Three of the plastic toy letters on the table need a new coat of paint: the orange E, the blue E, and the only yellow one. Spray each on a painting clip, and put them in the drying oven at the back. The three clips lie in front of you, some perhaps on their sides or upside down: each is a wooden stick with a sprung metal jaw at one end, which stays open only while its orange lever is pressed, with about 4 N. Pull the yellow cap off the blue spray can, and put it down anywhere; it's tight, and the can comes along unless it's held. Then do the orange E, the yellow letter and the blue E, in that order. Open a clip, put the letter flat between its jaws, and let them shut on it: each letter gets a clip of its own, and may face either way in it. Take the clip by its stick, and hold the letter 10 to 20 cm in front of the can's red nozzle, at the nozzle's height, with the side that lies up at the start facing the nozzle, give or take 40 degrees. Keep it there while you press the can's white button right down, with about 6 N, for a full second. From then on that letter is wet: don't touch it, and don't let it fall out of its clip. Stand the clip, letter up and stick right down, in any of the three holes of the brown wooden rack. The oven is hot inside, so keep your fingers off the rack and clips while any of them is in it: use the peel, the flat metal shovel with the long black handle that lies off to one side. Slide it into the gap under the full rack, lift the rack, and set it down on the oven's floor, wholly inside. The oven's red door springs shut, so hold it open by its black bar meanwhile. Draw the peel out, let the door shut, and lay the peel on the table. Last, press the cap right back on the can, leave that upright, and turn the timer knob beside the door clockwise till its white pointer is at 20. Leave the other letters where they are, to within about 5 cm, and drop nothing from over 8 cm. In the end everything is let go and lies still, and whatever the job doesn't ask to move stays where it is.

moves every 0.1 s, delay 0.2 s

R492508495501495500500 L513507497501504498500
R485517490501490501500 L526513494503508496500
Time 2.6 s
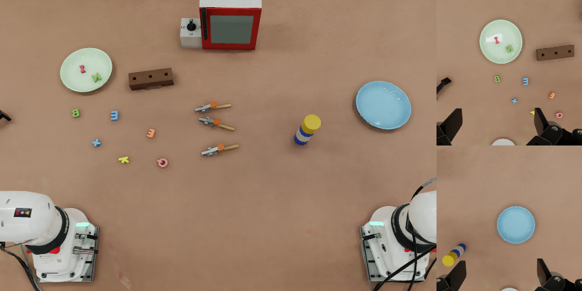C569 R642635400499600497600501498089e637591287 L379643401498600495600502502089e373592287

R478524485502486501500 L539519491504511494500
R480520483502488501500 L534516489504510494500
R479519478503487502500 L535516484504511494500
R478518476504486502500 L536515482505512493500
R476521474505484503500 L540517481506514492500
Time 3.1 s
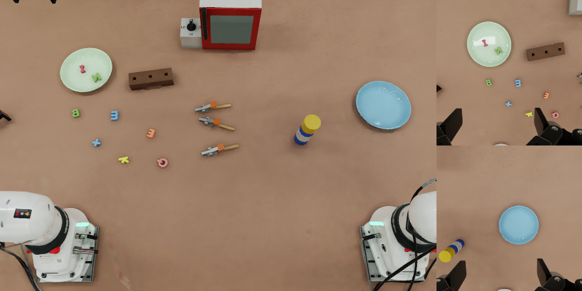C569 R637642398499600496600502509089e637591285 L388648401501600497600499495089e374592285

R479517478504488503500 L531513483505511494500
R478518477504487503500 L532514483505511494500
R477520477504486503500 L535515483505512493500
R475523476505484503500 L541517483506513492500
R479517479504487503500 L532513484505511493500
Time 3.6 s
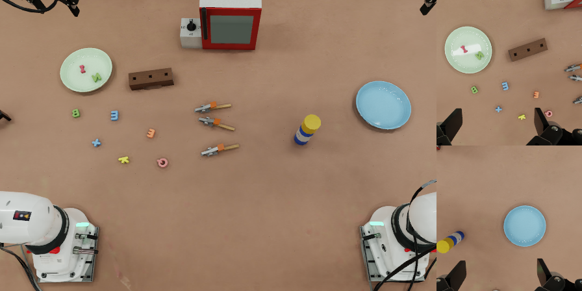C569 R630650393498600497597503525089e636591277 L401654398507600500598493481089e374592280

R479518478504487503500 L532514484505511493500
R478518478505486503500 L534514483506512492500
R475521477505484503500 L539516483506513492500
R479517479504488503500 L531512484505510493500
R479517478504487503500 L533513484505511493500
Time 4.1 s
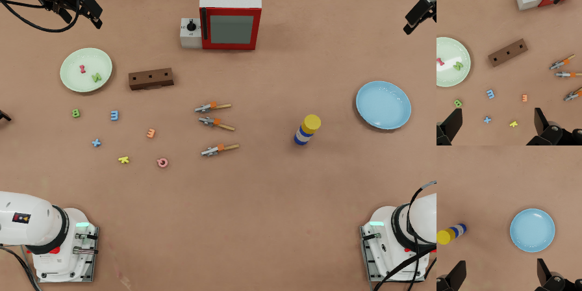C569 R623658388496600499591504541089e637591270 L414661395515599503594487467089e374592276

R478518478504486503500 L535513484506512493500
R475521477505484504500 L539515484506513492500
R480516480504488503500 L531512485505510493500
R479517479505488503500 L532512485505510493500
R478517479505486503500 L534512485506511493500
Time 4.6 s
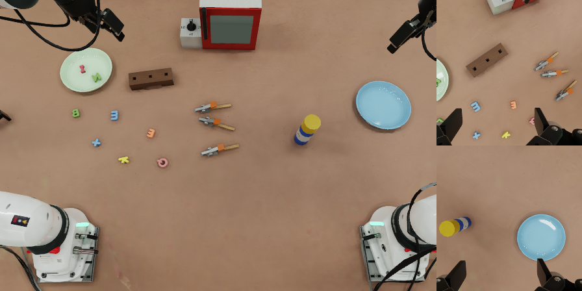C569 R615667382494600500583505556089e638591265 L428668392523597505587482454089e374592275

R475520478505484504500 L539514484506513492500
R480515480504488503500 L531511485505511493500
R480516480504487503500 L532512486505511493500
R479516480504486503500 L534513487505511493500
R476519478505484504500 L540516487505513492500
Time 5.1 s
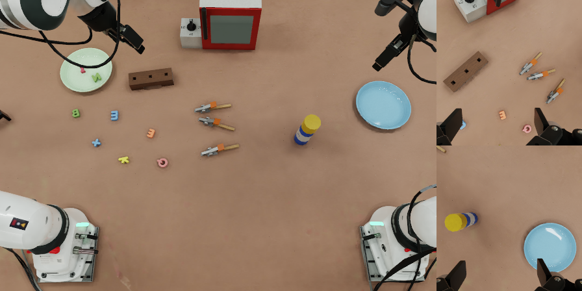C569 R608675376493600500572505569089e639592261 L441674389530595506579479443089e375592274

R481514481504488504500 L532513489504510493500
R480515480504488504500 L534515490504511493500
R479516480504486504500 L537517492505511493500
R476519478505484504500 L543519491505513492500
R481514481504488503500 L535516493504510493500
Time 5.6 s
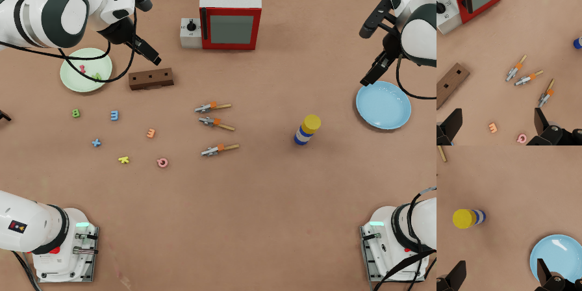C569 R601684371490600501560505580089e640593259 L452680384537593506569476432089e375592275

R481515481504488503500 L536517492504510493500
R480516480505487503500 L537517493504511493500
R476519479505484504500 L542519491505513492500
R481514482504488504500 L534515493504510494500
R481514481504487504500 L535516493504510494500
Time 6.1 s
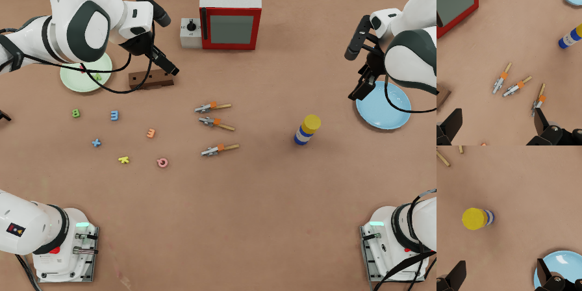C569 R593692366489599501546504589089e642593258 L466686382545589505558475422089e377592280

R480515481504486504500 L538516493504511493500
R477518479504484504500 L543517491505513492500
R481513482504488503500 L536514494504510493500
R480515483504488503500 L538515495504510493500
R479516483504487503500 L541514496505511493500
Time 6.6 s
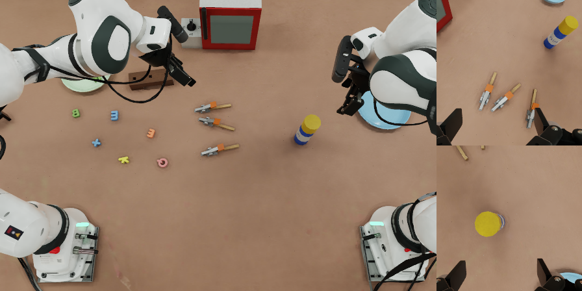C569 R586700360486599501530503595089e643593258 L478694378551586502545475414089e381593285

R476520482504485504500 L546516495505512492500
R481516485503488503500 L539512497504510493500
R488510491502492503500 L541514497504510493500
R493504496501496502500 L543514497504511493500
R496500500501498502500 L547516495505512492500
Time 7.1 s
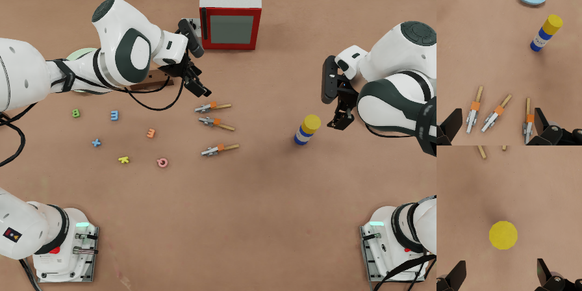C569 R579707354484599502515500599089e644593258 L490700374557582498532476408089e387594292

R496499501 L539512497504509493500
R496499501 L541514497504510493500
R496499501 L543515497505510492500
R496499501 L548516495505512491500
R496499501 L540513497504509493500
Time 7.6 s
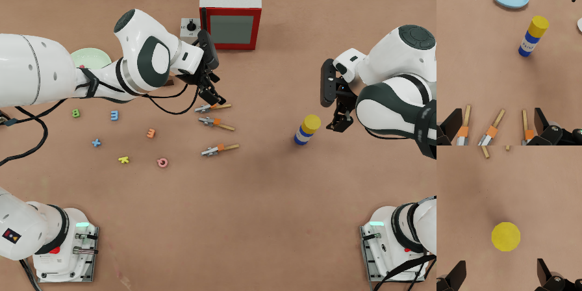C569 R579708353484599502513500599089e644593258 L503707371561579493517478404089e393598300

R497499500 L541514497504509493500
R498500500 L543515497505510492500
L548516495505512491500
L540513497504509493500
L542514498504509493500
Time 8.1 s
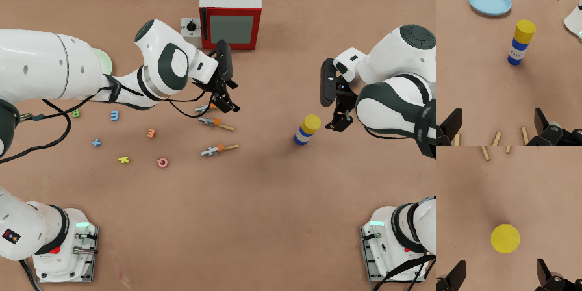C569 R578708354483598502512500599089e644593258 L516713368566574488502482402089e399603308

L544515497505509492500
L549516495505511491500
L541513497504508492500
L542514497504508492500
L544515497505509492500
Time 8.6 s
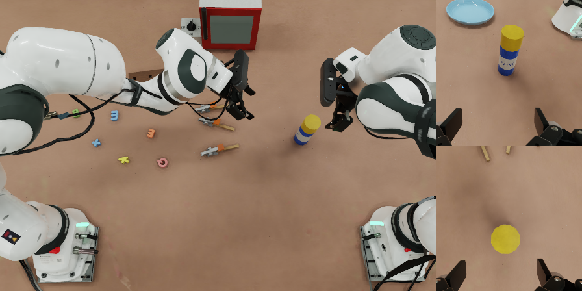C569 R578708354483598502512500599089e644593258 L529719365568571482488486402089e406610316

L547515495505510491500
L541513497504509492500
L538512498504508493500
L533511499504507494500
L530508499504507495500
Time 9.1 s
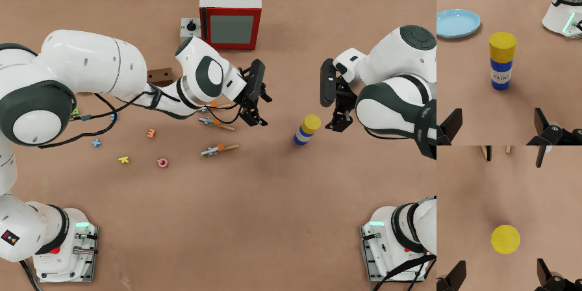C569 R578708354483598502512500599089e644593258 L541726362571566476475491403089e413619323

L527506498504507495500
L523505498503506496500
L519504498503506497500
L516503499502505497500
L515502498502505497500
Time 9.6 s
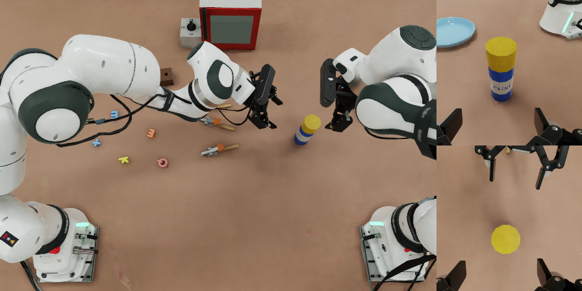C569 R578708354483598502512500599089e644593258 L549730362573564474469495405089e417626326

L515502498502505497500
L515502497503505497500
L513502498502505498500
L510500499502504498500
L508499499502503499500
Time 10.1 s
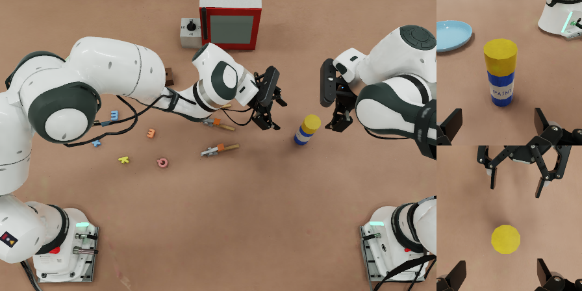C569 R578708354483598502512500599089e644593258 L553731361573562472466497406089e419630327

L506498500502503499500
L505498499502503499500
L505498499502503499500
L505499499501503499500
L505499499501503499500
L505499499501502499500
L504499500
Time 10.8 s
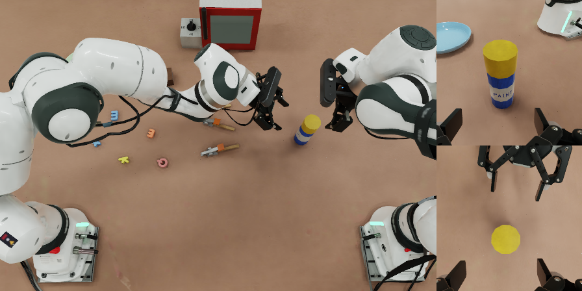C569 R578708354483598502512500599089e644593258 L554732361573562471465498406089e420631327

L504498500502502499500
L504498500502502499500
L504498500502502499500
L504498500502502499500
L504498500502502499500
L504498500
L503499499
L502500499
L502501500
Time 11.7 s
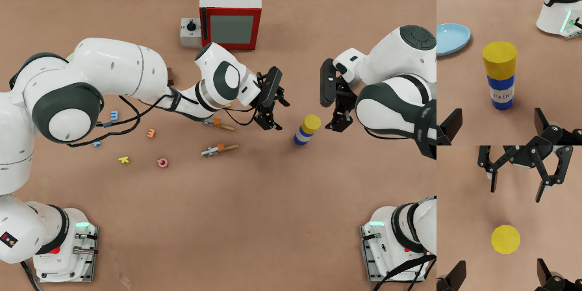C569 R578708354483598502512500599089e644593259 L555731361573562471464499407089e420631327

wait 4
R494510501 L509507496
R488520503 L518513493
R485529504 L525518490
R483535504 L530521490
R486535504 L530522493
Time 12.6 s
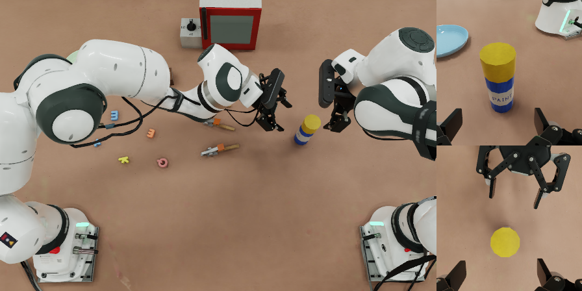C569 R576710354482598503512499599089e643592260 L557732359573562470463500407089e422633328

R489533504 L529521496
R493529504 L526519498
R496524503 L523517500
R497517502 L516511502
R498515501 L514509502
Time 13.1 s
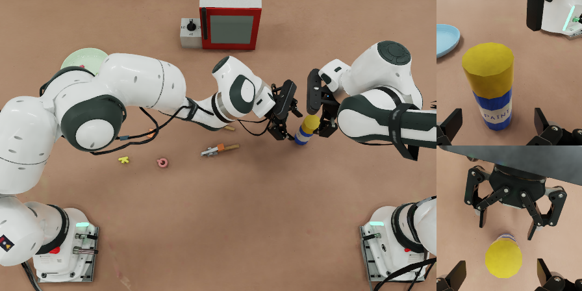C569 R573721355482598503512499599089e638591269 L567740355573561469461500408089e428642327

R498514500 L511508502
R498514500 L510507502
R498511499 L508506503
R499508500 L507506503
R499506500 L507506502
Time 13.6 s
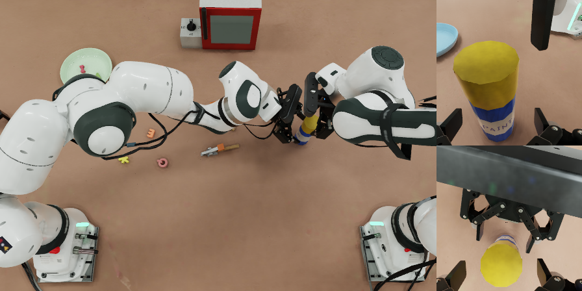C569 R572725355482598503513499599089e635591273 L572743353573561469462500408089e432648326

R499504500 L508506502
R499503500 L508507501
R499503500 L507506502
R499503500 L505504502
R499503500 L503502504
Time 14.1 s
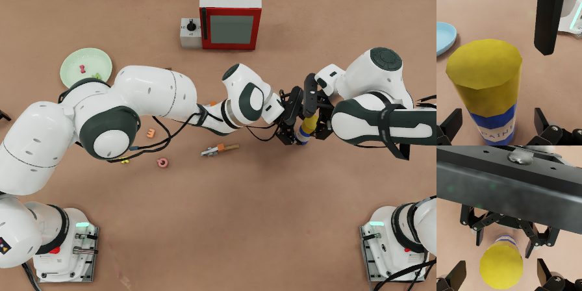C569 R572726355482598503513499599089e635591274 L574745353573561469462500408089e434651325

R499503500 L502501504
R499503500 L501500504
R499503500 L500500504
R499502500 L500500503
L500501503
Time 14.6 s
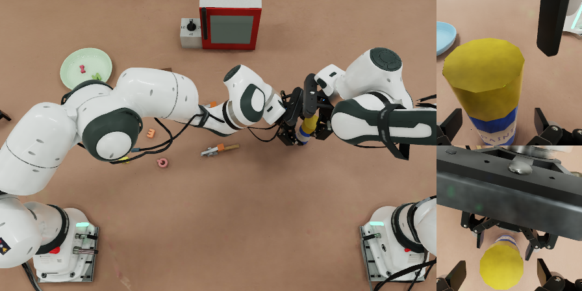C569 R572727355483598503512500599089e634591275 L575746353573561470462500408089e434652325

L500501503
L500501503
L500501503
L500501503
L500500503
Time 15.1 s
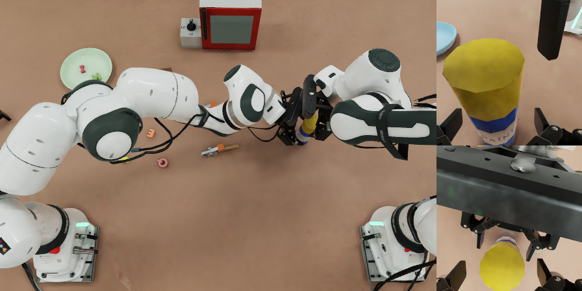C569 R572727355483598502512500599089e634591275 L575746353573561470462500408089e434652325

hold
hold
hold
hold
hold
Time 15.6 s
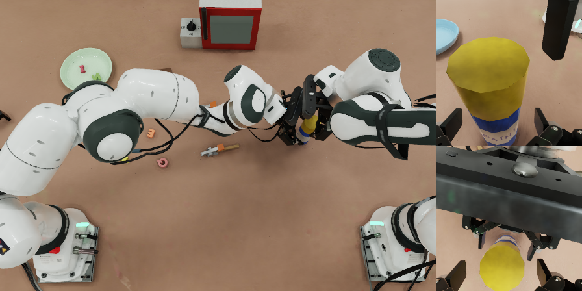C569 R572727355483598502512500599089e634591275 L575746354573562471464499407089e435652325

hold
R500500500499500500460 L500499499500500500460
R500500500499500500460 L500499499500500500460
R500500500499500500460 L500499499500500500460
R501500500499500500460 L499499499500500500460
R501501499499500500460 L499499500500500500460
R501501499499500500460 L499499500500500500460
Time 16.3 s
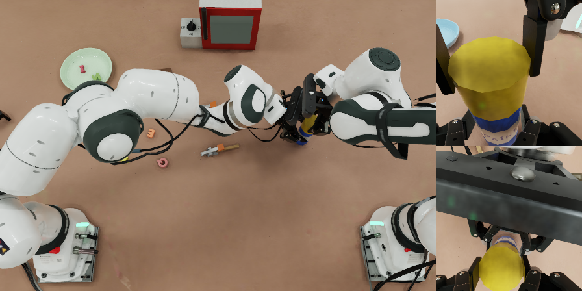C569 R572727355482598503512500599054e634591275 L575746354573562471464499407055e435652325

R501501499499500500460 L499499500500500500460
R501501499499500500460 L499499500500500500460
hold
hold
hold
hold
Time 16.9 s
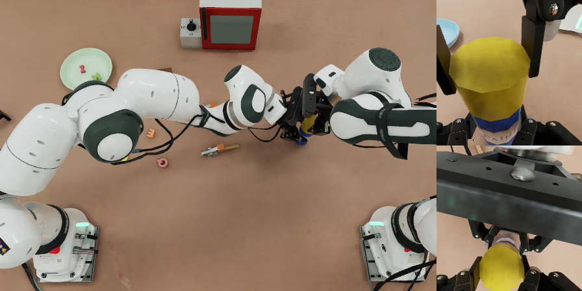C569 R572727355482598502512500599053e634591275 L575746354573562471464499407052e435652325

L499502500
L499504500
R501500499 L499506500
R501498499 L499508500
R501495499 L499509500
R501491499 L499509500
R501488499 L499509500
R501484500 L499509501
R500481501 L499509502
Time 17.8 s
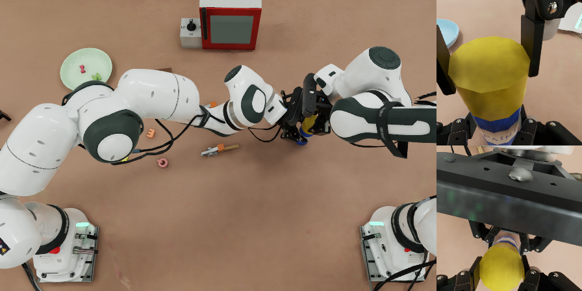C569 R572727355482598501512501599053e634591275 L575746353573562471464499407052e435652324

R500478501 L499509502
R500476501 L499509502
R500474500503499500490 L499509502
R500471500504499500490 L499509502
R501469500504499500490 L499509502
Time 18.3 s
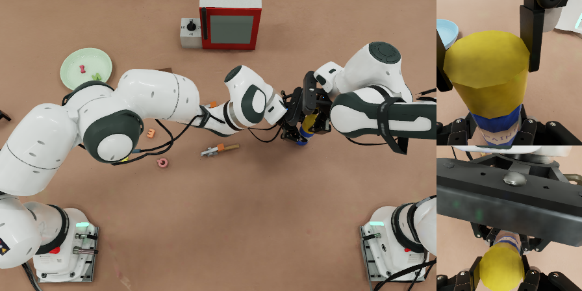C569 R572725355482598499513504599053e634591275 L575746353573562471464499407052e435652324

R502467500504499500490 L499507502
R504468499504500499490 L499506502
R505472499504500499490 L499505502
R507475500504501498490 L499504502
R508478501504501498490 L499504502
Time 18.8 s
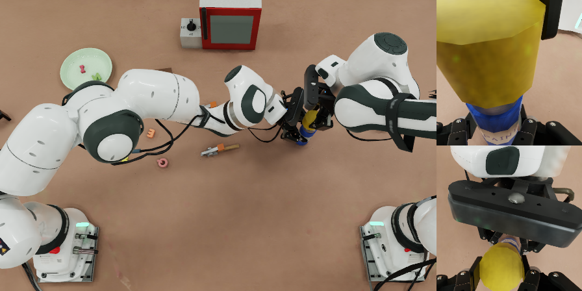C569 R570718355481598498511504599053e637591271 L575746353573562471464499407052e435652324

R509480501504501498490 L499503502
R509481502504502497490 L499502502
R510481502504502497490 L499502502
R510480502504502497490 L499501502
R510482502504502497490 L499501502
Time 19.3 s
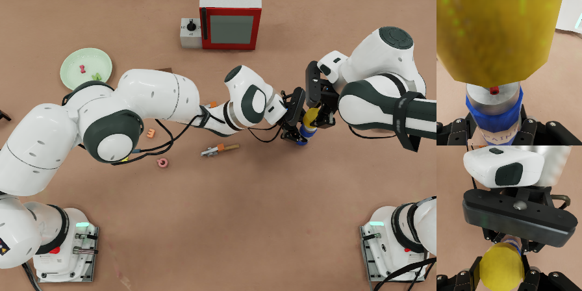C569 R569713354480598498510504599053e639591268 L575746353573562471464499407052e435652324

R510485502504503497490 L498501502
R510488502504503497490 L499501502
R510490502504503497490 L499501502
R510491502504503497490 L499501502
R510491502504502497490 L499501502
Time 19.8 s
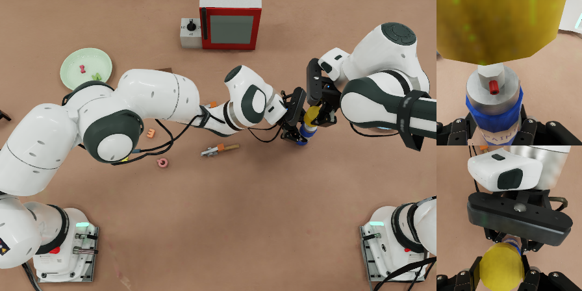C569 R569710354480598498510504599053e640591266 L575746353573562471464499407052e435652324

R510491502504502497490 L499501502
R510491502504502497490 L499501502
R510491502504502497490 L499501502
R510491503504502498490 L499501502
R509492501504502498490 L499501502
R507494500503502499490 L499501502
R506497498 L499501501
R505500498 L499501501
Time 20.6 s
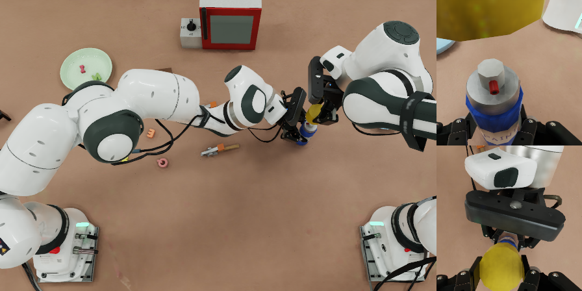C569 R571709355482598500511502599053e640591265 L575746353573562471464499407052e435652324

R505501498
R505501498
R505501498
R505501498
R505501497
R504501497
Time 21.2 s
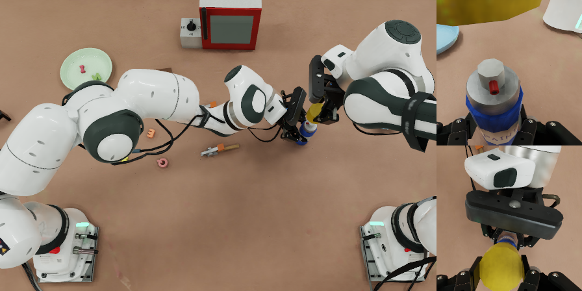C569 R571708356482598501511501599053e641592264 L575746353573562471464499407052e435652324

R502500498
hold
hold
hold
hold
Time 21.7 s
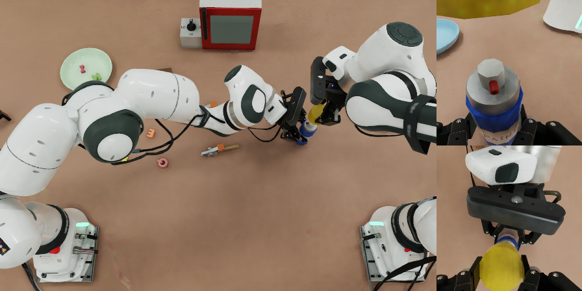C569 R572708355482598501512501599053e641592263 L575746353573562471464499407052e435652325

R505501515 L499501500500501500533
R510502529501501500490 L499501500500501500533
R514502541 L499501500500501500533
R513511544499507501490 L499500499500501500527
R509522546498512501490 L501497496500501500514
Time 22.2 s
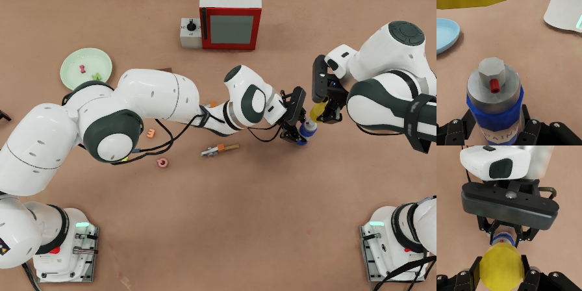C569 R574708357483599503514499599053e641592264 L575747354573562472464499407065e435652325

R506533543498518500490 L503495494
R503541539497523500490 L504494493
R501544536497525500490 L495486497
R501544534498525500490 L486479501
R501543534498526500490 L475470505
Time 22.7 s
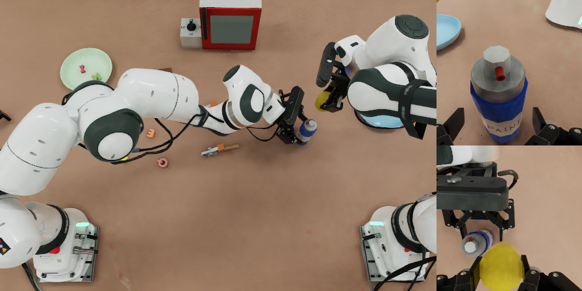C569 R580713369483598508534498594053e637591271 L574748355573563472465499406085e434652325

R501543533498526500490 L466463505
R502543533498526500490 L458461502
R502544533498526500490 L453463498499503501500
R502544533498526500490 L448470493499503503500
R502545533498526500490 L445476490499502504500
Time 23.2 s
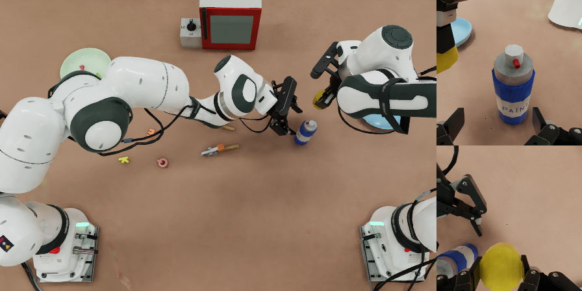C569 R583726377486598513564499577053e631591284 L566742362573563474466501406085e429646328

R499536527498518500490 L457481486499502503500
R500536526498516501490 L457485484499502503500
R501536526499517501490 L455487484499502503500
R502532523499515500490 L461488485499501503500
R502535520499512500490 L457488487500501503500
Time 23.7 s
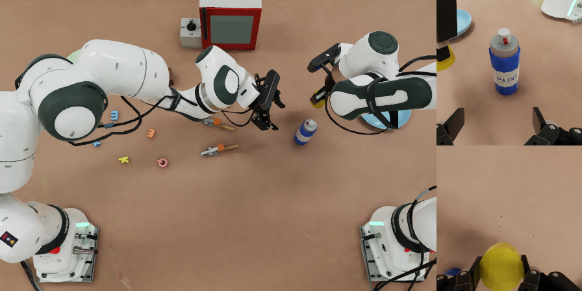C569 R585736384490598515583500556053e626594296 L551738364569567474465500406085e420633329

R501537518499509500490 L454488488500500504500
R499535516499506500490 L458488489
R499535513499503499490 L455488490501500503500
R498534512 L452488490501500504500
R497531511 L455488490501500504500
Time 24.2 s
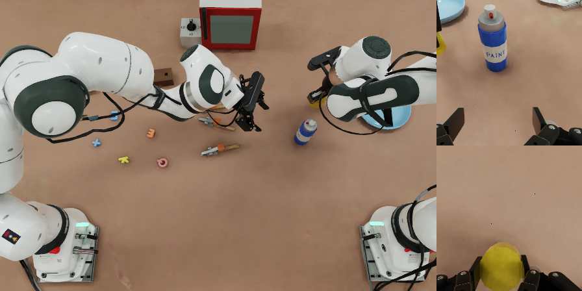C569 R586744387491598516590501544053e624597304 L537739363565571475465499406085e413625328

R497528510 L452488491501499504470
R497525509 L449489491502499504470
R498522509 L449489492502499504470
R498521509 L447489493502499505485
R498520509 L447489493502499505500
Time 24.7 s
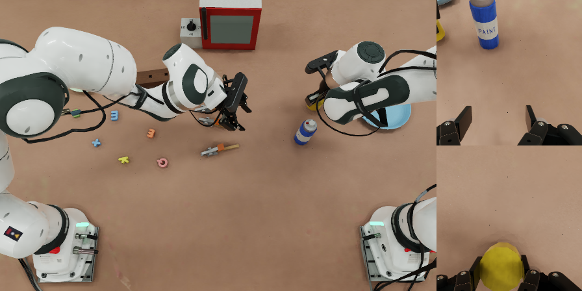C569 R586750388491598516590501544053e622599309 L521740363560576476465499406062e407617325

R498520509 L446489493502499505500
R499519508 L445490493502500505500
R499518508 L444490493502500505500
R499517508 L443490493502500505500
R499516508 L457489492502501504500
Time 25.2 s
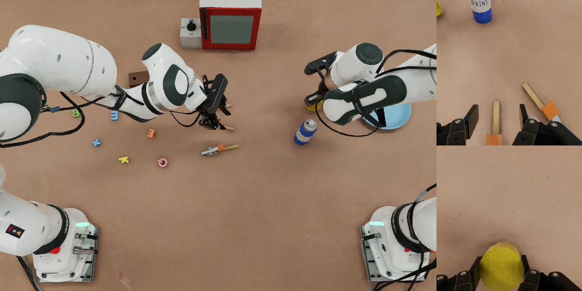C569 R586751388491598516590501544053e621600311 L503741363555581479467499406055e401610320

R499516508 L457489492502501504500
R499515507 L456489492502501505500
R499513504 L450490493502501505500
R499509502 L458490493501501504500
R500504500 L456489493501501504500
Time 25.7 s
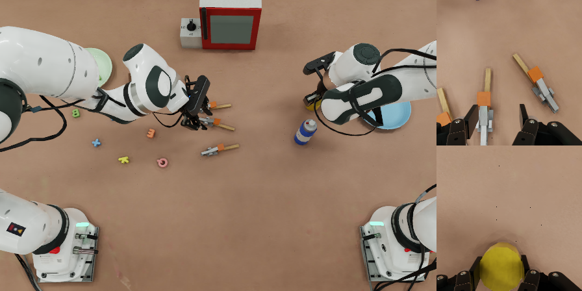C569 R585754390492598516590500544053e620602313 L488742363550585482468499405055e396605314

R501504498 L454489493501501505500
R501504497 L449490493501502506500
R501504497 L459489492501501504500
R501504497 L457489492501501504500
R501504497 L455489492501501504500
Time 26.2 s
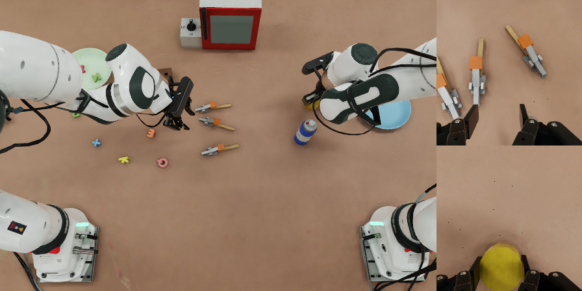C569 R585754390492598517590500544053e619602314 L472743364544588485468500405055e392601310

R501504497 L450490493501501505500
R501504497 L459489493501501504500
R501504497 L458489492501501504500
R501504497 L457489492501501504500
R501504497 L453490492501501505500
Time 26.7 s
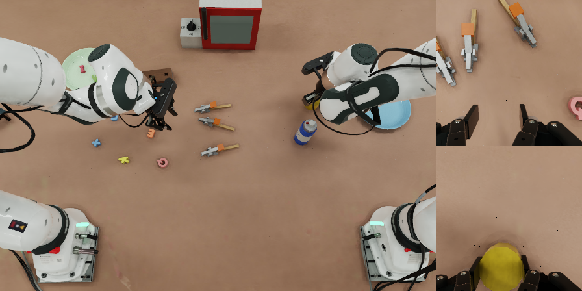C569 R585754390492598517590500544053e619602314 L457743365538591487469500405055e388598305

R501504497 L460489493501501504500
R501504497 L464489493501501503500
R501504497 L469488492500501502500
R501504497 L472489492500501502500
R501504497 L475489492
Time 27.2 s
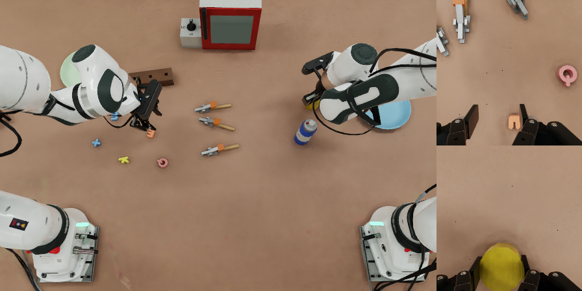C569 R585754390492598517590500544053e619602314 L444744365533594489469500405055e385596301

R501504497 L479489493500501502500
R501504497 L482489492
R501504497 L485489492
R501504497 L486489492
R501504497 L486489493500500501500
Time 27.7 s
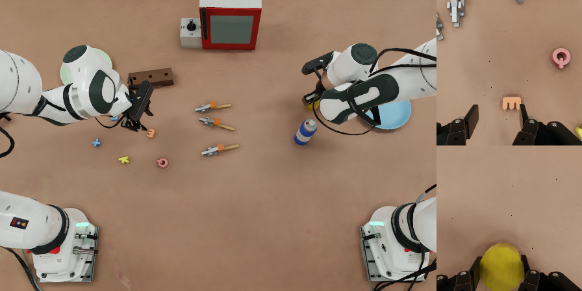C569 R585754390492598517590500544053e619602314 L436744365530595490469500405055e383595299

R501504497 L485489493
R501504497 L488489493
R501504497 L491489493
R501504497 L493488493
R501504497 L495489494
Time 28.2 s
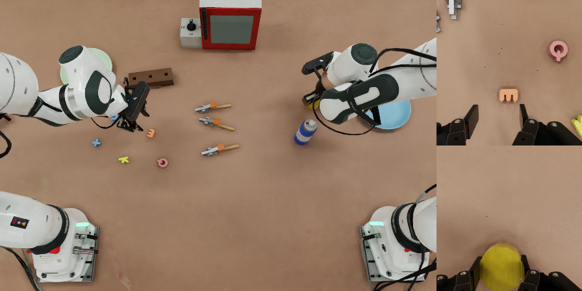C569 R585754390492598517590500544053e619602314 L433744364529595490469499405055e382595298

R501504497 L496489495
R501504497 L497491495
R501504497 L497492495
R501504497 L497493495
R501504497 L497493496
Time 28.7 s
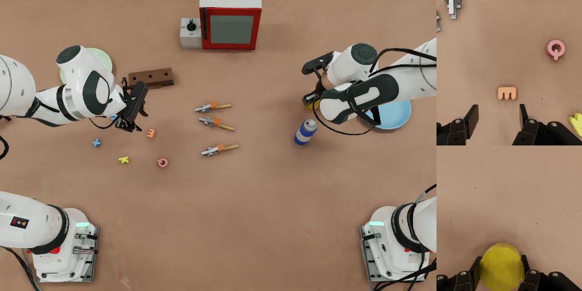C569 R585754390492598517590500544053e619602314 L432743364529595490469500405055e382595296

R501504497 L498492496
R501504497 L498492496
R501504497 L498492496
R501504497 L498492496
R501504497 L498492496
R501504497 L498493497
R501504497 L498495497
R501504497 L499498498
R501504497
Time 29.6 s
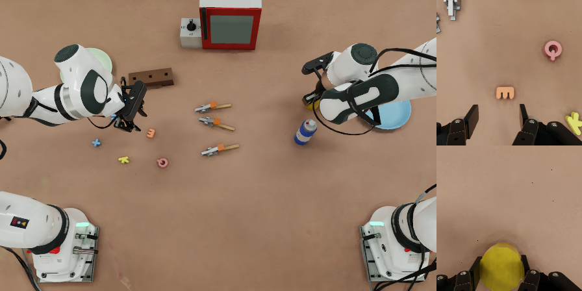C569 R585754390492598517590500544053e619602314 L432742363529595490469499405055e381594294

R501504497
R501504497
R501504497
R501503497499500500525
R501502497499500500525
R501502497499500500525
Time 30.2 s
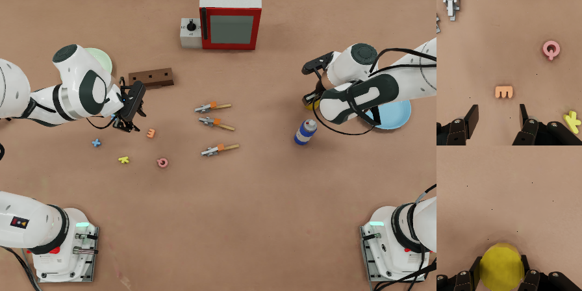C569 R585754390492598517590500544053e619603315 L431741363529595490469499405055e381594293

R501501498499500500519
R500490500500500500505
R500480502
R499463502
R500448500
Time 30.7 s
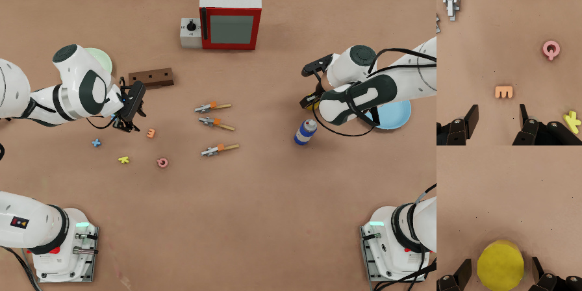C569 R585756389493599515590500544078e619603315 L431741363529595490469499405055e381594293

R500438493499504500511
R499433487499507500511
R496438476498512500511
R495445467497516500500
R494455458496520500500
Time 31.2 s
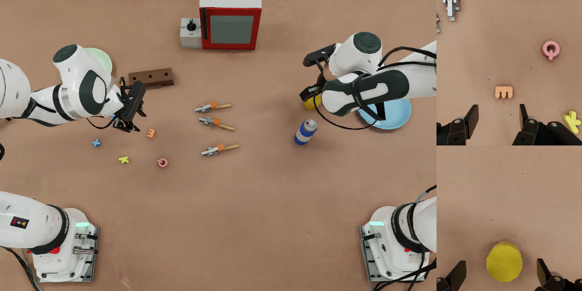C569 R584744391493599515592500539089e622599307 L431741363529595490469499405055e381594293

R494461452495523500500
R494464449495524500500
R493465449495524500500
R493464449496525500500
R494464450496525500500
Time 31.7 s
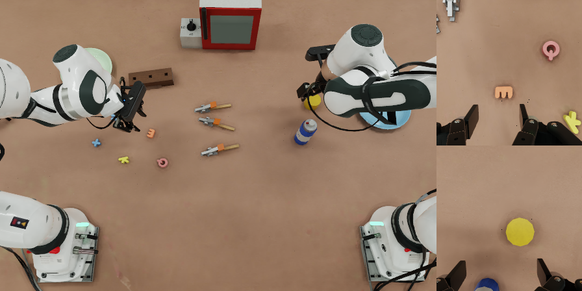C569 R579732379497599510599502512089e626593294 L432741363529595490469499405055e381594293

R498470461497517501500
R498472463497516501500
R498475464497516502500
R497476464497516502500
R497480470498511502500
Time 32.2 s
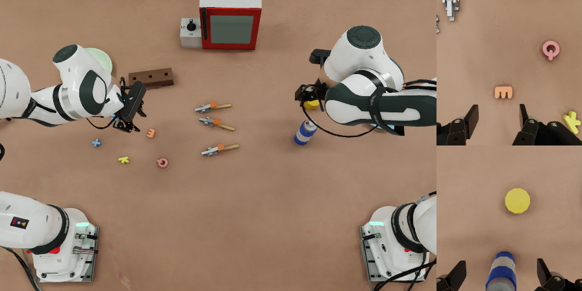C569 R576724368501600506599500485089e630591283 L431741362529595490469499405055e381594293

R498481472498510502500
R499482473498509502500
R500483474498508502500
R500483475498507502500
R500483476498507502500
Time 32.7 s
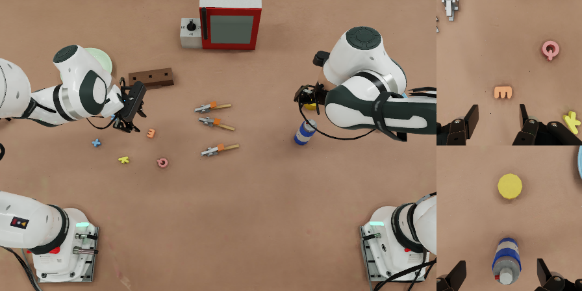C569 R574721362501600503596500470089e631591279 L431742362529595490469499405055e381594293

R500483477499506502500
R499484477499506502500
R499484477499506502500
R501486479499504502500
R502488482
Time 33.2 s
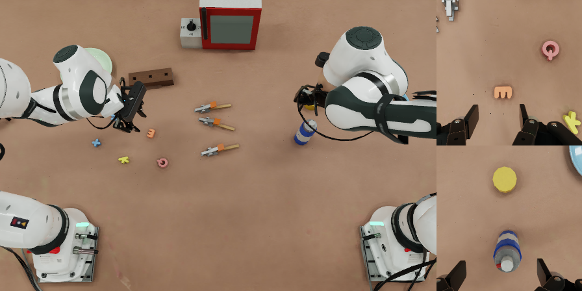C569 R572719359502600501593499463089e632591276 L431742362529595490469499405055e381594293

R503489484
R503490485
R503490485
R503490485
R503489485
R503489485
R503489488
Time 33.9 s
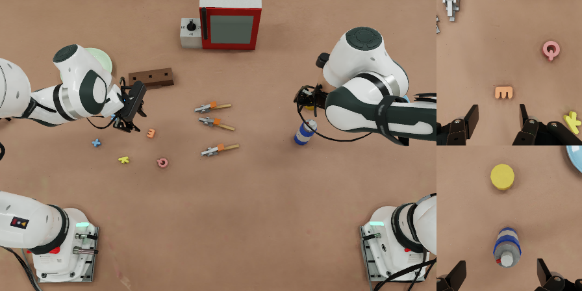C569 R572718357501600500592499460089e633591275 L432741363529595490469499405055e381594293

R502489491
R502490492
R501490492
R501490493
R501490493
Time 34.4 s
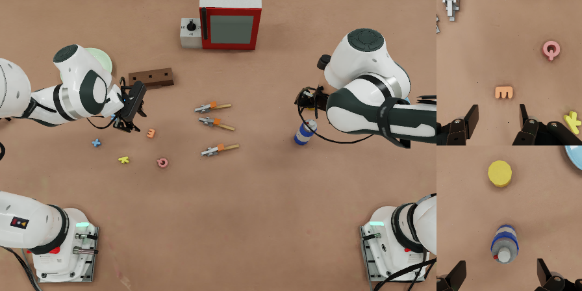C569 R572718356501600500592499460089e633591273 L432742363529595490469499405055e381594294

R501490493
R501490493
R501490493
R502491494
R503493496
R504496498
R503499500
R502502502
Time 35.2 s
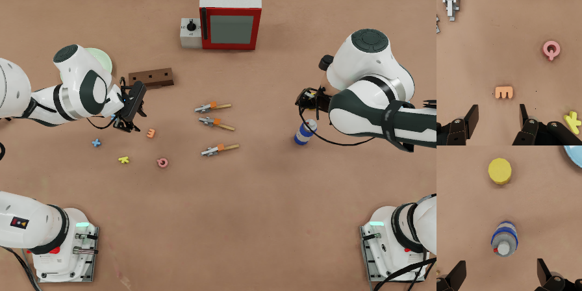C569 R572715353500600500591500459089e635591270 L432742363529595490469499405055e381594294

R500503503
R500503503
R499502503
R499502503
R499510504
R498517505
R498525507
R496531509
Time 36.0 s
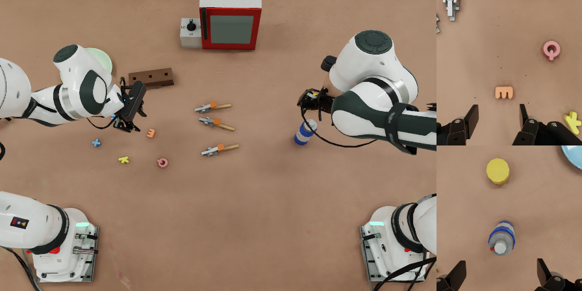C569 R573715353500600501591500460089e636591269 L432742363529595490469499405055e381594294

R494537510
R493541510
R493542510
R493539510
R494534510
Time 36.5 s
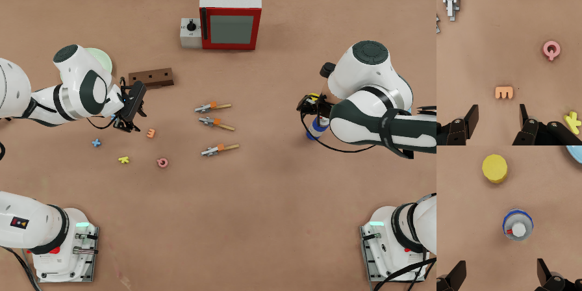C569 R574722352500600501591501460089e634591271 L432742363529595490469499405055e381594294

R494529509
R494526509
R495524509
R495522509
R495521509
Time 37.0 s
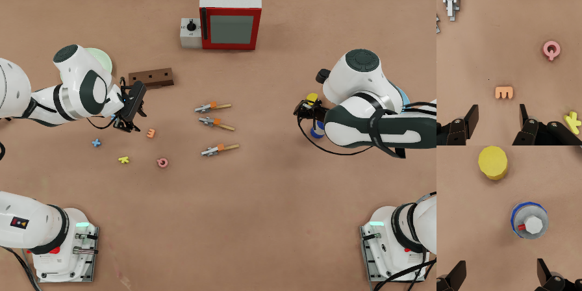C569 R574730352499600500591501459089e630591278 L432742363529595490469499405055e381594294

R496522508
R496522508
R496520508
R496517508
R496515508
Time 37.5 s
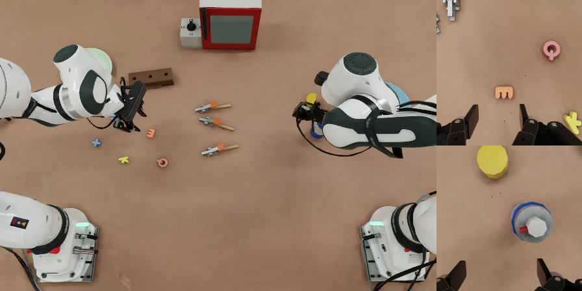C569 R574733353499600500591501459089e629591280 L432742363529595490469499405055e381594294

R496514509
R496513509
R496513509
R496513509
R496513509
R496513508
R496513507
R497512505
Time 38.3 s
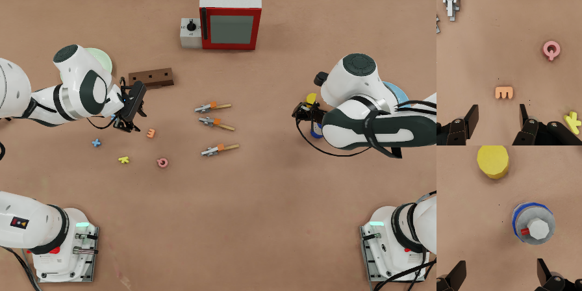C569 R573734353499600501591501460089e628591282 L432742363529595490469499405055e381594294

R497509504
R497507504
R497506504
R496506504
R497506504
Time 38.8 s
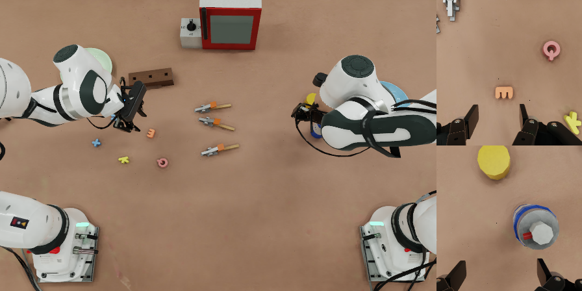C569 R573736354499600501592501460089e627591283 L432742363529595490469499405055e381594294

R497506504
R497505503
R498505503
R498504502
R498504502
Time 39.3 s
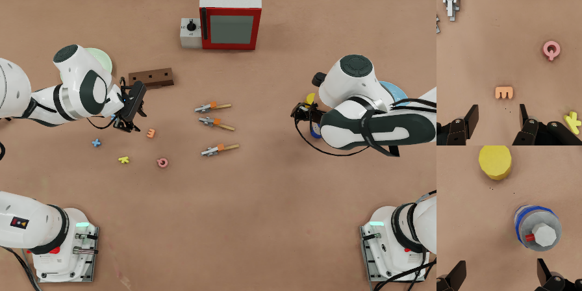C569 R573736354499600501592501461089e627592284 L432742363529595490469499405055e381594294

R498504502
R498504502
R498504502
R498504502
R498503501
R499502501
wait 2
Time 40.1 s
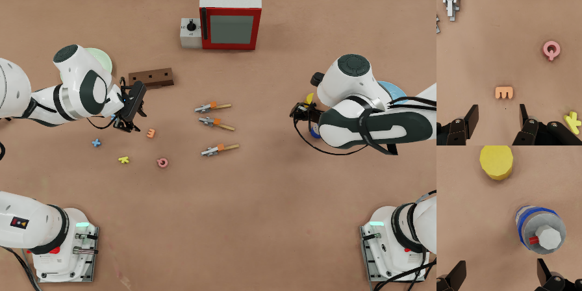C569 R573737355500600500592500461089e626592286 L432742363529595490469499405055e381594294

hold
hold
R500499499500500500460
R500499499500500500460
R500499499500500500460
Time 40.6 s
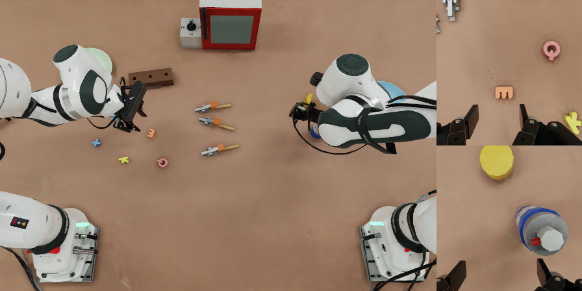C569 R572737355500600500592500460089e626592287 L432742363529595490469499405055e381594294

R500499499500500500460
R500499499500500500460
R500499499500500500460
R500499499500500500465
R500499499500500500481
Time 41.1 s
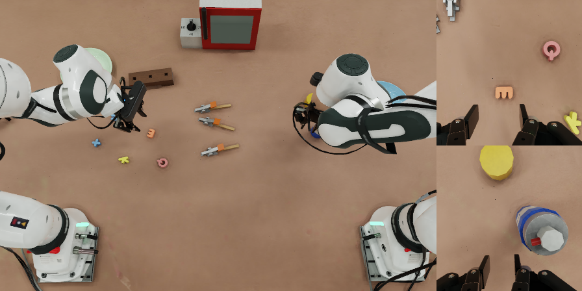C569 R572737355500600500592500460027e626592287 L432742363529595490469499405055e381594294

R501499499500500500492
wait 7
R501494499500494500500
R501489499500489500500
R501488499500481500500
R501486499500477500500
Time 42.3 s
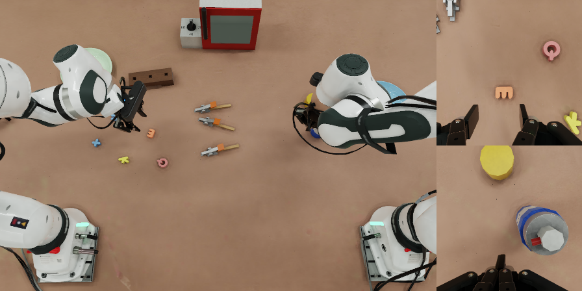C569 R572737355500600500592500462000e626592286 L432742363529595490469499405055e381594294

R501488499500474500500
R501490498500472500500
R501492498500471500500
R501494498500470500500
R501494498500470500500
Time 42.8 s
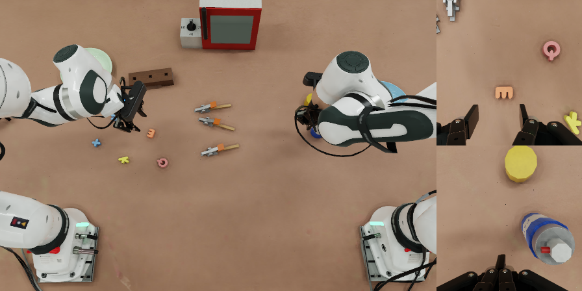C569 R572736355500600500599500489000e626592285 L432742363529595490469499405055e381594294

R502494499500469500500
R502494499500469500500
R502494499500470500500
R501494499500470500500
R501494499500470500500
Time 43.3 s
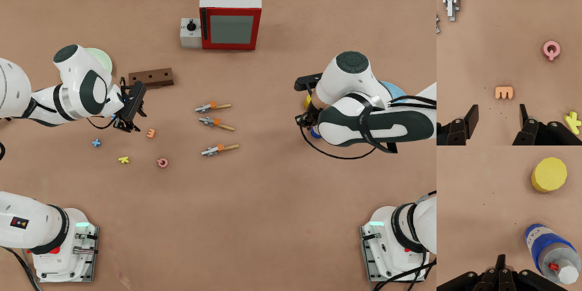C569 R572735355500600500597500525000e627592285 L432742363529595490469499405055e381594294

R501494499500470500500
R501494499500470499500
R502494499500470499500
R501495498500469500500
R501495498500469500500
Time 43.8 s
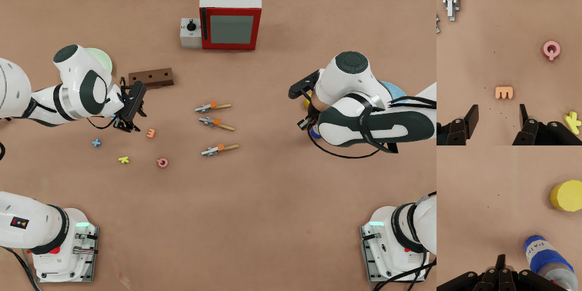C569 R573735355500600500582500558000e627592285 L432742363529595490469499405055e381594294

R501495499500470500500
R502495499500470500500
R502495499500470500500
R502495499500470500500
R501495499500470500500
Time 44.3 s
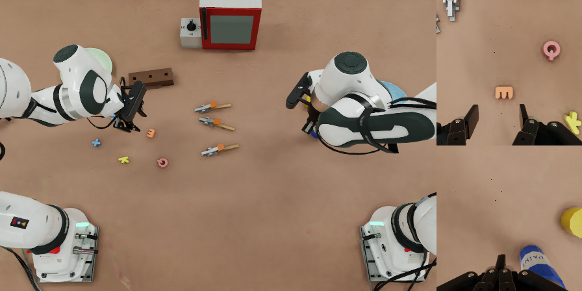C569 R573735355500600500556500583000e627592285 L432742363529595490469499405055e381594294

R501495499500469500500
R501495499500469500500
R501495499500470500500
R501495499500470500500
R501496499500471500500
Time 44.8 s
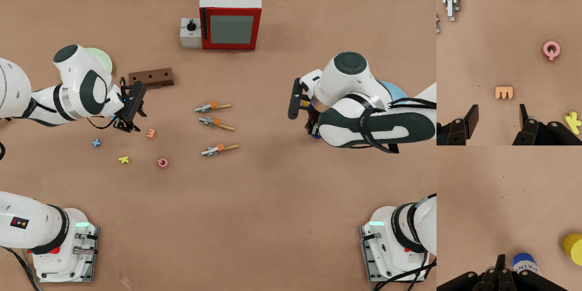C569 R573735356500600500522500598000e627592286 L432742363529595490469499405055e381594294

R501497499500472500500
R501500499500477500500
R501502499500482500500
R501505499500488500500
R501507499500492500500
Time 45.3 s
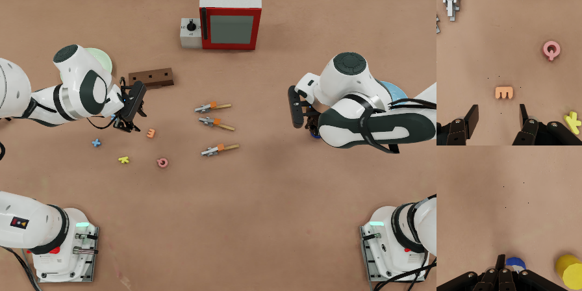C569 R572735356500600500490500600000e627592286 L432742363529595490469499405055e381594294

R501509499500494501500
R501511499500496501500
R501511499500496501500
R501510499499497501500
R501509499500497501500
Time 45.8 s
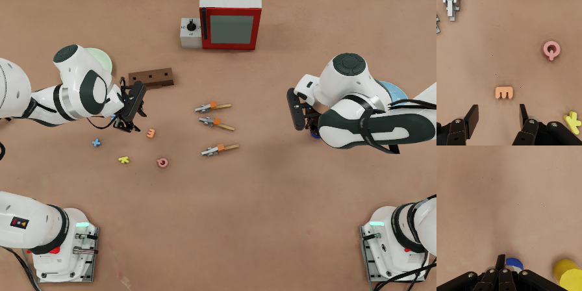C569 R573736356500600500484500599000e627592286 L432742363529595490469499405055e381594294

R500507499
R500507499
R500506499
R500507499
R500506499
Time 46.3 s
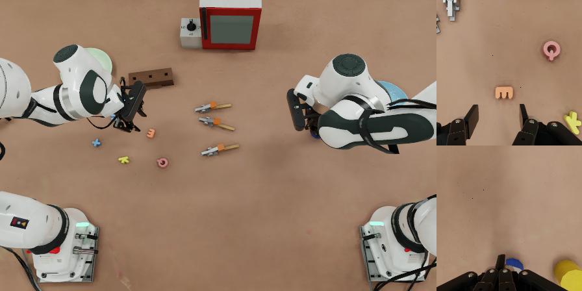C569 R573736356500600500484500599000e627592286 L432742363529595490469499405055e381594294

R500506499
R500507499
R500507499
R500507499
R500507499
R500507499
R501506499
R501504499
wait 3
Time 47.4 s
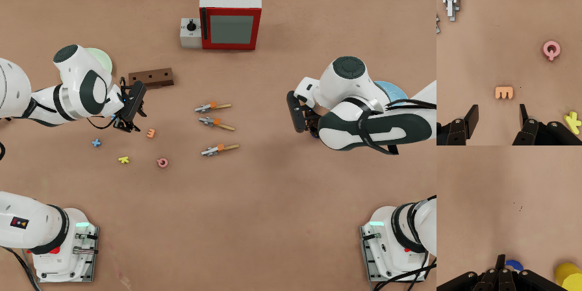C569 R573738355500600500482500598000e626592287 L432742363529595490469499405055e381594294

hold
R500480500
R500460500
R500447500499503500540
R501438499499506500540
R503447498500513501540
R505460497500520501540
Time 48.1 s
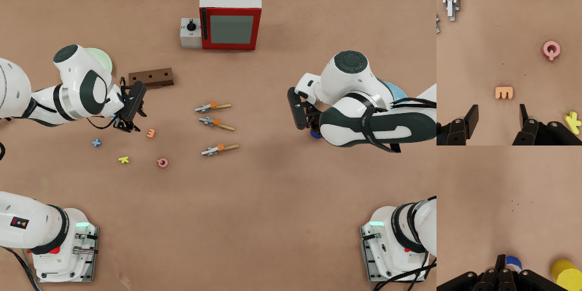C569 R573732356500600500482500598008e628592284 L432742363529595490469499405055e381594294

R507475496499525500540
R508485496499528500540
R509489498498530500535
R509490498499531500521
R510489498499531500508
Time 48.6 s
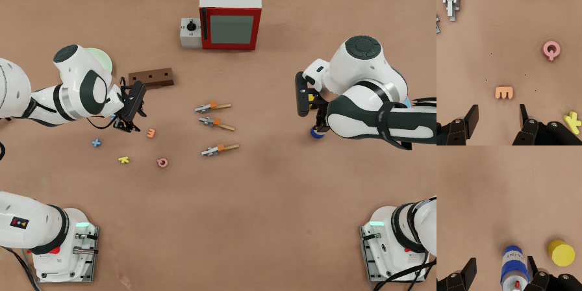C569 R574722357500600501504499600074e634591277 L432742363529595490469499405055e381594294

R509489497499531500500
R509488496499531500500
R508487496499531500500
R509486496499531500500
R509486496499531500500
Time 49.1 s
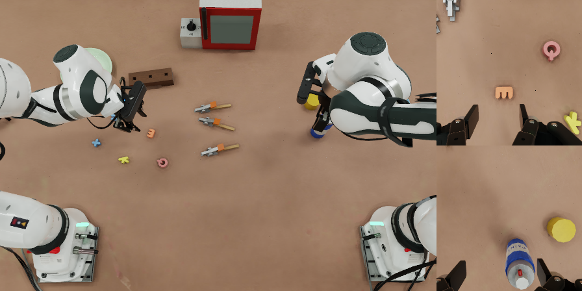C569 R577722358500600501539500592089e634591276 L432742363529595490469499405055e381594294

R509486496500531500500
R509487496500531500500
R509487495500530500500
R509488494499530500500
R510488494499531500500
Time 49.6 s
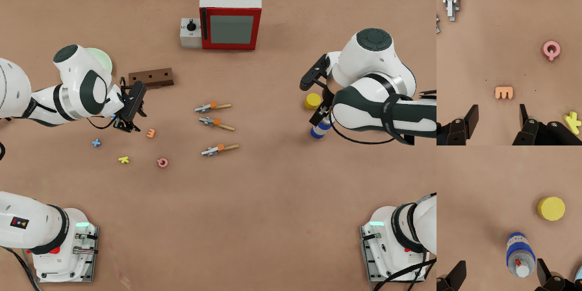C569 R579721360500600501569500572089e634591275 L432742363529595490469499405055e381594294

R510488494499531500500
R510488494500531500500
R510488494500531500500
R511489494500531500500
R511489493500531500500
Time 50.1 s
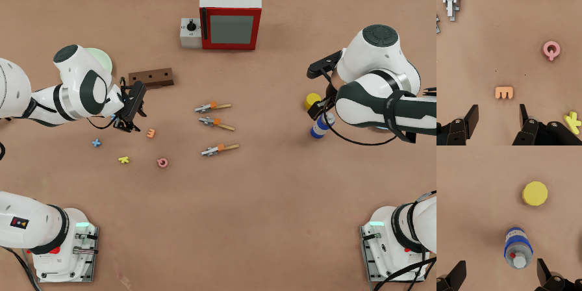C569 R582720360499600500590500543089e634591274 L432742363529595490469499405055e381594294

R511489494500531499500
R511489493499531499500
R510488494499531500500
R510488494500531500500
R510488494500531500500
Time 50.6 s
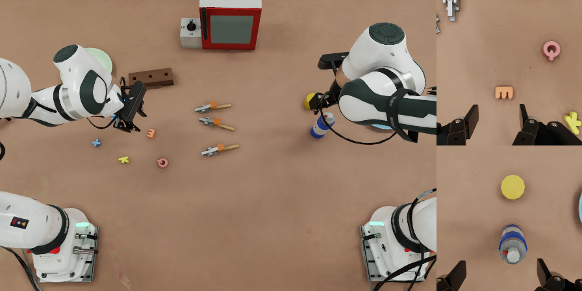C569 R584719361500600500600500509089e633591272 L432741363529595490469499405055e381594294

R511489494500530499500
R511489493500530499500
R511489494500531500500
R508490493500523500500
R506491492500515500500
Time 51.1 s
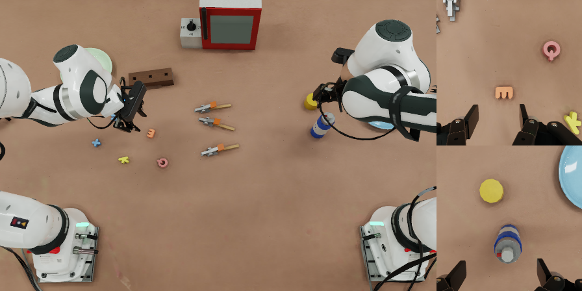C569 R587718362500600501596500473089e633591270 L432741363529595490469499405055e381594294

R504491491499508499500
R503491491499506499500
R503491492500505499500
R503491493500504499500
R503491493500504499500
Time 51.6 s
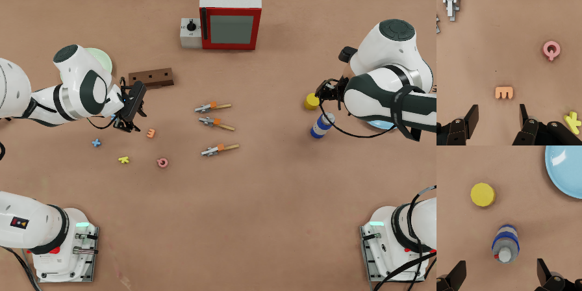C569 R588717362500600500592500461089e633591269 L432741363529595490469499405055e381594294

R503491493500504500500
R503491493500504500500
R503491493500504500500
R503491493500504499500
R503491493500504499500
R503492494500503499500
R503494494
R503495495
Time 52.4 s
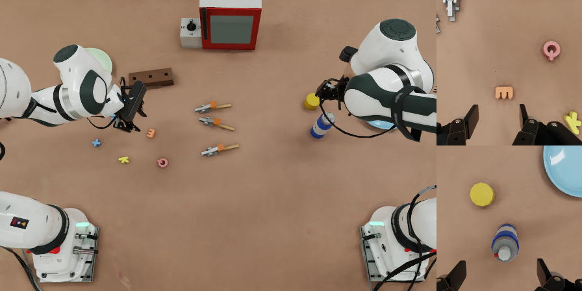C569 R588717362500600500592500460089e633591268 L432741363529595490469499405055e381594294

R502496495
R502495495
R502495495
R502495495
R502495495
R502495495
R502495496
R501497497
R501498498
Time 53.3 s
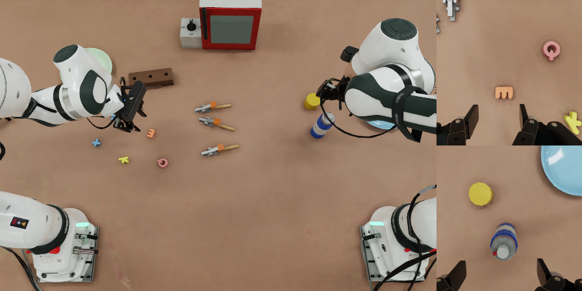C569 R588716361500600500591500459089e633591267 L432741363529595490469499405055e381594294

hold
hold
hold
hold
hold
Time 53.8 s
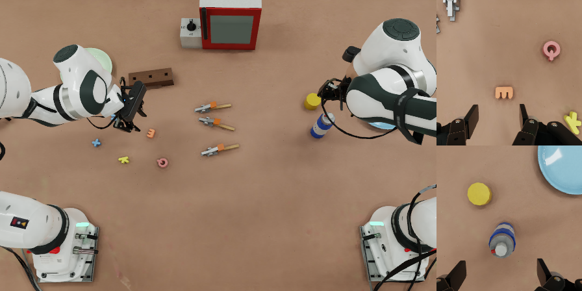C569 R589715360500600500591500458089e633591265 L432741363529595490469499405055e381594294

R498509501
R498517502
R497524503
R496530506
R495535507
R494539507
R494539507
R495537507
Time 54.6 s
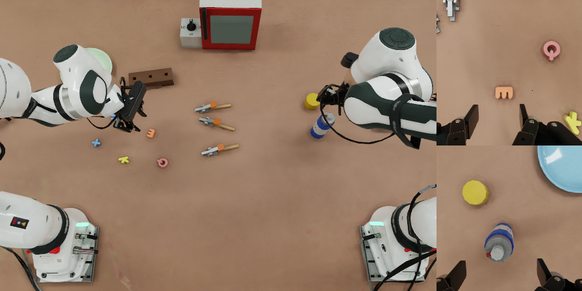C569 R589721359501600501591500458089e632591267 L432741363529595490469499405055e381594294

R495531507
R496526508
R496523507
R497521507
R497519507
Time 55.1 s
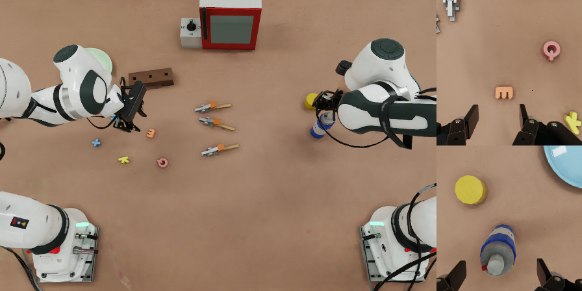C569 R589730359500600500590500457089e630591276 L432741363529595490469499405055e381594294

R498518506
R498519506
R498519506
R498517506
R498514506
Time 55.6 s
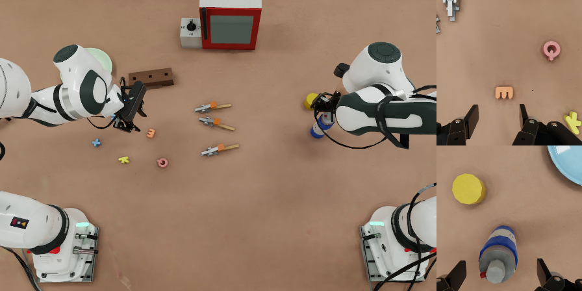C569 R588733359499600500590501457089e629591279 L432741363529595490469499405055e381594294

R498512506
R499510507
R499510507
R498510507
R498510507
R498510506
R498510506
R498510506
R498510506
R498510506
R498509505
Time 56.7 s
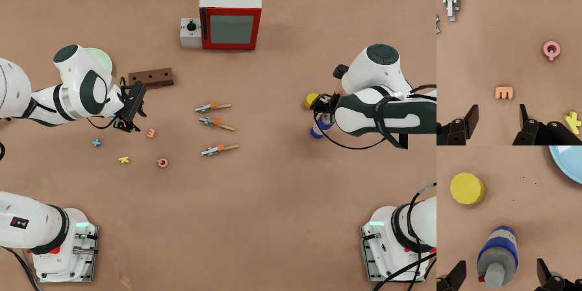C569 R588735359499600500590500457089e628591281 L432741363529595490469499405055e381594294

R498507504
R498504504
R498500504
R498498505
R498497505
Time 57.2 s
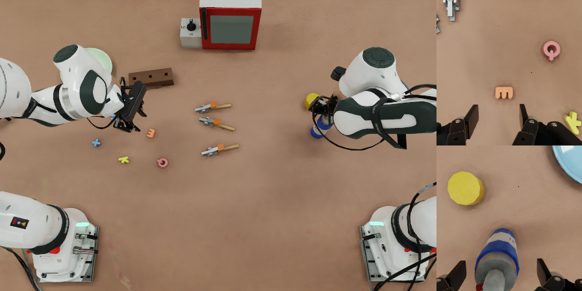C569 R588738360500600500591500458089e628591284 L432741363529595490469499405055e381594294

R498497505
R498497505
R498497505
R498498504
R499499502
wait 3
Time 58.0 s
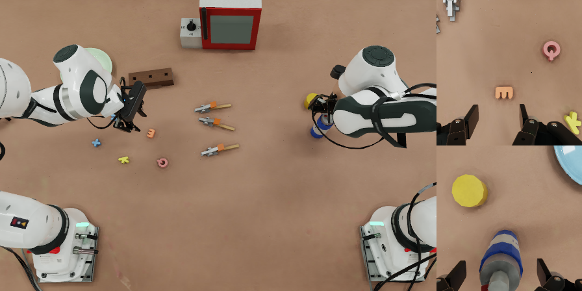C569 R588737361500600501591500458089e628591284 L432741363529595490469499405055e381594294

R501501500499500500460
R500501500499500500460
R500500500499500500460
R500500500499500500460
R501500499500500500460
R501500499500500500460
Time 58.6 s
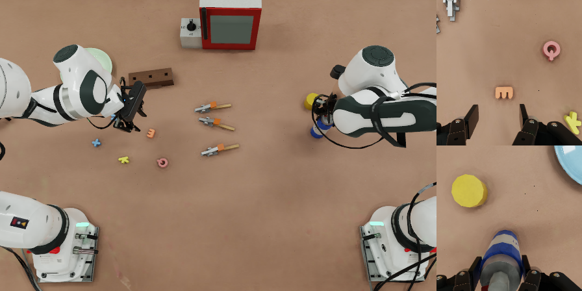C569 R588737361500600501591500458054e628592284 L432741363529595490469499405055e381594294

R501500499500500500460
R501500499500500500460
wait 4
R501495499500495500490
R500490499500490500490
R499488499500484500490
R498485498500480500490
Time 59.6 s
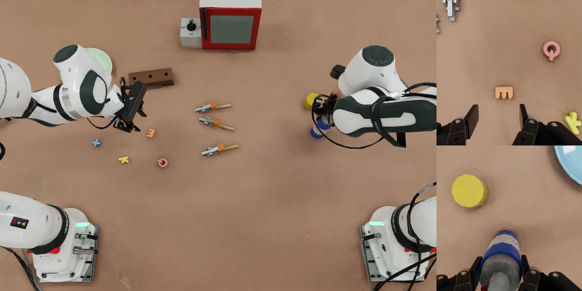C569 R588737361500600501591500459053e628592284 L432742363529595490469499405055e381594294

R496485498500476500490
R494485498500473500490
R492485498501471500490
R491486497501471500490
R491486497501471500490
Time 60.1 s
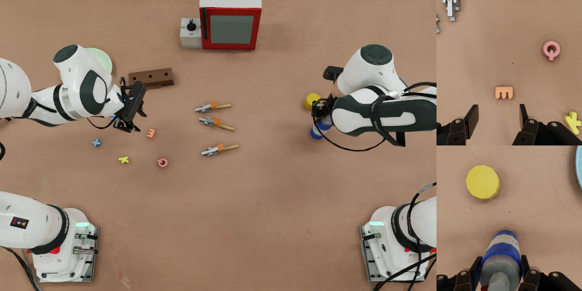C569 R587737360500600499599500483053e628592284 L432742363529595490469499405055e381594294

R491487497501470501490
R492487497501470501490
R492487498501470501490
R491487498501471500490
R491487498501471500490
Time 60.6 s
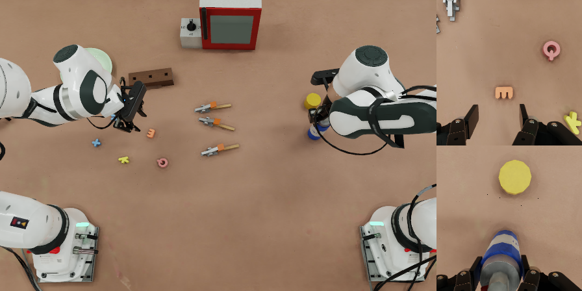C569 R584736359500600500598500519053e628592284 L432742363529595490469499405055e381594294

R491488497500470500490
R491488497500470500490
R491489498500470501490
R491489498500470501490
R491490498500470501490
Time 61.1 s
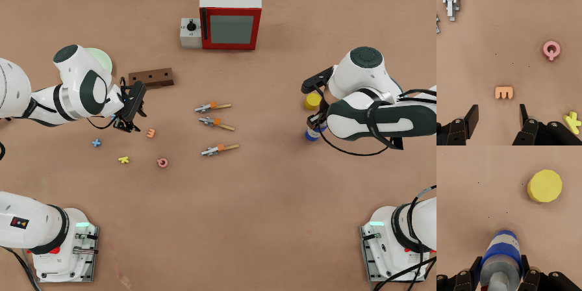C569 R582736358500600500586500552053e627592284 L432742363529595490469499405055e381594294

R491490498500471500490
R490491498501471500490
R490491498500470500490
R490492498500470501490
R490492499500470501490
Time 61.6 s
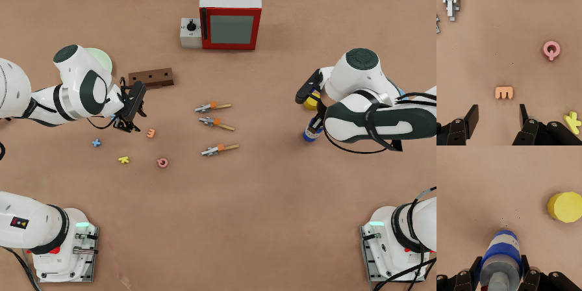C569 R579735357500600500562500578053e627591284 L432742363529595490469499405055e381594294

R490493499500470501490
R489493499500470501490
R489493499500470500490
R489494499500471500490
R489494499500471500490
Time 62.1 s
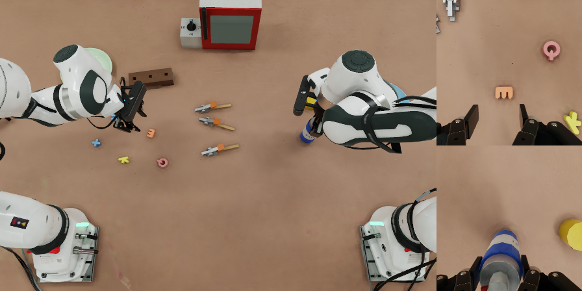C569 R577735356500600500530500595053e627591283 L432742363529595490469499405055e381594294

R489495499500471501490
R490497500500474501490
R491499501500477501490
R493502502500482501490
R494504503500486501490
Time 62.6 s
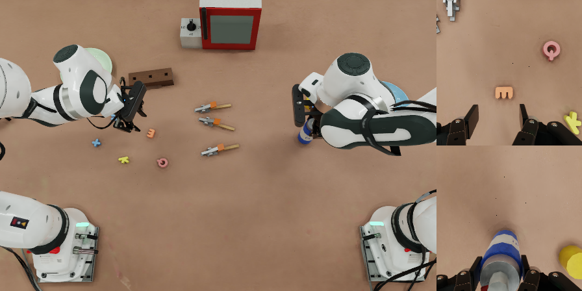C569 R575735355500600500498500600053e627592283 L432742363529595490469499405055e381594294

R494505504500490501490
R494505505500493501490
R494505505501495501490
R493504505501496502490
R494503504501497502490
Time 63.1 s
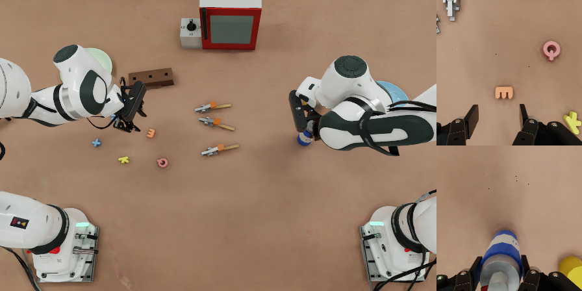C569 R574737354501600499486501599053e626592285 L432742363529595490469499405055e381594294

R494503504500497502490
R494503503500497502490
R494503503500497502490
R494503503
R494503503
R494503503
R494503503
R495503502
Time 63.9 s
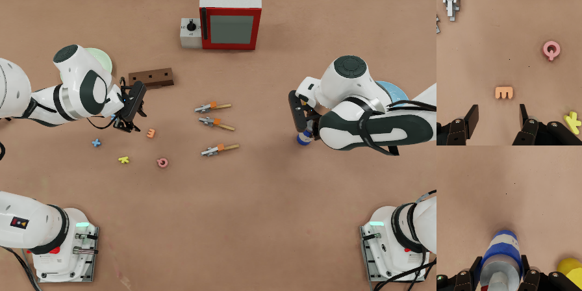C569 R574737355501600500484500599053e626592286 L432742363529595490469499405055e381594294

R495503501
R496503500
R496503499
R497503499
R497503499
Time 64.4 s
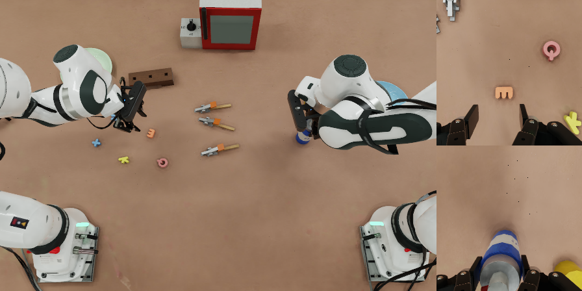C569 R574737356500600500482500598053e626592286 L432742363529595490469499405055e381594294

R497502499500501501531
R497502499500501501531
R497502499500501500531
R498501498499501500523
R500498497499501500510
R500495497
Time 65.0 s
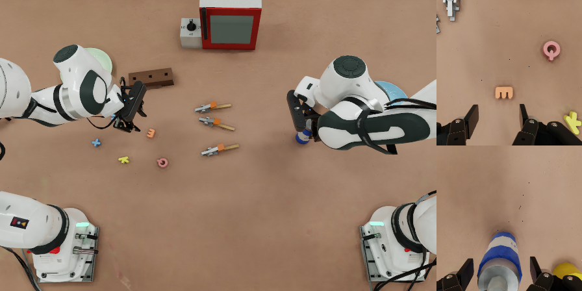C569 R573738356499600500482500598079e625592287 L432742363529595490469499405055e381594294

R501480497
R501467497
R501453496
R503441494
R500440493
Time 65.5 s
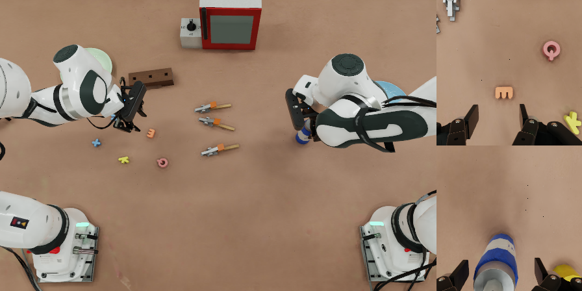C569 R571737357499600500482500598084e625592287 L432742363529595490469499405055e381594294

R498443493500501502500
R491456495499501503500
R487467498499501504500
R482477501498500505500
R478483502497500506500
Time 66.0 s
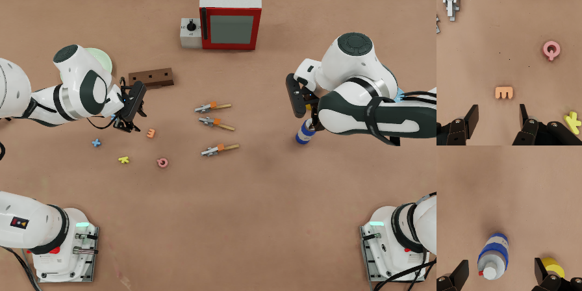C569 R568722360497600501483499598084e629591280 L432742363529595490469499405055e381594294

R474487504496500506500
R471491507496501506500
R465495511496501507460
R460498515496500508460
R456501518496500509460
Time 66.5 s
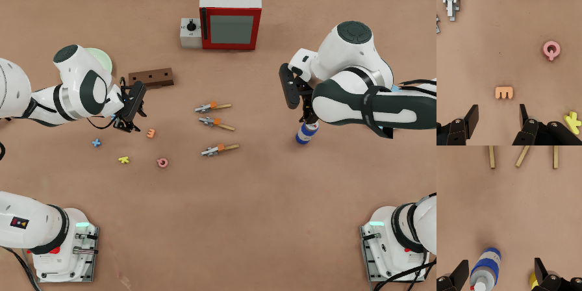C569 R559717363489599500483498599084e628591282 L432742363529595490469499405055e381594294

R454504519496500510460
R459504516497500509460
R458504516497500509460
R457504516497500509470
R454503516497500510487
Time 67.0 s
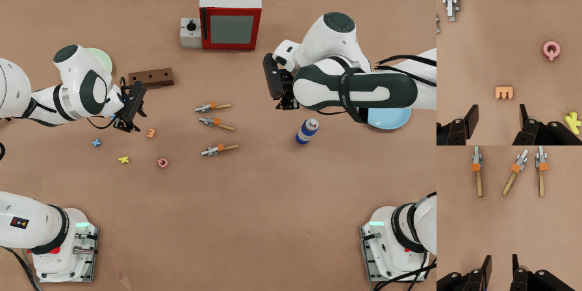C569 R544720371478598497483499599022e621594293 L432741363529595490469499405055e381594294

R465499511498500507500
R463501511498500508500
R460502511497500508500
R455503513497500510500
R463501509497500508500
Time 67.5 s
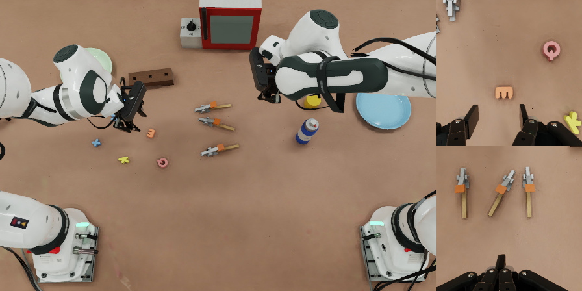C569 R531724377470595496484499599000e615599303 L432741363529595490469499405055e381594294

R462504510498500508500
R460506511498500509500
R458506512498499510500
R464503509497499509500
R468502509497500508500
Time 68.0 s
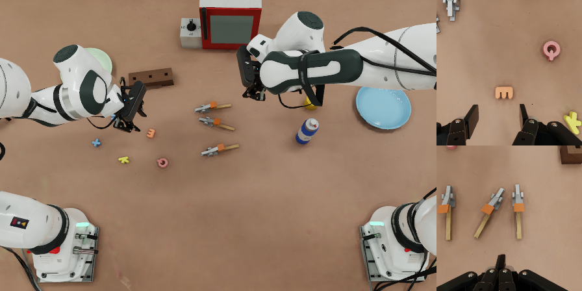C569 R519730383462592495485499599000e609605312 L432741363529595490469499405055e381594294

R471499508497500507500
R473496507498500507500
R475494505498500507500
R477492503498500507500
R480490502498499506500
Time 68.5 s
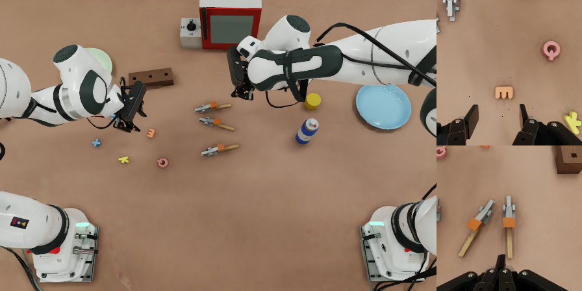C569 R510737387457590494485499599000e604611319 L432741363529595490469499405055e381594294

R482488501498499506500
R483488501498500506500
R483487500498500506500
R483488500498500506500
R485487499498499505500
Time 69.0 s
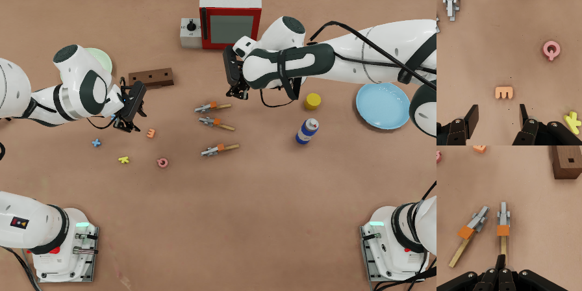C569 R506739389454589494485499599000e602615322 L432741363529595490469499405055e381594294

R487485498498499505500
R489484497498499504500
R490482496498500504500
R491482495498500504500
R491482495498500504500
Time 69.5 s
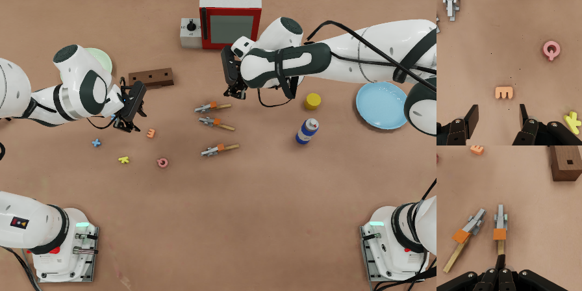C569 R504741390453588493485499599000e602616324 L432741363529595490469499405055e381594294

R491482495498500504500
R491482495498500504500
R491482495498500504500
R491482495498500504500
R494484495499499503500
R498487496
R502491496
R503493495
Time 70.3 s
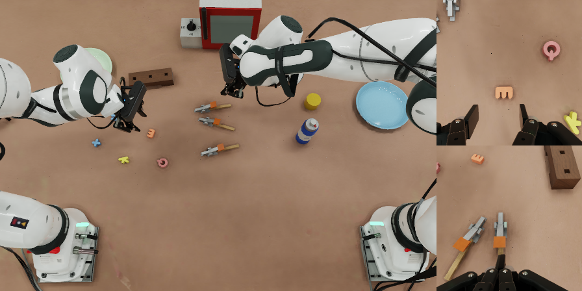C569 R502738390450587493485500599000e602616324 L432741363529595490469499405055e381594294

R503494494
R503494494
R503494494
R504494495
R504495495
R504495495
R504496495
R505497495
R505498495
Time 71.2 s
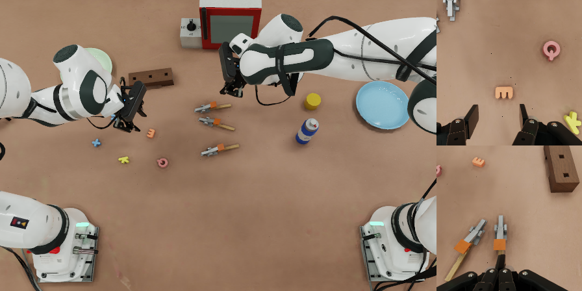C569 R501737390450586493485499599000e603616324 L432741363529595490469499405055e381594294

R505498495
R505498495
R505498496
R496505494 L504510498
R488513492 L508520496
R480520491 L512529494500501500500
R473528491 L515538494
R469532495 L516538496
R467533500 L515535498
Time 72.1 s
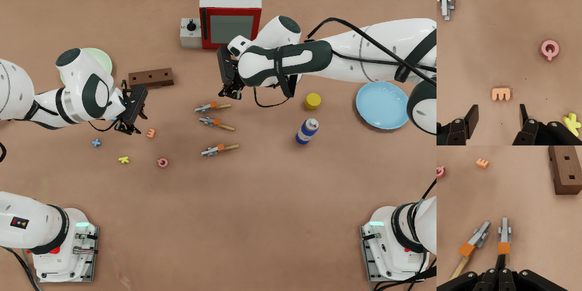C569 R499738387450586491483500599000e602617324 L432744361528596490468500405055e382594295

R474526504 L513526501
R483519507 L512517504
R490512509 L512511506
R494508510 L512508506
R495506509 L511508505
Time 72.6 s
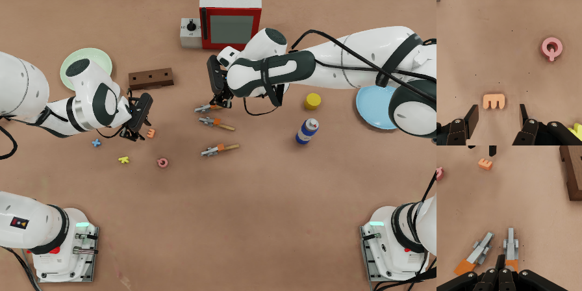C569 R492745383450586490482501598000e597622326 L434752359527596489468498405055e384597302

R496507508 L510509504
R497508507 L510509504
R497509506 L510509504
R497510506 L510509504
R497511505 L510509504
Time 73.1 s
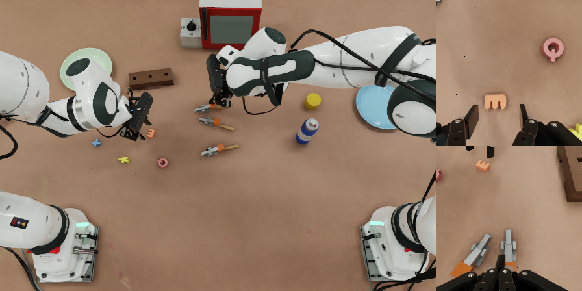C569 R491745384449586490483501599000e597623327 L434751359527596489468499405055e385597302

R497513505 L510510504
R497514505 L509512504
R497516505 L506514503
R497517505 L504515503
R498517505 L503515503
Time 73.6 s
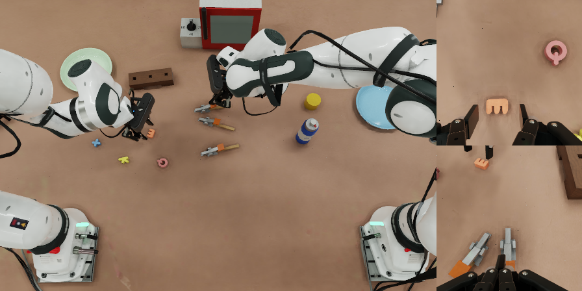C569 R491746384449586490484501599000e596624327 L436753359528595490468499405055e385597304

R499517505 L503514503
R499517505 L503511503
R499517505 L503508503
R499517505 L503505502
R499520505 L503503502
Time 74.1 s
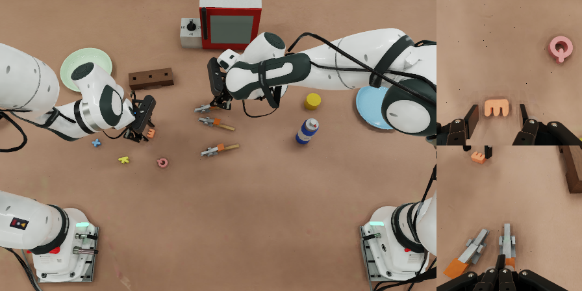C569 R492750385450586491485502599000e596625328 L436757360528595489468499405055e386599308

R499519505 L503502502
R499520504 L503502502
R499521504 L503502502
R498521504 L503503502
R498521504 L503503502
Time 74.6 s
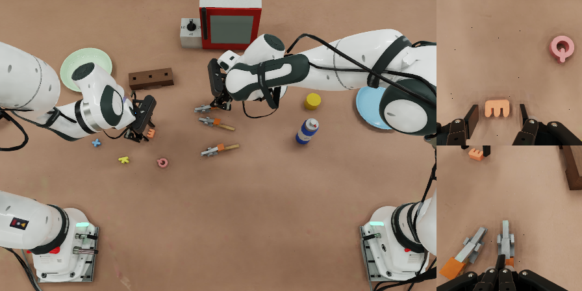C569 R492752385450586491485502599000e595626329 L436757360528595489468499405055e387600308

R498519503 L502503501
R498517503 L502503501
R497515503 L502503501
R497514503 L502502501
R497514503 L502502501
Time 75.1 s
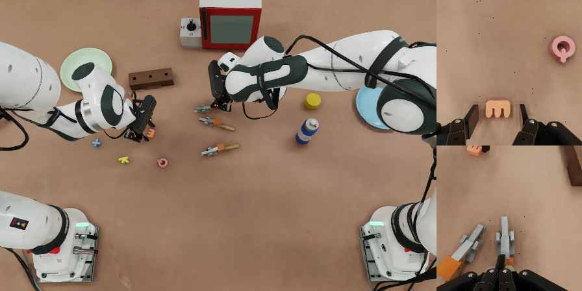C569 R492754385450586491486502599000e595628330 L436757360529595489468499405055e387600309

R497514503 L502502501
R497514503 L501502501
R498513503 L501502501
R498510502
R500508501
R501508500
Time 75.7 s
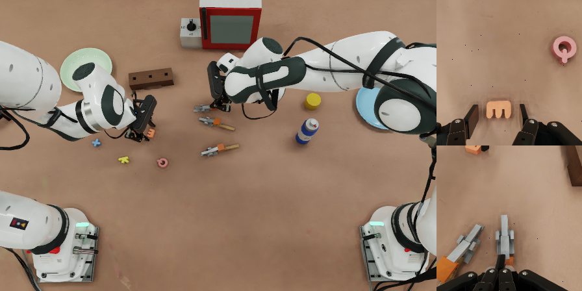C569 R492755386450586492485500599000e594629330 L436757360529595489468499405055e387600309

R502508500
R502508500
R502508500
R502508500
R502508500 L500500500500500500460
R502508499 L500500500500500500460
R502508499 L500500500500500500460
R502508499 L500500500500500500461
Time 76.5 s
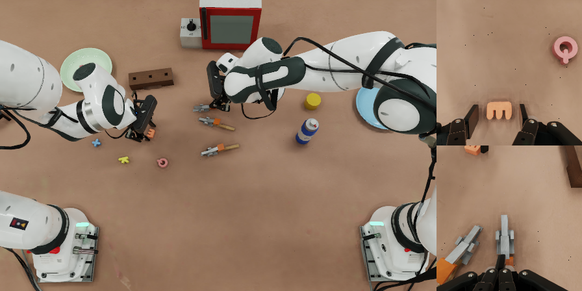C569 R491755386450586492485500599000e594629330 L437758360529595489468499405047e387600309

R502508499 L499500499500500500470
R502508499 L499500499500500500470
R502508499 L499500500500500500470
R502508499
R502508499
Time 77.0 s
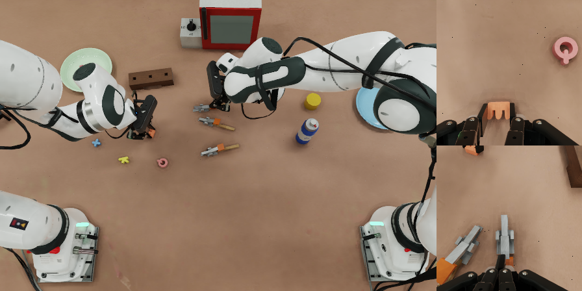C569 R491755386450586492485500599000e594629330 L437758360529595490468499405030e387600309

R502508499
R502508499
R502508499 L500483500
R502508499 L500465501
R502508499 L509460508500494500490
R502508499 L515459513500488501490
R502508499 L523469518500483501490
R502508499 L528480521499480502490
R502508499 L521490516499485502490
R502508499 L522496521499483502490
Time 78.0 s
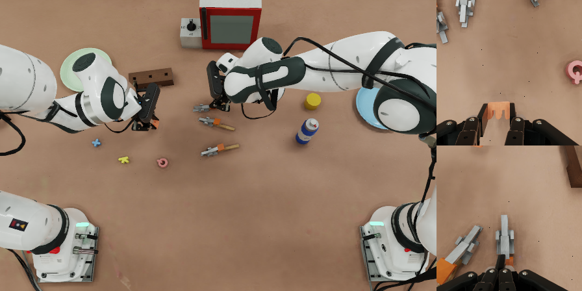C569 R491755386450586492485500599000e594629330 L443748366532595494480501402030e386598304

R502508499 L524501526499481502490
R502508499 L519503523499485502490
R502508499 L523506524499485502490
R502508499 L524508523499485502490
R502508499 L519507519499488502490
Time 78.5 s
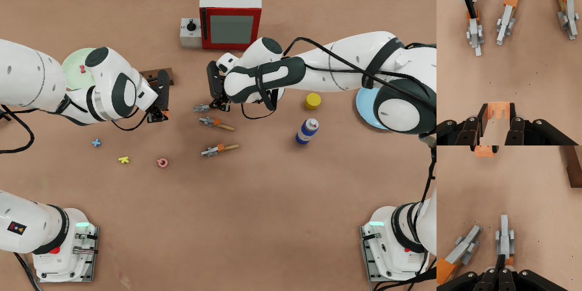C569 R491755386450586492485500599000e594629330 L452746373532595501502500400030e389599306

R502508499 L519510515500491502490
R502508499 L516512513500494502490
R502508499 L514512511500495502490
R502508499 L509509509500497501490
R502508499 L507508507
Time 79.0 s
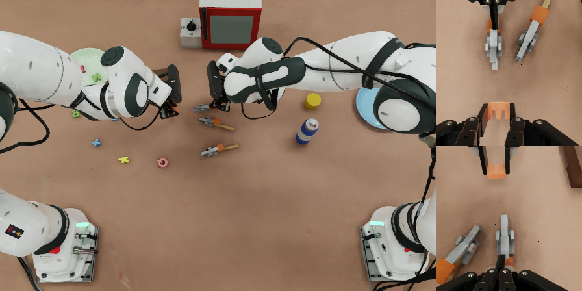C569 R491755386450586492485500599000e594629330 L460749379531595504515499401030e394603312

R502508499 L505507506
R502508499 L506507504
R502508499 L507507504
R502508499 L507507503
R502508499 L508507503
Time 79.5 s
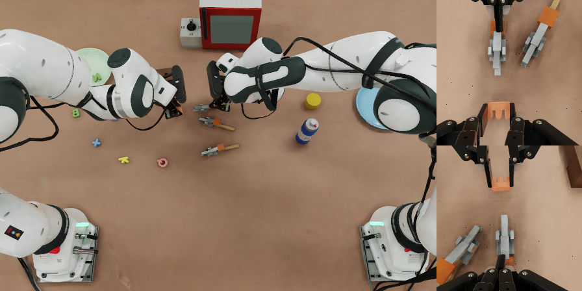C569 R491755386450586492485500599000e594629330 L462752380531595504516499401030e396606315

R502508499 L506505503
R502508499 L505503503
R502508499 L503500503
R502508499 L502499502
R502508499 L501498502
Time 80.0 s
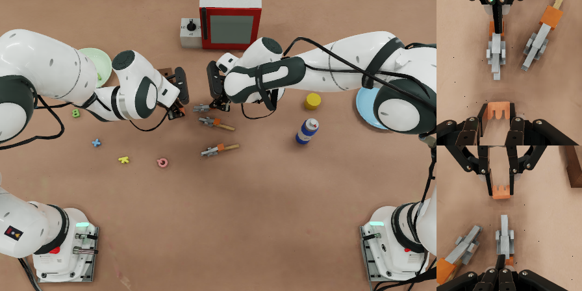C569 R491755386450586492485500599000e594629330 L464755381531595504516499401030e398608317

R502508499 L501498502
R502508499 L501498502
R502508499 L501498502
R502508499 L501498502
R502508499 L501498502
R502508499 L500498501
R502508499
R502508499
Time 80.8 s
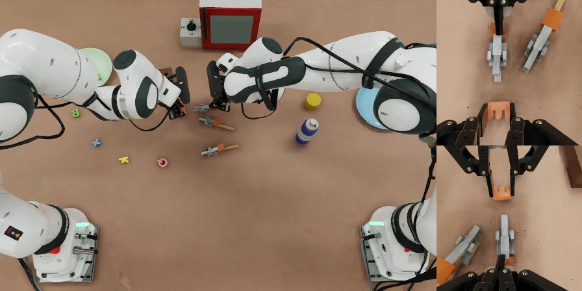C569 R491755386450586492485500599000e594629330 L465755381531595505517499401030e398608318

R502508499
R502508499
R502508499
R502508499
R502508499
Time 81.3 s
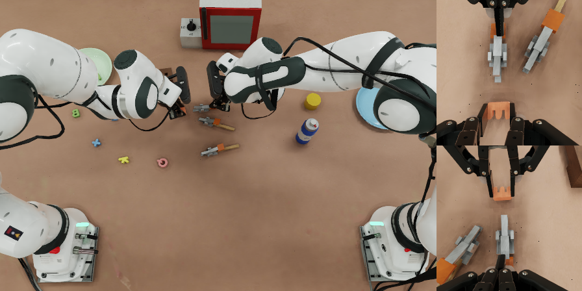C569 R491755386450586492485500599000e594629330 L465755381531595505517499401030e398608318

R502508499
R502508499
R502508499
R502508499
R502508499
R502508499
R502508499
R502508499 L505501500
R502508499 L511502502
R502508499 L516503503
R502508499 L520504504
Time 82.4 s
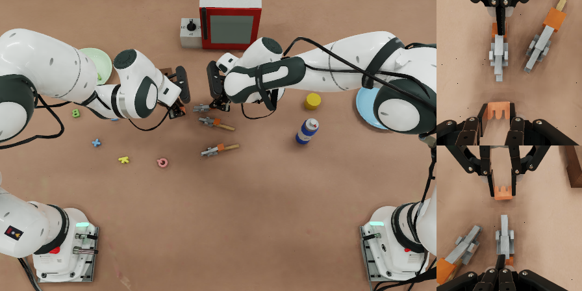C569 R491755386450586492485500599000e594629330 L465755382530595505517500401030e398608318

R502508499 L518506504
R502508499 L514507503
R502508499 L509507503
R502508499 L506506503
R502508499 L506505502
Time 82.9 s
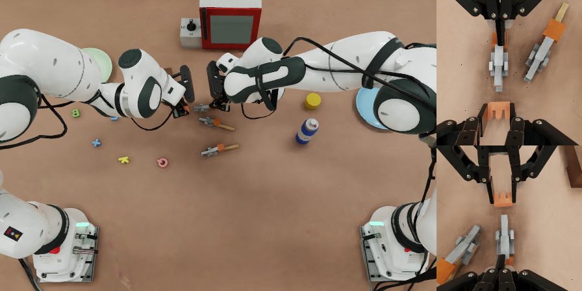C569 R491755386450586492485500599000e594629330 L468754382531595505517500401030e399608318

R502508499 L506505502
R502508499 L506504501
R502508499 L505504501
R502508499 L506503501
R502508499 L508503501
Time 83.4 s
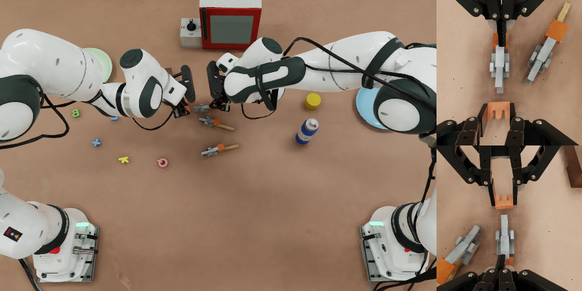C569 R491755386450586492485500599000e594629330 L469755383531595505517500401030e400609319

R502508499 L511503501
R502508499 L513503501
R502508499 L513504501
R502508499 L513504502
R502508499 L513504502
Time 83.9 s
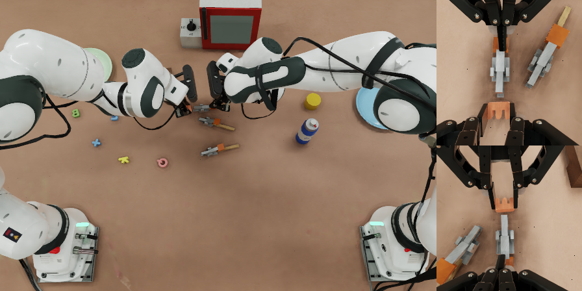C569 R491755386450586492485500599000e594629330 L470755383531595506517500401030e400609319

R502508499 L513504502
R502508499 L513504501
R502508499 L513504501
R502508499 L511503501
R502508499 L508503501
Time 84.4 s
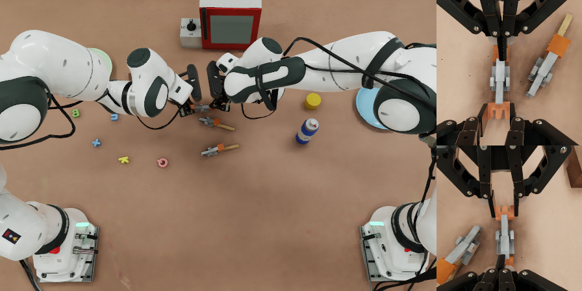C569 R491755386450586492485500599000e594629330 L474755384531595506517500401030e402610319

R502508499 L506503500
R502508499 L505503500
R502508499 L504502500
R502508499 L504502500
R502508499 L504502500
R502508499 L504502500
R502508499 L504502500
R502508499 L504502500
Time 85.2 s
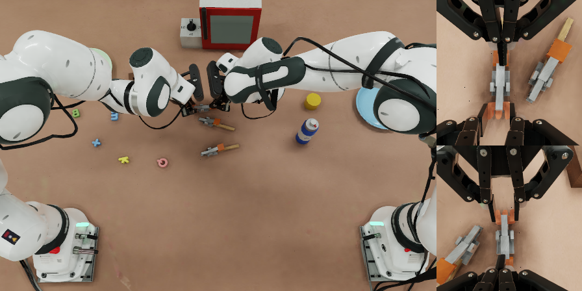C569 R491755386450586492485500599000e594629330 L475755384531595506517500401030e403611319

R502508499 L504502500
R502508499 L503502500
R502508499
R502508499
R502508499
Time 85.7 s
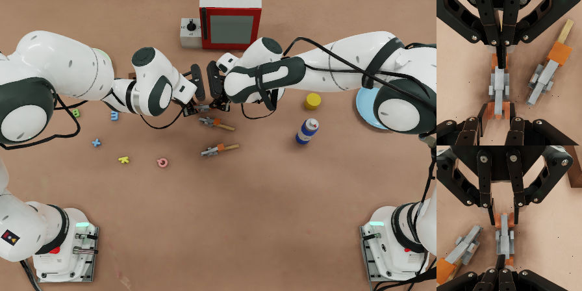C569 R491755386450586492485500599000e594629330 L476756384530595505517499401030e404612320

R502508499
R502508499
R502508499
R502508499
R502508499
R502508499
R502508499
R502508499
R502508499
R502508499
R502505499
R502501499
R502499499 L499501499
R502496499
R501494499
R501491499 L499502499
R501490499 L499502499
R502488498 L499502499
R503486497
R504484496
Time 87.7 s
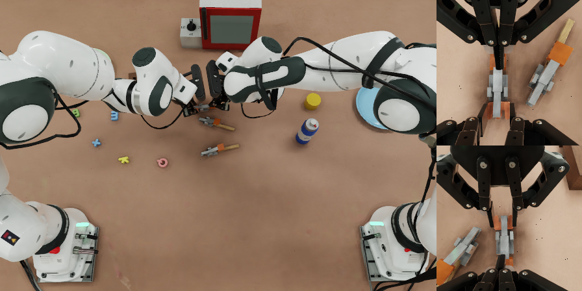C569 R491754387450586493484499599000e594629330 L476756384530595504517499401030e404612320

R506481495
R508478494
R510476494 L500500501500500500516
R512475493497500498500 L500499501500500500516
R521471494497500498500 L501498501501500500516
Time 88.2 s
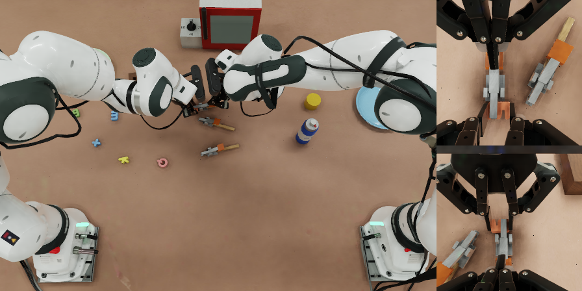C569 R490752388449586493484498599000e594628330 L476757384530595504517499401030e404612320

R529465495497500498500 L501498501501500500511
R539459495498500498500 L499496501
R548455492498499498500 L497493501
R552455489498499498500 L496491501
R556457481498497498536 L492484500
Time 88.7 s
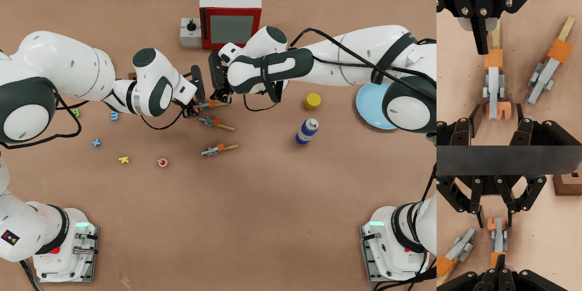C569 R493746391449586493484498599000e598625329 L476757384530595504517499401046e404612320

R557459476498496498536 L488477499
R557462471498495499535 L485471498
R557464466497493500521 L484465495
R557467462497492500508 L484462494499499500500
R557469460498492500500 L485460493
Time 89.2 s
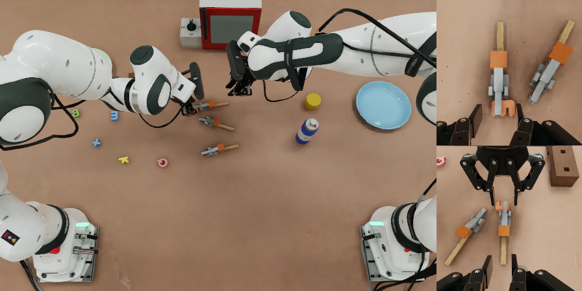C569 R509736391450586491480499598032e607614325 L475753385530595505517500402046e403610318

R545474465498494500500 L487469493
R545474464498494500500 L490476494498496501500
R545474463498494500500 L493483494497492501500
R550473461498493501500 L495486496496490501500
R543476467499495500500 L496489496497492501500
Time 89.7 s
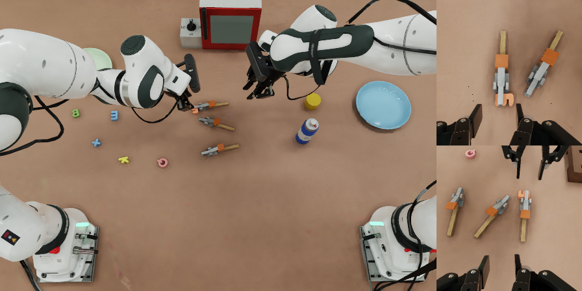C569 R523730385450585484470500595036e616606318 L473743384531595505520499402046e398605312

R545474466499495500500 L499490496496490500500
R545474464499494501500 L501491496496488500500
R549472461499493501500 L503491496495486499500
R542476467499495501500 L503491497496489500500
R544475467499495501500 L504491498495488499500
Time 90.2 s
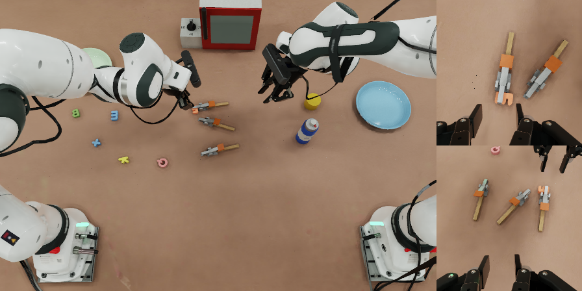C569 R536726378452585479460500592036e621600311 L473742384531595505534494406046e398604311

R545475466499495501500 L505490499495487499500
R549474463499494501500 L507490499494485499500
R541476468499496501500 L506491499496489499500
R542475467499496501500 L507491499495488499500
R544475466499495502500 L507492499495487498500
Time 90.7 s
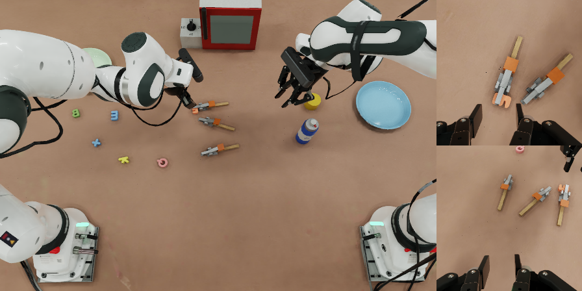C569 R549721372453584473451501587036e625596302 L474741384531595505549489414046e399604311

R547474464499494502500 L508492499494485498500
R541477468500496501500 L507492499495488498500
R539478470500496501500 L508493499496489498500
R535480470500496500500 L508493499496490498500
R534482470500496500500 L508493499496490498500
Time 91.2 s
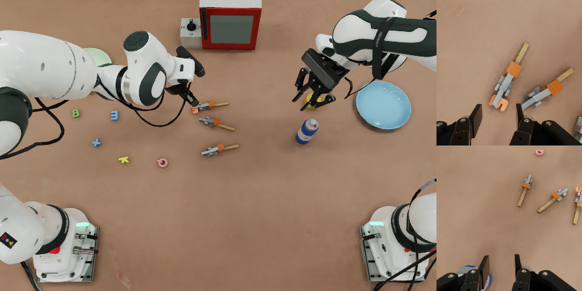C569 R561716366454583468444501583036e627593293 L475740384531595505562484423046e399604310

R532483472500497500500 L507494499496491498500
R529485474 L507494499496492498500
R526486476500498499500 L506494499497494498500
R523486477 L506494499497495498500
R521487478500498500500 L507495499497495498500
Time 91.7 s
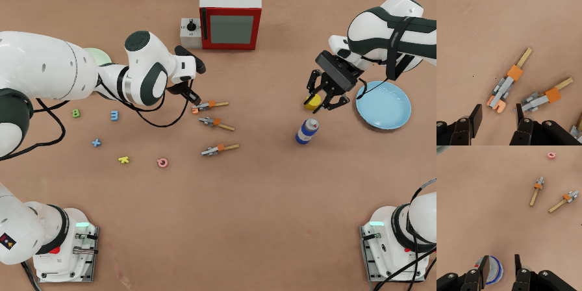C569 R569713362455582466440500580036e629592288 L476740384531595506570482431046e400604310

R519487479 L506495499497495498500
R517489480 L509495499495489498500
R515489482 L512494500493483498500
R513490482 L512494500494485498500
R512490482 L510495500496490498500
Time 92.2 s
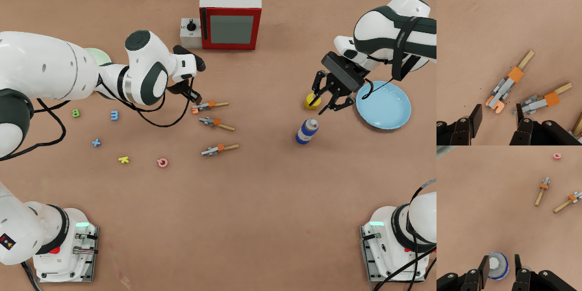C569 R572712361456582465438500578036e629592286 L476739384531595505575479437046e400604310

R512490483 L507497500497495498500
R512490483 L505498500498498498500
R512490483 L505498500
R512490483 L505498500
R512490483 L505498500
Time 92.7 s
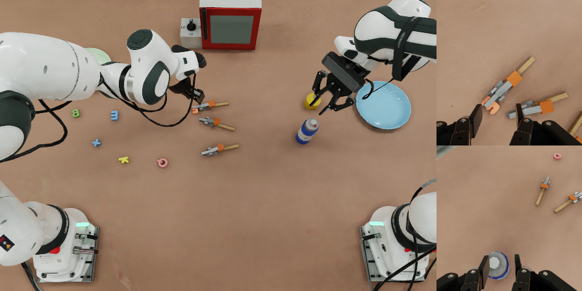C569 R572712361456582465438500578036e630591285 L478738384531595506581477445046e401604309

R511490486 L505498500
R507489491 L505499500
R503490497 L504499500
R500491500 L502500501
R498494503
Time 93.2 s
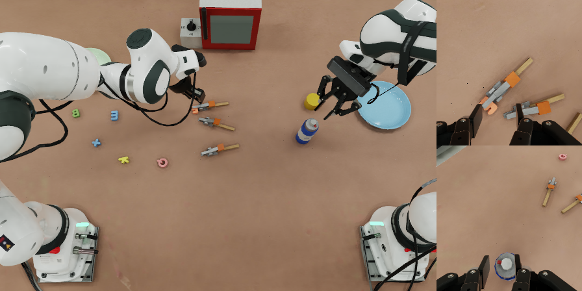C569 R575711356456582463438502578036e630591282 L479738384532595505581475447046e401604309

R498496504
R497497504
R497497504
R497497505
R497497505
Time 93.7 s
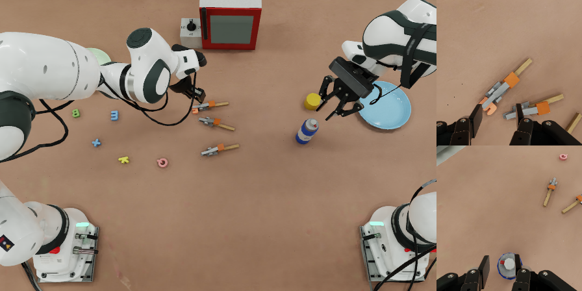C569 R576710355456582464438501578036e630591279 L479738384533594505581475447046e401604309

R497497505
R497497505 L504501500497492500500
R497496505 L506500501494484499500
R497496505 L509500501492477499480
R497496505 L511499501491474499480
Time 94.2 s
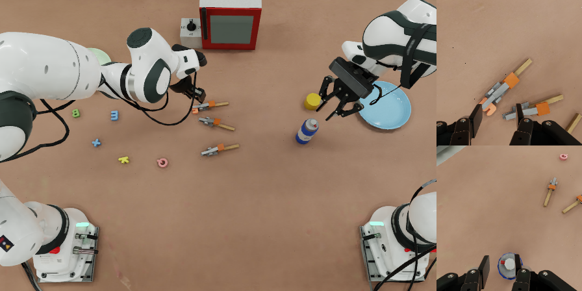C569 R576710355456582464438501578036e630591279 L479738384533594504582474449046e401604309

R497496505 L511500501491473499480
R497496505 L511500501491473498495
R497496505 L510501502491473498500
R497497505 L509502502491472498500
R497498505 L509502502490472499500
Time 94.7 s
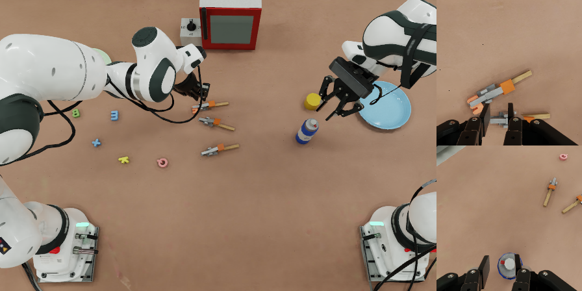C569 R576710355456583464438501578036e630591279 L483738385534594505592468479026e404605309

R497499504 L510502502490472499500
R497500503 L510502502490472499500
R498500503 L510502503490472498500
R498500502 L510503503490473498500
R498500502 L509503502490473498500
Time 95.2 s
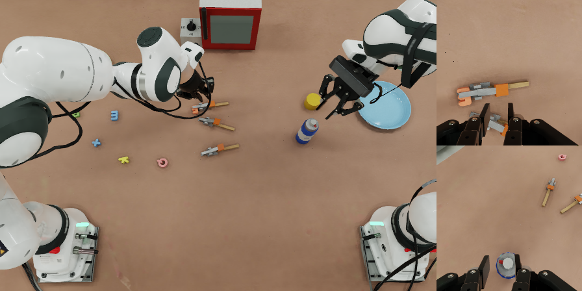C569 R576709356456583465438500578036e630591278 L487738385534594505593465515026e406607309

R498500502 L509503502490472499500
R498500502 L510503502490472499500
R498500502 L510504502490472499500
R498500502 L510504502490473498500
R498501501 L509505503490472499500
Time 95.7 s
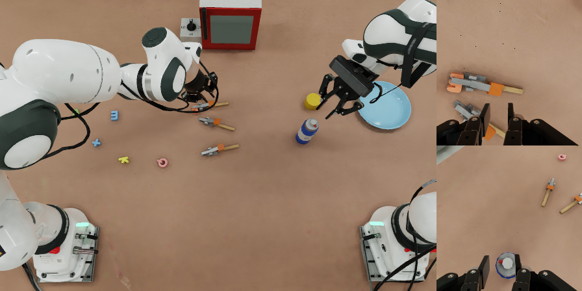C569 R575709356456583465438500578036e630591278 L490739385535593505581467549026e409608309

R498501501 L509505503490472499500
R498501501 L509506503490472499500
R498501501 L509506502490473498500
R498501500 L509507502490473498500
R498502500 L508508503490472499500
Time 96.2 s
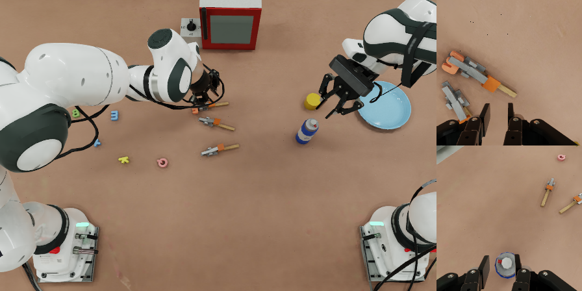C569 R575709356456583465438500578036e630591278 L494740386536593505559473576026e413610309

R498502500 L509508504490472499500
R498502500 L509509504490472499500
R498502500 L509509503490472498500
R498502500 L509510503489472498500
R498502500 L508509504490474499500
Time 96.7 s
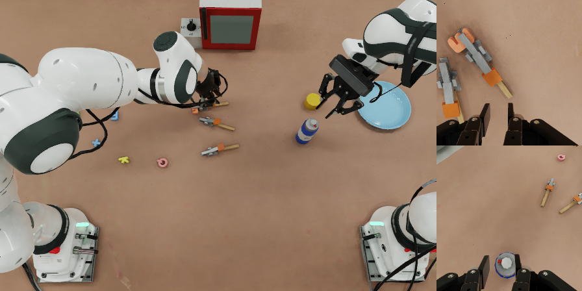C569 R575709356456583465438500578036e630591278 L498743386537593506530482594026e417613309

R498502500 L507509504491475499500
R498502500 L505507504492479499500
R498502500 L505507503493480499500
R498502500 L505507503493480499500
R498502500 L504506503493481499500
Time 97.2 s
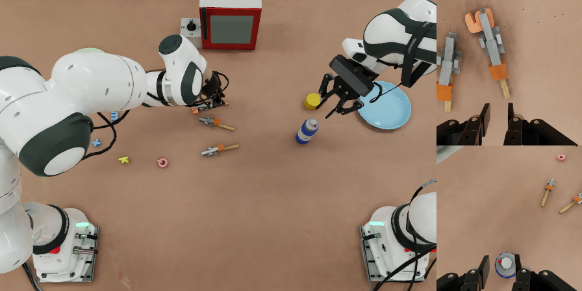C569 R575709356456583465438500578036e630591278 L502746386537593506501493600026e420616309

R498501500 L502505503495486500500
R498501501 L500504503497491500500
L499502503498494501500
L498501502499496501500
R499499501 L497501502499496501500
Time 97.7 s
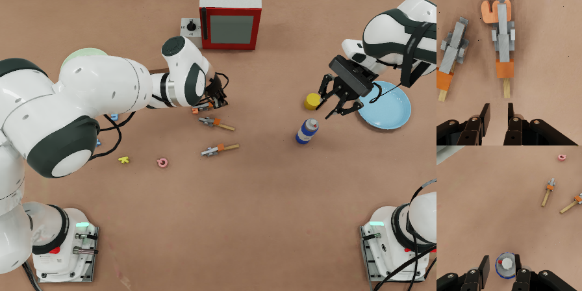C569 R575709356456583465438500578036e630591279 L504747387538592506486499599026e422617309

R499499501 L497502501499497501500
R499499501 L497502501499497501500
R499499501 L497502501499497501500
R499499501 L497502501499497501500
R499499501 L497502501499497501500
L497502501499497501500
L497502501499497501500
L497502501
L497501501
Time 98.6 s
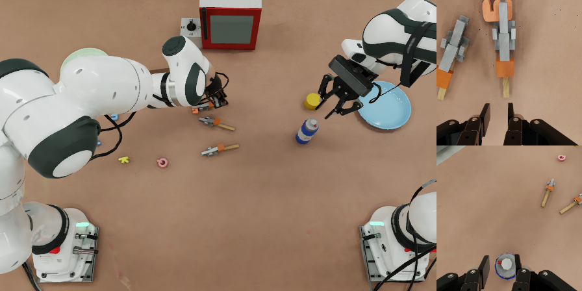C569 R575709356456582465438500578036e630591279 L504747387538592506484500599026e422618309

L498501501
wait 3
L496507501
L493514503
L493514503
L492515505501502500500
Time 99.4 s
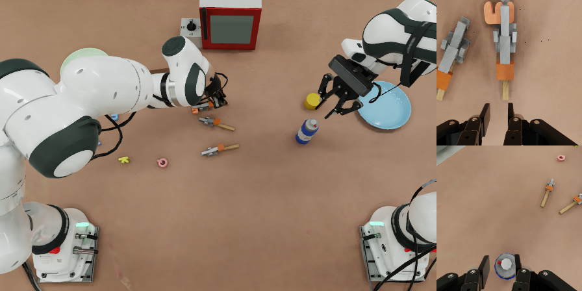C569 R575709356456582465438500579036e630591279 L503748387537593506482500598026e423618309

L493514507
L495511507501502498500
L498506506501501497500
L501502504501501497500
L503500503501501497500
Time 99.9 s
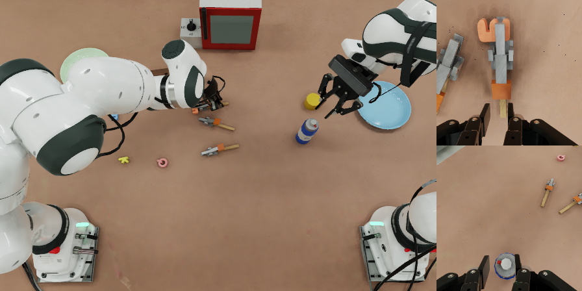C569 R575709356456582465438500579036e630591279 L500754388535594505483501599026e424620311

L504499502501501497500
L504499502501501497500
L503499502501501497500
L503499502501501497500
L502500502
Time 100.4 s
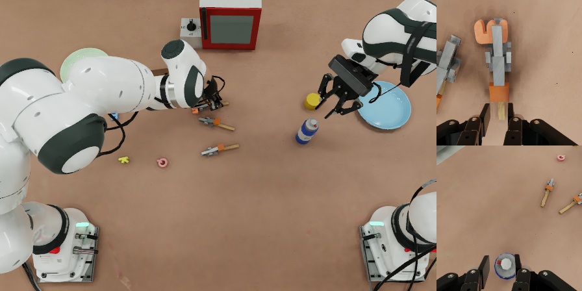C569 R575709356456582465438500579036e630591279 L500754388535594505483501599026e424620311

L501502502
L501505502
L501507502
L501509502
L502509503
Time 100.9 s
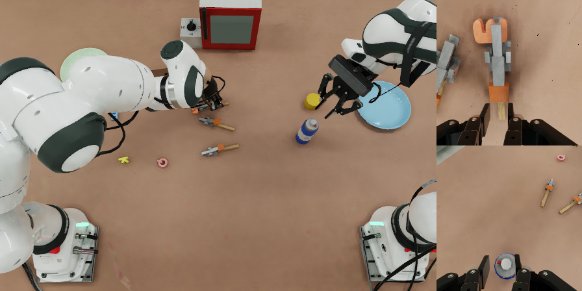C569 R575709356456582465438500579036e630591279 L500755388536593505484501599026e424621312

L502509503
L502506503
L502503503
L502500502
L502499502
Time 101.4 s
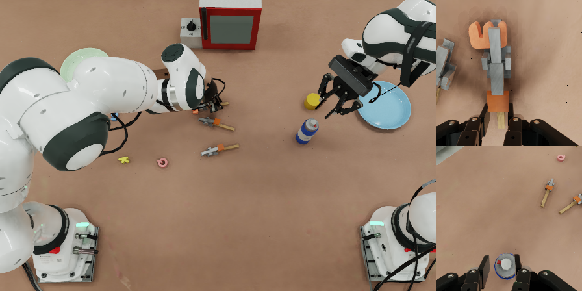C569 R575709356456582465438500579036e630591279 L500758388536593505484501599026e425622313

hold
hold
hold
hold
hold
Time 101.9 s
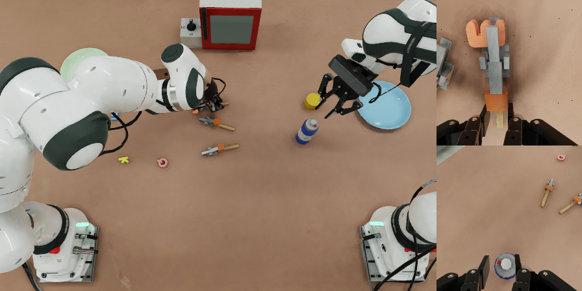C569 R575709356456582465438500579036e630591279 L500758388536593505484501599026e424623314

hold
hold
hold
hold
hold
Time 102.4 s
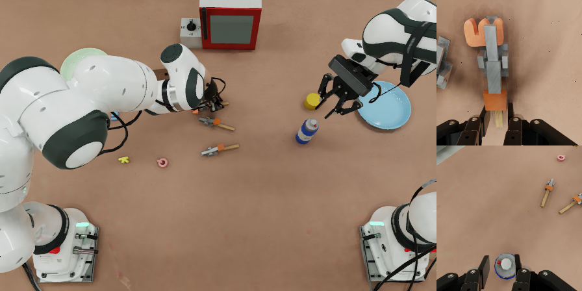C569 R575709356456582465438500579036e630591279 L500758389537593506484500599026e424623314

L500500499500500500474
L499500499500500500474
L499500500500500500474
L499500500500500500489
L499500500500500500491
L499500500500500500491
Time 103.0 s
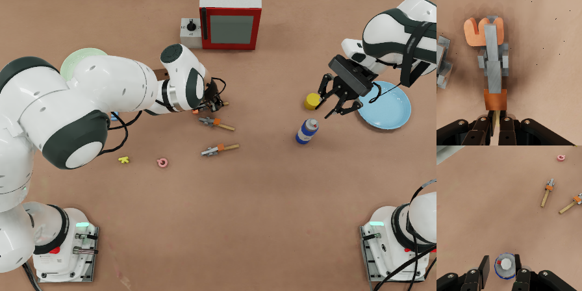C569 R575709356456582465438500579036e630591279 L500758389537593506484500599010e424622314

L499500500500500500491
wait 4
R500500500498494501500 L500485499
R500500501497488503500 L500470499
R500500501496485504500 L500462498
R501500503495482505500 L501451493501502499491
R502501504494480505500 L502447485501504498491
R503501504494480505500 L500450480500505499491
R503501505495484504500 L501452473501508497491
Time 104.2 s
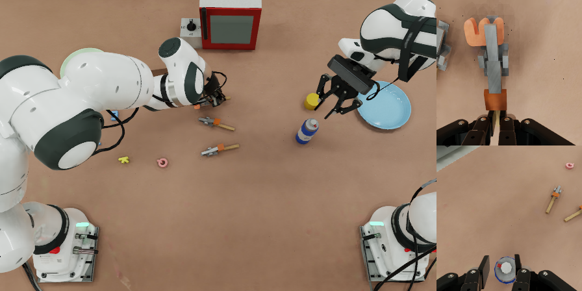C569 R574709356457580459430500572036e630591283 L503749391541591508484499599010e422619312

R503501504496489503500 L503454469502511496491
R503500503497493501500 L505455466503513494491
R504499501498494501500 L503465470501510495491
R505498499499495500500 L504464470501510493491
R505498499500495500500 L505463471502511492491
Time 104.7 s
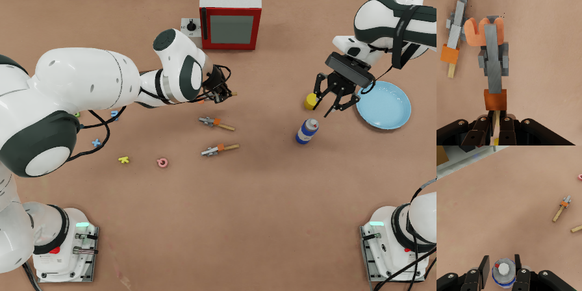C569 R574710357459577450423500563036e630593292 L508733385548588507494495600010e416611308

R505498499500495500500 L508458469502512491491
R505498499500495500500 L505465474501509493491
R505498499500495500500 L506463472501510492491
R505498499500495500500 L507462470502511491491
R504498500499496501500 L510459467502513490491
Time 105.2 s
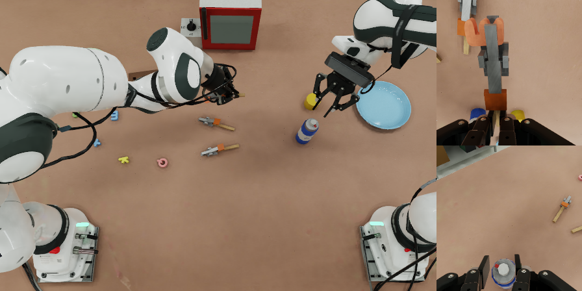C569 R574710357460577450422500563036e630593292 L513722378557582505506490599010e410606304

R503498500 L512457464503515489491
R502500501 L513457463503516488491
R501501501 L511462466503514489491
R501502501 L511464465503515489491
L513466463503516488491
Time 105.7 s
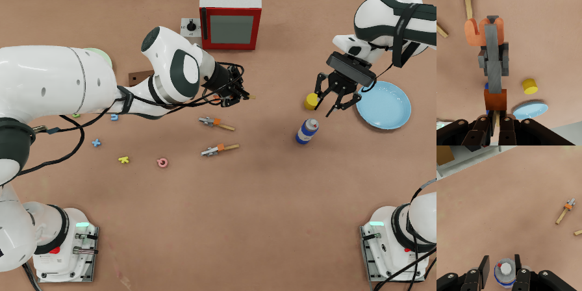C569 R574709356461577449420500560036e630593292 L520709369568573500520482596010e405602301

L511471467503514489491
L513473465503515488491
L515474463504516487491
L511479469503513490491
L514480468503514488491
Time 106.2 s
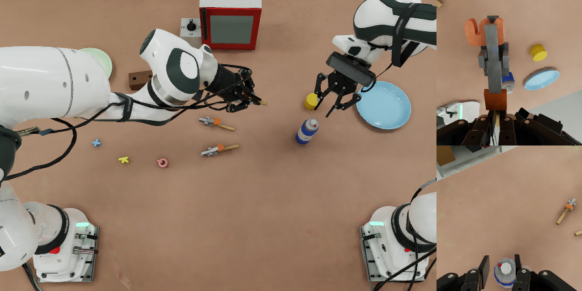C569 R575709357461576448420500560036e630593293 L528700359577563491534471590010e402601298

L518480465504516486491
L522480461505519484491
L525482459505520483491
L528485460505520483491
L531487462505520483491
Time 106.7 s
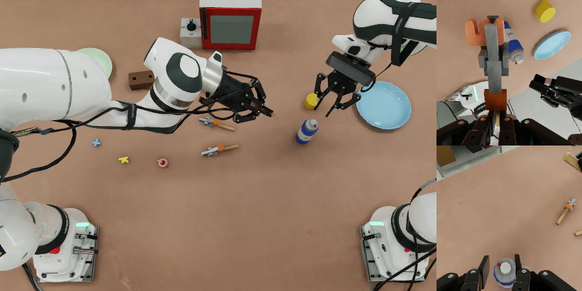C569 R574709357461576448420500560036e630593294 L535695346584551479545458579010e402601298

L533490463506520483491
L534490464506520482491
L534490464505521482491
L534490464505521482491
L534490464505521483491
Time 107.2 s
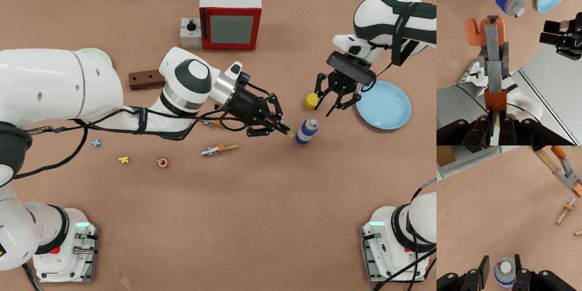C569 R575709357461576448420500560036e630593294 L545690332585536462552440561010e406603301

L533490464505520483491
L533491462505521483491
L531492461506522483491
L530494460507523484491
L530496460508523485491
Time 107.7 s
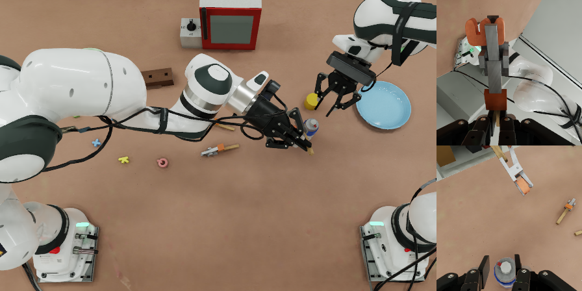C569 R575709357461576448420500560036e630593294 L557686318581520444549424543010e414610306

L530497459508523485491
L530498458508523485491
L529503459508523486491
L527509461508522487491
L524520466508520489491
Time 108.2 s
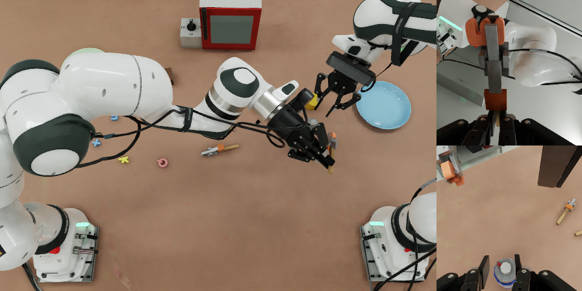C569 R575709357461576448420500560036e630593294 L568682305568509427538411524010e424621311

L520530470507518490491
L515542476505514493491
L510550481504512496491
L505546485503510498491
L501546489503508500491
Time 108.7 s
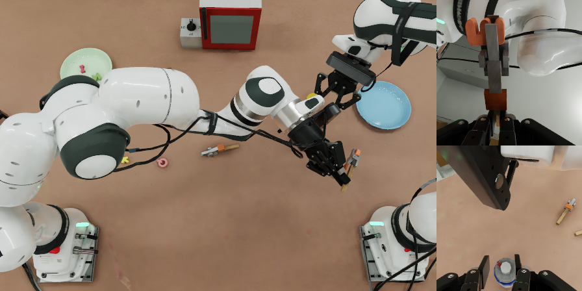C569 R575709357461576448420500560036e630593294 L577688295556506417526404511010e435636313

L499547490503507501491
L497548490503506502491
L496540489503506502491
L496536489502506502491
L496532489503506502491
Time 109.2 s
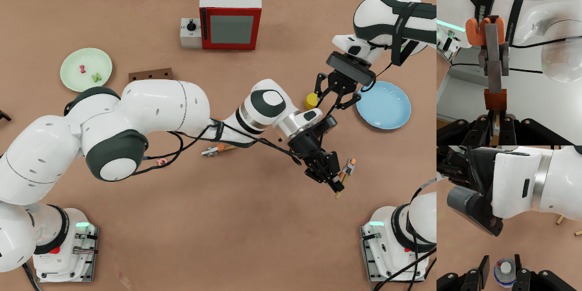C569 R575709357461576448420500560036e630593294 L579704295554505416524403510010e440648315

L496529489503506502491
L496527489503506502491
L495524489502506502491
L495521488502506502491
L495519488502506502491
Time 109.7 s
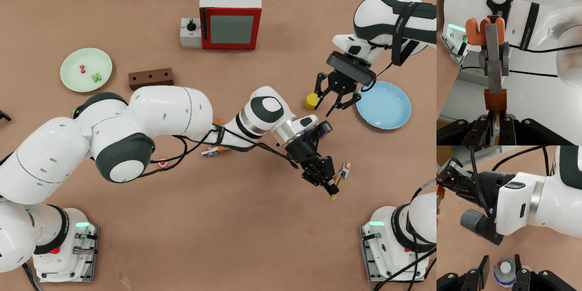C569 R575709357461576448420500560036e630593294 L579713295554505416524403510010e442655316

L494518488502506502491
L494517488503506503491
L494517487503506503491
L494515487503506503491
L494513488502506502491
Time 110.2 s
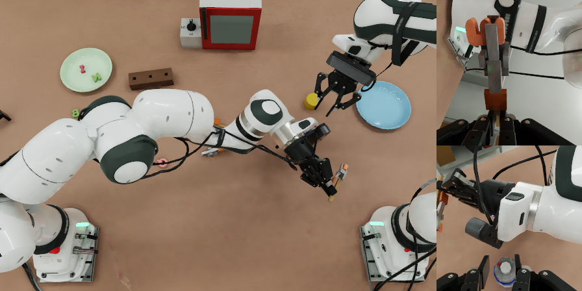C569 R575709357461576448420500560036e630593294 L579718295554505416524403510010e442658316

L494511488502506502491
L494510488502506502491
L494508488503506503491
L493508487503506503491
L493508487503506503491
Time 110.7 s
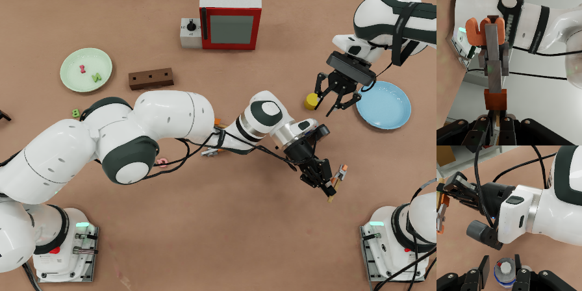C569 R575709357461576448420500560036e630593294 L579719295554505416523403510010e443660316

L493508487502506503491
L493508487502506503491
L493508488502506503491
L493508488502506503491
L493508488502506503491
L493508488502506503491
L493508487502506503491
L495507489502505503491
L497505493501503503491
L498503496501502503491
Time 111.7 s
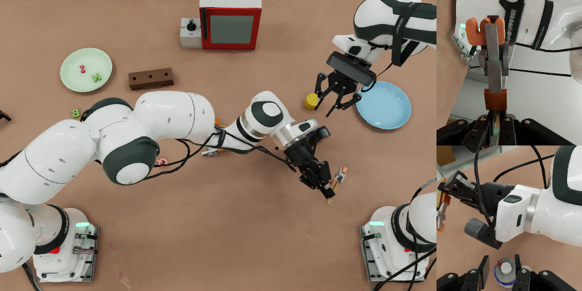C569 R575709357461576448420500560036e630593294 L578720294551506414524403508010e443660316

L498502497500502503491
L498502497500502503491
L498503497500502503491
L497503497
L497503497
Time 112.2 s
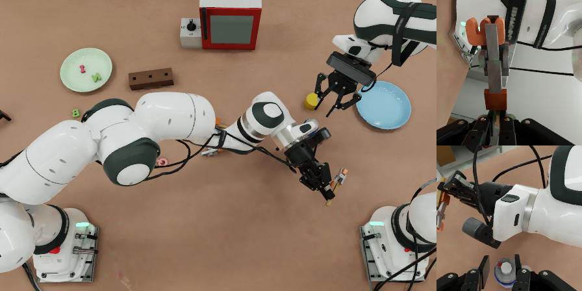C569 R575709357461576448420500560036e630593294 L578721293551506414524403507010e443661315

L497503497
L497502497
L497502497
L498502498
L499502498
L499502498
R498505499500500500464 L495499498501503501491
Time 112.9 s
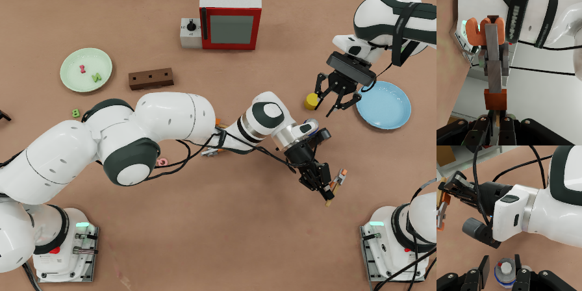C569 R575709357461576448420500560036e630593294 L578721293550507414525403507010e443661315

R497511498500500500464 L490496498501506501491
R496517497500500500466 L491496499501505501491
R494521497500500500482 L494497501501504501491
R493523498 L496500502
R491523499 L496502502
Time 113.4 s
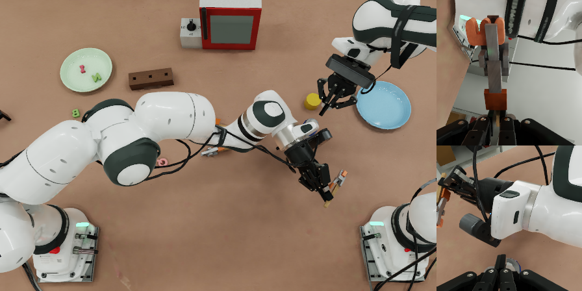C569 R575711356462576448420501560001e630593294 L577720292547507412525403506010e443661315

R490524500 L496503501
R489525501 L496503501
R489520502 L496502501
R489515503 L497502501
R489511504499500503500 L497502501
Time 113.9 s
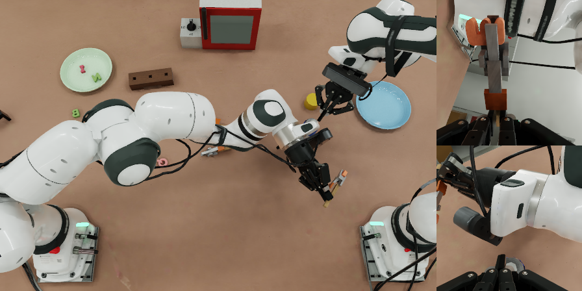C569 R575717354463578449420502560000e629593294 L577719292546507412525403505010e443661316

R490508504500500503500 L497502501
R490509504500500503500 L497502501
R490512504499500503500 L497502501
R490514503499499503500 L497501501
R489515503499499503500 L498501501
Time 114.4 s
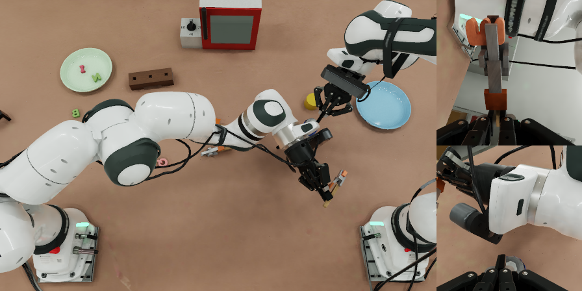C569 R575719354463578449420502560000e629593296 L576720292546507412525403505010e443662316

R490517503499499503500
R490517503499500503500
R491518502499500503500
R491518502499500503500
R491518501499499504500
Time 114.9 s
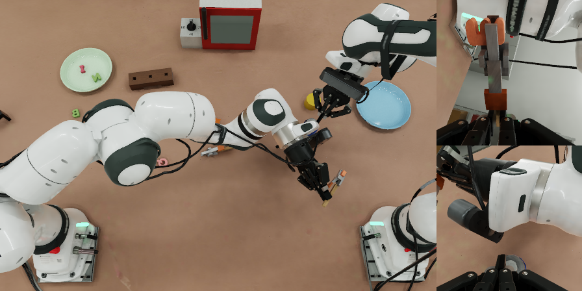C569 R575722354464578449420502560000e629594297 L576720292546508411526403505010e443662316

R491517501499499504500
R491518501499500504500
R491521501499500503500
R491521501499500503500
R491519501498500503500
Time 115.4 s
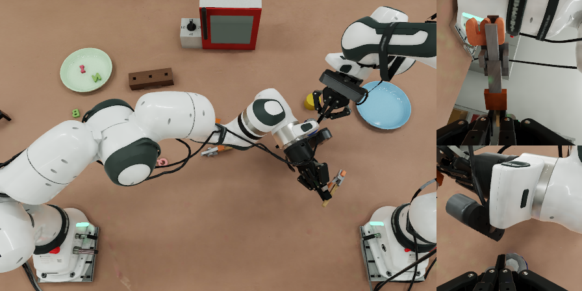C569 R575724353464578449420502560000e629594298 L576720292545508411526404505010e443662316

R491518501498500503500
R491518501498500503500
R491518501498500503500
R491518501498500503500
R491518501498500503500
R491518501498500503500
R491518501498500503500
R491518501498500503500
R491518501498500503500
R491518501498500503500
R491518501498500503500
R491518501498500503500
R491518501498500503500
R491518501498500503500
R491518501498500503500
R491518501498500503500
R491518501498500503500
R491518501498500503500
R491518501498500503500
R491518501498500503500
R491518501498500503500
R491518501498500503500
R493511501498500503500
R494505501498500503500
R495499501498500503500
R497493501498500503500
R495490502498500503500
R493490502498500503500
R491493503
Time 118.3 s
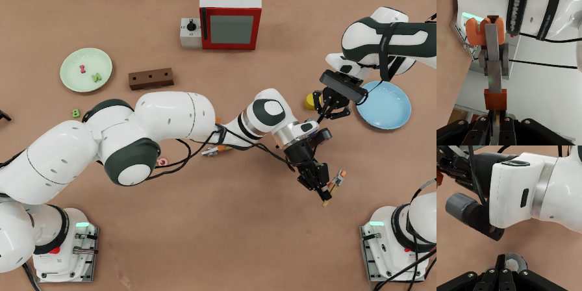C569 R575723353463578449420501560000e629594298 L576720292545508411526404505010e443662316

R488494505
R488494505
R488494505
R488495504
R489496503
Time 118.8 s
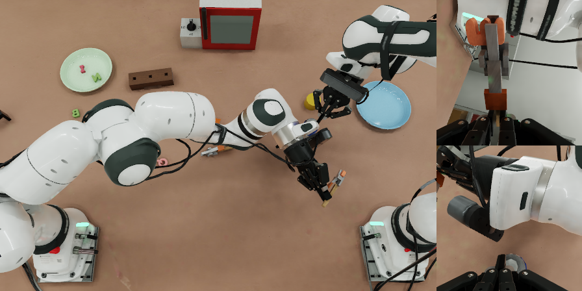C569 R575722354463578449420501560000e629594297 L576720292545508411526404505010e443662316

R490497503
R491498503
R492499503
R492499503
R492499502
R492499502
R492499502
R492499503
R492499503
R494500503
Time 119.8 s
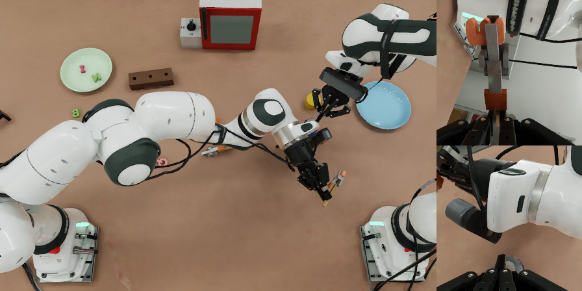C569 R574721354463577449420500560000e629594297 L576720292545508411526404505010e443662316

R495501503
R495501502
R495501502
R495501503
R495501503
R495501503
R495501503
R495501503
R496501503
R497502502
R499503502
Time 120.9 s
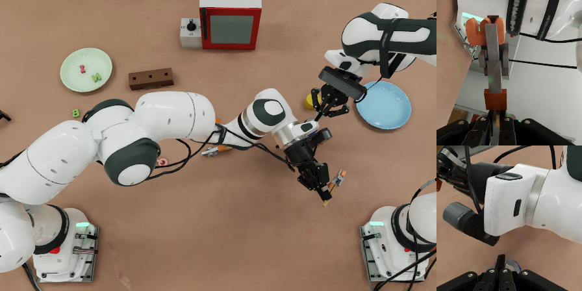C569 R573721354462577449420500560000e629594297 L576720292545508411526404505010e443662316

R500503502
R500502501
hold
hold
hold
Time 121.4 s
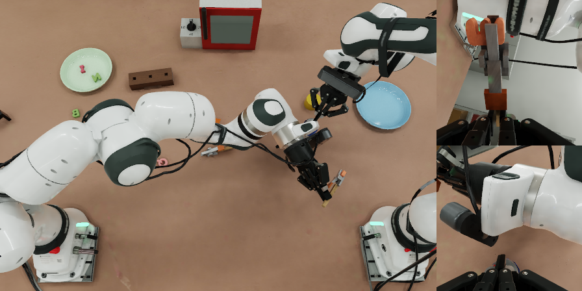C569 R572721354461576448420500560000e629594299 L576720292545508411526404504010e443662316

hold
R500503501
R500505501
R500506501
R500508501
R500509502
R500510502
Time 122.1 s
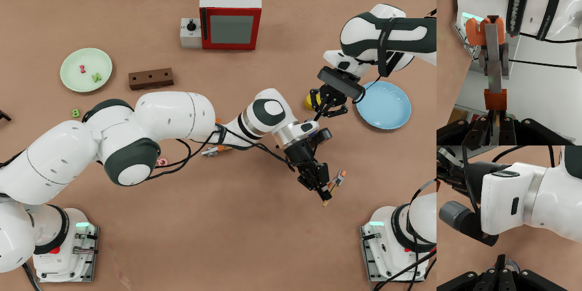C569 R572722354461576447420501560000e629595299 L576720292545508411526404504010e443662316

R500511503
R500512503
R500514503
R500516503
R500518503
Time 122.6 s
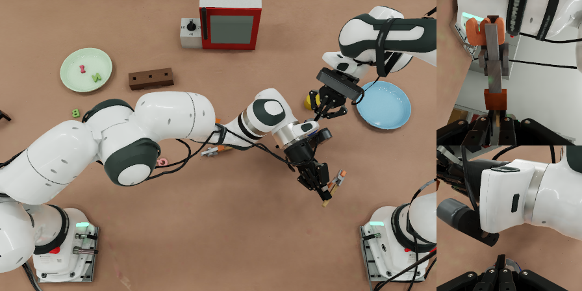C569 R572723354461575446420502560000e629595301 L576720292545508411526404504010e443662316

R500520503503499500500
R500518503503499500500
R501518503503499500500
R501518503503499500500
R501518503503499500500
R501518503503499500500
R501518503503499500500
R501518503503499500500
R501518503503499500500
R501518503503499499500
R501518503503499499500
R501518503503499499500
R501518503503499499500
R501518503503499499500
R502518503503499499500
R502518503503499499500
R502518503503499499500
R502518503503499499500
R502518503503499499500
R502518503503499499500
R501518503503499499500
R501509502503499499500
R501499501503499499500
R501487501503499499500
R501476500503499499500
R505461503503500499500 L500476500
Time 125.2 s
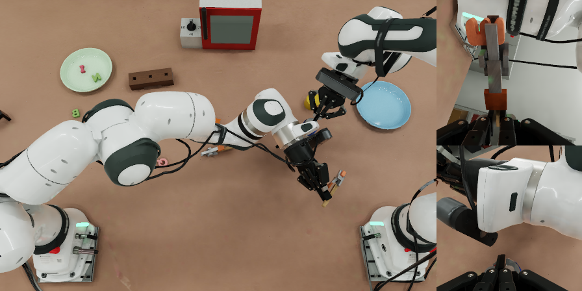C569 R572723354461575446420502560000e629595301 L576720292545508411526404505010e443661316

R510448505503500499500 L500453500
R516441509503500498500 L497435503
R521440513504500498500 L493426505501499499491
R520457509504499497500 L481438512504498498491
R518475505503499497500 L471454519506497498491
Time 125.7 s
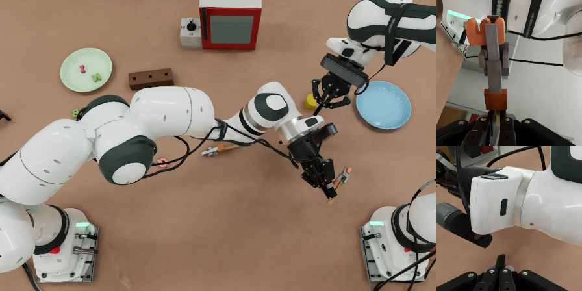C569 R571710357459574446420500560000e629594297 L576708292545509411526403503010e441655315

R515491499502499496500 L472474518505497498491
R513499497502499496500 L466490521508497497491
R512501496502499496500 L463501523510497496491
R512501496502499496500 L460506526512497495491
R512501496502499496500 L468504519510498496491
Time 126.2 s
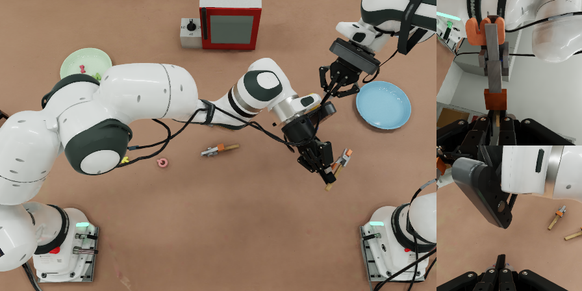C569 R573701360458574447421499561000e630593293 L569692299548514413524403498010e433636316

R512501496502499496500 L467503520511498496491
R512501496502498496500 L466503520512498495491
R512501496502498496500 L463503523513498494491
R509500497502499497500 L469502519511498495491
R508499497 L467501521511498495491
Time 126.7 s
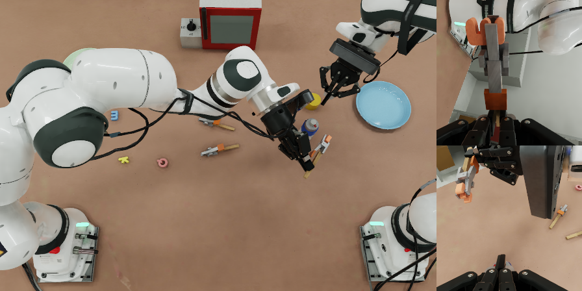C569 R574701360460575447420500560000e630593293 L556694308552523418521403486010e425624316

R508499497 L466502522512498495491
R508499497 L463503524513498495491
R508499497 L470501519511499496491
R505500497501501497500 L468500520512499495491
R501501497500502497500 L468501522513499495491
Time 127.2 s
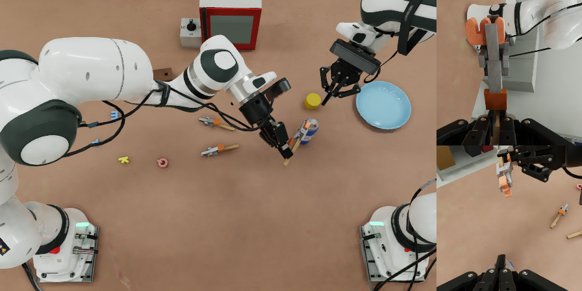C569 R574701360460575447420500560000e630593293 L543695317556531423518405474010e416615313

R497502497500503496500 L465502525514499494491
R497502497500502497500 L471501520511499495491
R492505498500504495500 L470500520511499495491
R487508500499507494500 L469500522512499495491
R482511502498509492500 L466501525514499495491
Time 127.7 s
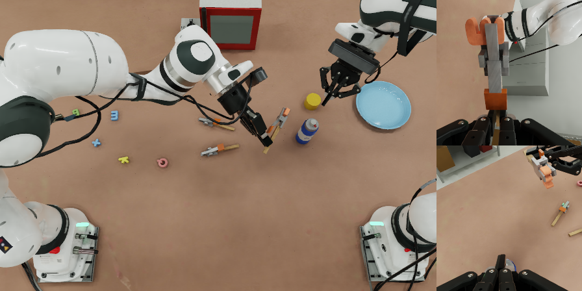C569 R574701359461575447422503562000e630593293 L531696326560539430515409463010e408608310

R484511502499507494500 L472500520512499496491
R480514503498508494500 L471499521512499496491
R476517504498510493500 L469499522513499495491
R472521505497512492500 L466500525514499495491
R474519504497510494500 L472499520511500496491
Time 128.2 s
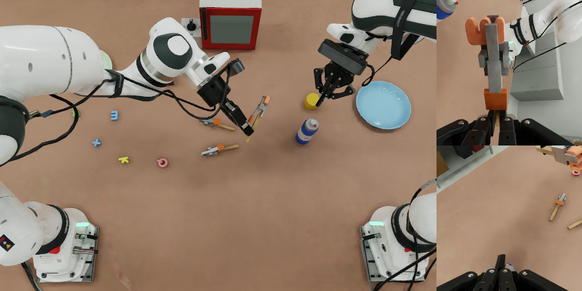C569 R570702359463578449429512569000e629593293 L519697335564545438514414451010e400603306

R472520504497510495500 L471499521512500496491
R470520505497512495500 L471499523513500495491
R467520507497514494500 L468499526514499495491
R470517506498511496500 L474498521511500496491
R467516506498511497500 L472498522512500496491
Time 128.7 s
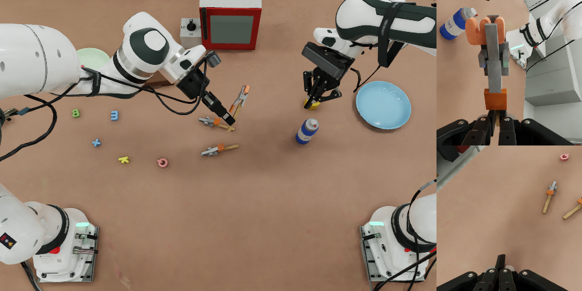C569 R563707360465580452441521578000e628593295 L506698344568550447512421441010e394599302

R465517507499513497500 L471499524513500496491
R461518508499515497500 L468500527514499495491
R466516506499512498500 L475499522512500496491
R465517505500512498500 L474500522512500496491
R464519506501514498500 L473501524513500496491
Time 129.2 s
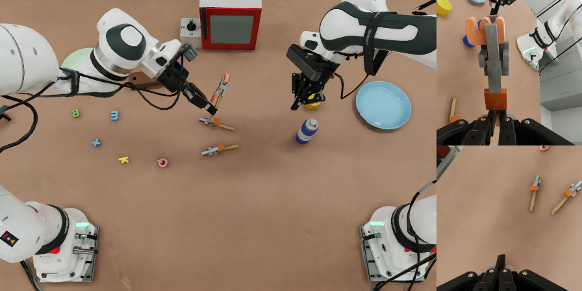C569 R554712361464583457455525586000e626594297 L494699353572554456511429431010e388596299

R460520507502516497500 L469503527514499496491
R467518504501513498500 L476501522511500497491
R467519502501513498500 L476502523511500496491
R466520502502514498500 L475504525512500496491
R463522504503516498500 L472507529514499495491
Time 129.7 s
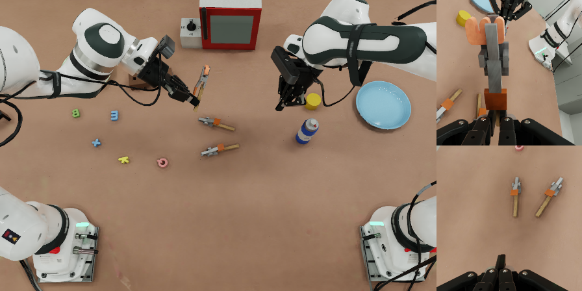C569 R543716362463586465471525592000e623595299 L482701361575556466511438423010e384595297

R470520501502512499500 L479504523511499496491
R470520500502512499500 L479505523511499495491
R469521502503514500500 L480505525511498495491
R466522504504516500500 L477507529513498494491
R472519501503512500500 L483504525510498494491
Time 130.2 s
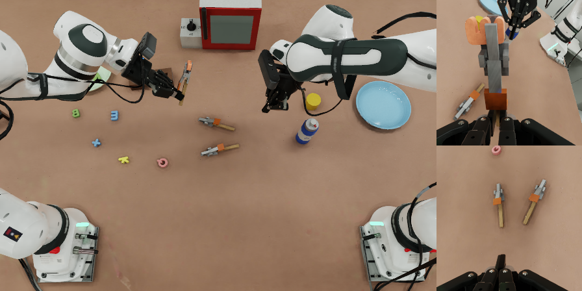C569 R534721364462589475486522597000e620596301 L470706369577559474512448416010e381595296

R472519499503512501500 L483507526510498494491
R472520501504513501500 L482510528511498494491
R470521503505515502500 L479515532512497494491
R475519500504512502500 L485513528510498495491
R474520499505512502500 L485517530510498495491
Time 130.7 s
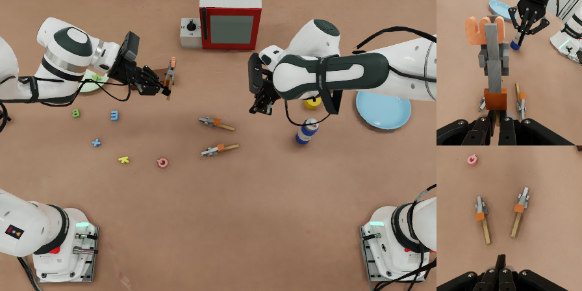C569 R524725365459590487503516599000e616598303 L458710376580558484512458410010e379595297

R474520500506513503500 L484520533511498495491
R472520501507514504500 L481524536512498494491
R477518499505511503500 L485521532509498495491
R477519499506511503500 L484523533509498495491
R476520501506513504500 L484522534510499495491
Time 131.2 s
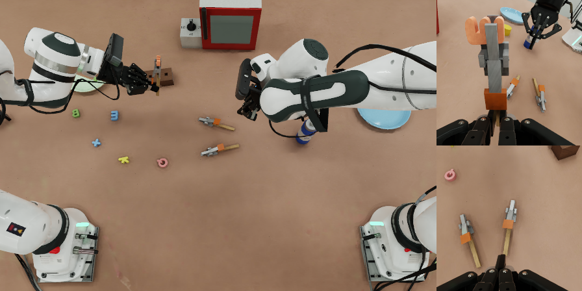C569 R514729366455589501517508598000e612601306 L448716383582556493514469406010e378596301

R474521503508514504500 L481523538512499494491
R480520501506511503500 L488518534509499495491
R489517500504507501500 L493519535508499495491
R496513502502504500500 L499519536507500495491
R500508504 L502519536506500495491
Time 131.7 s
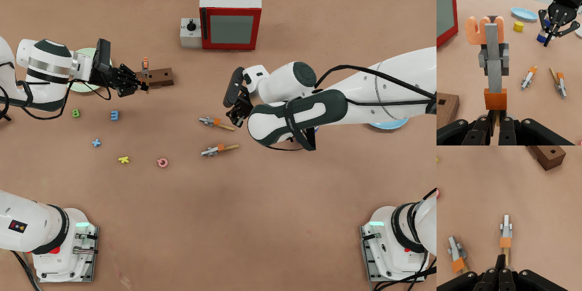C569 R506733366452587514530501595000e606604308 L438725389583555502516478404010e378598308

R500506505 L503517532505501495491
R499505503 L506516530504501496491
R498505502 L509514528503501496491
R497505502 L511512527503501496491
R497505502 L512510525503501496491
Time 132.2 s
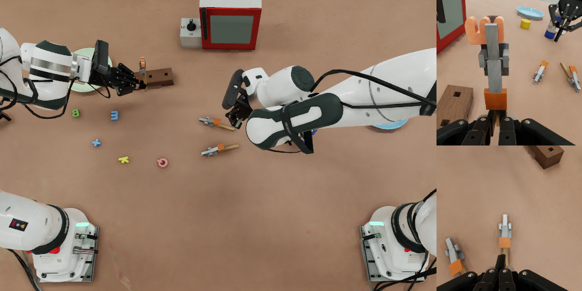C569 R506735366452587515532501595000e604605308 L435731395584554504517482403010e379602315

R497505502 L512510524503501496491
R497505501 L512509523503500496491
R497505501 L512509522503500496491
R497505501 L512509521503501496491
R498505501 L512507519502501496491
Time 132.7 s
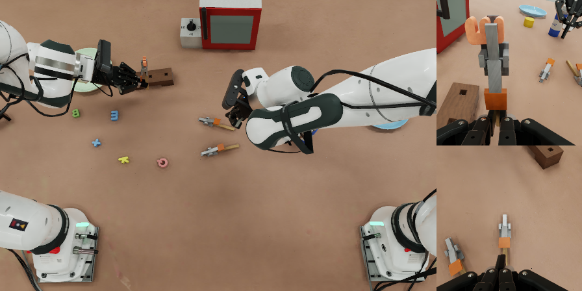C569 R506735366453587516532501595000e604605308 L435735398584554505517482403010e380605320

R498505502 L512504518502501496491
R499505502 L512503517502501496491
R498505501 L511501516502501496491
R498505501 L511501515502501496491
R498505501 L511501515502501496491
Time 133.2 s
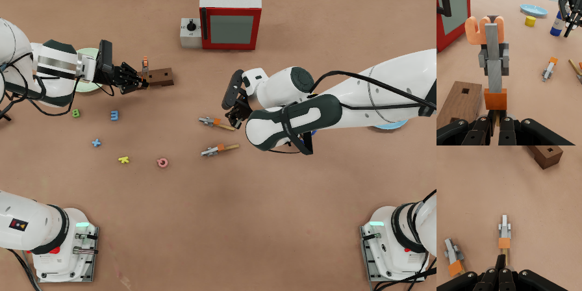C569 R505735366453587516532500595000e603605308 L435736399584554505517482403010e381606322

R498505501 L511501514502501496491
R498505501 L510501514502501496491
R498504501 L510501514502501496491
R498504501 L510502515502500496491
R498503501 L510502515502500497491
R498501501 L510502515502500497491
L510502514502501497491
L510502514502501497491
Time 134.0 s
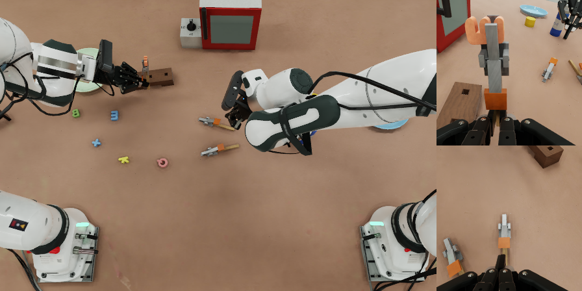C569 R505736366453587516533500594000e603605308 L436736399584553505517482403010e381606322

L510502514502501497491
L510502514502501497491
L510502514502501497491
L509502513502500497491
L507502510502500497491
L504502506
L501500503
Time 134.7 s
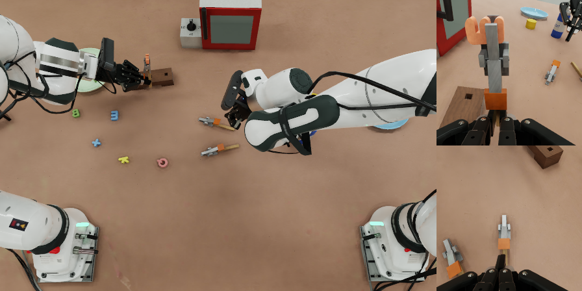C569 R505736366453586517533500594000e603606308 L437736402585552505516483403010e381607323

L501498502
L501497501
L501497501
L501497501
L506499510
L512501518
L511502517
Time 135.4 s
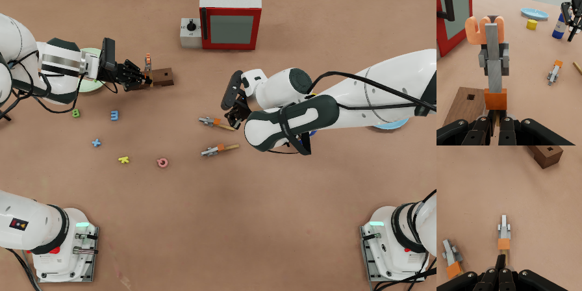C569 R505736366453586517533500594000e603606309 L438737403586551505516484403010e382609325

L512505519
L511506519
L511505520
L509503515498498500491
L508503513497498501491
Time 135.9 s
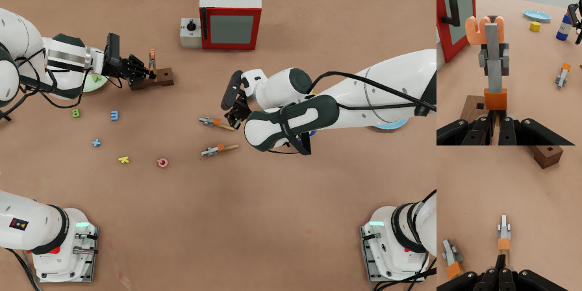C569 R505736366453586517533500594000e603606309 L441738409586550505515486402010e383611328

L507502511497498501491
L507502511
L507502511
L506503510
L506504510
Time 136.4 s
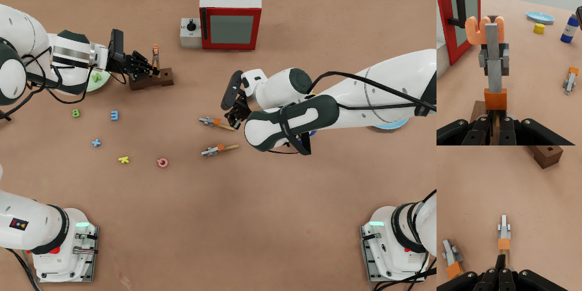C569 R505736366453586517533500594000e603606308 L444738413587550506515485402010e384614331

L506504509
L504503507
L503502504
L502502502
L502501501
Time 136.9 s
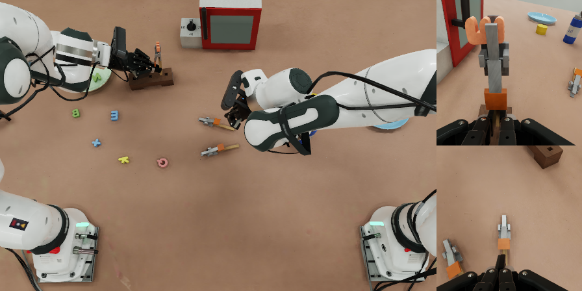C569 R505736366453586517533500594000e603606308 L445739416587550506515484402010e385616333

L502501501
L501501501
L501501501
L501501501
hold
hold
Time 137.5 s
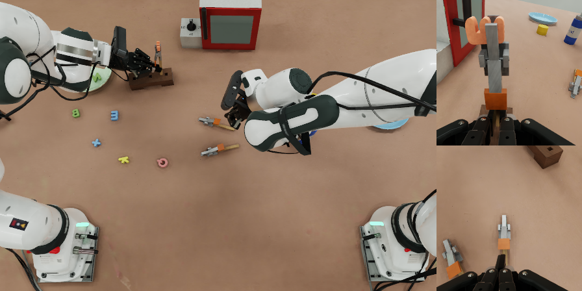C569 R505736366453586517533500594000e603606308 L445739417587550506516483403010e385616333

hold
hold
hold
hold
hold
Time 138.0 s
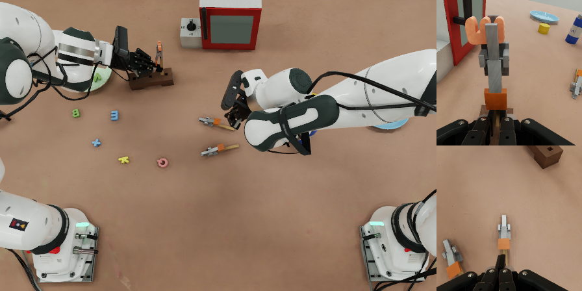C569 R505736366453586517533500594000e603606308 L446739417586551506517483403010e385616333

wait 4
L501501500
L502503500
L504505501
L505507501
L506508502
L506510503
L506511504
L507511505
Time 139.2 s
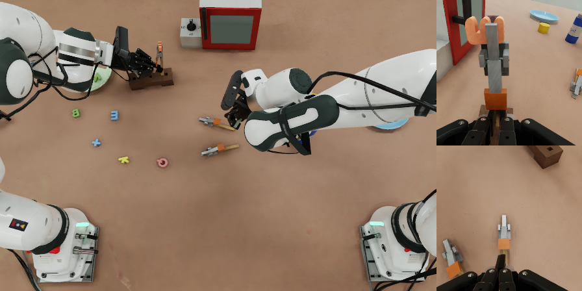C569 R505736366453586517533500594000e603606308 L446740417586551506516483403010e386616333

L507510505
L507509506
L507508506
L506507506
L506507506
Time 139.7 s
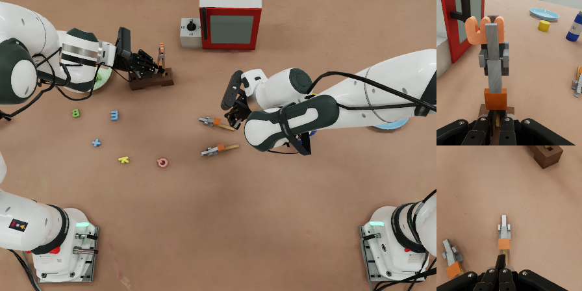C569 R505736366453586517533500594000e603606308 L447742417585552505516483403010e386617334

L506507506
L506507506
L506508506
L507508506
L507508506
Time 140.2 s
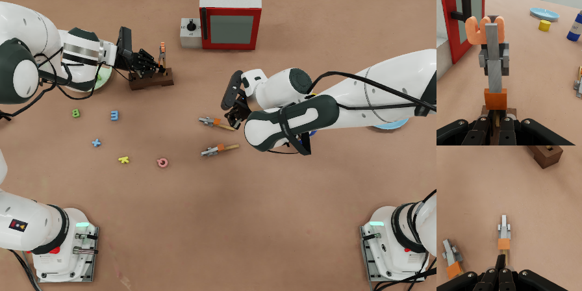C569 R505736366453586517533500594000e603606308 L448742418586552505516483403010e387618335

L506508505
L505508505
L505508504
L504508504
L504508504
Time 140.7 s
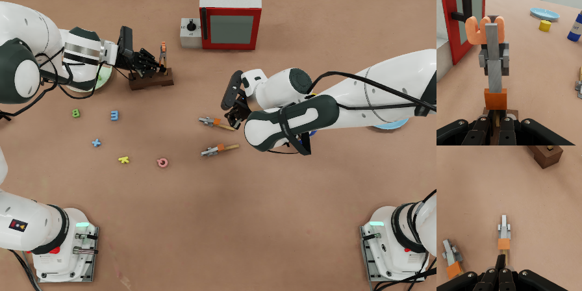C569 R505736366453586517533500594000e603606308 L449742419586552505515484403010e387619335

L504507504
L503507504
L502505503
L501502503
L501502502503499497491
L500503501505499496491
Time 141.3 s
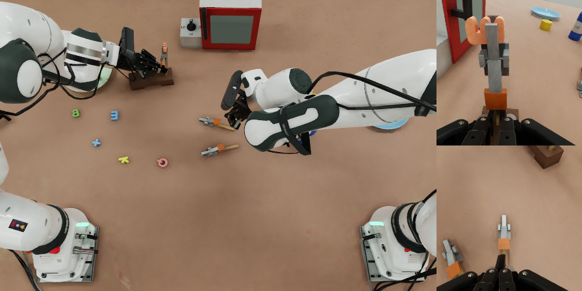C569 R505736366453586517533500594000e603606308 L449744419586552505516483403010e387620336

L499503500507499494491
L498504498508500493491
L497505496508500493491
L496505495508500493491
L496506495507500494491
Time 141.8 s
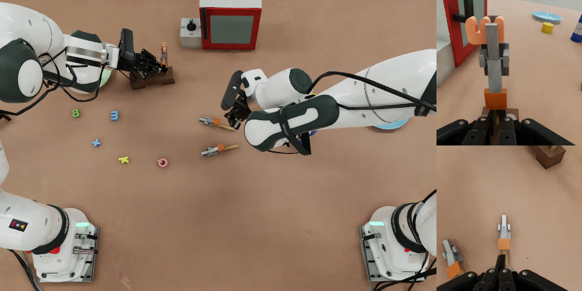C569 R505736366453586517533500594000e603606308 L450744420587548508516487402010e387620336

L496507495506500495491
L496507495506500495491
L496508495506500496491
L496508495505500496491
L496508495505500496491
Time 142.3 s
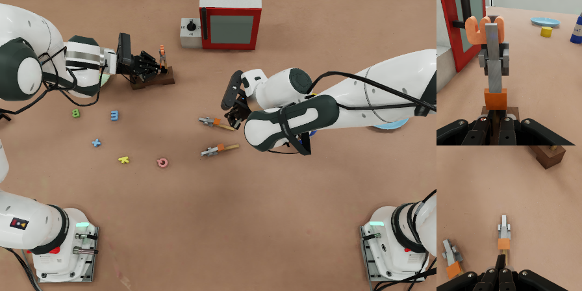C569 R505736366453586517533500594000e603606308 L449745419590543511515493401010e386622338

L496508494505500496491
L496508494505500495491
L496506494504500496491
L496506494503500497491
L496506494
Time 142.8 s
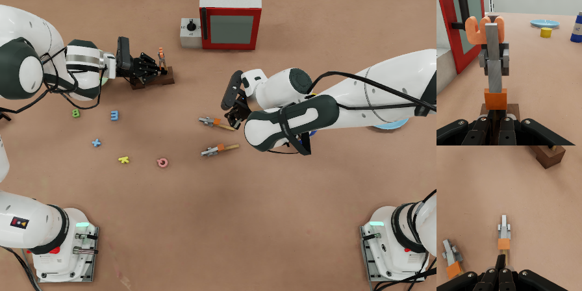C569 R505736366453586517533500594000e603606308 L449746419591539513515498401010e385623339

L497506495
L497506495
L497506495
L497506495
L497506495
L497505495501499499535
L497504495501499499535
L496503495501499499535
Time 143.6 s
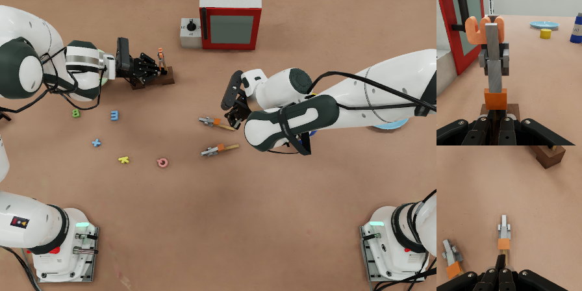C569 R505736366453586517533500594000e603606308 L449746419591538513515498401010e385623340

L496503495501499499524
L496502496501499499512
L496500496
L484496495
L472491493
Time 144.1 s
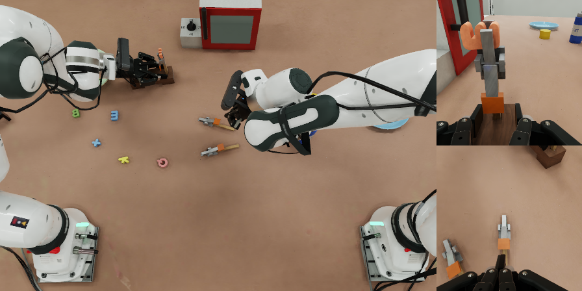C569 R505736366453586517533500594000e603606308 L449746419592538513515498401044e384623340

L461482489
L454474483
L455456470
L461439460502503499500
L475445463502503499514
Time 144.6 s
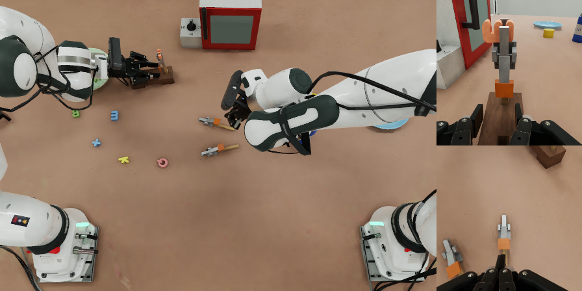C569 R505736366453586517533500594000e603606308 L440745419591538515518498402044e381621338

L479439454501502499514
L481437446500502499514
L485451452
L488464462
L492478472
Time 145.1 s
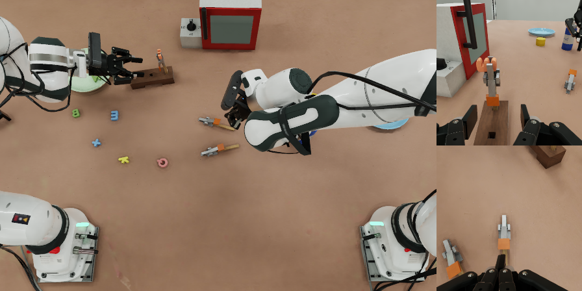C569 R505736366453586517533500594000e603606308 L432729411591538516517500401058e377609327

L495489480
L497493486
L498494491
L498494492
L498494493
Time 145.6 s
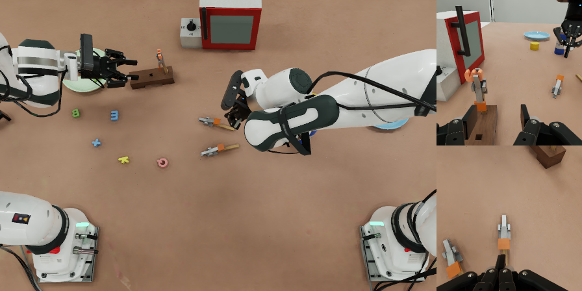C569 R505736366453586517533500594000e603606308 L430723404591538516517499401058e375604319

L498494493
L498494493
L498494493
L498494493
L498494494
L498494496
L499495498
L500497499
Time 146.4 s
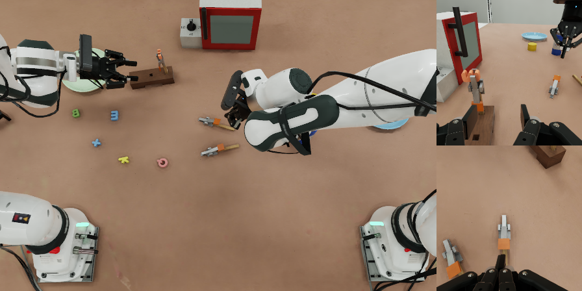C569 R505736366453586517533500594000e603606308 L430722403592537514516499401058e374603318

hold
hold
L502501496500502501500e500500500
L505504486500505503500e501498497
L509508472501510506500e502496492
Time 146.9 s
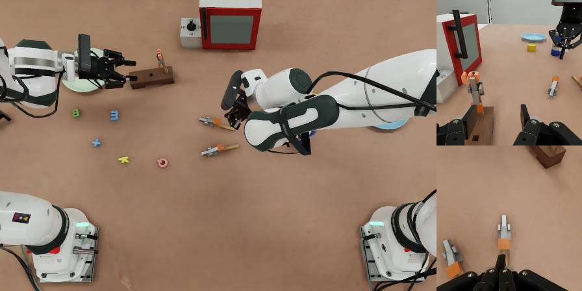C569 R505736366453586517533500594000e603606308 L429721402592537514515500401058e374603317

L513511456502516510500e503492486
L514515441504522514500e504489480
L511519431507527517500e505487473
L506521424510531520500e506485468
L499523421513535521500e506484464
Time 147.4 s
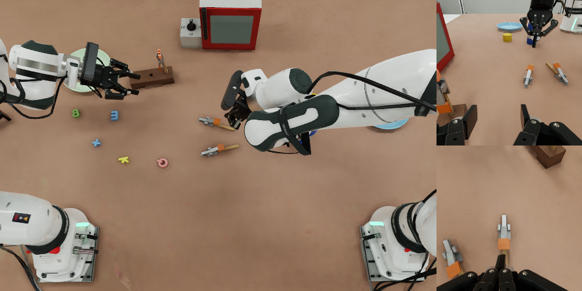C569 R505736366453586517533500594000e603606308 L432726388589546496496500400058e375601314

L492523422516538522500e505484460
L484522426518540521500e504485458
L477521435520542521500e503486456
L472518445522542519500e501487456
L471515456522542517500e500489456
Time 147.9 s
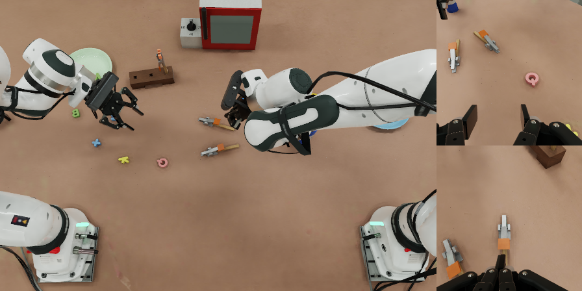C569 R505736366453586517533500594000e603606308 L430735357562570465448503414058e377596303

L472511466522541515500e499491457
L473508476521539512500e498493460
L476505485519535510500e497494464
L479503492516530507500e497496469
L487501496513524505500e497497475
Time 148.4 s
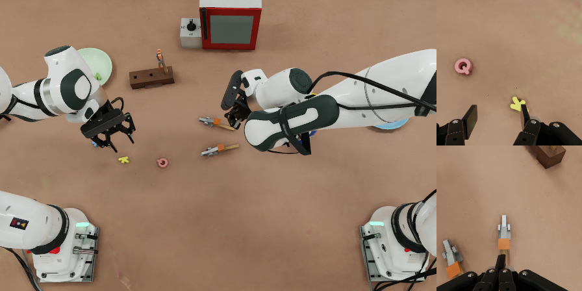C569 R505736366453586517533500594000e603606308 L419741340522589460411501454058e378593290

L494500499510518503500e498498482
L500499502507511501500e498499488
L504498503505507499500
L506498504504505498500
L507499505503504498500
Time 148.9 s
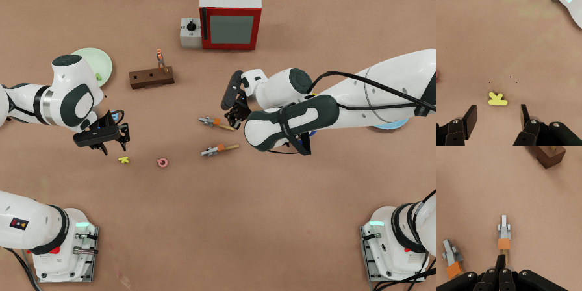C569 R505736366453586517533500594000e603606308 L412742337506594467403497475058e377592282

L507499505503503498500
L507499505503503498500
L507499505503503498500
L507499504503503498500
L507499504503503498500
L507499504503503498500
L507498504503503498500
L507498505503503498500
L507498503502502499500
L506498503
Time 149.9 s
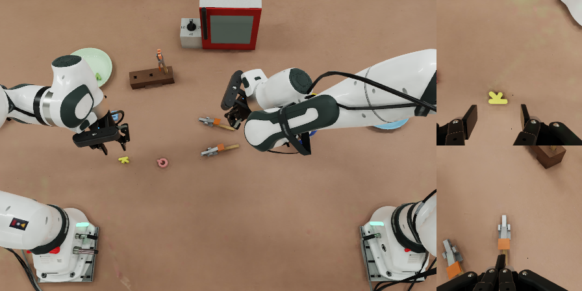C569 R505736366453586517533500594000e603606308 L412742337505595468403498477058e377592282

L506499503
L505499503
L505499503
L505499503
L505499503
L505499503
L505499502
L504499502
L502499501
L501499501
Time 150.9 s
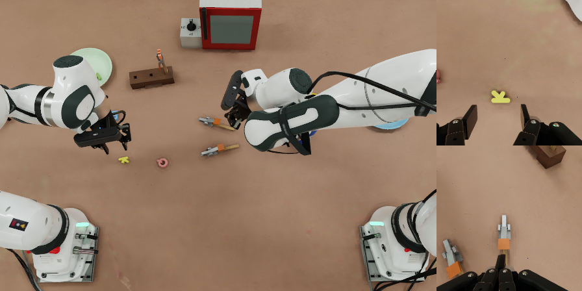C569 R505736366453586517533500594000e603606308 L413742338505595469402498479058e377592282

L501499501
hold
R493508503 L501509498
R485516505 L501520495
R477523508500499500500 L501530491
R469531511 L502538487
R466535515 L504536488
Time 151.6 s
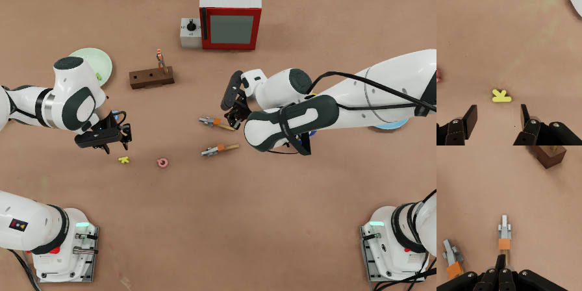C569 R504736366452586516533500595000e602606309 L413743338505596471402499479058e377592282

R465536517500499500500 L506531490497499499500
R473530516 L507522493497499498500
R480522514 L507515495497499498500
R487516512 L506510496497499498500
R490511510 L506507497498498498500
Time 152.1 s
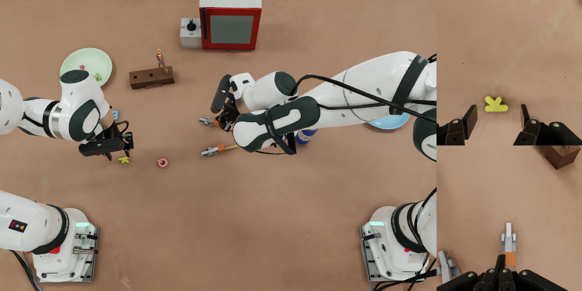C569 R497743367452587514531501595000e596612313 L413751335504596472402498481058e380593289

R491509509 L506507498498498498500
R492510508 L506507498498498498500
R492510508 L506507497498498498500
R493510507 L506507497497498498500
R493512507 L506507497497498499500
R493513507 L506507497497498499500
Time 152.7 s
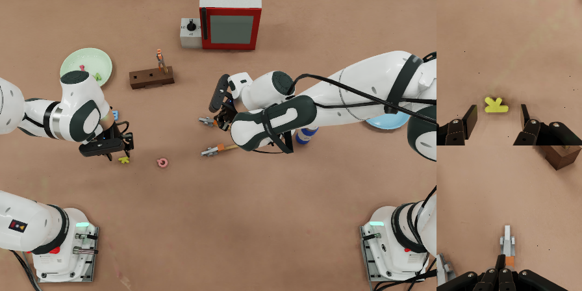C569 R496744368452586514531502595000e595613314 L413752335504596472402499481058e380593290

R493516507 L506508497497498499500
R493519508 L506510497497498499500
R493521508 L506513497497498499500
R493522508 L506516497497498499500
R493523508 L506519497498498499500
R493522508 L506520497497498499500
R493522507 L506518497497498499500
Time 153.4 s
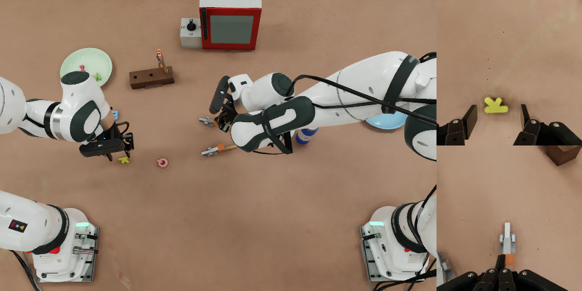C569 R496746368453587514531502595000e594614315 L413753335504596472402499481058e380593291

R493522507 L506514496497498498500
R492522507 L507511498497498498500
R493522507 L507509498497498498500
R493522507 L507508498498498498500
R493523507 L507508499498498498500
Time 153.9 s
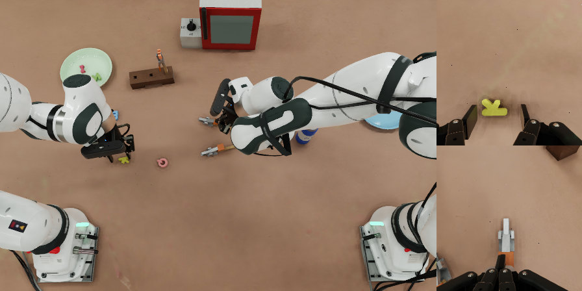C569 R497749368453587515532501595000e593616316 L413756335504596472402498481058e381594294

R493524507 L507508498498498499500
R493525507 L506508498497498499500
R493526507 L506508497497498499500
R493524507 L506508498497498499500
R493521507 L506508498497498499500
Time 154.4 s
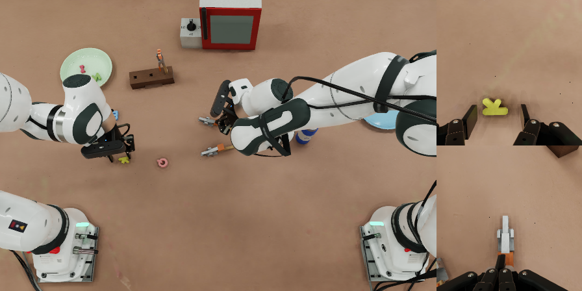C569 R497752368453587515532501595000e593617317 L413756335504596472402499481058e381594294

R492519507 L506508498497498499500
R492517507 L506508498497498499500
R492517506 L506508498497498499500
R493517506 L506507498497498499500
R493518506 L505506499
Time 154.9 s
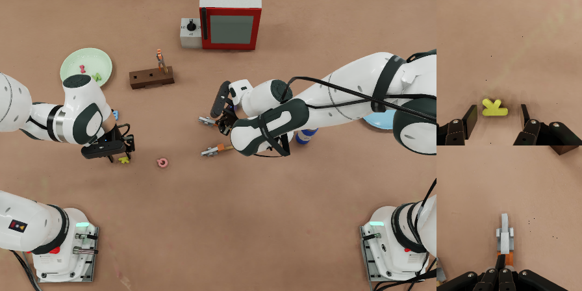C569 R497753368453587515532501595000e593618318 L413756335505596472402499480058e381594295

R493518506 L503504501
R493518506 L502502501
R493518506
R493518506
R494518505
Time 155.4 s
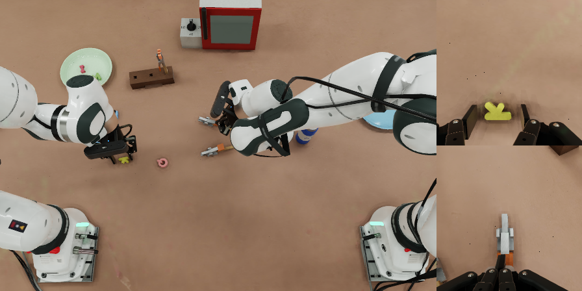C569 R497753368453587515532501595000e592619319 L414758334505595469402499479058e382595298

R496516503
R498513501
R500508499
R502508497
R503508496
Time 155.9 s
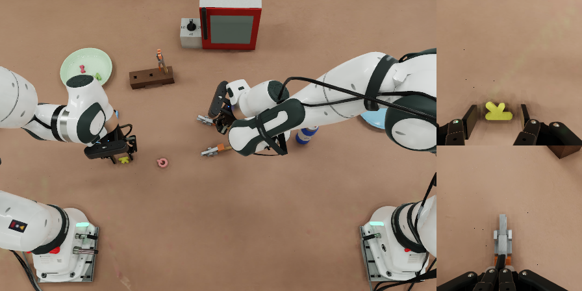C569 R494755370451586516531500595000e591622321 L414758334506595469402499479058e382595298

R503508496
R503508496 L499499500501500500460
R504508496 L499499500501500500460
R504508496 L499499500500500500460
R504508496 L499499499500500500460
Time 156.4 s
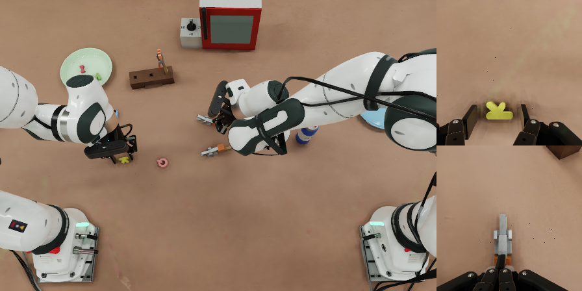C569 R494755370451586516531500595000e591622321 L415758334506595470402499479050e383595298

R504508496 L498499499500500500467
R504508495 L498499499500500500467
R504508495 L498499499500500500467
R504508495
R504508495
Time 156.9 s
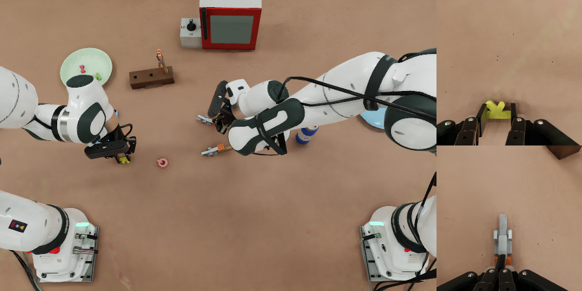C569 R494755370451586516531500595000e591622321 L415758335506595470402499479032e382595297

R504508495
R504508495
R504508495 L499482500
R504508495 L500465501
R504508495 L509460509500494500490
R504508495 L518460518501488500490
R504508495 L527471525501482501490
R504508495 L533482527500478501490
R504508495 L528492521499482501490
R504508495 L531497522498481501490
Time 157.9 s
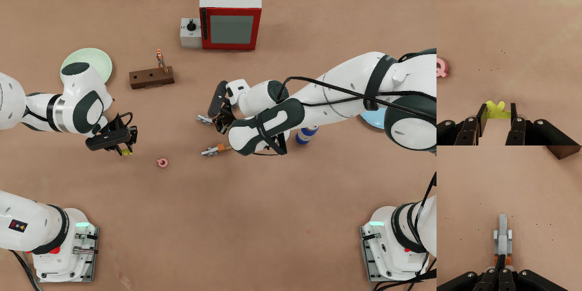C569 R494755370451586516531500595000e591622321 L420748340510595472405501468032e380593290

R504508495 L534502525497480501490
R504508495 L530504522497483501490
R504508495 L534505526498482501490
R504508495 L537506529498480501490
R504508495 L533506525498482501490
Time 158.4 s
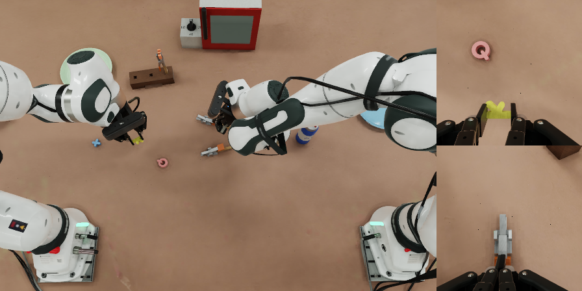C569 R494755370451586516531500595000e591622321 L429745349516595475415501448032e382594294

R504508495 L536505526498481501490
R504508495 L538505528499479501490
R504508495 L533505524499482501490
R504508495 L536505526499482501490
R504508495 L538505528499480501490
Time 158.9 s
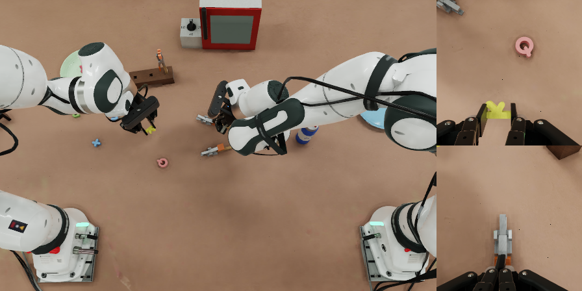C569 R494755370451586516531500595000e591622321 L440745359522595479429501430032e385597301

R504508495 L534505524499483500490
R504508495 L536505526499481500490
R504508495 L538506528499480500490
R504508495 L533505525499482501490
R504508495 L535507525499482501490
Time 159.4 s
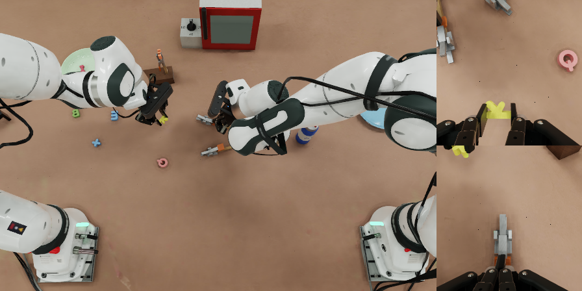C569 R494755370451586516531500595000e591622321 L450745368526595484446501416032e388599307

R504508495 L534509524499483501490
R504508495 L528509520499486501490
R504508495 L525514515499489501490
R504508495 L522516511499492501490
R504508495 L520517509499493501490
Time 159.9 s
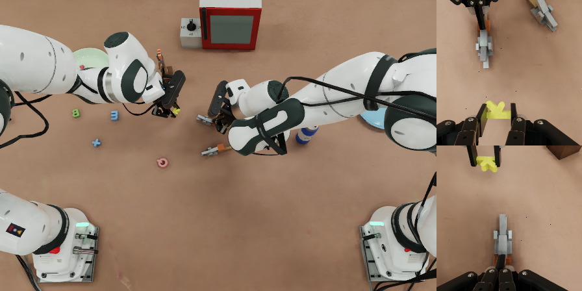C569 R494755370451586516531500595000e591622321 L461746376529595489463500407032e392603313

R504508495 L515514507500495501490
R504508495 L513513505500496501490
R504508495 L511512503500497501490
R504508495 L511511502
R504508495 L511511502
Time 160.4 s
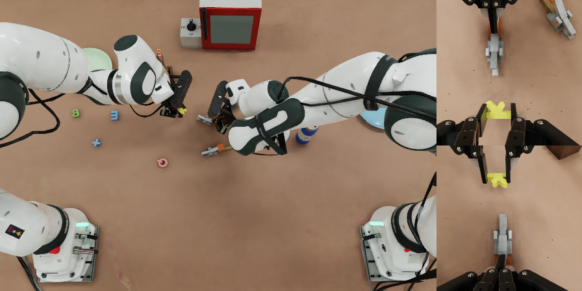C569 R494755370451586516531500595000e591622321 L465750377530595490468500405032e395606317

R504508495 L511511502
R504508495 L512512501
R504508495 L511510502
R504508495 L509508502
R504508495 L508506503
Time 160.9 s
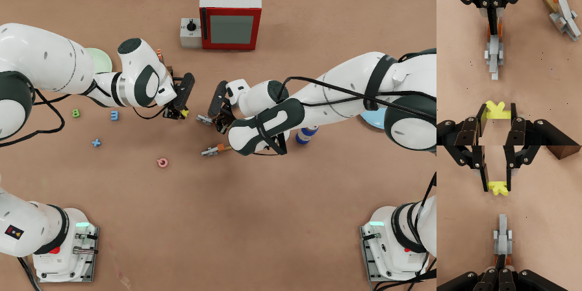C569 R494755370451586516531500595000e591622321 L467753377530595490468500405032e397608318

R504508495 L506504503
R504508495 L506504503
R504508495 L506504502
R504508495 L506504502
R504508495 L505504502
R504508495 L505504502
R504508495 L505504502
R504508495 L505504502
R504508495 L505504502
R504508495 L505504502
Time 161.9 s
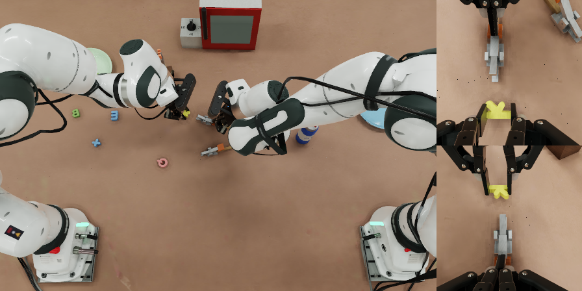C569 R494755370451586516531500595000e591622321 L468754377530595490468500405032e398608319

R504508495 L504503502
R504508495 L502502502
R504508495
R504508495 L499499501
R504508495 L498499501
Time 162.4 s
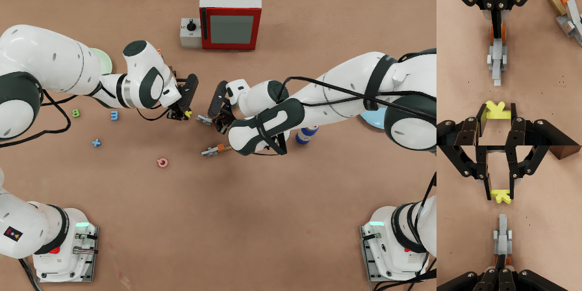C569 R494755370451586516531500595000e591622321 L470755377529595490470499405032e399609319

R504508495 L498499500
R504508495 L499499499
R504508495 L499499499
R504508495 L499499499
R504508495 L499499499
R504508495 L499499499
R504508495 L499499499
R504508495 L499499499
R504508495 L505500498
R504508495 L510502498
R504508495 L512503499
R504508495 L513504499
R504508495 L509504500
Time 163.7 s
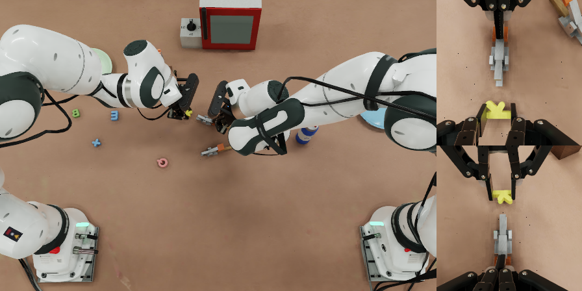C569 R494755370451586516531500595000e591622321 L470755378529595491470500405032e399610319

R504508495 L505504501
R504508495 L501503502
R504508495 L500502502
R504508495 L500501502
R504508495 L500501502
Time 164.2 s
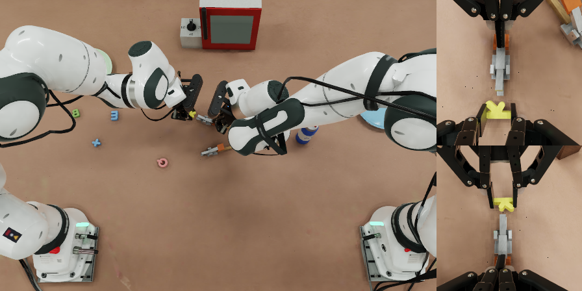C569 R494755370451586516531500595000e591622321 L473756377530595490470499405032e401611320

R504508495 L501501501
R504508495 L502502500
R504508495 L505502499
R504508495 L507502498
R504508495 L509502498
R504508495 L510502498
R504508495 L509502498
R504508495 L509502499
R504508495 L509502499
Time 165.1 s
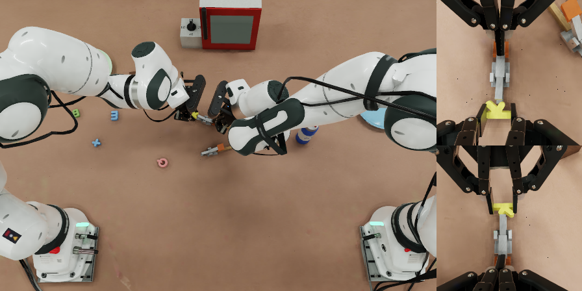C569 R494755370451586516531500595000e591622321 L476755376530595490470499405032e402611320

R504508495 L509502499
R504508495 L506503500
R504508495 L503503502
R504508495 L501502503
R504508495 L500501503
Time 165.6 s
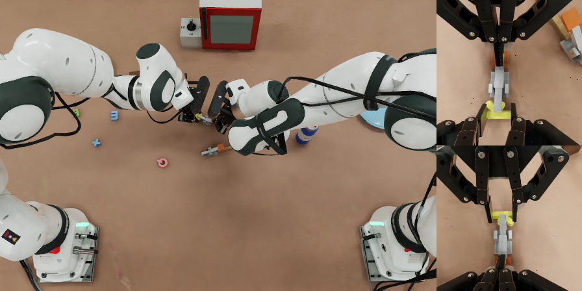C569 R494755370451586516531500595000e591622321 L479756375530595490471499404032e403611320

R504508495 L500501503
R504508495 L500501503
R504508495 L500501503
R504508495 L500501503
R504508495 L500501503
R504508495 L500501502
R504508495
R504508495
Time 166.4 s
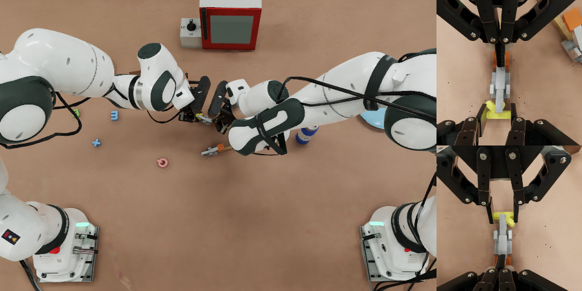C569 R494755370451586516531500595000e591622321 L479756375530595490470499405032e403612320

R504508495
R504508495
R504505495
R504501495 L499502500
R504498495 L499502500
R504496495 L499502500
R503493495
R503491495 L500501500
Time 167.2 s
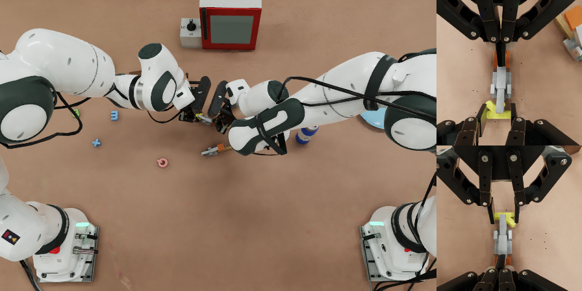C569 R494755370451586516531499595000e591622321 L479756376529595490470499405032e404612320

R503489495 L500501500
R504488494 L500501500
R506486493
R507484492498500498500
R509481491498500498500
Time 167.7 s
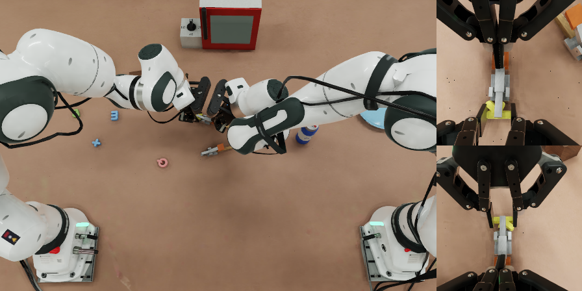C569 R493754371451585517531499595000e591622321 L479757376529595490470499405032e404612320

R511479490498500498500
R514477489497500497500 L501500499500501500516
R516476488497501497500 L501499500500501500516
R526469486498501497500 L501499499500501500516
R535463482498501497500 L501499500500500500512
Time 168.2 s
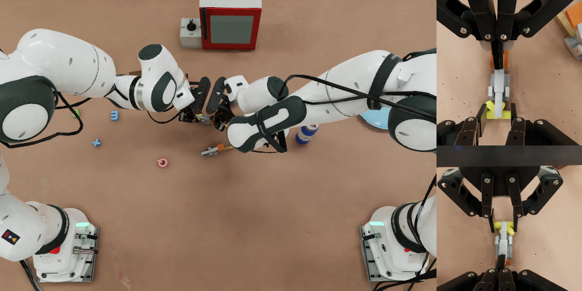C569 R492751371450585516530500595000e592620320 L479757376529595490470499405035e404612320

R546459477498501497500 L499497500
R554456473497500498500 L497495501
R558456472497499498500 L495492501
R563460473498494498536 L490483502
R566464474498489497536 L486475503
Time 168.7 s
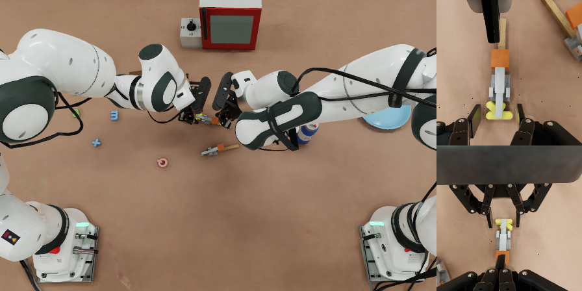C569 R498742370449585516530500595000e600613317 L479757376529595491470500405049e404612320

R559473477499489497535 L485472502
R560478479499485497521 L484461499
R561483478499481498508 L484453496
R550489478499484497500 L484460494498500501500
R554490479500483497500 L487466491496494501500
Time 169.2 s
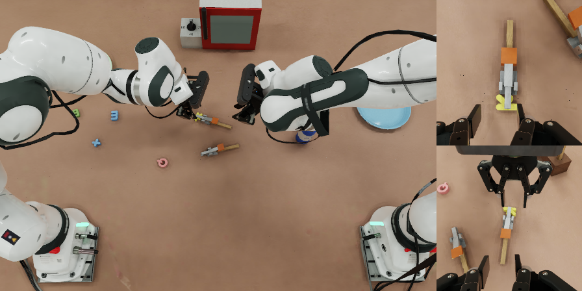C569 R513730367445583507517502599036e618603315 L478751379529595492470501405049e402610318

R556491477500480497500 L489474488494488502500
R547495477500484496500 L490483488494489502500
R552494479500483495500 L493488487493486502500
R555495477501481495500 L496490487492482503500
R547498477501485495500 L496491488494485502500
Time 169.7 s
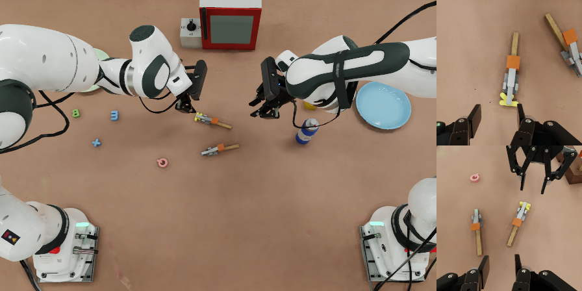C569 R526724366440580493492503600036e629598309 L478742379530595491480497402049e399606314

R552496479501484495500 L499490488493483502500
R554495478501482495500 L500489488492481502500
R545497480500486495500 L499489490493484501500
R549495483501485496500 L501488490493483501500
R551493482500482497500 L503487490492480501500
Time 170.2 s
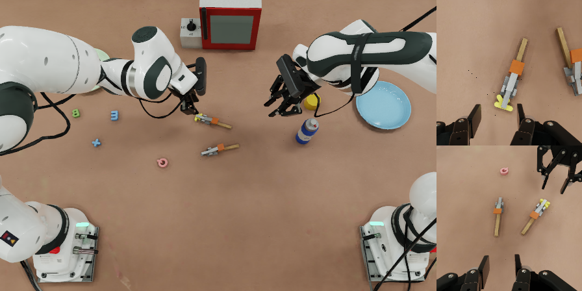C569 R539720364442578479468502595036e628595299 L479742378529595491502490401049e400606313

R544494483500485496500 L502488490493484501500
R544492485500485497500 L504487490493484500500
R541490486500485497500 L503488490492484500500
R540489485500484498500 L503488491492484500500
R531491486500489497500 L502488491493488500500
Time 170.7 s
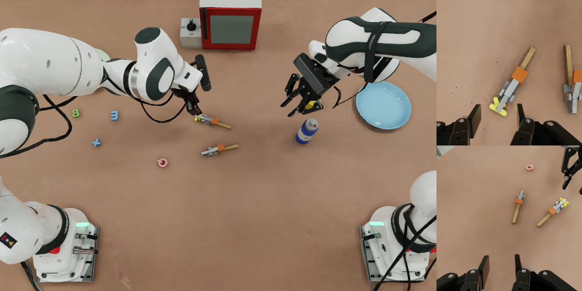C569 R551717362446578468450501586036e627593295 L480742377529595491523484404049e401606312

R528491486499491497500 L502488491494489499500
R525492485499491496500 L502489491494490499500
R524492485499491496500 L502489491494491499500
R523492487500492497500 L502489491495492499500
R521493487499493497500 L502489492495492498500
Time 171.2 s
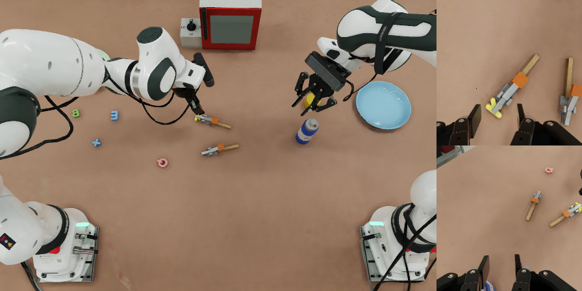C569 R559715361450577460437500578036e628593295 L481741377529595491537481409049e402606311

R521494487499494497500 L502490491495493498500
R520494486499495497500 L501490492495493498500
R519494486499495497500 L501490492495493499500
R517494486499496497500 L501490492496494498500
R515495487499497497500 L501490492496496498500
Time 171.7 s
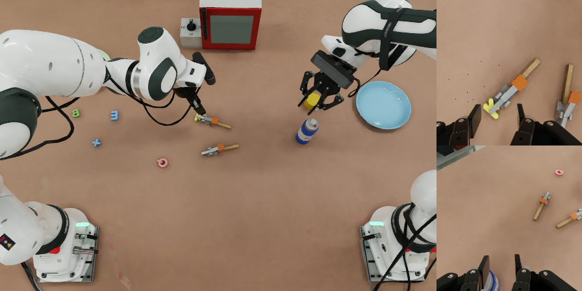C569 R564713361453577457432499573036e628593295 L482741376529595491544479413049e402606311

R512495487499498496500 L501490492497498498500
R511496487499498496500 L500490492497498498500
R510496487499499496500 L500490492497498498500
R510496487499499496500 L500490493497498498500
R510497487499499496500 L500490493497498498500
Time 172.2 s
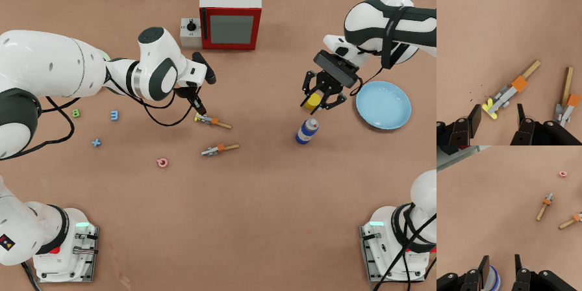C569 R565713361453576455430498571036e629593295 L482741376529595491546478414049e402606311

R510497487499499496500 L500490493497498498500
R510497487499499496500 L500490493497498498500
R510497487499499496500 L500490492497499498500
R510496487499499496500 L500490492497499498500
R509497490500500496500 L499491493497499498500
R508498493501500496500 L499492494
R506500494501500497500 L499493494
R506500494501500497500 L499493494
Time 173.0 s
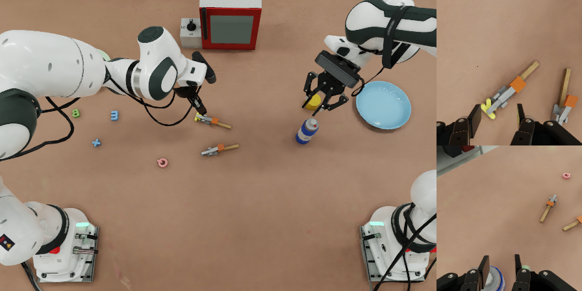C569 R566712359454576453429500570036e628593295 L483740376530595491547477415049e402605311

R505501494501500497500 L499493494
R505501494501500497500 L499493494
R505501494501500497500 L499494495
R505501494501500497500 L498495496
R505501494501500497500 L498498497
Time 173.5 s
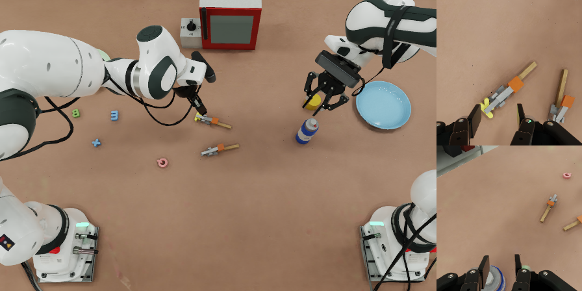C569 R566712359454576453429500570036e628593294 L483739375530595489548475416049e402605310

R505501495501501497500 L497500498
R504501496 L497502498
R502501497 L497503498
R500500498 L497503498
L497502498
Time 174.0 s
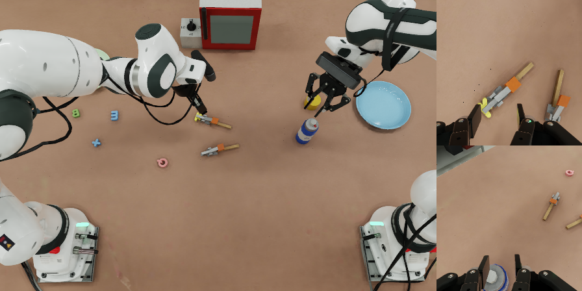C569 R568712358456577454429501570036e627593292 L483738375531594489547474416049e401605310

L497502498
L498501499
R513495497499493502500 L502500499498493501500
R527490495499485503500 L505499498496485502500
R526490497500486503500 L505499498496486502500
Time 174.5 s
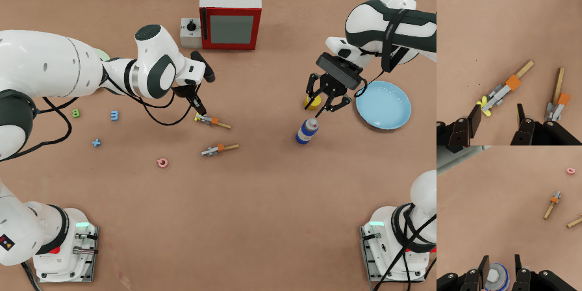C569 R568712358457578454428502570036e626593291 L483738374531594488547474416049e401605310

R516491503500491502500 L507499497495482502477
R506493505500496501500 L509499498494479502477
R501496504500497501500 L510499499492475503478
R500497504 L511499499492473503492
R500497504 L513499500492473503500
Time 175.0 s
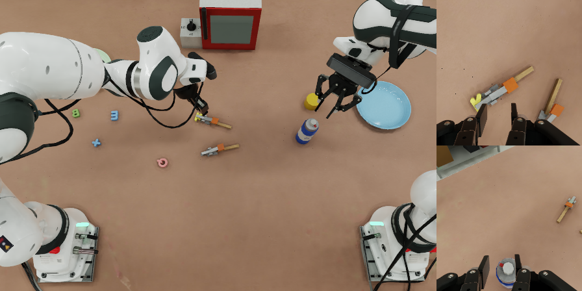C569 R575710356461576449421501561036e627593291 L484738373531594488563470429030e402605309

R500497505 L514500500491473503500
R500497505 L514501501491473503500
R500497505 L514503501491473503500
R500497505 L514504501491473503500
R500497505 L515506501491472503500
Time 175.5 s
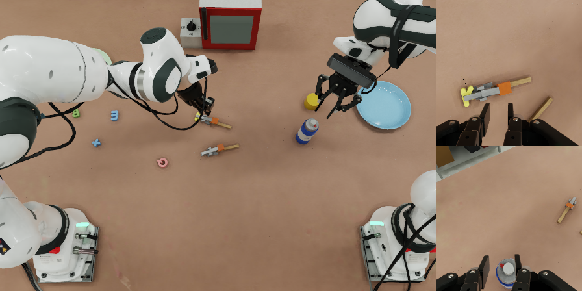C569 R575710356461576448421501561036e627593291 L487737371532594488584466457026e404604307

R499497504 L515507502491472503500
R499499503 L516508503491473503500
R499500502 L516510504491473503500
R499501502 L517511504491473503500
R499501501 L517512504491473504500
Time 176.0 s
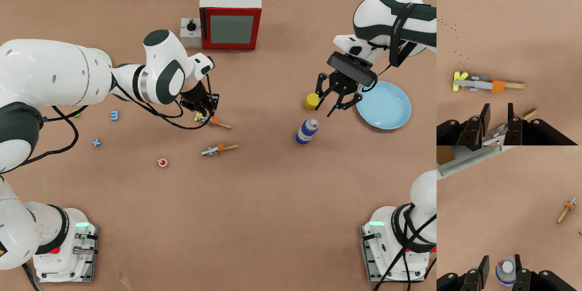C569 R575709356462577449420501560036e627593291 L490737369533594488594466492026e405605306

R498501501 L517513505491473504500
R498501501 L517513505491472504500
R498501501 L517514505491472503500
R498501501 L517515505491473504500
R498501501 L517515505491473504500
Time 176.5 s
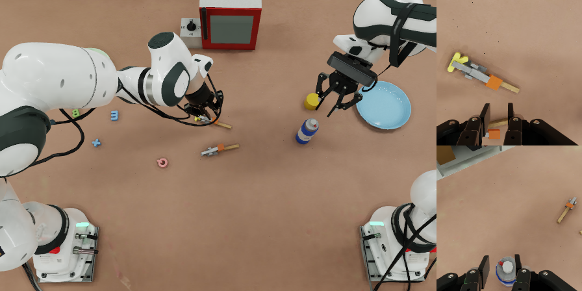C569 R575709357462577449420501560036e627593291 L494738367534593488591470527026e408606306

R498501501 L517515505491473504500
R498501501 L517516505491473504500
R498501501 L517517505491473504500
R498501501 L517518505491472504500
R499501501 L517518505491472504500
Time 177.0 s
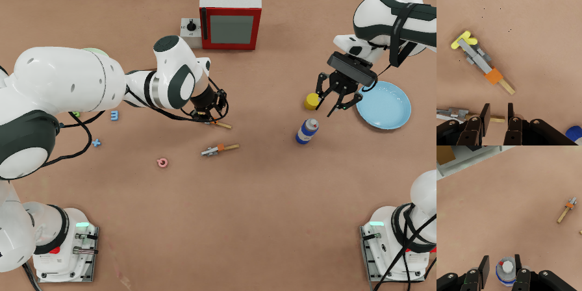C569 R575709357462577448420501560036e627593292 L497740365535593487578479559026e411607306

L516518506491473504500
L513516507495480503500
L513516508495482503500
L513515508495481503500
L512515508496482503500
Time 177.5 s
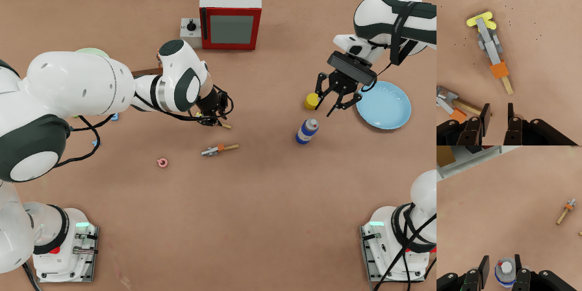C569 R575709357461576448420500560036e628593293 L501742364536592486557490581026e414609305

L513516507495481503500
L513517506495481503500
L513517507495482503500
L511515508498487503500
L509513509500491502500
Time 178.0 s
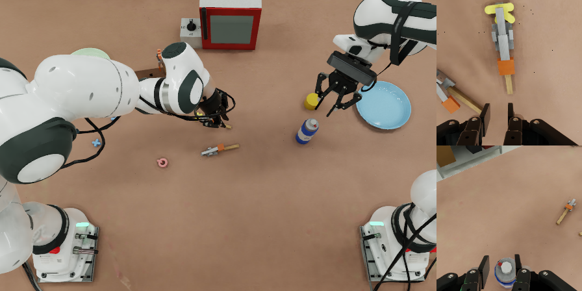C569 R575709357461576448420500560036e628593293 L503744363536592486539498592026e416610305

L507512509501495501500
L506511509501496501500
L506511509501497501500
L505511509501497501500
L506511509501497501500
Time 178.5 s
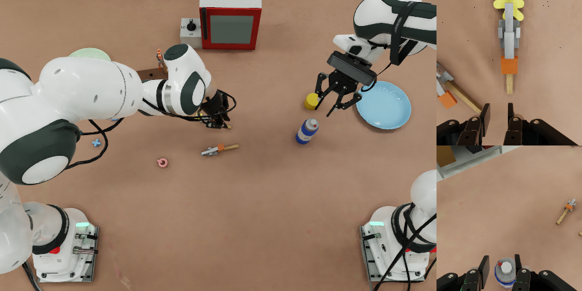C569 R575709357461576448420500560036e628593293 L504745363537592487532501595026e417611305

L506511509501497501500
L505511509501497502500
L505511509501497502500
L505511509501498502500
L506511508
L506511508
L505512507
L505512507
L505512507
L505512507
L505511507
L505511508
L504510507
L504509507
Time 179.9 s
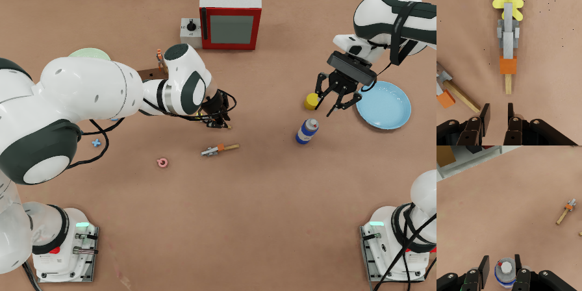C569 R575709357461576448420500560036e628593293 L505745363537592487532501595026e417612305

L503508506
L503507506
L502507505
L502507505
L499514508
L495520510502500501500
L495520510
L495522511
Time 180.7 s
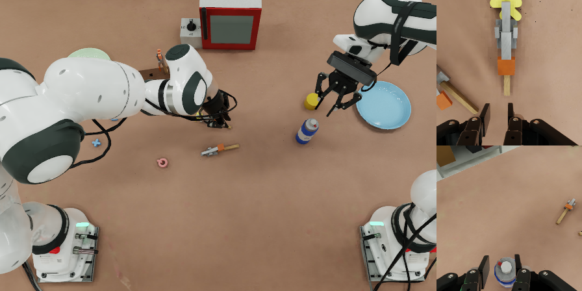C569 R575709357461576448420500560036e628593293 L505746364536592487531501595026e418613306

L495521511
L495519510501501500500
L498514509
L500510508
L503507507
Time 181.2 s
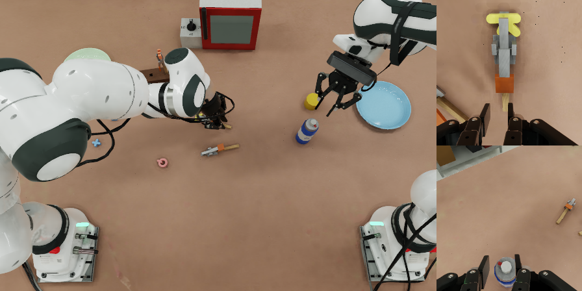C569 R575709357461576448420500560036e628593293 L502752365535593487532501595026e420614307

L503506506
L503506506
L503506506
L503506506
L503506506
L503508505
L503510503
L502511502
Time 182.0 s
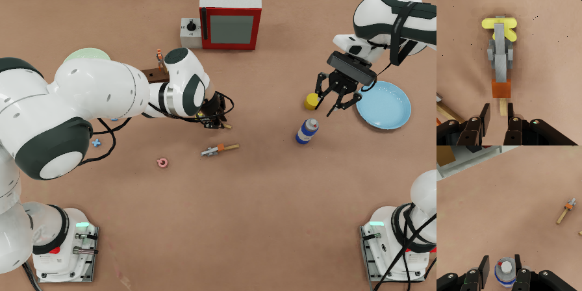C569 R575709357461576448420500560036e628593293 L502753366535593488532500595026e420615308

L502511501
L502510500
L502509500
L502506500
L501503500
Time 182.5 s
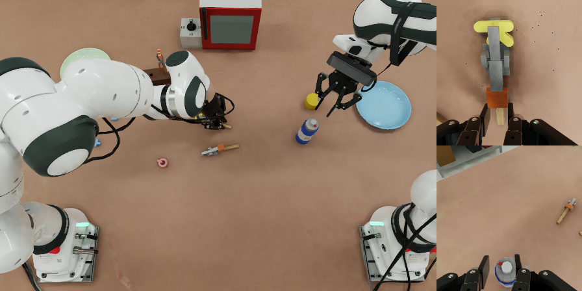C569 R575709357461576448420500560036e628593293 L502757367535593488532500595026e422618310

hold
hold
hold
hold
hold
hold
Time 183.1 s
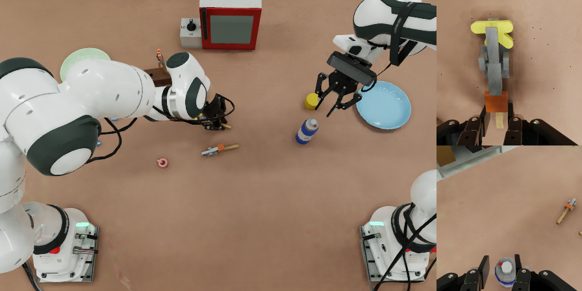C569 R575709357461576448420500560036e628593293 L502758367535593488532500595026e422618310

hold
hold
L500499500500500500474
L500499500500500500474
L500499500500500500475
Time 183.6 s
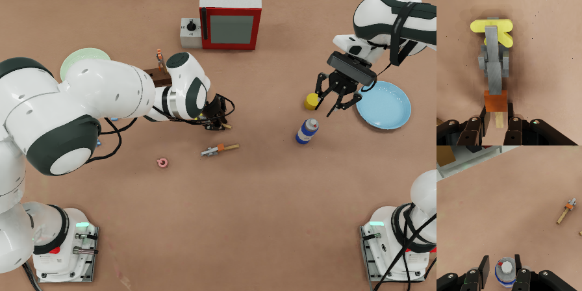C569 R575709357461576448420500560036e628593293 L502758367535593488532500595026e422618311

L499500500500500500489
L499500500500500500491
L499500500500500500491
L499500499500500500491
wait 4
L500485499
L500470499
L499461499
L500450495499501499491
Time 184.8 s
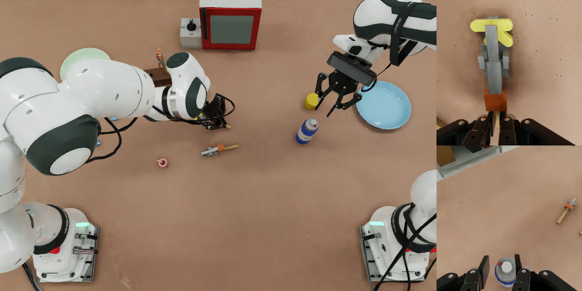C569 R575709357461576448420500560036e628593293 L503757367536593488532500595010e422618310

L499445490499503499491
L497446486499504499491
L497448481499505499491
L498450478499506498491
L500451476499507497491
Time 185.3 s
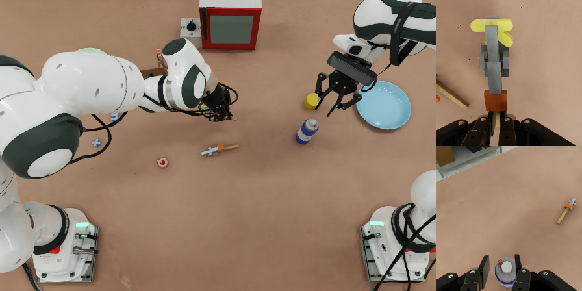C569 R575709357461576448420500560036e628593293 L507741368542590488534497594010e417612307

L497463480499507498491
L498463479499508498491
L500462478500508497491
L503457477500509495491
L501463479500507496491
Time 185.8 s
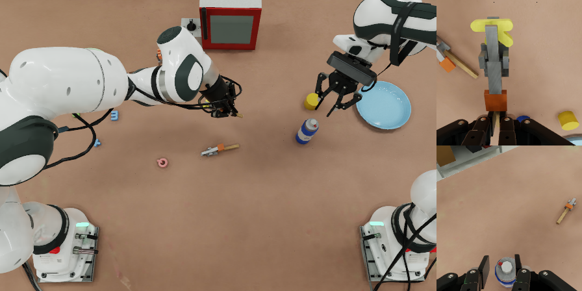C569 R575709357461576448420500560036e628593293 L511726364547587485540494591010e410606303

L501461478499508495491
L502459477499508495491
L505455476498509493491
L503463480498507494491
L505462479498507493491
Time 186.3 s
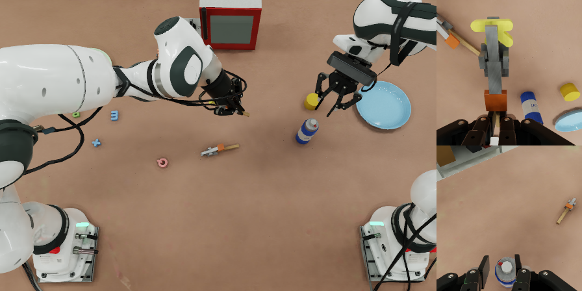C569 R575709357461576448420500560036e628593293 L516713358552583481548490587010e406602300

L507461479498508492491
L510460477498509492491
L513457475498510490491
L516456474498511489491
L514461477498510490491
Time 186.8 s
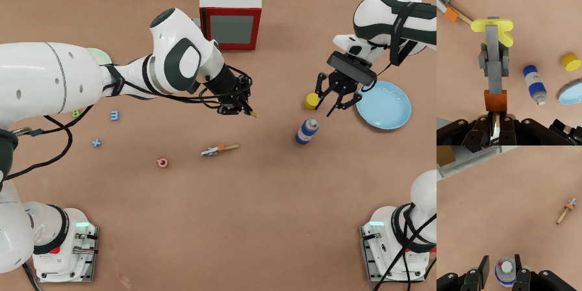C569 R575709357461576448420500560036e628593293 L521700352558578476555484582010e401600297

L516463475498511489491
L518464474498513488491
L516469477498511489491
L518471475499512488491
L521472472499513487491
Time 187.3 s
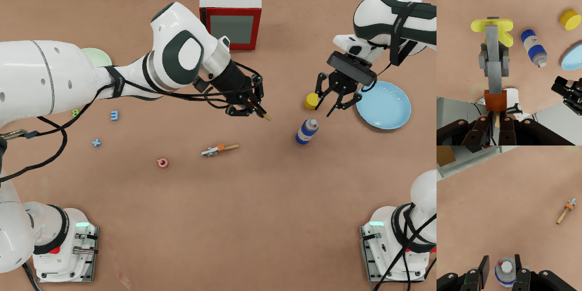C569 R575709357461576448420500560036e628593293 L529688344566568468562476574010e400599295

L517477476499512489491
L521480475498513488491
L525483473498514486491
L522488479498512489491
L526491477498513488491
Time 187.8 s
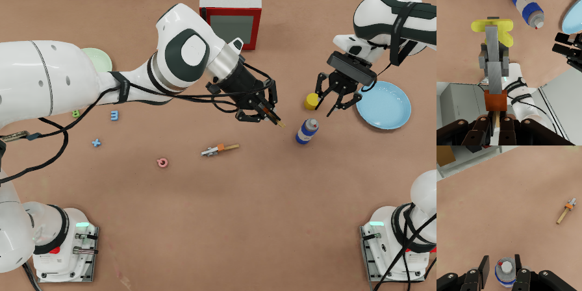C569 R575709357461576448420500560036e628593293 L536679334571557458567464565010e400599295

L530490474498515486491
L525491479498513488491
L528491477498514487491
L530489475498515485491
L524490480498512488491
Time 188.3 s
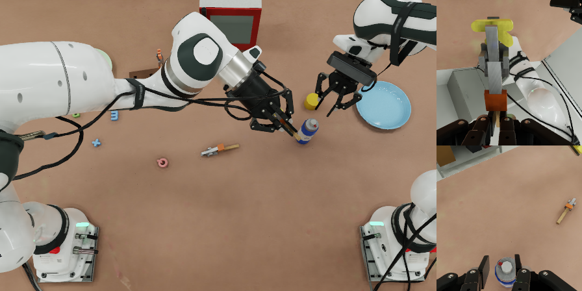C569 R575709357461576448420500560036e628593293 L545675325572545447570452554010e405602298

L527490477499513487491
L529489474499515486491
L524490478498513488491
L527490477498514487491
L529490474498515485491
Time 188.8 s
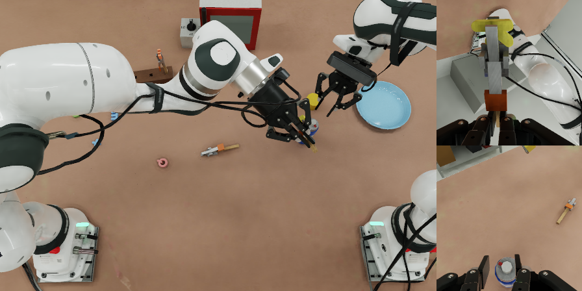C569 R575709357461576448420500560036e628593293 L554672315569533436567439542010e412607302

L524491479498513488491
L527491476498514487491
L530491474498516485491
L524492479498513488491
L525499479498513488491
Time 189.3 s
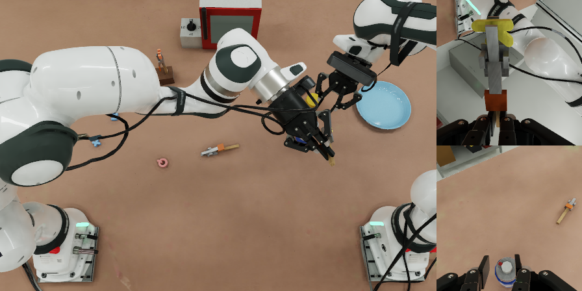C569 R575709357461576448420500560036e628593293 L563668306563521425562428532010e420614306

L525505478499513488491
L524514476499514488490
L524524476499514489490
L521537478500512491490
L517546481501511493491
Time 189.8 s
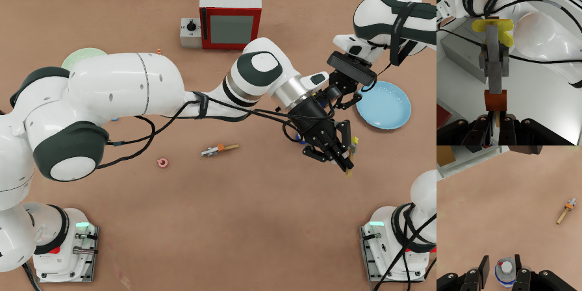C569 R575709357461576448420500560036e628593293 L572668299555510417552418525010e429626310

L511540486501509496491
L505541489502507499491
L501543491503506500490
L499547491503506501490
L497551491503506501490
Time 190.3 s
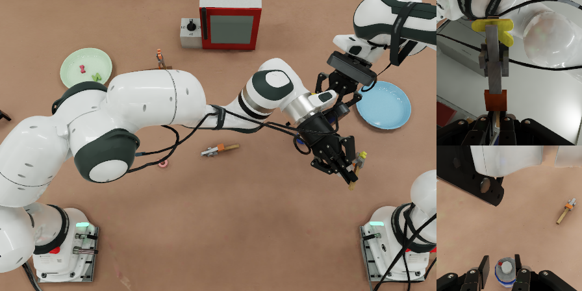C569 R575709357461576448420500560036e628593293 L578681295550503414545414523010e438641313

L497555490503506502490
L496555490503506502491
L496545490503506502490
L496539490503506502491
L496534490503506502491
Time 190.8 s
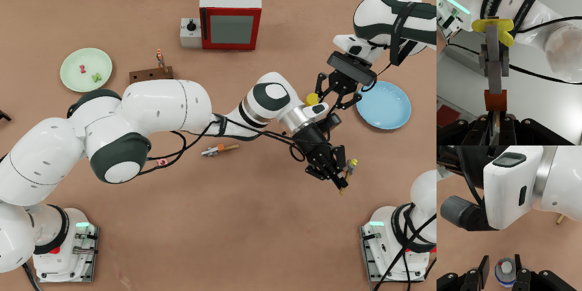C569 R575709357461576448420500560036e628593293 L579698296550503413545414523010e441651315

L495530490503506502491
L495528490503505502490
L495525490503505502490
L494522490503506502491
L495520490503506502490
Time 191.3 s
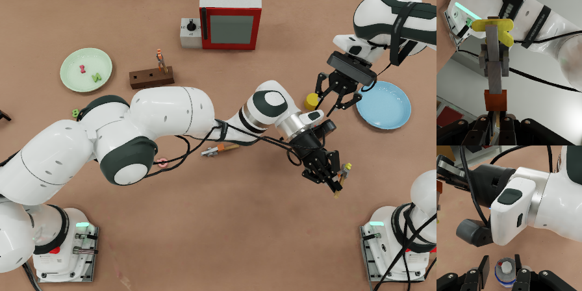C569 R575709357461576448420500560036e628593293 L579708296550503413545414523010e442658315

L495519489503506502490
L495518489503506502491
L494519488503506502491
L494516488503506502491
L493513489503506502491
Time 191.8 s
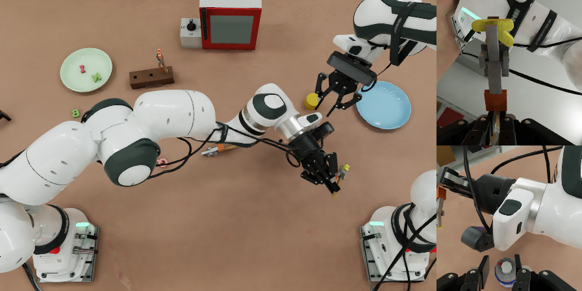C569 R575709357461576448420500560036e628593293 L579712296550503413545413523010e443661315

L493511489503506502491
L493509489503506503491
L493509489503506503490
L493509488503506503491
L493509488503506503491
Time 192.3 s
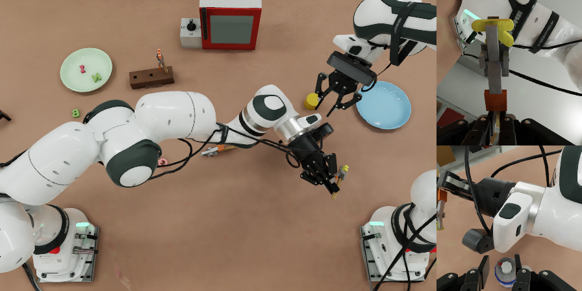C569 R575709357461576448420500560036e628593293 L580714296550503413544413523010e443663315

L493510488503506503491
L493510488503506503491
L492510489503505503490
L493510489503505503491
L493510489503505503490
L493510489503505503490
L493510489503505503490
L493510489503505503491
L494507490502505503491
L496504493501503502491
L498502497
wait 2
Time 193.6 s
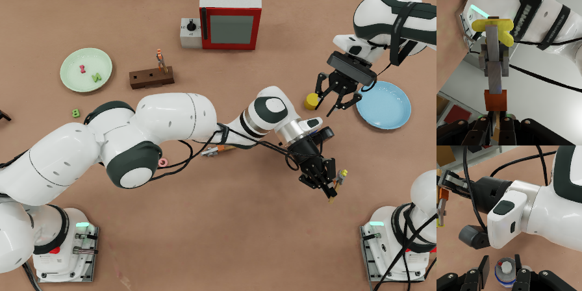C569 R575709357461576448420500560036e628593293 L578716293547505412546413519010e444663315

hold
hold
hold
hold
hold
hold
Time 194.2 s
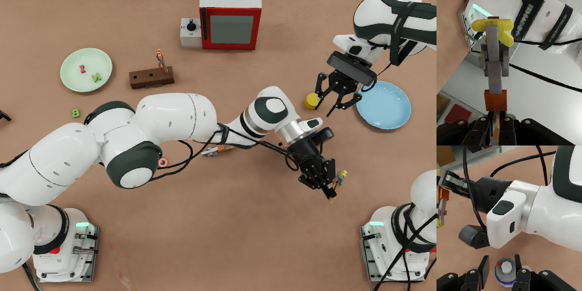C569 R575709357461576448420500560036e628593293 L578716293546506412547414519010e444663315

hold
hold
hold
hold
R498506499500500500464
R496512498500500500464
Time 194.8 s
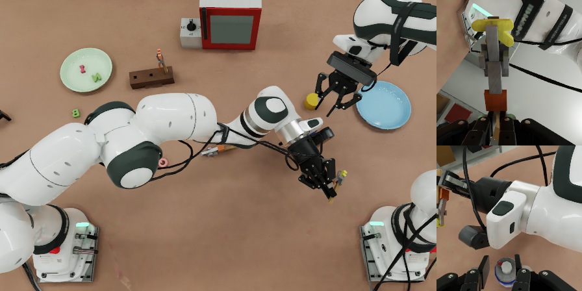C569 R575709357461576448420500560036e628593293 L578716293546506411547414519010e444663315

R495517497500500500465
R493521496500500500482
R491521496
R490519497
R490517498498499502500
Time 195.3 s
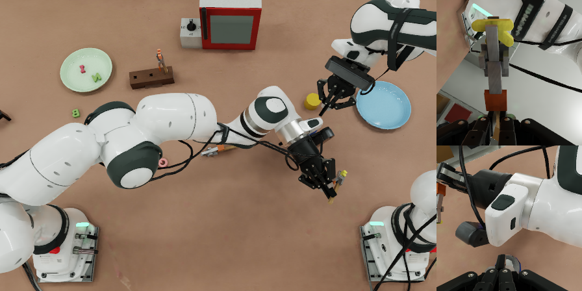C569 R575713356462578450420500561000e628593293 L578716293546506411547414519010e444663315

R490512499497499503500
R490511500497499503500
R490512500497499503500
R490513500497499503500
R490512499497499502500
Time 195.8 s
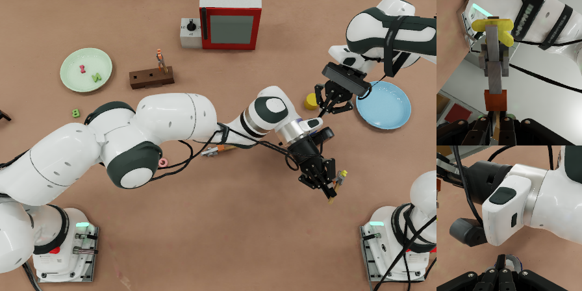C569 R575717355462579451421500561000e628593294 L578716293546506411547414519010e444663315

R491510499497499502500
R492508499497498502500
R493507499497498502500
R494507499497498502500
R494507500497498501500
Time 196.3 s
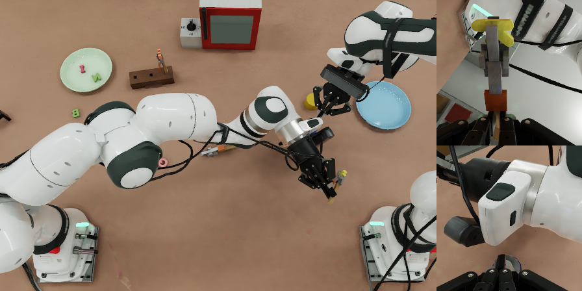C569 R574719355462578451421500561000e629593296 L578716293546506411547414519010e444663315

R494506500497498501500
R494506500497498501500
R494505500498498501500
R494505500498498501500
R494505500498498501500
R494505500497498501500
R495505500497498501500
R495505500497499501500
R495504501
R496504501
R496503501
R496503501
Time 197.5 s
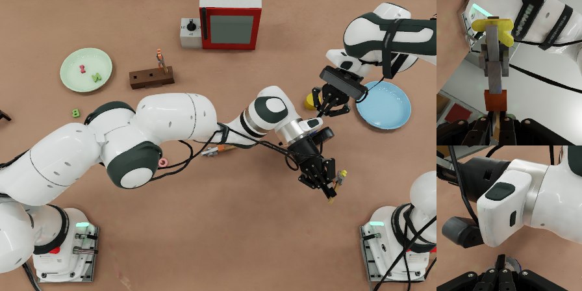C569 R573720354461577450421500561000e630594297 L578716293546506411547414519010e444663315

R496503501
R496503501
R496503501
R496502502
R496501502
R496499503
R497497504
R498497504
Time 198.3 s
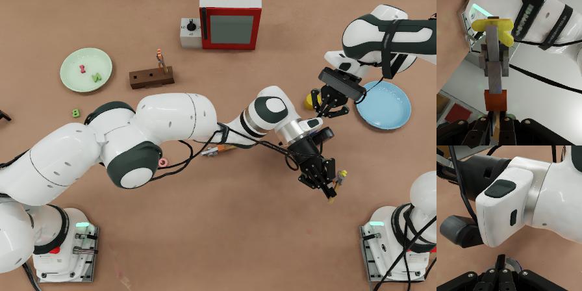C569 R573722354461577448420500560000e631594299 L578716293546506411547414519010e444663315

R499496503
R499497503
R499497503
R499497503
R499497503
R499497503
R499497502
R499498501
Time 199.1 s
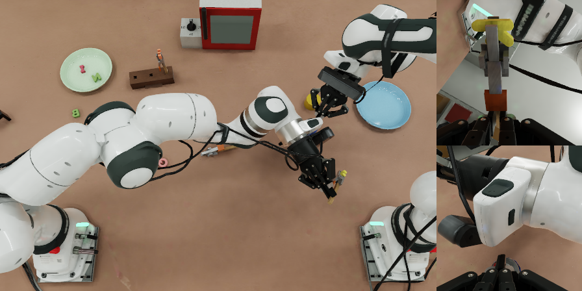C569 R573722354461576448420500560000e632594300 L578716293546506411547414519010e444663315

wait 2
R500500499
R500502499
R500504499
R500505499
R500506500
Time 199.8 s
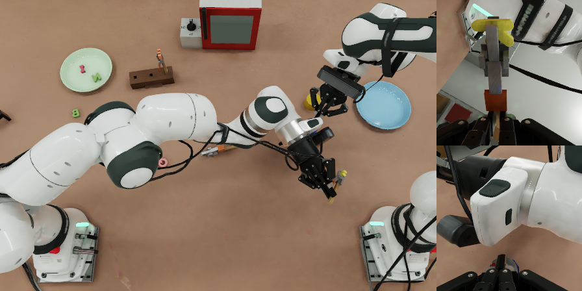C569 R572722355461576448420501560000e632595301 L578716293546506411547414519010e444663315

R500507500
R500508499
R500509499
R500510499
R501512498
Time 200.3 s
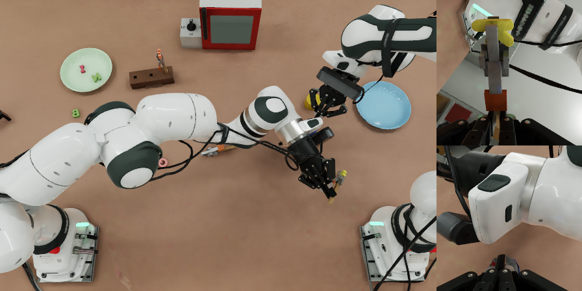C569 R572723355461576448420501560000e634595302 L578716293546506411547414519010e444663315

R500513498
R501515498
R501513498
R501514497
R501514497
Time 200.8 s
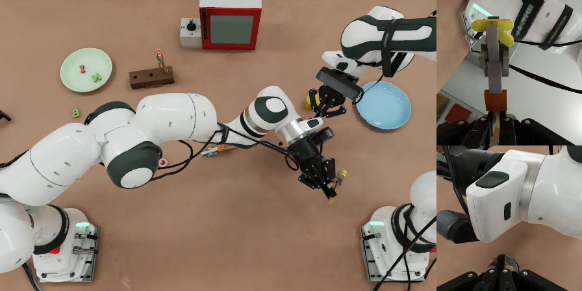C569 R572724355461576448420501560000e635596304 L578716293546506411547414519010e444663315

R502514497
R502514497
R502514497
R502514497
R502514497
R502514497
R502514497
R502514497
R502514497
R502514497
R502514497
R502514497
R502514497
R502514497
R502514497
R502514497
R502514497
R501504498
R500494499
R500481500
R500470500
R505454504 L499479500
R511441507 L499458500
R516437511503501498500 L487453508504500499491
R518439513503502499500 L474455516507499498490
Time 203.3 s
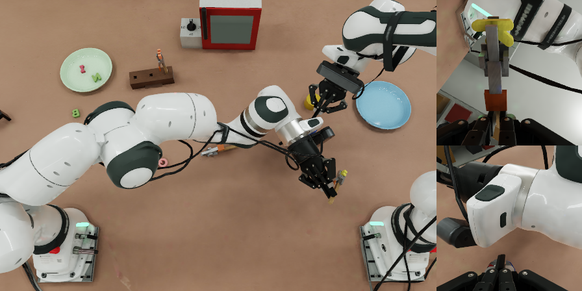C569 R571717356461574446419501559000e634595302 L578714293546506411547413518010e443661315

R512457507503502499500 L461473524510498498491
R507473502502502500500 L452491529513497497491
R502486497 L448503529514497496491
R500491494 L459508519511498497491
R500492494 L461509516511498497491
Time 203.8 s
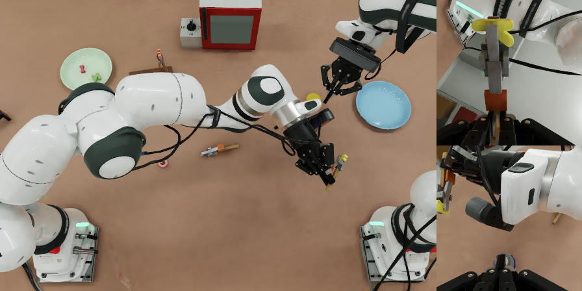C569 R576702362463577447419502559000e629593294 L570701300547513413543410510010e437644316

R500492494 L462509516512498497491
R500492495 L459508520514498496490
R500492495 L466505516511498497491
R502493496 L464504518511498497490
R502493496 L463504519512498496490
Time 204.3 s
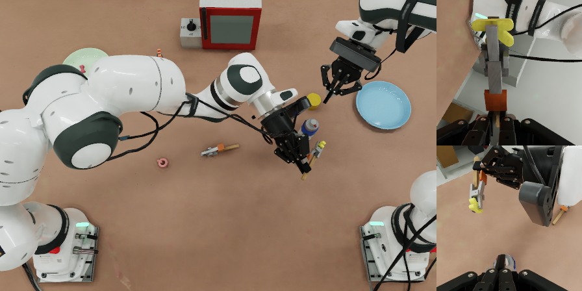C569 R576701361463576447419501559000e629593294 L557703309550522416539408499010e429630317

R502493496 L459506521514498495491
R501494496 L467505516512499496490
R501494496 L465504516512499496490
R501494496 L464504518513499496490
R502494496 L461505521514498496490
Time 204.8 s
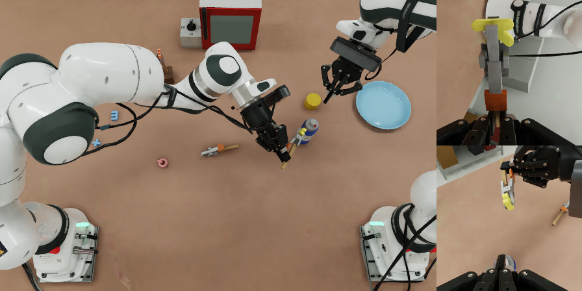C569 R576701361462576447419502559000e629593294 L544703317553530421535407487010e421620315

R502494496 L468504516512498497491
R503495497 L466503517512499496491
R502497497 L464504518513499496491
R502497496 L461505521514499495491
R502498496 L468504517511499496491
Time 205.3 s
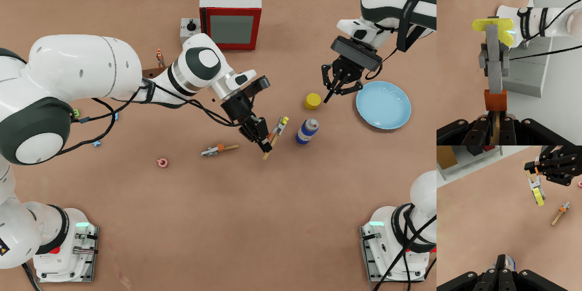C569 R575700361462576447420501560000e629593293 L532704325557538427531408476010e413613313

R502498496 L467503517512499496491
R502498496 L466503519513499496491
R502498496 L462504522515499496491
R502498496 L469503516512500497490
R503499497 L467502517512499497491
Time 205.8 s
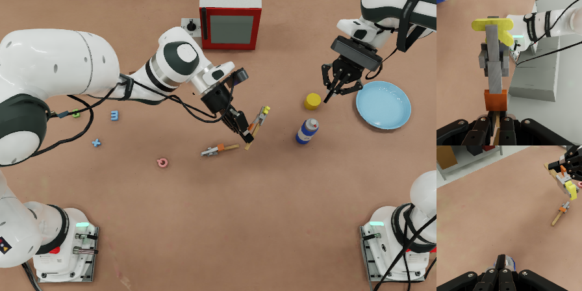C569 R575700361462576447420501560000e628593293 L519706333561545434527411464010e406607310

R503500497 L466502519513499496491
R502501498 L462504523515499496491
R501502498 L469502517512500497490
R501502499 L468502518512500497491
R501502499 L467502520513500496491
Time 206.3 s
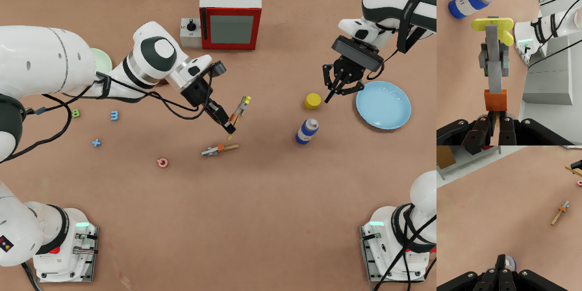C569 R576699360462576448421502561000e627593291 L507707341564550443524415452010e399602306

L463503523515499496491
L470502518512500497491
L468501518512500497491
L467501520513500497490
L463503524515499496491
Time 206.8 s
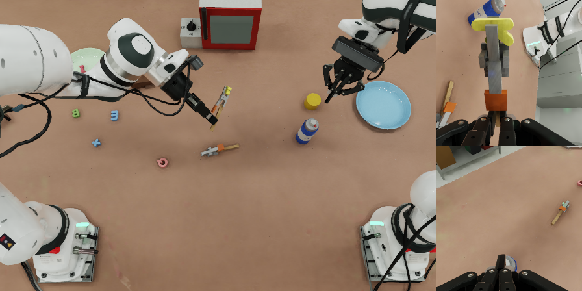C569 R576699360462576448421502561000e627593291 L494708349568554451521421442010e392599303

L470502519512500497491
L468502519512500497491
L467503521513500497491
L464504524515499497491
L471503519512499497491
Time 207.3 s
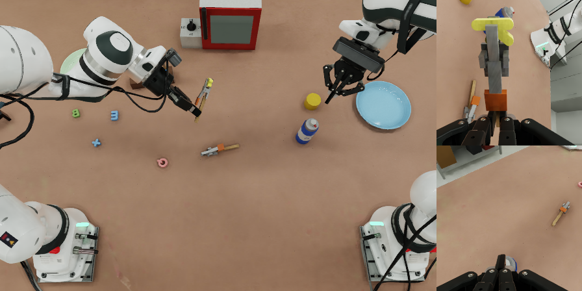C569 R576700360462576448420501560000e627593291 L482709356572557460518429432010e387597300

L470503519512499497491
L469503521512499496491
L466505525514499496491
L474503521511499497490
L474504522511498496491
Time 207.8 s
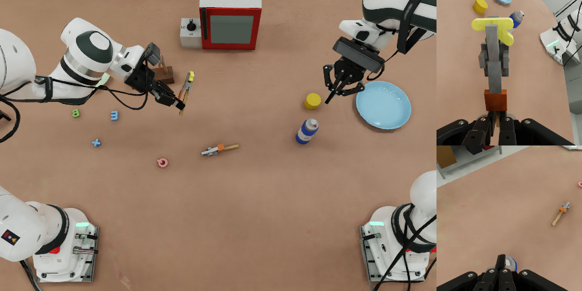C569 R576700360462576448420501560000e627593291 L469712364574559469517439423010e383595298

L473505523512498495491
L469506527514498495491
L477504522511498495491
R499500501 L476505523511497495491
R498501501 L476506525512497495490
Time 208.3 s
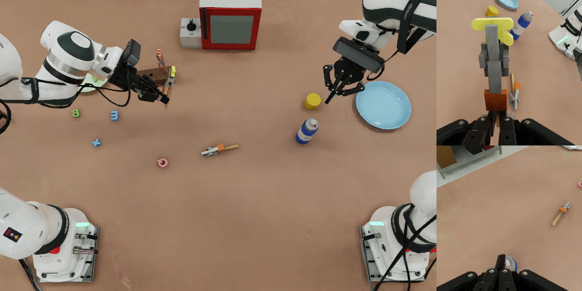C569 R576700360462576448420501560000e627593291 L456715371577560478515449415010e380595299

R498501501 L471509529514497494491
R498501500 L477508524511497496491
R492504499501502500500 L476511526511497496491
R486507498501504499500 L475514528511498495491
R482510497501505498500 L471517532513498495491
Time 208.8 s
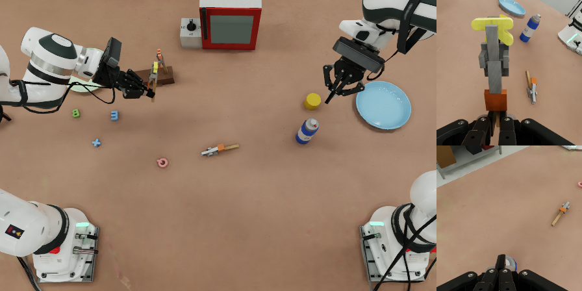C569 R576700360461576448420500560000e627593291 L445717378580558488515460409010e378595300

R484509496501504497500 L478516527510498496491
R476513494501507496500 L477517528510498495491
R467517493501510496500 L477517530510499494491
R460521492501512495500 L474518534512499494491
R457524490500512494500 L478520535510499495490
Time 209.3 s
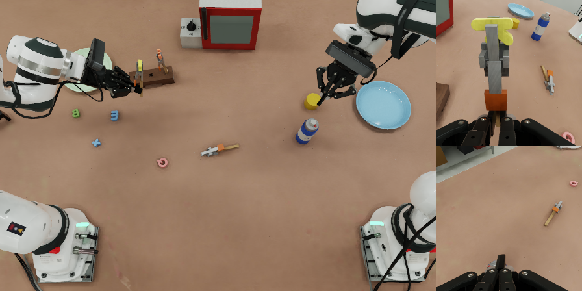C569 R570703360457577452424498565000e626593290 L433722385582556497516472405010e376597304

R457524489500513494500 L484521536508499496491
R456523490500513495500 L491522535506499496491
R465518492500511496500 L497519530505500497491
R464518492499511496500 L502520528504500497491
R460518492499512497500 L506522528503500498491
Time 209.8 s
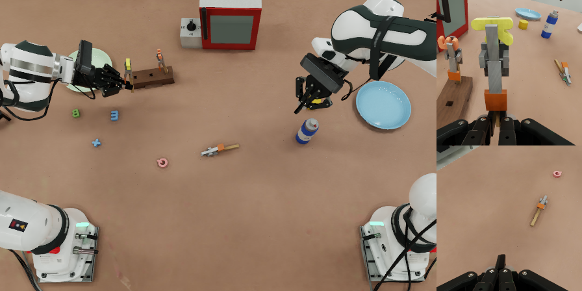C569 R555711357454580461434499575000e623593288 L424728392585553504517482403010e376600312

R454520492499513497500 L508523528
R458517491498510498500 L509520525
R455519490497510499500 L509515520
R451519491497511501500 L508510516
R446522491496512501500 L508506513
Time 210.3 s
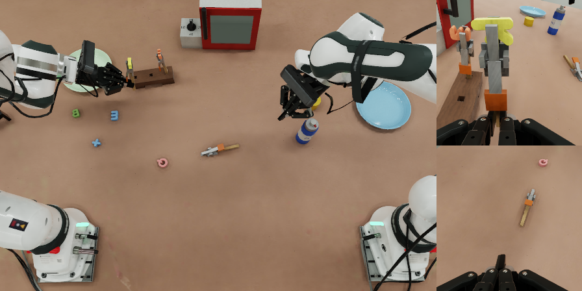C569 R544718355455584471445499584000e622593288 L424734397585553506517483403010e378604319

R452518490495510502500 L507504512
R451520489495509502500 L506503510
R450521490496510501500 L504503508
R448523490497511500500 L504503507
R452520490496509501500 L504503506
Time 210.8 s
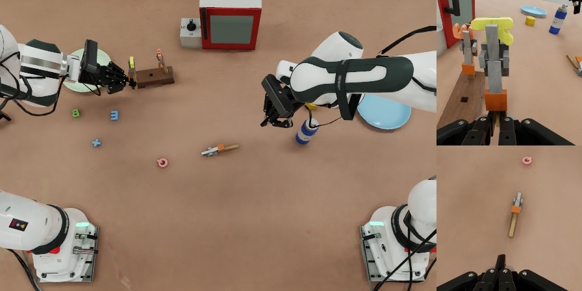C569 R532724353453586479457498590000e623594296 L425735400585553506516484403010e379606321

R455519490496508501500 L504503506
R459516493496507501500 L504503506
R461513496496507501500 L503503506
R463511496496506501500 L503503506
R465510496496505502500 L503503506
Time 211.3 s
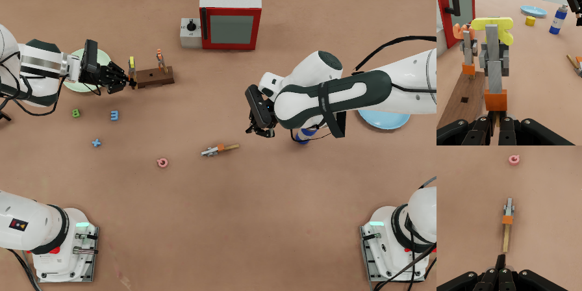C569 R521731350453587486468497595000e621598306 L425735400585552506516484403010e379606321

R469510496496504502500 L502502505
R471510496496503502500 L502502505
R473510496496503501500 L502501504
R473509496496503501500 L502501504
R472509496496503501500 L502501504
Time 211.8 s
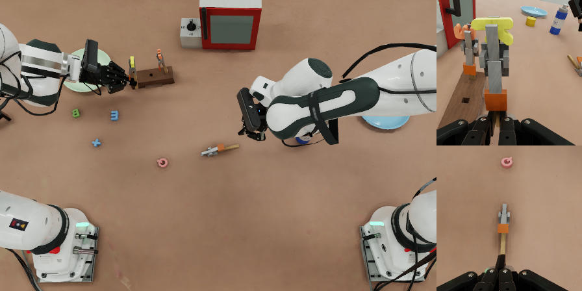C569 R515733349452587490473497596000e618600309 L425735400585552506516484403010e379606322

R474509495496502502500 L502501504
R477508496496501502500 L502501504
R480508496496501502500 L502502504
R482507497496501502500 L501502503
R482507497496501502500 L501502501
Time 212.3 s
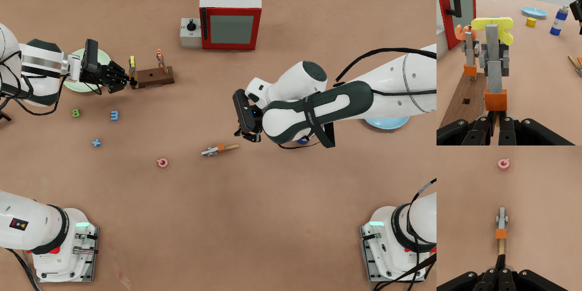C569 R513734349452587491476497597000e616601310 L425735401585552506516484403010e379606322

R482507496496500501500
R482507495496500501500
R482506495495500501500
R482506495495500502500
R482506495495500502500
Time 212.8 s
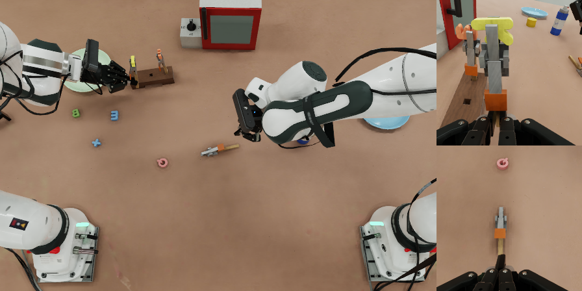C569 R513734350452588491476497597000e616601311 L425736401586552506516484403010e379607323

R482507495495500502500
R482506495495500502500
R482506495495500502500
R482506495496500502500
R483506495496500502500
R483506495496500502500
R483506495496500502500
R483506495496500502500
R483506495496500502500
R484506495496500501500
R487506494496500501500
R492506495497500501500
R496505497
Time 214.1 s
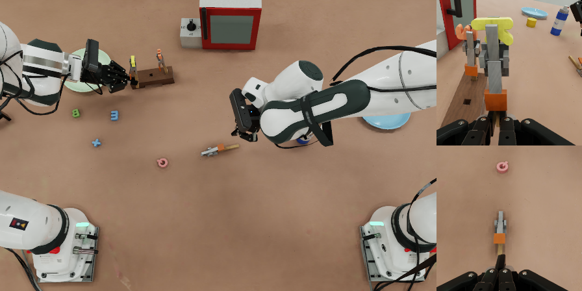C569 R510735349452587490476498597000e616603313 L425736401586551506516484403010e379607323

R498503497
R499503497
R499502497
R500502497
R500502497 L504502510
R500503497 L509504520499499500491
R500503497 L512506527
R500503497 L512509528
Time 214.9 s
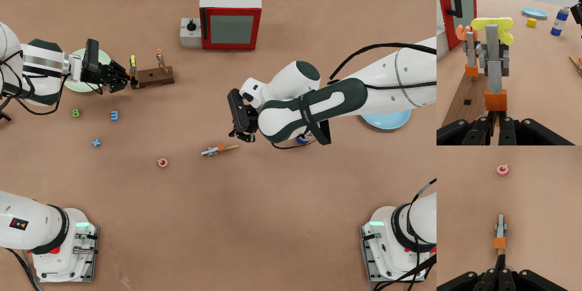C569 R508735349451586489476499597000e615604315 L426736402586551506516485403010e379607324

R500503497 L511510526
R500503497 L507509519
R500502497 L505507516498498500491
R500502497 L504505514498498500491
R500501498 L504504513497498500491
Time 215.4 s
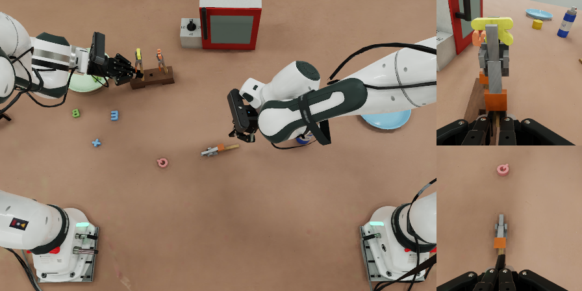C569 R508735349451586488476499597000e615604315 L429737410586551507516485402010e381611328

L505503512497499501491
L505503512
L505504512
L504504511
L502504508
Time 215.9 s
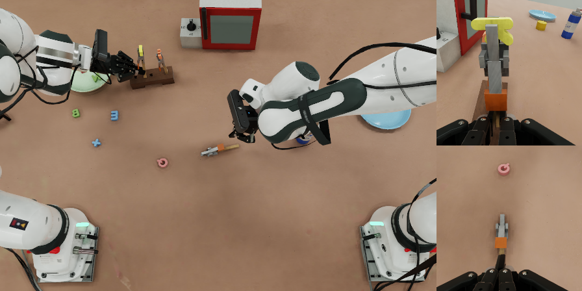C569 R508736349451586488476500597000e615604315 L431738414586550507517485403010e381613330

L501504506
L501503504
L501502503
L501502502
L500502502
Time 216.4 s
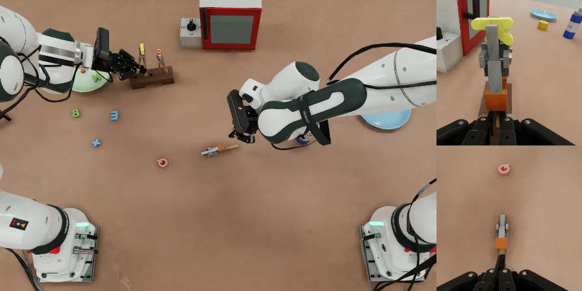C569 R508736348451586488476500597000e615604315 L432739416586551507517485403010e382614332

L500502502
L500502501
L500502501
L500502501
L500502501
L500502501
L500502501
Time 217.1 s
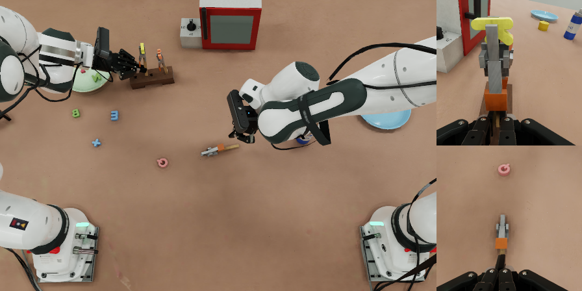C569 R508736348451586488476500597000e615604315 L432738416586550507518484403010e382614332

L499502500
L499502499
L499502499
L499501499
hold
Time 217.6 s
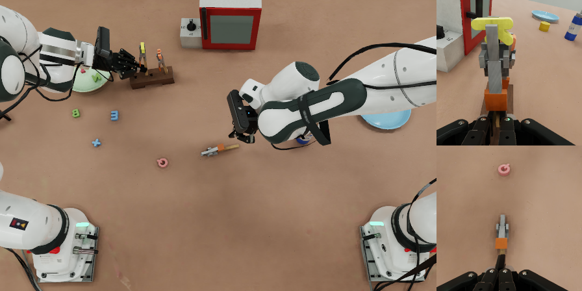C569 R508736348451586488476500597000e615604315 L432739416586551507518483403010e382615332

hold
L499501498
L499501498
L499501498
L499501498
L499501498
L499501498
L500503499
L502505499
L503506500
L504507501
L504508502
L504508503
L505507503
L505507504
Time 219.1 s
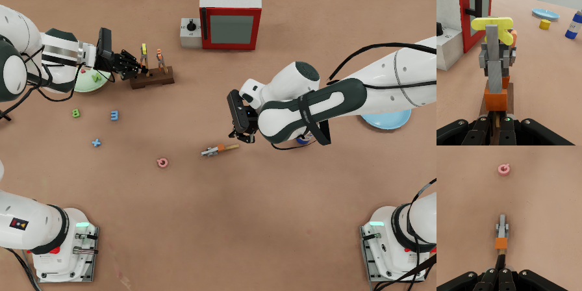C569 R508736348451586488476500597000e615604315 L433741416586551507518483403010e382615333

L505506504
L504505504
L504505504
L503506504
L503506504
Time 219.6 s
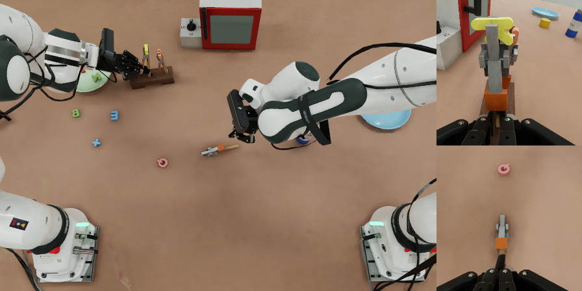C569 R508736348451586488476500597000e615604315 L434742417586551506517483403010e383617334

L503507505
L503507505
L503507505
L503508505
L503508506
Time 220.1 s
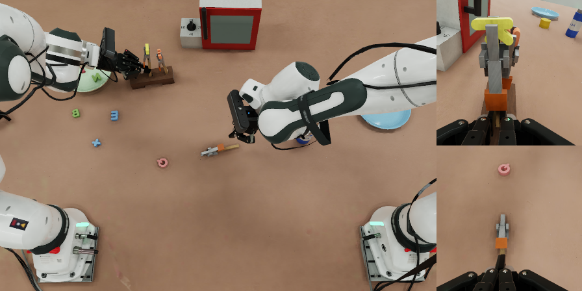C569 R508736348451586488476500597000e615604315 L435742418586551506517483403010e383617334

L502507505
L502506504
L502504504
L502502504
L502502504
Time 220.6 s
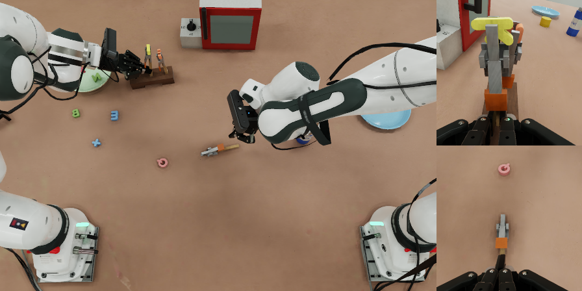C569 R508736348451586488476500597000e615604315 L435743418585552505517483403010e383618335

L502502504
L502502504
L502502504
L502502504
L502502504
L502502504
L501502502
L500502501
L500502500
hold
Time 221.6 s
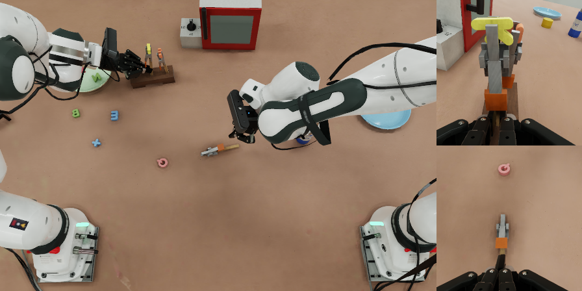C569 R508736348451586488476500597000e615604315 L436743419586551506518483403010e384618336

L499503500503499498491
L499503499505499497491
L498504497507500496491
L496504494508501495491
L495505492508501495491
L494505491507501494491
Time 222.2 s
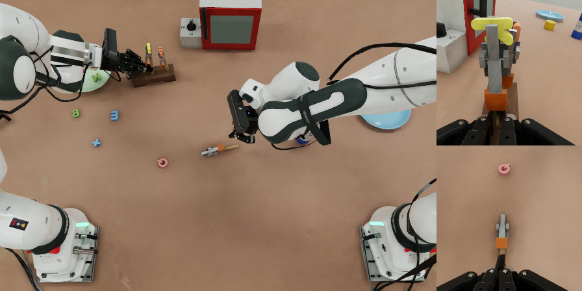C569 R508736348451586488476500597000e615604315 L436744420587549510519486403010e384619336

L494506491506501494491
L494506491506501495491
L494506490505501495491
L494506490505501496491
L494506490505501496491
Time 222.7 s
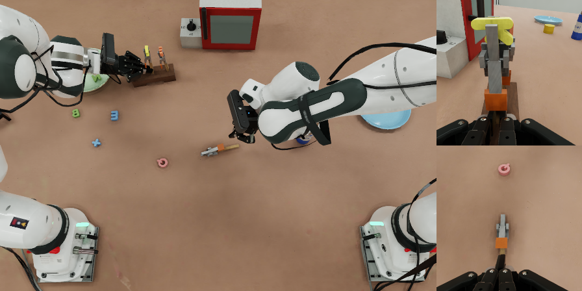C569 R508736348451586488476500597000e615604315 L436745420589543513518493402010e383621338

L494506490505501496491
L494505490504501496491
L494505490504501496491
L494505490503501497491
L495505490
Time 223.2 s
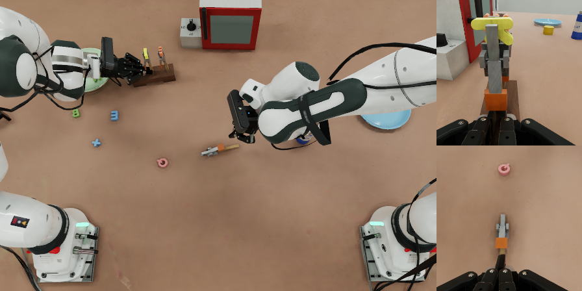C569 R508736348451586488476500597000e615604315 L435746420591540515518497402010e382622339

L495505490
L495505490
L495505490
L495505490
L495505490
L495505490
L495504490501500499535
L495504490501500499535
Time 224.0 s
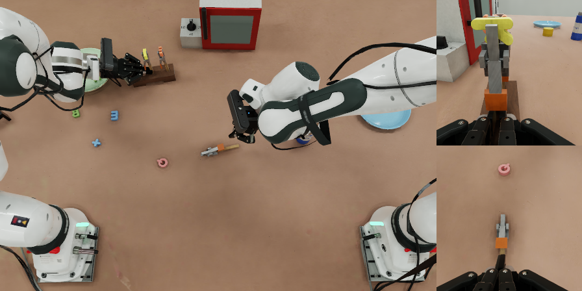C569 R508736348451586488476500597000e615604315 L435746420591538515517498402010e381623340

L495503490501500499535
L494502491501500500524
L493502493501500500512
L493501493
L481496492
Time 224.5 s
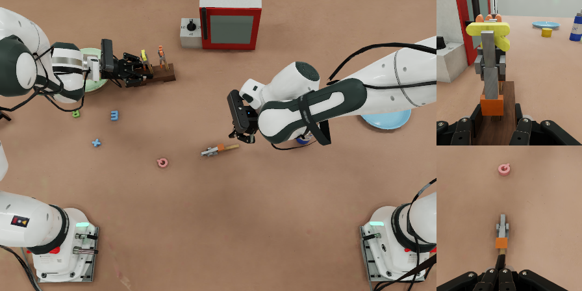C569 R508736348451586488476500597000e615604315 L436746419592537515517498401044e381623340

L470491490
L459482486
L451474480
L454455466
L460437456501503499500
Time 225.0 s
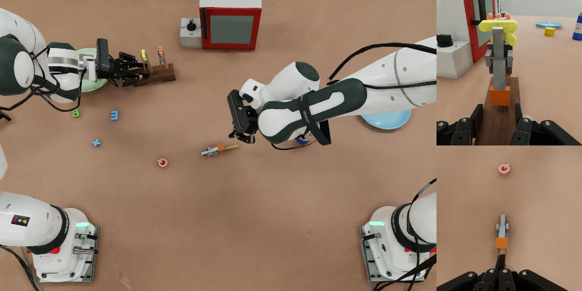C569 R508736348451586488476500597000e615604315 L430746420591538517519498402044e379622339

L475442458501503498517
L480435450500503498517
L483433442499503498517
L486447448499503499505
L490460458499503498500
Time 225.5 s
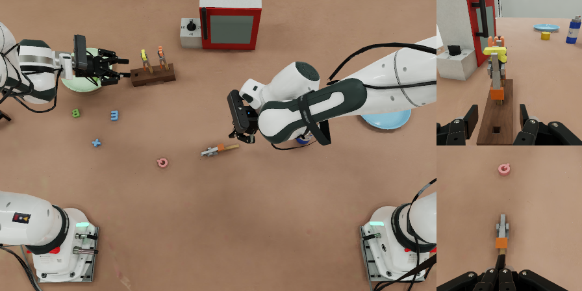C569 R508736348451586488476500597000e615604315 L418733413591538518520500402058e374612330

L494474468499503499500
L496485474499503499500
L497490478499503499500
L497491480499503499500
L497490481499503499500
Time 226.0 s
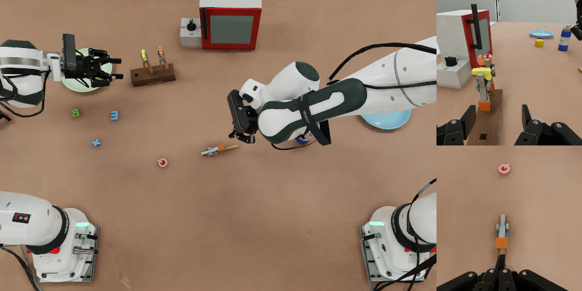C569 R508736348451586488476500597000e615604315 L416724406591538519520500402061e372605320

L497490482499503499500
L497489482499503499500
L497489482499503499500
L497489482499503499500
L497489482499503499500
L497489482499503499500
L497489484
L497489488
L498492493
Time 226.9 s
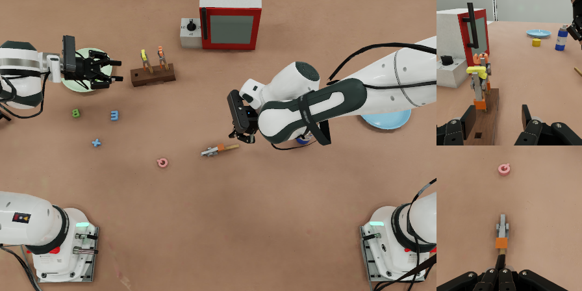C569 R508736348451586488476500597000e615604315 L416724404591538517518499402061e372604320

L500495496
L500497497
L500498497
L500498498
L500498498
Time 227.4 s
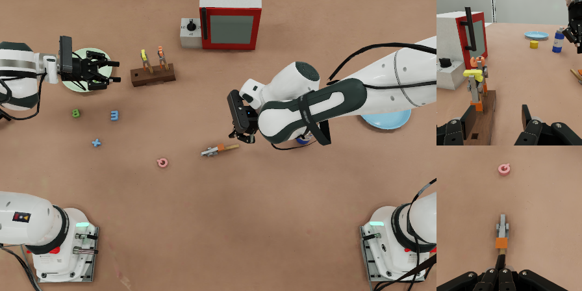C569 R508736348451586488476500597000e615604315 L415722402591537516518499402061e371603317

L500498498
L500498498
L500498498
L500498498
L501500496499501501500e499499497
L501506489497502504500e498497495
L501514479493504508500e496495491
L500523469491505514500e495493486
L496529462489506519500e495490481
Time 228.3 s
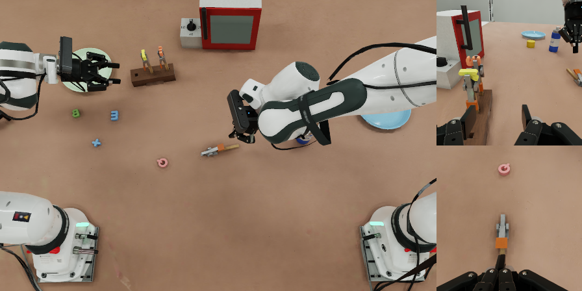C569 R508736348451586488476500597000e615604315 L416723400591539513515497401061e371602317

L491531458490506524500e496488475
L484530459492506529500e498486471
L476528464496506532500e501485468
L470523471500505533500e504485466
L466518480504504533500e508487466
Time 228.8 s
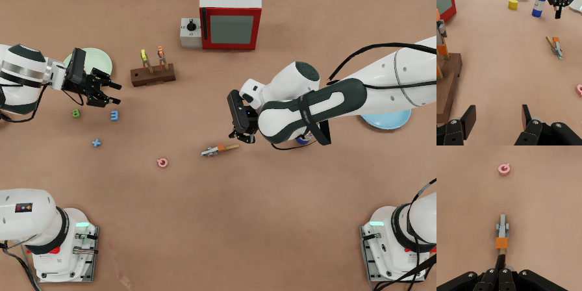C569 R508736348451586488476500597000e615604315 L413735385577563497508485401061e369600311

L466513488507504532500e511488468
L468507495509503529500e512490471
L474502500510503525500e512492475
L481499503509503519500e511494480
L490498503507502513500e509496486
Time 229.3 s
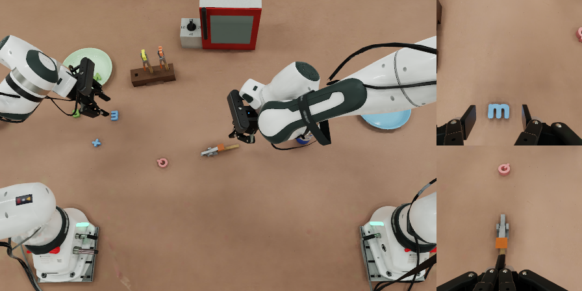C569 R508736348451586488476500597000e615604315 L400742378544590495507491401061e372595301

L498498503505501507500e506498492
L502499502503501503500
L501499502
L501499502
L501499503
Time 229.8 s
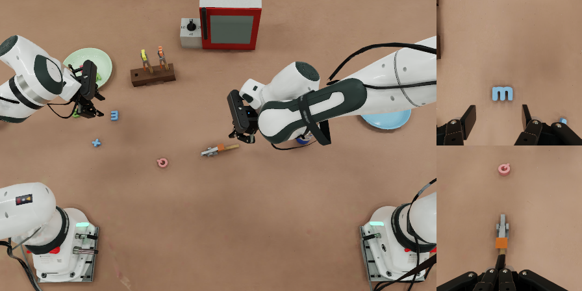C569 R508736348451586488476500597000e615604315 L396742378531595500506498400061e374594296

L502499503
L502499503
L502499503
L502499503
L502499502
L502499502
hold
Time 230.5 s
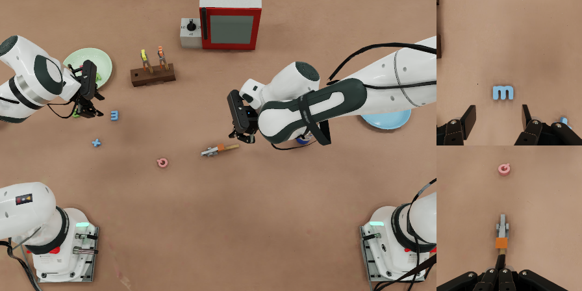C569 R508736348451586488476500597000e615604315 L396742379531595501506499400061e374594296

hold
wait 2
R492507497 L504510500
R484515494 L508520499500499500500
R476523491 L512530498
R469529491 L516538497
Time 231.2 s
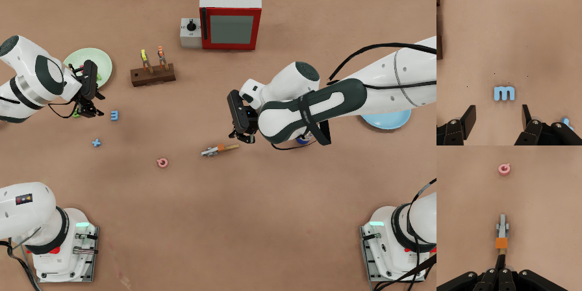C569 R508736348451586488475500597000e615604316 L396742379530595501505500400061e374594297

R464533492499503501500 L517537498498497498500
R464534494498503501500 L517533500498497497500
R471529499498503501500 L515524501499497497500
R479522502498503501500 L513516503499498497500
R486516505499503502500 L512510505500499497500
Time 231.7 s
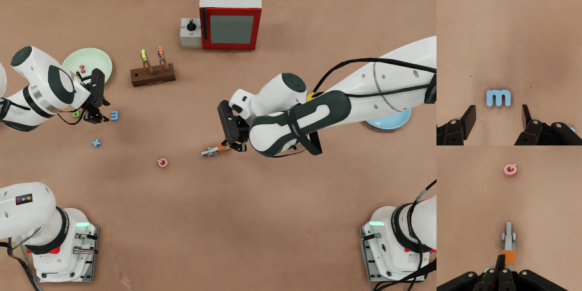C569 R501742343453587488474500597000e609608317 L398751377528596502506500400061e373596303

R490512506500503501500 L511507506500499497500
R491511505 L510506506500499497500
R492511504 L510507505500499497500
R492511503 L510507504499499497500
R491511503 L510507504499499497500
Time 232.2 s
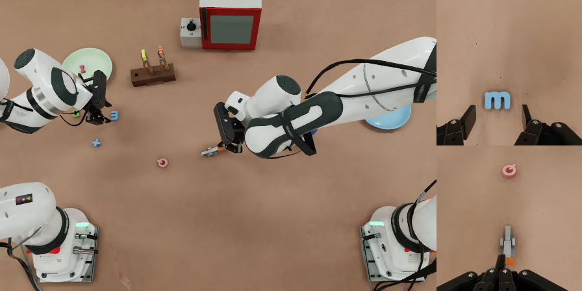C569 R499744343452587487475500597000e606610319 L399752377528596502506500400061e373597306

R491512503 L510507504499499497500
R491513503 L510507504499499497500
R491516502 L510509504499499497500
R491519502 L509510504
R491521502 L505513503
R492523502 L502514503
R492524503 L500515503
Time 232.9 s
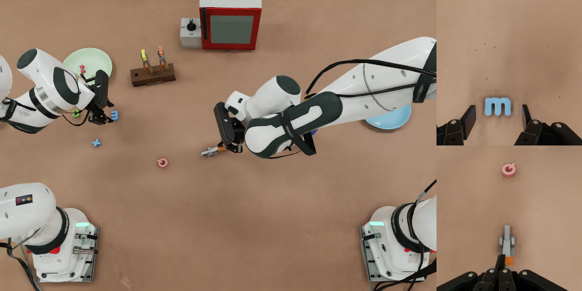C569 R499745343452587487475500597000e606611320 L401753378530596501507499400061e373598307

R493524503 L500515503
R493524503 L500512503
R493524503 L501508503
R493524503 L500505503
R493524503 L500504503
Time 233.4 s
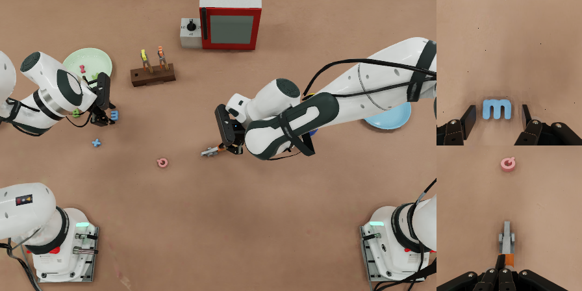C569 R500748343452587488475500597000e605612322 L401757378530595501507499400061e372599311

R493522503 L500503502
R493524502 L500503502
R494525502 L500503502
R494527502 L500503502
R493528502 L500503502
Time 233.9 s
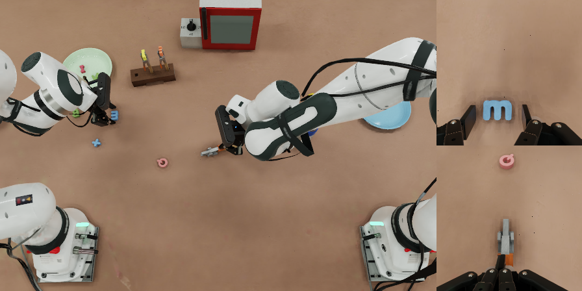C569 R500750344452587488476500597000e605614323 L401757378530595501507499400061e372600312

R493526501 L500503502
R492523501 L499503502
R492521501 L500503501
R492519501 L500502501
R493519501
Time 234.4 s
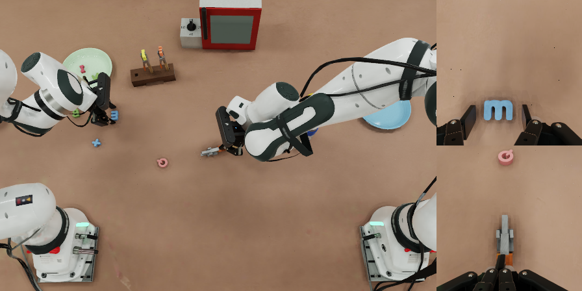C569 R500753344452587488476501597000e604616325 L401757378530595501507499400061e372600312

R493519501
R493519501
R493519501
R493519501
R494519500
R495516499
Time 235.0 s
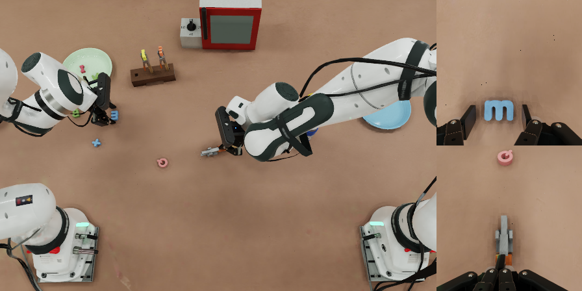C569 R500753344452587488476500597000e604616325 L401758378531595501507499400061e372600313

R497511498
R500500500500500500500
hold
hold
hold
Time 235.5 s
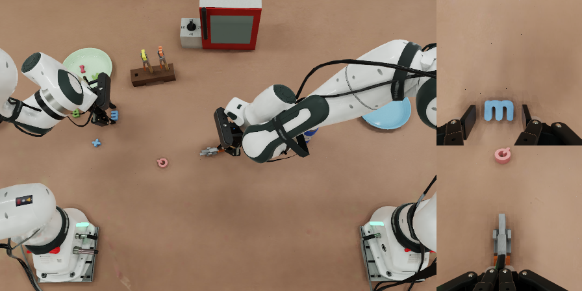C569 R498755345451587489477499597000e603618326 L401758378531595501507499400061e372600313

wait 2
L500500500500500500460
L500500500500500500460
L500500500500500500460
L500500500500500500460
L500500500500500500465
L500500500500500500465
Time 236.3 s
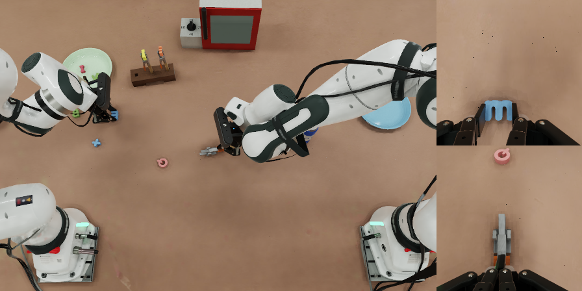C569 R498755345451587489477499597000e602618326 L401758378531595501507499400035e372600313

L500500500500500500465
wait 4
L501485499
R501502499 L502470498
R501502499 L502466497499500500490
R501502499 L512464487494499501490
R501503499 L521467476489498502490
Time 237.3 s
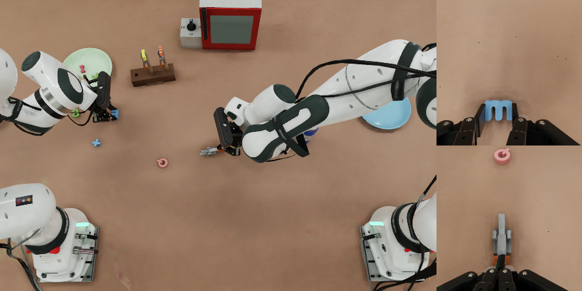C569 R498755345451587489477499597000e602618326 L402756379531595502507499400035e372600312

R501503499 L521474474489498503490
R501503499 L524482471488498503490
R501503499 L526488469488497503490
R501504499 L529492466486497504490
R501503499 L520493474489498504490
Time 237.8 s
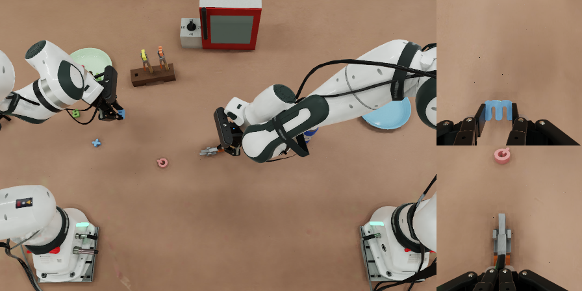C569 R498755345451587489477499597000e602618326 L412748374533594492509489401035e375597304

R501504499 L521493474492498504490
R501504499 L523494473494498504490
R501505499 L528495469494498504490
R501505499 L521495473495498504490
R501505499 L522496471496497503490
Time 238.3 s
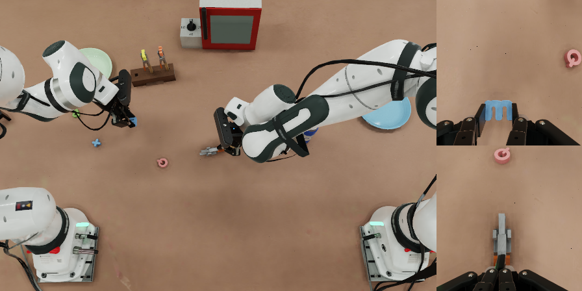C569 R498755345451587489477499597000e602618326 L423747366533593483512478403035e378596303

R501505499 L523497469497496503490
R501505499 L528497466498496503490
R501505499 L519497473500497504490
R501505499 L520497473502496504490
R501505499 L521496473503495504490
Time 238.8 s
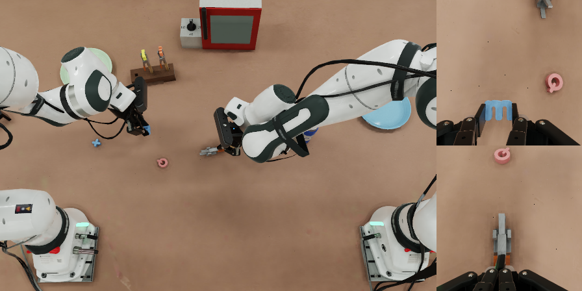C569 R498755345451587489477499597000e602618326 L436747358533592479514474404035e381596302

R501505499 L525496470503495504490
R501505499 L516495475503496504490
R501505499 L517495475506496503490
R501505499 L519495475509495503490
R501505499 L523495472511495503490
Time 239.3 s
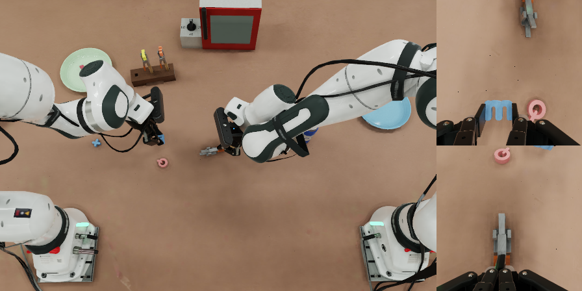C569 R498755345451587489477499597000e602618326 L449748350533593482517476404035e385596300

R501505499 L515495476509496504490
R501505499 L517496476511497503490
R501505499 L518497480512496503490
R501505499 L519499480512496502490
R501505499 L519505482509497502490
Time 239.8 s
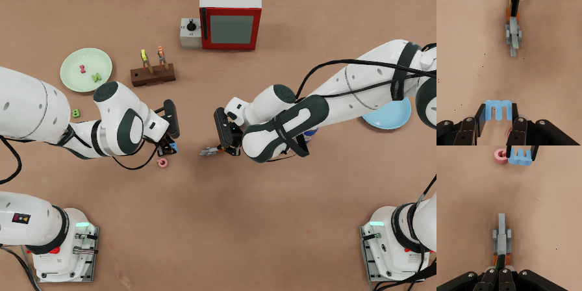C569 R498755345451587489477499597000e602618326 L460748342532595494521487403035e389596297

R501505499 L517510486507498502490
R501505499 L513514492504498502490
R501505499 L508513496502499501490
R501505499 L506513498
R501505499 L506510501
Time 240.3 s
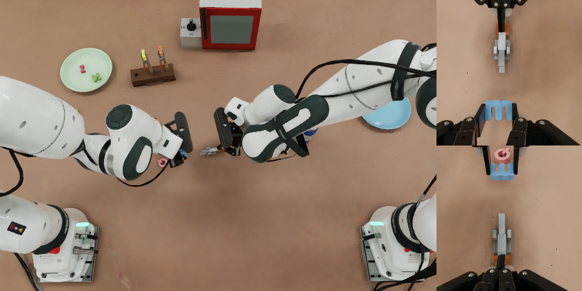C569 R498755345451587489477499597000e602618326 L467749337530595506524499403035e394597297

R501505499 L508508502
R501505499 L509507502
R501505499 L510507501
R501505499 L510508500
R501505499 L509506500
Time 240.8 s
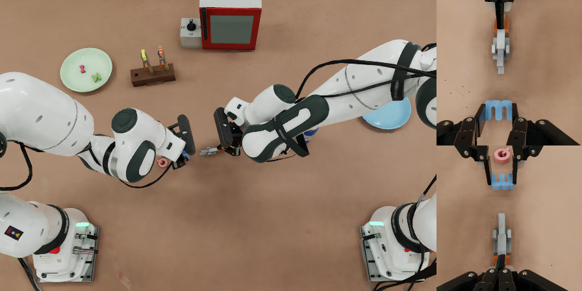C569 R498755345451587489477499597000e602618326 L469753337530595506524499403035e397600302

R501505499 L507504500
R501505499 L505502500
R501505499 L504500500
R501505499 L503499500
R501505499 L503498499
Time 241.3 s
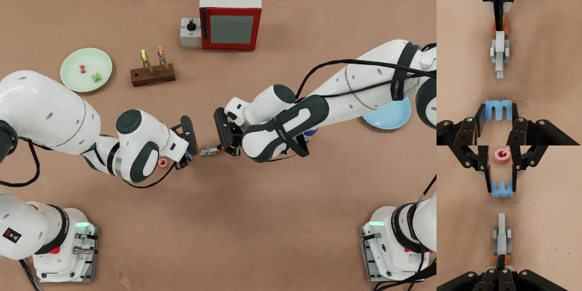C569 R498755345451587489477499597000e602618326 L470755338530595506524499403035e400601304

R501505499 L503498499
R501505499 L503498499
R501505499 L503498499
R501505499 L503499499
R501505499 L502499499
R501505499
R501505499
R501505499
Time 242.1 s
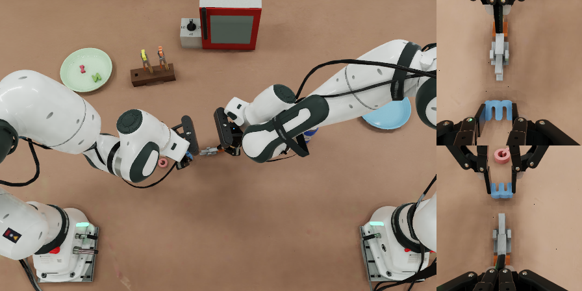C569 R498755345451587489477499597000e602618326 L471755338530595506524499403035e400601304

R501505499 L505501502
R501505499 L509502505
R501505499 L513503506
R501505499 L516504506
R501505499 L512504503
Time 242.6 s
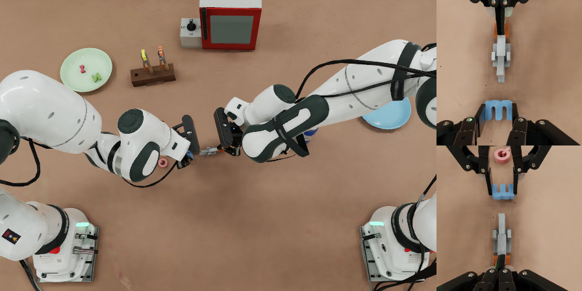C569 R498755345451587489477499597000e602618326 L472755339530595507524500403035e400602304

R501505499 L508504501
R501505499 L504503500
R501505499 L502501499
R501505499
R501505499
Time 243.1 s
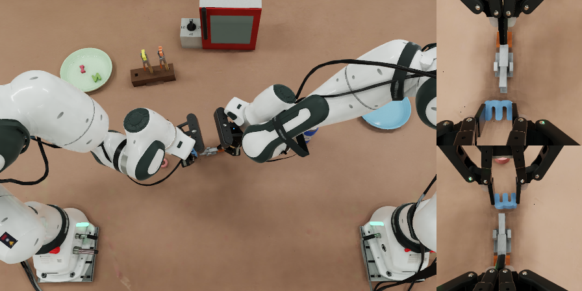C569 R498755345451587489477499597000e602618326 L475756340530595508524500403035e403603305

R501505499
R501505499
R501505499 L503500499
R501505499 L505500500
R501505499 L507500501
R501505499 L508500501
R501505499 L509501501
R501505499 L509501501
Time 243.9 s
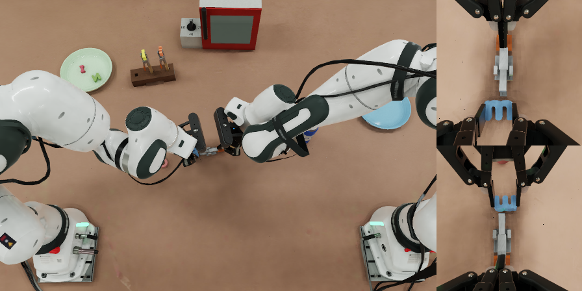C569 R498755345451587489477499597000e602618326 L477755340530595507524499403035e404603304

R501505499 L510502501
R501505499 L510502501
R501505499 L510502501
R501505499 L509502502
R501505499 L507502501
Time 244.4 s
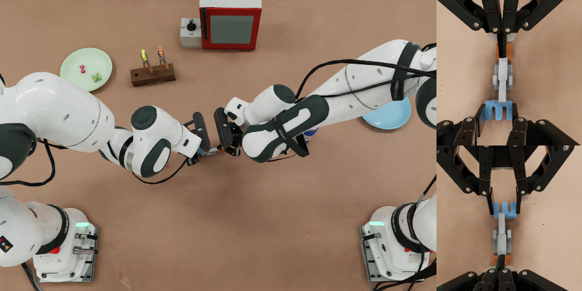C569 R498755345451587489477499597000e602618326 L480755341530595507524499403035e406604304

R501505499 L504501501
R501505499 L502501500
R501505499
R501505499
R501505499
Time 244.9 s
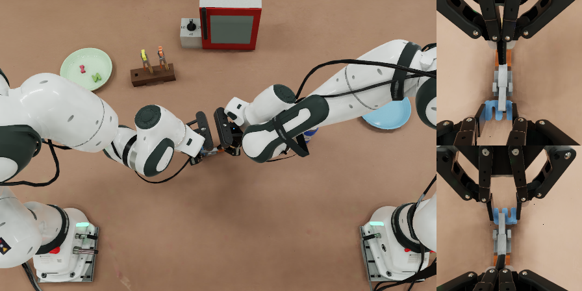C569 R498755345451587489477499597000e602618326 L482756341530595507524499403035e407604303

R501505499
R501505499
R501505499
R501505499
R501502497 L500501500
R501500495
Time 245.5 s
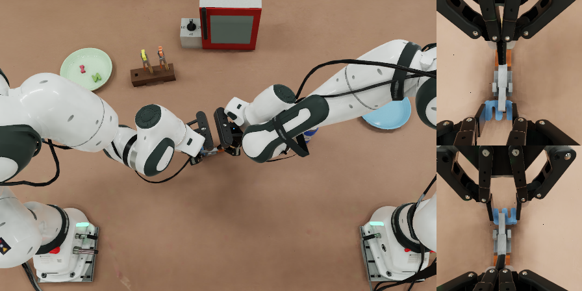C569 R498755345451587489477499597000e602618326 L482756341530595506524499403035e407604303

R500497495 L500502500
R500495495
R500492495 L499502500
R500490495 L499502500
R500487495 L499502500
R500484495 L500502500
R501480495
R502477496
R505474496
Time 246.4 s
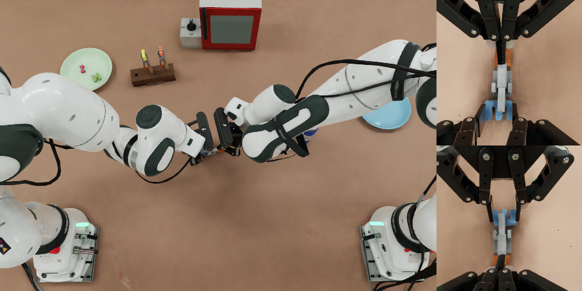C569 R498755345451587489477499597000e603618326 L482756341530595506524499403035e407605304

R508473496
R514470497 L500499501501500500516
R519469499 L500498502501500500516
R530463502 L500498502501500500516
R539458504 L500499501501500500512
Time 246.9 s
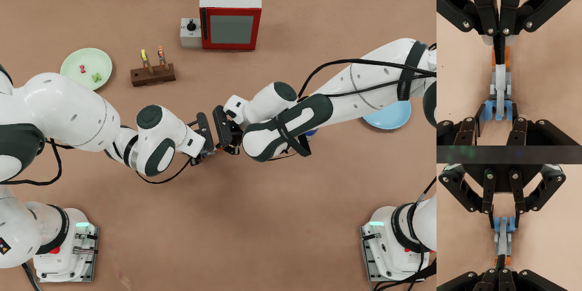C569 R497751345451586489476499597000e605615324 L482757341529595506524498403037e408605304

R542457504 L499499501
R548458504501498499536 L497497500
R551461503501495499536 L496494500
R554463503501493499535 L494492500
R545471502501494498521 L494492500
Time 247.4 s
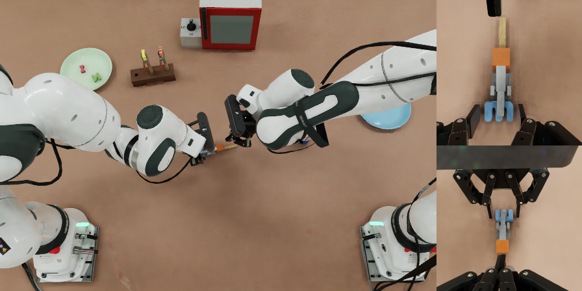C569 R507740348449585488477500597008e615608321 L482757341529595506524499403051e408605304

R546474502501492499508 L490485499
R547476500501490499500 L487478498
R550476500501487500500 L483472497
R544480501501490499500 L482473495
R546482502501489499500 L481469494
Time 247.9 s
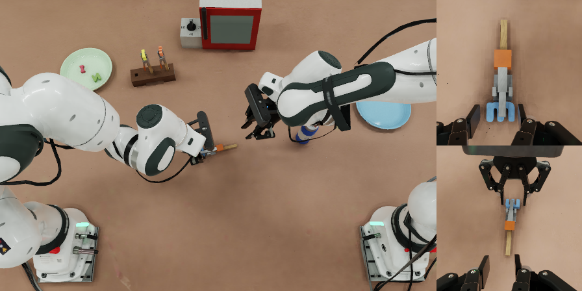C569 R521731350449583480467502594036e627601314 L482755342530595506524499403051e407604303

R547482500501488499500 L481466493
R550481500501486499500 L482464493500499500500
R543486501502489498500 L484468493
R544489503503489497500 L486474493499495500500
R543488503503488497500 L488480493497492500500
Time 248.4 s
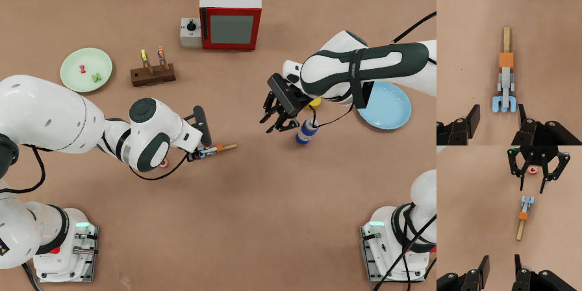C569 R536724352447579469452502588036e632596303 L481747342530595507524499403051e401600297

R545485505503486498500 L491484494496490500500
R536484508503489498500 L492487494497492500500
R534480510502489500500 L493489495496490500500
R536478508501487501500 L494490496496488500500
R542476508501485502500 L496490496495486500500
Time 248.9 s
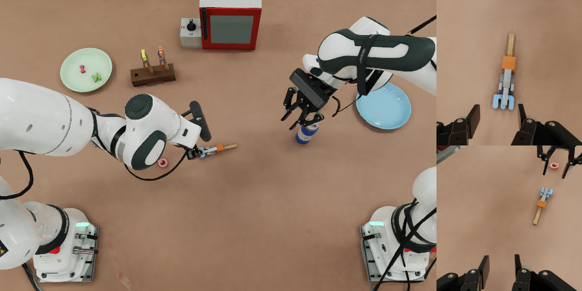C569 R552721352453579462440503580036e623593291 L480742342531595507534496406051e397597293

R536478508501487502500 L496491497496488500500
R536478508501488502500 L498490497496488499500
R533479506500488501500 L499490497496489499500
R531479504500488501500 L500490498496489499500
R527480504500489502500 L499491498496491499500
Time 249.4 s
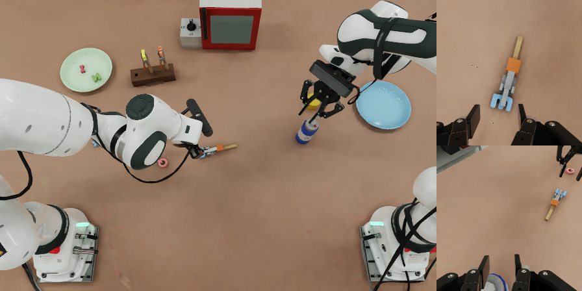C569 R565715355456577454429502570036e624593291 L481742342530595507549491413051e397597293

R522481504500490502500 L499491498496492499500
R516484503500492502500 L498492498497494500500
R508486502500494502500 L500491498495488499500
R503489502500496502500 L503491498493482498500
R500490501500497502500 L505491498492478498500
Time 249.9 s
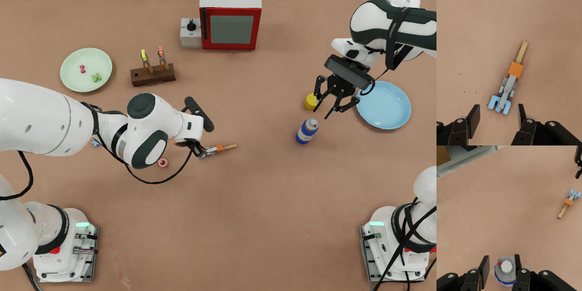C569 R575712356461577450422502563036e626593292 L482741342531595507558487420051e397597293

R500490501500497502500 L506491498491477498500
R500490501500497502500 L504492498493483499500
R500490501500497502500 L505493499493482499500
R499490501500498502500 L505494500493480498500
R499490501500498502500 L503495500494484499500
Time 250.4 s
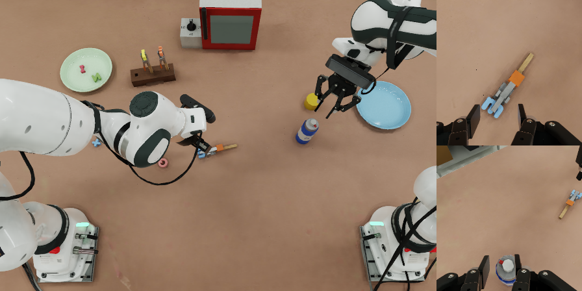C569 R575712356462577449422502562036e626593292 L484739342532595507576479438051e398597293

R500492502 L501497499496491499500
R500493501 L499498499498496500500
R500494501 L499499499
R500494501 L499499499
R500494501 L499499498
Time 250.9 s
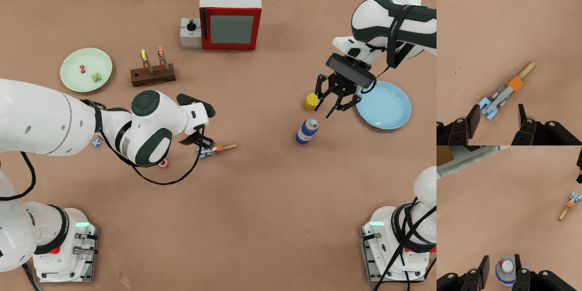C569 R575711357462577449421501561036e626593292 L485738342532594508584475451051e398597292

R500494501 L499499498
R500494501 L499499498
R500494501 L499499499
R500496501 L498499499
R500498500 L498499499
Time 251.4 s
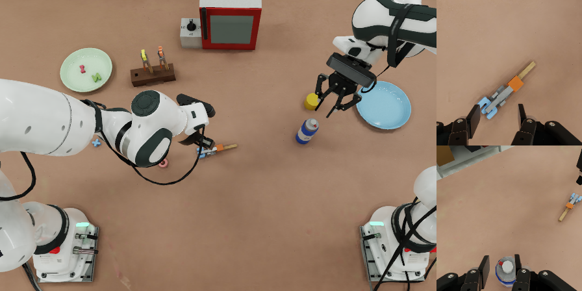C569 R575710357461576448420501561036e626593292 L486738342532594508584475452051e398597292

L499499499
L499499499
L499499498
L499499498
L499499499
L499499499
L498499499
L499499499
L499499499
L499499499
L499499499
L499499499
L499498499
L499498499
L499498499
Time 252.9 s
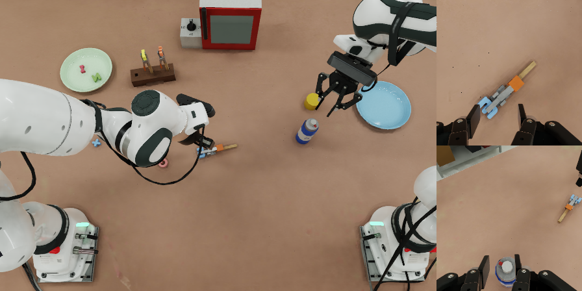C569 R575709357461576448420500560036e626593292 L485738342532594507584475452051e398597292

L499498499
L499498499
L502498499497492499500
L505497500494484498500
L508497501492479498475
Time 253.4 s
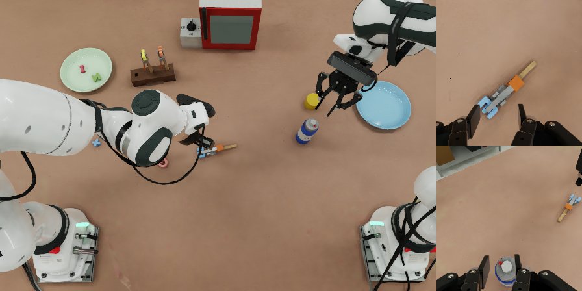C569 R575709357461577449420500560036e625593291 L485738342532595507585475453051e398597292

L510498501492476498475
L511499502491475497475
L511501502491475497490
L511504502491475498500
L512506503491474498500
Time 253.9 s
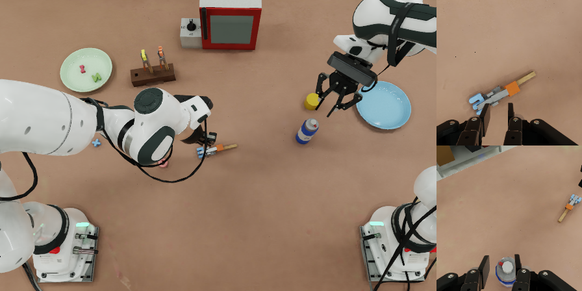C569 R575709357461576448420501560036e625593291 L488737342533594507593469480026e398597292

L513507503490474497500
L514507503490474497500
L513507503490473497500
L513507503490473497500
L513507502490473497500
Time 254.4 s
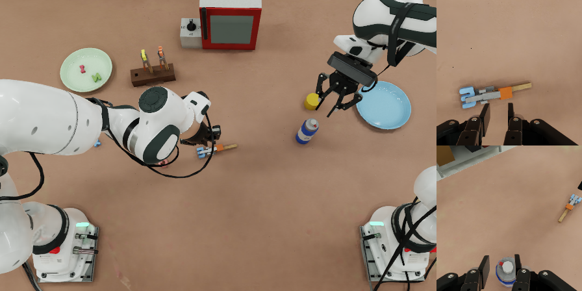C569 R575709356461576448420501560036e625593291 L491737343533594507593466515026e400598292

L513507502491474497500
L513508503491474497500
L513508503491473497500
L513508504490473497500
L513509504490473497500
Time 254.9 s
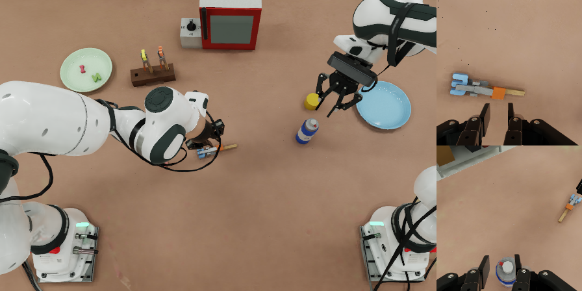C569 R575709356461576448420501560036e625593291 L495738343534594508581467549026e404599292

L513509504491473497500
L513510504491473497500
L513510504491473497500
L513511504490474497500
L513512505490473497500
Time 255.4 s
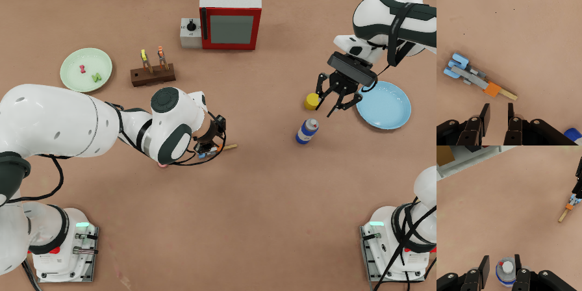C569 R575709356461576448420501560036e625593291 L499739344534594508558472576026e407601292

L513512505491473497500
L513513505491473497500
L513513504491474497500
L513514504491474497500
L512514505491473497500
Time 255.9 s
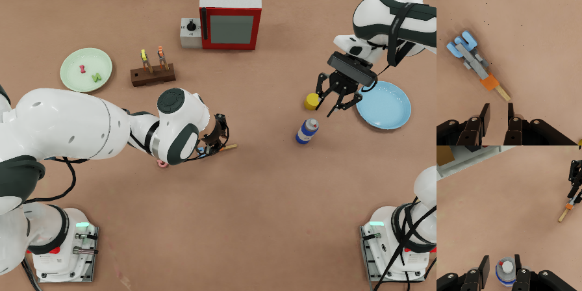C569 R575709357461577449420501561036e625593291 L503741344535593508529481594026e412603292

L511514505491474497500
L511514505492476497500
L509512505493480498500
L508512505494481498500
L508512505494481498500
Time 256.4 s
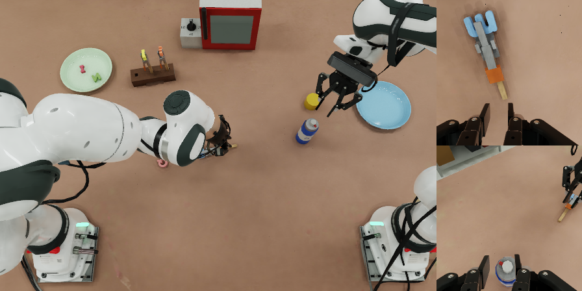C569 R575709357461577449420500561036e625593291 L507744345536593508498492600026e416606292

L507511504494482498500
L505510504496487498500
L503508503498492499500
L502507503499496499500
L501506503500497499500
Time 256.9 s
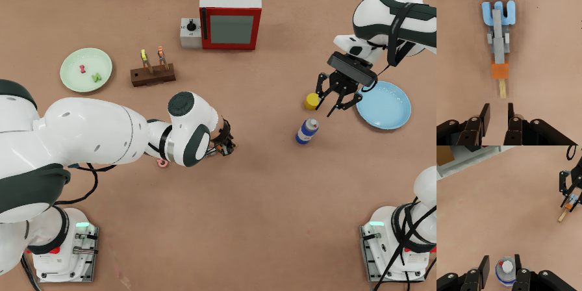C569 R575709357461577449420500561036e625593291 L509746345536593508479500598026e419608292

L500506503
L500506502
L500506502
L500506502
L500506502
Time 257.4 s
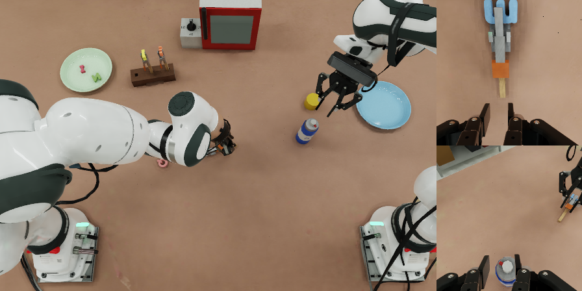C569 R575709357461577449420500561036e625593291 L509746346537593508477500597026e420608292

L500506502
L500506502
L501505502
L501503501
hold
hold
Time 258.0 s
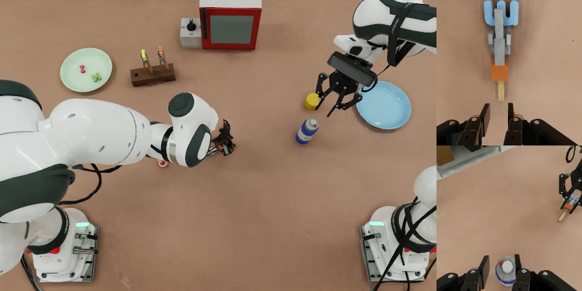C569 R575709357461577449420500561036e625593291 L509747346536593509475501597026e420609292

hold
hold
hold
hold
hold
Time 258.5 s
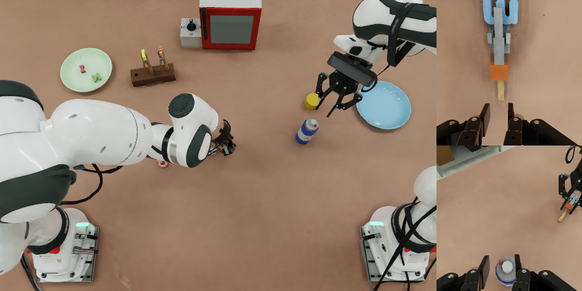C569 R575709357461577449420500560036e625593291 L509747346537593509475500597026e421609292

hold
hold
L496508500
L493514500
L493516500
L493517500
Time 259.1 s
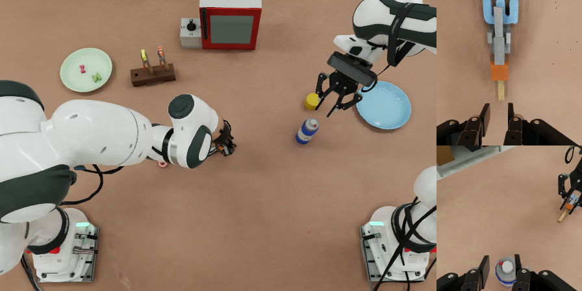C569 R575709357461577449420500560036e625593291 L509748346537592509475500597026e421609292

L494514500500501501500
L496509501
L499504501
hold
L501499501
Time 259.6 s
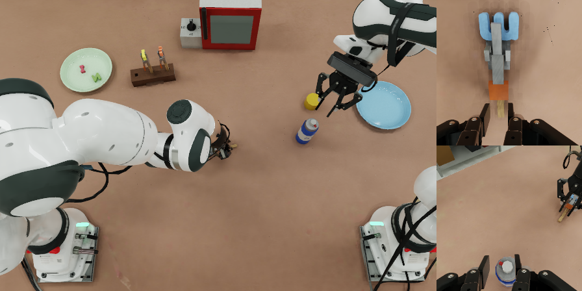C569 R575709357461577449420500560036e625593291 L507754345536593509476499597026e423612294

L502498501
L501498501
L501498502
L501500501
L501502501
L501504501
L502507502
L502506502
L502508503
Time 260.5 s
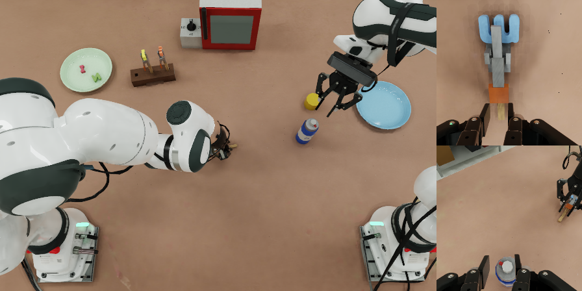C569 R575709357461577449420500560036e625593291 L506755345536593509476499597026e423612295

L503508503
L503506502
L503504502
L503501502
L502499502
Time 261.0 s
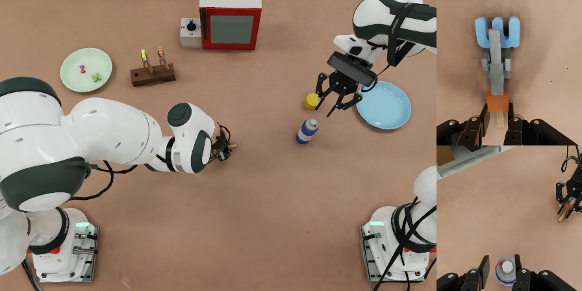C569 R575709357461577449420500560036e625593291 L506758345536593509476499597026e425614296

L502499502
L502499502
L502499502
L502499502
L502499502
L502499501
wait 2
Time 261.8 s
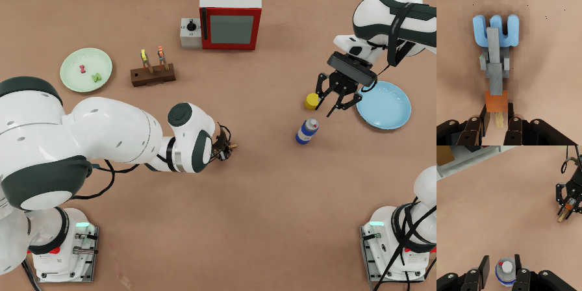C569 R575709357461576448420500561036e625593291 L507758346536593509476499597026e425614297

hold
hold
L500500500499500500474
L500500500499500500474
L500500500499500500474
L500500499499500500489
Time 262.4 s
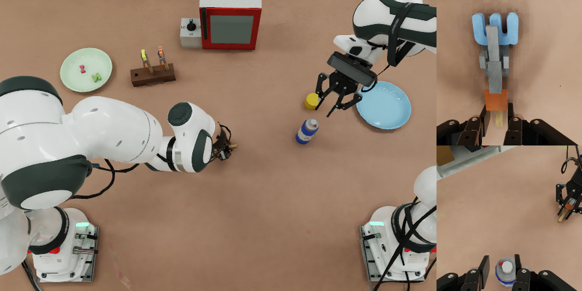C569 R575709357461576448420500561036e625593291 L507758346536593509476500597018e425614297

L500500499499500500491
L500500499499500500491
L500500499499500500491
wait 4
R500500501500494500500 L500485499
R500500501500488500500 L500470498
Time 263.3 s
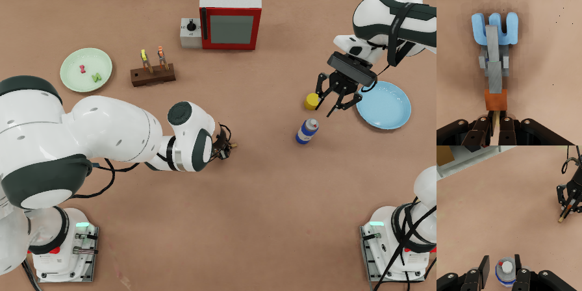C569 R575709357461576448420500561036e625593292 L507758346537593509476500597010e424614297

R500499501500485500500 L500462499
R498497504499483501500 L502451494499503499491
R497496505499481502500 L502446488498505499491
R496495505499483502500 L499451485497506499491
R496495505498489502500 L500453482495509499491
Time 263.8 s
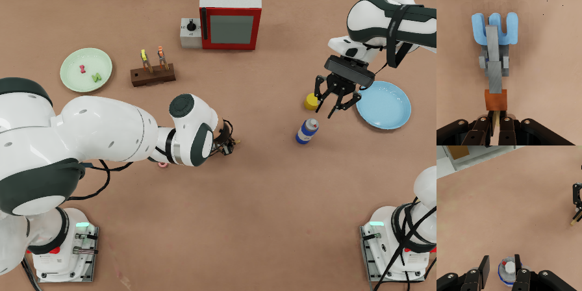C569 R576710356470578444413501549036e630594296 L510750347538592507478501597010e422611294

R497495504498494501500 L503455478493512498491
R501495503498497499500 L505459478493513498491
R502495502499498498500 L510458480493515497491
R503495502499498497500 L513458482493516496491
R503495501499499497500 L514461484494515497491
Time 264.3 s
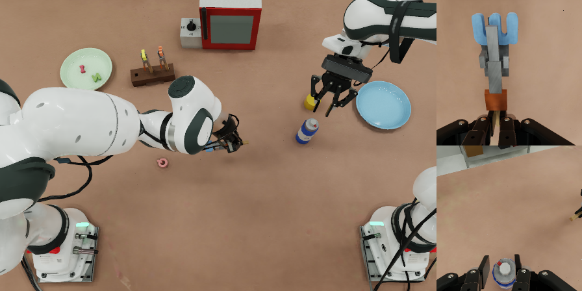C569 R574710357473576441408498539036e637595303 L516734340543590494490511599010e414605292

R503495501499499497500 L516461483494516495491
R503495501499499497500 L518462481495517494491
R503495501499499497500 L514469484496514494491
R503495501499499497500 L517470483496514492491
R503496501499499497500 L519471480496515489491
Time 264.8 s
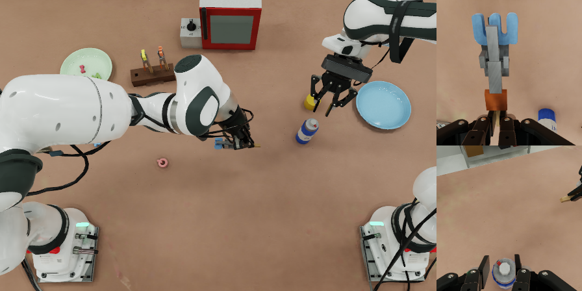C569 R574710357473576441408498539036e637595303 L524721334546586477511520597010e410603293

R502497501 L523473477497516485491
R502499501 L525476477498516483491
R502500500 L525483478499515481491
L525489479500514479491
L525493481501513479491
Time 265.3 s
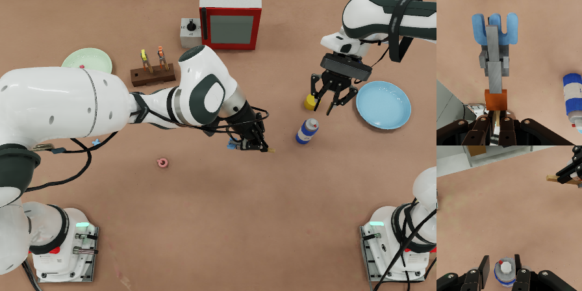C569 R575709357476577441407500538036e637595303 L532711326555575463534520592010e410603295

L525496482501513479491
L526496482501513479491
L527496482501513478491
L527497483502513478491
L526499483503513479491
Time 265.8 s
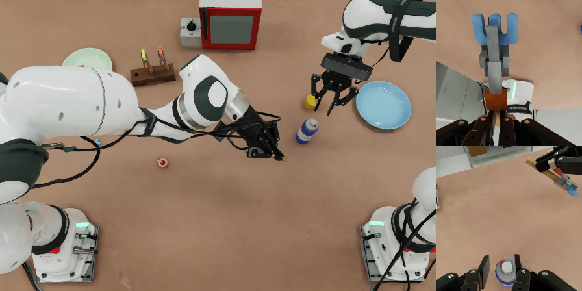C569 R575709357476576440407501538036e637596304 L542706318567558453554505584009e412605297

L526501484503513479491
L526502483503513479491
L525504484504513479491
L524506484505513479491
L524508484505512479491
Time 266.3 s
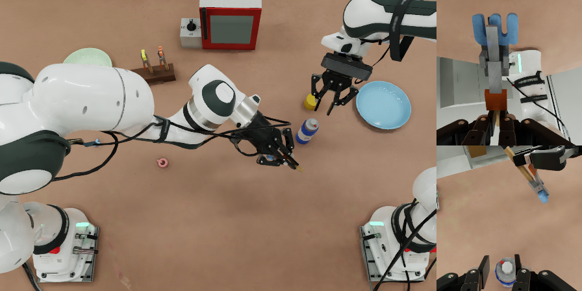C569 R575709357476576440407501538036e637596304 L551704311572539443566483573009e418611302

L524509484506512479491
L523511485506512480491
L522512485507512480491
L522513485507512480491
L521515485508512479491
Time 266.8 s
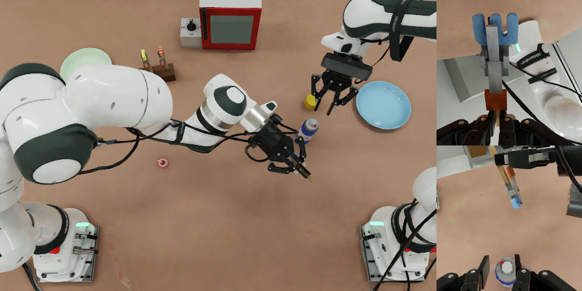C569 R575709357476576440407501538036e637596304 L559706306571524434569457559009e425619308

L520517485509512479491
L519520485510512480491
L518522485511512480491
L516524484512513481491
L515526483513514481491
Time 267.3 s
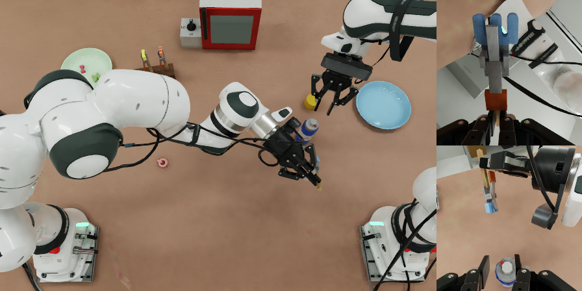C569 R575709357476576440407501538036e637596304 L567709301567512427559432543009e432631313

L515527483513514481491
L511523486510511488491
L510523485509511489491
L508522484510511490491
L508521483510510490491
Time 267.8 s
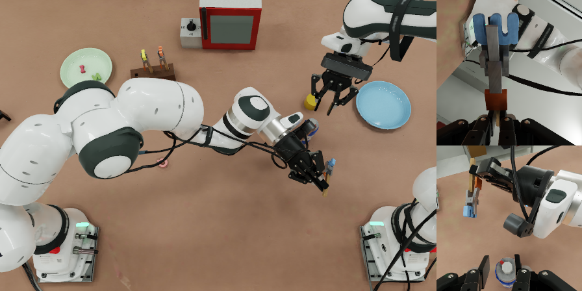C569 R575709357476576440407501538036e637596304 L573714298561506421543414527009e438644315

L506519485508508494491
L504519485507508495491
L503518485507508496491
L503518485508508495491
L503519485508508495491
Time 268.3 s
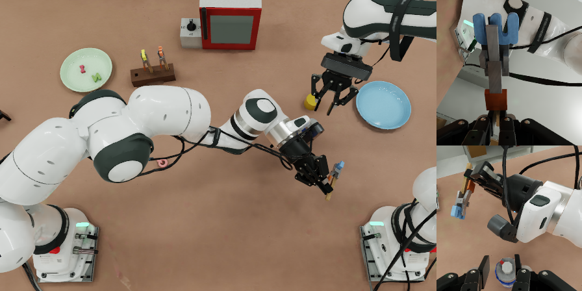C569 R575709357476576440407501538036e637596304 L576716296556504417533407518009e441653316

L503520485508508495491
L502519486507507497491
L500517487505506499491
L499516488504505501491
L497514489504504502491
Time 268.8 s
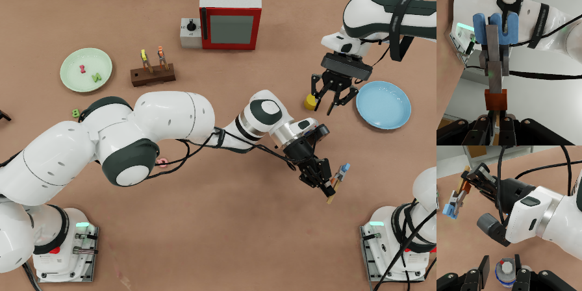C569 R575709357476576440407501538036e637596304 L578718295553504415525404511009e443659315

L497513489504504503491
L496513489504504503491
L496513489504504503491
L496513488504504503491
L495514488504504503491
L495514488504504503491
L495514488504504503491
L495514488504504504491
L495514488504504504491
L496514488504504504491
L496513488503504504491
L496513488503504504491
L496513488503504504491
L496513489503504504491
L496514489503504504491
L497511490503503503491
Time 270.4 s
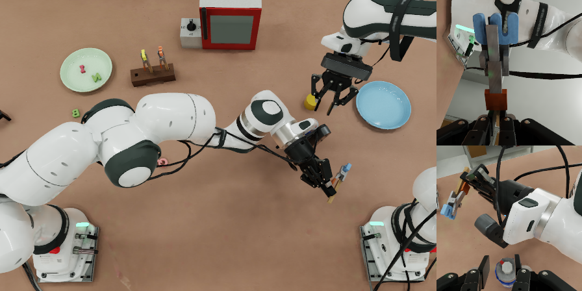C569 R575709357476576440407501538036e637596304 L579719295552504415523403510009e443661315

L498509492502502503491
L498508493502502503491
L498508493502502503491
L498508494502502503491
L498508494502502503491
L498508494502502503491
R499506499500500500464 L501508494502501503491
R497512497500500500464 L504509494502499504491
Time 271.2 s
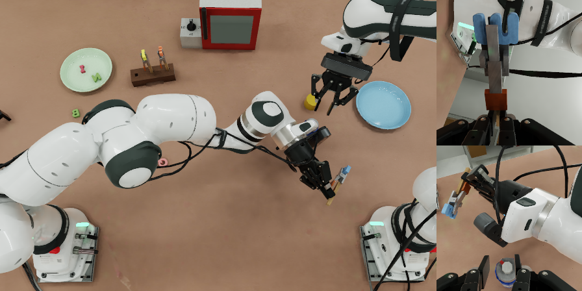C569 R575709357476576440407501538036e637596304 L579720294551504414523403509009e444661315

R496518496500500500466 L505507494501499503491
R494523495500500500482 L504507495501499503491
R492526494 L503506496501499503491
R491525495 L503507497501499503491
R490523496498501503500 L503506497501499503491
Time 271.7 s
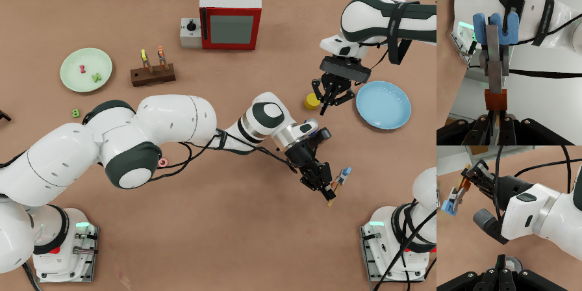C569 R575712356478577441407502537000e637596304 L579720293551505414524403509009e444661314

R491518497498501503500 L503506497501499503491
R491516497498501504500 L503506497501499503491
R491516497498501503500 L503506497501499503491
R491517497498501503500 L502506497501499503491
R491517497498501503500 L502505497501500503491
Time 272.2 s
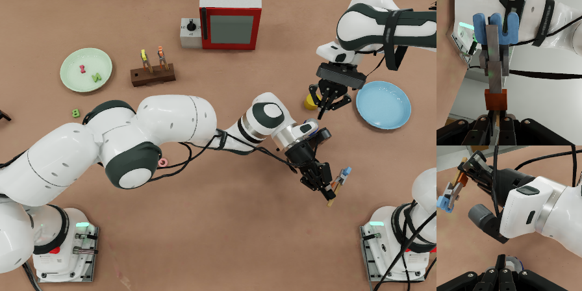C569 R575716355479578441407502537000e638597306 L579720293551505414524403509009e444661314

R491515497498501503500 L500504497
R492513497498501503500 L500503499
R493512497498501503500 L500503500
R493511497499501503500 L500503500
R493510497499501503500 L500503500
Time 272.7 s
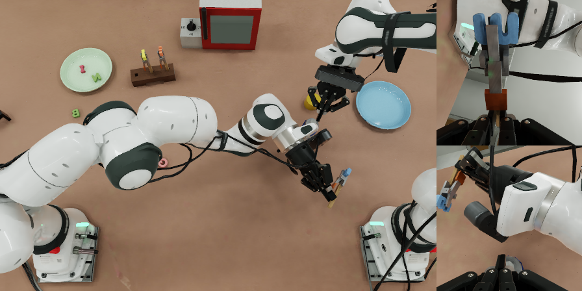C569 R575719355478578441407502537000e639597308 L580721292552506415525404509009e444661314

R493510498499501503500 L500503500
R493509498499501503500 L500502500
R493509498499501503500
R493509498498501503500
R493509498498501503500
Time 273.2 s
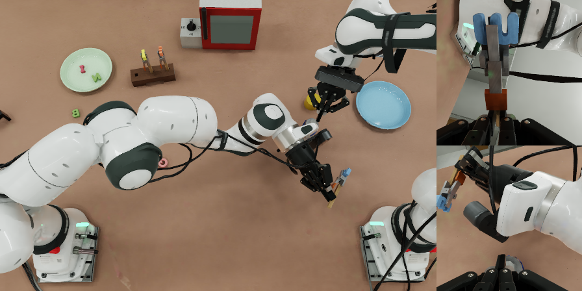C569 R575719355478578441407502537000e639597308 L580722292551507414526404508009e444661314

R493509498498501503500
R493508498498501503500
R492508497498501503500
R493508498499501502500
R494507498
R494506498
R495506498
R495506498
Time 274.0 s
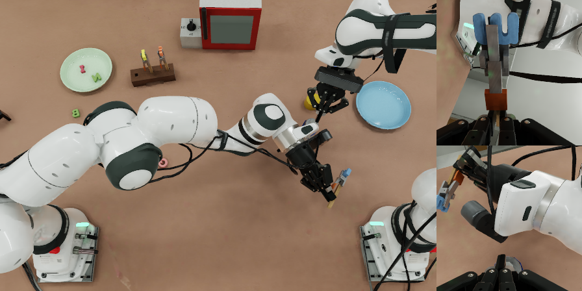C569 R574720354477577441407502537000e640598309 L580722292551507414526404508009e444662314

R495506499
R495506499
R495505498
R495505498
R495505498
R495505498
R495505498
R495505498
R496504499
R498502500
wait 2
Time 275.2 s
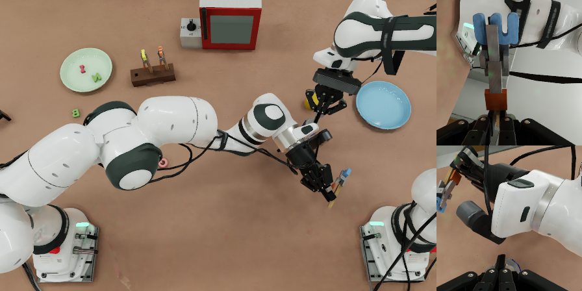C569 R573721354477577441407501538000e640598310 L580722292551507414526404508009e444662314

R500502501
R500504501
R500506501
R500508500
R500509500
R500509500
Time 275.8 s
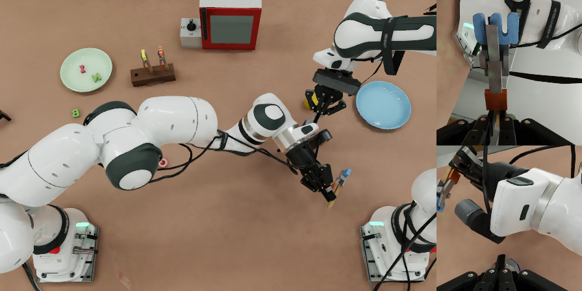C569 R573722354476577441407501538000e641598310 L580722292551507414526404508009e444662314

R500510500
R500511500
R500512499
R501514499
R501513499
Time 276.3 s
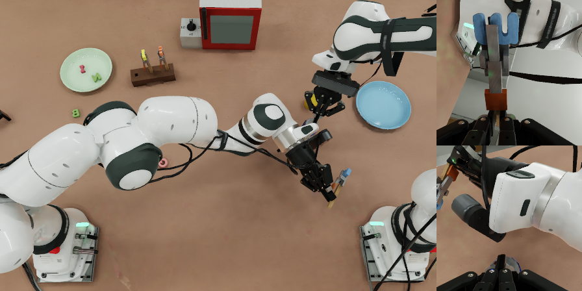C569 R573724354476577440408501538000e642599312 L580722292551507414526404508009e444662314

R501513499
R501513499
R501513499
R501513499
R501513499
R501513499
R501513499
R501513499
R501513499
R501513499
R501513499
R501513499
R501513499
R501513499
R501513499
R501513499
R501513499
R501513499
R501513499
R501503499
R501494499
R501481499
R501469499
R503453504 L500477500
R507440510 L500454500
R508435518502502499540 L496435501501500500491
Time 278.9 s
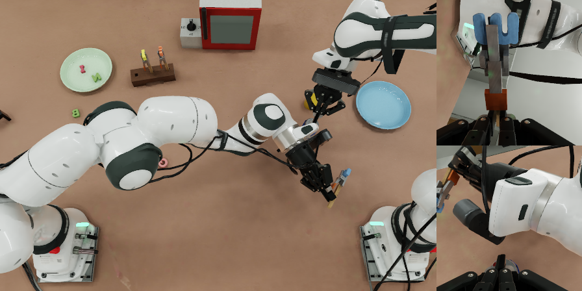C569 R572721354475575439408501538000e642599311 L580722292551507414527404508009e444661314

R506435525503504499540 L491423502502500499491
R494451526502510500540 L477434507504499499491
R484466524501516500535 L464451512506498499491
R483479516500515500522 L462472512506498500491
R483486515500516500509 L455488516508498499491
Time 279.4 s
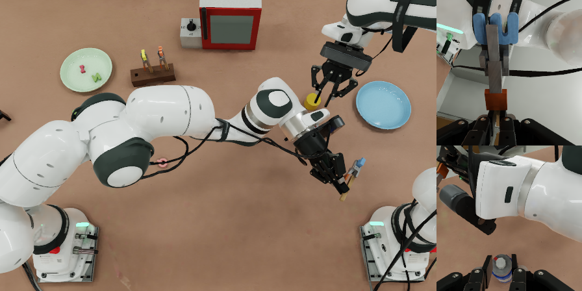C569 R572703362472576442410501545035e637596304 L581700294552508415524403506009e441650313

R482489517501517500500 L451497517510497498491
R479490519501518499500 L447501519511497497491
R484491514501514499500 L456501513509498498491
R483491513501513500500 L454500514509498498491
R481491514501514500500 L453501515511497498491
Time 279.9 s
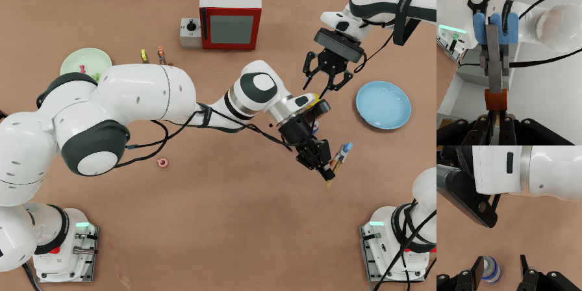C569 R566701368462576448421503562050e637596304 L569695302554515417523403497009e433634315

R479491517501517500500 L449502518512497497491
R483492513501514500500 L454501514510498498491
R484492513501514499500 L452500515510498497491
R483493514501515499500 L450500516511497497491
R481493516501517499500 L447501518512497496491
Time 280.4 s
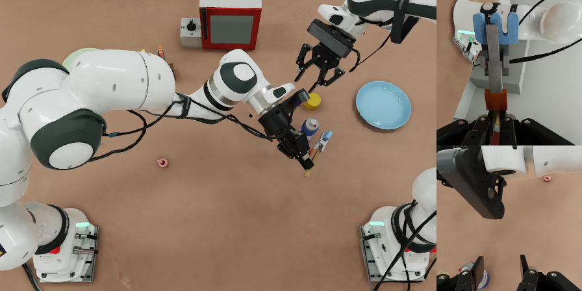C569 R559699373454576455433503574050e636596304 L557695310557523421521403487009e424623314

R485494512501513499500 L454501513510498497491
R485495512501514499500 L452500514511498497491
R484495514501515499500 L451500515512498497491
R482495516501517498500 L448501518513497497491
R486495512501514498500 L454500513510498497491
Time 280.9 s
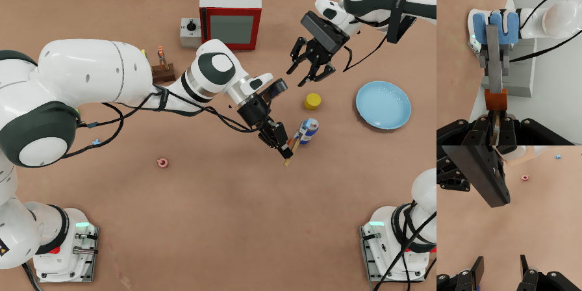C569 R553698379447577463447504585050e636596304 L544696318560529425518404477009e416614313

R485494512501514499500 L452500513510498497491
R484494513501515499500 L451501514511498497491
R483494516502517499500 L448502517512497497491
R487494512502514499500 L455501512510498497491
R486494512501514498500 L453500512511498497491
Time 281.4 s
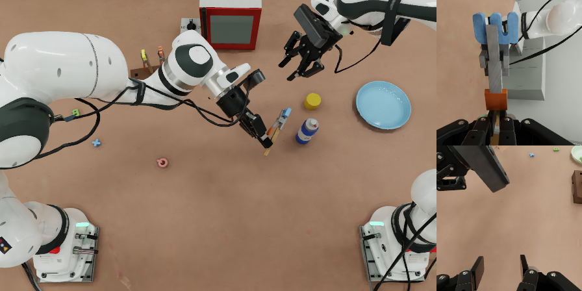C569 R546698384442577473463504593050e635596304 L531696326563536431517407466009e407607310

R486494513501515498500 L452500513512498497491
R484494516501517498500 L448501516513498497491
R487494512501514499500 L455500512510498497491
R486494512501514499500 L454499512510498497491
R485494514501515499500 L453500513511498497491
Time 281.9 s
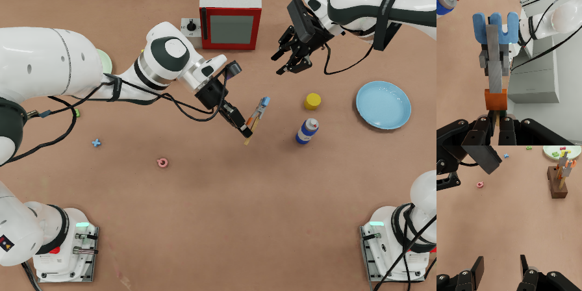C569 R540697389440578485481504598050e633596304 L518697334566543438515412456009e400602306

R483494517501517499500 L449501515513498497491
R486495513501513500500 L456501511510498497491
R486496513500513500500 L454500511510498497491
R485496515500514500500 L453501512511498497491
R483496518500516500500 L450501515513498496491
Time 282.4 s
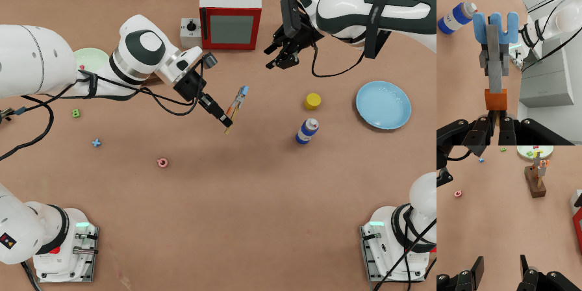C569 R534696394439579496499504600050e631596304 L505697342569547445514417446009e393598302

R486497515500512500500 L457500510511499497491
R485497515500512500500 L455500510511499497491
R484496518500514500500 L454500510511499497491
R482495521500516500500 L451501513512498497491
R483494517500512500500 L458501509510498497491
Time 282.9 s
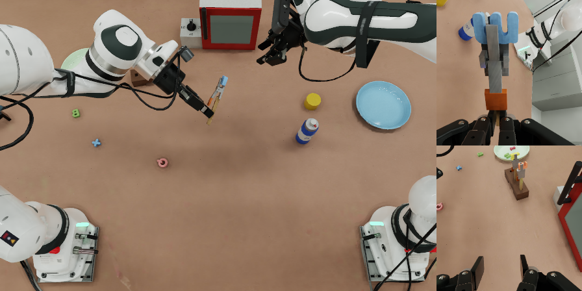C569 R528696399440580507517504598050e629597306 L492697350572551453513423437009e387596298

R481492518500512501500 L457502509510498497491
R481491521500513501500 L456503510511498497491
R479491524501515501500 L452504513512498497491
R482491520501512501500 L459503508510499497491
R481492520500512501500 L459504508510499497491
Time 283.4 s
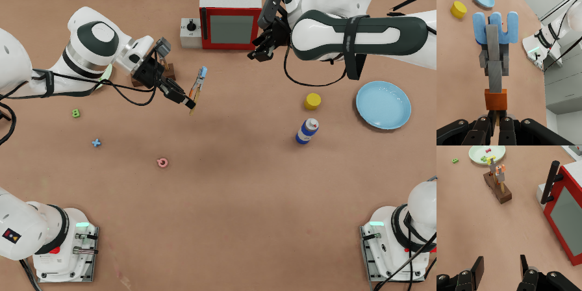C569 R523696403444581518535503593050e627598308 L478698358575554461513431429009e382594295

R481491522500513501500 L458505509511499497491
R479490525500515501500 L454507512512499497491
R482491521501512501500 L462506506510499497491
R481491521501512501500 L461507507510499497491
R481491523501514501500 L461509507511499497491
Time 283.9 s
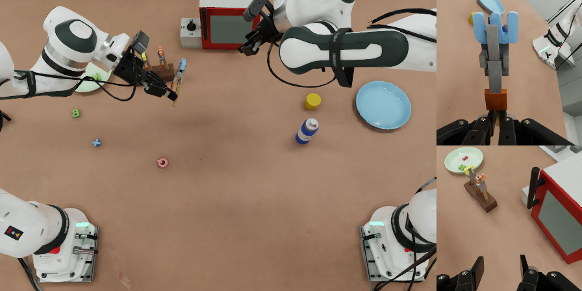C569 R516695408449581528551503586050e622600311 L465700366577556470513439422009e378594293

R480489526501516500500 L457511510512498497491
R483489522501512501500 L464508505509498498491
R481489523501512501500 L463509506509498497491
R482490525501514500500 L463511507510499497491
R481490528501516500500 L459514511512499497491
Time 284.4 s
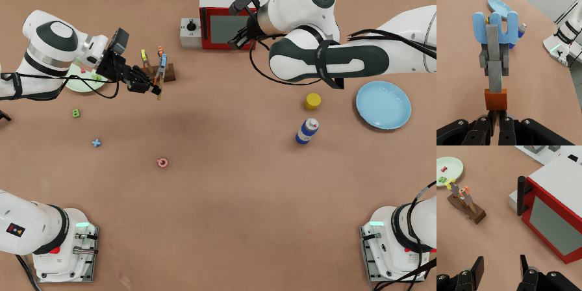C569 R510695413455582536565503576050e616603313 L452704373579557478514448416009e376594293

R484491523500513500500 L467512506509499497491
R483490523500513499500 L468516508509498497491
R484489525500514499500 L468519509509498497491
R483488528501516498500 L465523513510498496491
R485488524501513499500 L472520511508498496491
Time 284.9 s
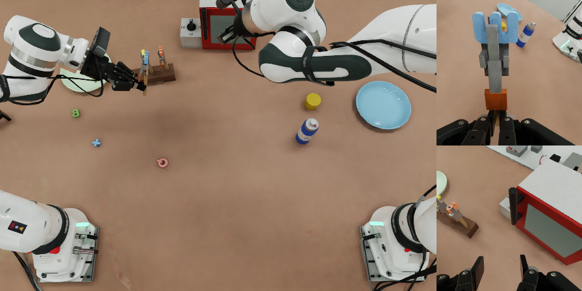C569 R504695418461581543577503563050e609606315 L440708379581557486515458411009e374594294

R483489525501514499500 L472521513508498496491
R483489526501515499500 L472521515509497495491
R483488529501517498500 L470522519510497494491
R485488526501514499500 L475518517508497494491
R483487526501514499500 L475519519508497494491
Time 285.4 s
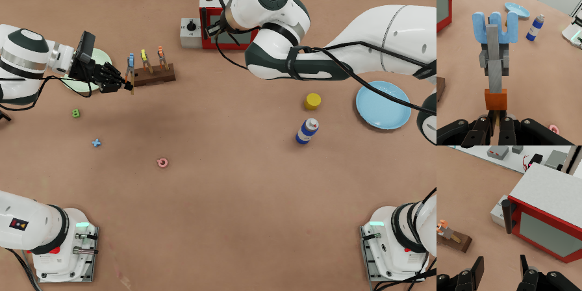C569 R498694423471582549587502549050e602611316 L427715384581558493516467407009e373595299

R483488528502515499500 L475518520509497494491
R482487530502518498500 L472520523510497493491
R485487526502514499500 L479515517508498494491
R489488521502509499500 L484517518507498494491
R495489517502505500500 L490517518506498494491
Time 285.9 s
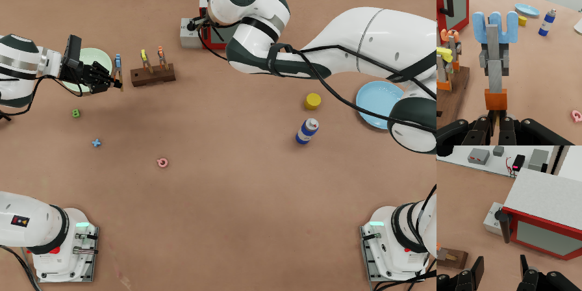C569 R492694428481583553595501532050e594617318 L415723391583556501518477404009e372598307

R501488514502503500500 L493517518506498494491
R504487512502503499500 L495514514504499495491
R504487510 L498513512503499495491
R503487509 L502510511503499495491
R503488509 L504509510503498495491
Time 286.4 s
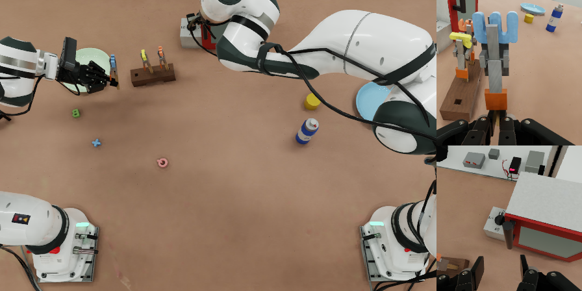C569 R489694430483583554596501528050e590622320 L410730396583555505518481403009e372602316

R503488508 L504508508502498495491
R503488508 L505507506502499496491
R503489508 L505506506502499496491
R503489508 L506505506502499496491
R503489508 L506505506502499495491
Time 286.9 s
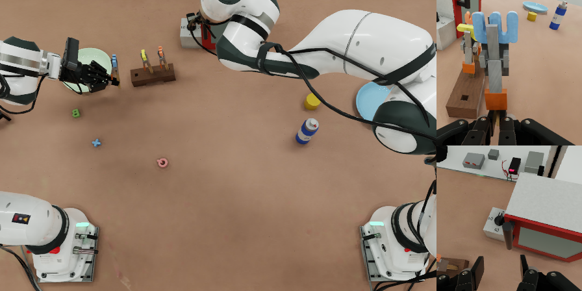C569 R489694430484583554596501528050e590622320 L410734400583555505518481403009e373605321

R503488508 L506503504502498495491
R503488508 L505501502502498495491e493503504
R502490507 L505499500502498496491
R502492506 L503498500503498496491
R502493506 L502498500503498497491
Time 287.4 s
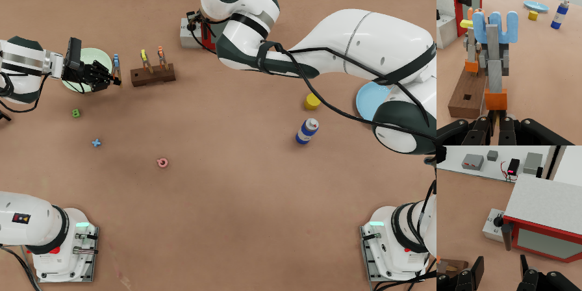C569 R489692431484582554596500527050e590622320 L411736401584554504517481403009e373606323

R501494505 L501499500503498497491
R500496503 L502499500502498497491
R500498502 L502499499502499497491
R500499502 L502499499502499497491
R501498502 L502499499502499497491
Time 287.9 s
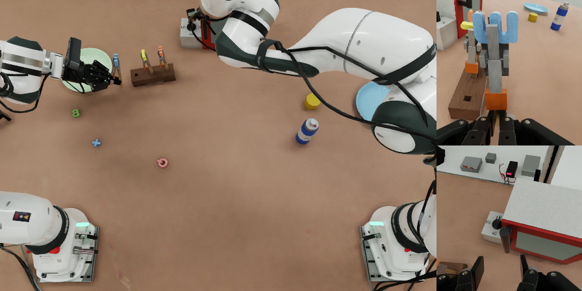C569 R489691432485582555596500527050e590622320 L411736401584554505517481403009e372607323

R501498502 L502499499502498497491
R501497501 L502499499502498497491
R501497501 L502499499502498497491
R501497501 L502499498502499498491
R501498501 L503500498502499498491
R501498501 L503500498502499498491
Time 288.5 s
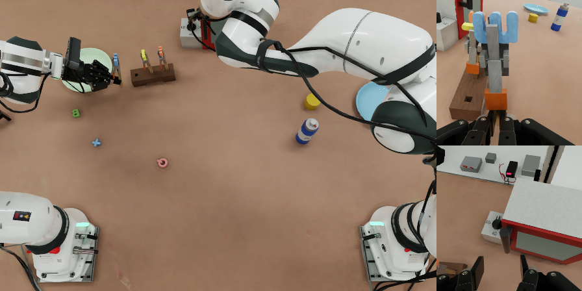C569 R489691432485582555596500526050e589623320 L411735402585553505517482403009e372607323

R501498501 L502500498501498498491
R501498501 L502500498501498498491
R501498501 L502500498501498498491
L502500498501498498491
L502500498501498498491
L502500498501498498491
L501500497
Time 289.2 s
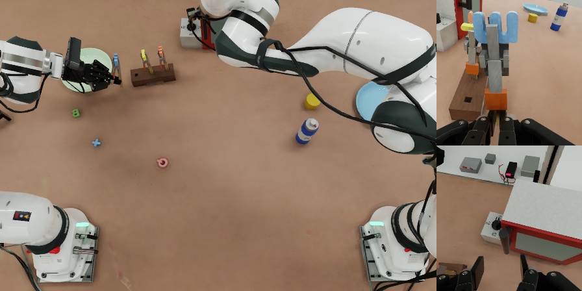C569 R490691432485582555597500526050e589623320 L411735402585553505517482403009e372607323

L500500497
L500499497
L500499499
L501498499
L501498499
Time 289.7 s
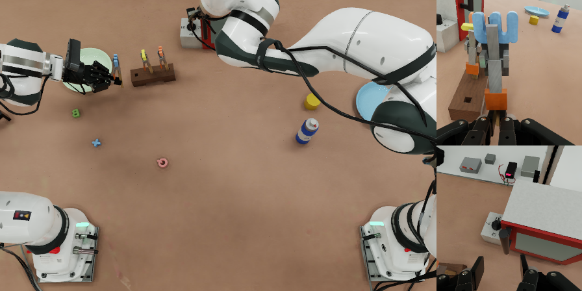C569 R490691432485582555597500526050e589623320 L411736401585552507518482403009e371607324

L505500509
L509503519
L512505526
L512507530
L511509529500499501491
L507508522
L506507519
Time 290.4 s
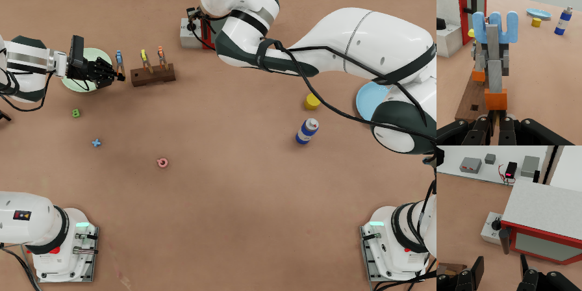C569 R490691432485582555597500526050e589623320 L414736406586551508518484403009e372609326

L506504517
L506503517
L506503516
L506503516
L506504515
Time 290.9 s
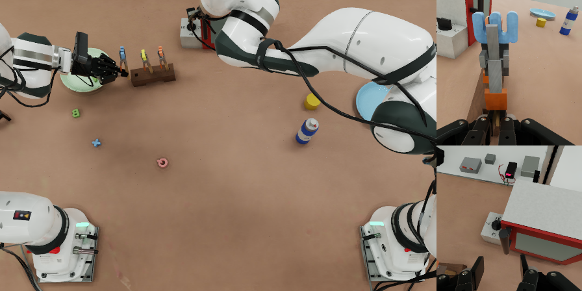C569 R490691432485582555597500526050e589623320 L416738411586550508519485403009e372611329

L506504515
L505503512
L504503509
L504502507
L503501506
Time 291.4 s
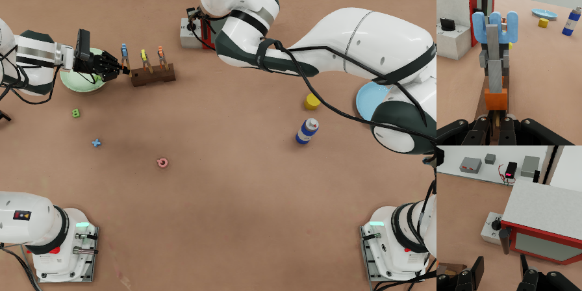C569 R490691432485582555597500526050e589623320 L417738414586550508519485403009e373613331

L503501506
L503501506
L503501506
L503501506
L503501506
L503501505
L503501504
L501502502
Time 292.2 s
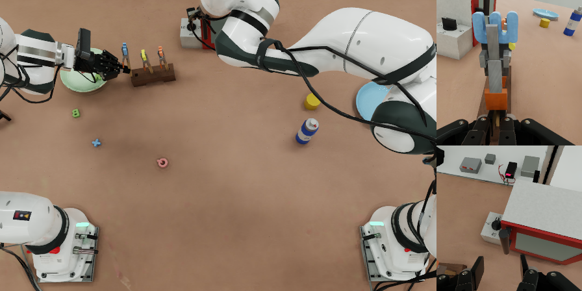C569 R490691432485582555597500526050e589623320 L417738415586551509519484403009e373613332

hold
L497501499
L497500499
L497500499
L497500499
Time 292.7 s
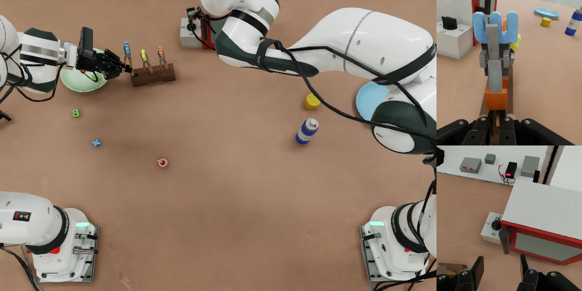C569 R490691432485582555597500526050e589623320 L418739416585551508519483403009e374614332

L497500499
L497500499
L497500499
L497500499
L498499499
hold
L500499498
L501499498
L502501499
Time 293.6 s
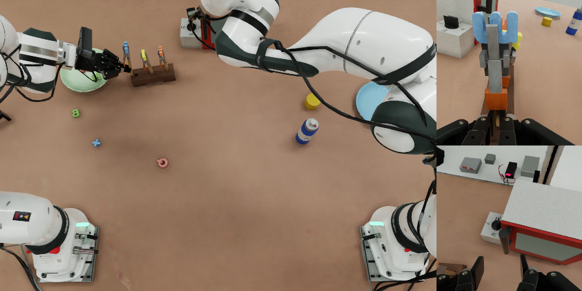C569 R490691432485582555597500526050e589623320 L417739417585552509520483403009e374614332

L503503499
L504504500
L504506501
L504507503
L504507504
L505507505
L505506505
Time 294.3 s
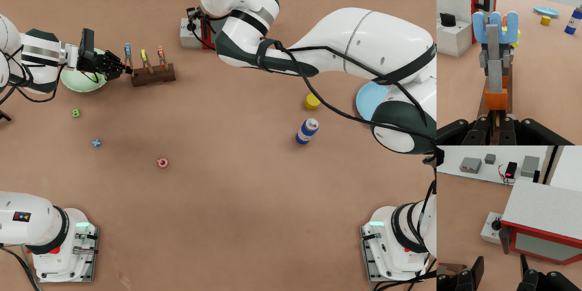C569 R490691432485582555597500526050e589623320 L418740416585552508519483403009e374615333

L505505506
L504505505
L504506505
L504506505
L504507505
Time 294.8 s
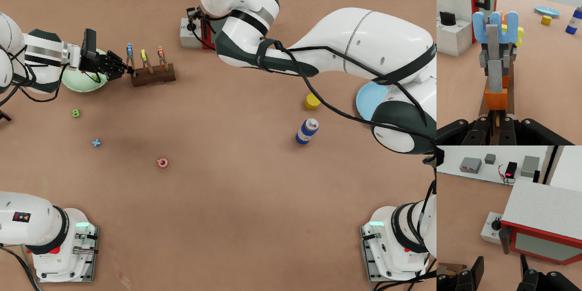C569 R490691432485582555597500526050e589623320 L419742417585552507519482403009e375616334

L504507505
L504507505
L504508505
L504508506
L504508506
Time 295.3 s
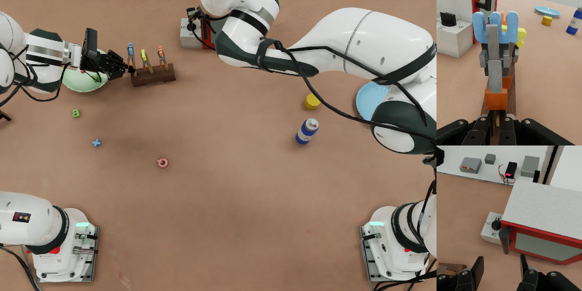C569 R490691432485582555597500526050e589623320 L420742418585552508519483403009e375616334

L503508505
L502507504
L501505503
L501503503
L501502503
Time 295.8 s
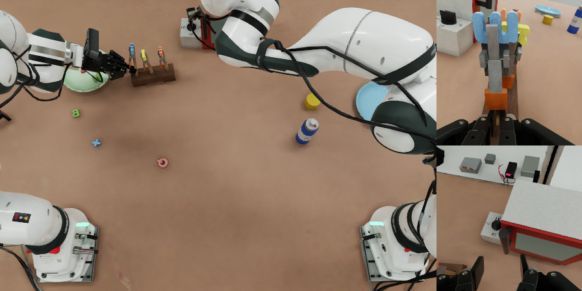C569 R490691432485582555597500526050e589623320 L421743418585552507519482403009e376617335

L501502503
L501502503
L501502502
L500502501
L499502501
L499503500503500498491
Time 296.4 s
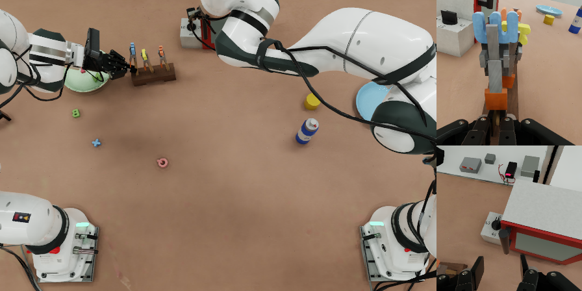C569 R490691432485582555597500526050e589623320 L421743419585552508520483403009e376617335

L498503499505500496491
L497504498506500495491
L496505495506500495491
L496505494506500495491
L496506493506500495491
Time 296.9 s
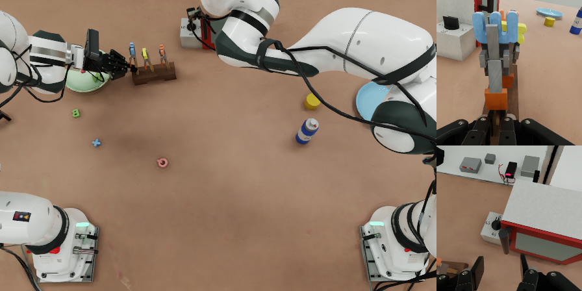C569 R490691432485582555597500526050e589623320 L421743420587549511519487403009e375618336

L496507493505500496491
L496507493505500496491
L496508493504500496491
L496508492504500497491
L496508492503500497491
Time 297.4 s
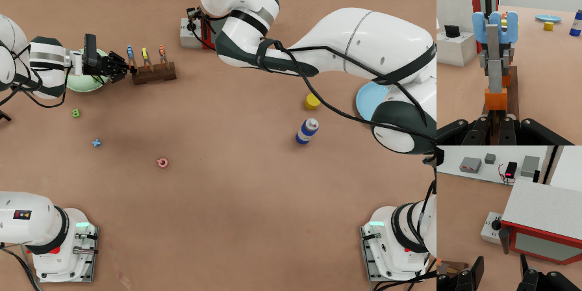C569 R490691432485582555597500526050e589623320 L421744419589543514519494402009e373620338

L496508492503500497491
L496507491503500497491
L496507491503500497491
L496505491
L496505491
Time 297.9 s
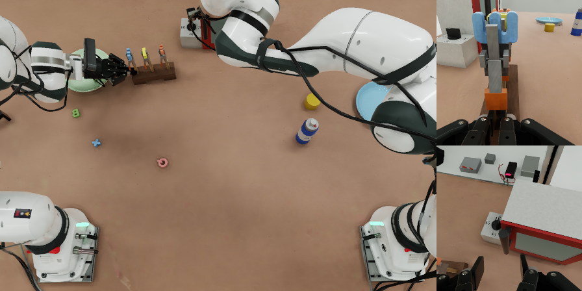C569 R490691432485582555597500526050e589623320 L421746419590539517519498402009e372621339

L496505491
L497505491
L496505491
L497505491
L497505491
L496505491
L497504491499501500535
L497503491499501500535
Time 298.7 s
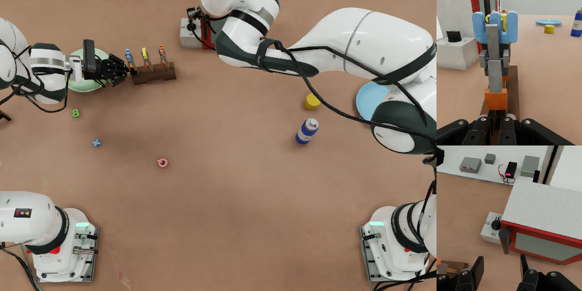C569 R490691432485582555597500526050e589623320 L421746419591538518519500402009e371622340

L497503491499501500535
L496502492499501500524
L496501492499501500512
L496500492
L484496490
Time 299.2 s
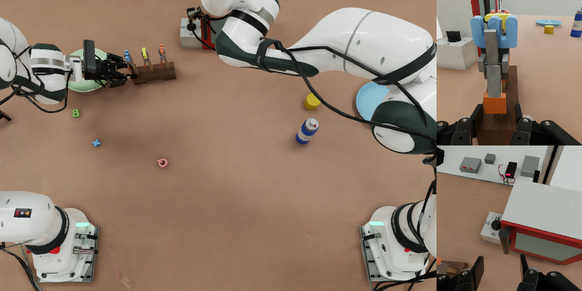C569 R490691432485582555597500526050e589623320 L421746419591538518519499402044e371622340

L473491488
L462482484
L455473478
L457455466
L463438456499503499500
L478444458499503499500
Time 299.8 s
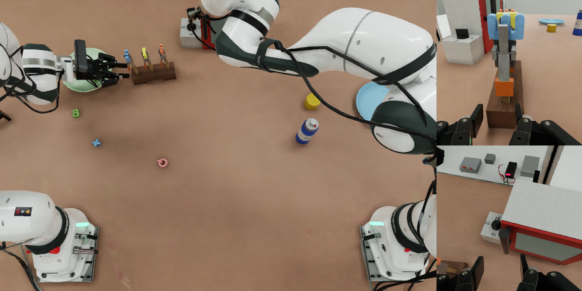C569 R490691432485582555597500526050e589623320 L411745419590538520521500402044e368621338

L483438449498503500500
L486436441497503500500
L490448448497503499500
L493461458497502499500
L497475468497502499500
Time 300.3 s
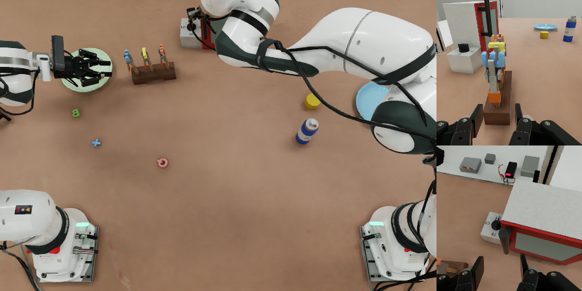C569 R490691432485582555597500526050e589623320 L402730411590538520521502402044e365610327

L499486474496503499500
L499490477496503499500
L499491479496503499500
L499490480496503499500
L499490481497503499500
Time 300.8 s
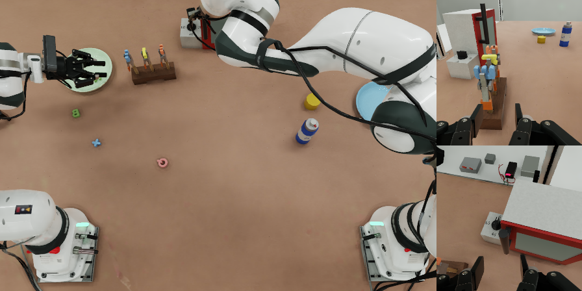C569 R490691432485582555597500526050e589623320 L402724406590538521522502402044e365605320

L499490481497503499500
L499490481497503499500
L499490481497503499500
L499490481497503499500
L498490483497503499500
L498490488
L499492493
L500495496
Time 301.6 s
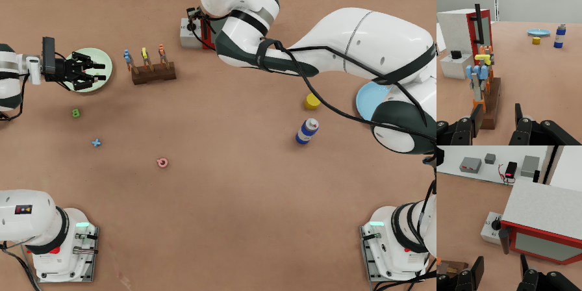C569 R490691432485582555597500526050e589623320 L401723403591538518519499402044e365604319

L501497497
L500498498
hold
hold
Le500499498
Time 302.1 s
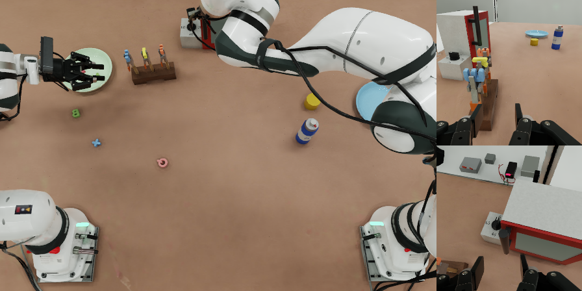C569 R490691432485582555597500526050e589623320 L401722402591537517519499402044e365603318

L499500499499500501500e500499498
L498501498498499501500e500499498
L497502498496499501500e500499498
L496503497494499501500e500499499
L495505496493498502500e500500499
L494506496491498502500e500500499
L493507495490498503500e500499499
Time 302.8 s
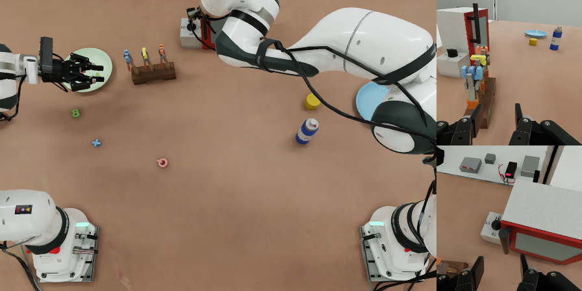C569 R490691432485582555597500526050e589623320 L401722400591538515519494402044e365603317

L492508494488497503500e500499499
L491509494487497504500e500499499
L489510494485496505500e500499499
L488511494484496506500e500499499
L487511494483495506500e500499499
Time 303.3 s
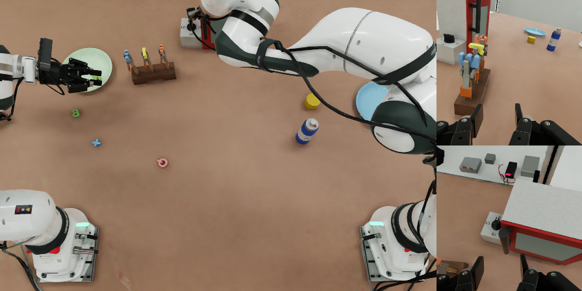C569 R490691432485582555597500526050e589623320 L399724397590542511521479405044e365603317

L486512493482494507500e500499499
L485513493481494507500e500500499
L484513492480493508500e500500499
L483514492480493508500e500500499
L481514492479492509500e499500499
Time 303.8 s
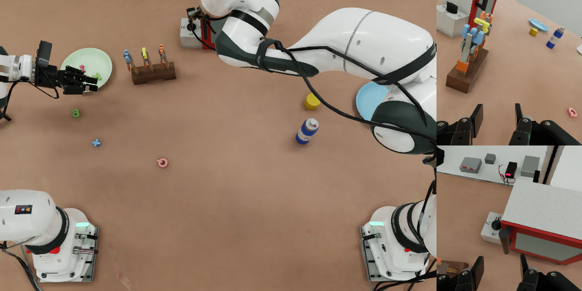C569 R490691432485582555597500526050e589623320 L394728392587549505528457414044e364603316

L480514492479491510500e499500499
L478513492478490510500e499500499
L477513492478489511500e499500499
L476513492477489512500e499500499
L475513492477488513500e499500500
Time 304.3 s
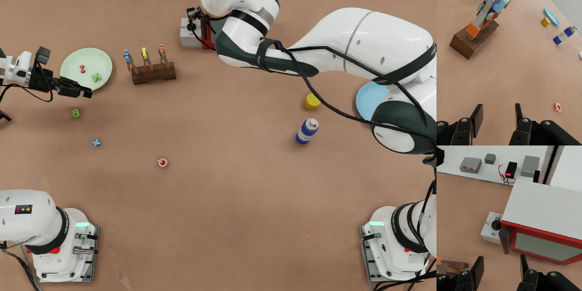C569 R490691432485582555597500526050e589623320 L387732387582557497541437434044e364602316

L474512492477487513500e499500500
L472512493477486514500e499500500
L471512493477485515500e499500500
L470512493478485516500e499500500
L470511494478484516500e499500501
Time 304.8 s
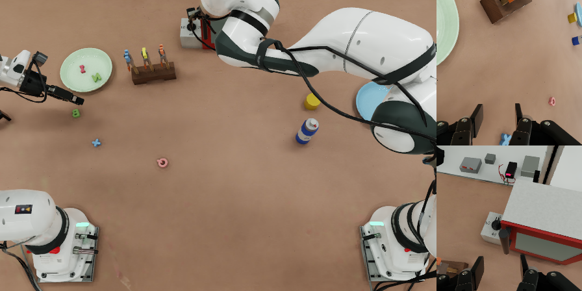C569 R490691432485582555597500526050e589623320 L378737380574566488560428465044e363602315

L468510494479483517500e499501501
L467510495479482517500e499501501
L466509495480482518500e499501501
L466509496480481519500e499501501
L466508497481481520500e499501501
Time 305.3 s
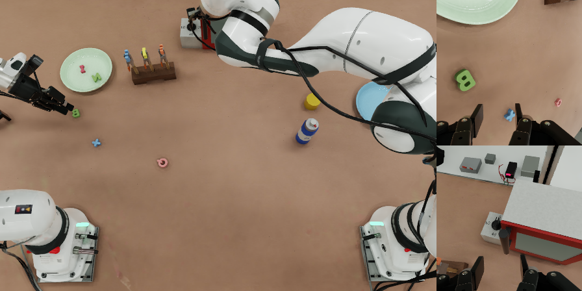C569 R490691432485582555597500526050e589623320 L367740374563575480577436502044e363602314

L465507498482480521500e499501501
L464506498483479521500e499501501
L463505499484479521500e499501501
L463505499485478522500e499501501
L463504500486478522500e499501501
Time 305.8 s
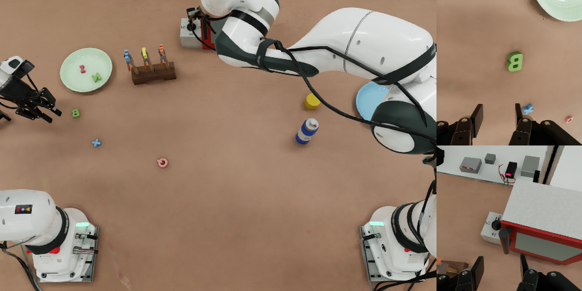C569 R490691432485582555597500526050e589623320 L354743369549583472584463539044e362601313

L463503501488478522500e499501501
L463502501489478523500e499501501
L462501502490478523500e499501501
L463500503491477523500e499501501
L464500504492477523500e499501501
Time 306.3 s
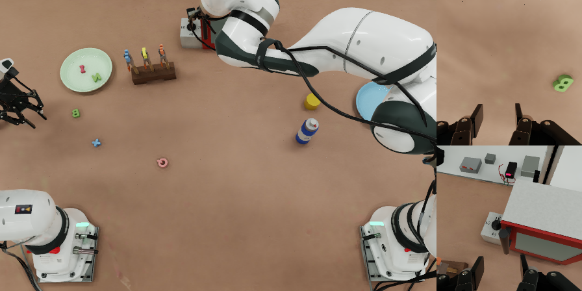C569 R490691432485582555596500526050e589623320 L340744365534588467574497567044e362601312

L464499504493478523500e499501501
L464498505494478523500e499501501
L464498505496478523500e499501501
L464497506497478523500e499501501
L465496506498479522500e499501501
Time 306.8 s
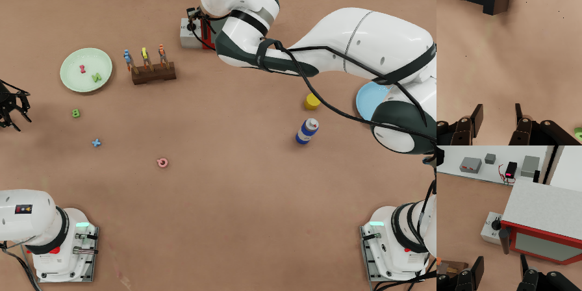C569 R490691432485582555596500526050e589623320 L327743362518591462547526584044e361601312

L466496507499479522500e499501501
L467495508500480521500e499501501
L467495509501480521500e499501501
L468495509502481521500e499501501
L469494509503481520500e499501501
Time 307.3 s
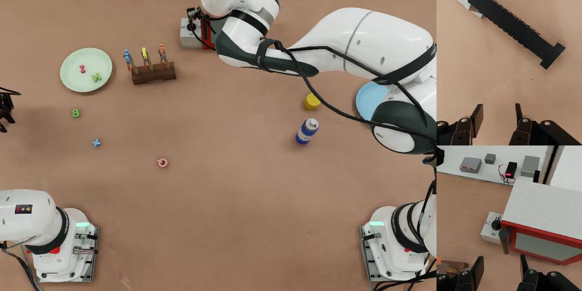C569 R490691432485582555596500526050e589623320 L315741360503592460511540591044e361600311

L470494509504482520500e499500501
L471493510504483519500e499501501
L473493510505483518500e499501501
L475493511505484517500e500501501
L475493511506485517500e499501502
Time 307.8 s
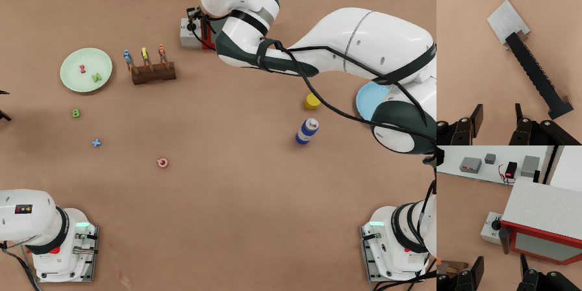C569 R490691432485582555596500526050e589623320 L304739359489591459477537590044e360600310

L476493511506486516500e500501502
L477493512506487515500e500501502
L479494512506488514500e500501502
L481494512506489514500e500501503
L482494512506490513500e500501503
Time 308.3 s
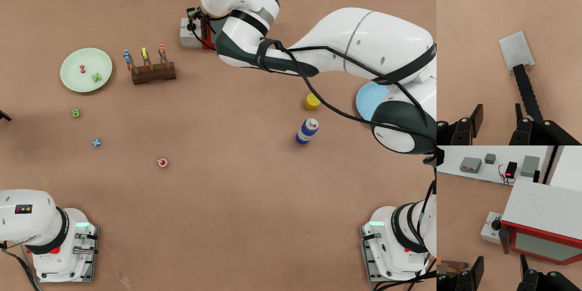C569 R490691432485582555596500526050e589622320 L296737359479589460452526584044e360600309

L483494512506491512500e500501502
L484494512506492511500e500501502
L485494512506492510500e500501502
L486494512506493509500e500501502
L487495512505495508500e500501503
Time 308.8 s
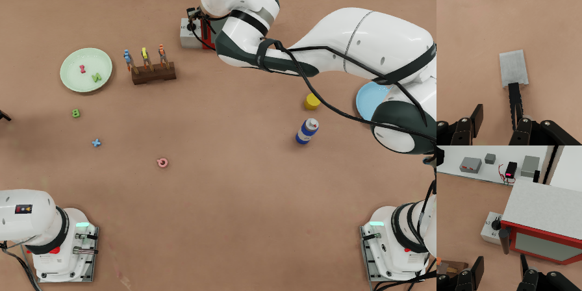C569 R490691432485582555596500526050e589622320 L290735359471587461437513576044e360600309

L488495512505496507500e500501503
L490496512504497506500e500501503
L491496512504498505500e500501503
L493497512503499504500e500501503
L494497511503500503500e500502504
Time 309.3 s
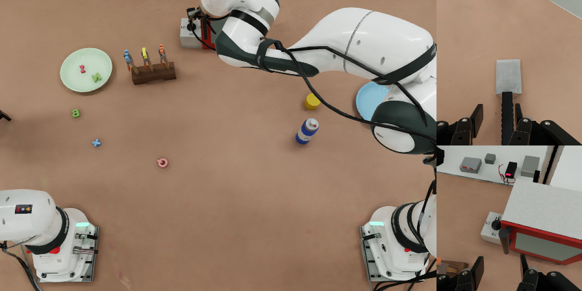C569 R490691432485582555596500526050e589622320 L287733360467586462429504570044e360599309

L495498511502501503500e500502504
L496498511
L497499511
L498499511
L498499511
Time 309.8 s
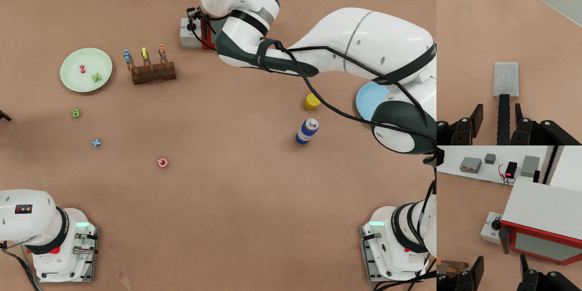C569 R490691432485582555596500526050e589622320 L286733360465586462427501569044e360599309

L498499511
L498499511
L499499510
L500500507
L500501505
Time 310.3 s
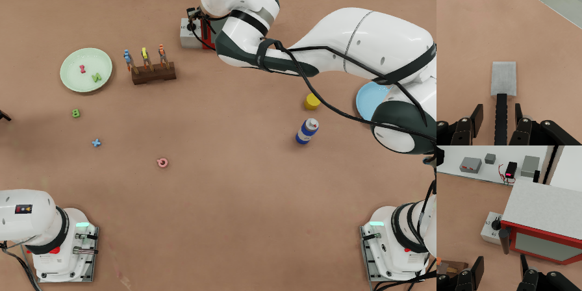C569 R490691432485582555596500526050e589622320 L285733361464586463428500570044e360599309

L500502502
L500502501
L499502501
L499502501
L499502501
L500502501
L500502500
L500502500
L500502500
L500502500
L500502500
L500502500
L500502500
L500502500
L499502500
L499502500
R497506509500499500500 L500513499
R495512519 L501524498
R492517526500498500500 L501533497500499500500
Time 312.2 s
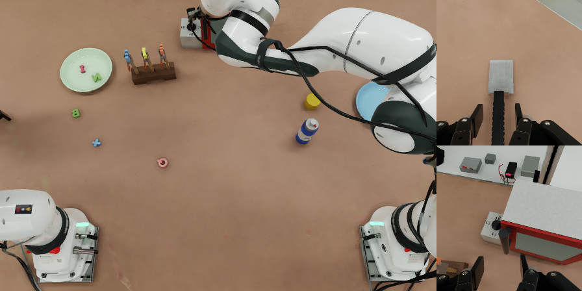C569 R490691432485582555596500526050e589623320 L285732363463586464429499570044e360600309

R488520531 L501536495
R485518528 L500528495
R483517526 L499523495
R483515522500498502500 L498518495
R485512518 L497513495
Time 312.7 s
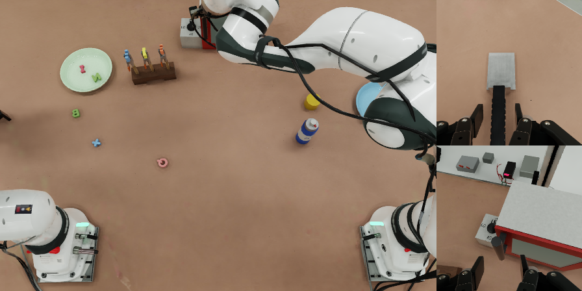C569 R491695438486582555596498527050e588627323 L286742362463585463429499570044e359603315

R486511516 L496511494
R488510515 L495511493
R488510513 L495510493
R488511512 L494511492
R488512512 L494511492
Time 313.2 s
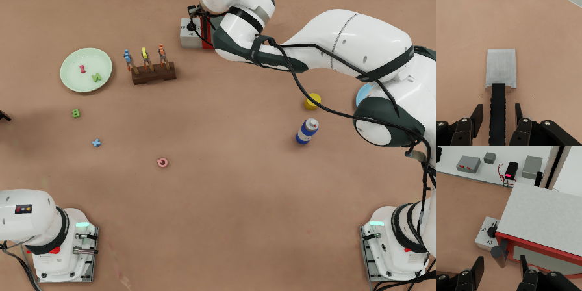C569 R489698442484582555596499529050e587632326 L286746361463585463429499571044e359605318

R488512512 L494511492
R489510511 L495508493
R490508509 L496506494
R491506508 L497503495
R491505506 L498502495
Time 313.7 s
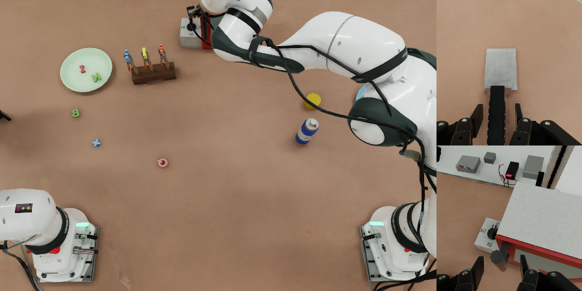C569 R488700444484582555596499529050e586635328 L285749360463585463429499570044e358606320

R492505506 L498502496
R492505506 L498502496
R492505506 L498502496
R492505506 L498502495
R492505505 L498502495
R492506505 L498502495
R492506505 L498502496
R492506505 L498501496
R492506505 L498501497
R492503506 L499501497
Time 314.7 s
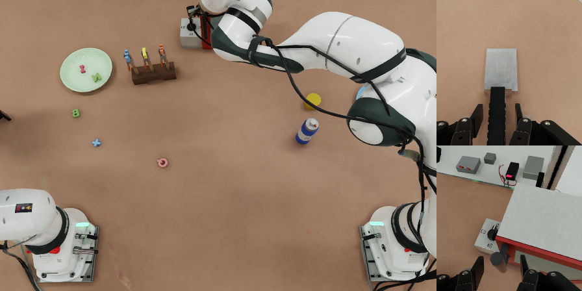C569 R488701444484582555596499529050e586636328 L284749360463586463429499570044e358606320

R493497507 L499500498
R494490507 L499500498
R495485506 L499500498
R496483505 L499500498
R496483504 L499500498
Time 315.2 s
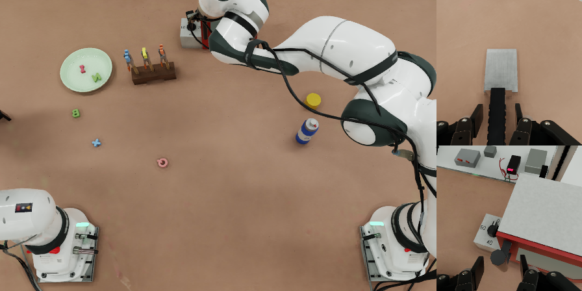C569 R487706445484583554596499529050e584640329 L284750360463586463428499570044e358606320

R496484504 L500500498
R496485503
R497487503
R498490502
R498491502
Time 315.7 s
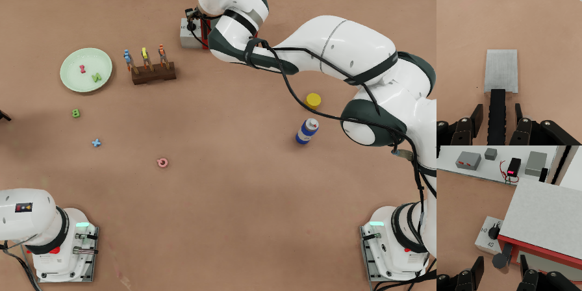C569 R486704445484583554596499529050e584640329 L284750359464586464428499570044e357606320

R498491502
R498491502
R498491502
R498491502
R499492502
R499495501
R500498500
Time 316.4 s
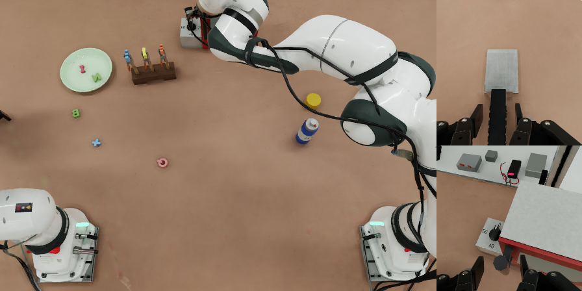C569 R486703445483582555596500529050e584640329 L284750359464586464428499570044e357606320

hold
hold
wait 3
R500500500500500500460 L500499500500499500460
R500500500500500500460 L500499500500499500460
R500500500500500500460 L500499500500499500460
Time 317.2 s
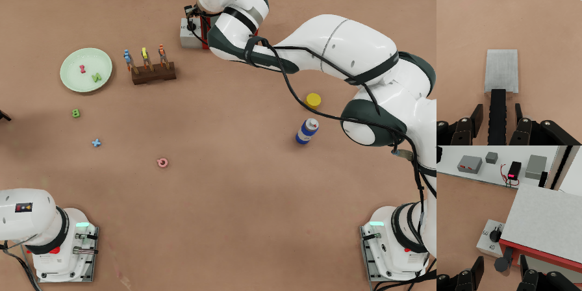C569 R486702446483582555596500529050e584640329 L284750359464586464428499570044e357606320

R500500500500500500468 L500499500500500499472
R500500500500500500482 L501499500500500499479
R500500500500500500482 L501499500500500499479
R500500500500500500482 L501499500500500499479
hold
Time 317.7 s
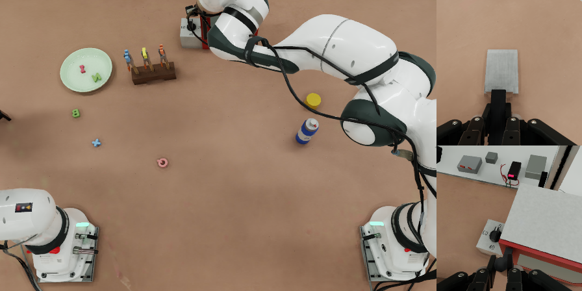C569 R486702446483582555596500529019e584640329 L284750359464586464428499570021e358606319

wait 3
R500500492500497500490 L501484501
R501500485500494500490 L502469501
R501500483500493500490 L503467501
R503500474500489500490 L516466505500505500490
R504500465500486500490 L529471509500511500490
R504500467499488500490 L529480507499510500490
R507500459499486500490 L537487510498513501490
R510500453499484500490 L539491511498515502490
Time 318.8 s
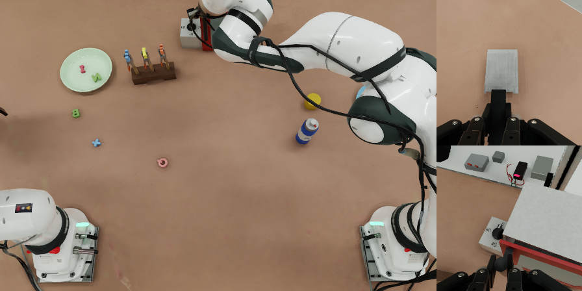C569 R486702443479582554593500536019e587635329 L287741361463587467432499573021e359601312

R512500448499482500490 L542494514498517502490
R517500443499480500490 L545494516499518502490
R520500440499479500490 L546494517500518502490
R523500439499480499490 L544494518501517502490
R527500439499480499490 L545494517502517502490
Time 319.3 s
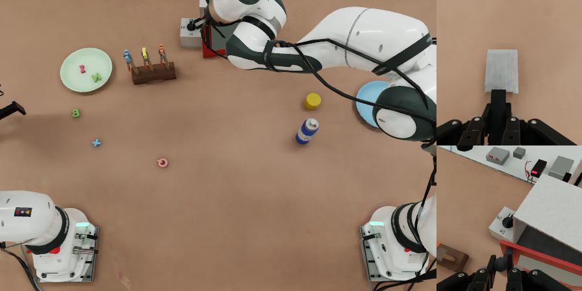C569 R489702434469581549585500553019e594624326 L302740366458586473448501585021e363598307

R530500439498481499490 L545494517502518502490
R533500439498482499490 L544494516502517502490
R537500440498483499490 L545494515502518502490
R540499442499483499490 L546494515502518502490
R541499444499484499490 L544494514502517502490
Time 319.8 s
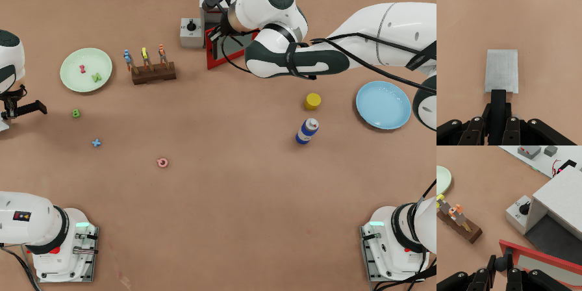C569 R495702423457581539568500573019e606614324 L319740371453587483469502595021e366596303

R545499447499484498490 L545494514502518502490
R548499450500484498490 L546494513502518502490
R548499454501485497490 L544494512502517501490
R550499458501485497490 L546494511502518501490
R551499462502485496490 L546494511503518501490
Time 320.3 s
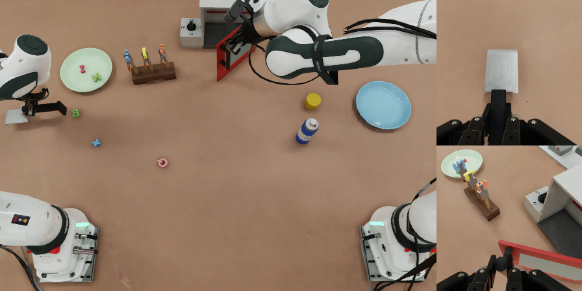C569 R506702412447581526548503588018e620608322 L336740376450586495492501600021e369595300

R550499466502486495490 L544494510502518501490
R552499470502486495490 L546494509502518501490
R552499474502486494490 L547494509502519501490
R549499477502486494490 L545494509502519501490
R547499481502486494490 L546494509502519501490
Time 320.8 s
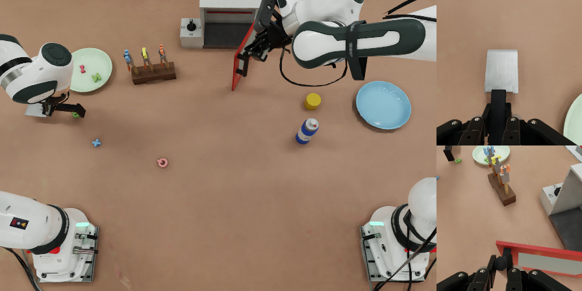C569 R522702405440579514527503596018e635604320 L353740379451587506514501599021e372594297

R545499484501486495490 L547493509502520501490
R540500486501486496490 L545493509501519501490
R533500488500488497490 L547493509501519501490
R526500489499489498490 L548494509502520501490
R520500490499491498490 L546494509502519501490
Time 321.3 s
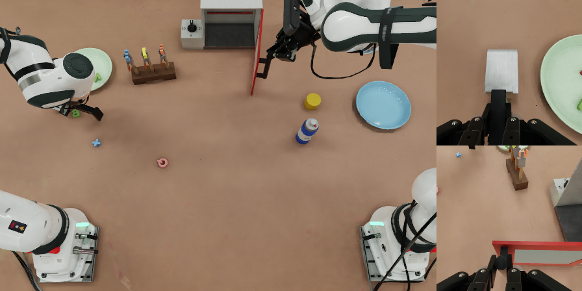C569 R539701403441581504507500600017e646602317 L370740381454587518536500593021e375594296

R519500491499491498490 L547495507502520501490
R519500492498491498490 L549495507501520501490
R519500492498491497490 L547495506501519501490
R514500491498493497490 L549496506501519501490
R509500491497496497490 L550496506501520501490
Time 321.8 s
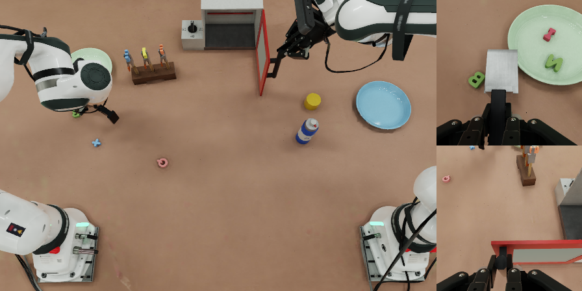C569 R546701404441581499496498600017e651603317 L387739382459587529557499582021e377594295

R506500490497498497490 L549497507502519501490
R504500490497498497490 L551497506502520501490
R504500490498498497490 L553498506502520501490
R504500490498498497490 L552498506501519501490
R504500490498498497490 L553499506501519501490
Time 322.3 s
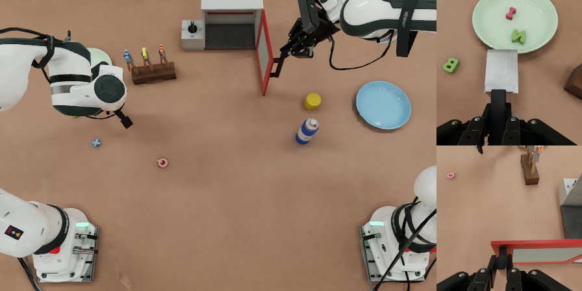C569 R548701404441581497493498600017e653604317 L403739382467586538575499567021e380594295

R504500490498498497490 L555500506501520501490
R504500490498498497490 L554502505501519500490
R504500490498498497490 L556504504501519500490
R504500490498498497490 L558505503500520501490
R504500490498498497490 L556505503500519501490
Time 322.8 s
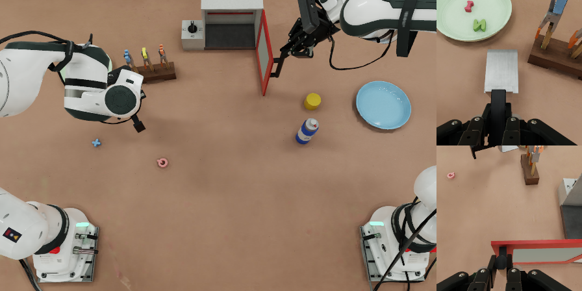C569 R548701404441581497493498600017e653604317 L419737380477586545588499547021e382594294

R504500490498498497490 L553507504500518501490
R504500490498498497490 L548508505501515500490
R504500490498498497490 L542510506500513500490
R504500490498498497490 L536510506500511500490
R504500490498498497490 L529509507500508500490
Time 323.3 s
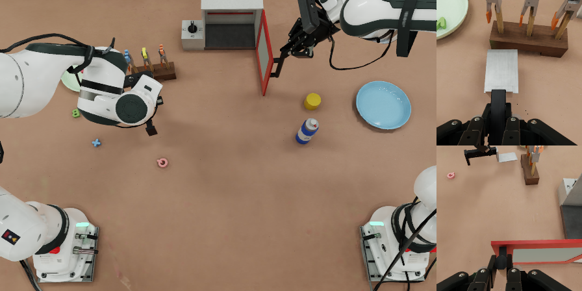C569 R548701404441581497493498600017e653604317 L435737379486586549596499528021e385595296

R504500490498498497490 L523511508500505500490
R504500490498498497490 L519512508501504500490
R504500490498498497490 L517514508
R504500490497498497490 L516515508
R504500490498498497490 L516516508
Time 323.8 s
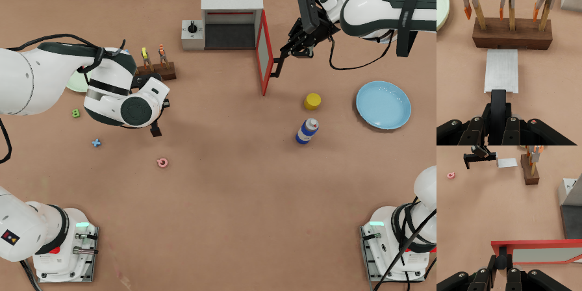C569 R548701404441581497493498600017e653604317 L439739379489586550598500520021e388596299

R504500490497498497490 L516516509
R504500490498498497490 L516514509
R504500490498498497490 L516511508
R504500490498498497490 L515508508
R504500490498498497490 L514506507
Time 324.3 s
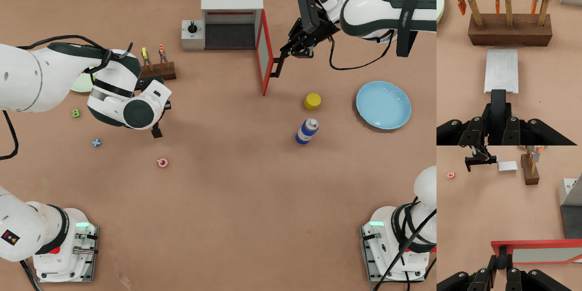C569 R548701404441581497493498600017e653604317 L440743379489586550598501519021e390598302

R504500490498498497490 L514505507
R504500490497498497490 L514505507
R504500490497498497490 L513505507
R504500490498498497490 L513505507
R504500490498499497490 L513505506
R504500490498499497490 L513505506
R504500490498499497490 L513505506
R504500490498499497490 L513505506
R504500490498499497490 L513505506
R504500490498499497490 L512505506
R504500490498499497490 L509505504
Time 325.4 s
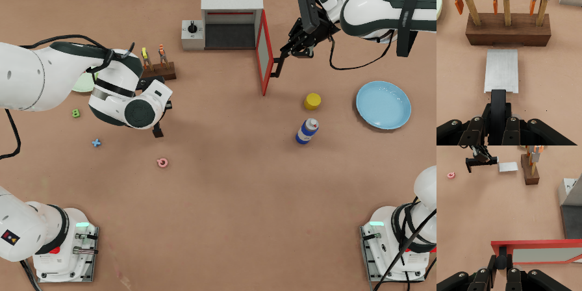C569 R548701404441581497492498600017e653604317 L441743380490586550598500519021e390598303

R504500490498499497490 L505504503
R504500490498499497490 L502502502
R504500490498499497490
R504500490498499497490
R504500490498499497490
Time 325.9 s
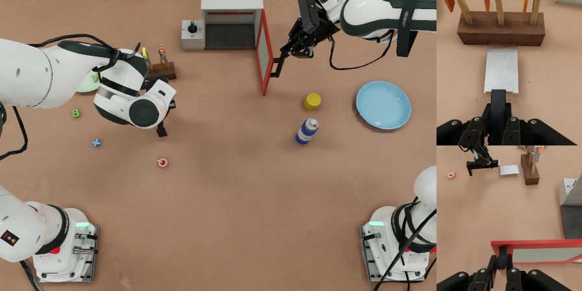C569 R548701404441581497492498600017e653604317 L443745381491586551598499519021e392599305

R504500490498499497490
R504500490498499497490 L498502502
R504500490498499497490 L497505504500501500490
R504500490498499497490 L496507505
R504500490498499497490 L496509506499502500490
R504500490498499497490 L497509506
R504500490498499497490 L497509506
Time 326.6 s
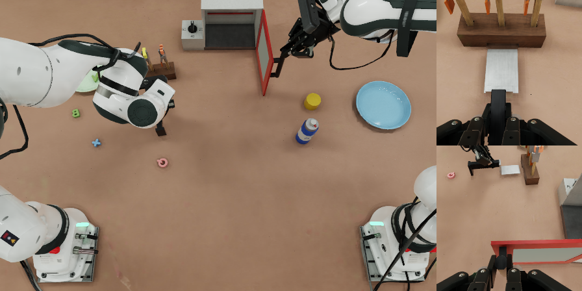C569 R548701404441581497492498600017e653604317 L442745382491585551598499518021e392600306

R504500490498499497490 L497509506
R504500490498499497490 L497508506500501499490
R504500490498499497490 L498505504
R504500490498499497490 L498503503
R504500490498499497490 L499502502
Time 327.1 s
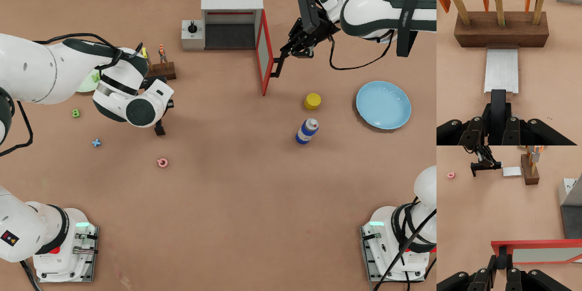C569 R548701404441581497492498600017e653604317 L441748384492585551599499516021e393601308

R504500490498499497490 L499500501
R504500490498499497490
R504500490498499497490
R504500490498499497490
R504500490498499497490
R504500490498499497490
R503500490498499497490
R504500490498499497490 L498500505
R504500490498499497490 L499500508
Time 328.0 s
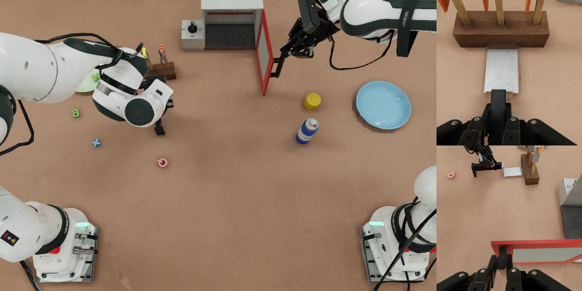C569 R548701404441581497492498600017e653604317 L441749385493586551599499516021e393601309

R504500490498499497490 L499500511
R503500490498499497490 L500501513
R503500490498499497490 L500502514
R504500490498499497490 L500502515
R503500490498499497490 L499502517
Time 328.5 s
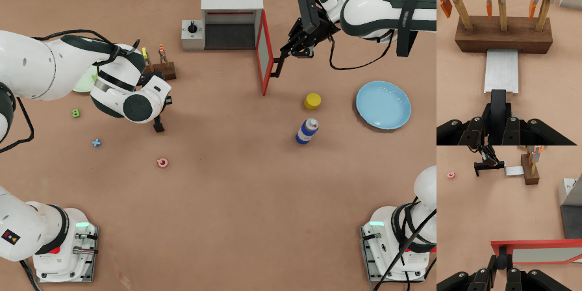C569 R548701404441581497492498600017e653604317 L440748388493586551598498518021e393602310

R503500490498499497490 L499502518
R503500490498499497490 L498502519
R503500490498499497490 L498502520
R503500490498499497490 L498502520
R503500490498499497490 L498502521
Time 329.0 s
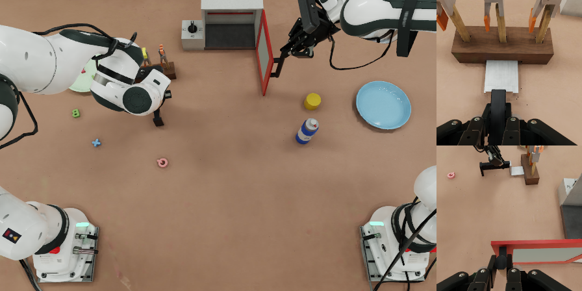C569 R548701404441581497492498600017e653604317 L439748394493585552598498517021e393603313

R503500490498499497490 L499502520
R503500490498499497490 L499502518
R503500490498499497490 L500502515
R503500490498499497490 L500502510
R503500490498499497490 L500502508
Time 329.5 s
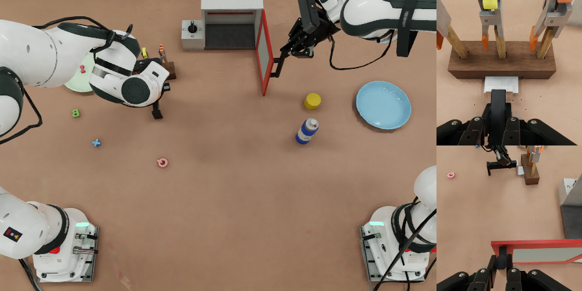C569 R548701404441581497492498600017e653604317 L438748401493585552599498516021e393605316

R503500490498499497490 L500502507
R503500490498499497490 L500502508
R503500490498499497490 L500502509
R503500490498499497490 L500502508
R503500490498499497490 L500502505
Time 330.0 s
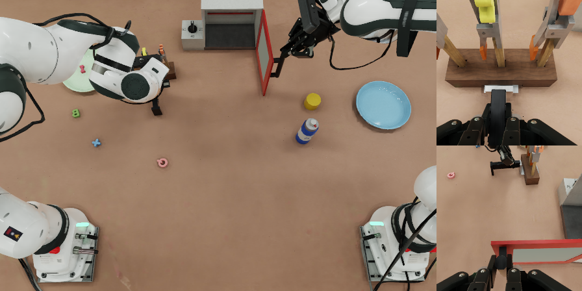C569 R548701404441581497492498600017e653604317 L438748405493585553599498516021e393606318

R503500490498499497490 L501502502
R503500490498499497490 L501502500
R503500490498499497490 L501502499
R503500490498499497490 L501501499
R503500490498499497490
R503500490498499497490
R503500490498499497490
R503500490498499497490
R503500490498499497490
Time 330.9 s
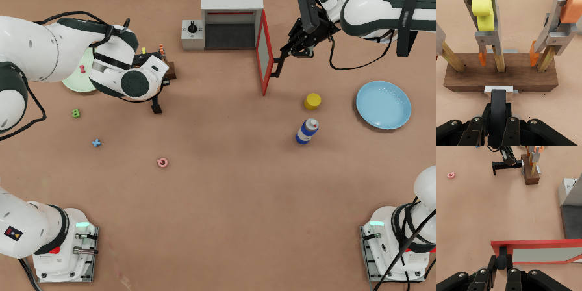C569 R548701404441581497492498600017e653604317 L437749406493585552599498516021e393607319

R503500490498499497490
R503500490498499497490
R503500490498499497490
R503500490498499497490
R503500490498499497490
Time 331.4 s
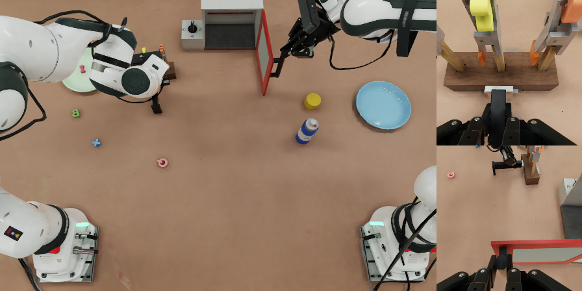C569 R548701404441581497492498600017e653604317 L437749406493586551599499516021e393607319

R503500490498499497490
R503500490498499497490
R503500490498499497490
R503500490498499497490
R503500490498499497490
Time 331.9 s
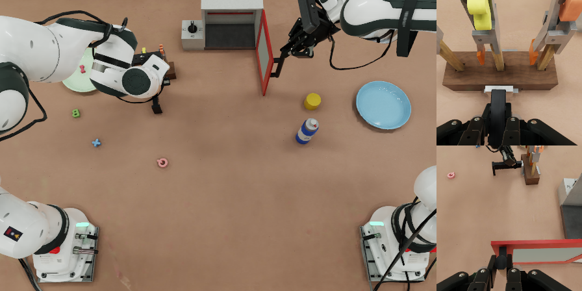C569 R548701404441581497492498600017e653604317 L438749406493586551599499516021e393607319

R503500490498499497490
R503500490498499497490 L500496500
R503500490498499497490 L500492500
R503500490498499497490 L500486500
R503500490498499497490 L499481499
R503500490498499497490 L499474498
R503500490498499497490 L498468497502500501490
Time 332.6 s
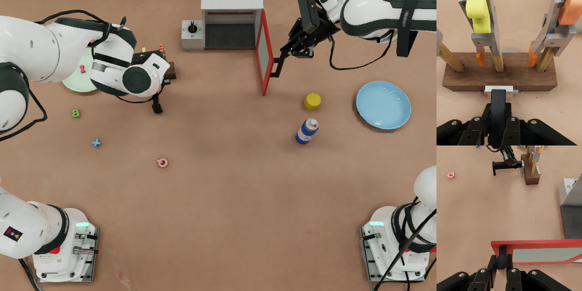C569 R548701404441581497492498600017e653604317 L438748407493586550599499516021e393607318

R503500490498499497490 L500465495503501501490
R503500490498499497490 L501461493504501501490
R503500490498499497490 L507463490504501502490
R503500490498499497490 L512465488503502502490
R503500490498499497490 L522472486503503502490
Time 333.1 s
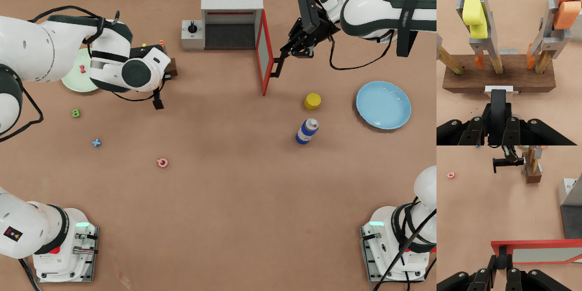C569 R548701404441581497492498600017e653604317 L440743408494586550599498516021e393605316

R503500490498499497490 L530477486502504502490
R503500490498499497490 L535482489502504502490
R503500490498499497490 L539483494502504502490
R503500490498499497490 L542484501503504502490
R503500490498499497490 L544487506503504502490
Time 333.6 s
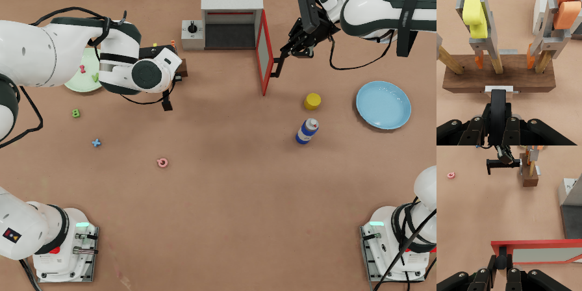C569 R548701404441581497492498600017e653604317 L451738403496586551599498511021e394603313

R503500490498499497490 L545490510502504502490
R503500490498499497490 L546493511502504502490
R503500490498499497490 L547494514501504502490
R503500490498499497490 L547494515501504501490
R503500490498499497490 L547493518501504501490
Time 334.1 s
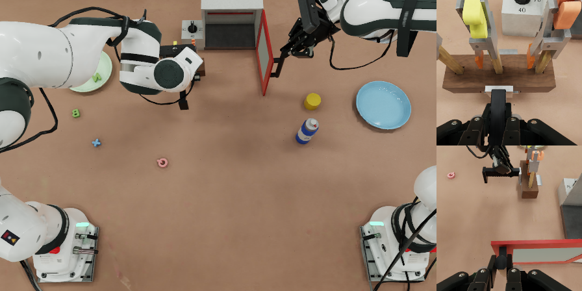C569 R548701404441581497492498600017e653604317 L468735404499586551600498506021e399606314

R503500490498499497490 L546492520502504501490
R503500490498499497490 L544492522502504501490
R503500490498499497490 L543492523502504501490
R503500490498499497490 L540492523502503501490
R503500490497499497490 L537492522
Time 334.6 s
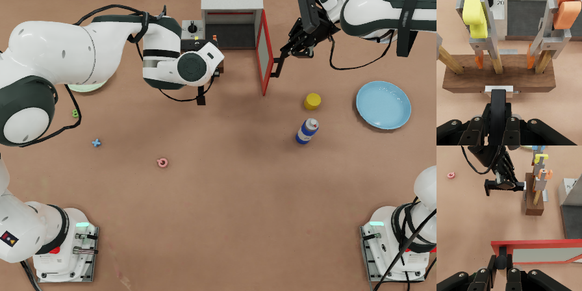C569 R548701404441581497492498600017e653604317 L484736408502586551600498500021e405612320

R503500490498499497490 L532493520
R503500490498499497490 L528493518
R503500490498499497490 L519493514
R503500490498499497490 L516492513
R503500490498499497490 L514492511
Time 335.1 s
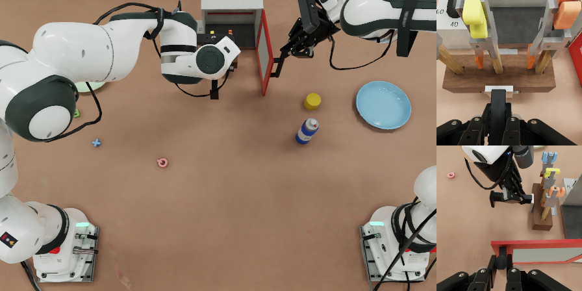C569 R548701404441581497492498600017e653604317 L496736414503586551600498497021e411619324

R503500490498499497490 L513491511
R503500490497499497490 L510490509
R503500490498499497490 L510490509
R503500490498499497490 L509491509
R503500490497499497490 L509491509
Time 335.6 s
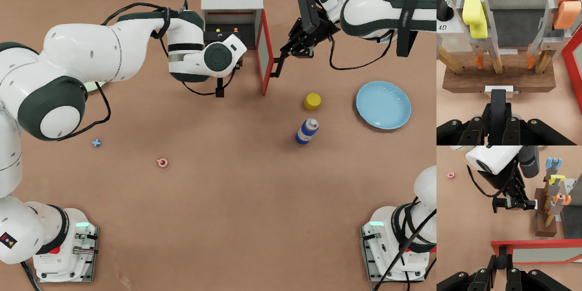C569 R548701404441581497492498600017e653604317 L500737416503586551600498497021e413623326

R503500490498499497490 L510491509
R503500490498499497490 L509491508
R503500490498499497490 L507491507
R503500490498499497490 L504490506
R503500490498499497490 L502490506
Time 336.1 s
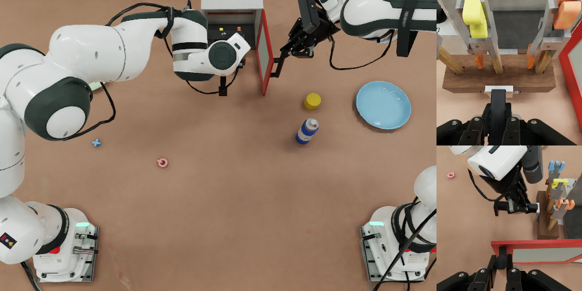C569 R548701404441581497492498600017e653604317 L503737418503586552600498497021e415625327

R503500490498499497490 L501490505
R503500490498499497490 L501489505
R503500490498499497490 L501490505
R503500490498499497490 L500490505
R503500490498499497490 L500490504
R503500490498499497490 L503492506
R503500490498499497490 L507493507
R503500490497499497490 L510495509
R503500490498499497490 L512496510
R503500490498499497490 L510495509
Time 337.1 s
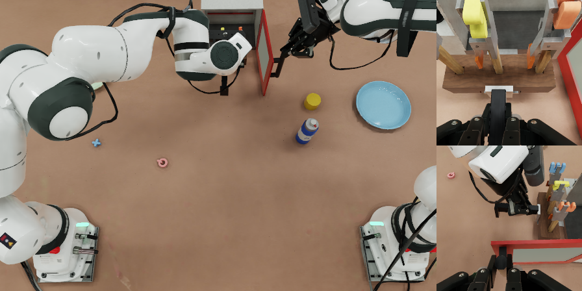C569 R548701404441581497492498600017e653604317 L504737418503586552600498497021e416626327

R503500490498499497490 L509495509
R503500490498499497490 L508495509
R503500490497499497490 L507494509
R503500490498499497490 L508494509
R503500490498499497490 L508494509
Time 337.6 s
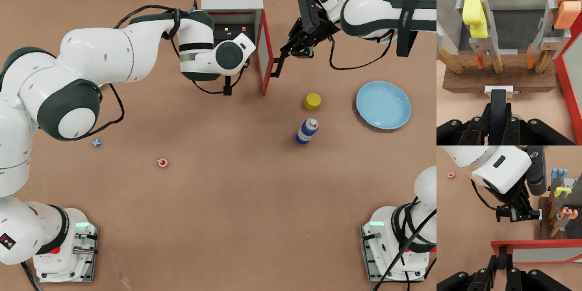C569 R548701404441581497492498600017e653604317 L507739420503586552600498497021e418630328

R503500490498499497490 L508493509
R503500490497499497490 L506492508
R503500490498499497490 L504491507
R503500490498499497490 L502490506
R503500490498499497490 L501490505
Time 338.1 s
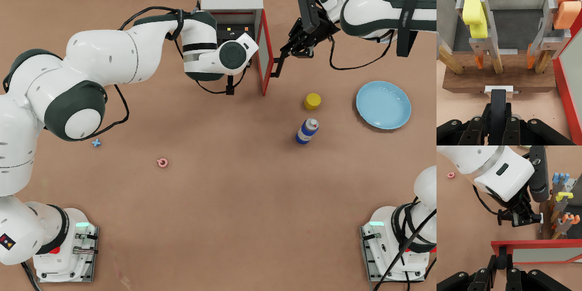C569 R548701404441581497492498600017e653604317 L509741421503586552600498497021e419632329

R503500490498499497490 L500491505
R503500490498499497490 L500494503
R503500490498499497490 L498497502
R503500490498499497490 L498498502
R503500490498499497490 L498498502
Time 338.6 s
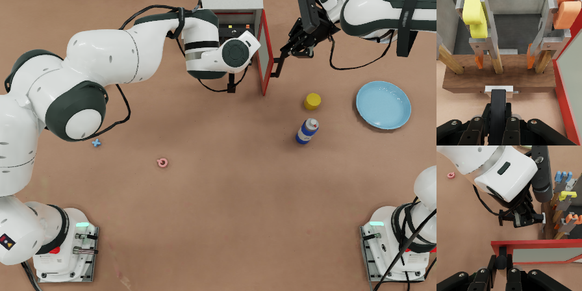C569 R548701404441581497492498600017e653604317 L510739422502585552600499498021e419633329

R503500490497499497490 L498498509
R503500490498499497490 L499498516
R503500490498499497490 L499498523
R503500490498499497490 L499499527
R503500490498499497490 L500500529
R503500490498499497490 L500500529
R503500490498499497490 L501500529
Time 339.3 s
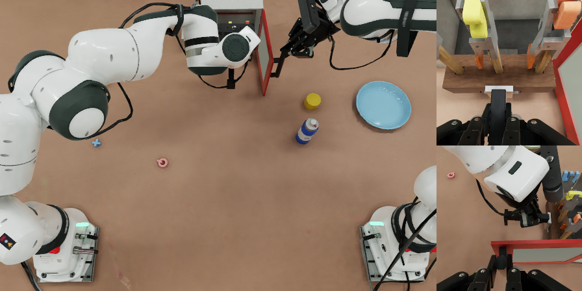C569 R548701404441581497492498600017e653604317 L510738427502585552600500497021e420635331

R503500490497499497490 L502500529
R503500490498499497490 L502499528
R503500490498499497490 L502499528
R503500490498499497490 L502499529
R503500490498499497490 L502499529
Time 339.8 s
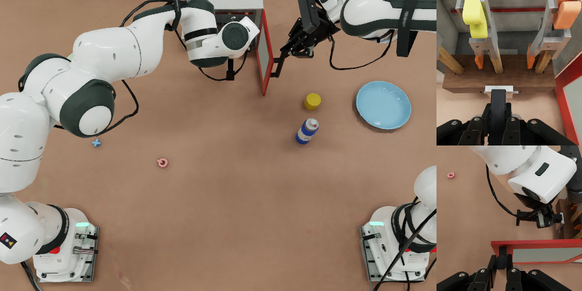C569 R548701404441581497492498600017e653604317 L510739436501585552600500497021e420641334

R503500490498499497490 L502500529
R503500490497499497490 L502500528
R503500490498499497490 L502502524499499499490
R503500490498499497490 L501504520
R503500490498499497490 L501505514
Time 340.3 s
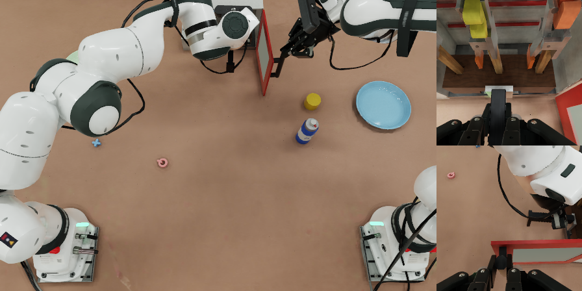C569 R548701404441581497492498600017e653604317 L510739444501585552600500497021e421649337

R503500490498499497490 L500507510
R503500490497499497490 L499507507
R503500490498499497490 L498507506
R503500490498499497490 L498506505
R503500490498499497490 L498506505
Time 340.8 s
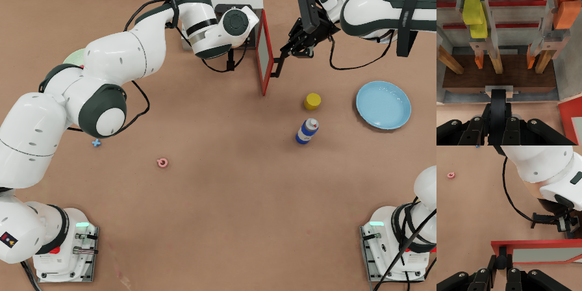C569 R548701404441581497492498600017e653604317 L510742447501586551600500498021e422655338

R503500490498499497490 L498506506
R503500490498499497490 L498507506
R503500490498499497490 L498507506
R503500490498499497490 L498507505
R503500490498499497490 L498507505
R503500490498499497490 L498507505
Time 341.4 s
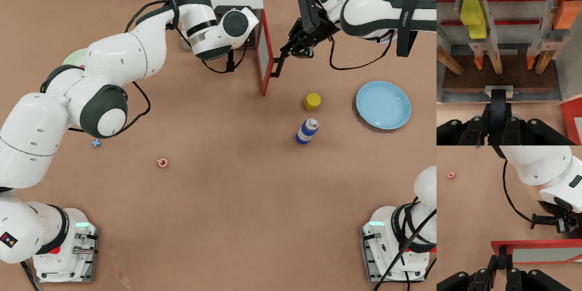C569 R548701404441581497492498600017e653604317 L510743447501586551600500498021e423656338

R503500490498499497490 L498506505
R503500490498499497490 L498506505
R503500490498499497490 L498506505
R503500490497499497490 L498506505
R503500490497499497490 L498506505
R503500490498499497490 L498505505
R503500490498499497490 L498504504
R503500490497499497490 L499502503
R503500490498499497490 L499500502
R503500490498499497490
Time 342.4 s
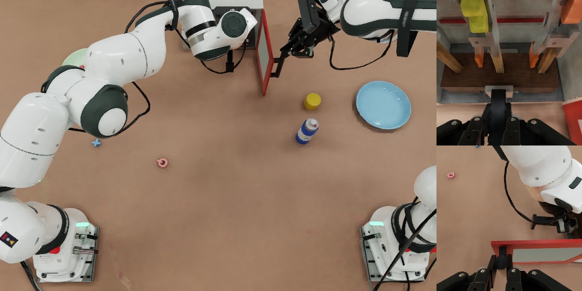C569 R548701404441581497492498600017e653604317 L509745448501586551600499498021e422657339

R503500490497499497490 L500499502
R503500490497499497490 L500499502
R503500490498499497490 L500499502
R503500490498499497490 L500499502
R503500490497499497490 L500499502
R503500490498499497490 L500499502
R503500490498499497490
R503500490498499497490
R503500490498499497490
R503500490498499497490
R503500490498499497490
R503500490498499497490
R503500490497499497490
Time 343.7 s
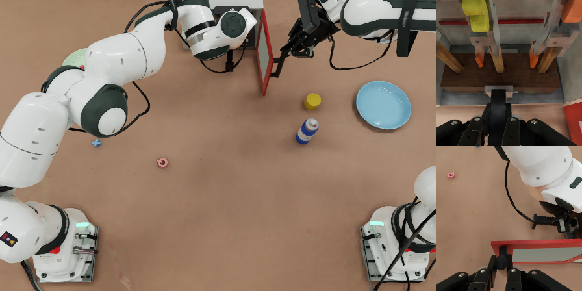C569 R548701404441581497492498600017e653604317 L509745449502586551600499498021e422657339

R503500490498499497490 L499500496
R503500490498499497490 L497501493
R503500490498499497490 L496502489
R503500490497499497490 L494503486
R503500490498499497490 L492502482
R503500490498499497490 L489501479
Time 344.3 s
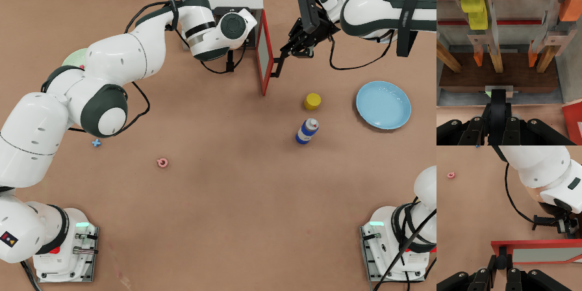C569 R548701404441581497492498600017e653604317 L510745449503585553600498498021e422657339

R503500490497499497490 L488501474497499502490
R503500490498499497490 L487501470497499502490
R503500490498499497490 L486501467497499502490
R503500490498499497490 L486500464498499502490
R503500490498499497490 L485499461498499502490
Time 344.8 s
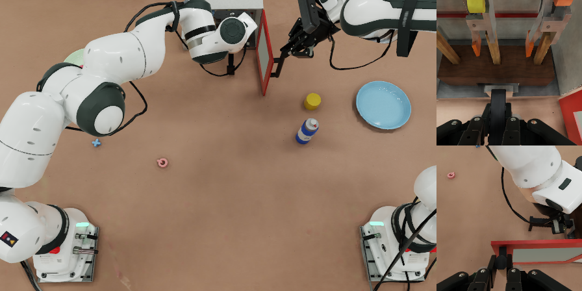C569 R548701404441581497492498600017e653604317 L510746445504585553600497497021e421653338

R503500490497499497490 L485498459498499503490
R503500490498499497490 L485497456498499503490
R503500490498499497490 L484495454499499503490
R503500490498499497490 L484494455500498503490
R503500490498499497490 L483492458500498503490
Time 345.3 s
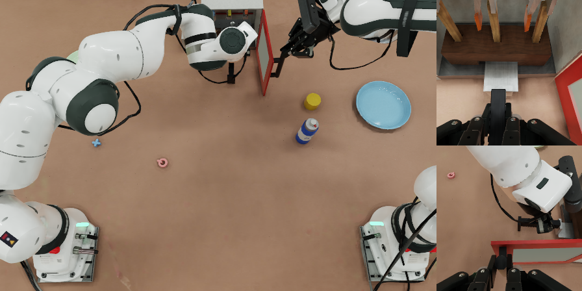C569 R548701404441581497492498600017e653604317 L511746435504586551600497497021e420645336

R503500490498499497490 L483491463500498503490
R503500490498499497490 L482491474
R503500490497499497490 L481492479
R503500490498499497490 L481492482
R503500490498499497490 L481493483
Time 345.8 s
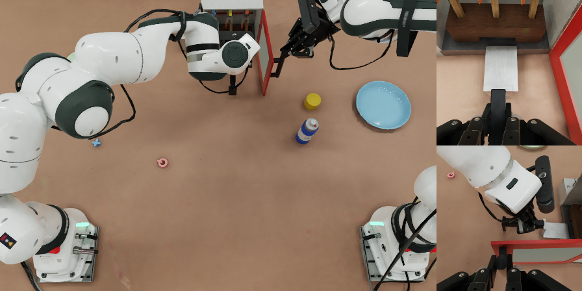C569 R548701404441581497492498600017e653604317 L512746423504586551600497497021e420638332

R503500490498499497490 L483493483
R503500490498499497490 L483493483
R503500490498499497490 L483492483
R503500490498499497490 L483492484
R503500490498499497490 L483492487
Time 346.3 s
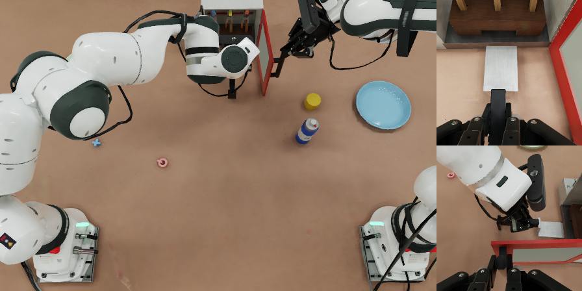C569 R548701404441581497492498600017e653604317 L511746419504586550600497497021e420635331

R503500490498499497490 L483492490
R503500490498499497490 L483493493
R503500490498499497490 L484493494
R503500490497499497490 L485494494
R503500490497499497490 L487496493
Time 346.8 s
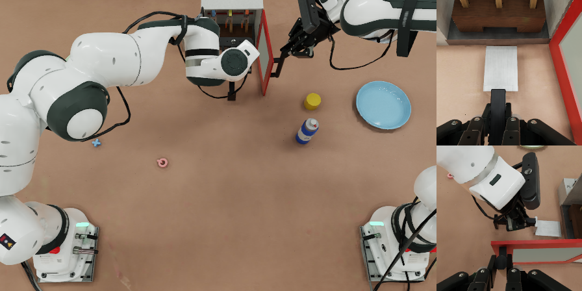C569 R548701404441581497492498600017e653604317 L510745417503586551600498498021e420633330

R503500490498499497490 L488498493
R503500490498499497490 L489499493
R503500490498499497490 L490499493
R503500490497499497490 L490499494
R503500490498499497490 L491498494
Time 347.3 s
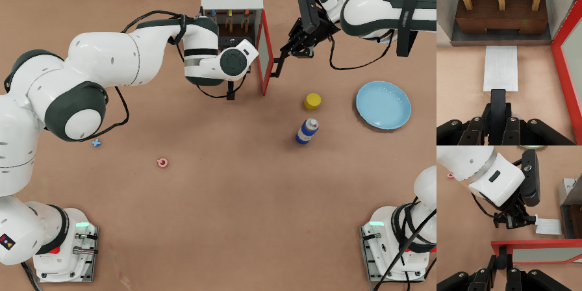C569 R548701404441581497492498600017e653604317 L509744417503586551600498498021e419632329

R503500490498499497490 L493497496
R503500490498499497490 L495498497
R503500490498499497490 L496499498
R503500490498499497490 L496500498
R503500490498499497490 L497500498
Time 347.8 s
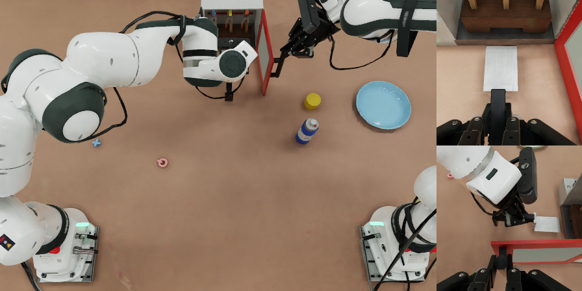C569 R548701404441581497492498600017e653604317 L508744416502586552600499498021e419631328

R503500490497499497490 L497500498
R503500490498499497490 L497500498
R503500490498499497490 L497500498
R503500490498499497490 L497500498
R503500490497499497490 L498499498
R503500490498499497490 L499499498
R503500490498499497490
R503500490498499497490
R503500490497499497490
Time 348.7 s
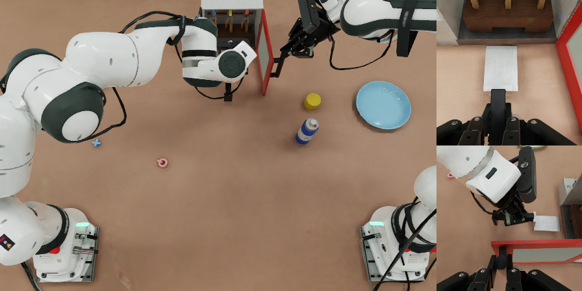C569 R548701404441581497492498600017e653604317 L507744416501586552600499498021e419630327

R503500490497499497490
R503500490498499497490 L489491494
R503500490498499497490 L479482488
R503500490498499497490 L469474482
R498500490497501497490 L458478483499498500490
R492500490497503497490 L450485486498497499490
R487500490497506497490 L445494490497497499490
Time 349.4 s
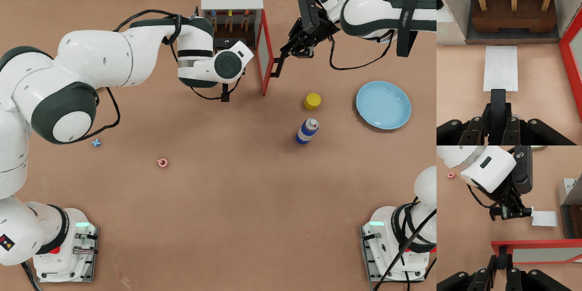C569 R548701404441581497492498600017e653604317 L503740413501586552600500499021e416625325

R486500490497506497490 L458500494498498499490
R482500491498508497490 L459503496498498500490
R478500491499509497490 L461503496498498500490
R475500492499511497490 L458503496499498500490
R479500493500509497490 L466501498
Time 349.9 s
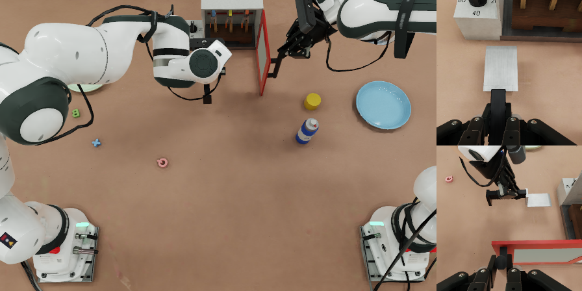C569 R546701403440580498497500600017e652604318 L486738410499587549600499504021e408615321

R475501495500512496490 L463500499500499499490
R470501496501515496490 L461499499499499499490
R464501497501518495490 L457499499499498499490
R471501497502516495490 L465498499
R472501499503516494490 L464498499500499500490
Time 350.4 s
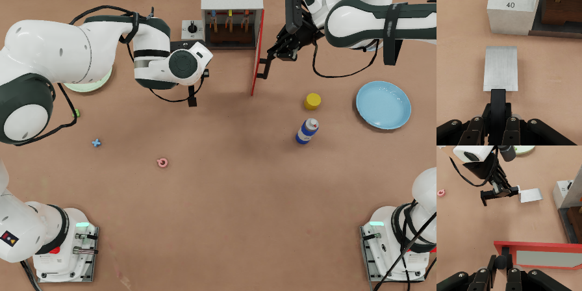C569 R536701402439579502508504600018e648604319 L471740408497588547600499508021e403611319

R473501500502516494490 L463498499500499500490
R469501502502518495490 L458499499500499500490
R476501500502514495490 L466499500
R475501503502515495490 L464499500500499500490
R473501504502516495490 L463499499500499500490
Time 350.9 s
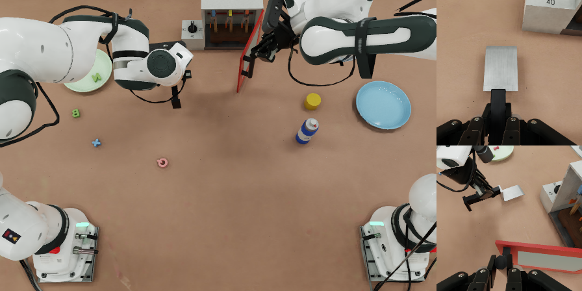C569 R524701404441580514528504596018e636603318 L455742407495589545599499513021e397607317

R468501507501518495490 L459500499500498500490
R465501511501520496490 L465504500
R463501515501521496490 L473508501
R467501513502518497490 L484508502501501499490
R466502518501518498490 L494509503
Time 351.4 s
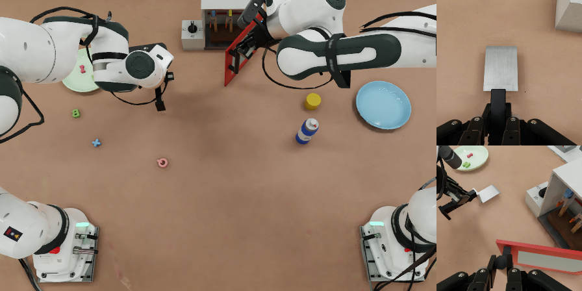C569 R512701409448581526549503587018e623604318 L440744406493590543599500517021e393605316

R464502523501519499490 L501510504
R466502523501517500490 L504510505
R465502529501518500490 L505511506
R465502534501519500490 L506513507
R467502533501517500490 L506512508
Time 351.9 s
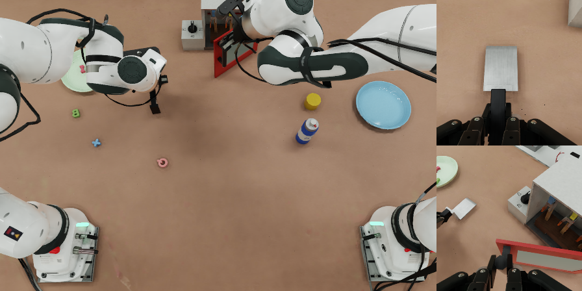C569 R502701416458582538569501573018e609608319 L436746404493590544598499518021e392605316

R469502538502518500490 L506512509
R471502540502518500490 L507511510
R473502540503517500490 L508510510
R477502538503515500490 L509509511
R480502534504513500490 L509507511
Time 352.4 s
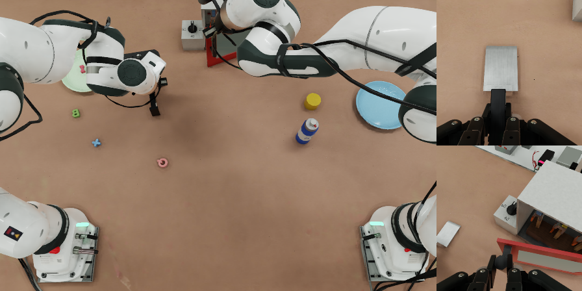C569 R494701427468583545584502555018e598617322 L435749403493590543598499518021e392606317

R483502530504511499490 L509506512
R486502524504509499490 L509506512
R488502521504507499490 L509506512
R489502518504506499490 L510506512
R490502516504505499490 L509506511
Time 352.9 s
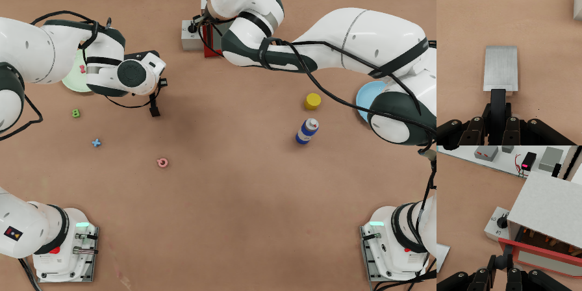C569 R489701436476584549591502541018e591626325 L435750403493590543598499518021e392606318

R490502515504505499490 L507505508
R491502514504505499490 L505504504
R491502513504505499490 L504503503
R492502510504504500490 L503503501
R492502507504503500490 L502503501
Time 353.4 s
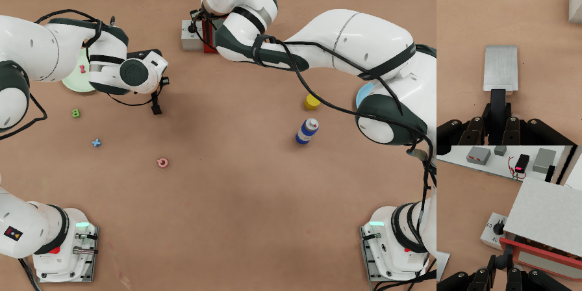C569 R488701441479584550593502536018e588632327 L437750406494589544599499516021e393607320

R493502504504502499490 L502503501
R493502503504501499490 L502503501
R493502502504501499490 L502503501
R493502501504501499490 L502503501
R493502501504501499490 L502503501
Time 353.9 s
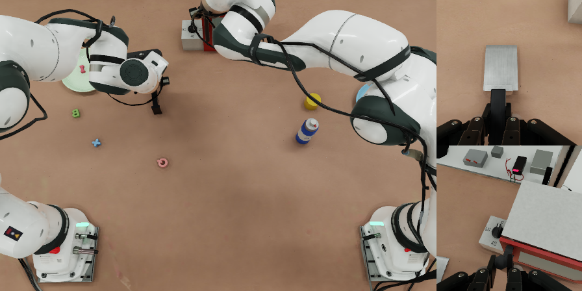C569 R488701442480584551594502534018e587634328 L437750406494589544599499516021e393607320

R493502501504501499490 L501503500
R493502501504501499490 L501503499
R493502501504501499490 L500503499
R493502501504501499490 L500503499
R493502500503501500490 L500503499
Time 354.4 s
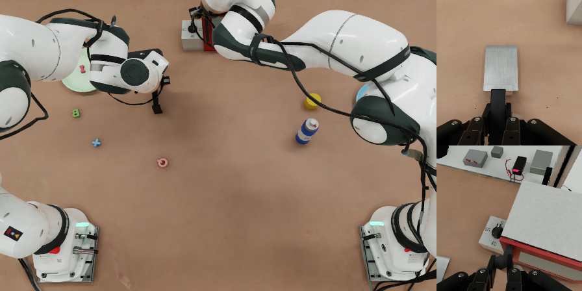C569 R488701442480583551594501534018e587634328 L438750406494589545599499516021e393608320

R493502499 L500503499
R493502499 L500503499
R493502499 L500503499
R493502499 L500503499
R493502499501500501537 L500502499499499500529
R493502499501500501537 L500501499499499500529
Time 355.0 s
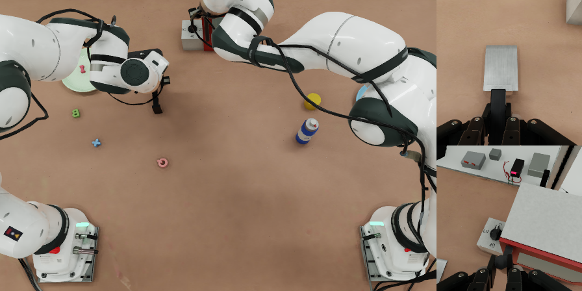C569 R488701443482583553594500533018e586635327 L438750406494589545599499516021e393608320

R493502499501500501537 L500501498499499500529
R496501500501500501527 L500500498499499500521
R501499504501501501514 L499489497499499500509
R505497506 L499479497
R508483498 L499461496
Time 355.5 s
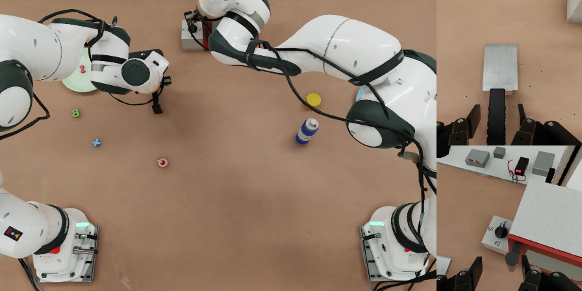C569 R485703441481583553594500535055e585635327 L438751407494589544599499516050e394608320

R511470489 L496445495
R518463480 L494441498499501501500
R525459470499501499500 L492445499499502500500
R539472463496501498534 L492460501498503499500
R551486459494500496534 L492475503497503498500
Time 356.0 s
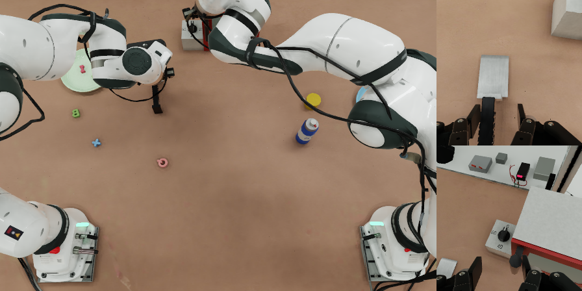C569 R484697440479581554594501535055e586633326 L443741410496589544599497515050e392605317

R549497464494500496533 L492487500496502498500
R552508465493499497520 L495491502496502498500
R553515466492498497506 L499491505497503497500
R556520466491497497500 L502490508497503497500
R548515469492497498500 L502492507498503497500
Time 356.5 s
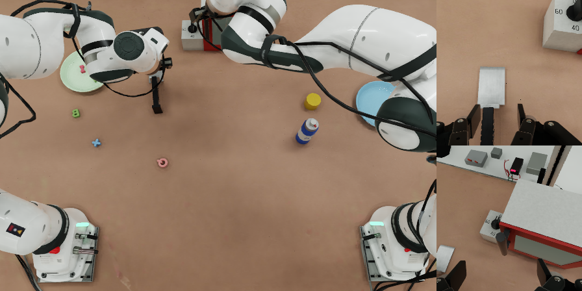C569 R494693433482584551594499534089e592620320 L443734413500590543599494513050e389603314

R547514467492497498500 L503494509497503497500
R548513465492497498500 L505495511497503496500
R551516462491496498500 L506495514497504495500
R545512466492497499500 L504495512497503496500
R547512465492497499500 L506495516497504495479
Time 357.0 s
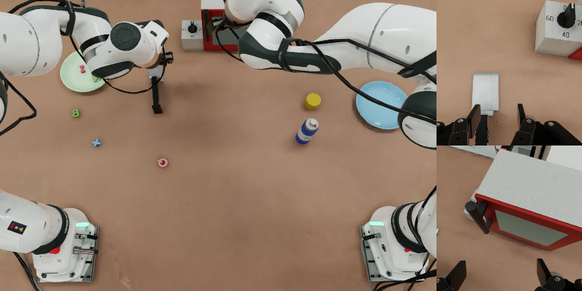C569 R507701428485588545593497536089e599614318 L445731417504591542599491510050e388603316

R548513464492497499500 L510493520496505494479
R551516462491496498500 L513491525496506493479
R545512466493496499500 L510493522497505494494
R546512465493497499500 L512492526496506493500
R547512464493497499500 L516492530496506492500
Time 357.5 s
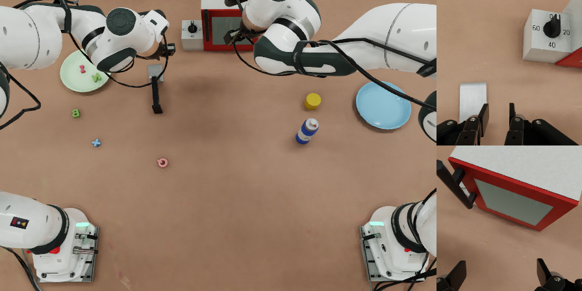C569 R520708422487592537592497539089e604609316 L449730424511591539599485506029e386606320

R551515462492497498500 L519489535495508491500
R544511465493497499500 L515492530495506493500
R545511465493497499500 L516491531495507493500
R547512464493497499500 L519491532494507492500
R550514462493497499500 L523488535494509490500
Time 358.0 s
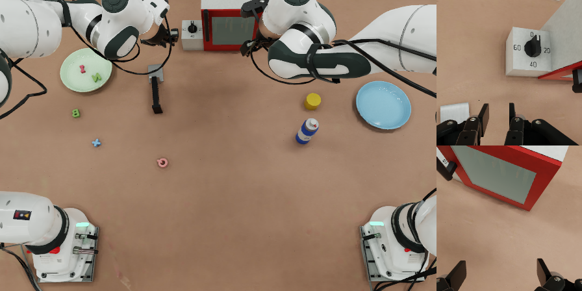C569 R532715416489595530591497541089e609606314 L454727435522591535597476500029e383612329

R544510465494497499500 L519489530495507491500
R545511464494497499500 L520489532495508491500
R546511463493497499500 L521489533494508490500
R549514461493497499500 L525486535494509489500
R543510465494498499500 L522487529495508490500
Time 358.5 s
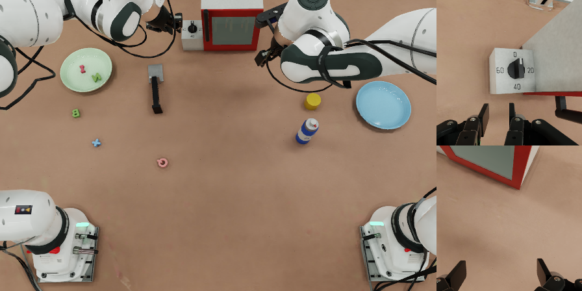C569 R545722411492597523590497544089e613603312 L460725448532590530595468495029e379621338

R544510464494498499500 L516489519496506492500
R545511463493497499500 L511492508497505494500
R548513461493497499500 L507491500498504496500
R543509464494498499500 L505489495498504497500
R544510464494498499500 L504488493498504497500
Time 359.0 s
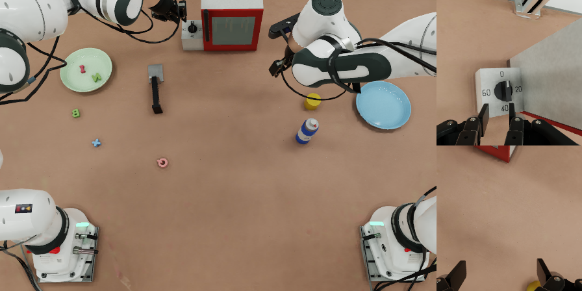C569 R557729405495599516589498546089e616602311 L465724458540588525592461492029e379631346

R545510462494498499500 L503488493498504497500
R547512461493497499500 L503489493498504498500
R542509464494498499500 L502490493498504498500
R539507466495498499500 L502490493498504498500
R535504468495499500500 L502490493498504498500
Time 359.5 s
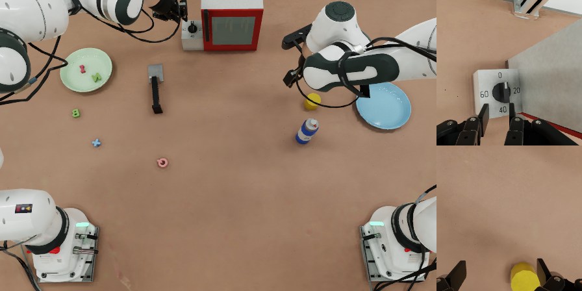C569 R570736399498600508587498549089e619601311 L466724458540588525591461491029e379632346

R533503469496499500500 L502490493498504498500
R531501470496499500500 L502490493498504498500
R528499472497499500500 L502490493498504497500
R525498473497499500500 L502490493498504497500
R523497474 L501491494499503498500
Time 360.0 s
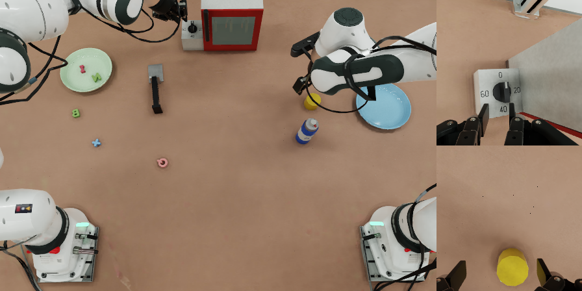C569 R579741395500600504586498550089e621601311 L466724458540588525591460491029e379632346

R522496475 L500492495499503499500
R522496475497499501500 L501492495499503499500
R522496476 L501492495499503499500
R520495477 L501492495
R517494478 L501493495
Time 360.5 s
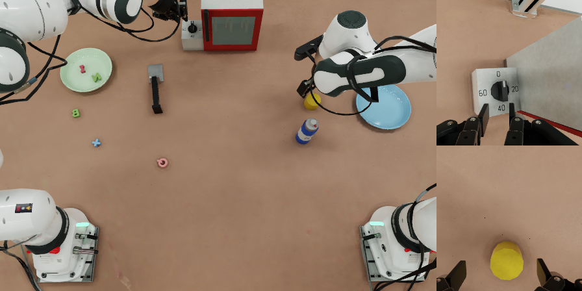C569 R582743393501600502586499551089e621601312 L466723458541588524591460491029e378632346

R515493478 L501493495
R513492479 L500494495
R513492479 L498495496
R513492479 L497497497
R513492479 L497497497
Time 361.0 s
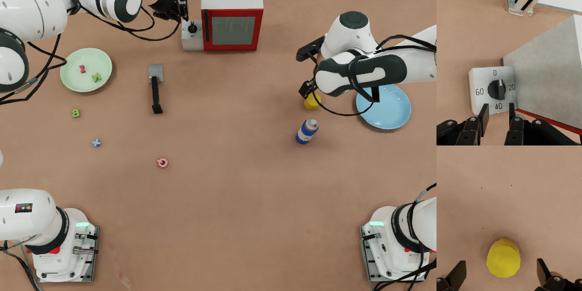C569 R584743393501600501586499552089e622600312 L467722457543587523590459489029e378631346

R513492479 L498498497
R513492481 L498498497
R511494484 L498498497
R507496487 L498498497
R504499490 L498498497
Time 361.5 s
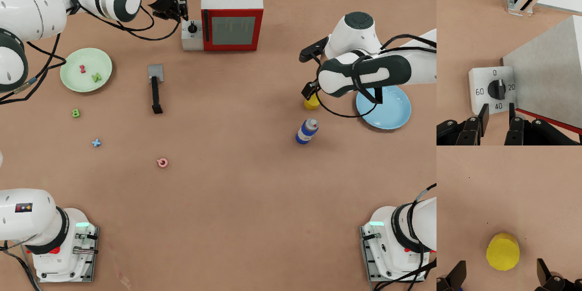C569 R586742390499600500586500552089e623599310 L467722457543587523590458489029e378631346

R502501492 L498498497
R502502493 L498498497
R502502493 L498498498
R502502493 L498499498
R502502493 L498500498
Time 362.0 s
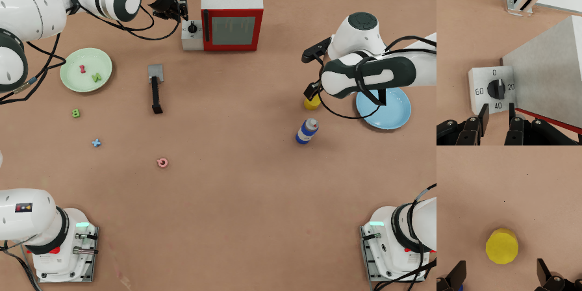C569 R586741389499600500586500551089e623598308 L467722457543587522590458489029e378631346

R501502494 L498501498
R501502494 L498502498
R501501495 L498502498
R501501496 L499501498
R501500496
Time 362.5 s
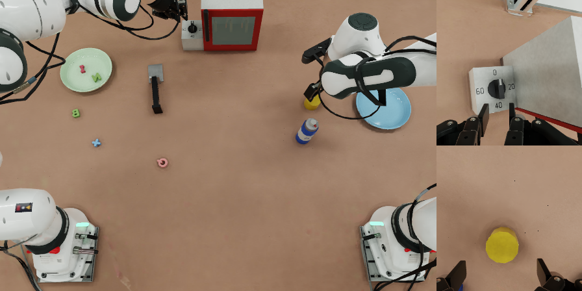C569 R587741388500600500586500551089e623598308 L466721457543588522590459489029e378631346

R501500496
R500500497
R500500497
R500500497
R500500497
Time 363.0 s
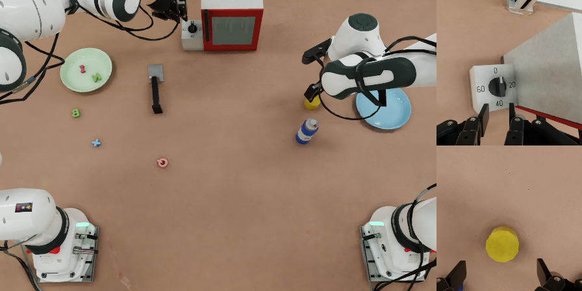C569 R587741388500600500586500552089e623598307 L466721456543588522590459489029e378630345

R500500498
R499508500
R497516503
R496522504
R495528506
R495526506
R495526506
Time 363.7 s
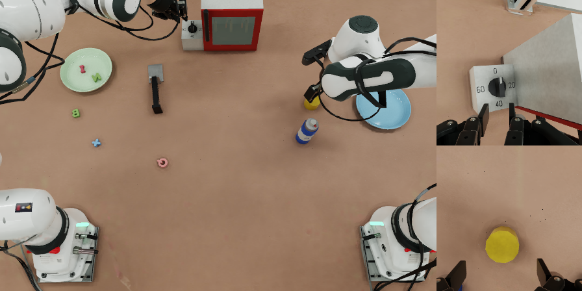C569 R587743388499600501586500552089e623598308 L466721456543588522590459489029e378630345

R495524506
R495520507
R496519507
R496519507
R496518508
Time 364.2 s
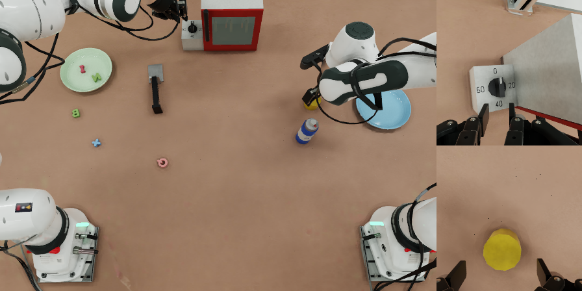C569 R587748388499600500586501551089e622600312 L466721457543588522590459489029e378630345

R496519508
R496520508
R496520508
R496517508
R496515508
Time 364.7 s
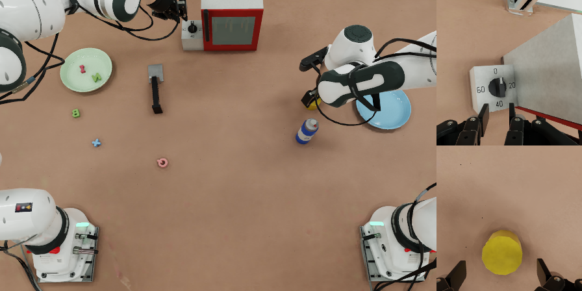C569 R586751388498600500586501551089e621601313 L466721457543588522590459489029e378630345

R496512508
R496511509
R496511509
R496511509
R496511509
R496511509
R497510508
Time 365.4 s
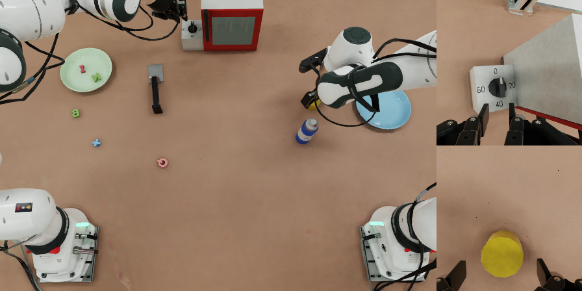C569 R586752387498600500586501551089e621602315 L466721457543588522590459489029e378630345

R498509506
R499505503
R500502502
hold
hold
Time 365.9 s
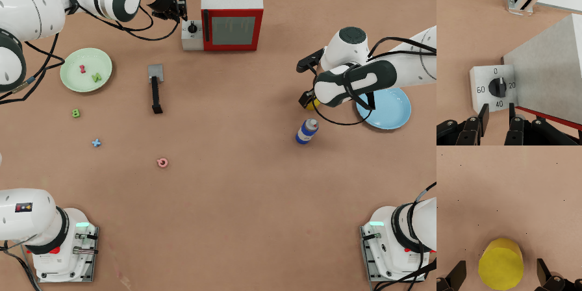C569 R585755389499600499585502552089e620604318 L466721457543588522590459489029e378630345

hold
hold
hold
hold
hold
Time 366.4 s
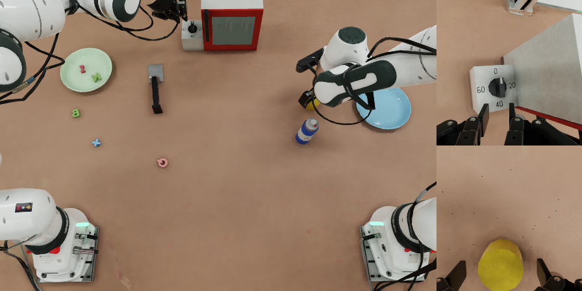C569 R585755390499600500585501552089e620604318 L466721457543588522590459489029e378630345

hold
hold
hold
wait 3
R500498499500500499460
R500498499500500499460
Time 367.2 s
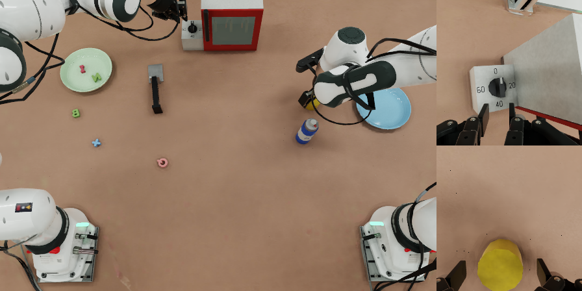C569 R586755390499600500586501552089e620604318 L466722457543588522590459489029e378630345

R500499499500500500460
R500499499500500500460
R501499499500500500460
R501499499500500500460
R500499499500500500460
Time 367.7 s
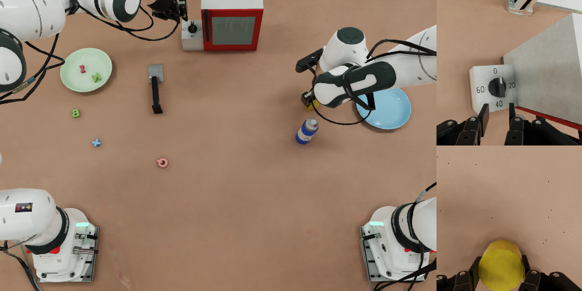C569 R585755390500600500586500552054e620604318 L466722457543588522590459489029e378630345

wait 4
R501476498
R500453498
R500434490
R499421481
R498419467
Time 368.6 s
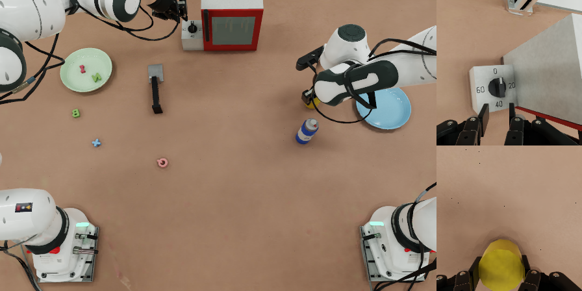C569 R585751391500600501586499552054e621602314 L466721457543588522590459489029e378630345

R496423455
R496433443
R496440436
R496449430
R496454426
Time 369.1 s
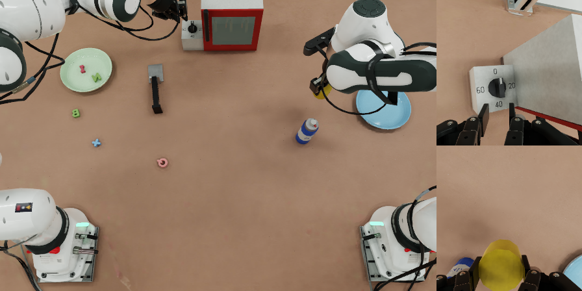C569 R584723383502600501585498552054e628593293 L466721457543587522590459489029e378630345

R496467428
R497479432
R498488440
R499499449
R499506459
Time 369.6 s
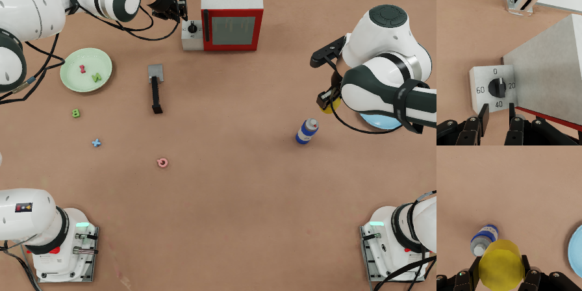C569 R583708362502600501585498552054e636591269 L466721457543588522590459489029e378630345

R499509466
R498509472
R497507477
R497505481
R497504483
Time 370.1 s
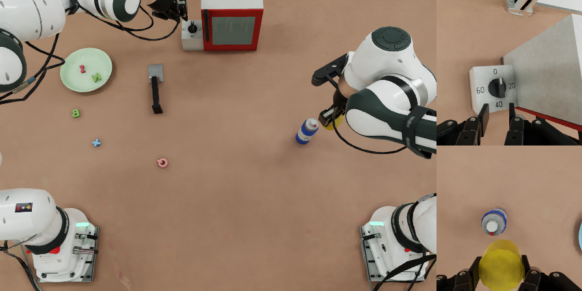C569 R583710350502600500585498552054e640592260 L466721457543587522590459489029e378630345

R497504484501501503490
R497503484501501503490
R497503484501501503490
R497502487
R497500489
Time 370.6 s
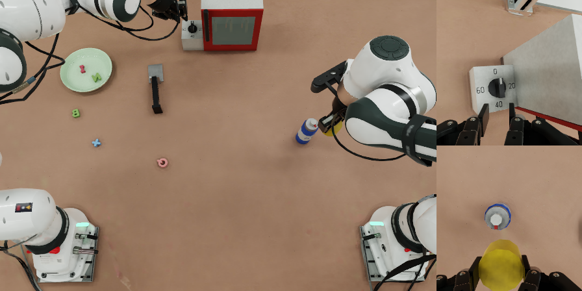C569 R583713346503600499586498552054e641593258 L466721457543587522590459489029e378630345

R498499492
R498499493
R497499493
R498499493
R498499493
R498499493
R498499493
R498499493
R499499494
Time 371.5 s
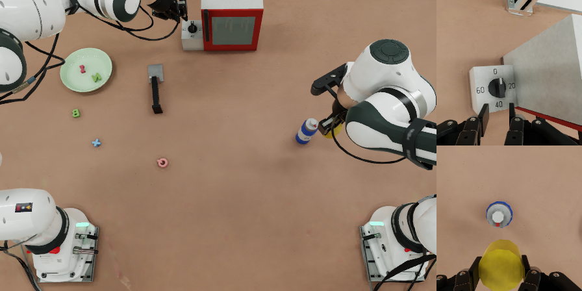C569 R582713345502600499586498551054e641593257 L466721457543587522590459489029e378630345

R500498496
R501499499
hold
R501500502
R501501502
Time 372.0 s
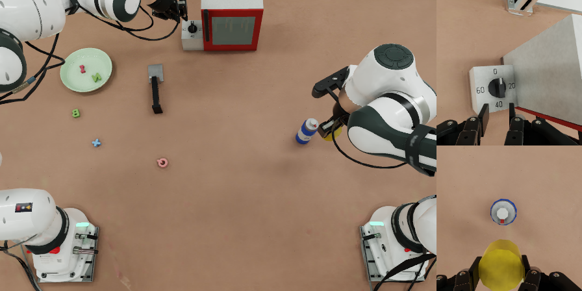C569 R582713343500600501586500551054e642594254 L466721457543587522590459489029e378630345

R500501502
R500500502
R500500503
R500500503
R500500503
R500500503
R500500503
R500500503
R500500502
R494503512503499501490
R488505521507499503490
R484509526509499504490
R484513525509499503490
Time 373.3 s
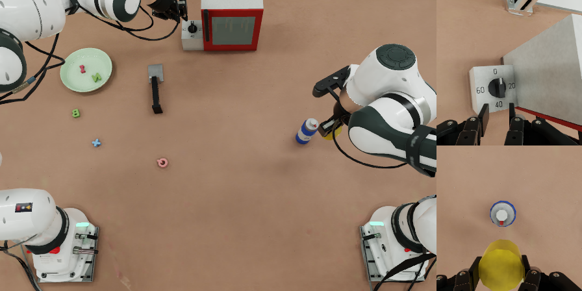C569 R581712344499600503586500551054e642594254 L466721457543588522590459489029e378630345

R489514518505500502490
R490517515503500501490
R491519514502500500490
R492517511502500500490
R494519508
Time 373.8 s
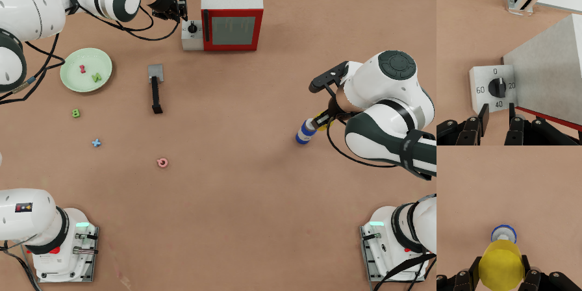C569 R577713351493599515586499552054e640593255 L466721457543588522590459489029e378630345

R496519505
R497519504
R498517503
R498517503
R498518502
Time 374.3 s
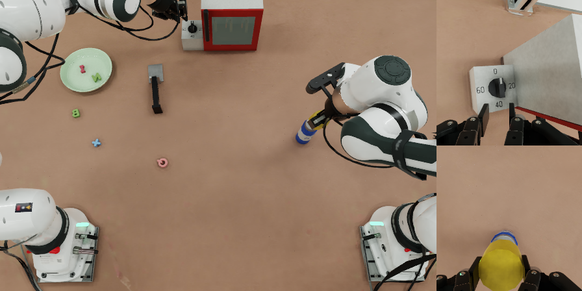C569 R575717353491598517585498552054e638592259 L466721457543588522590459489029e378630345

R498518502
R498516502
R498513502
R498510502
R498509502
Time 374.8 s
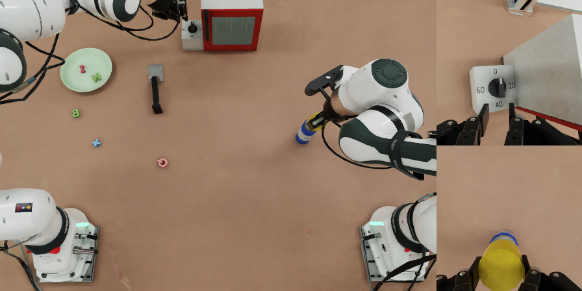C569 R575720353491598517585499552054e637592261 L466721457543588522590459489029e378630345

R498509502
R498509502
R498509502
R498509502
R498509502
R498508502
R498506502
R498503503
R498499503
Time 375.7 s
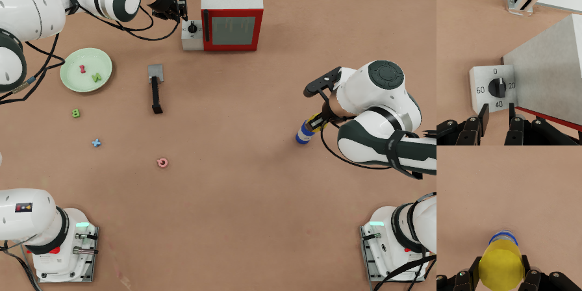C569 R576722353492598516585498552054e636592263 L466721457543588522590459489029e378630345

R498498503
R497497503
R497497503
R497497503
R497497503
R498497503
R498497503
R498498502
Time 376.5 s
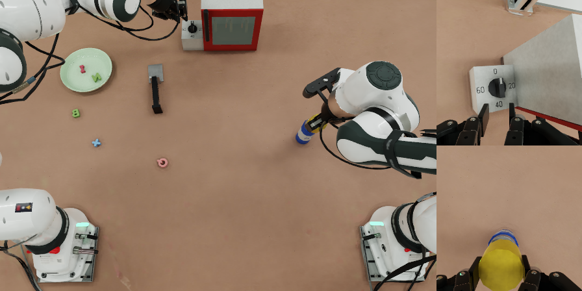C569 R575723353493598516586498552054e635591264 L466721457543588522590459489029e378630345

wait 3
R500502500
R500504500
R500506500
R500507500
R500506501
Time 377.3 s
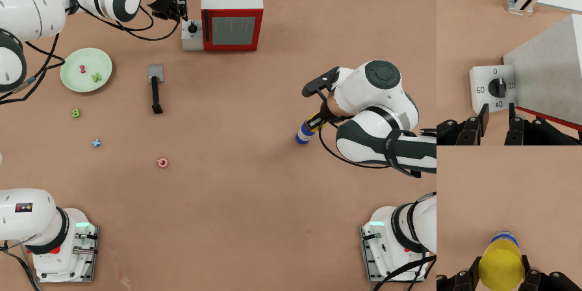C569 R575723354493598516586498552054e635591265 L466721457543588522590459489029e378630345

R499506502
R499504503
R499503504499500500490
R498502504
R498501505498500499490
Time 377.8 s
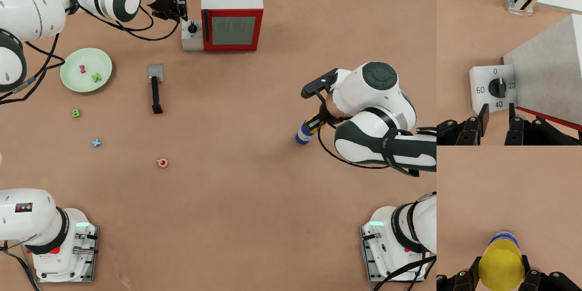C569 R575725354493599515586498552054e634591267 L466721457543588522590459489029e378630345

R499502504495500498490
R500502502492500497490
R500502501490500496490
R500502501489500495490
R500503501488500495490
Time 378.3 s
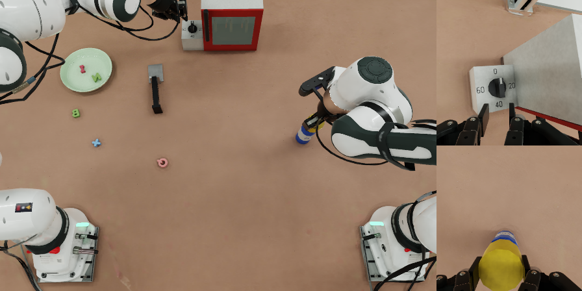C569 R574725355495599511586498551054e632591270 L466721457543588522590459489029e378630345

R501503501488499496490
R501503501492499498490
R501503500497499499490
R502502499
R502501497
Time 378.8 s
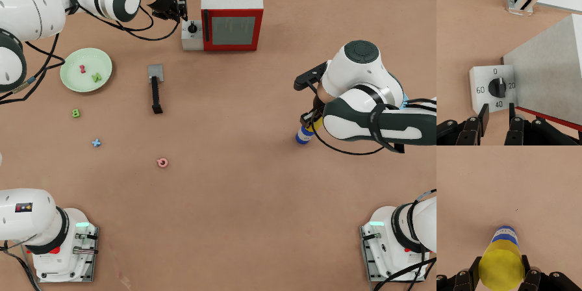C569 R574726356500600501587500550054e630591276 L466721457543588522590459489029e378630345

R502501497
R502501496
R502501496
R502501496
R502501496
R502501496
R502501496
R501501497
R501501497
R501501498
R501501498
hold
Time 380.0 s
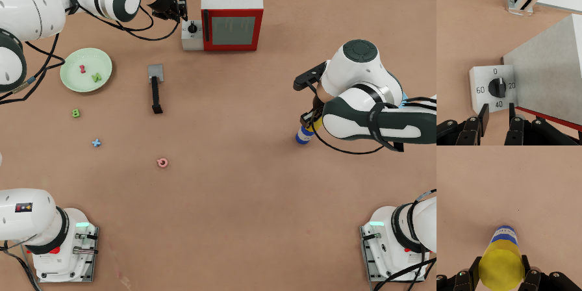C569 R574726356501600500586499551054e630591277 L466721457543588522590459489029e378630345

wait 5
R501503498
R502506497
R502508496
R503510496
R503511496
R503512496
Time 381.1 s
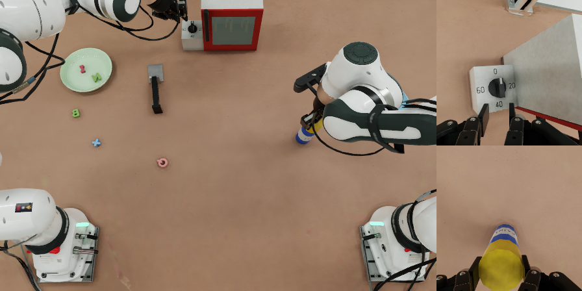C569 R575727355500600500586499552054e630591277 L466721457543588522590459489029e378630345

R504514494
R505516493
R506519491
R507521490
R507521490
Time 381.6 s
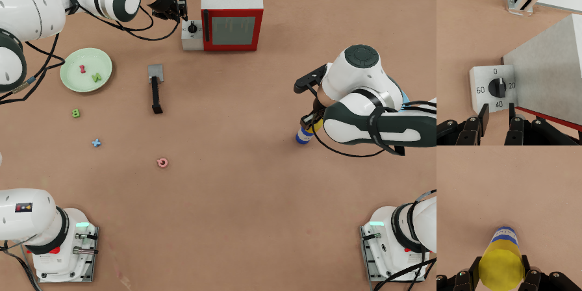C569 R574728355499600502586499552054e630591277 L466721457543588522590459489029e378630345

R508524489
R508527488497500499490
R509527487497500499490
R509529486497500499490
R510532485497500499490
R510532485496500499490
R510532485496501499490
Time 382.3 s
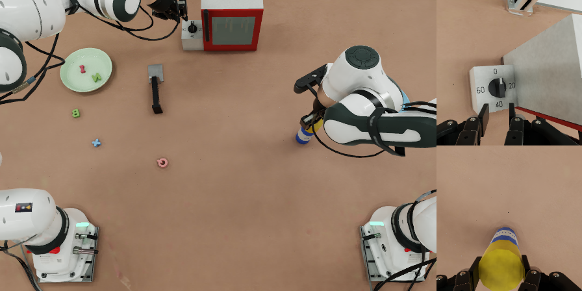C569 R574728356499600503586499552054e630591277 L466721457543588522590459489029e378630345

R510532485496501498490
R510532485496501498490
R510531485495501498490
R510531485495501498490
R510531485495501498490
R510531485495501498490
R510531485495501498490
R509526487495501498490 L504508505
R507521489495501498490 L507517509
R506516491495501498490 L511525514500499500500
R504510494495501498490 L514531518
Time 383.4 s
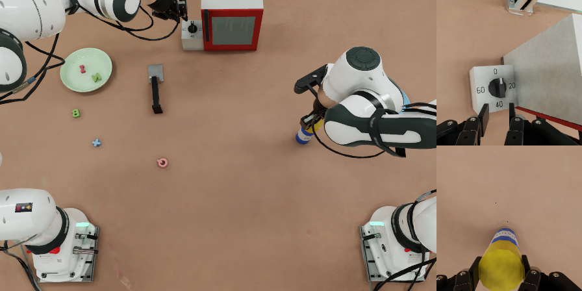C569 R574728356498600504586499552054e630591277 L466722457543588522590459489029e378631346

R503505496495501498490 L514528517
R501500498495501498490 L513523516
R501500499495501498523 L509514513
R501500499496501498523 L505507510
R500500500497500499523 L503502507
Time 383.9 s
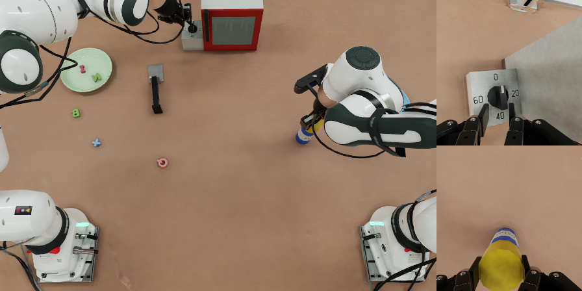C569 R574728355499600503586499552054e630591277 L469731460543588522590459489029e381638349

R499499502497500499516 L501501504
R497490504 L501501503
R497481505 L501502502
R498466506 L502503502
R499452507 L502503502
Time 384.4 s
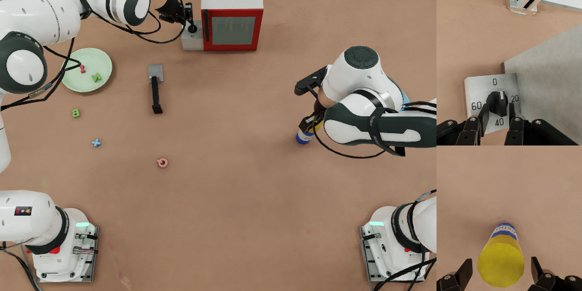C569 R575728354501600500585499552077e630591277 L470731462543587522590458489029e382640350

R500446506 L502504502
R507442504502501502513 L503505503
R514442501502501502513 L503507504
R520444499501501502512 L504509504
R515456499 L504508504
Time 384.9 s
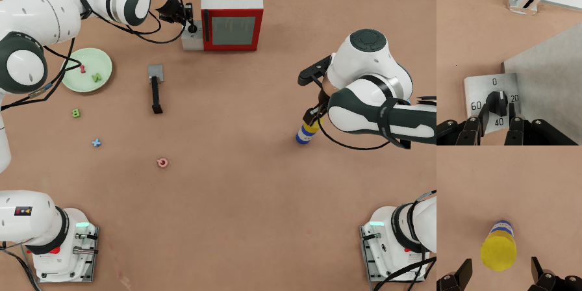C569 R577717356502600499585499552083e633591271 L470731462543588522590459489029e382641350

R514460500 L504508504
R513465500 L504507504
R514468501 L504506504
R514469502 L504505504
R512471502 L503505504
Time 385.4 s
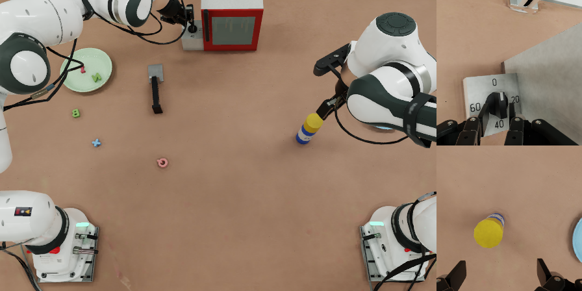C569 R584705355501600499585499552089e639592261 L471733462543588522590459489029e383642351

R511473503 L503505504
R509475503 L502505504
R508476503 L502504504
R508477503 L502504503
R506480503 L504506504
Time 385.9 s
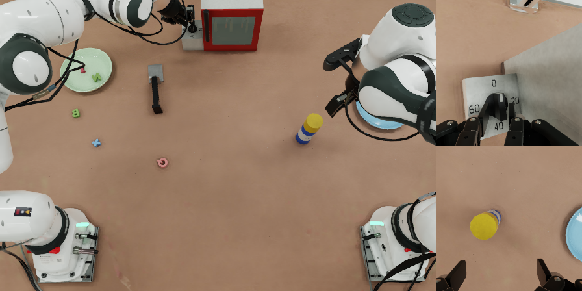C569 R588700355501600499585500552089e641593257 L471734463543588522590459489029e384643351

R505482503 L505508504
R504484503 L505508504
R503485503 L504507504
R503485503 L503505504
R503485503 L502504504
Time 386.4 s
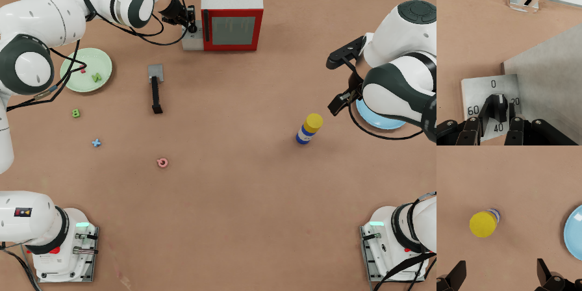C569 R589699355500600499585500552089e642593256 L472735463543588522590459489029e384644351

R502486503 L501502503
R501490502 L501501502
R499495500
hold
R498501499
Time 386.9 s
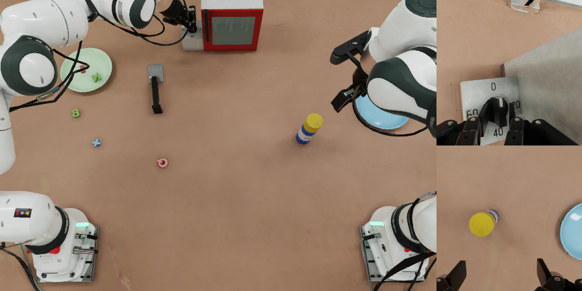C569 R590695356500600500586500551089e642594254 L472736464543588523590459489029e385645352

hold
hold
hold
L500500499500499500471
L500500499500499500471
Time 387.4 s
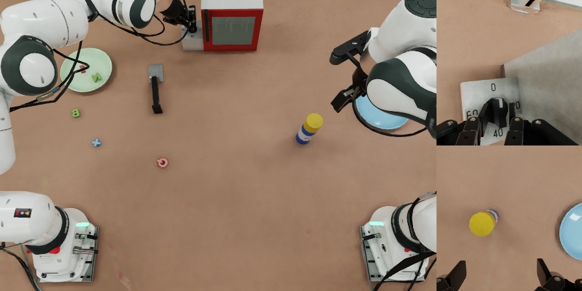C569 R589695356501600500586499552089e642594254 L473736464543588523590459489029e385645352

L500500499500500500471
L498501500500500500486
L498501500500500500487
L498501500500500500487
L498501500
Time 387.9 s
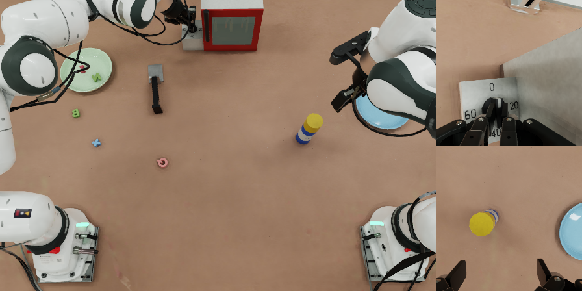C569 R589695356500600500586500552089e641594254 L473736464543588523591459490013e385645352

L498501500
L498501500
L498501500
L498501500503506501490
L498501500506512503490
L498501500509518504490
L498501500511521505490
L498502500511523505490
L498502500511523504490
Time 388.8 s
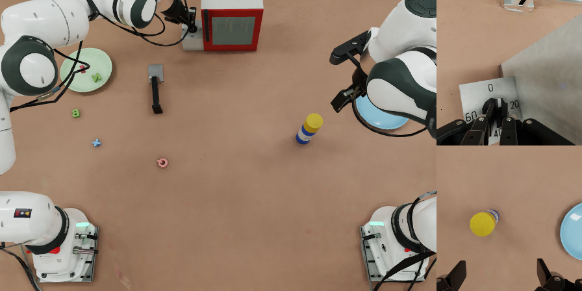C569 R589695356500600500586500552089e641594254 L473736464542588523590463479013e385645352

L498502500510523504490
L498503500510523503490
L498503500510523503490
L498503500510523503490
L497503500510523504490
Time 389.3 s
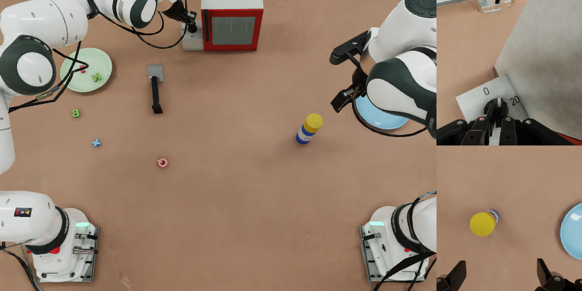C569 R589695356500600500586500552089e641594254 L473735464541588524584474452012e384646352

L497503500511523504490
L497504500511523504490
L497504500510523504490
L497504500510523503490
L497504500510523503490
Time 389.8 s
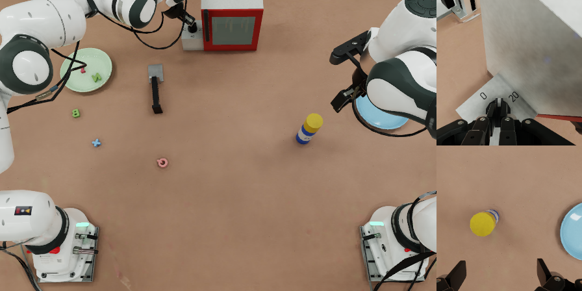C569 R589695356500600500586500552089e641594254 L474735464540588524569487429011e383647353

L497504501510523503490
L497504501511523504490
L497504501511523504490
L497504501511524504490
L497504501511524504490
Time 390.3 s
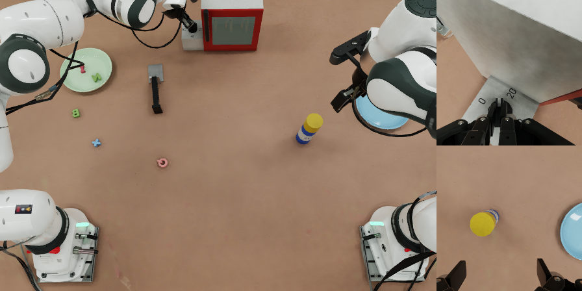C569 R589695356500600500586500552089e641594254 L474735463541588523548501413010e381648353

L497504501511524504490
L497504501511524504490
L497504501511524504490
L496504502511524504490
L496504502511523504490
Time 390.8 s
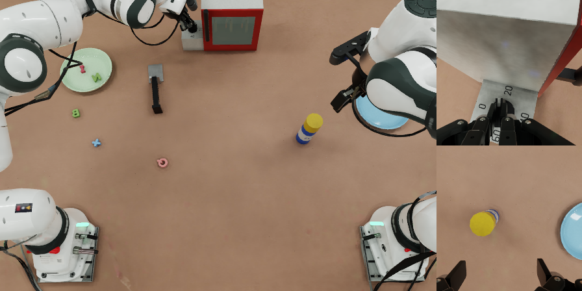C569 R589695355500600500586500552089e641594254 L474735463540588523523515404011e380649354

L496504502508517502490
L496504502505511501490
L496504502503507500490
L496504502503505500490
L496504502502505499490
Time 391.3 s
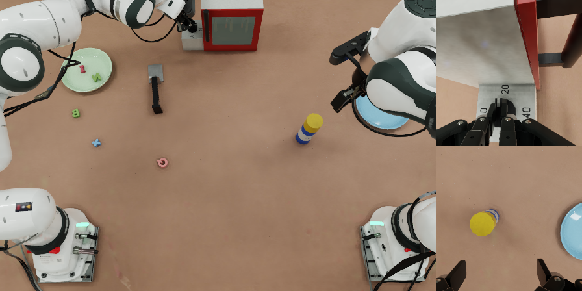C569 R589695355500600500586500552089e641594254 L474735463541588523504524403011e378650354

L496504502502504499490
L496504502502504499490
L496504502502504499490
L496504502502504499521
L496504502502504499521
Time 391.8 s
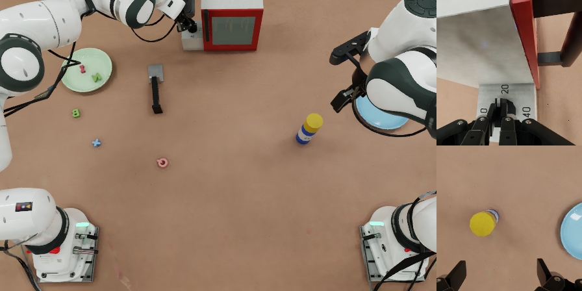C569 R589695355500600500586500552089e641594254 L474735463541588523502524403011e378650354

L496504502502504499521
L498502502501503498513
L502498501501502498500
L505495499
L507493498
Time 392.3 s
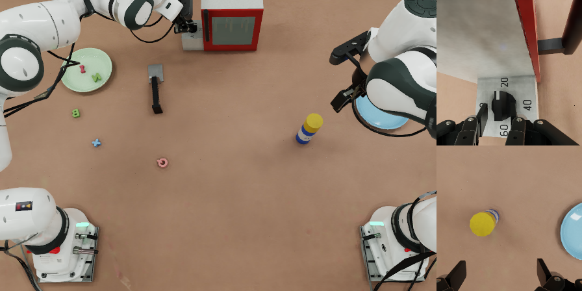C569 R589695356500600500586500552089e641594254 L472738464540589523500525403032e377651354

L508492498
L507492498
L507493498
L506493498
L506493498
L506493498
L505492498
L505490497
L500484495
L495478494
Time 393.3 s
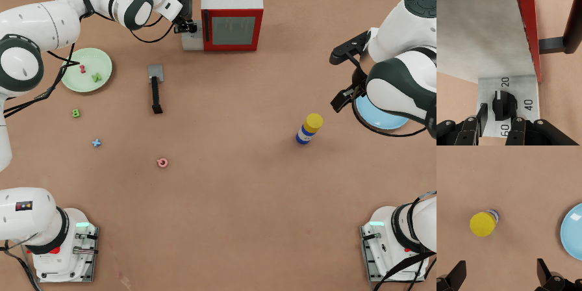C569 R589695356500600500586500552089e641594254 L472737464541588523500526403032e377651355

L489473492
L484470488
L475466483499501501540
L468463479499501502540
L461459475498502502540
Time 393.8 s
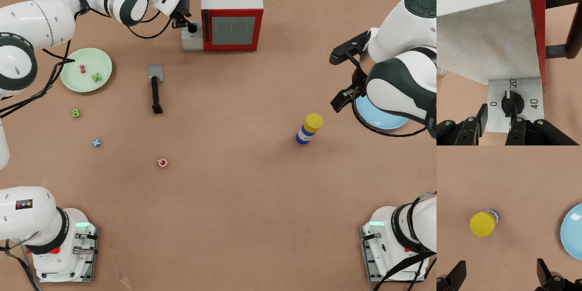C569 R589695356500600500586500551089e641594254 L471731466543587525501527404032e374649354

L457457472498502503540
L455456469497501503532
L456456467496501502520
L468470469496501502507
L481484472496501502500
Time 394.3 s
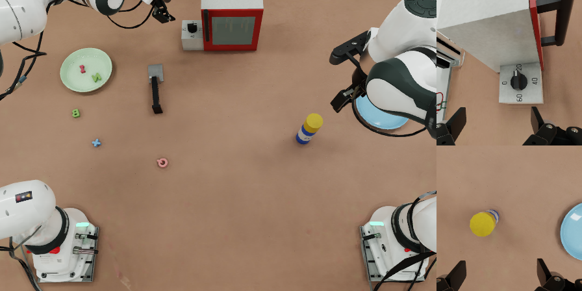C569 R589695356500600500586500551089e641594254 L458715464544586527501529404085e363639349

L493497475496501502500
L501502478496501501500
L503502481496501501500
L501499484496500501500
L500498486497500500500
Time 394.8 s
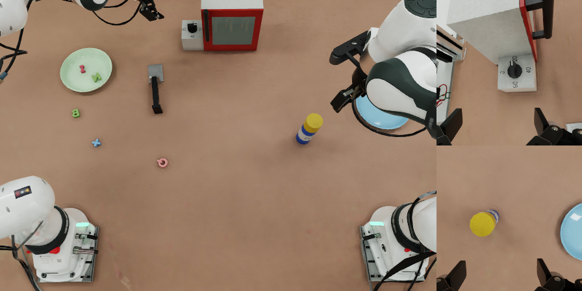C569 R589695356500600500586500551089e641594254 L451710460542587526500529404089e358633345

L500498486497500500500
L500498486497500500500
L500498486497500500500
L500498486497500500500
L499497487
L497497491
L496498495
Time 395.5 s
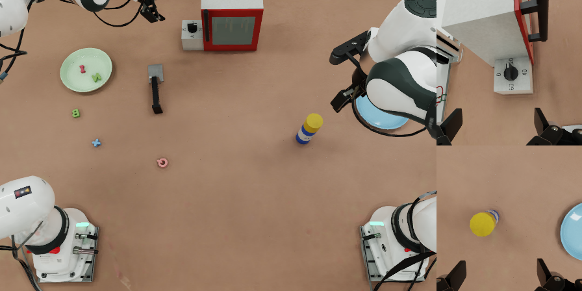C569 R589695356500600500586500551089e641594254 L452710458543587524500527404089e358632345

L496500497
L496501498
L497501499
L497501500
L497500500
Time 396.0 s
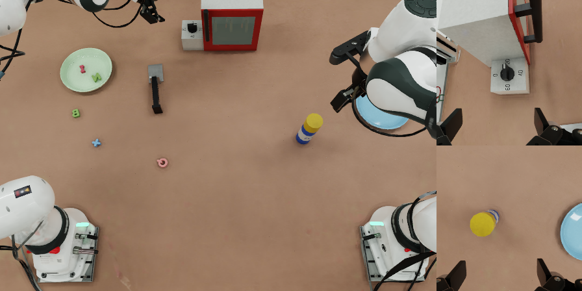C569 R589695356500600500586500552089e641594254 L452709457543587524499526404089e358630344

L498500500
L498500500
L498500500
L498500500
L498500500
L498500500
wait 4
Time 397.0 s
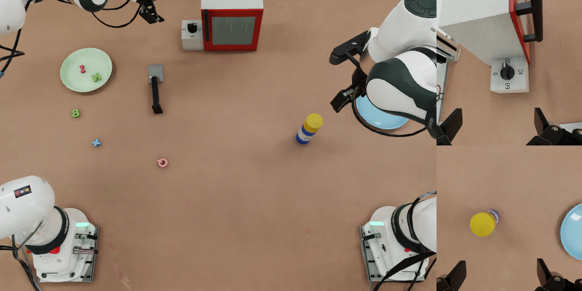C569 R589695356500600500586500552089e641594254 L452709457543587524500526403089e358630344

hold
hold
hold
hold
hold
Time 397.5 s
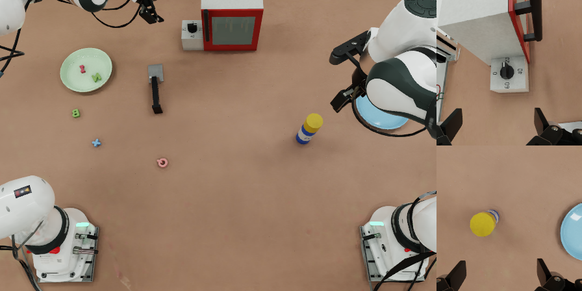C569 R589695356500600500586500551089e641594254 L451709457542587524500526403089e358629343

hold
hold
hold
hold
hold
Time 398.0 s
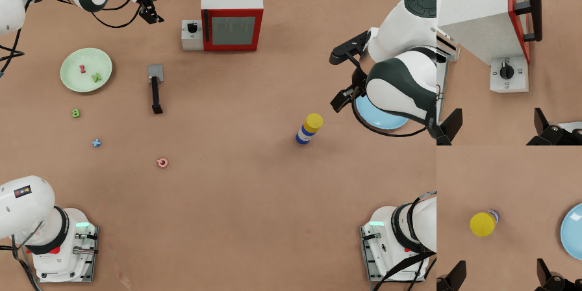C569 R589695356500600500586500551089e641594254 L451709456542587524500526403089e358629343

hold
hold
hold
hold
hold
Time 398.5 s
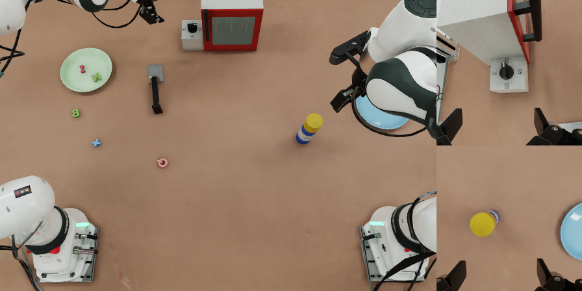C569 R589695356500600500586500551089e641594254 L452710456542587523500526403089e358629343

done
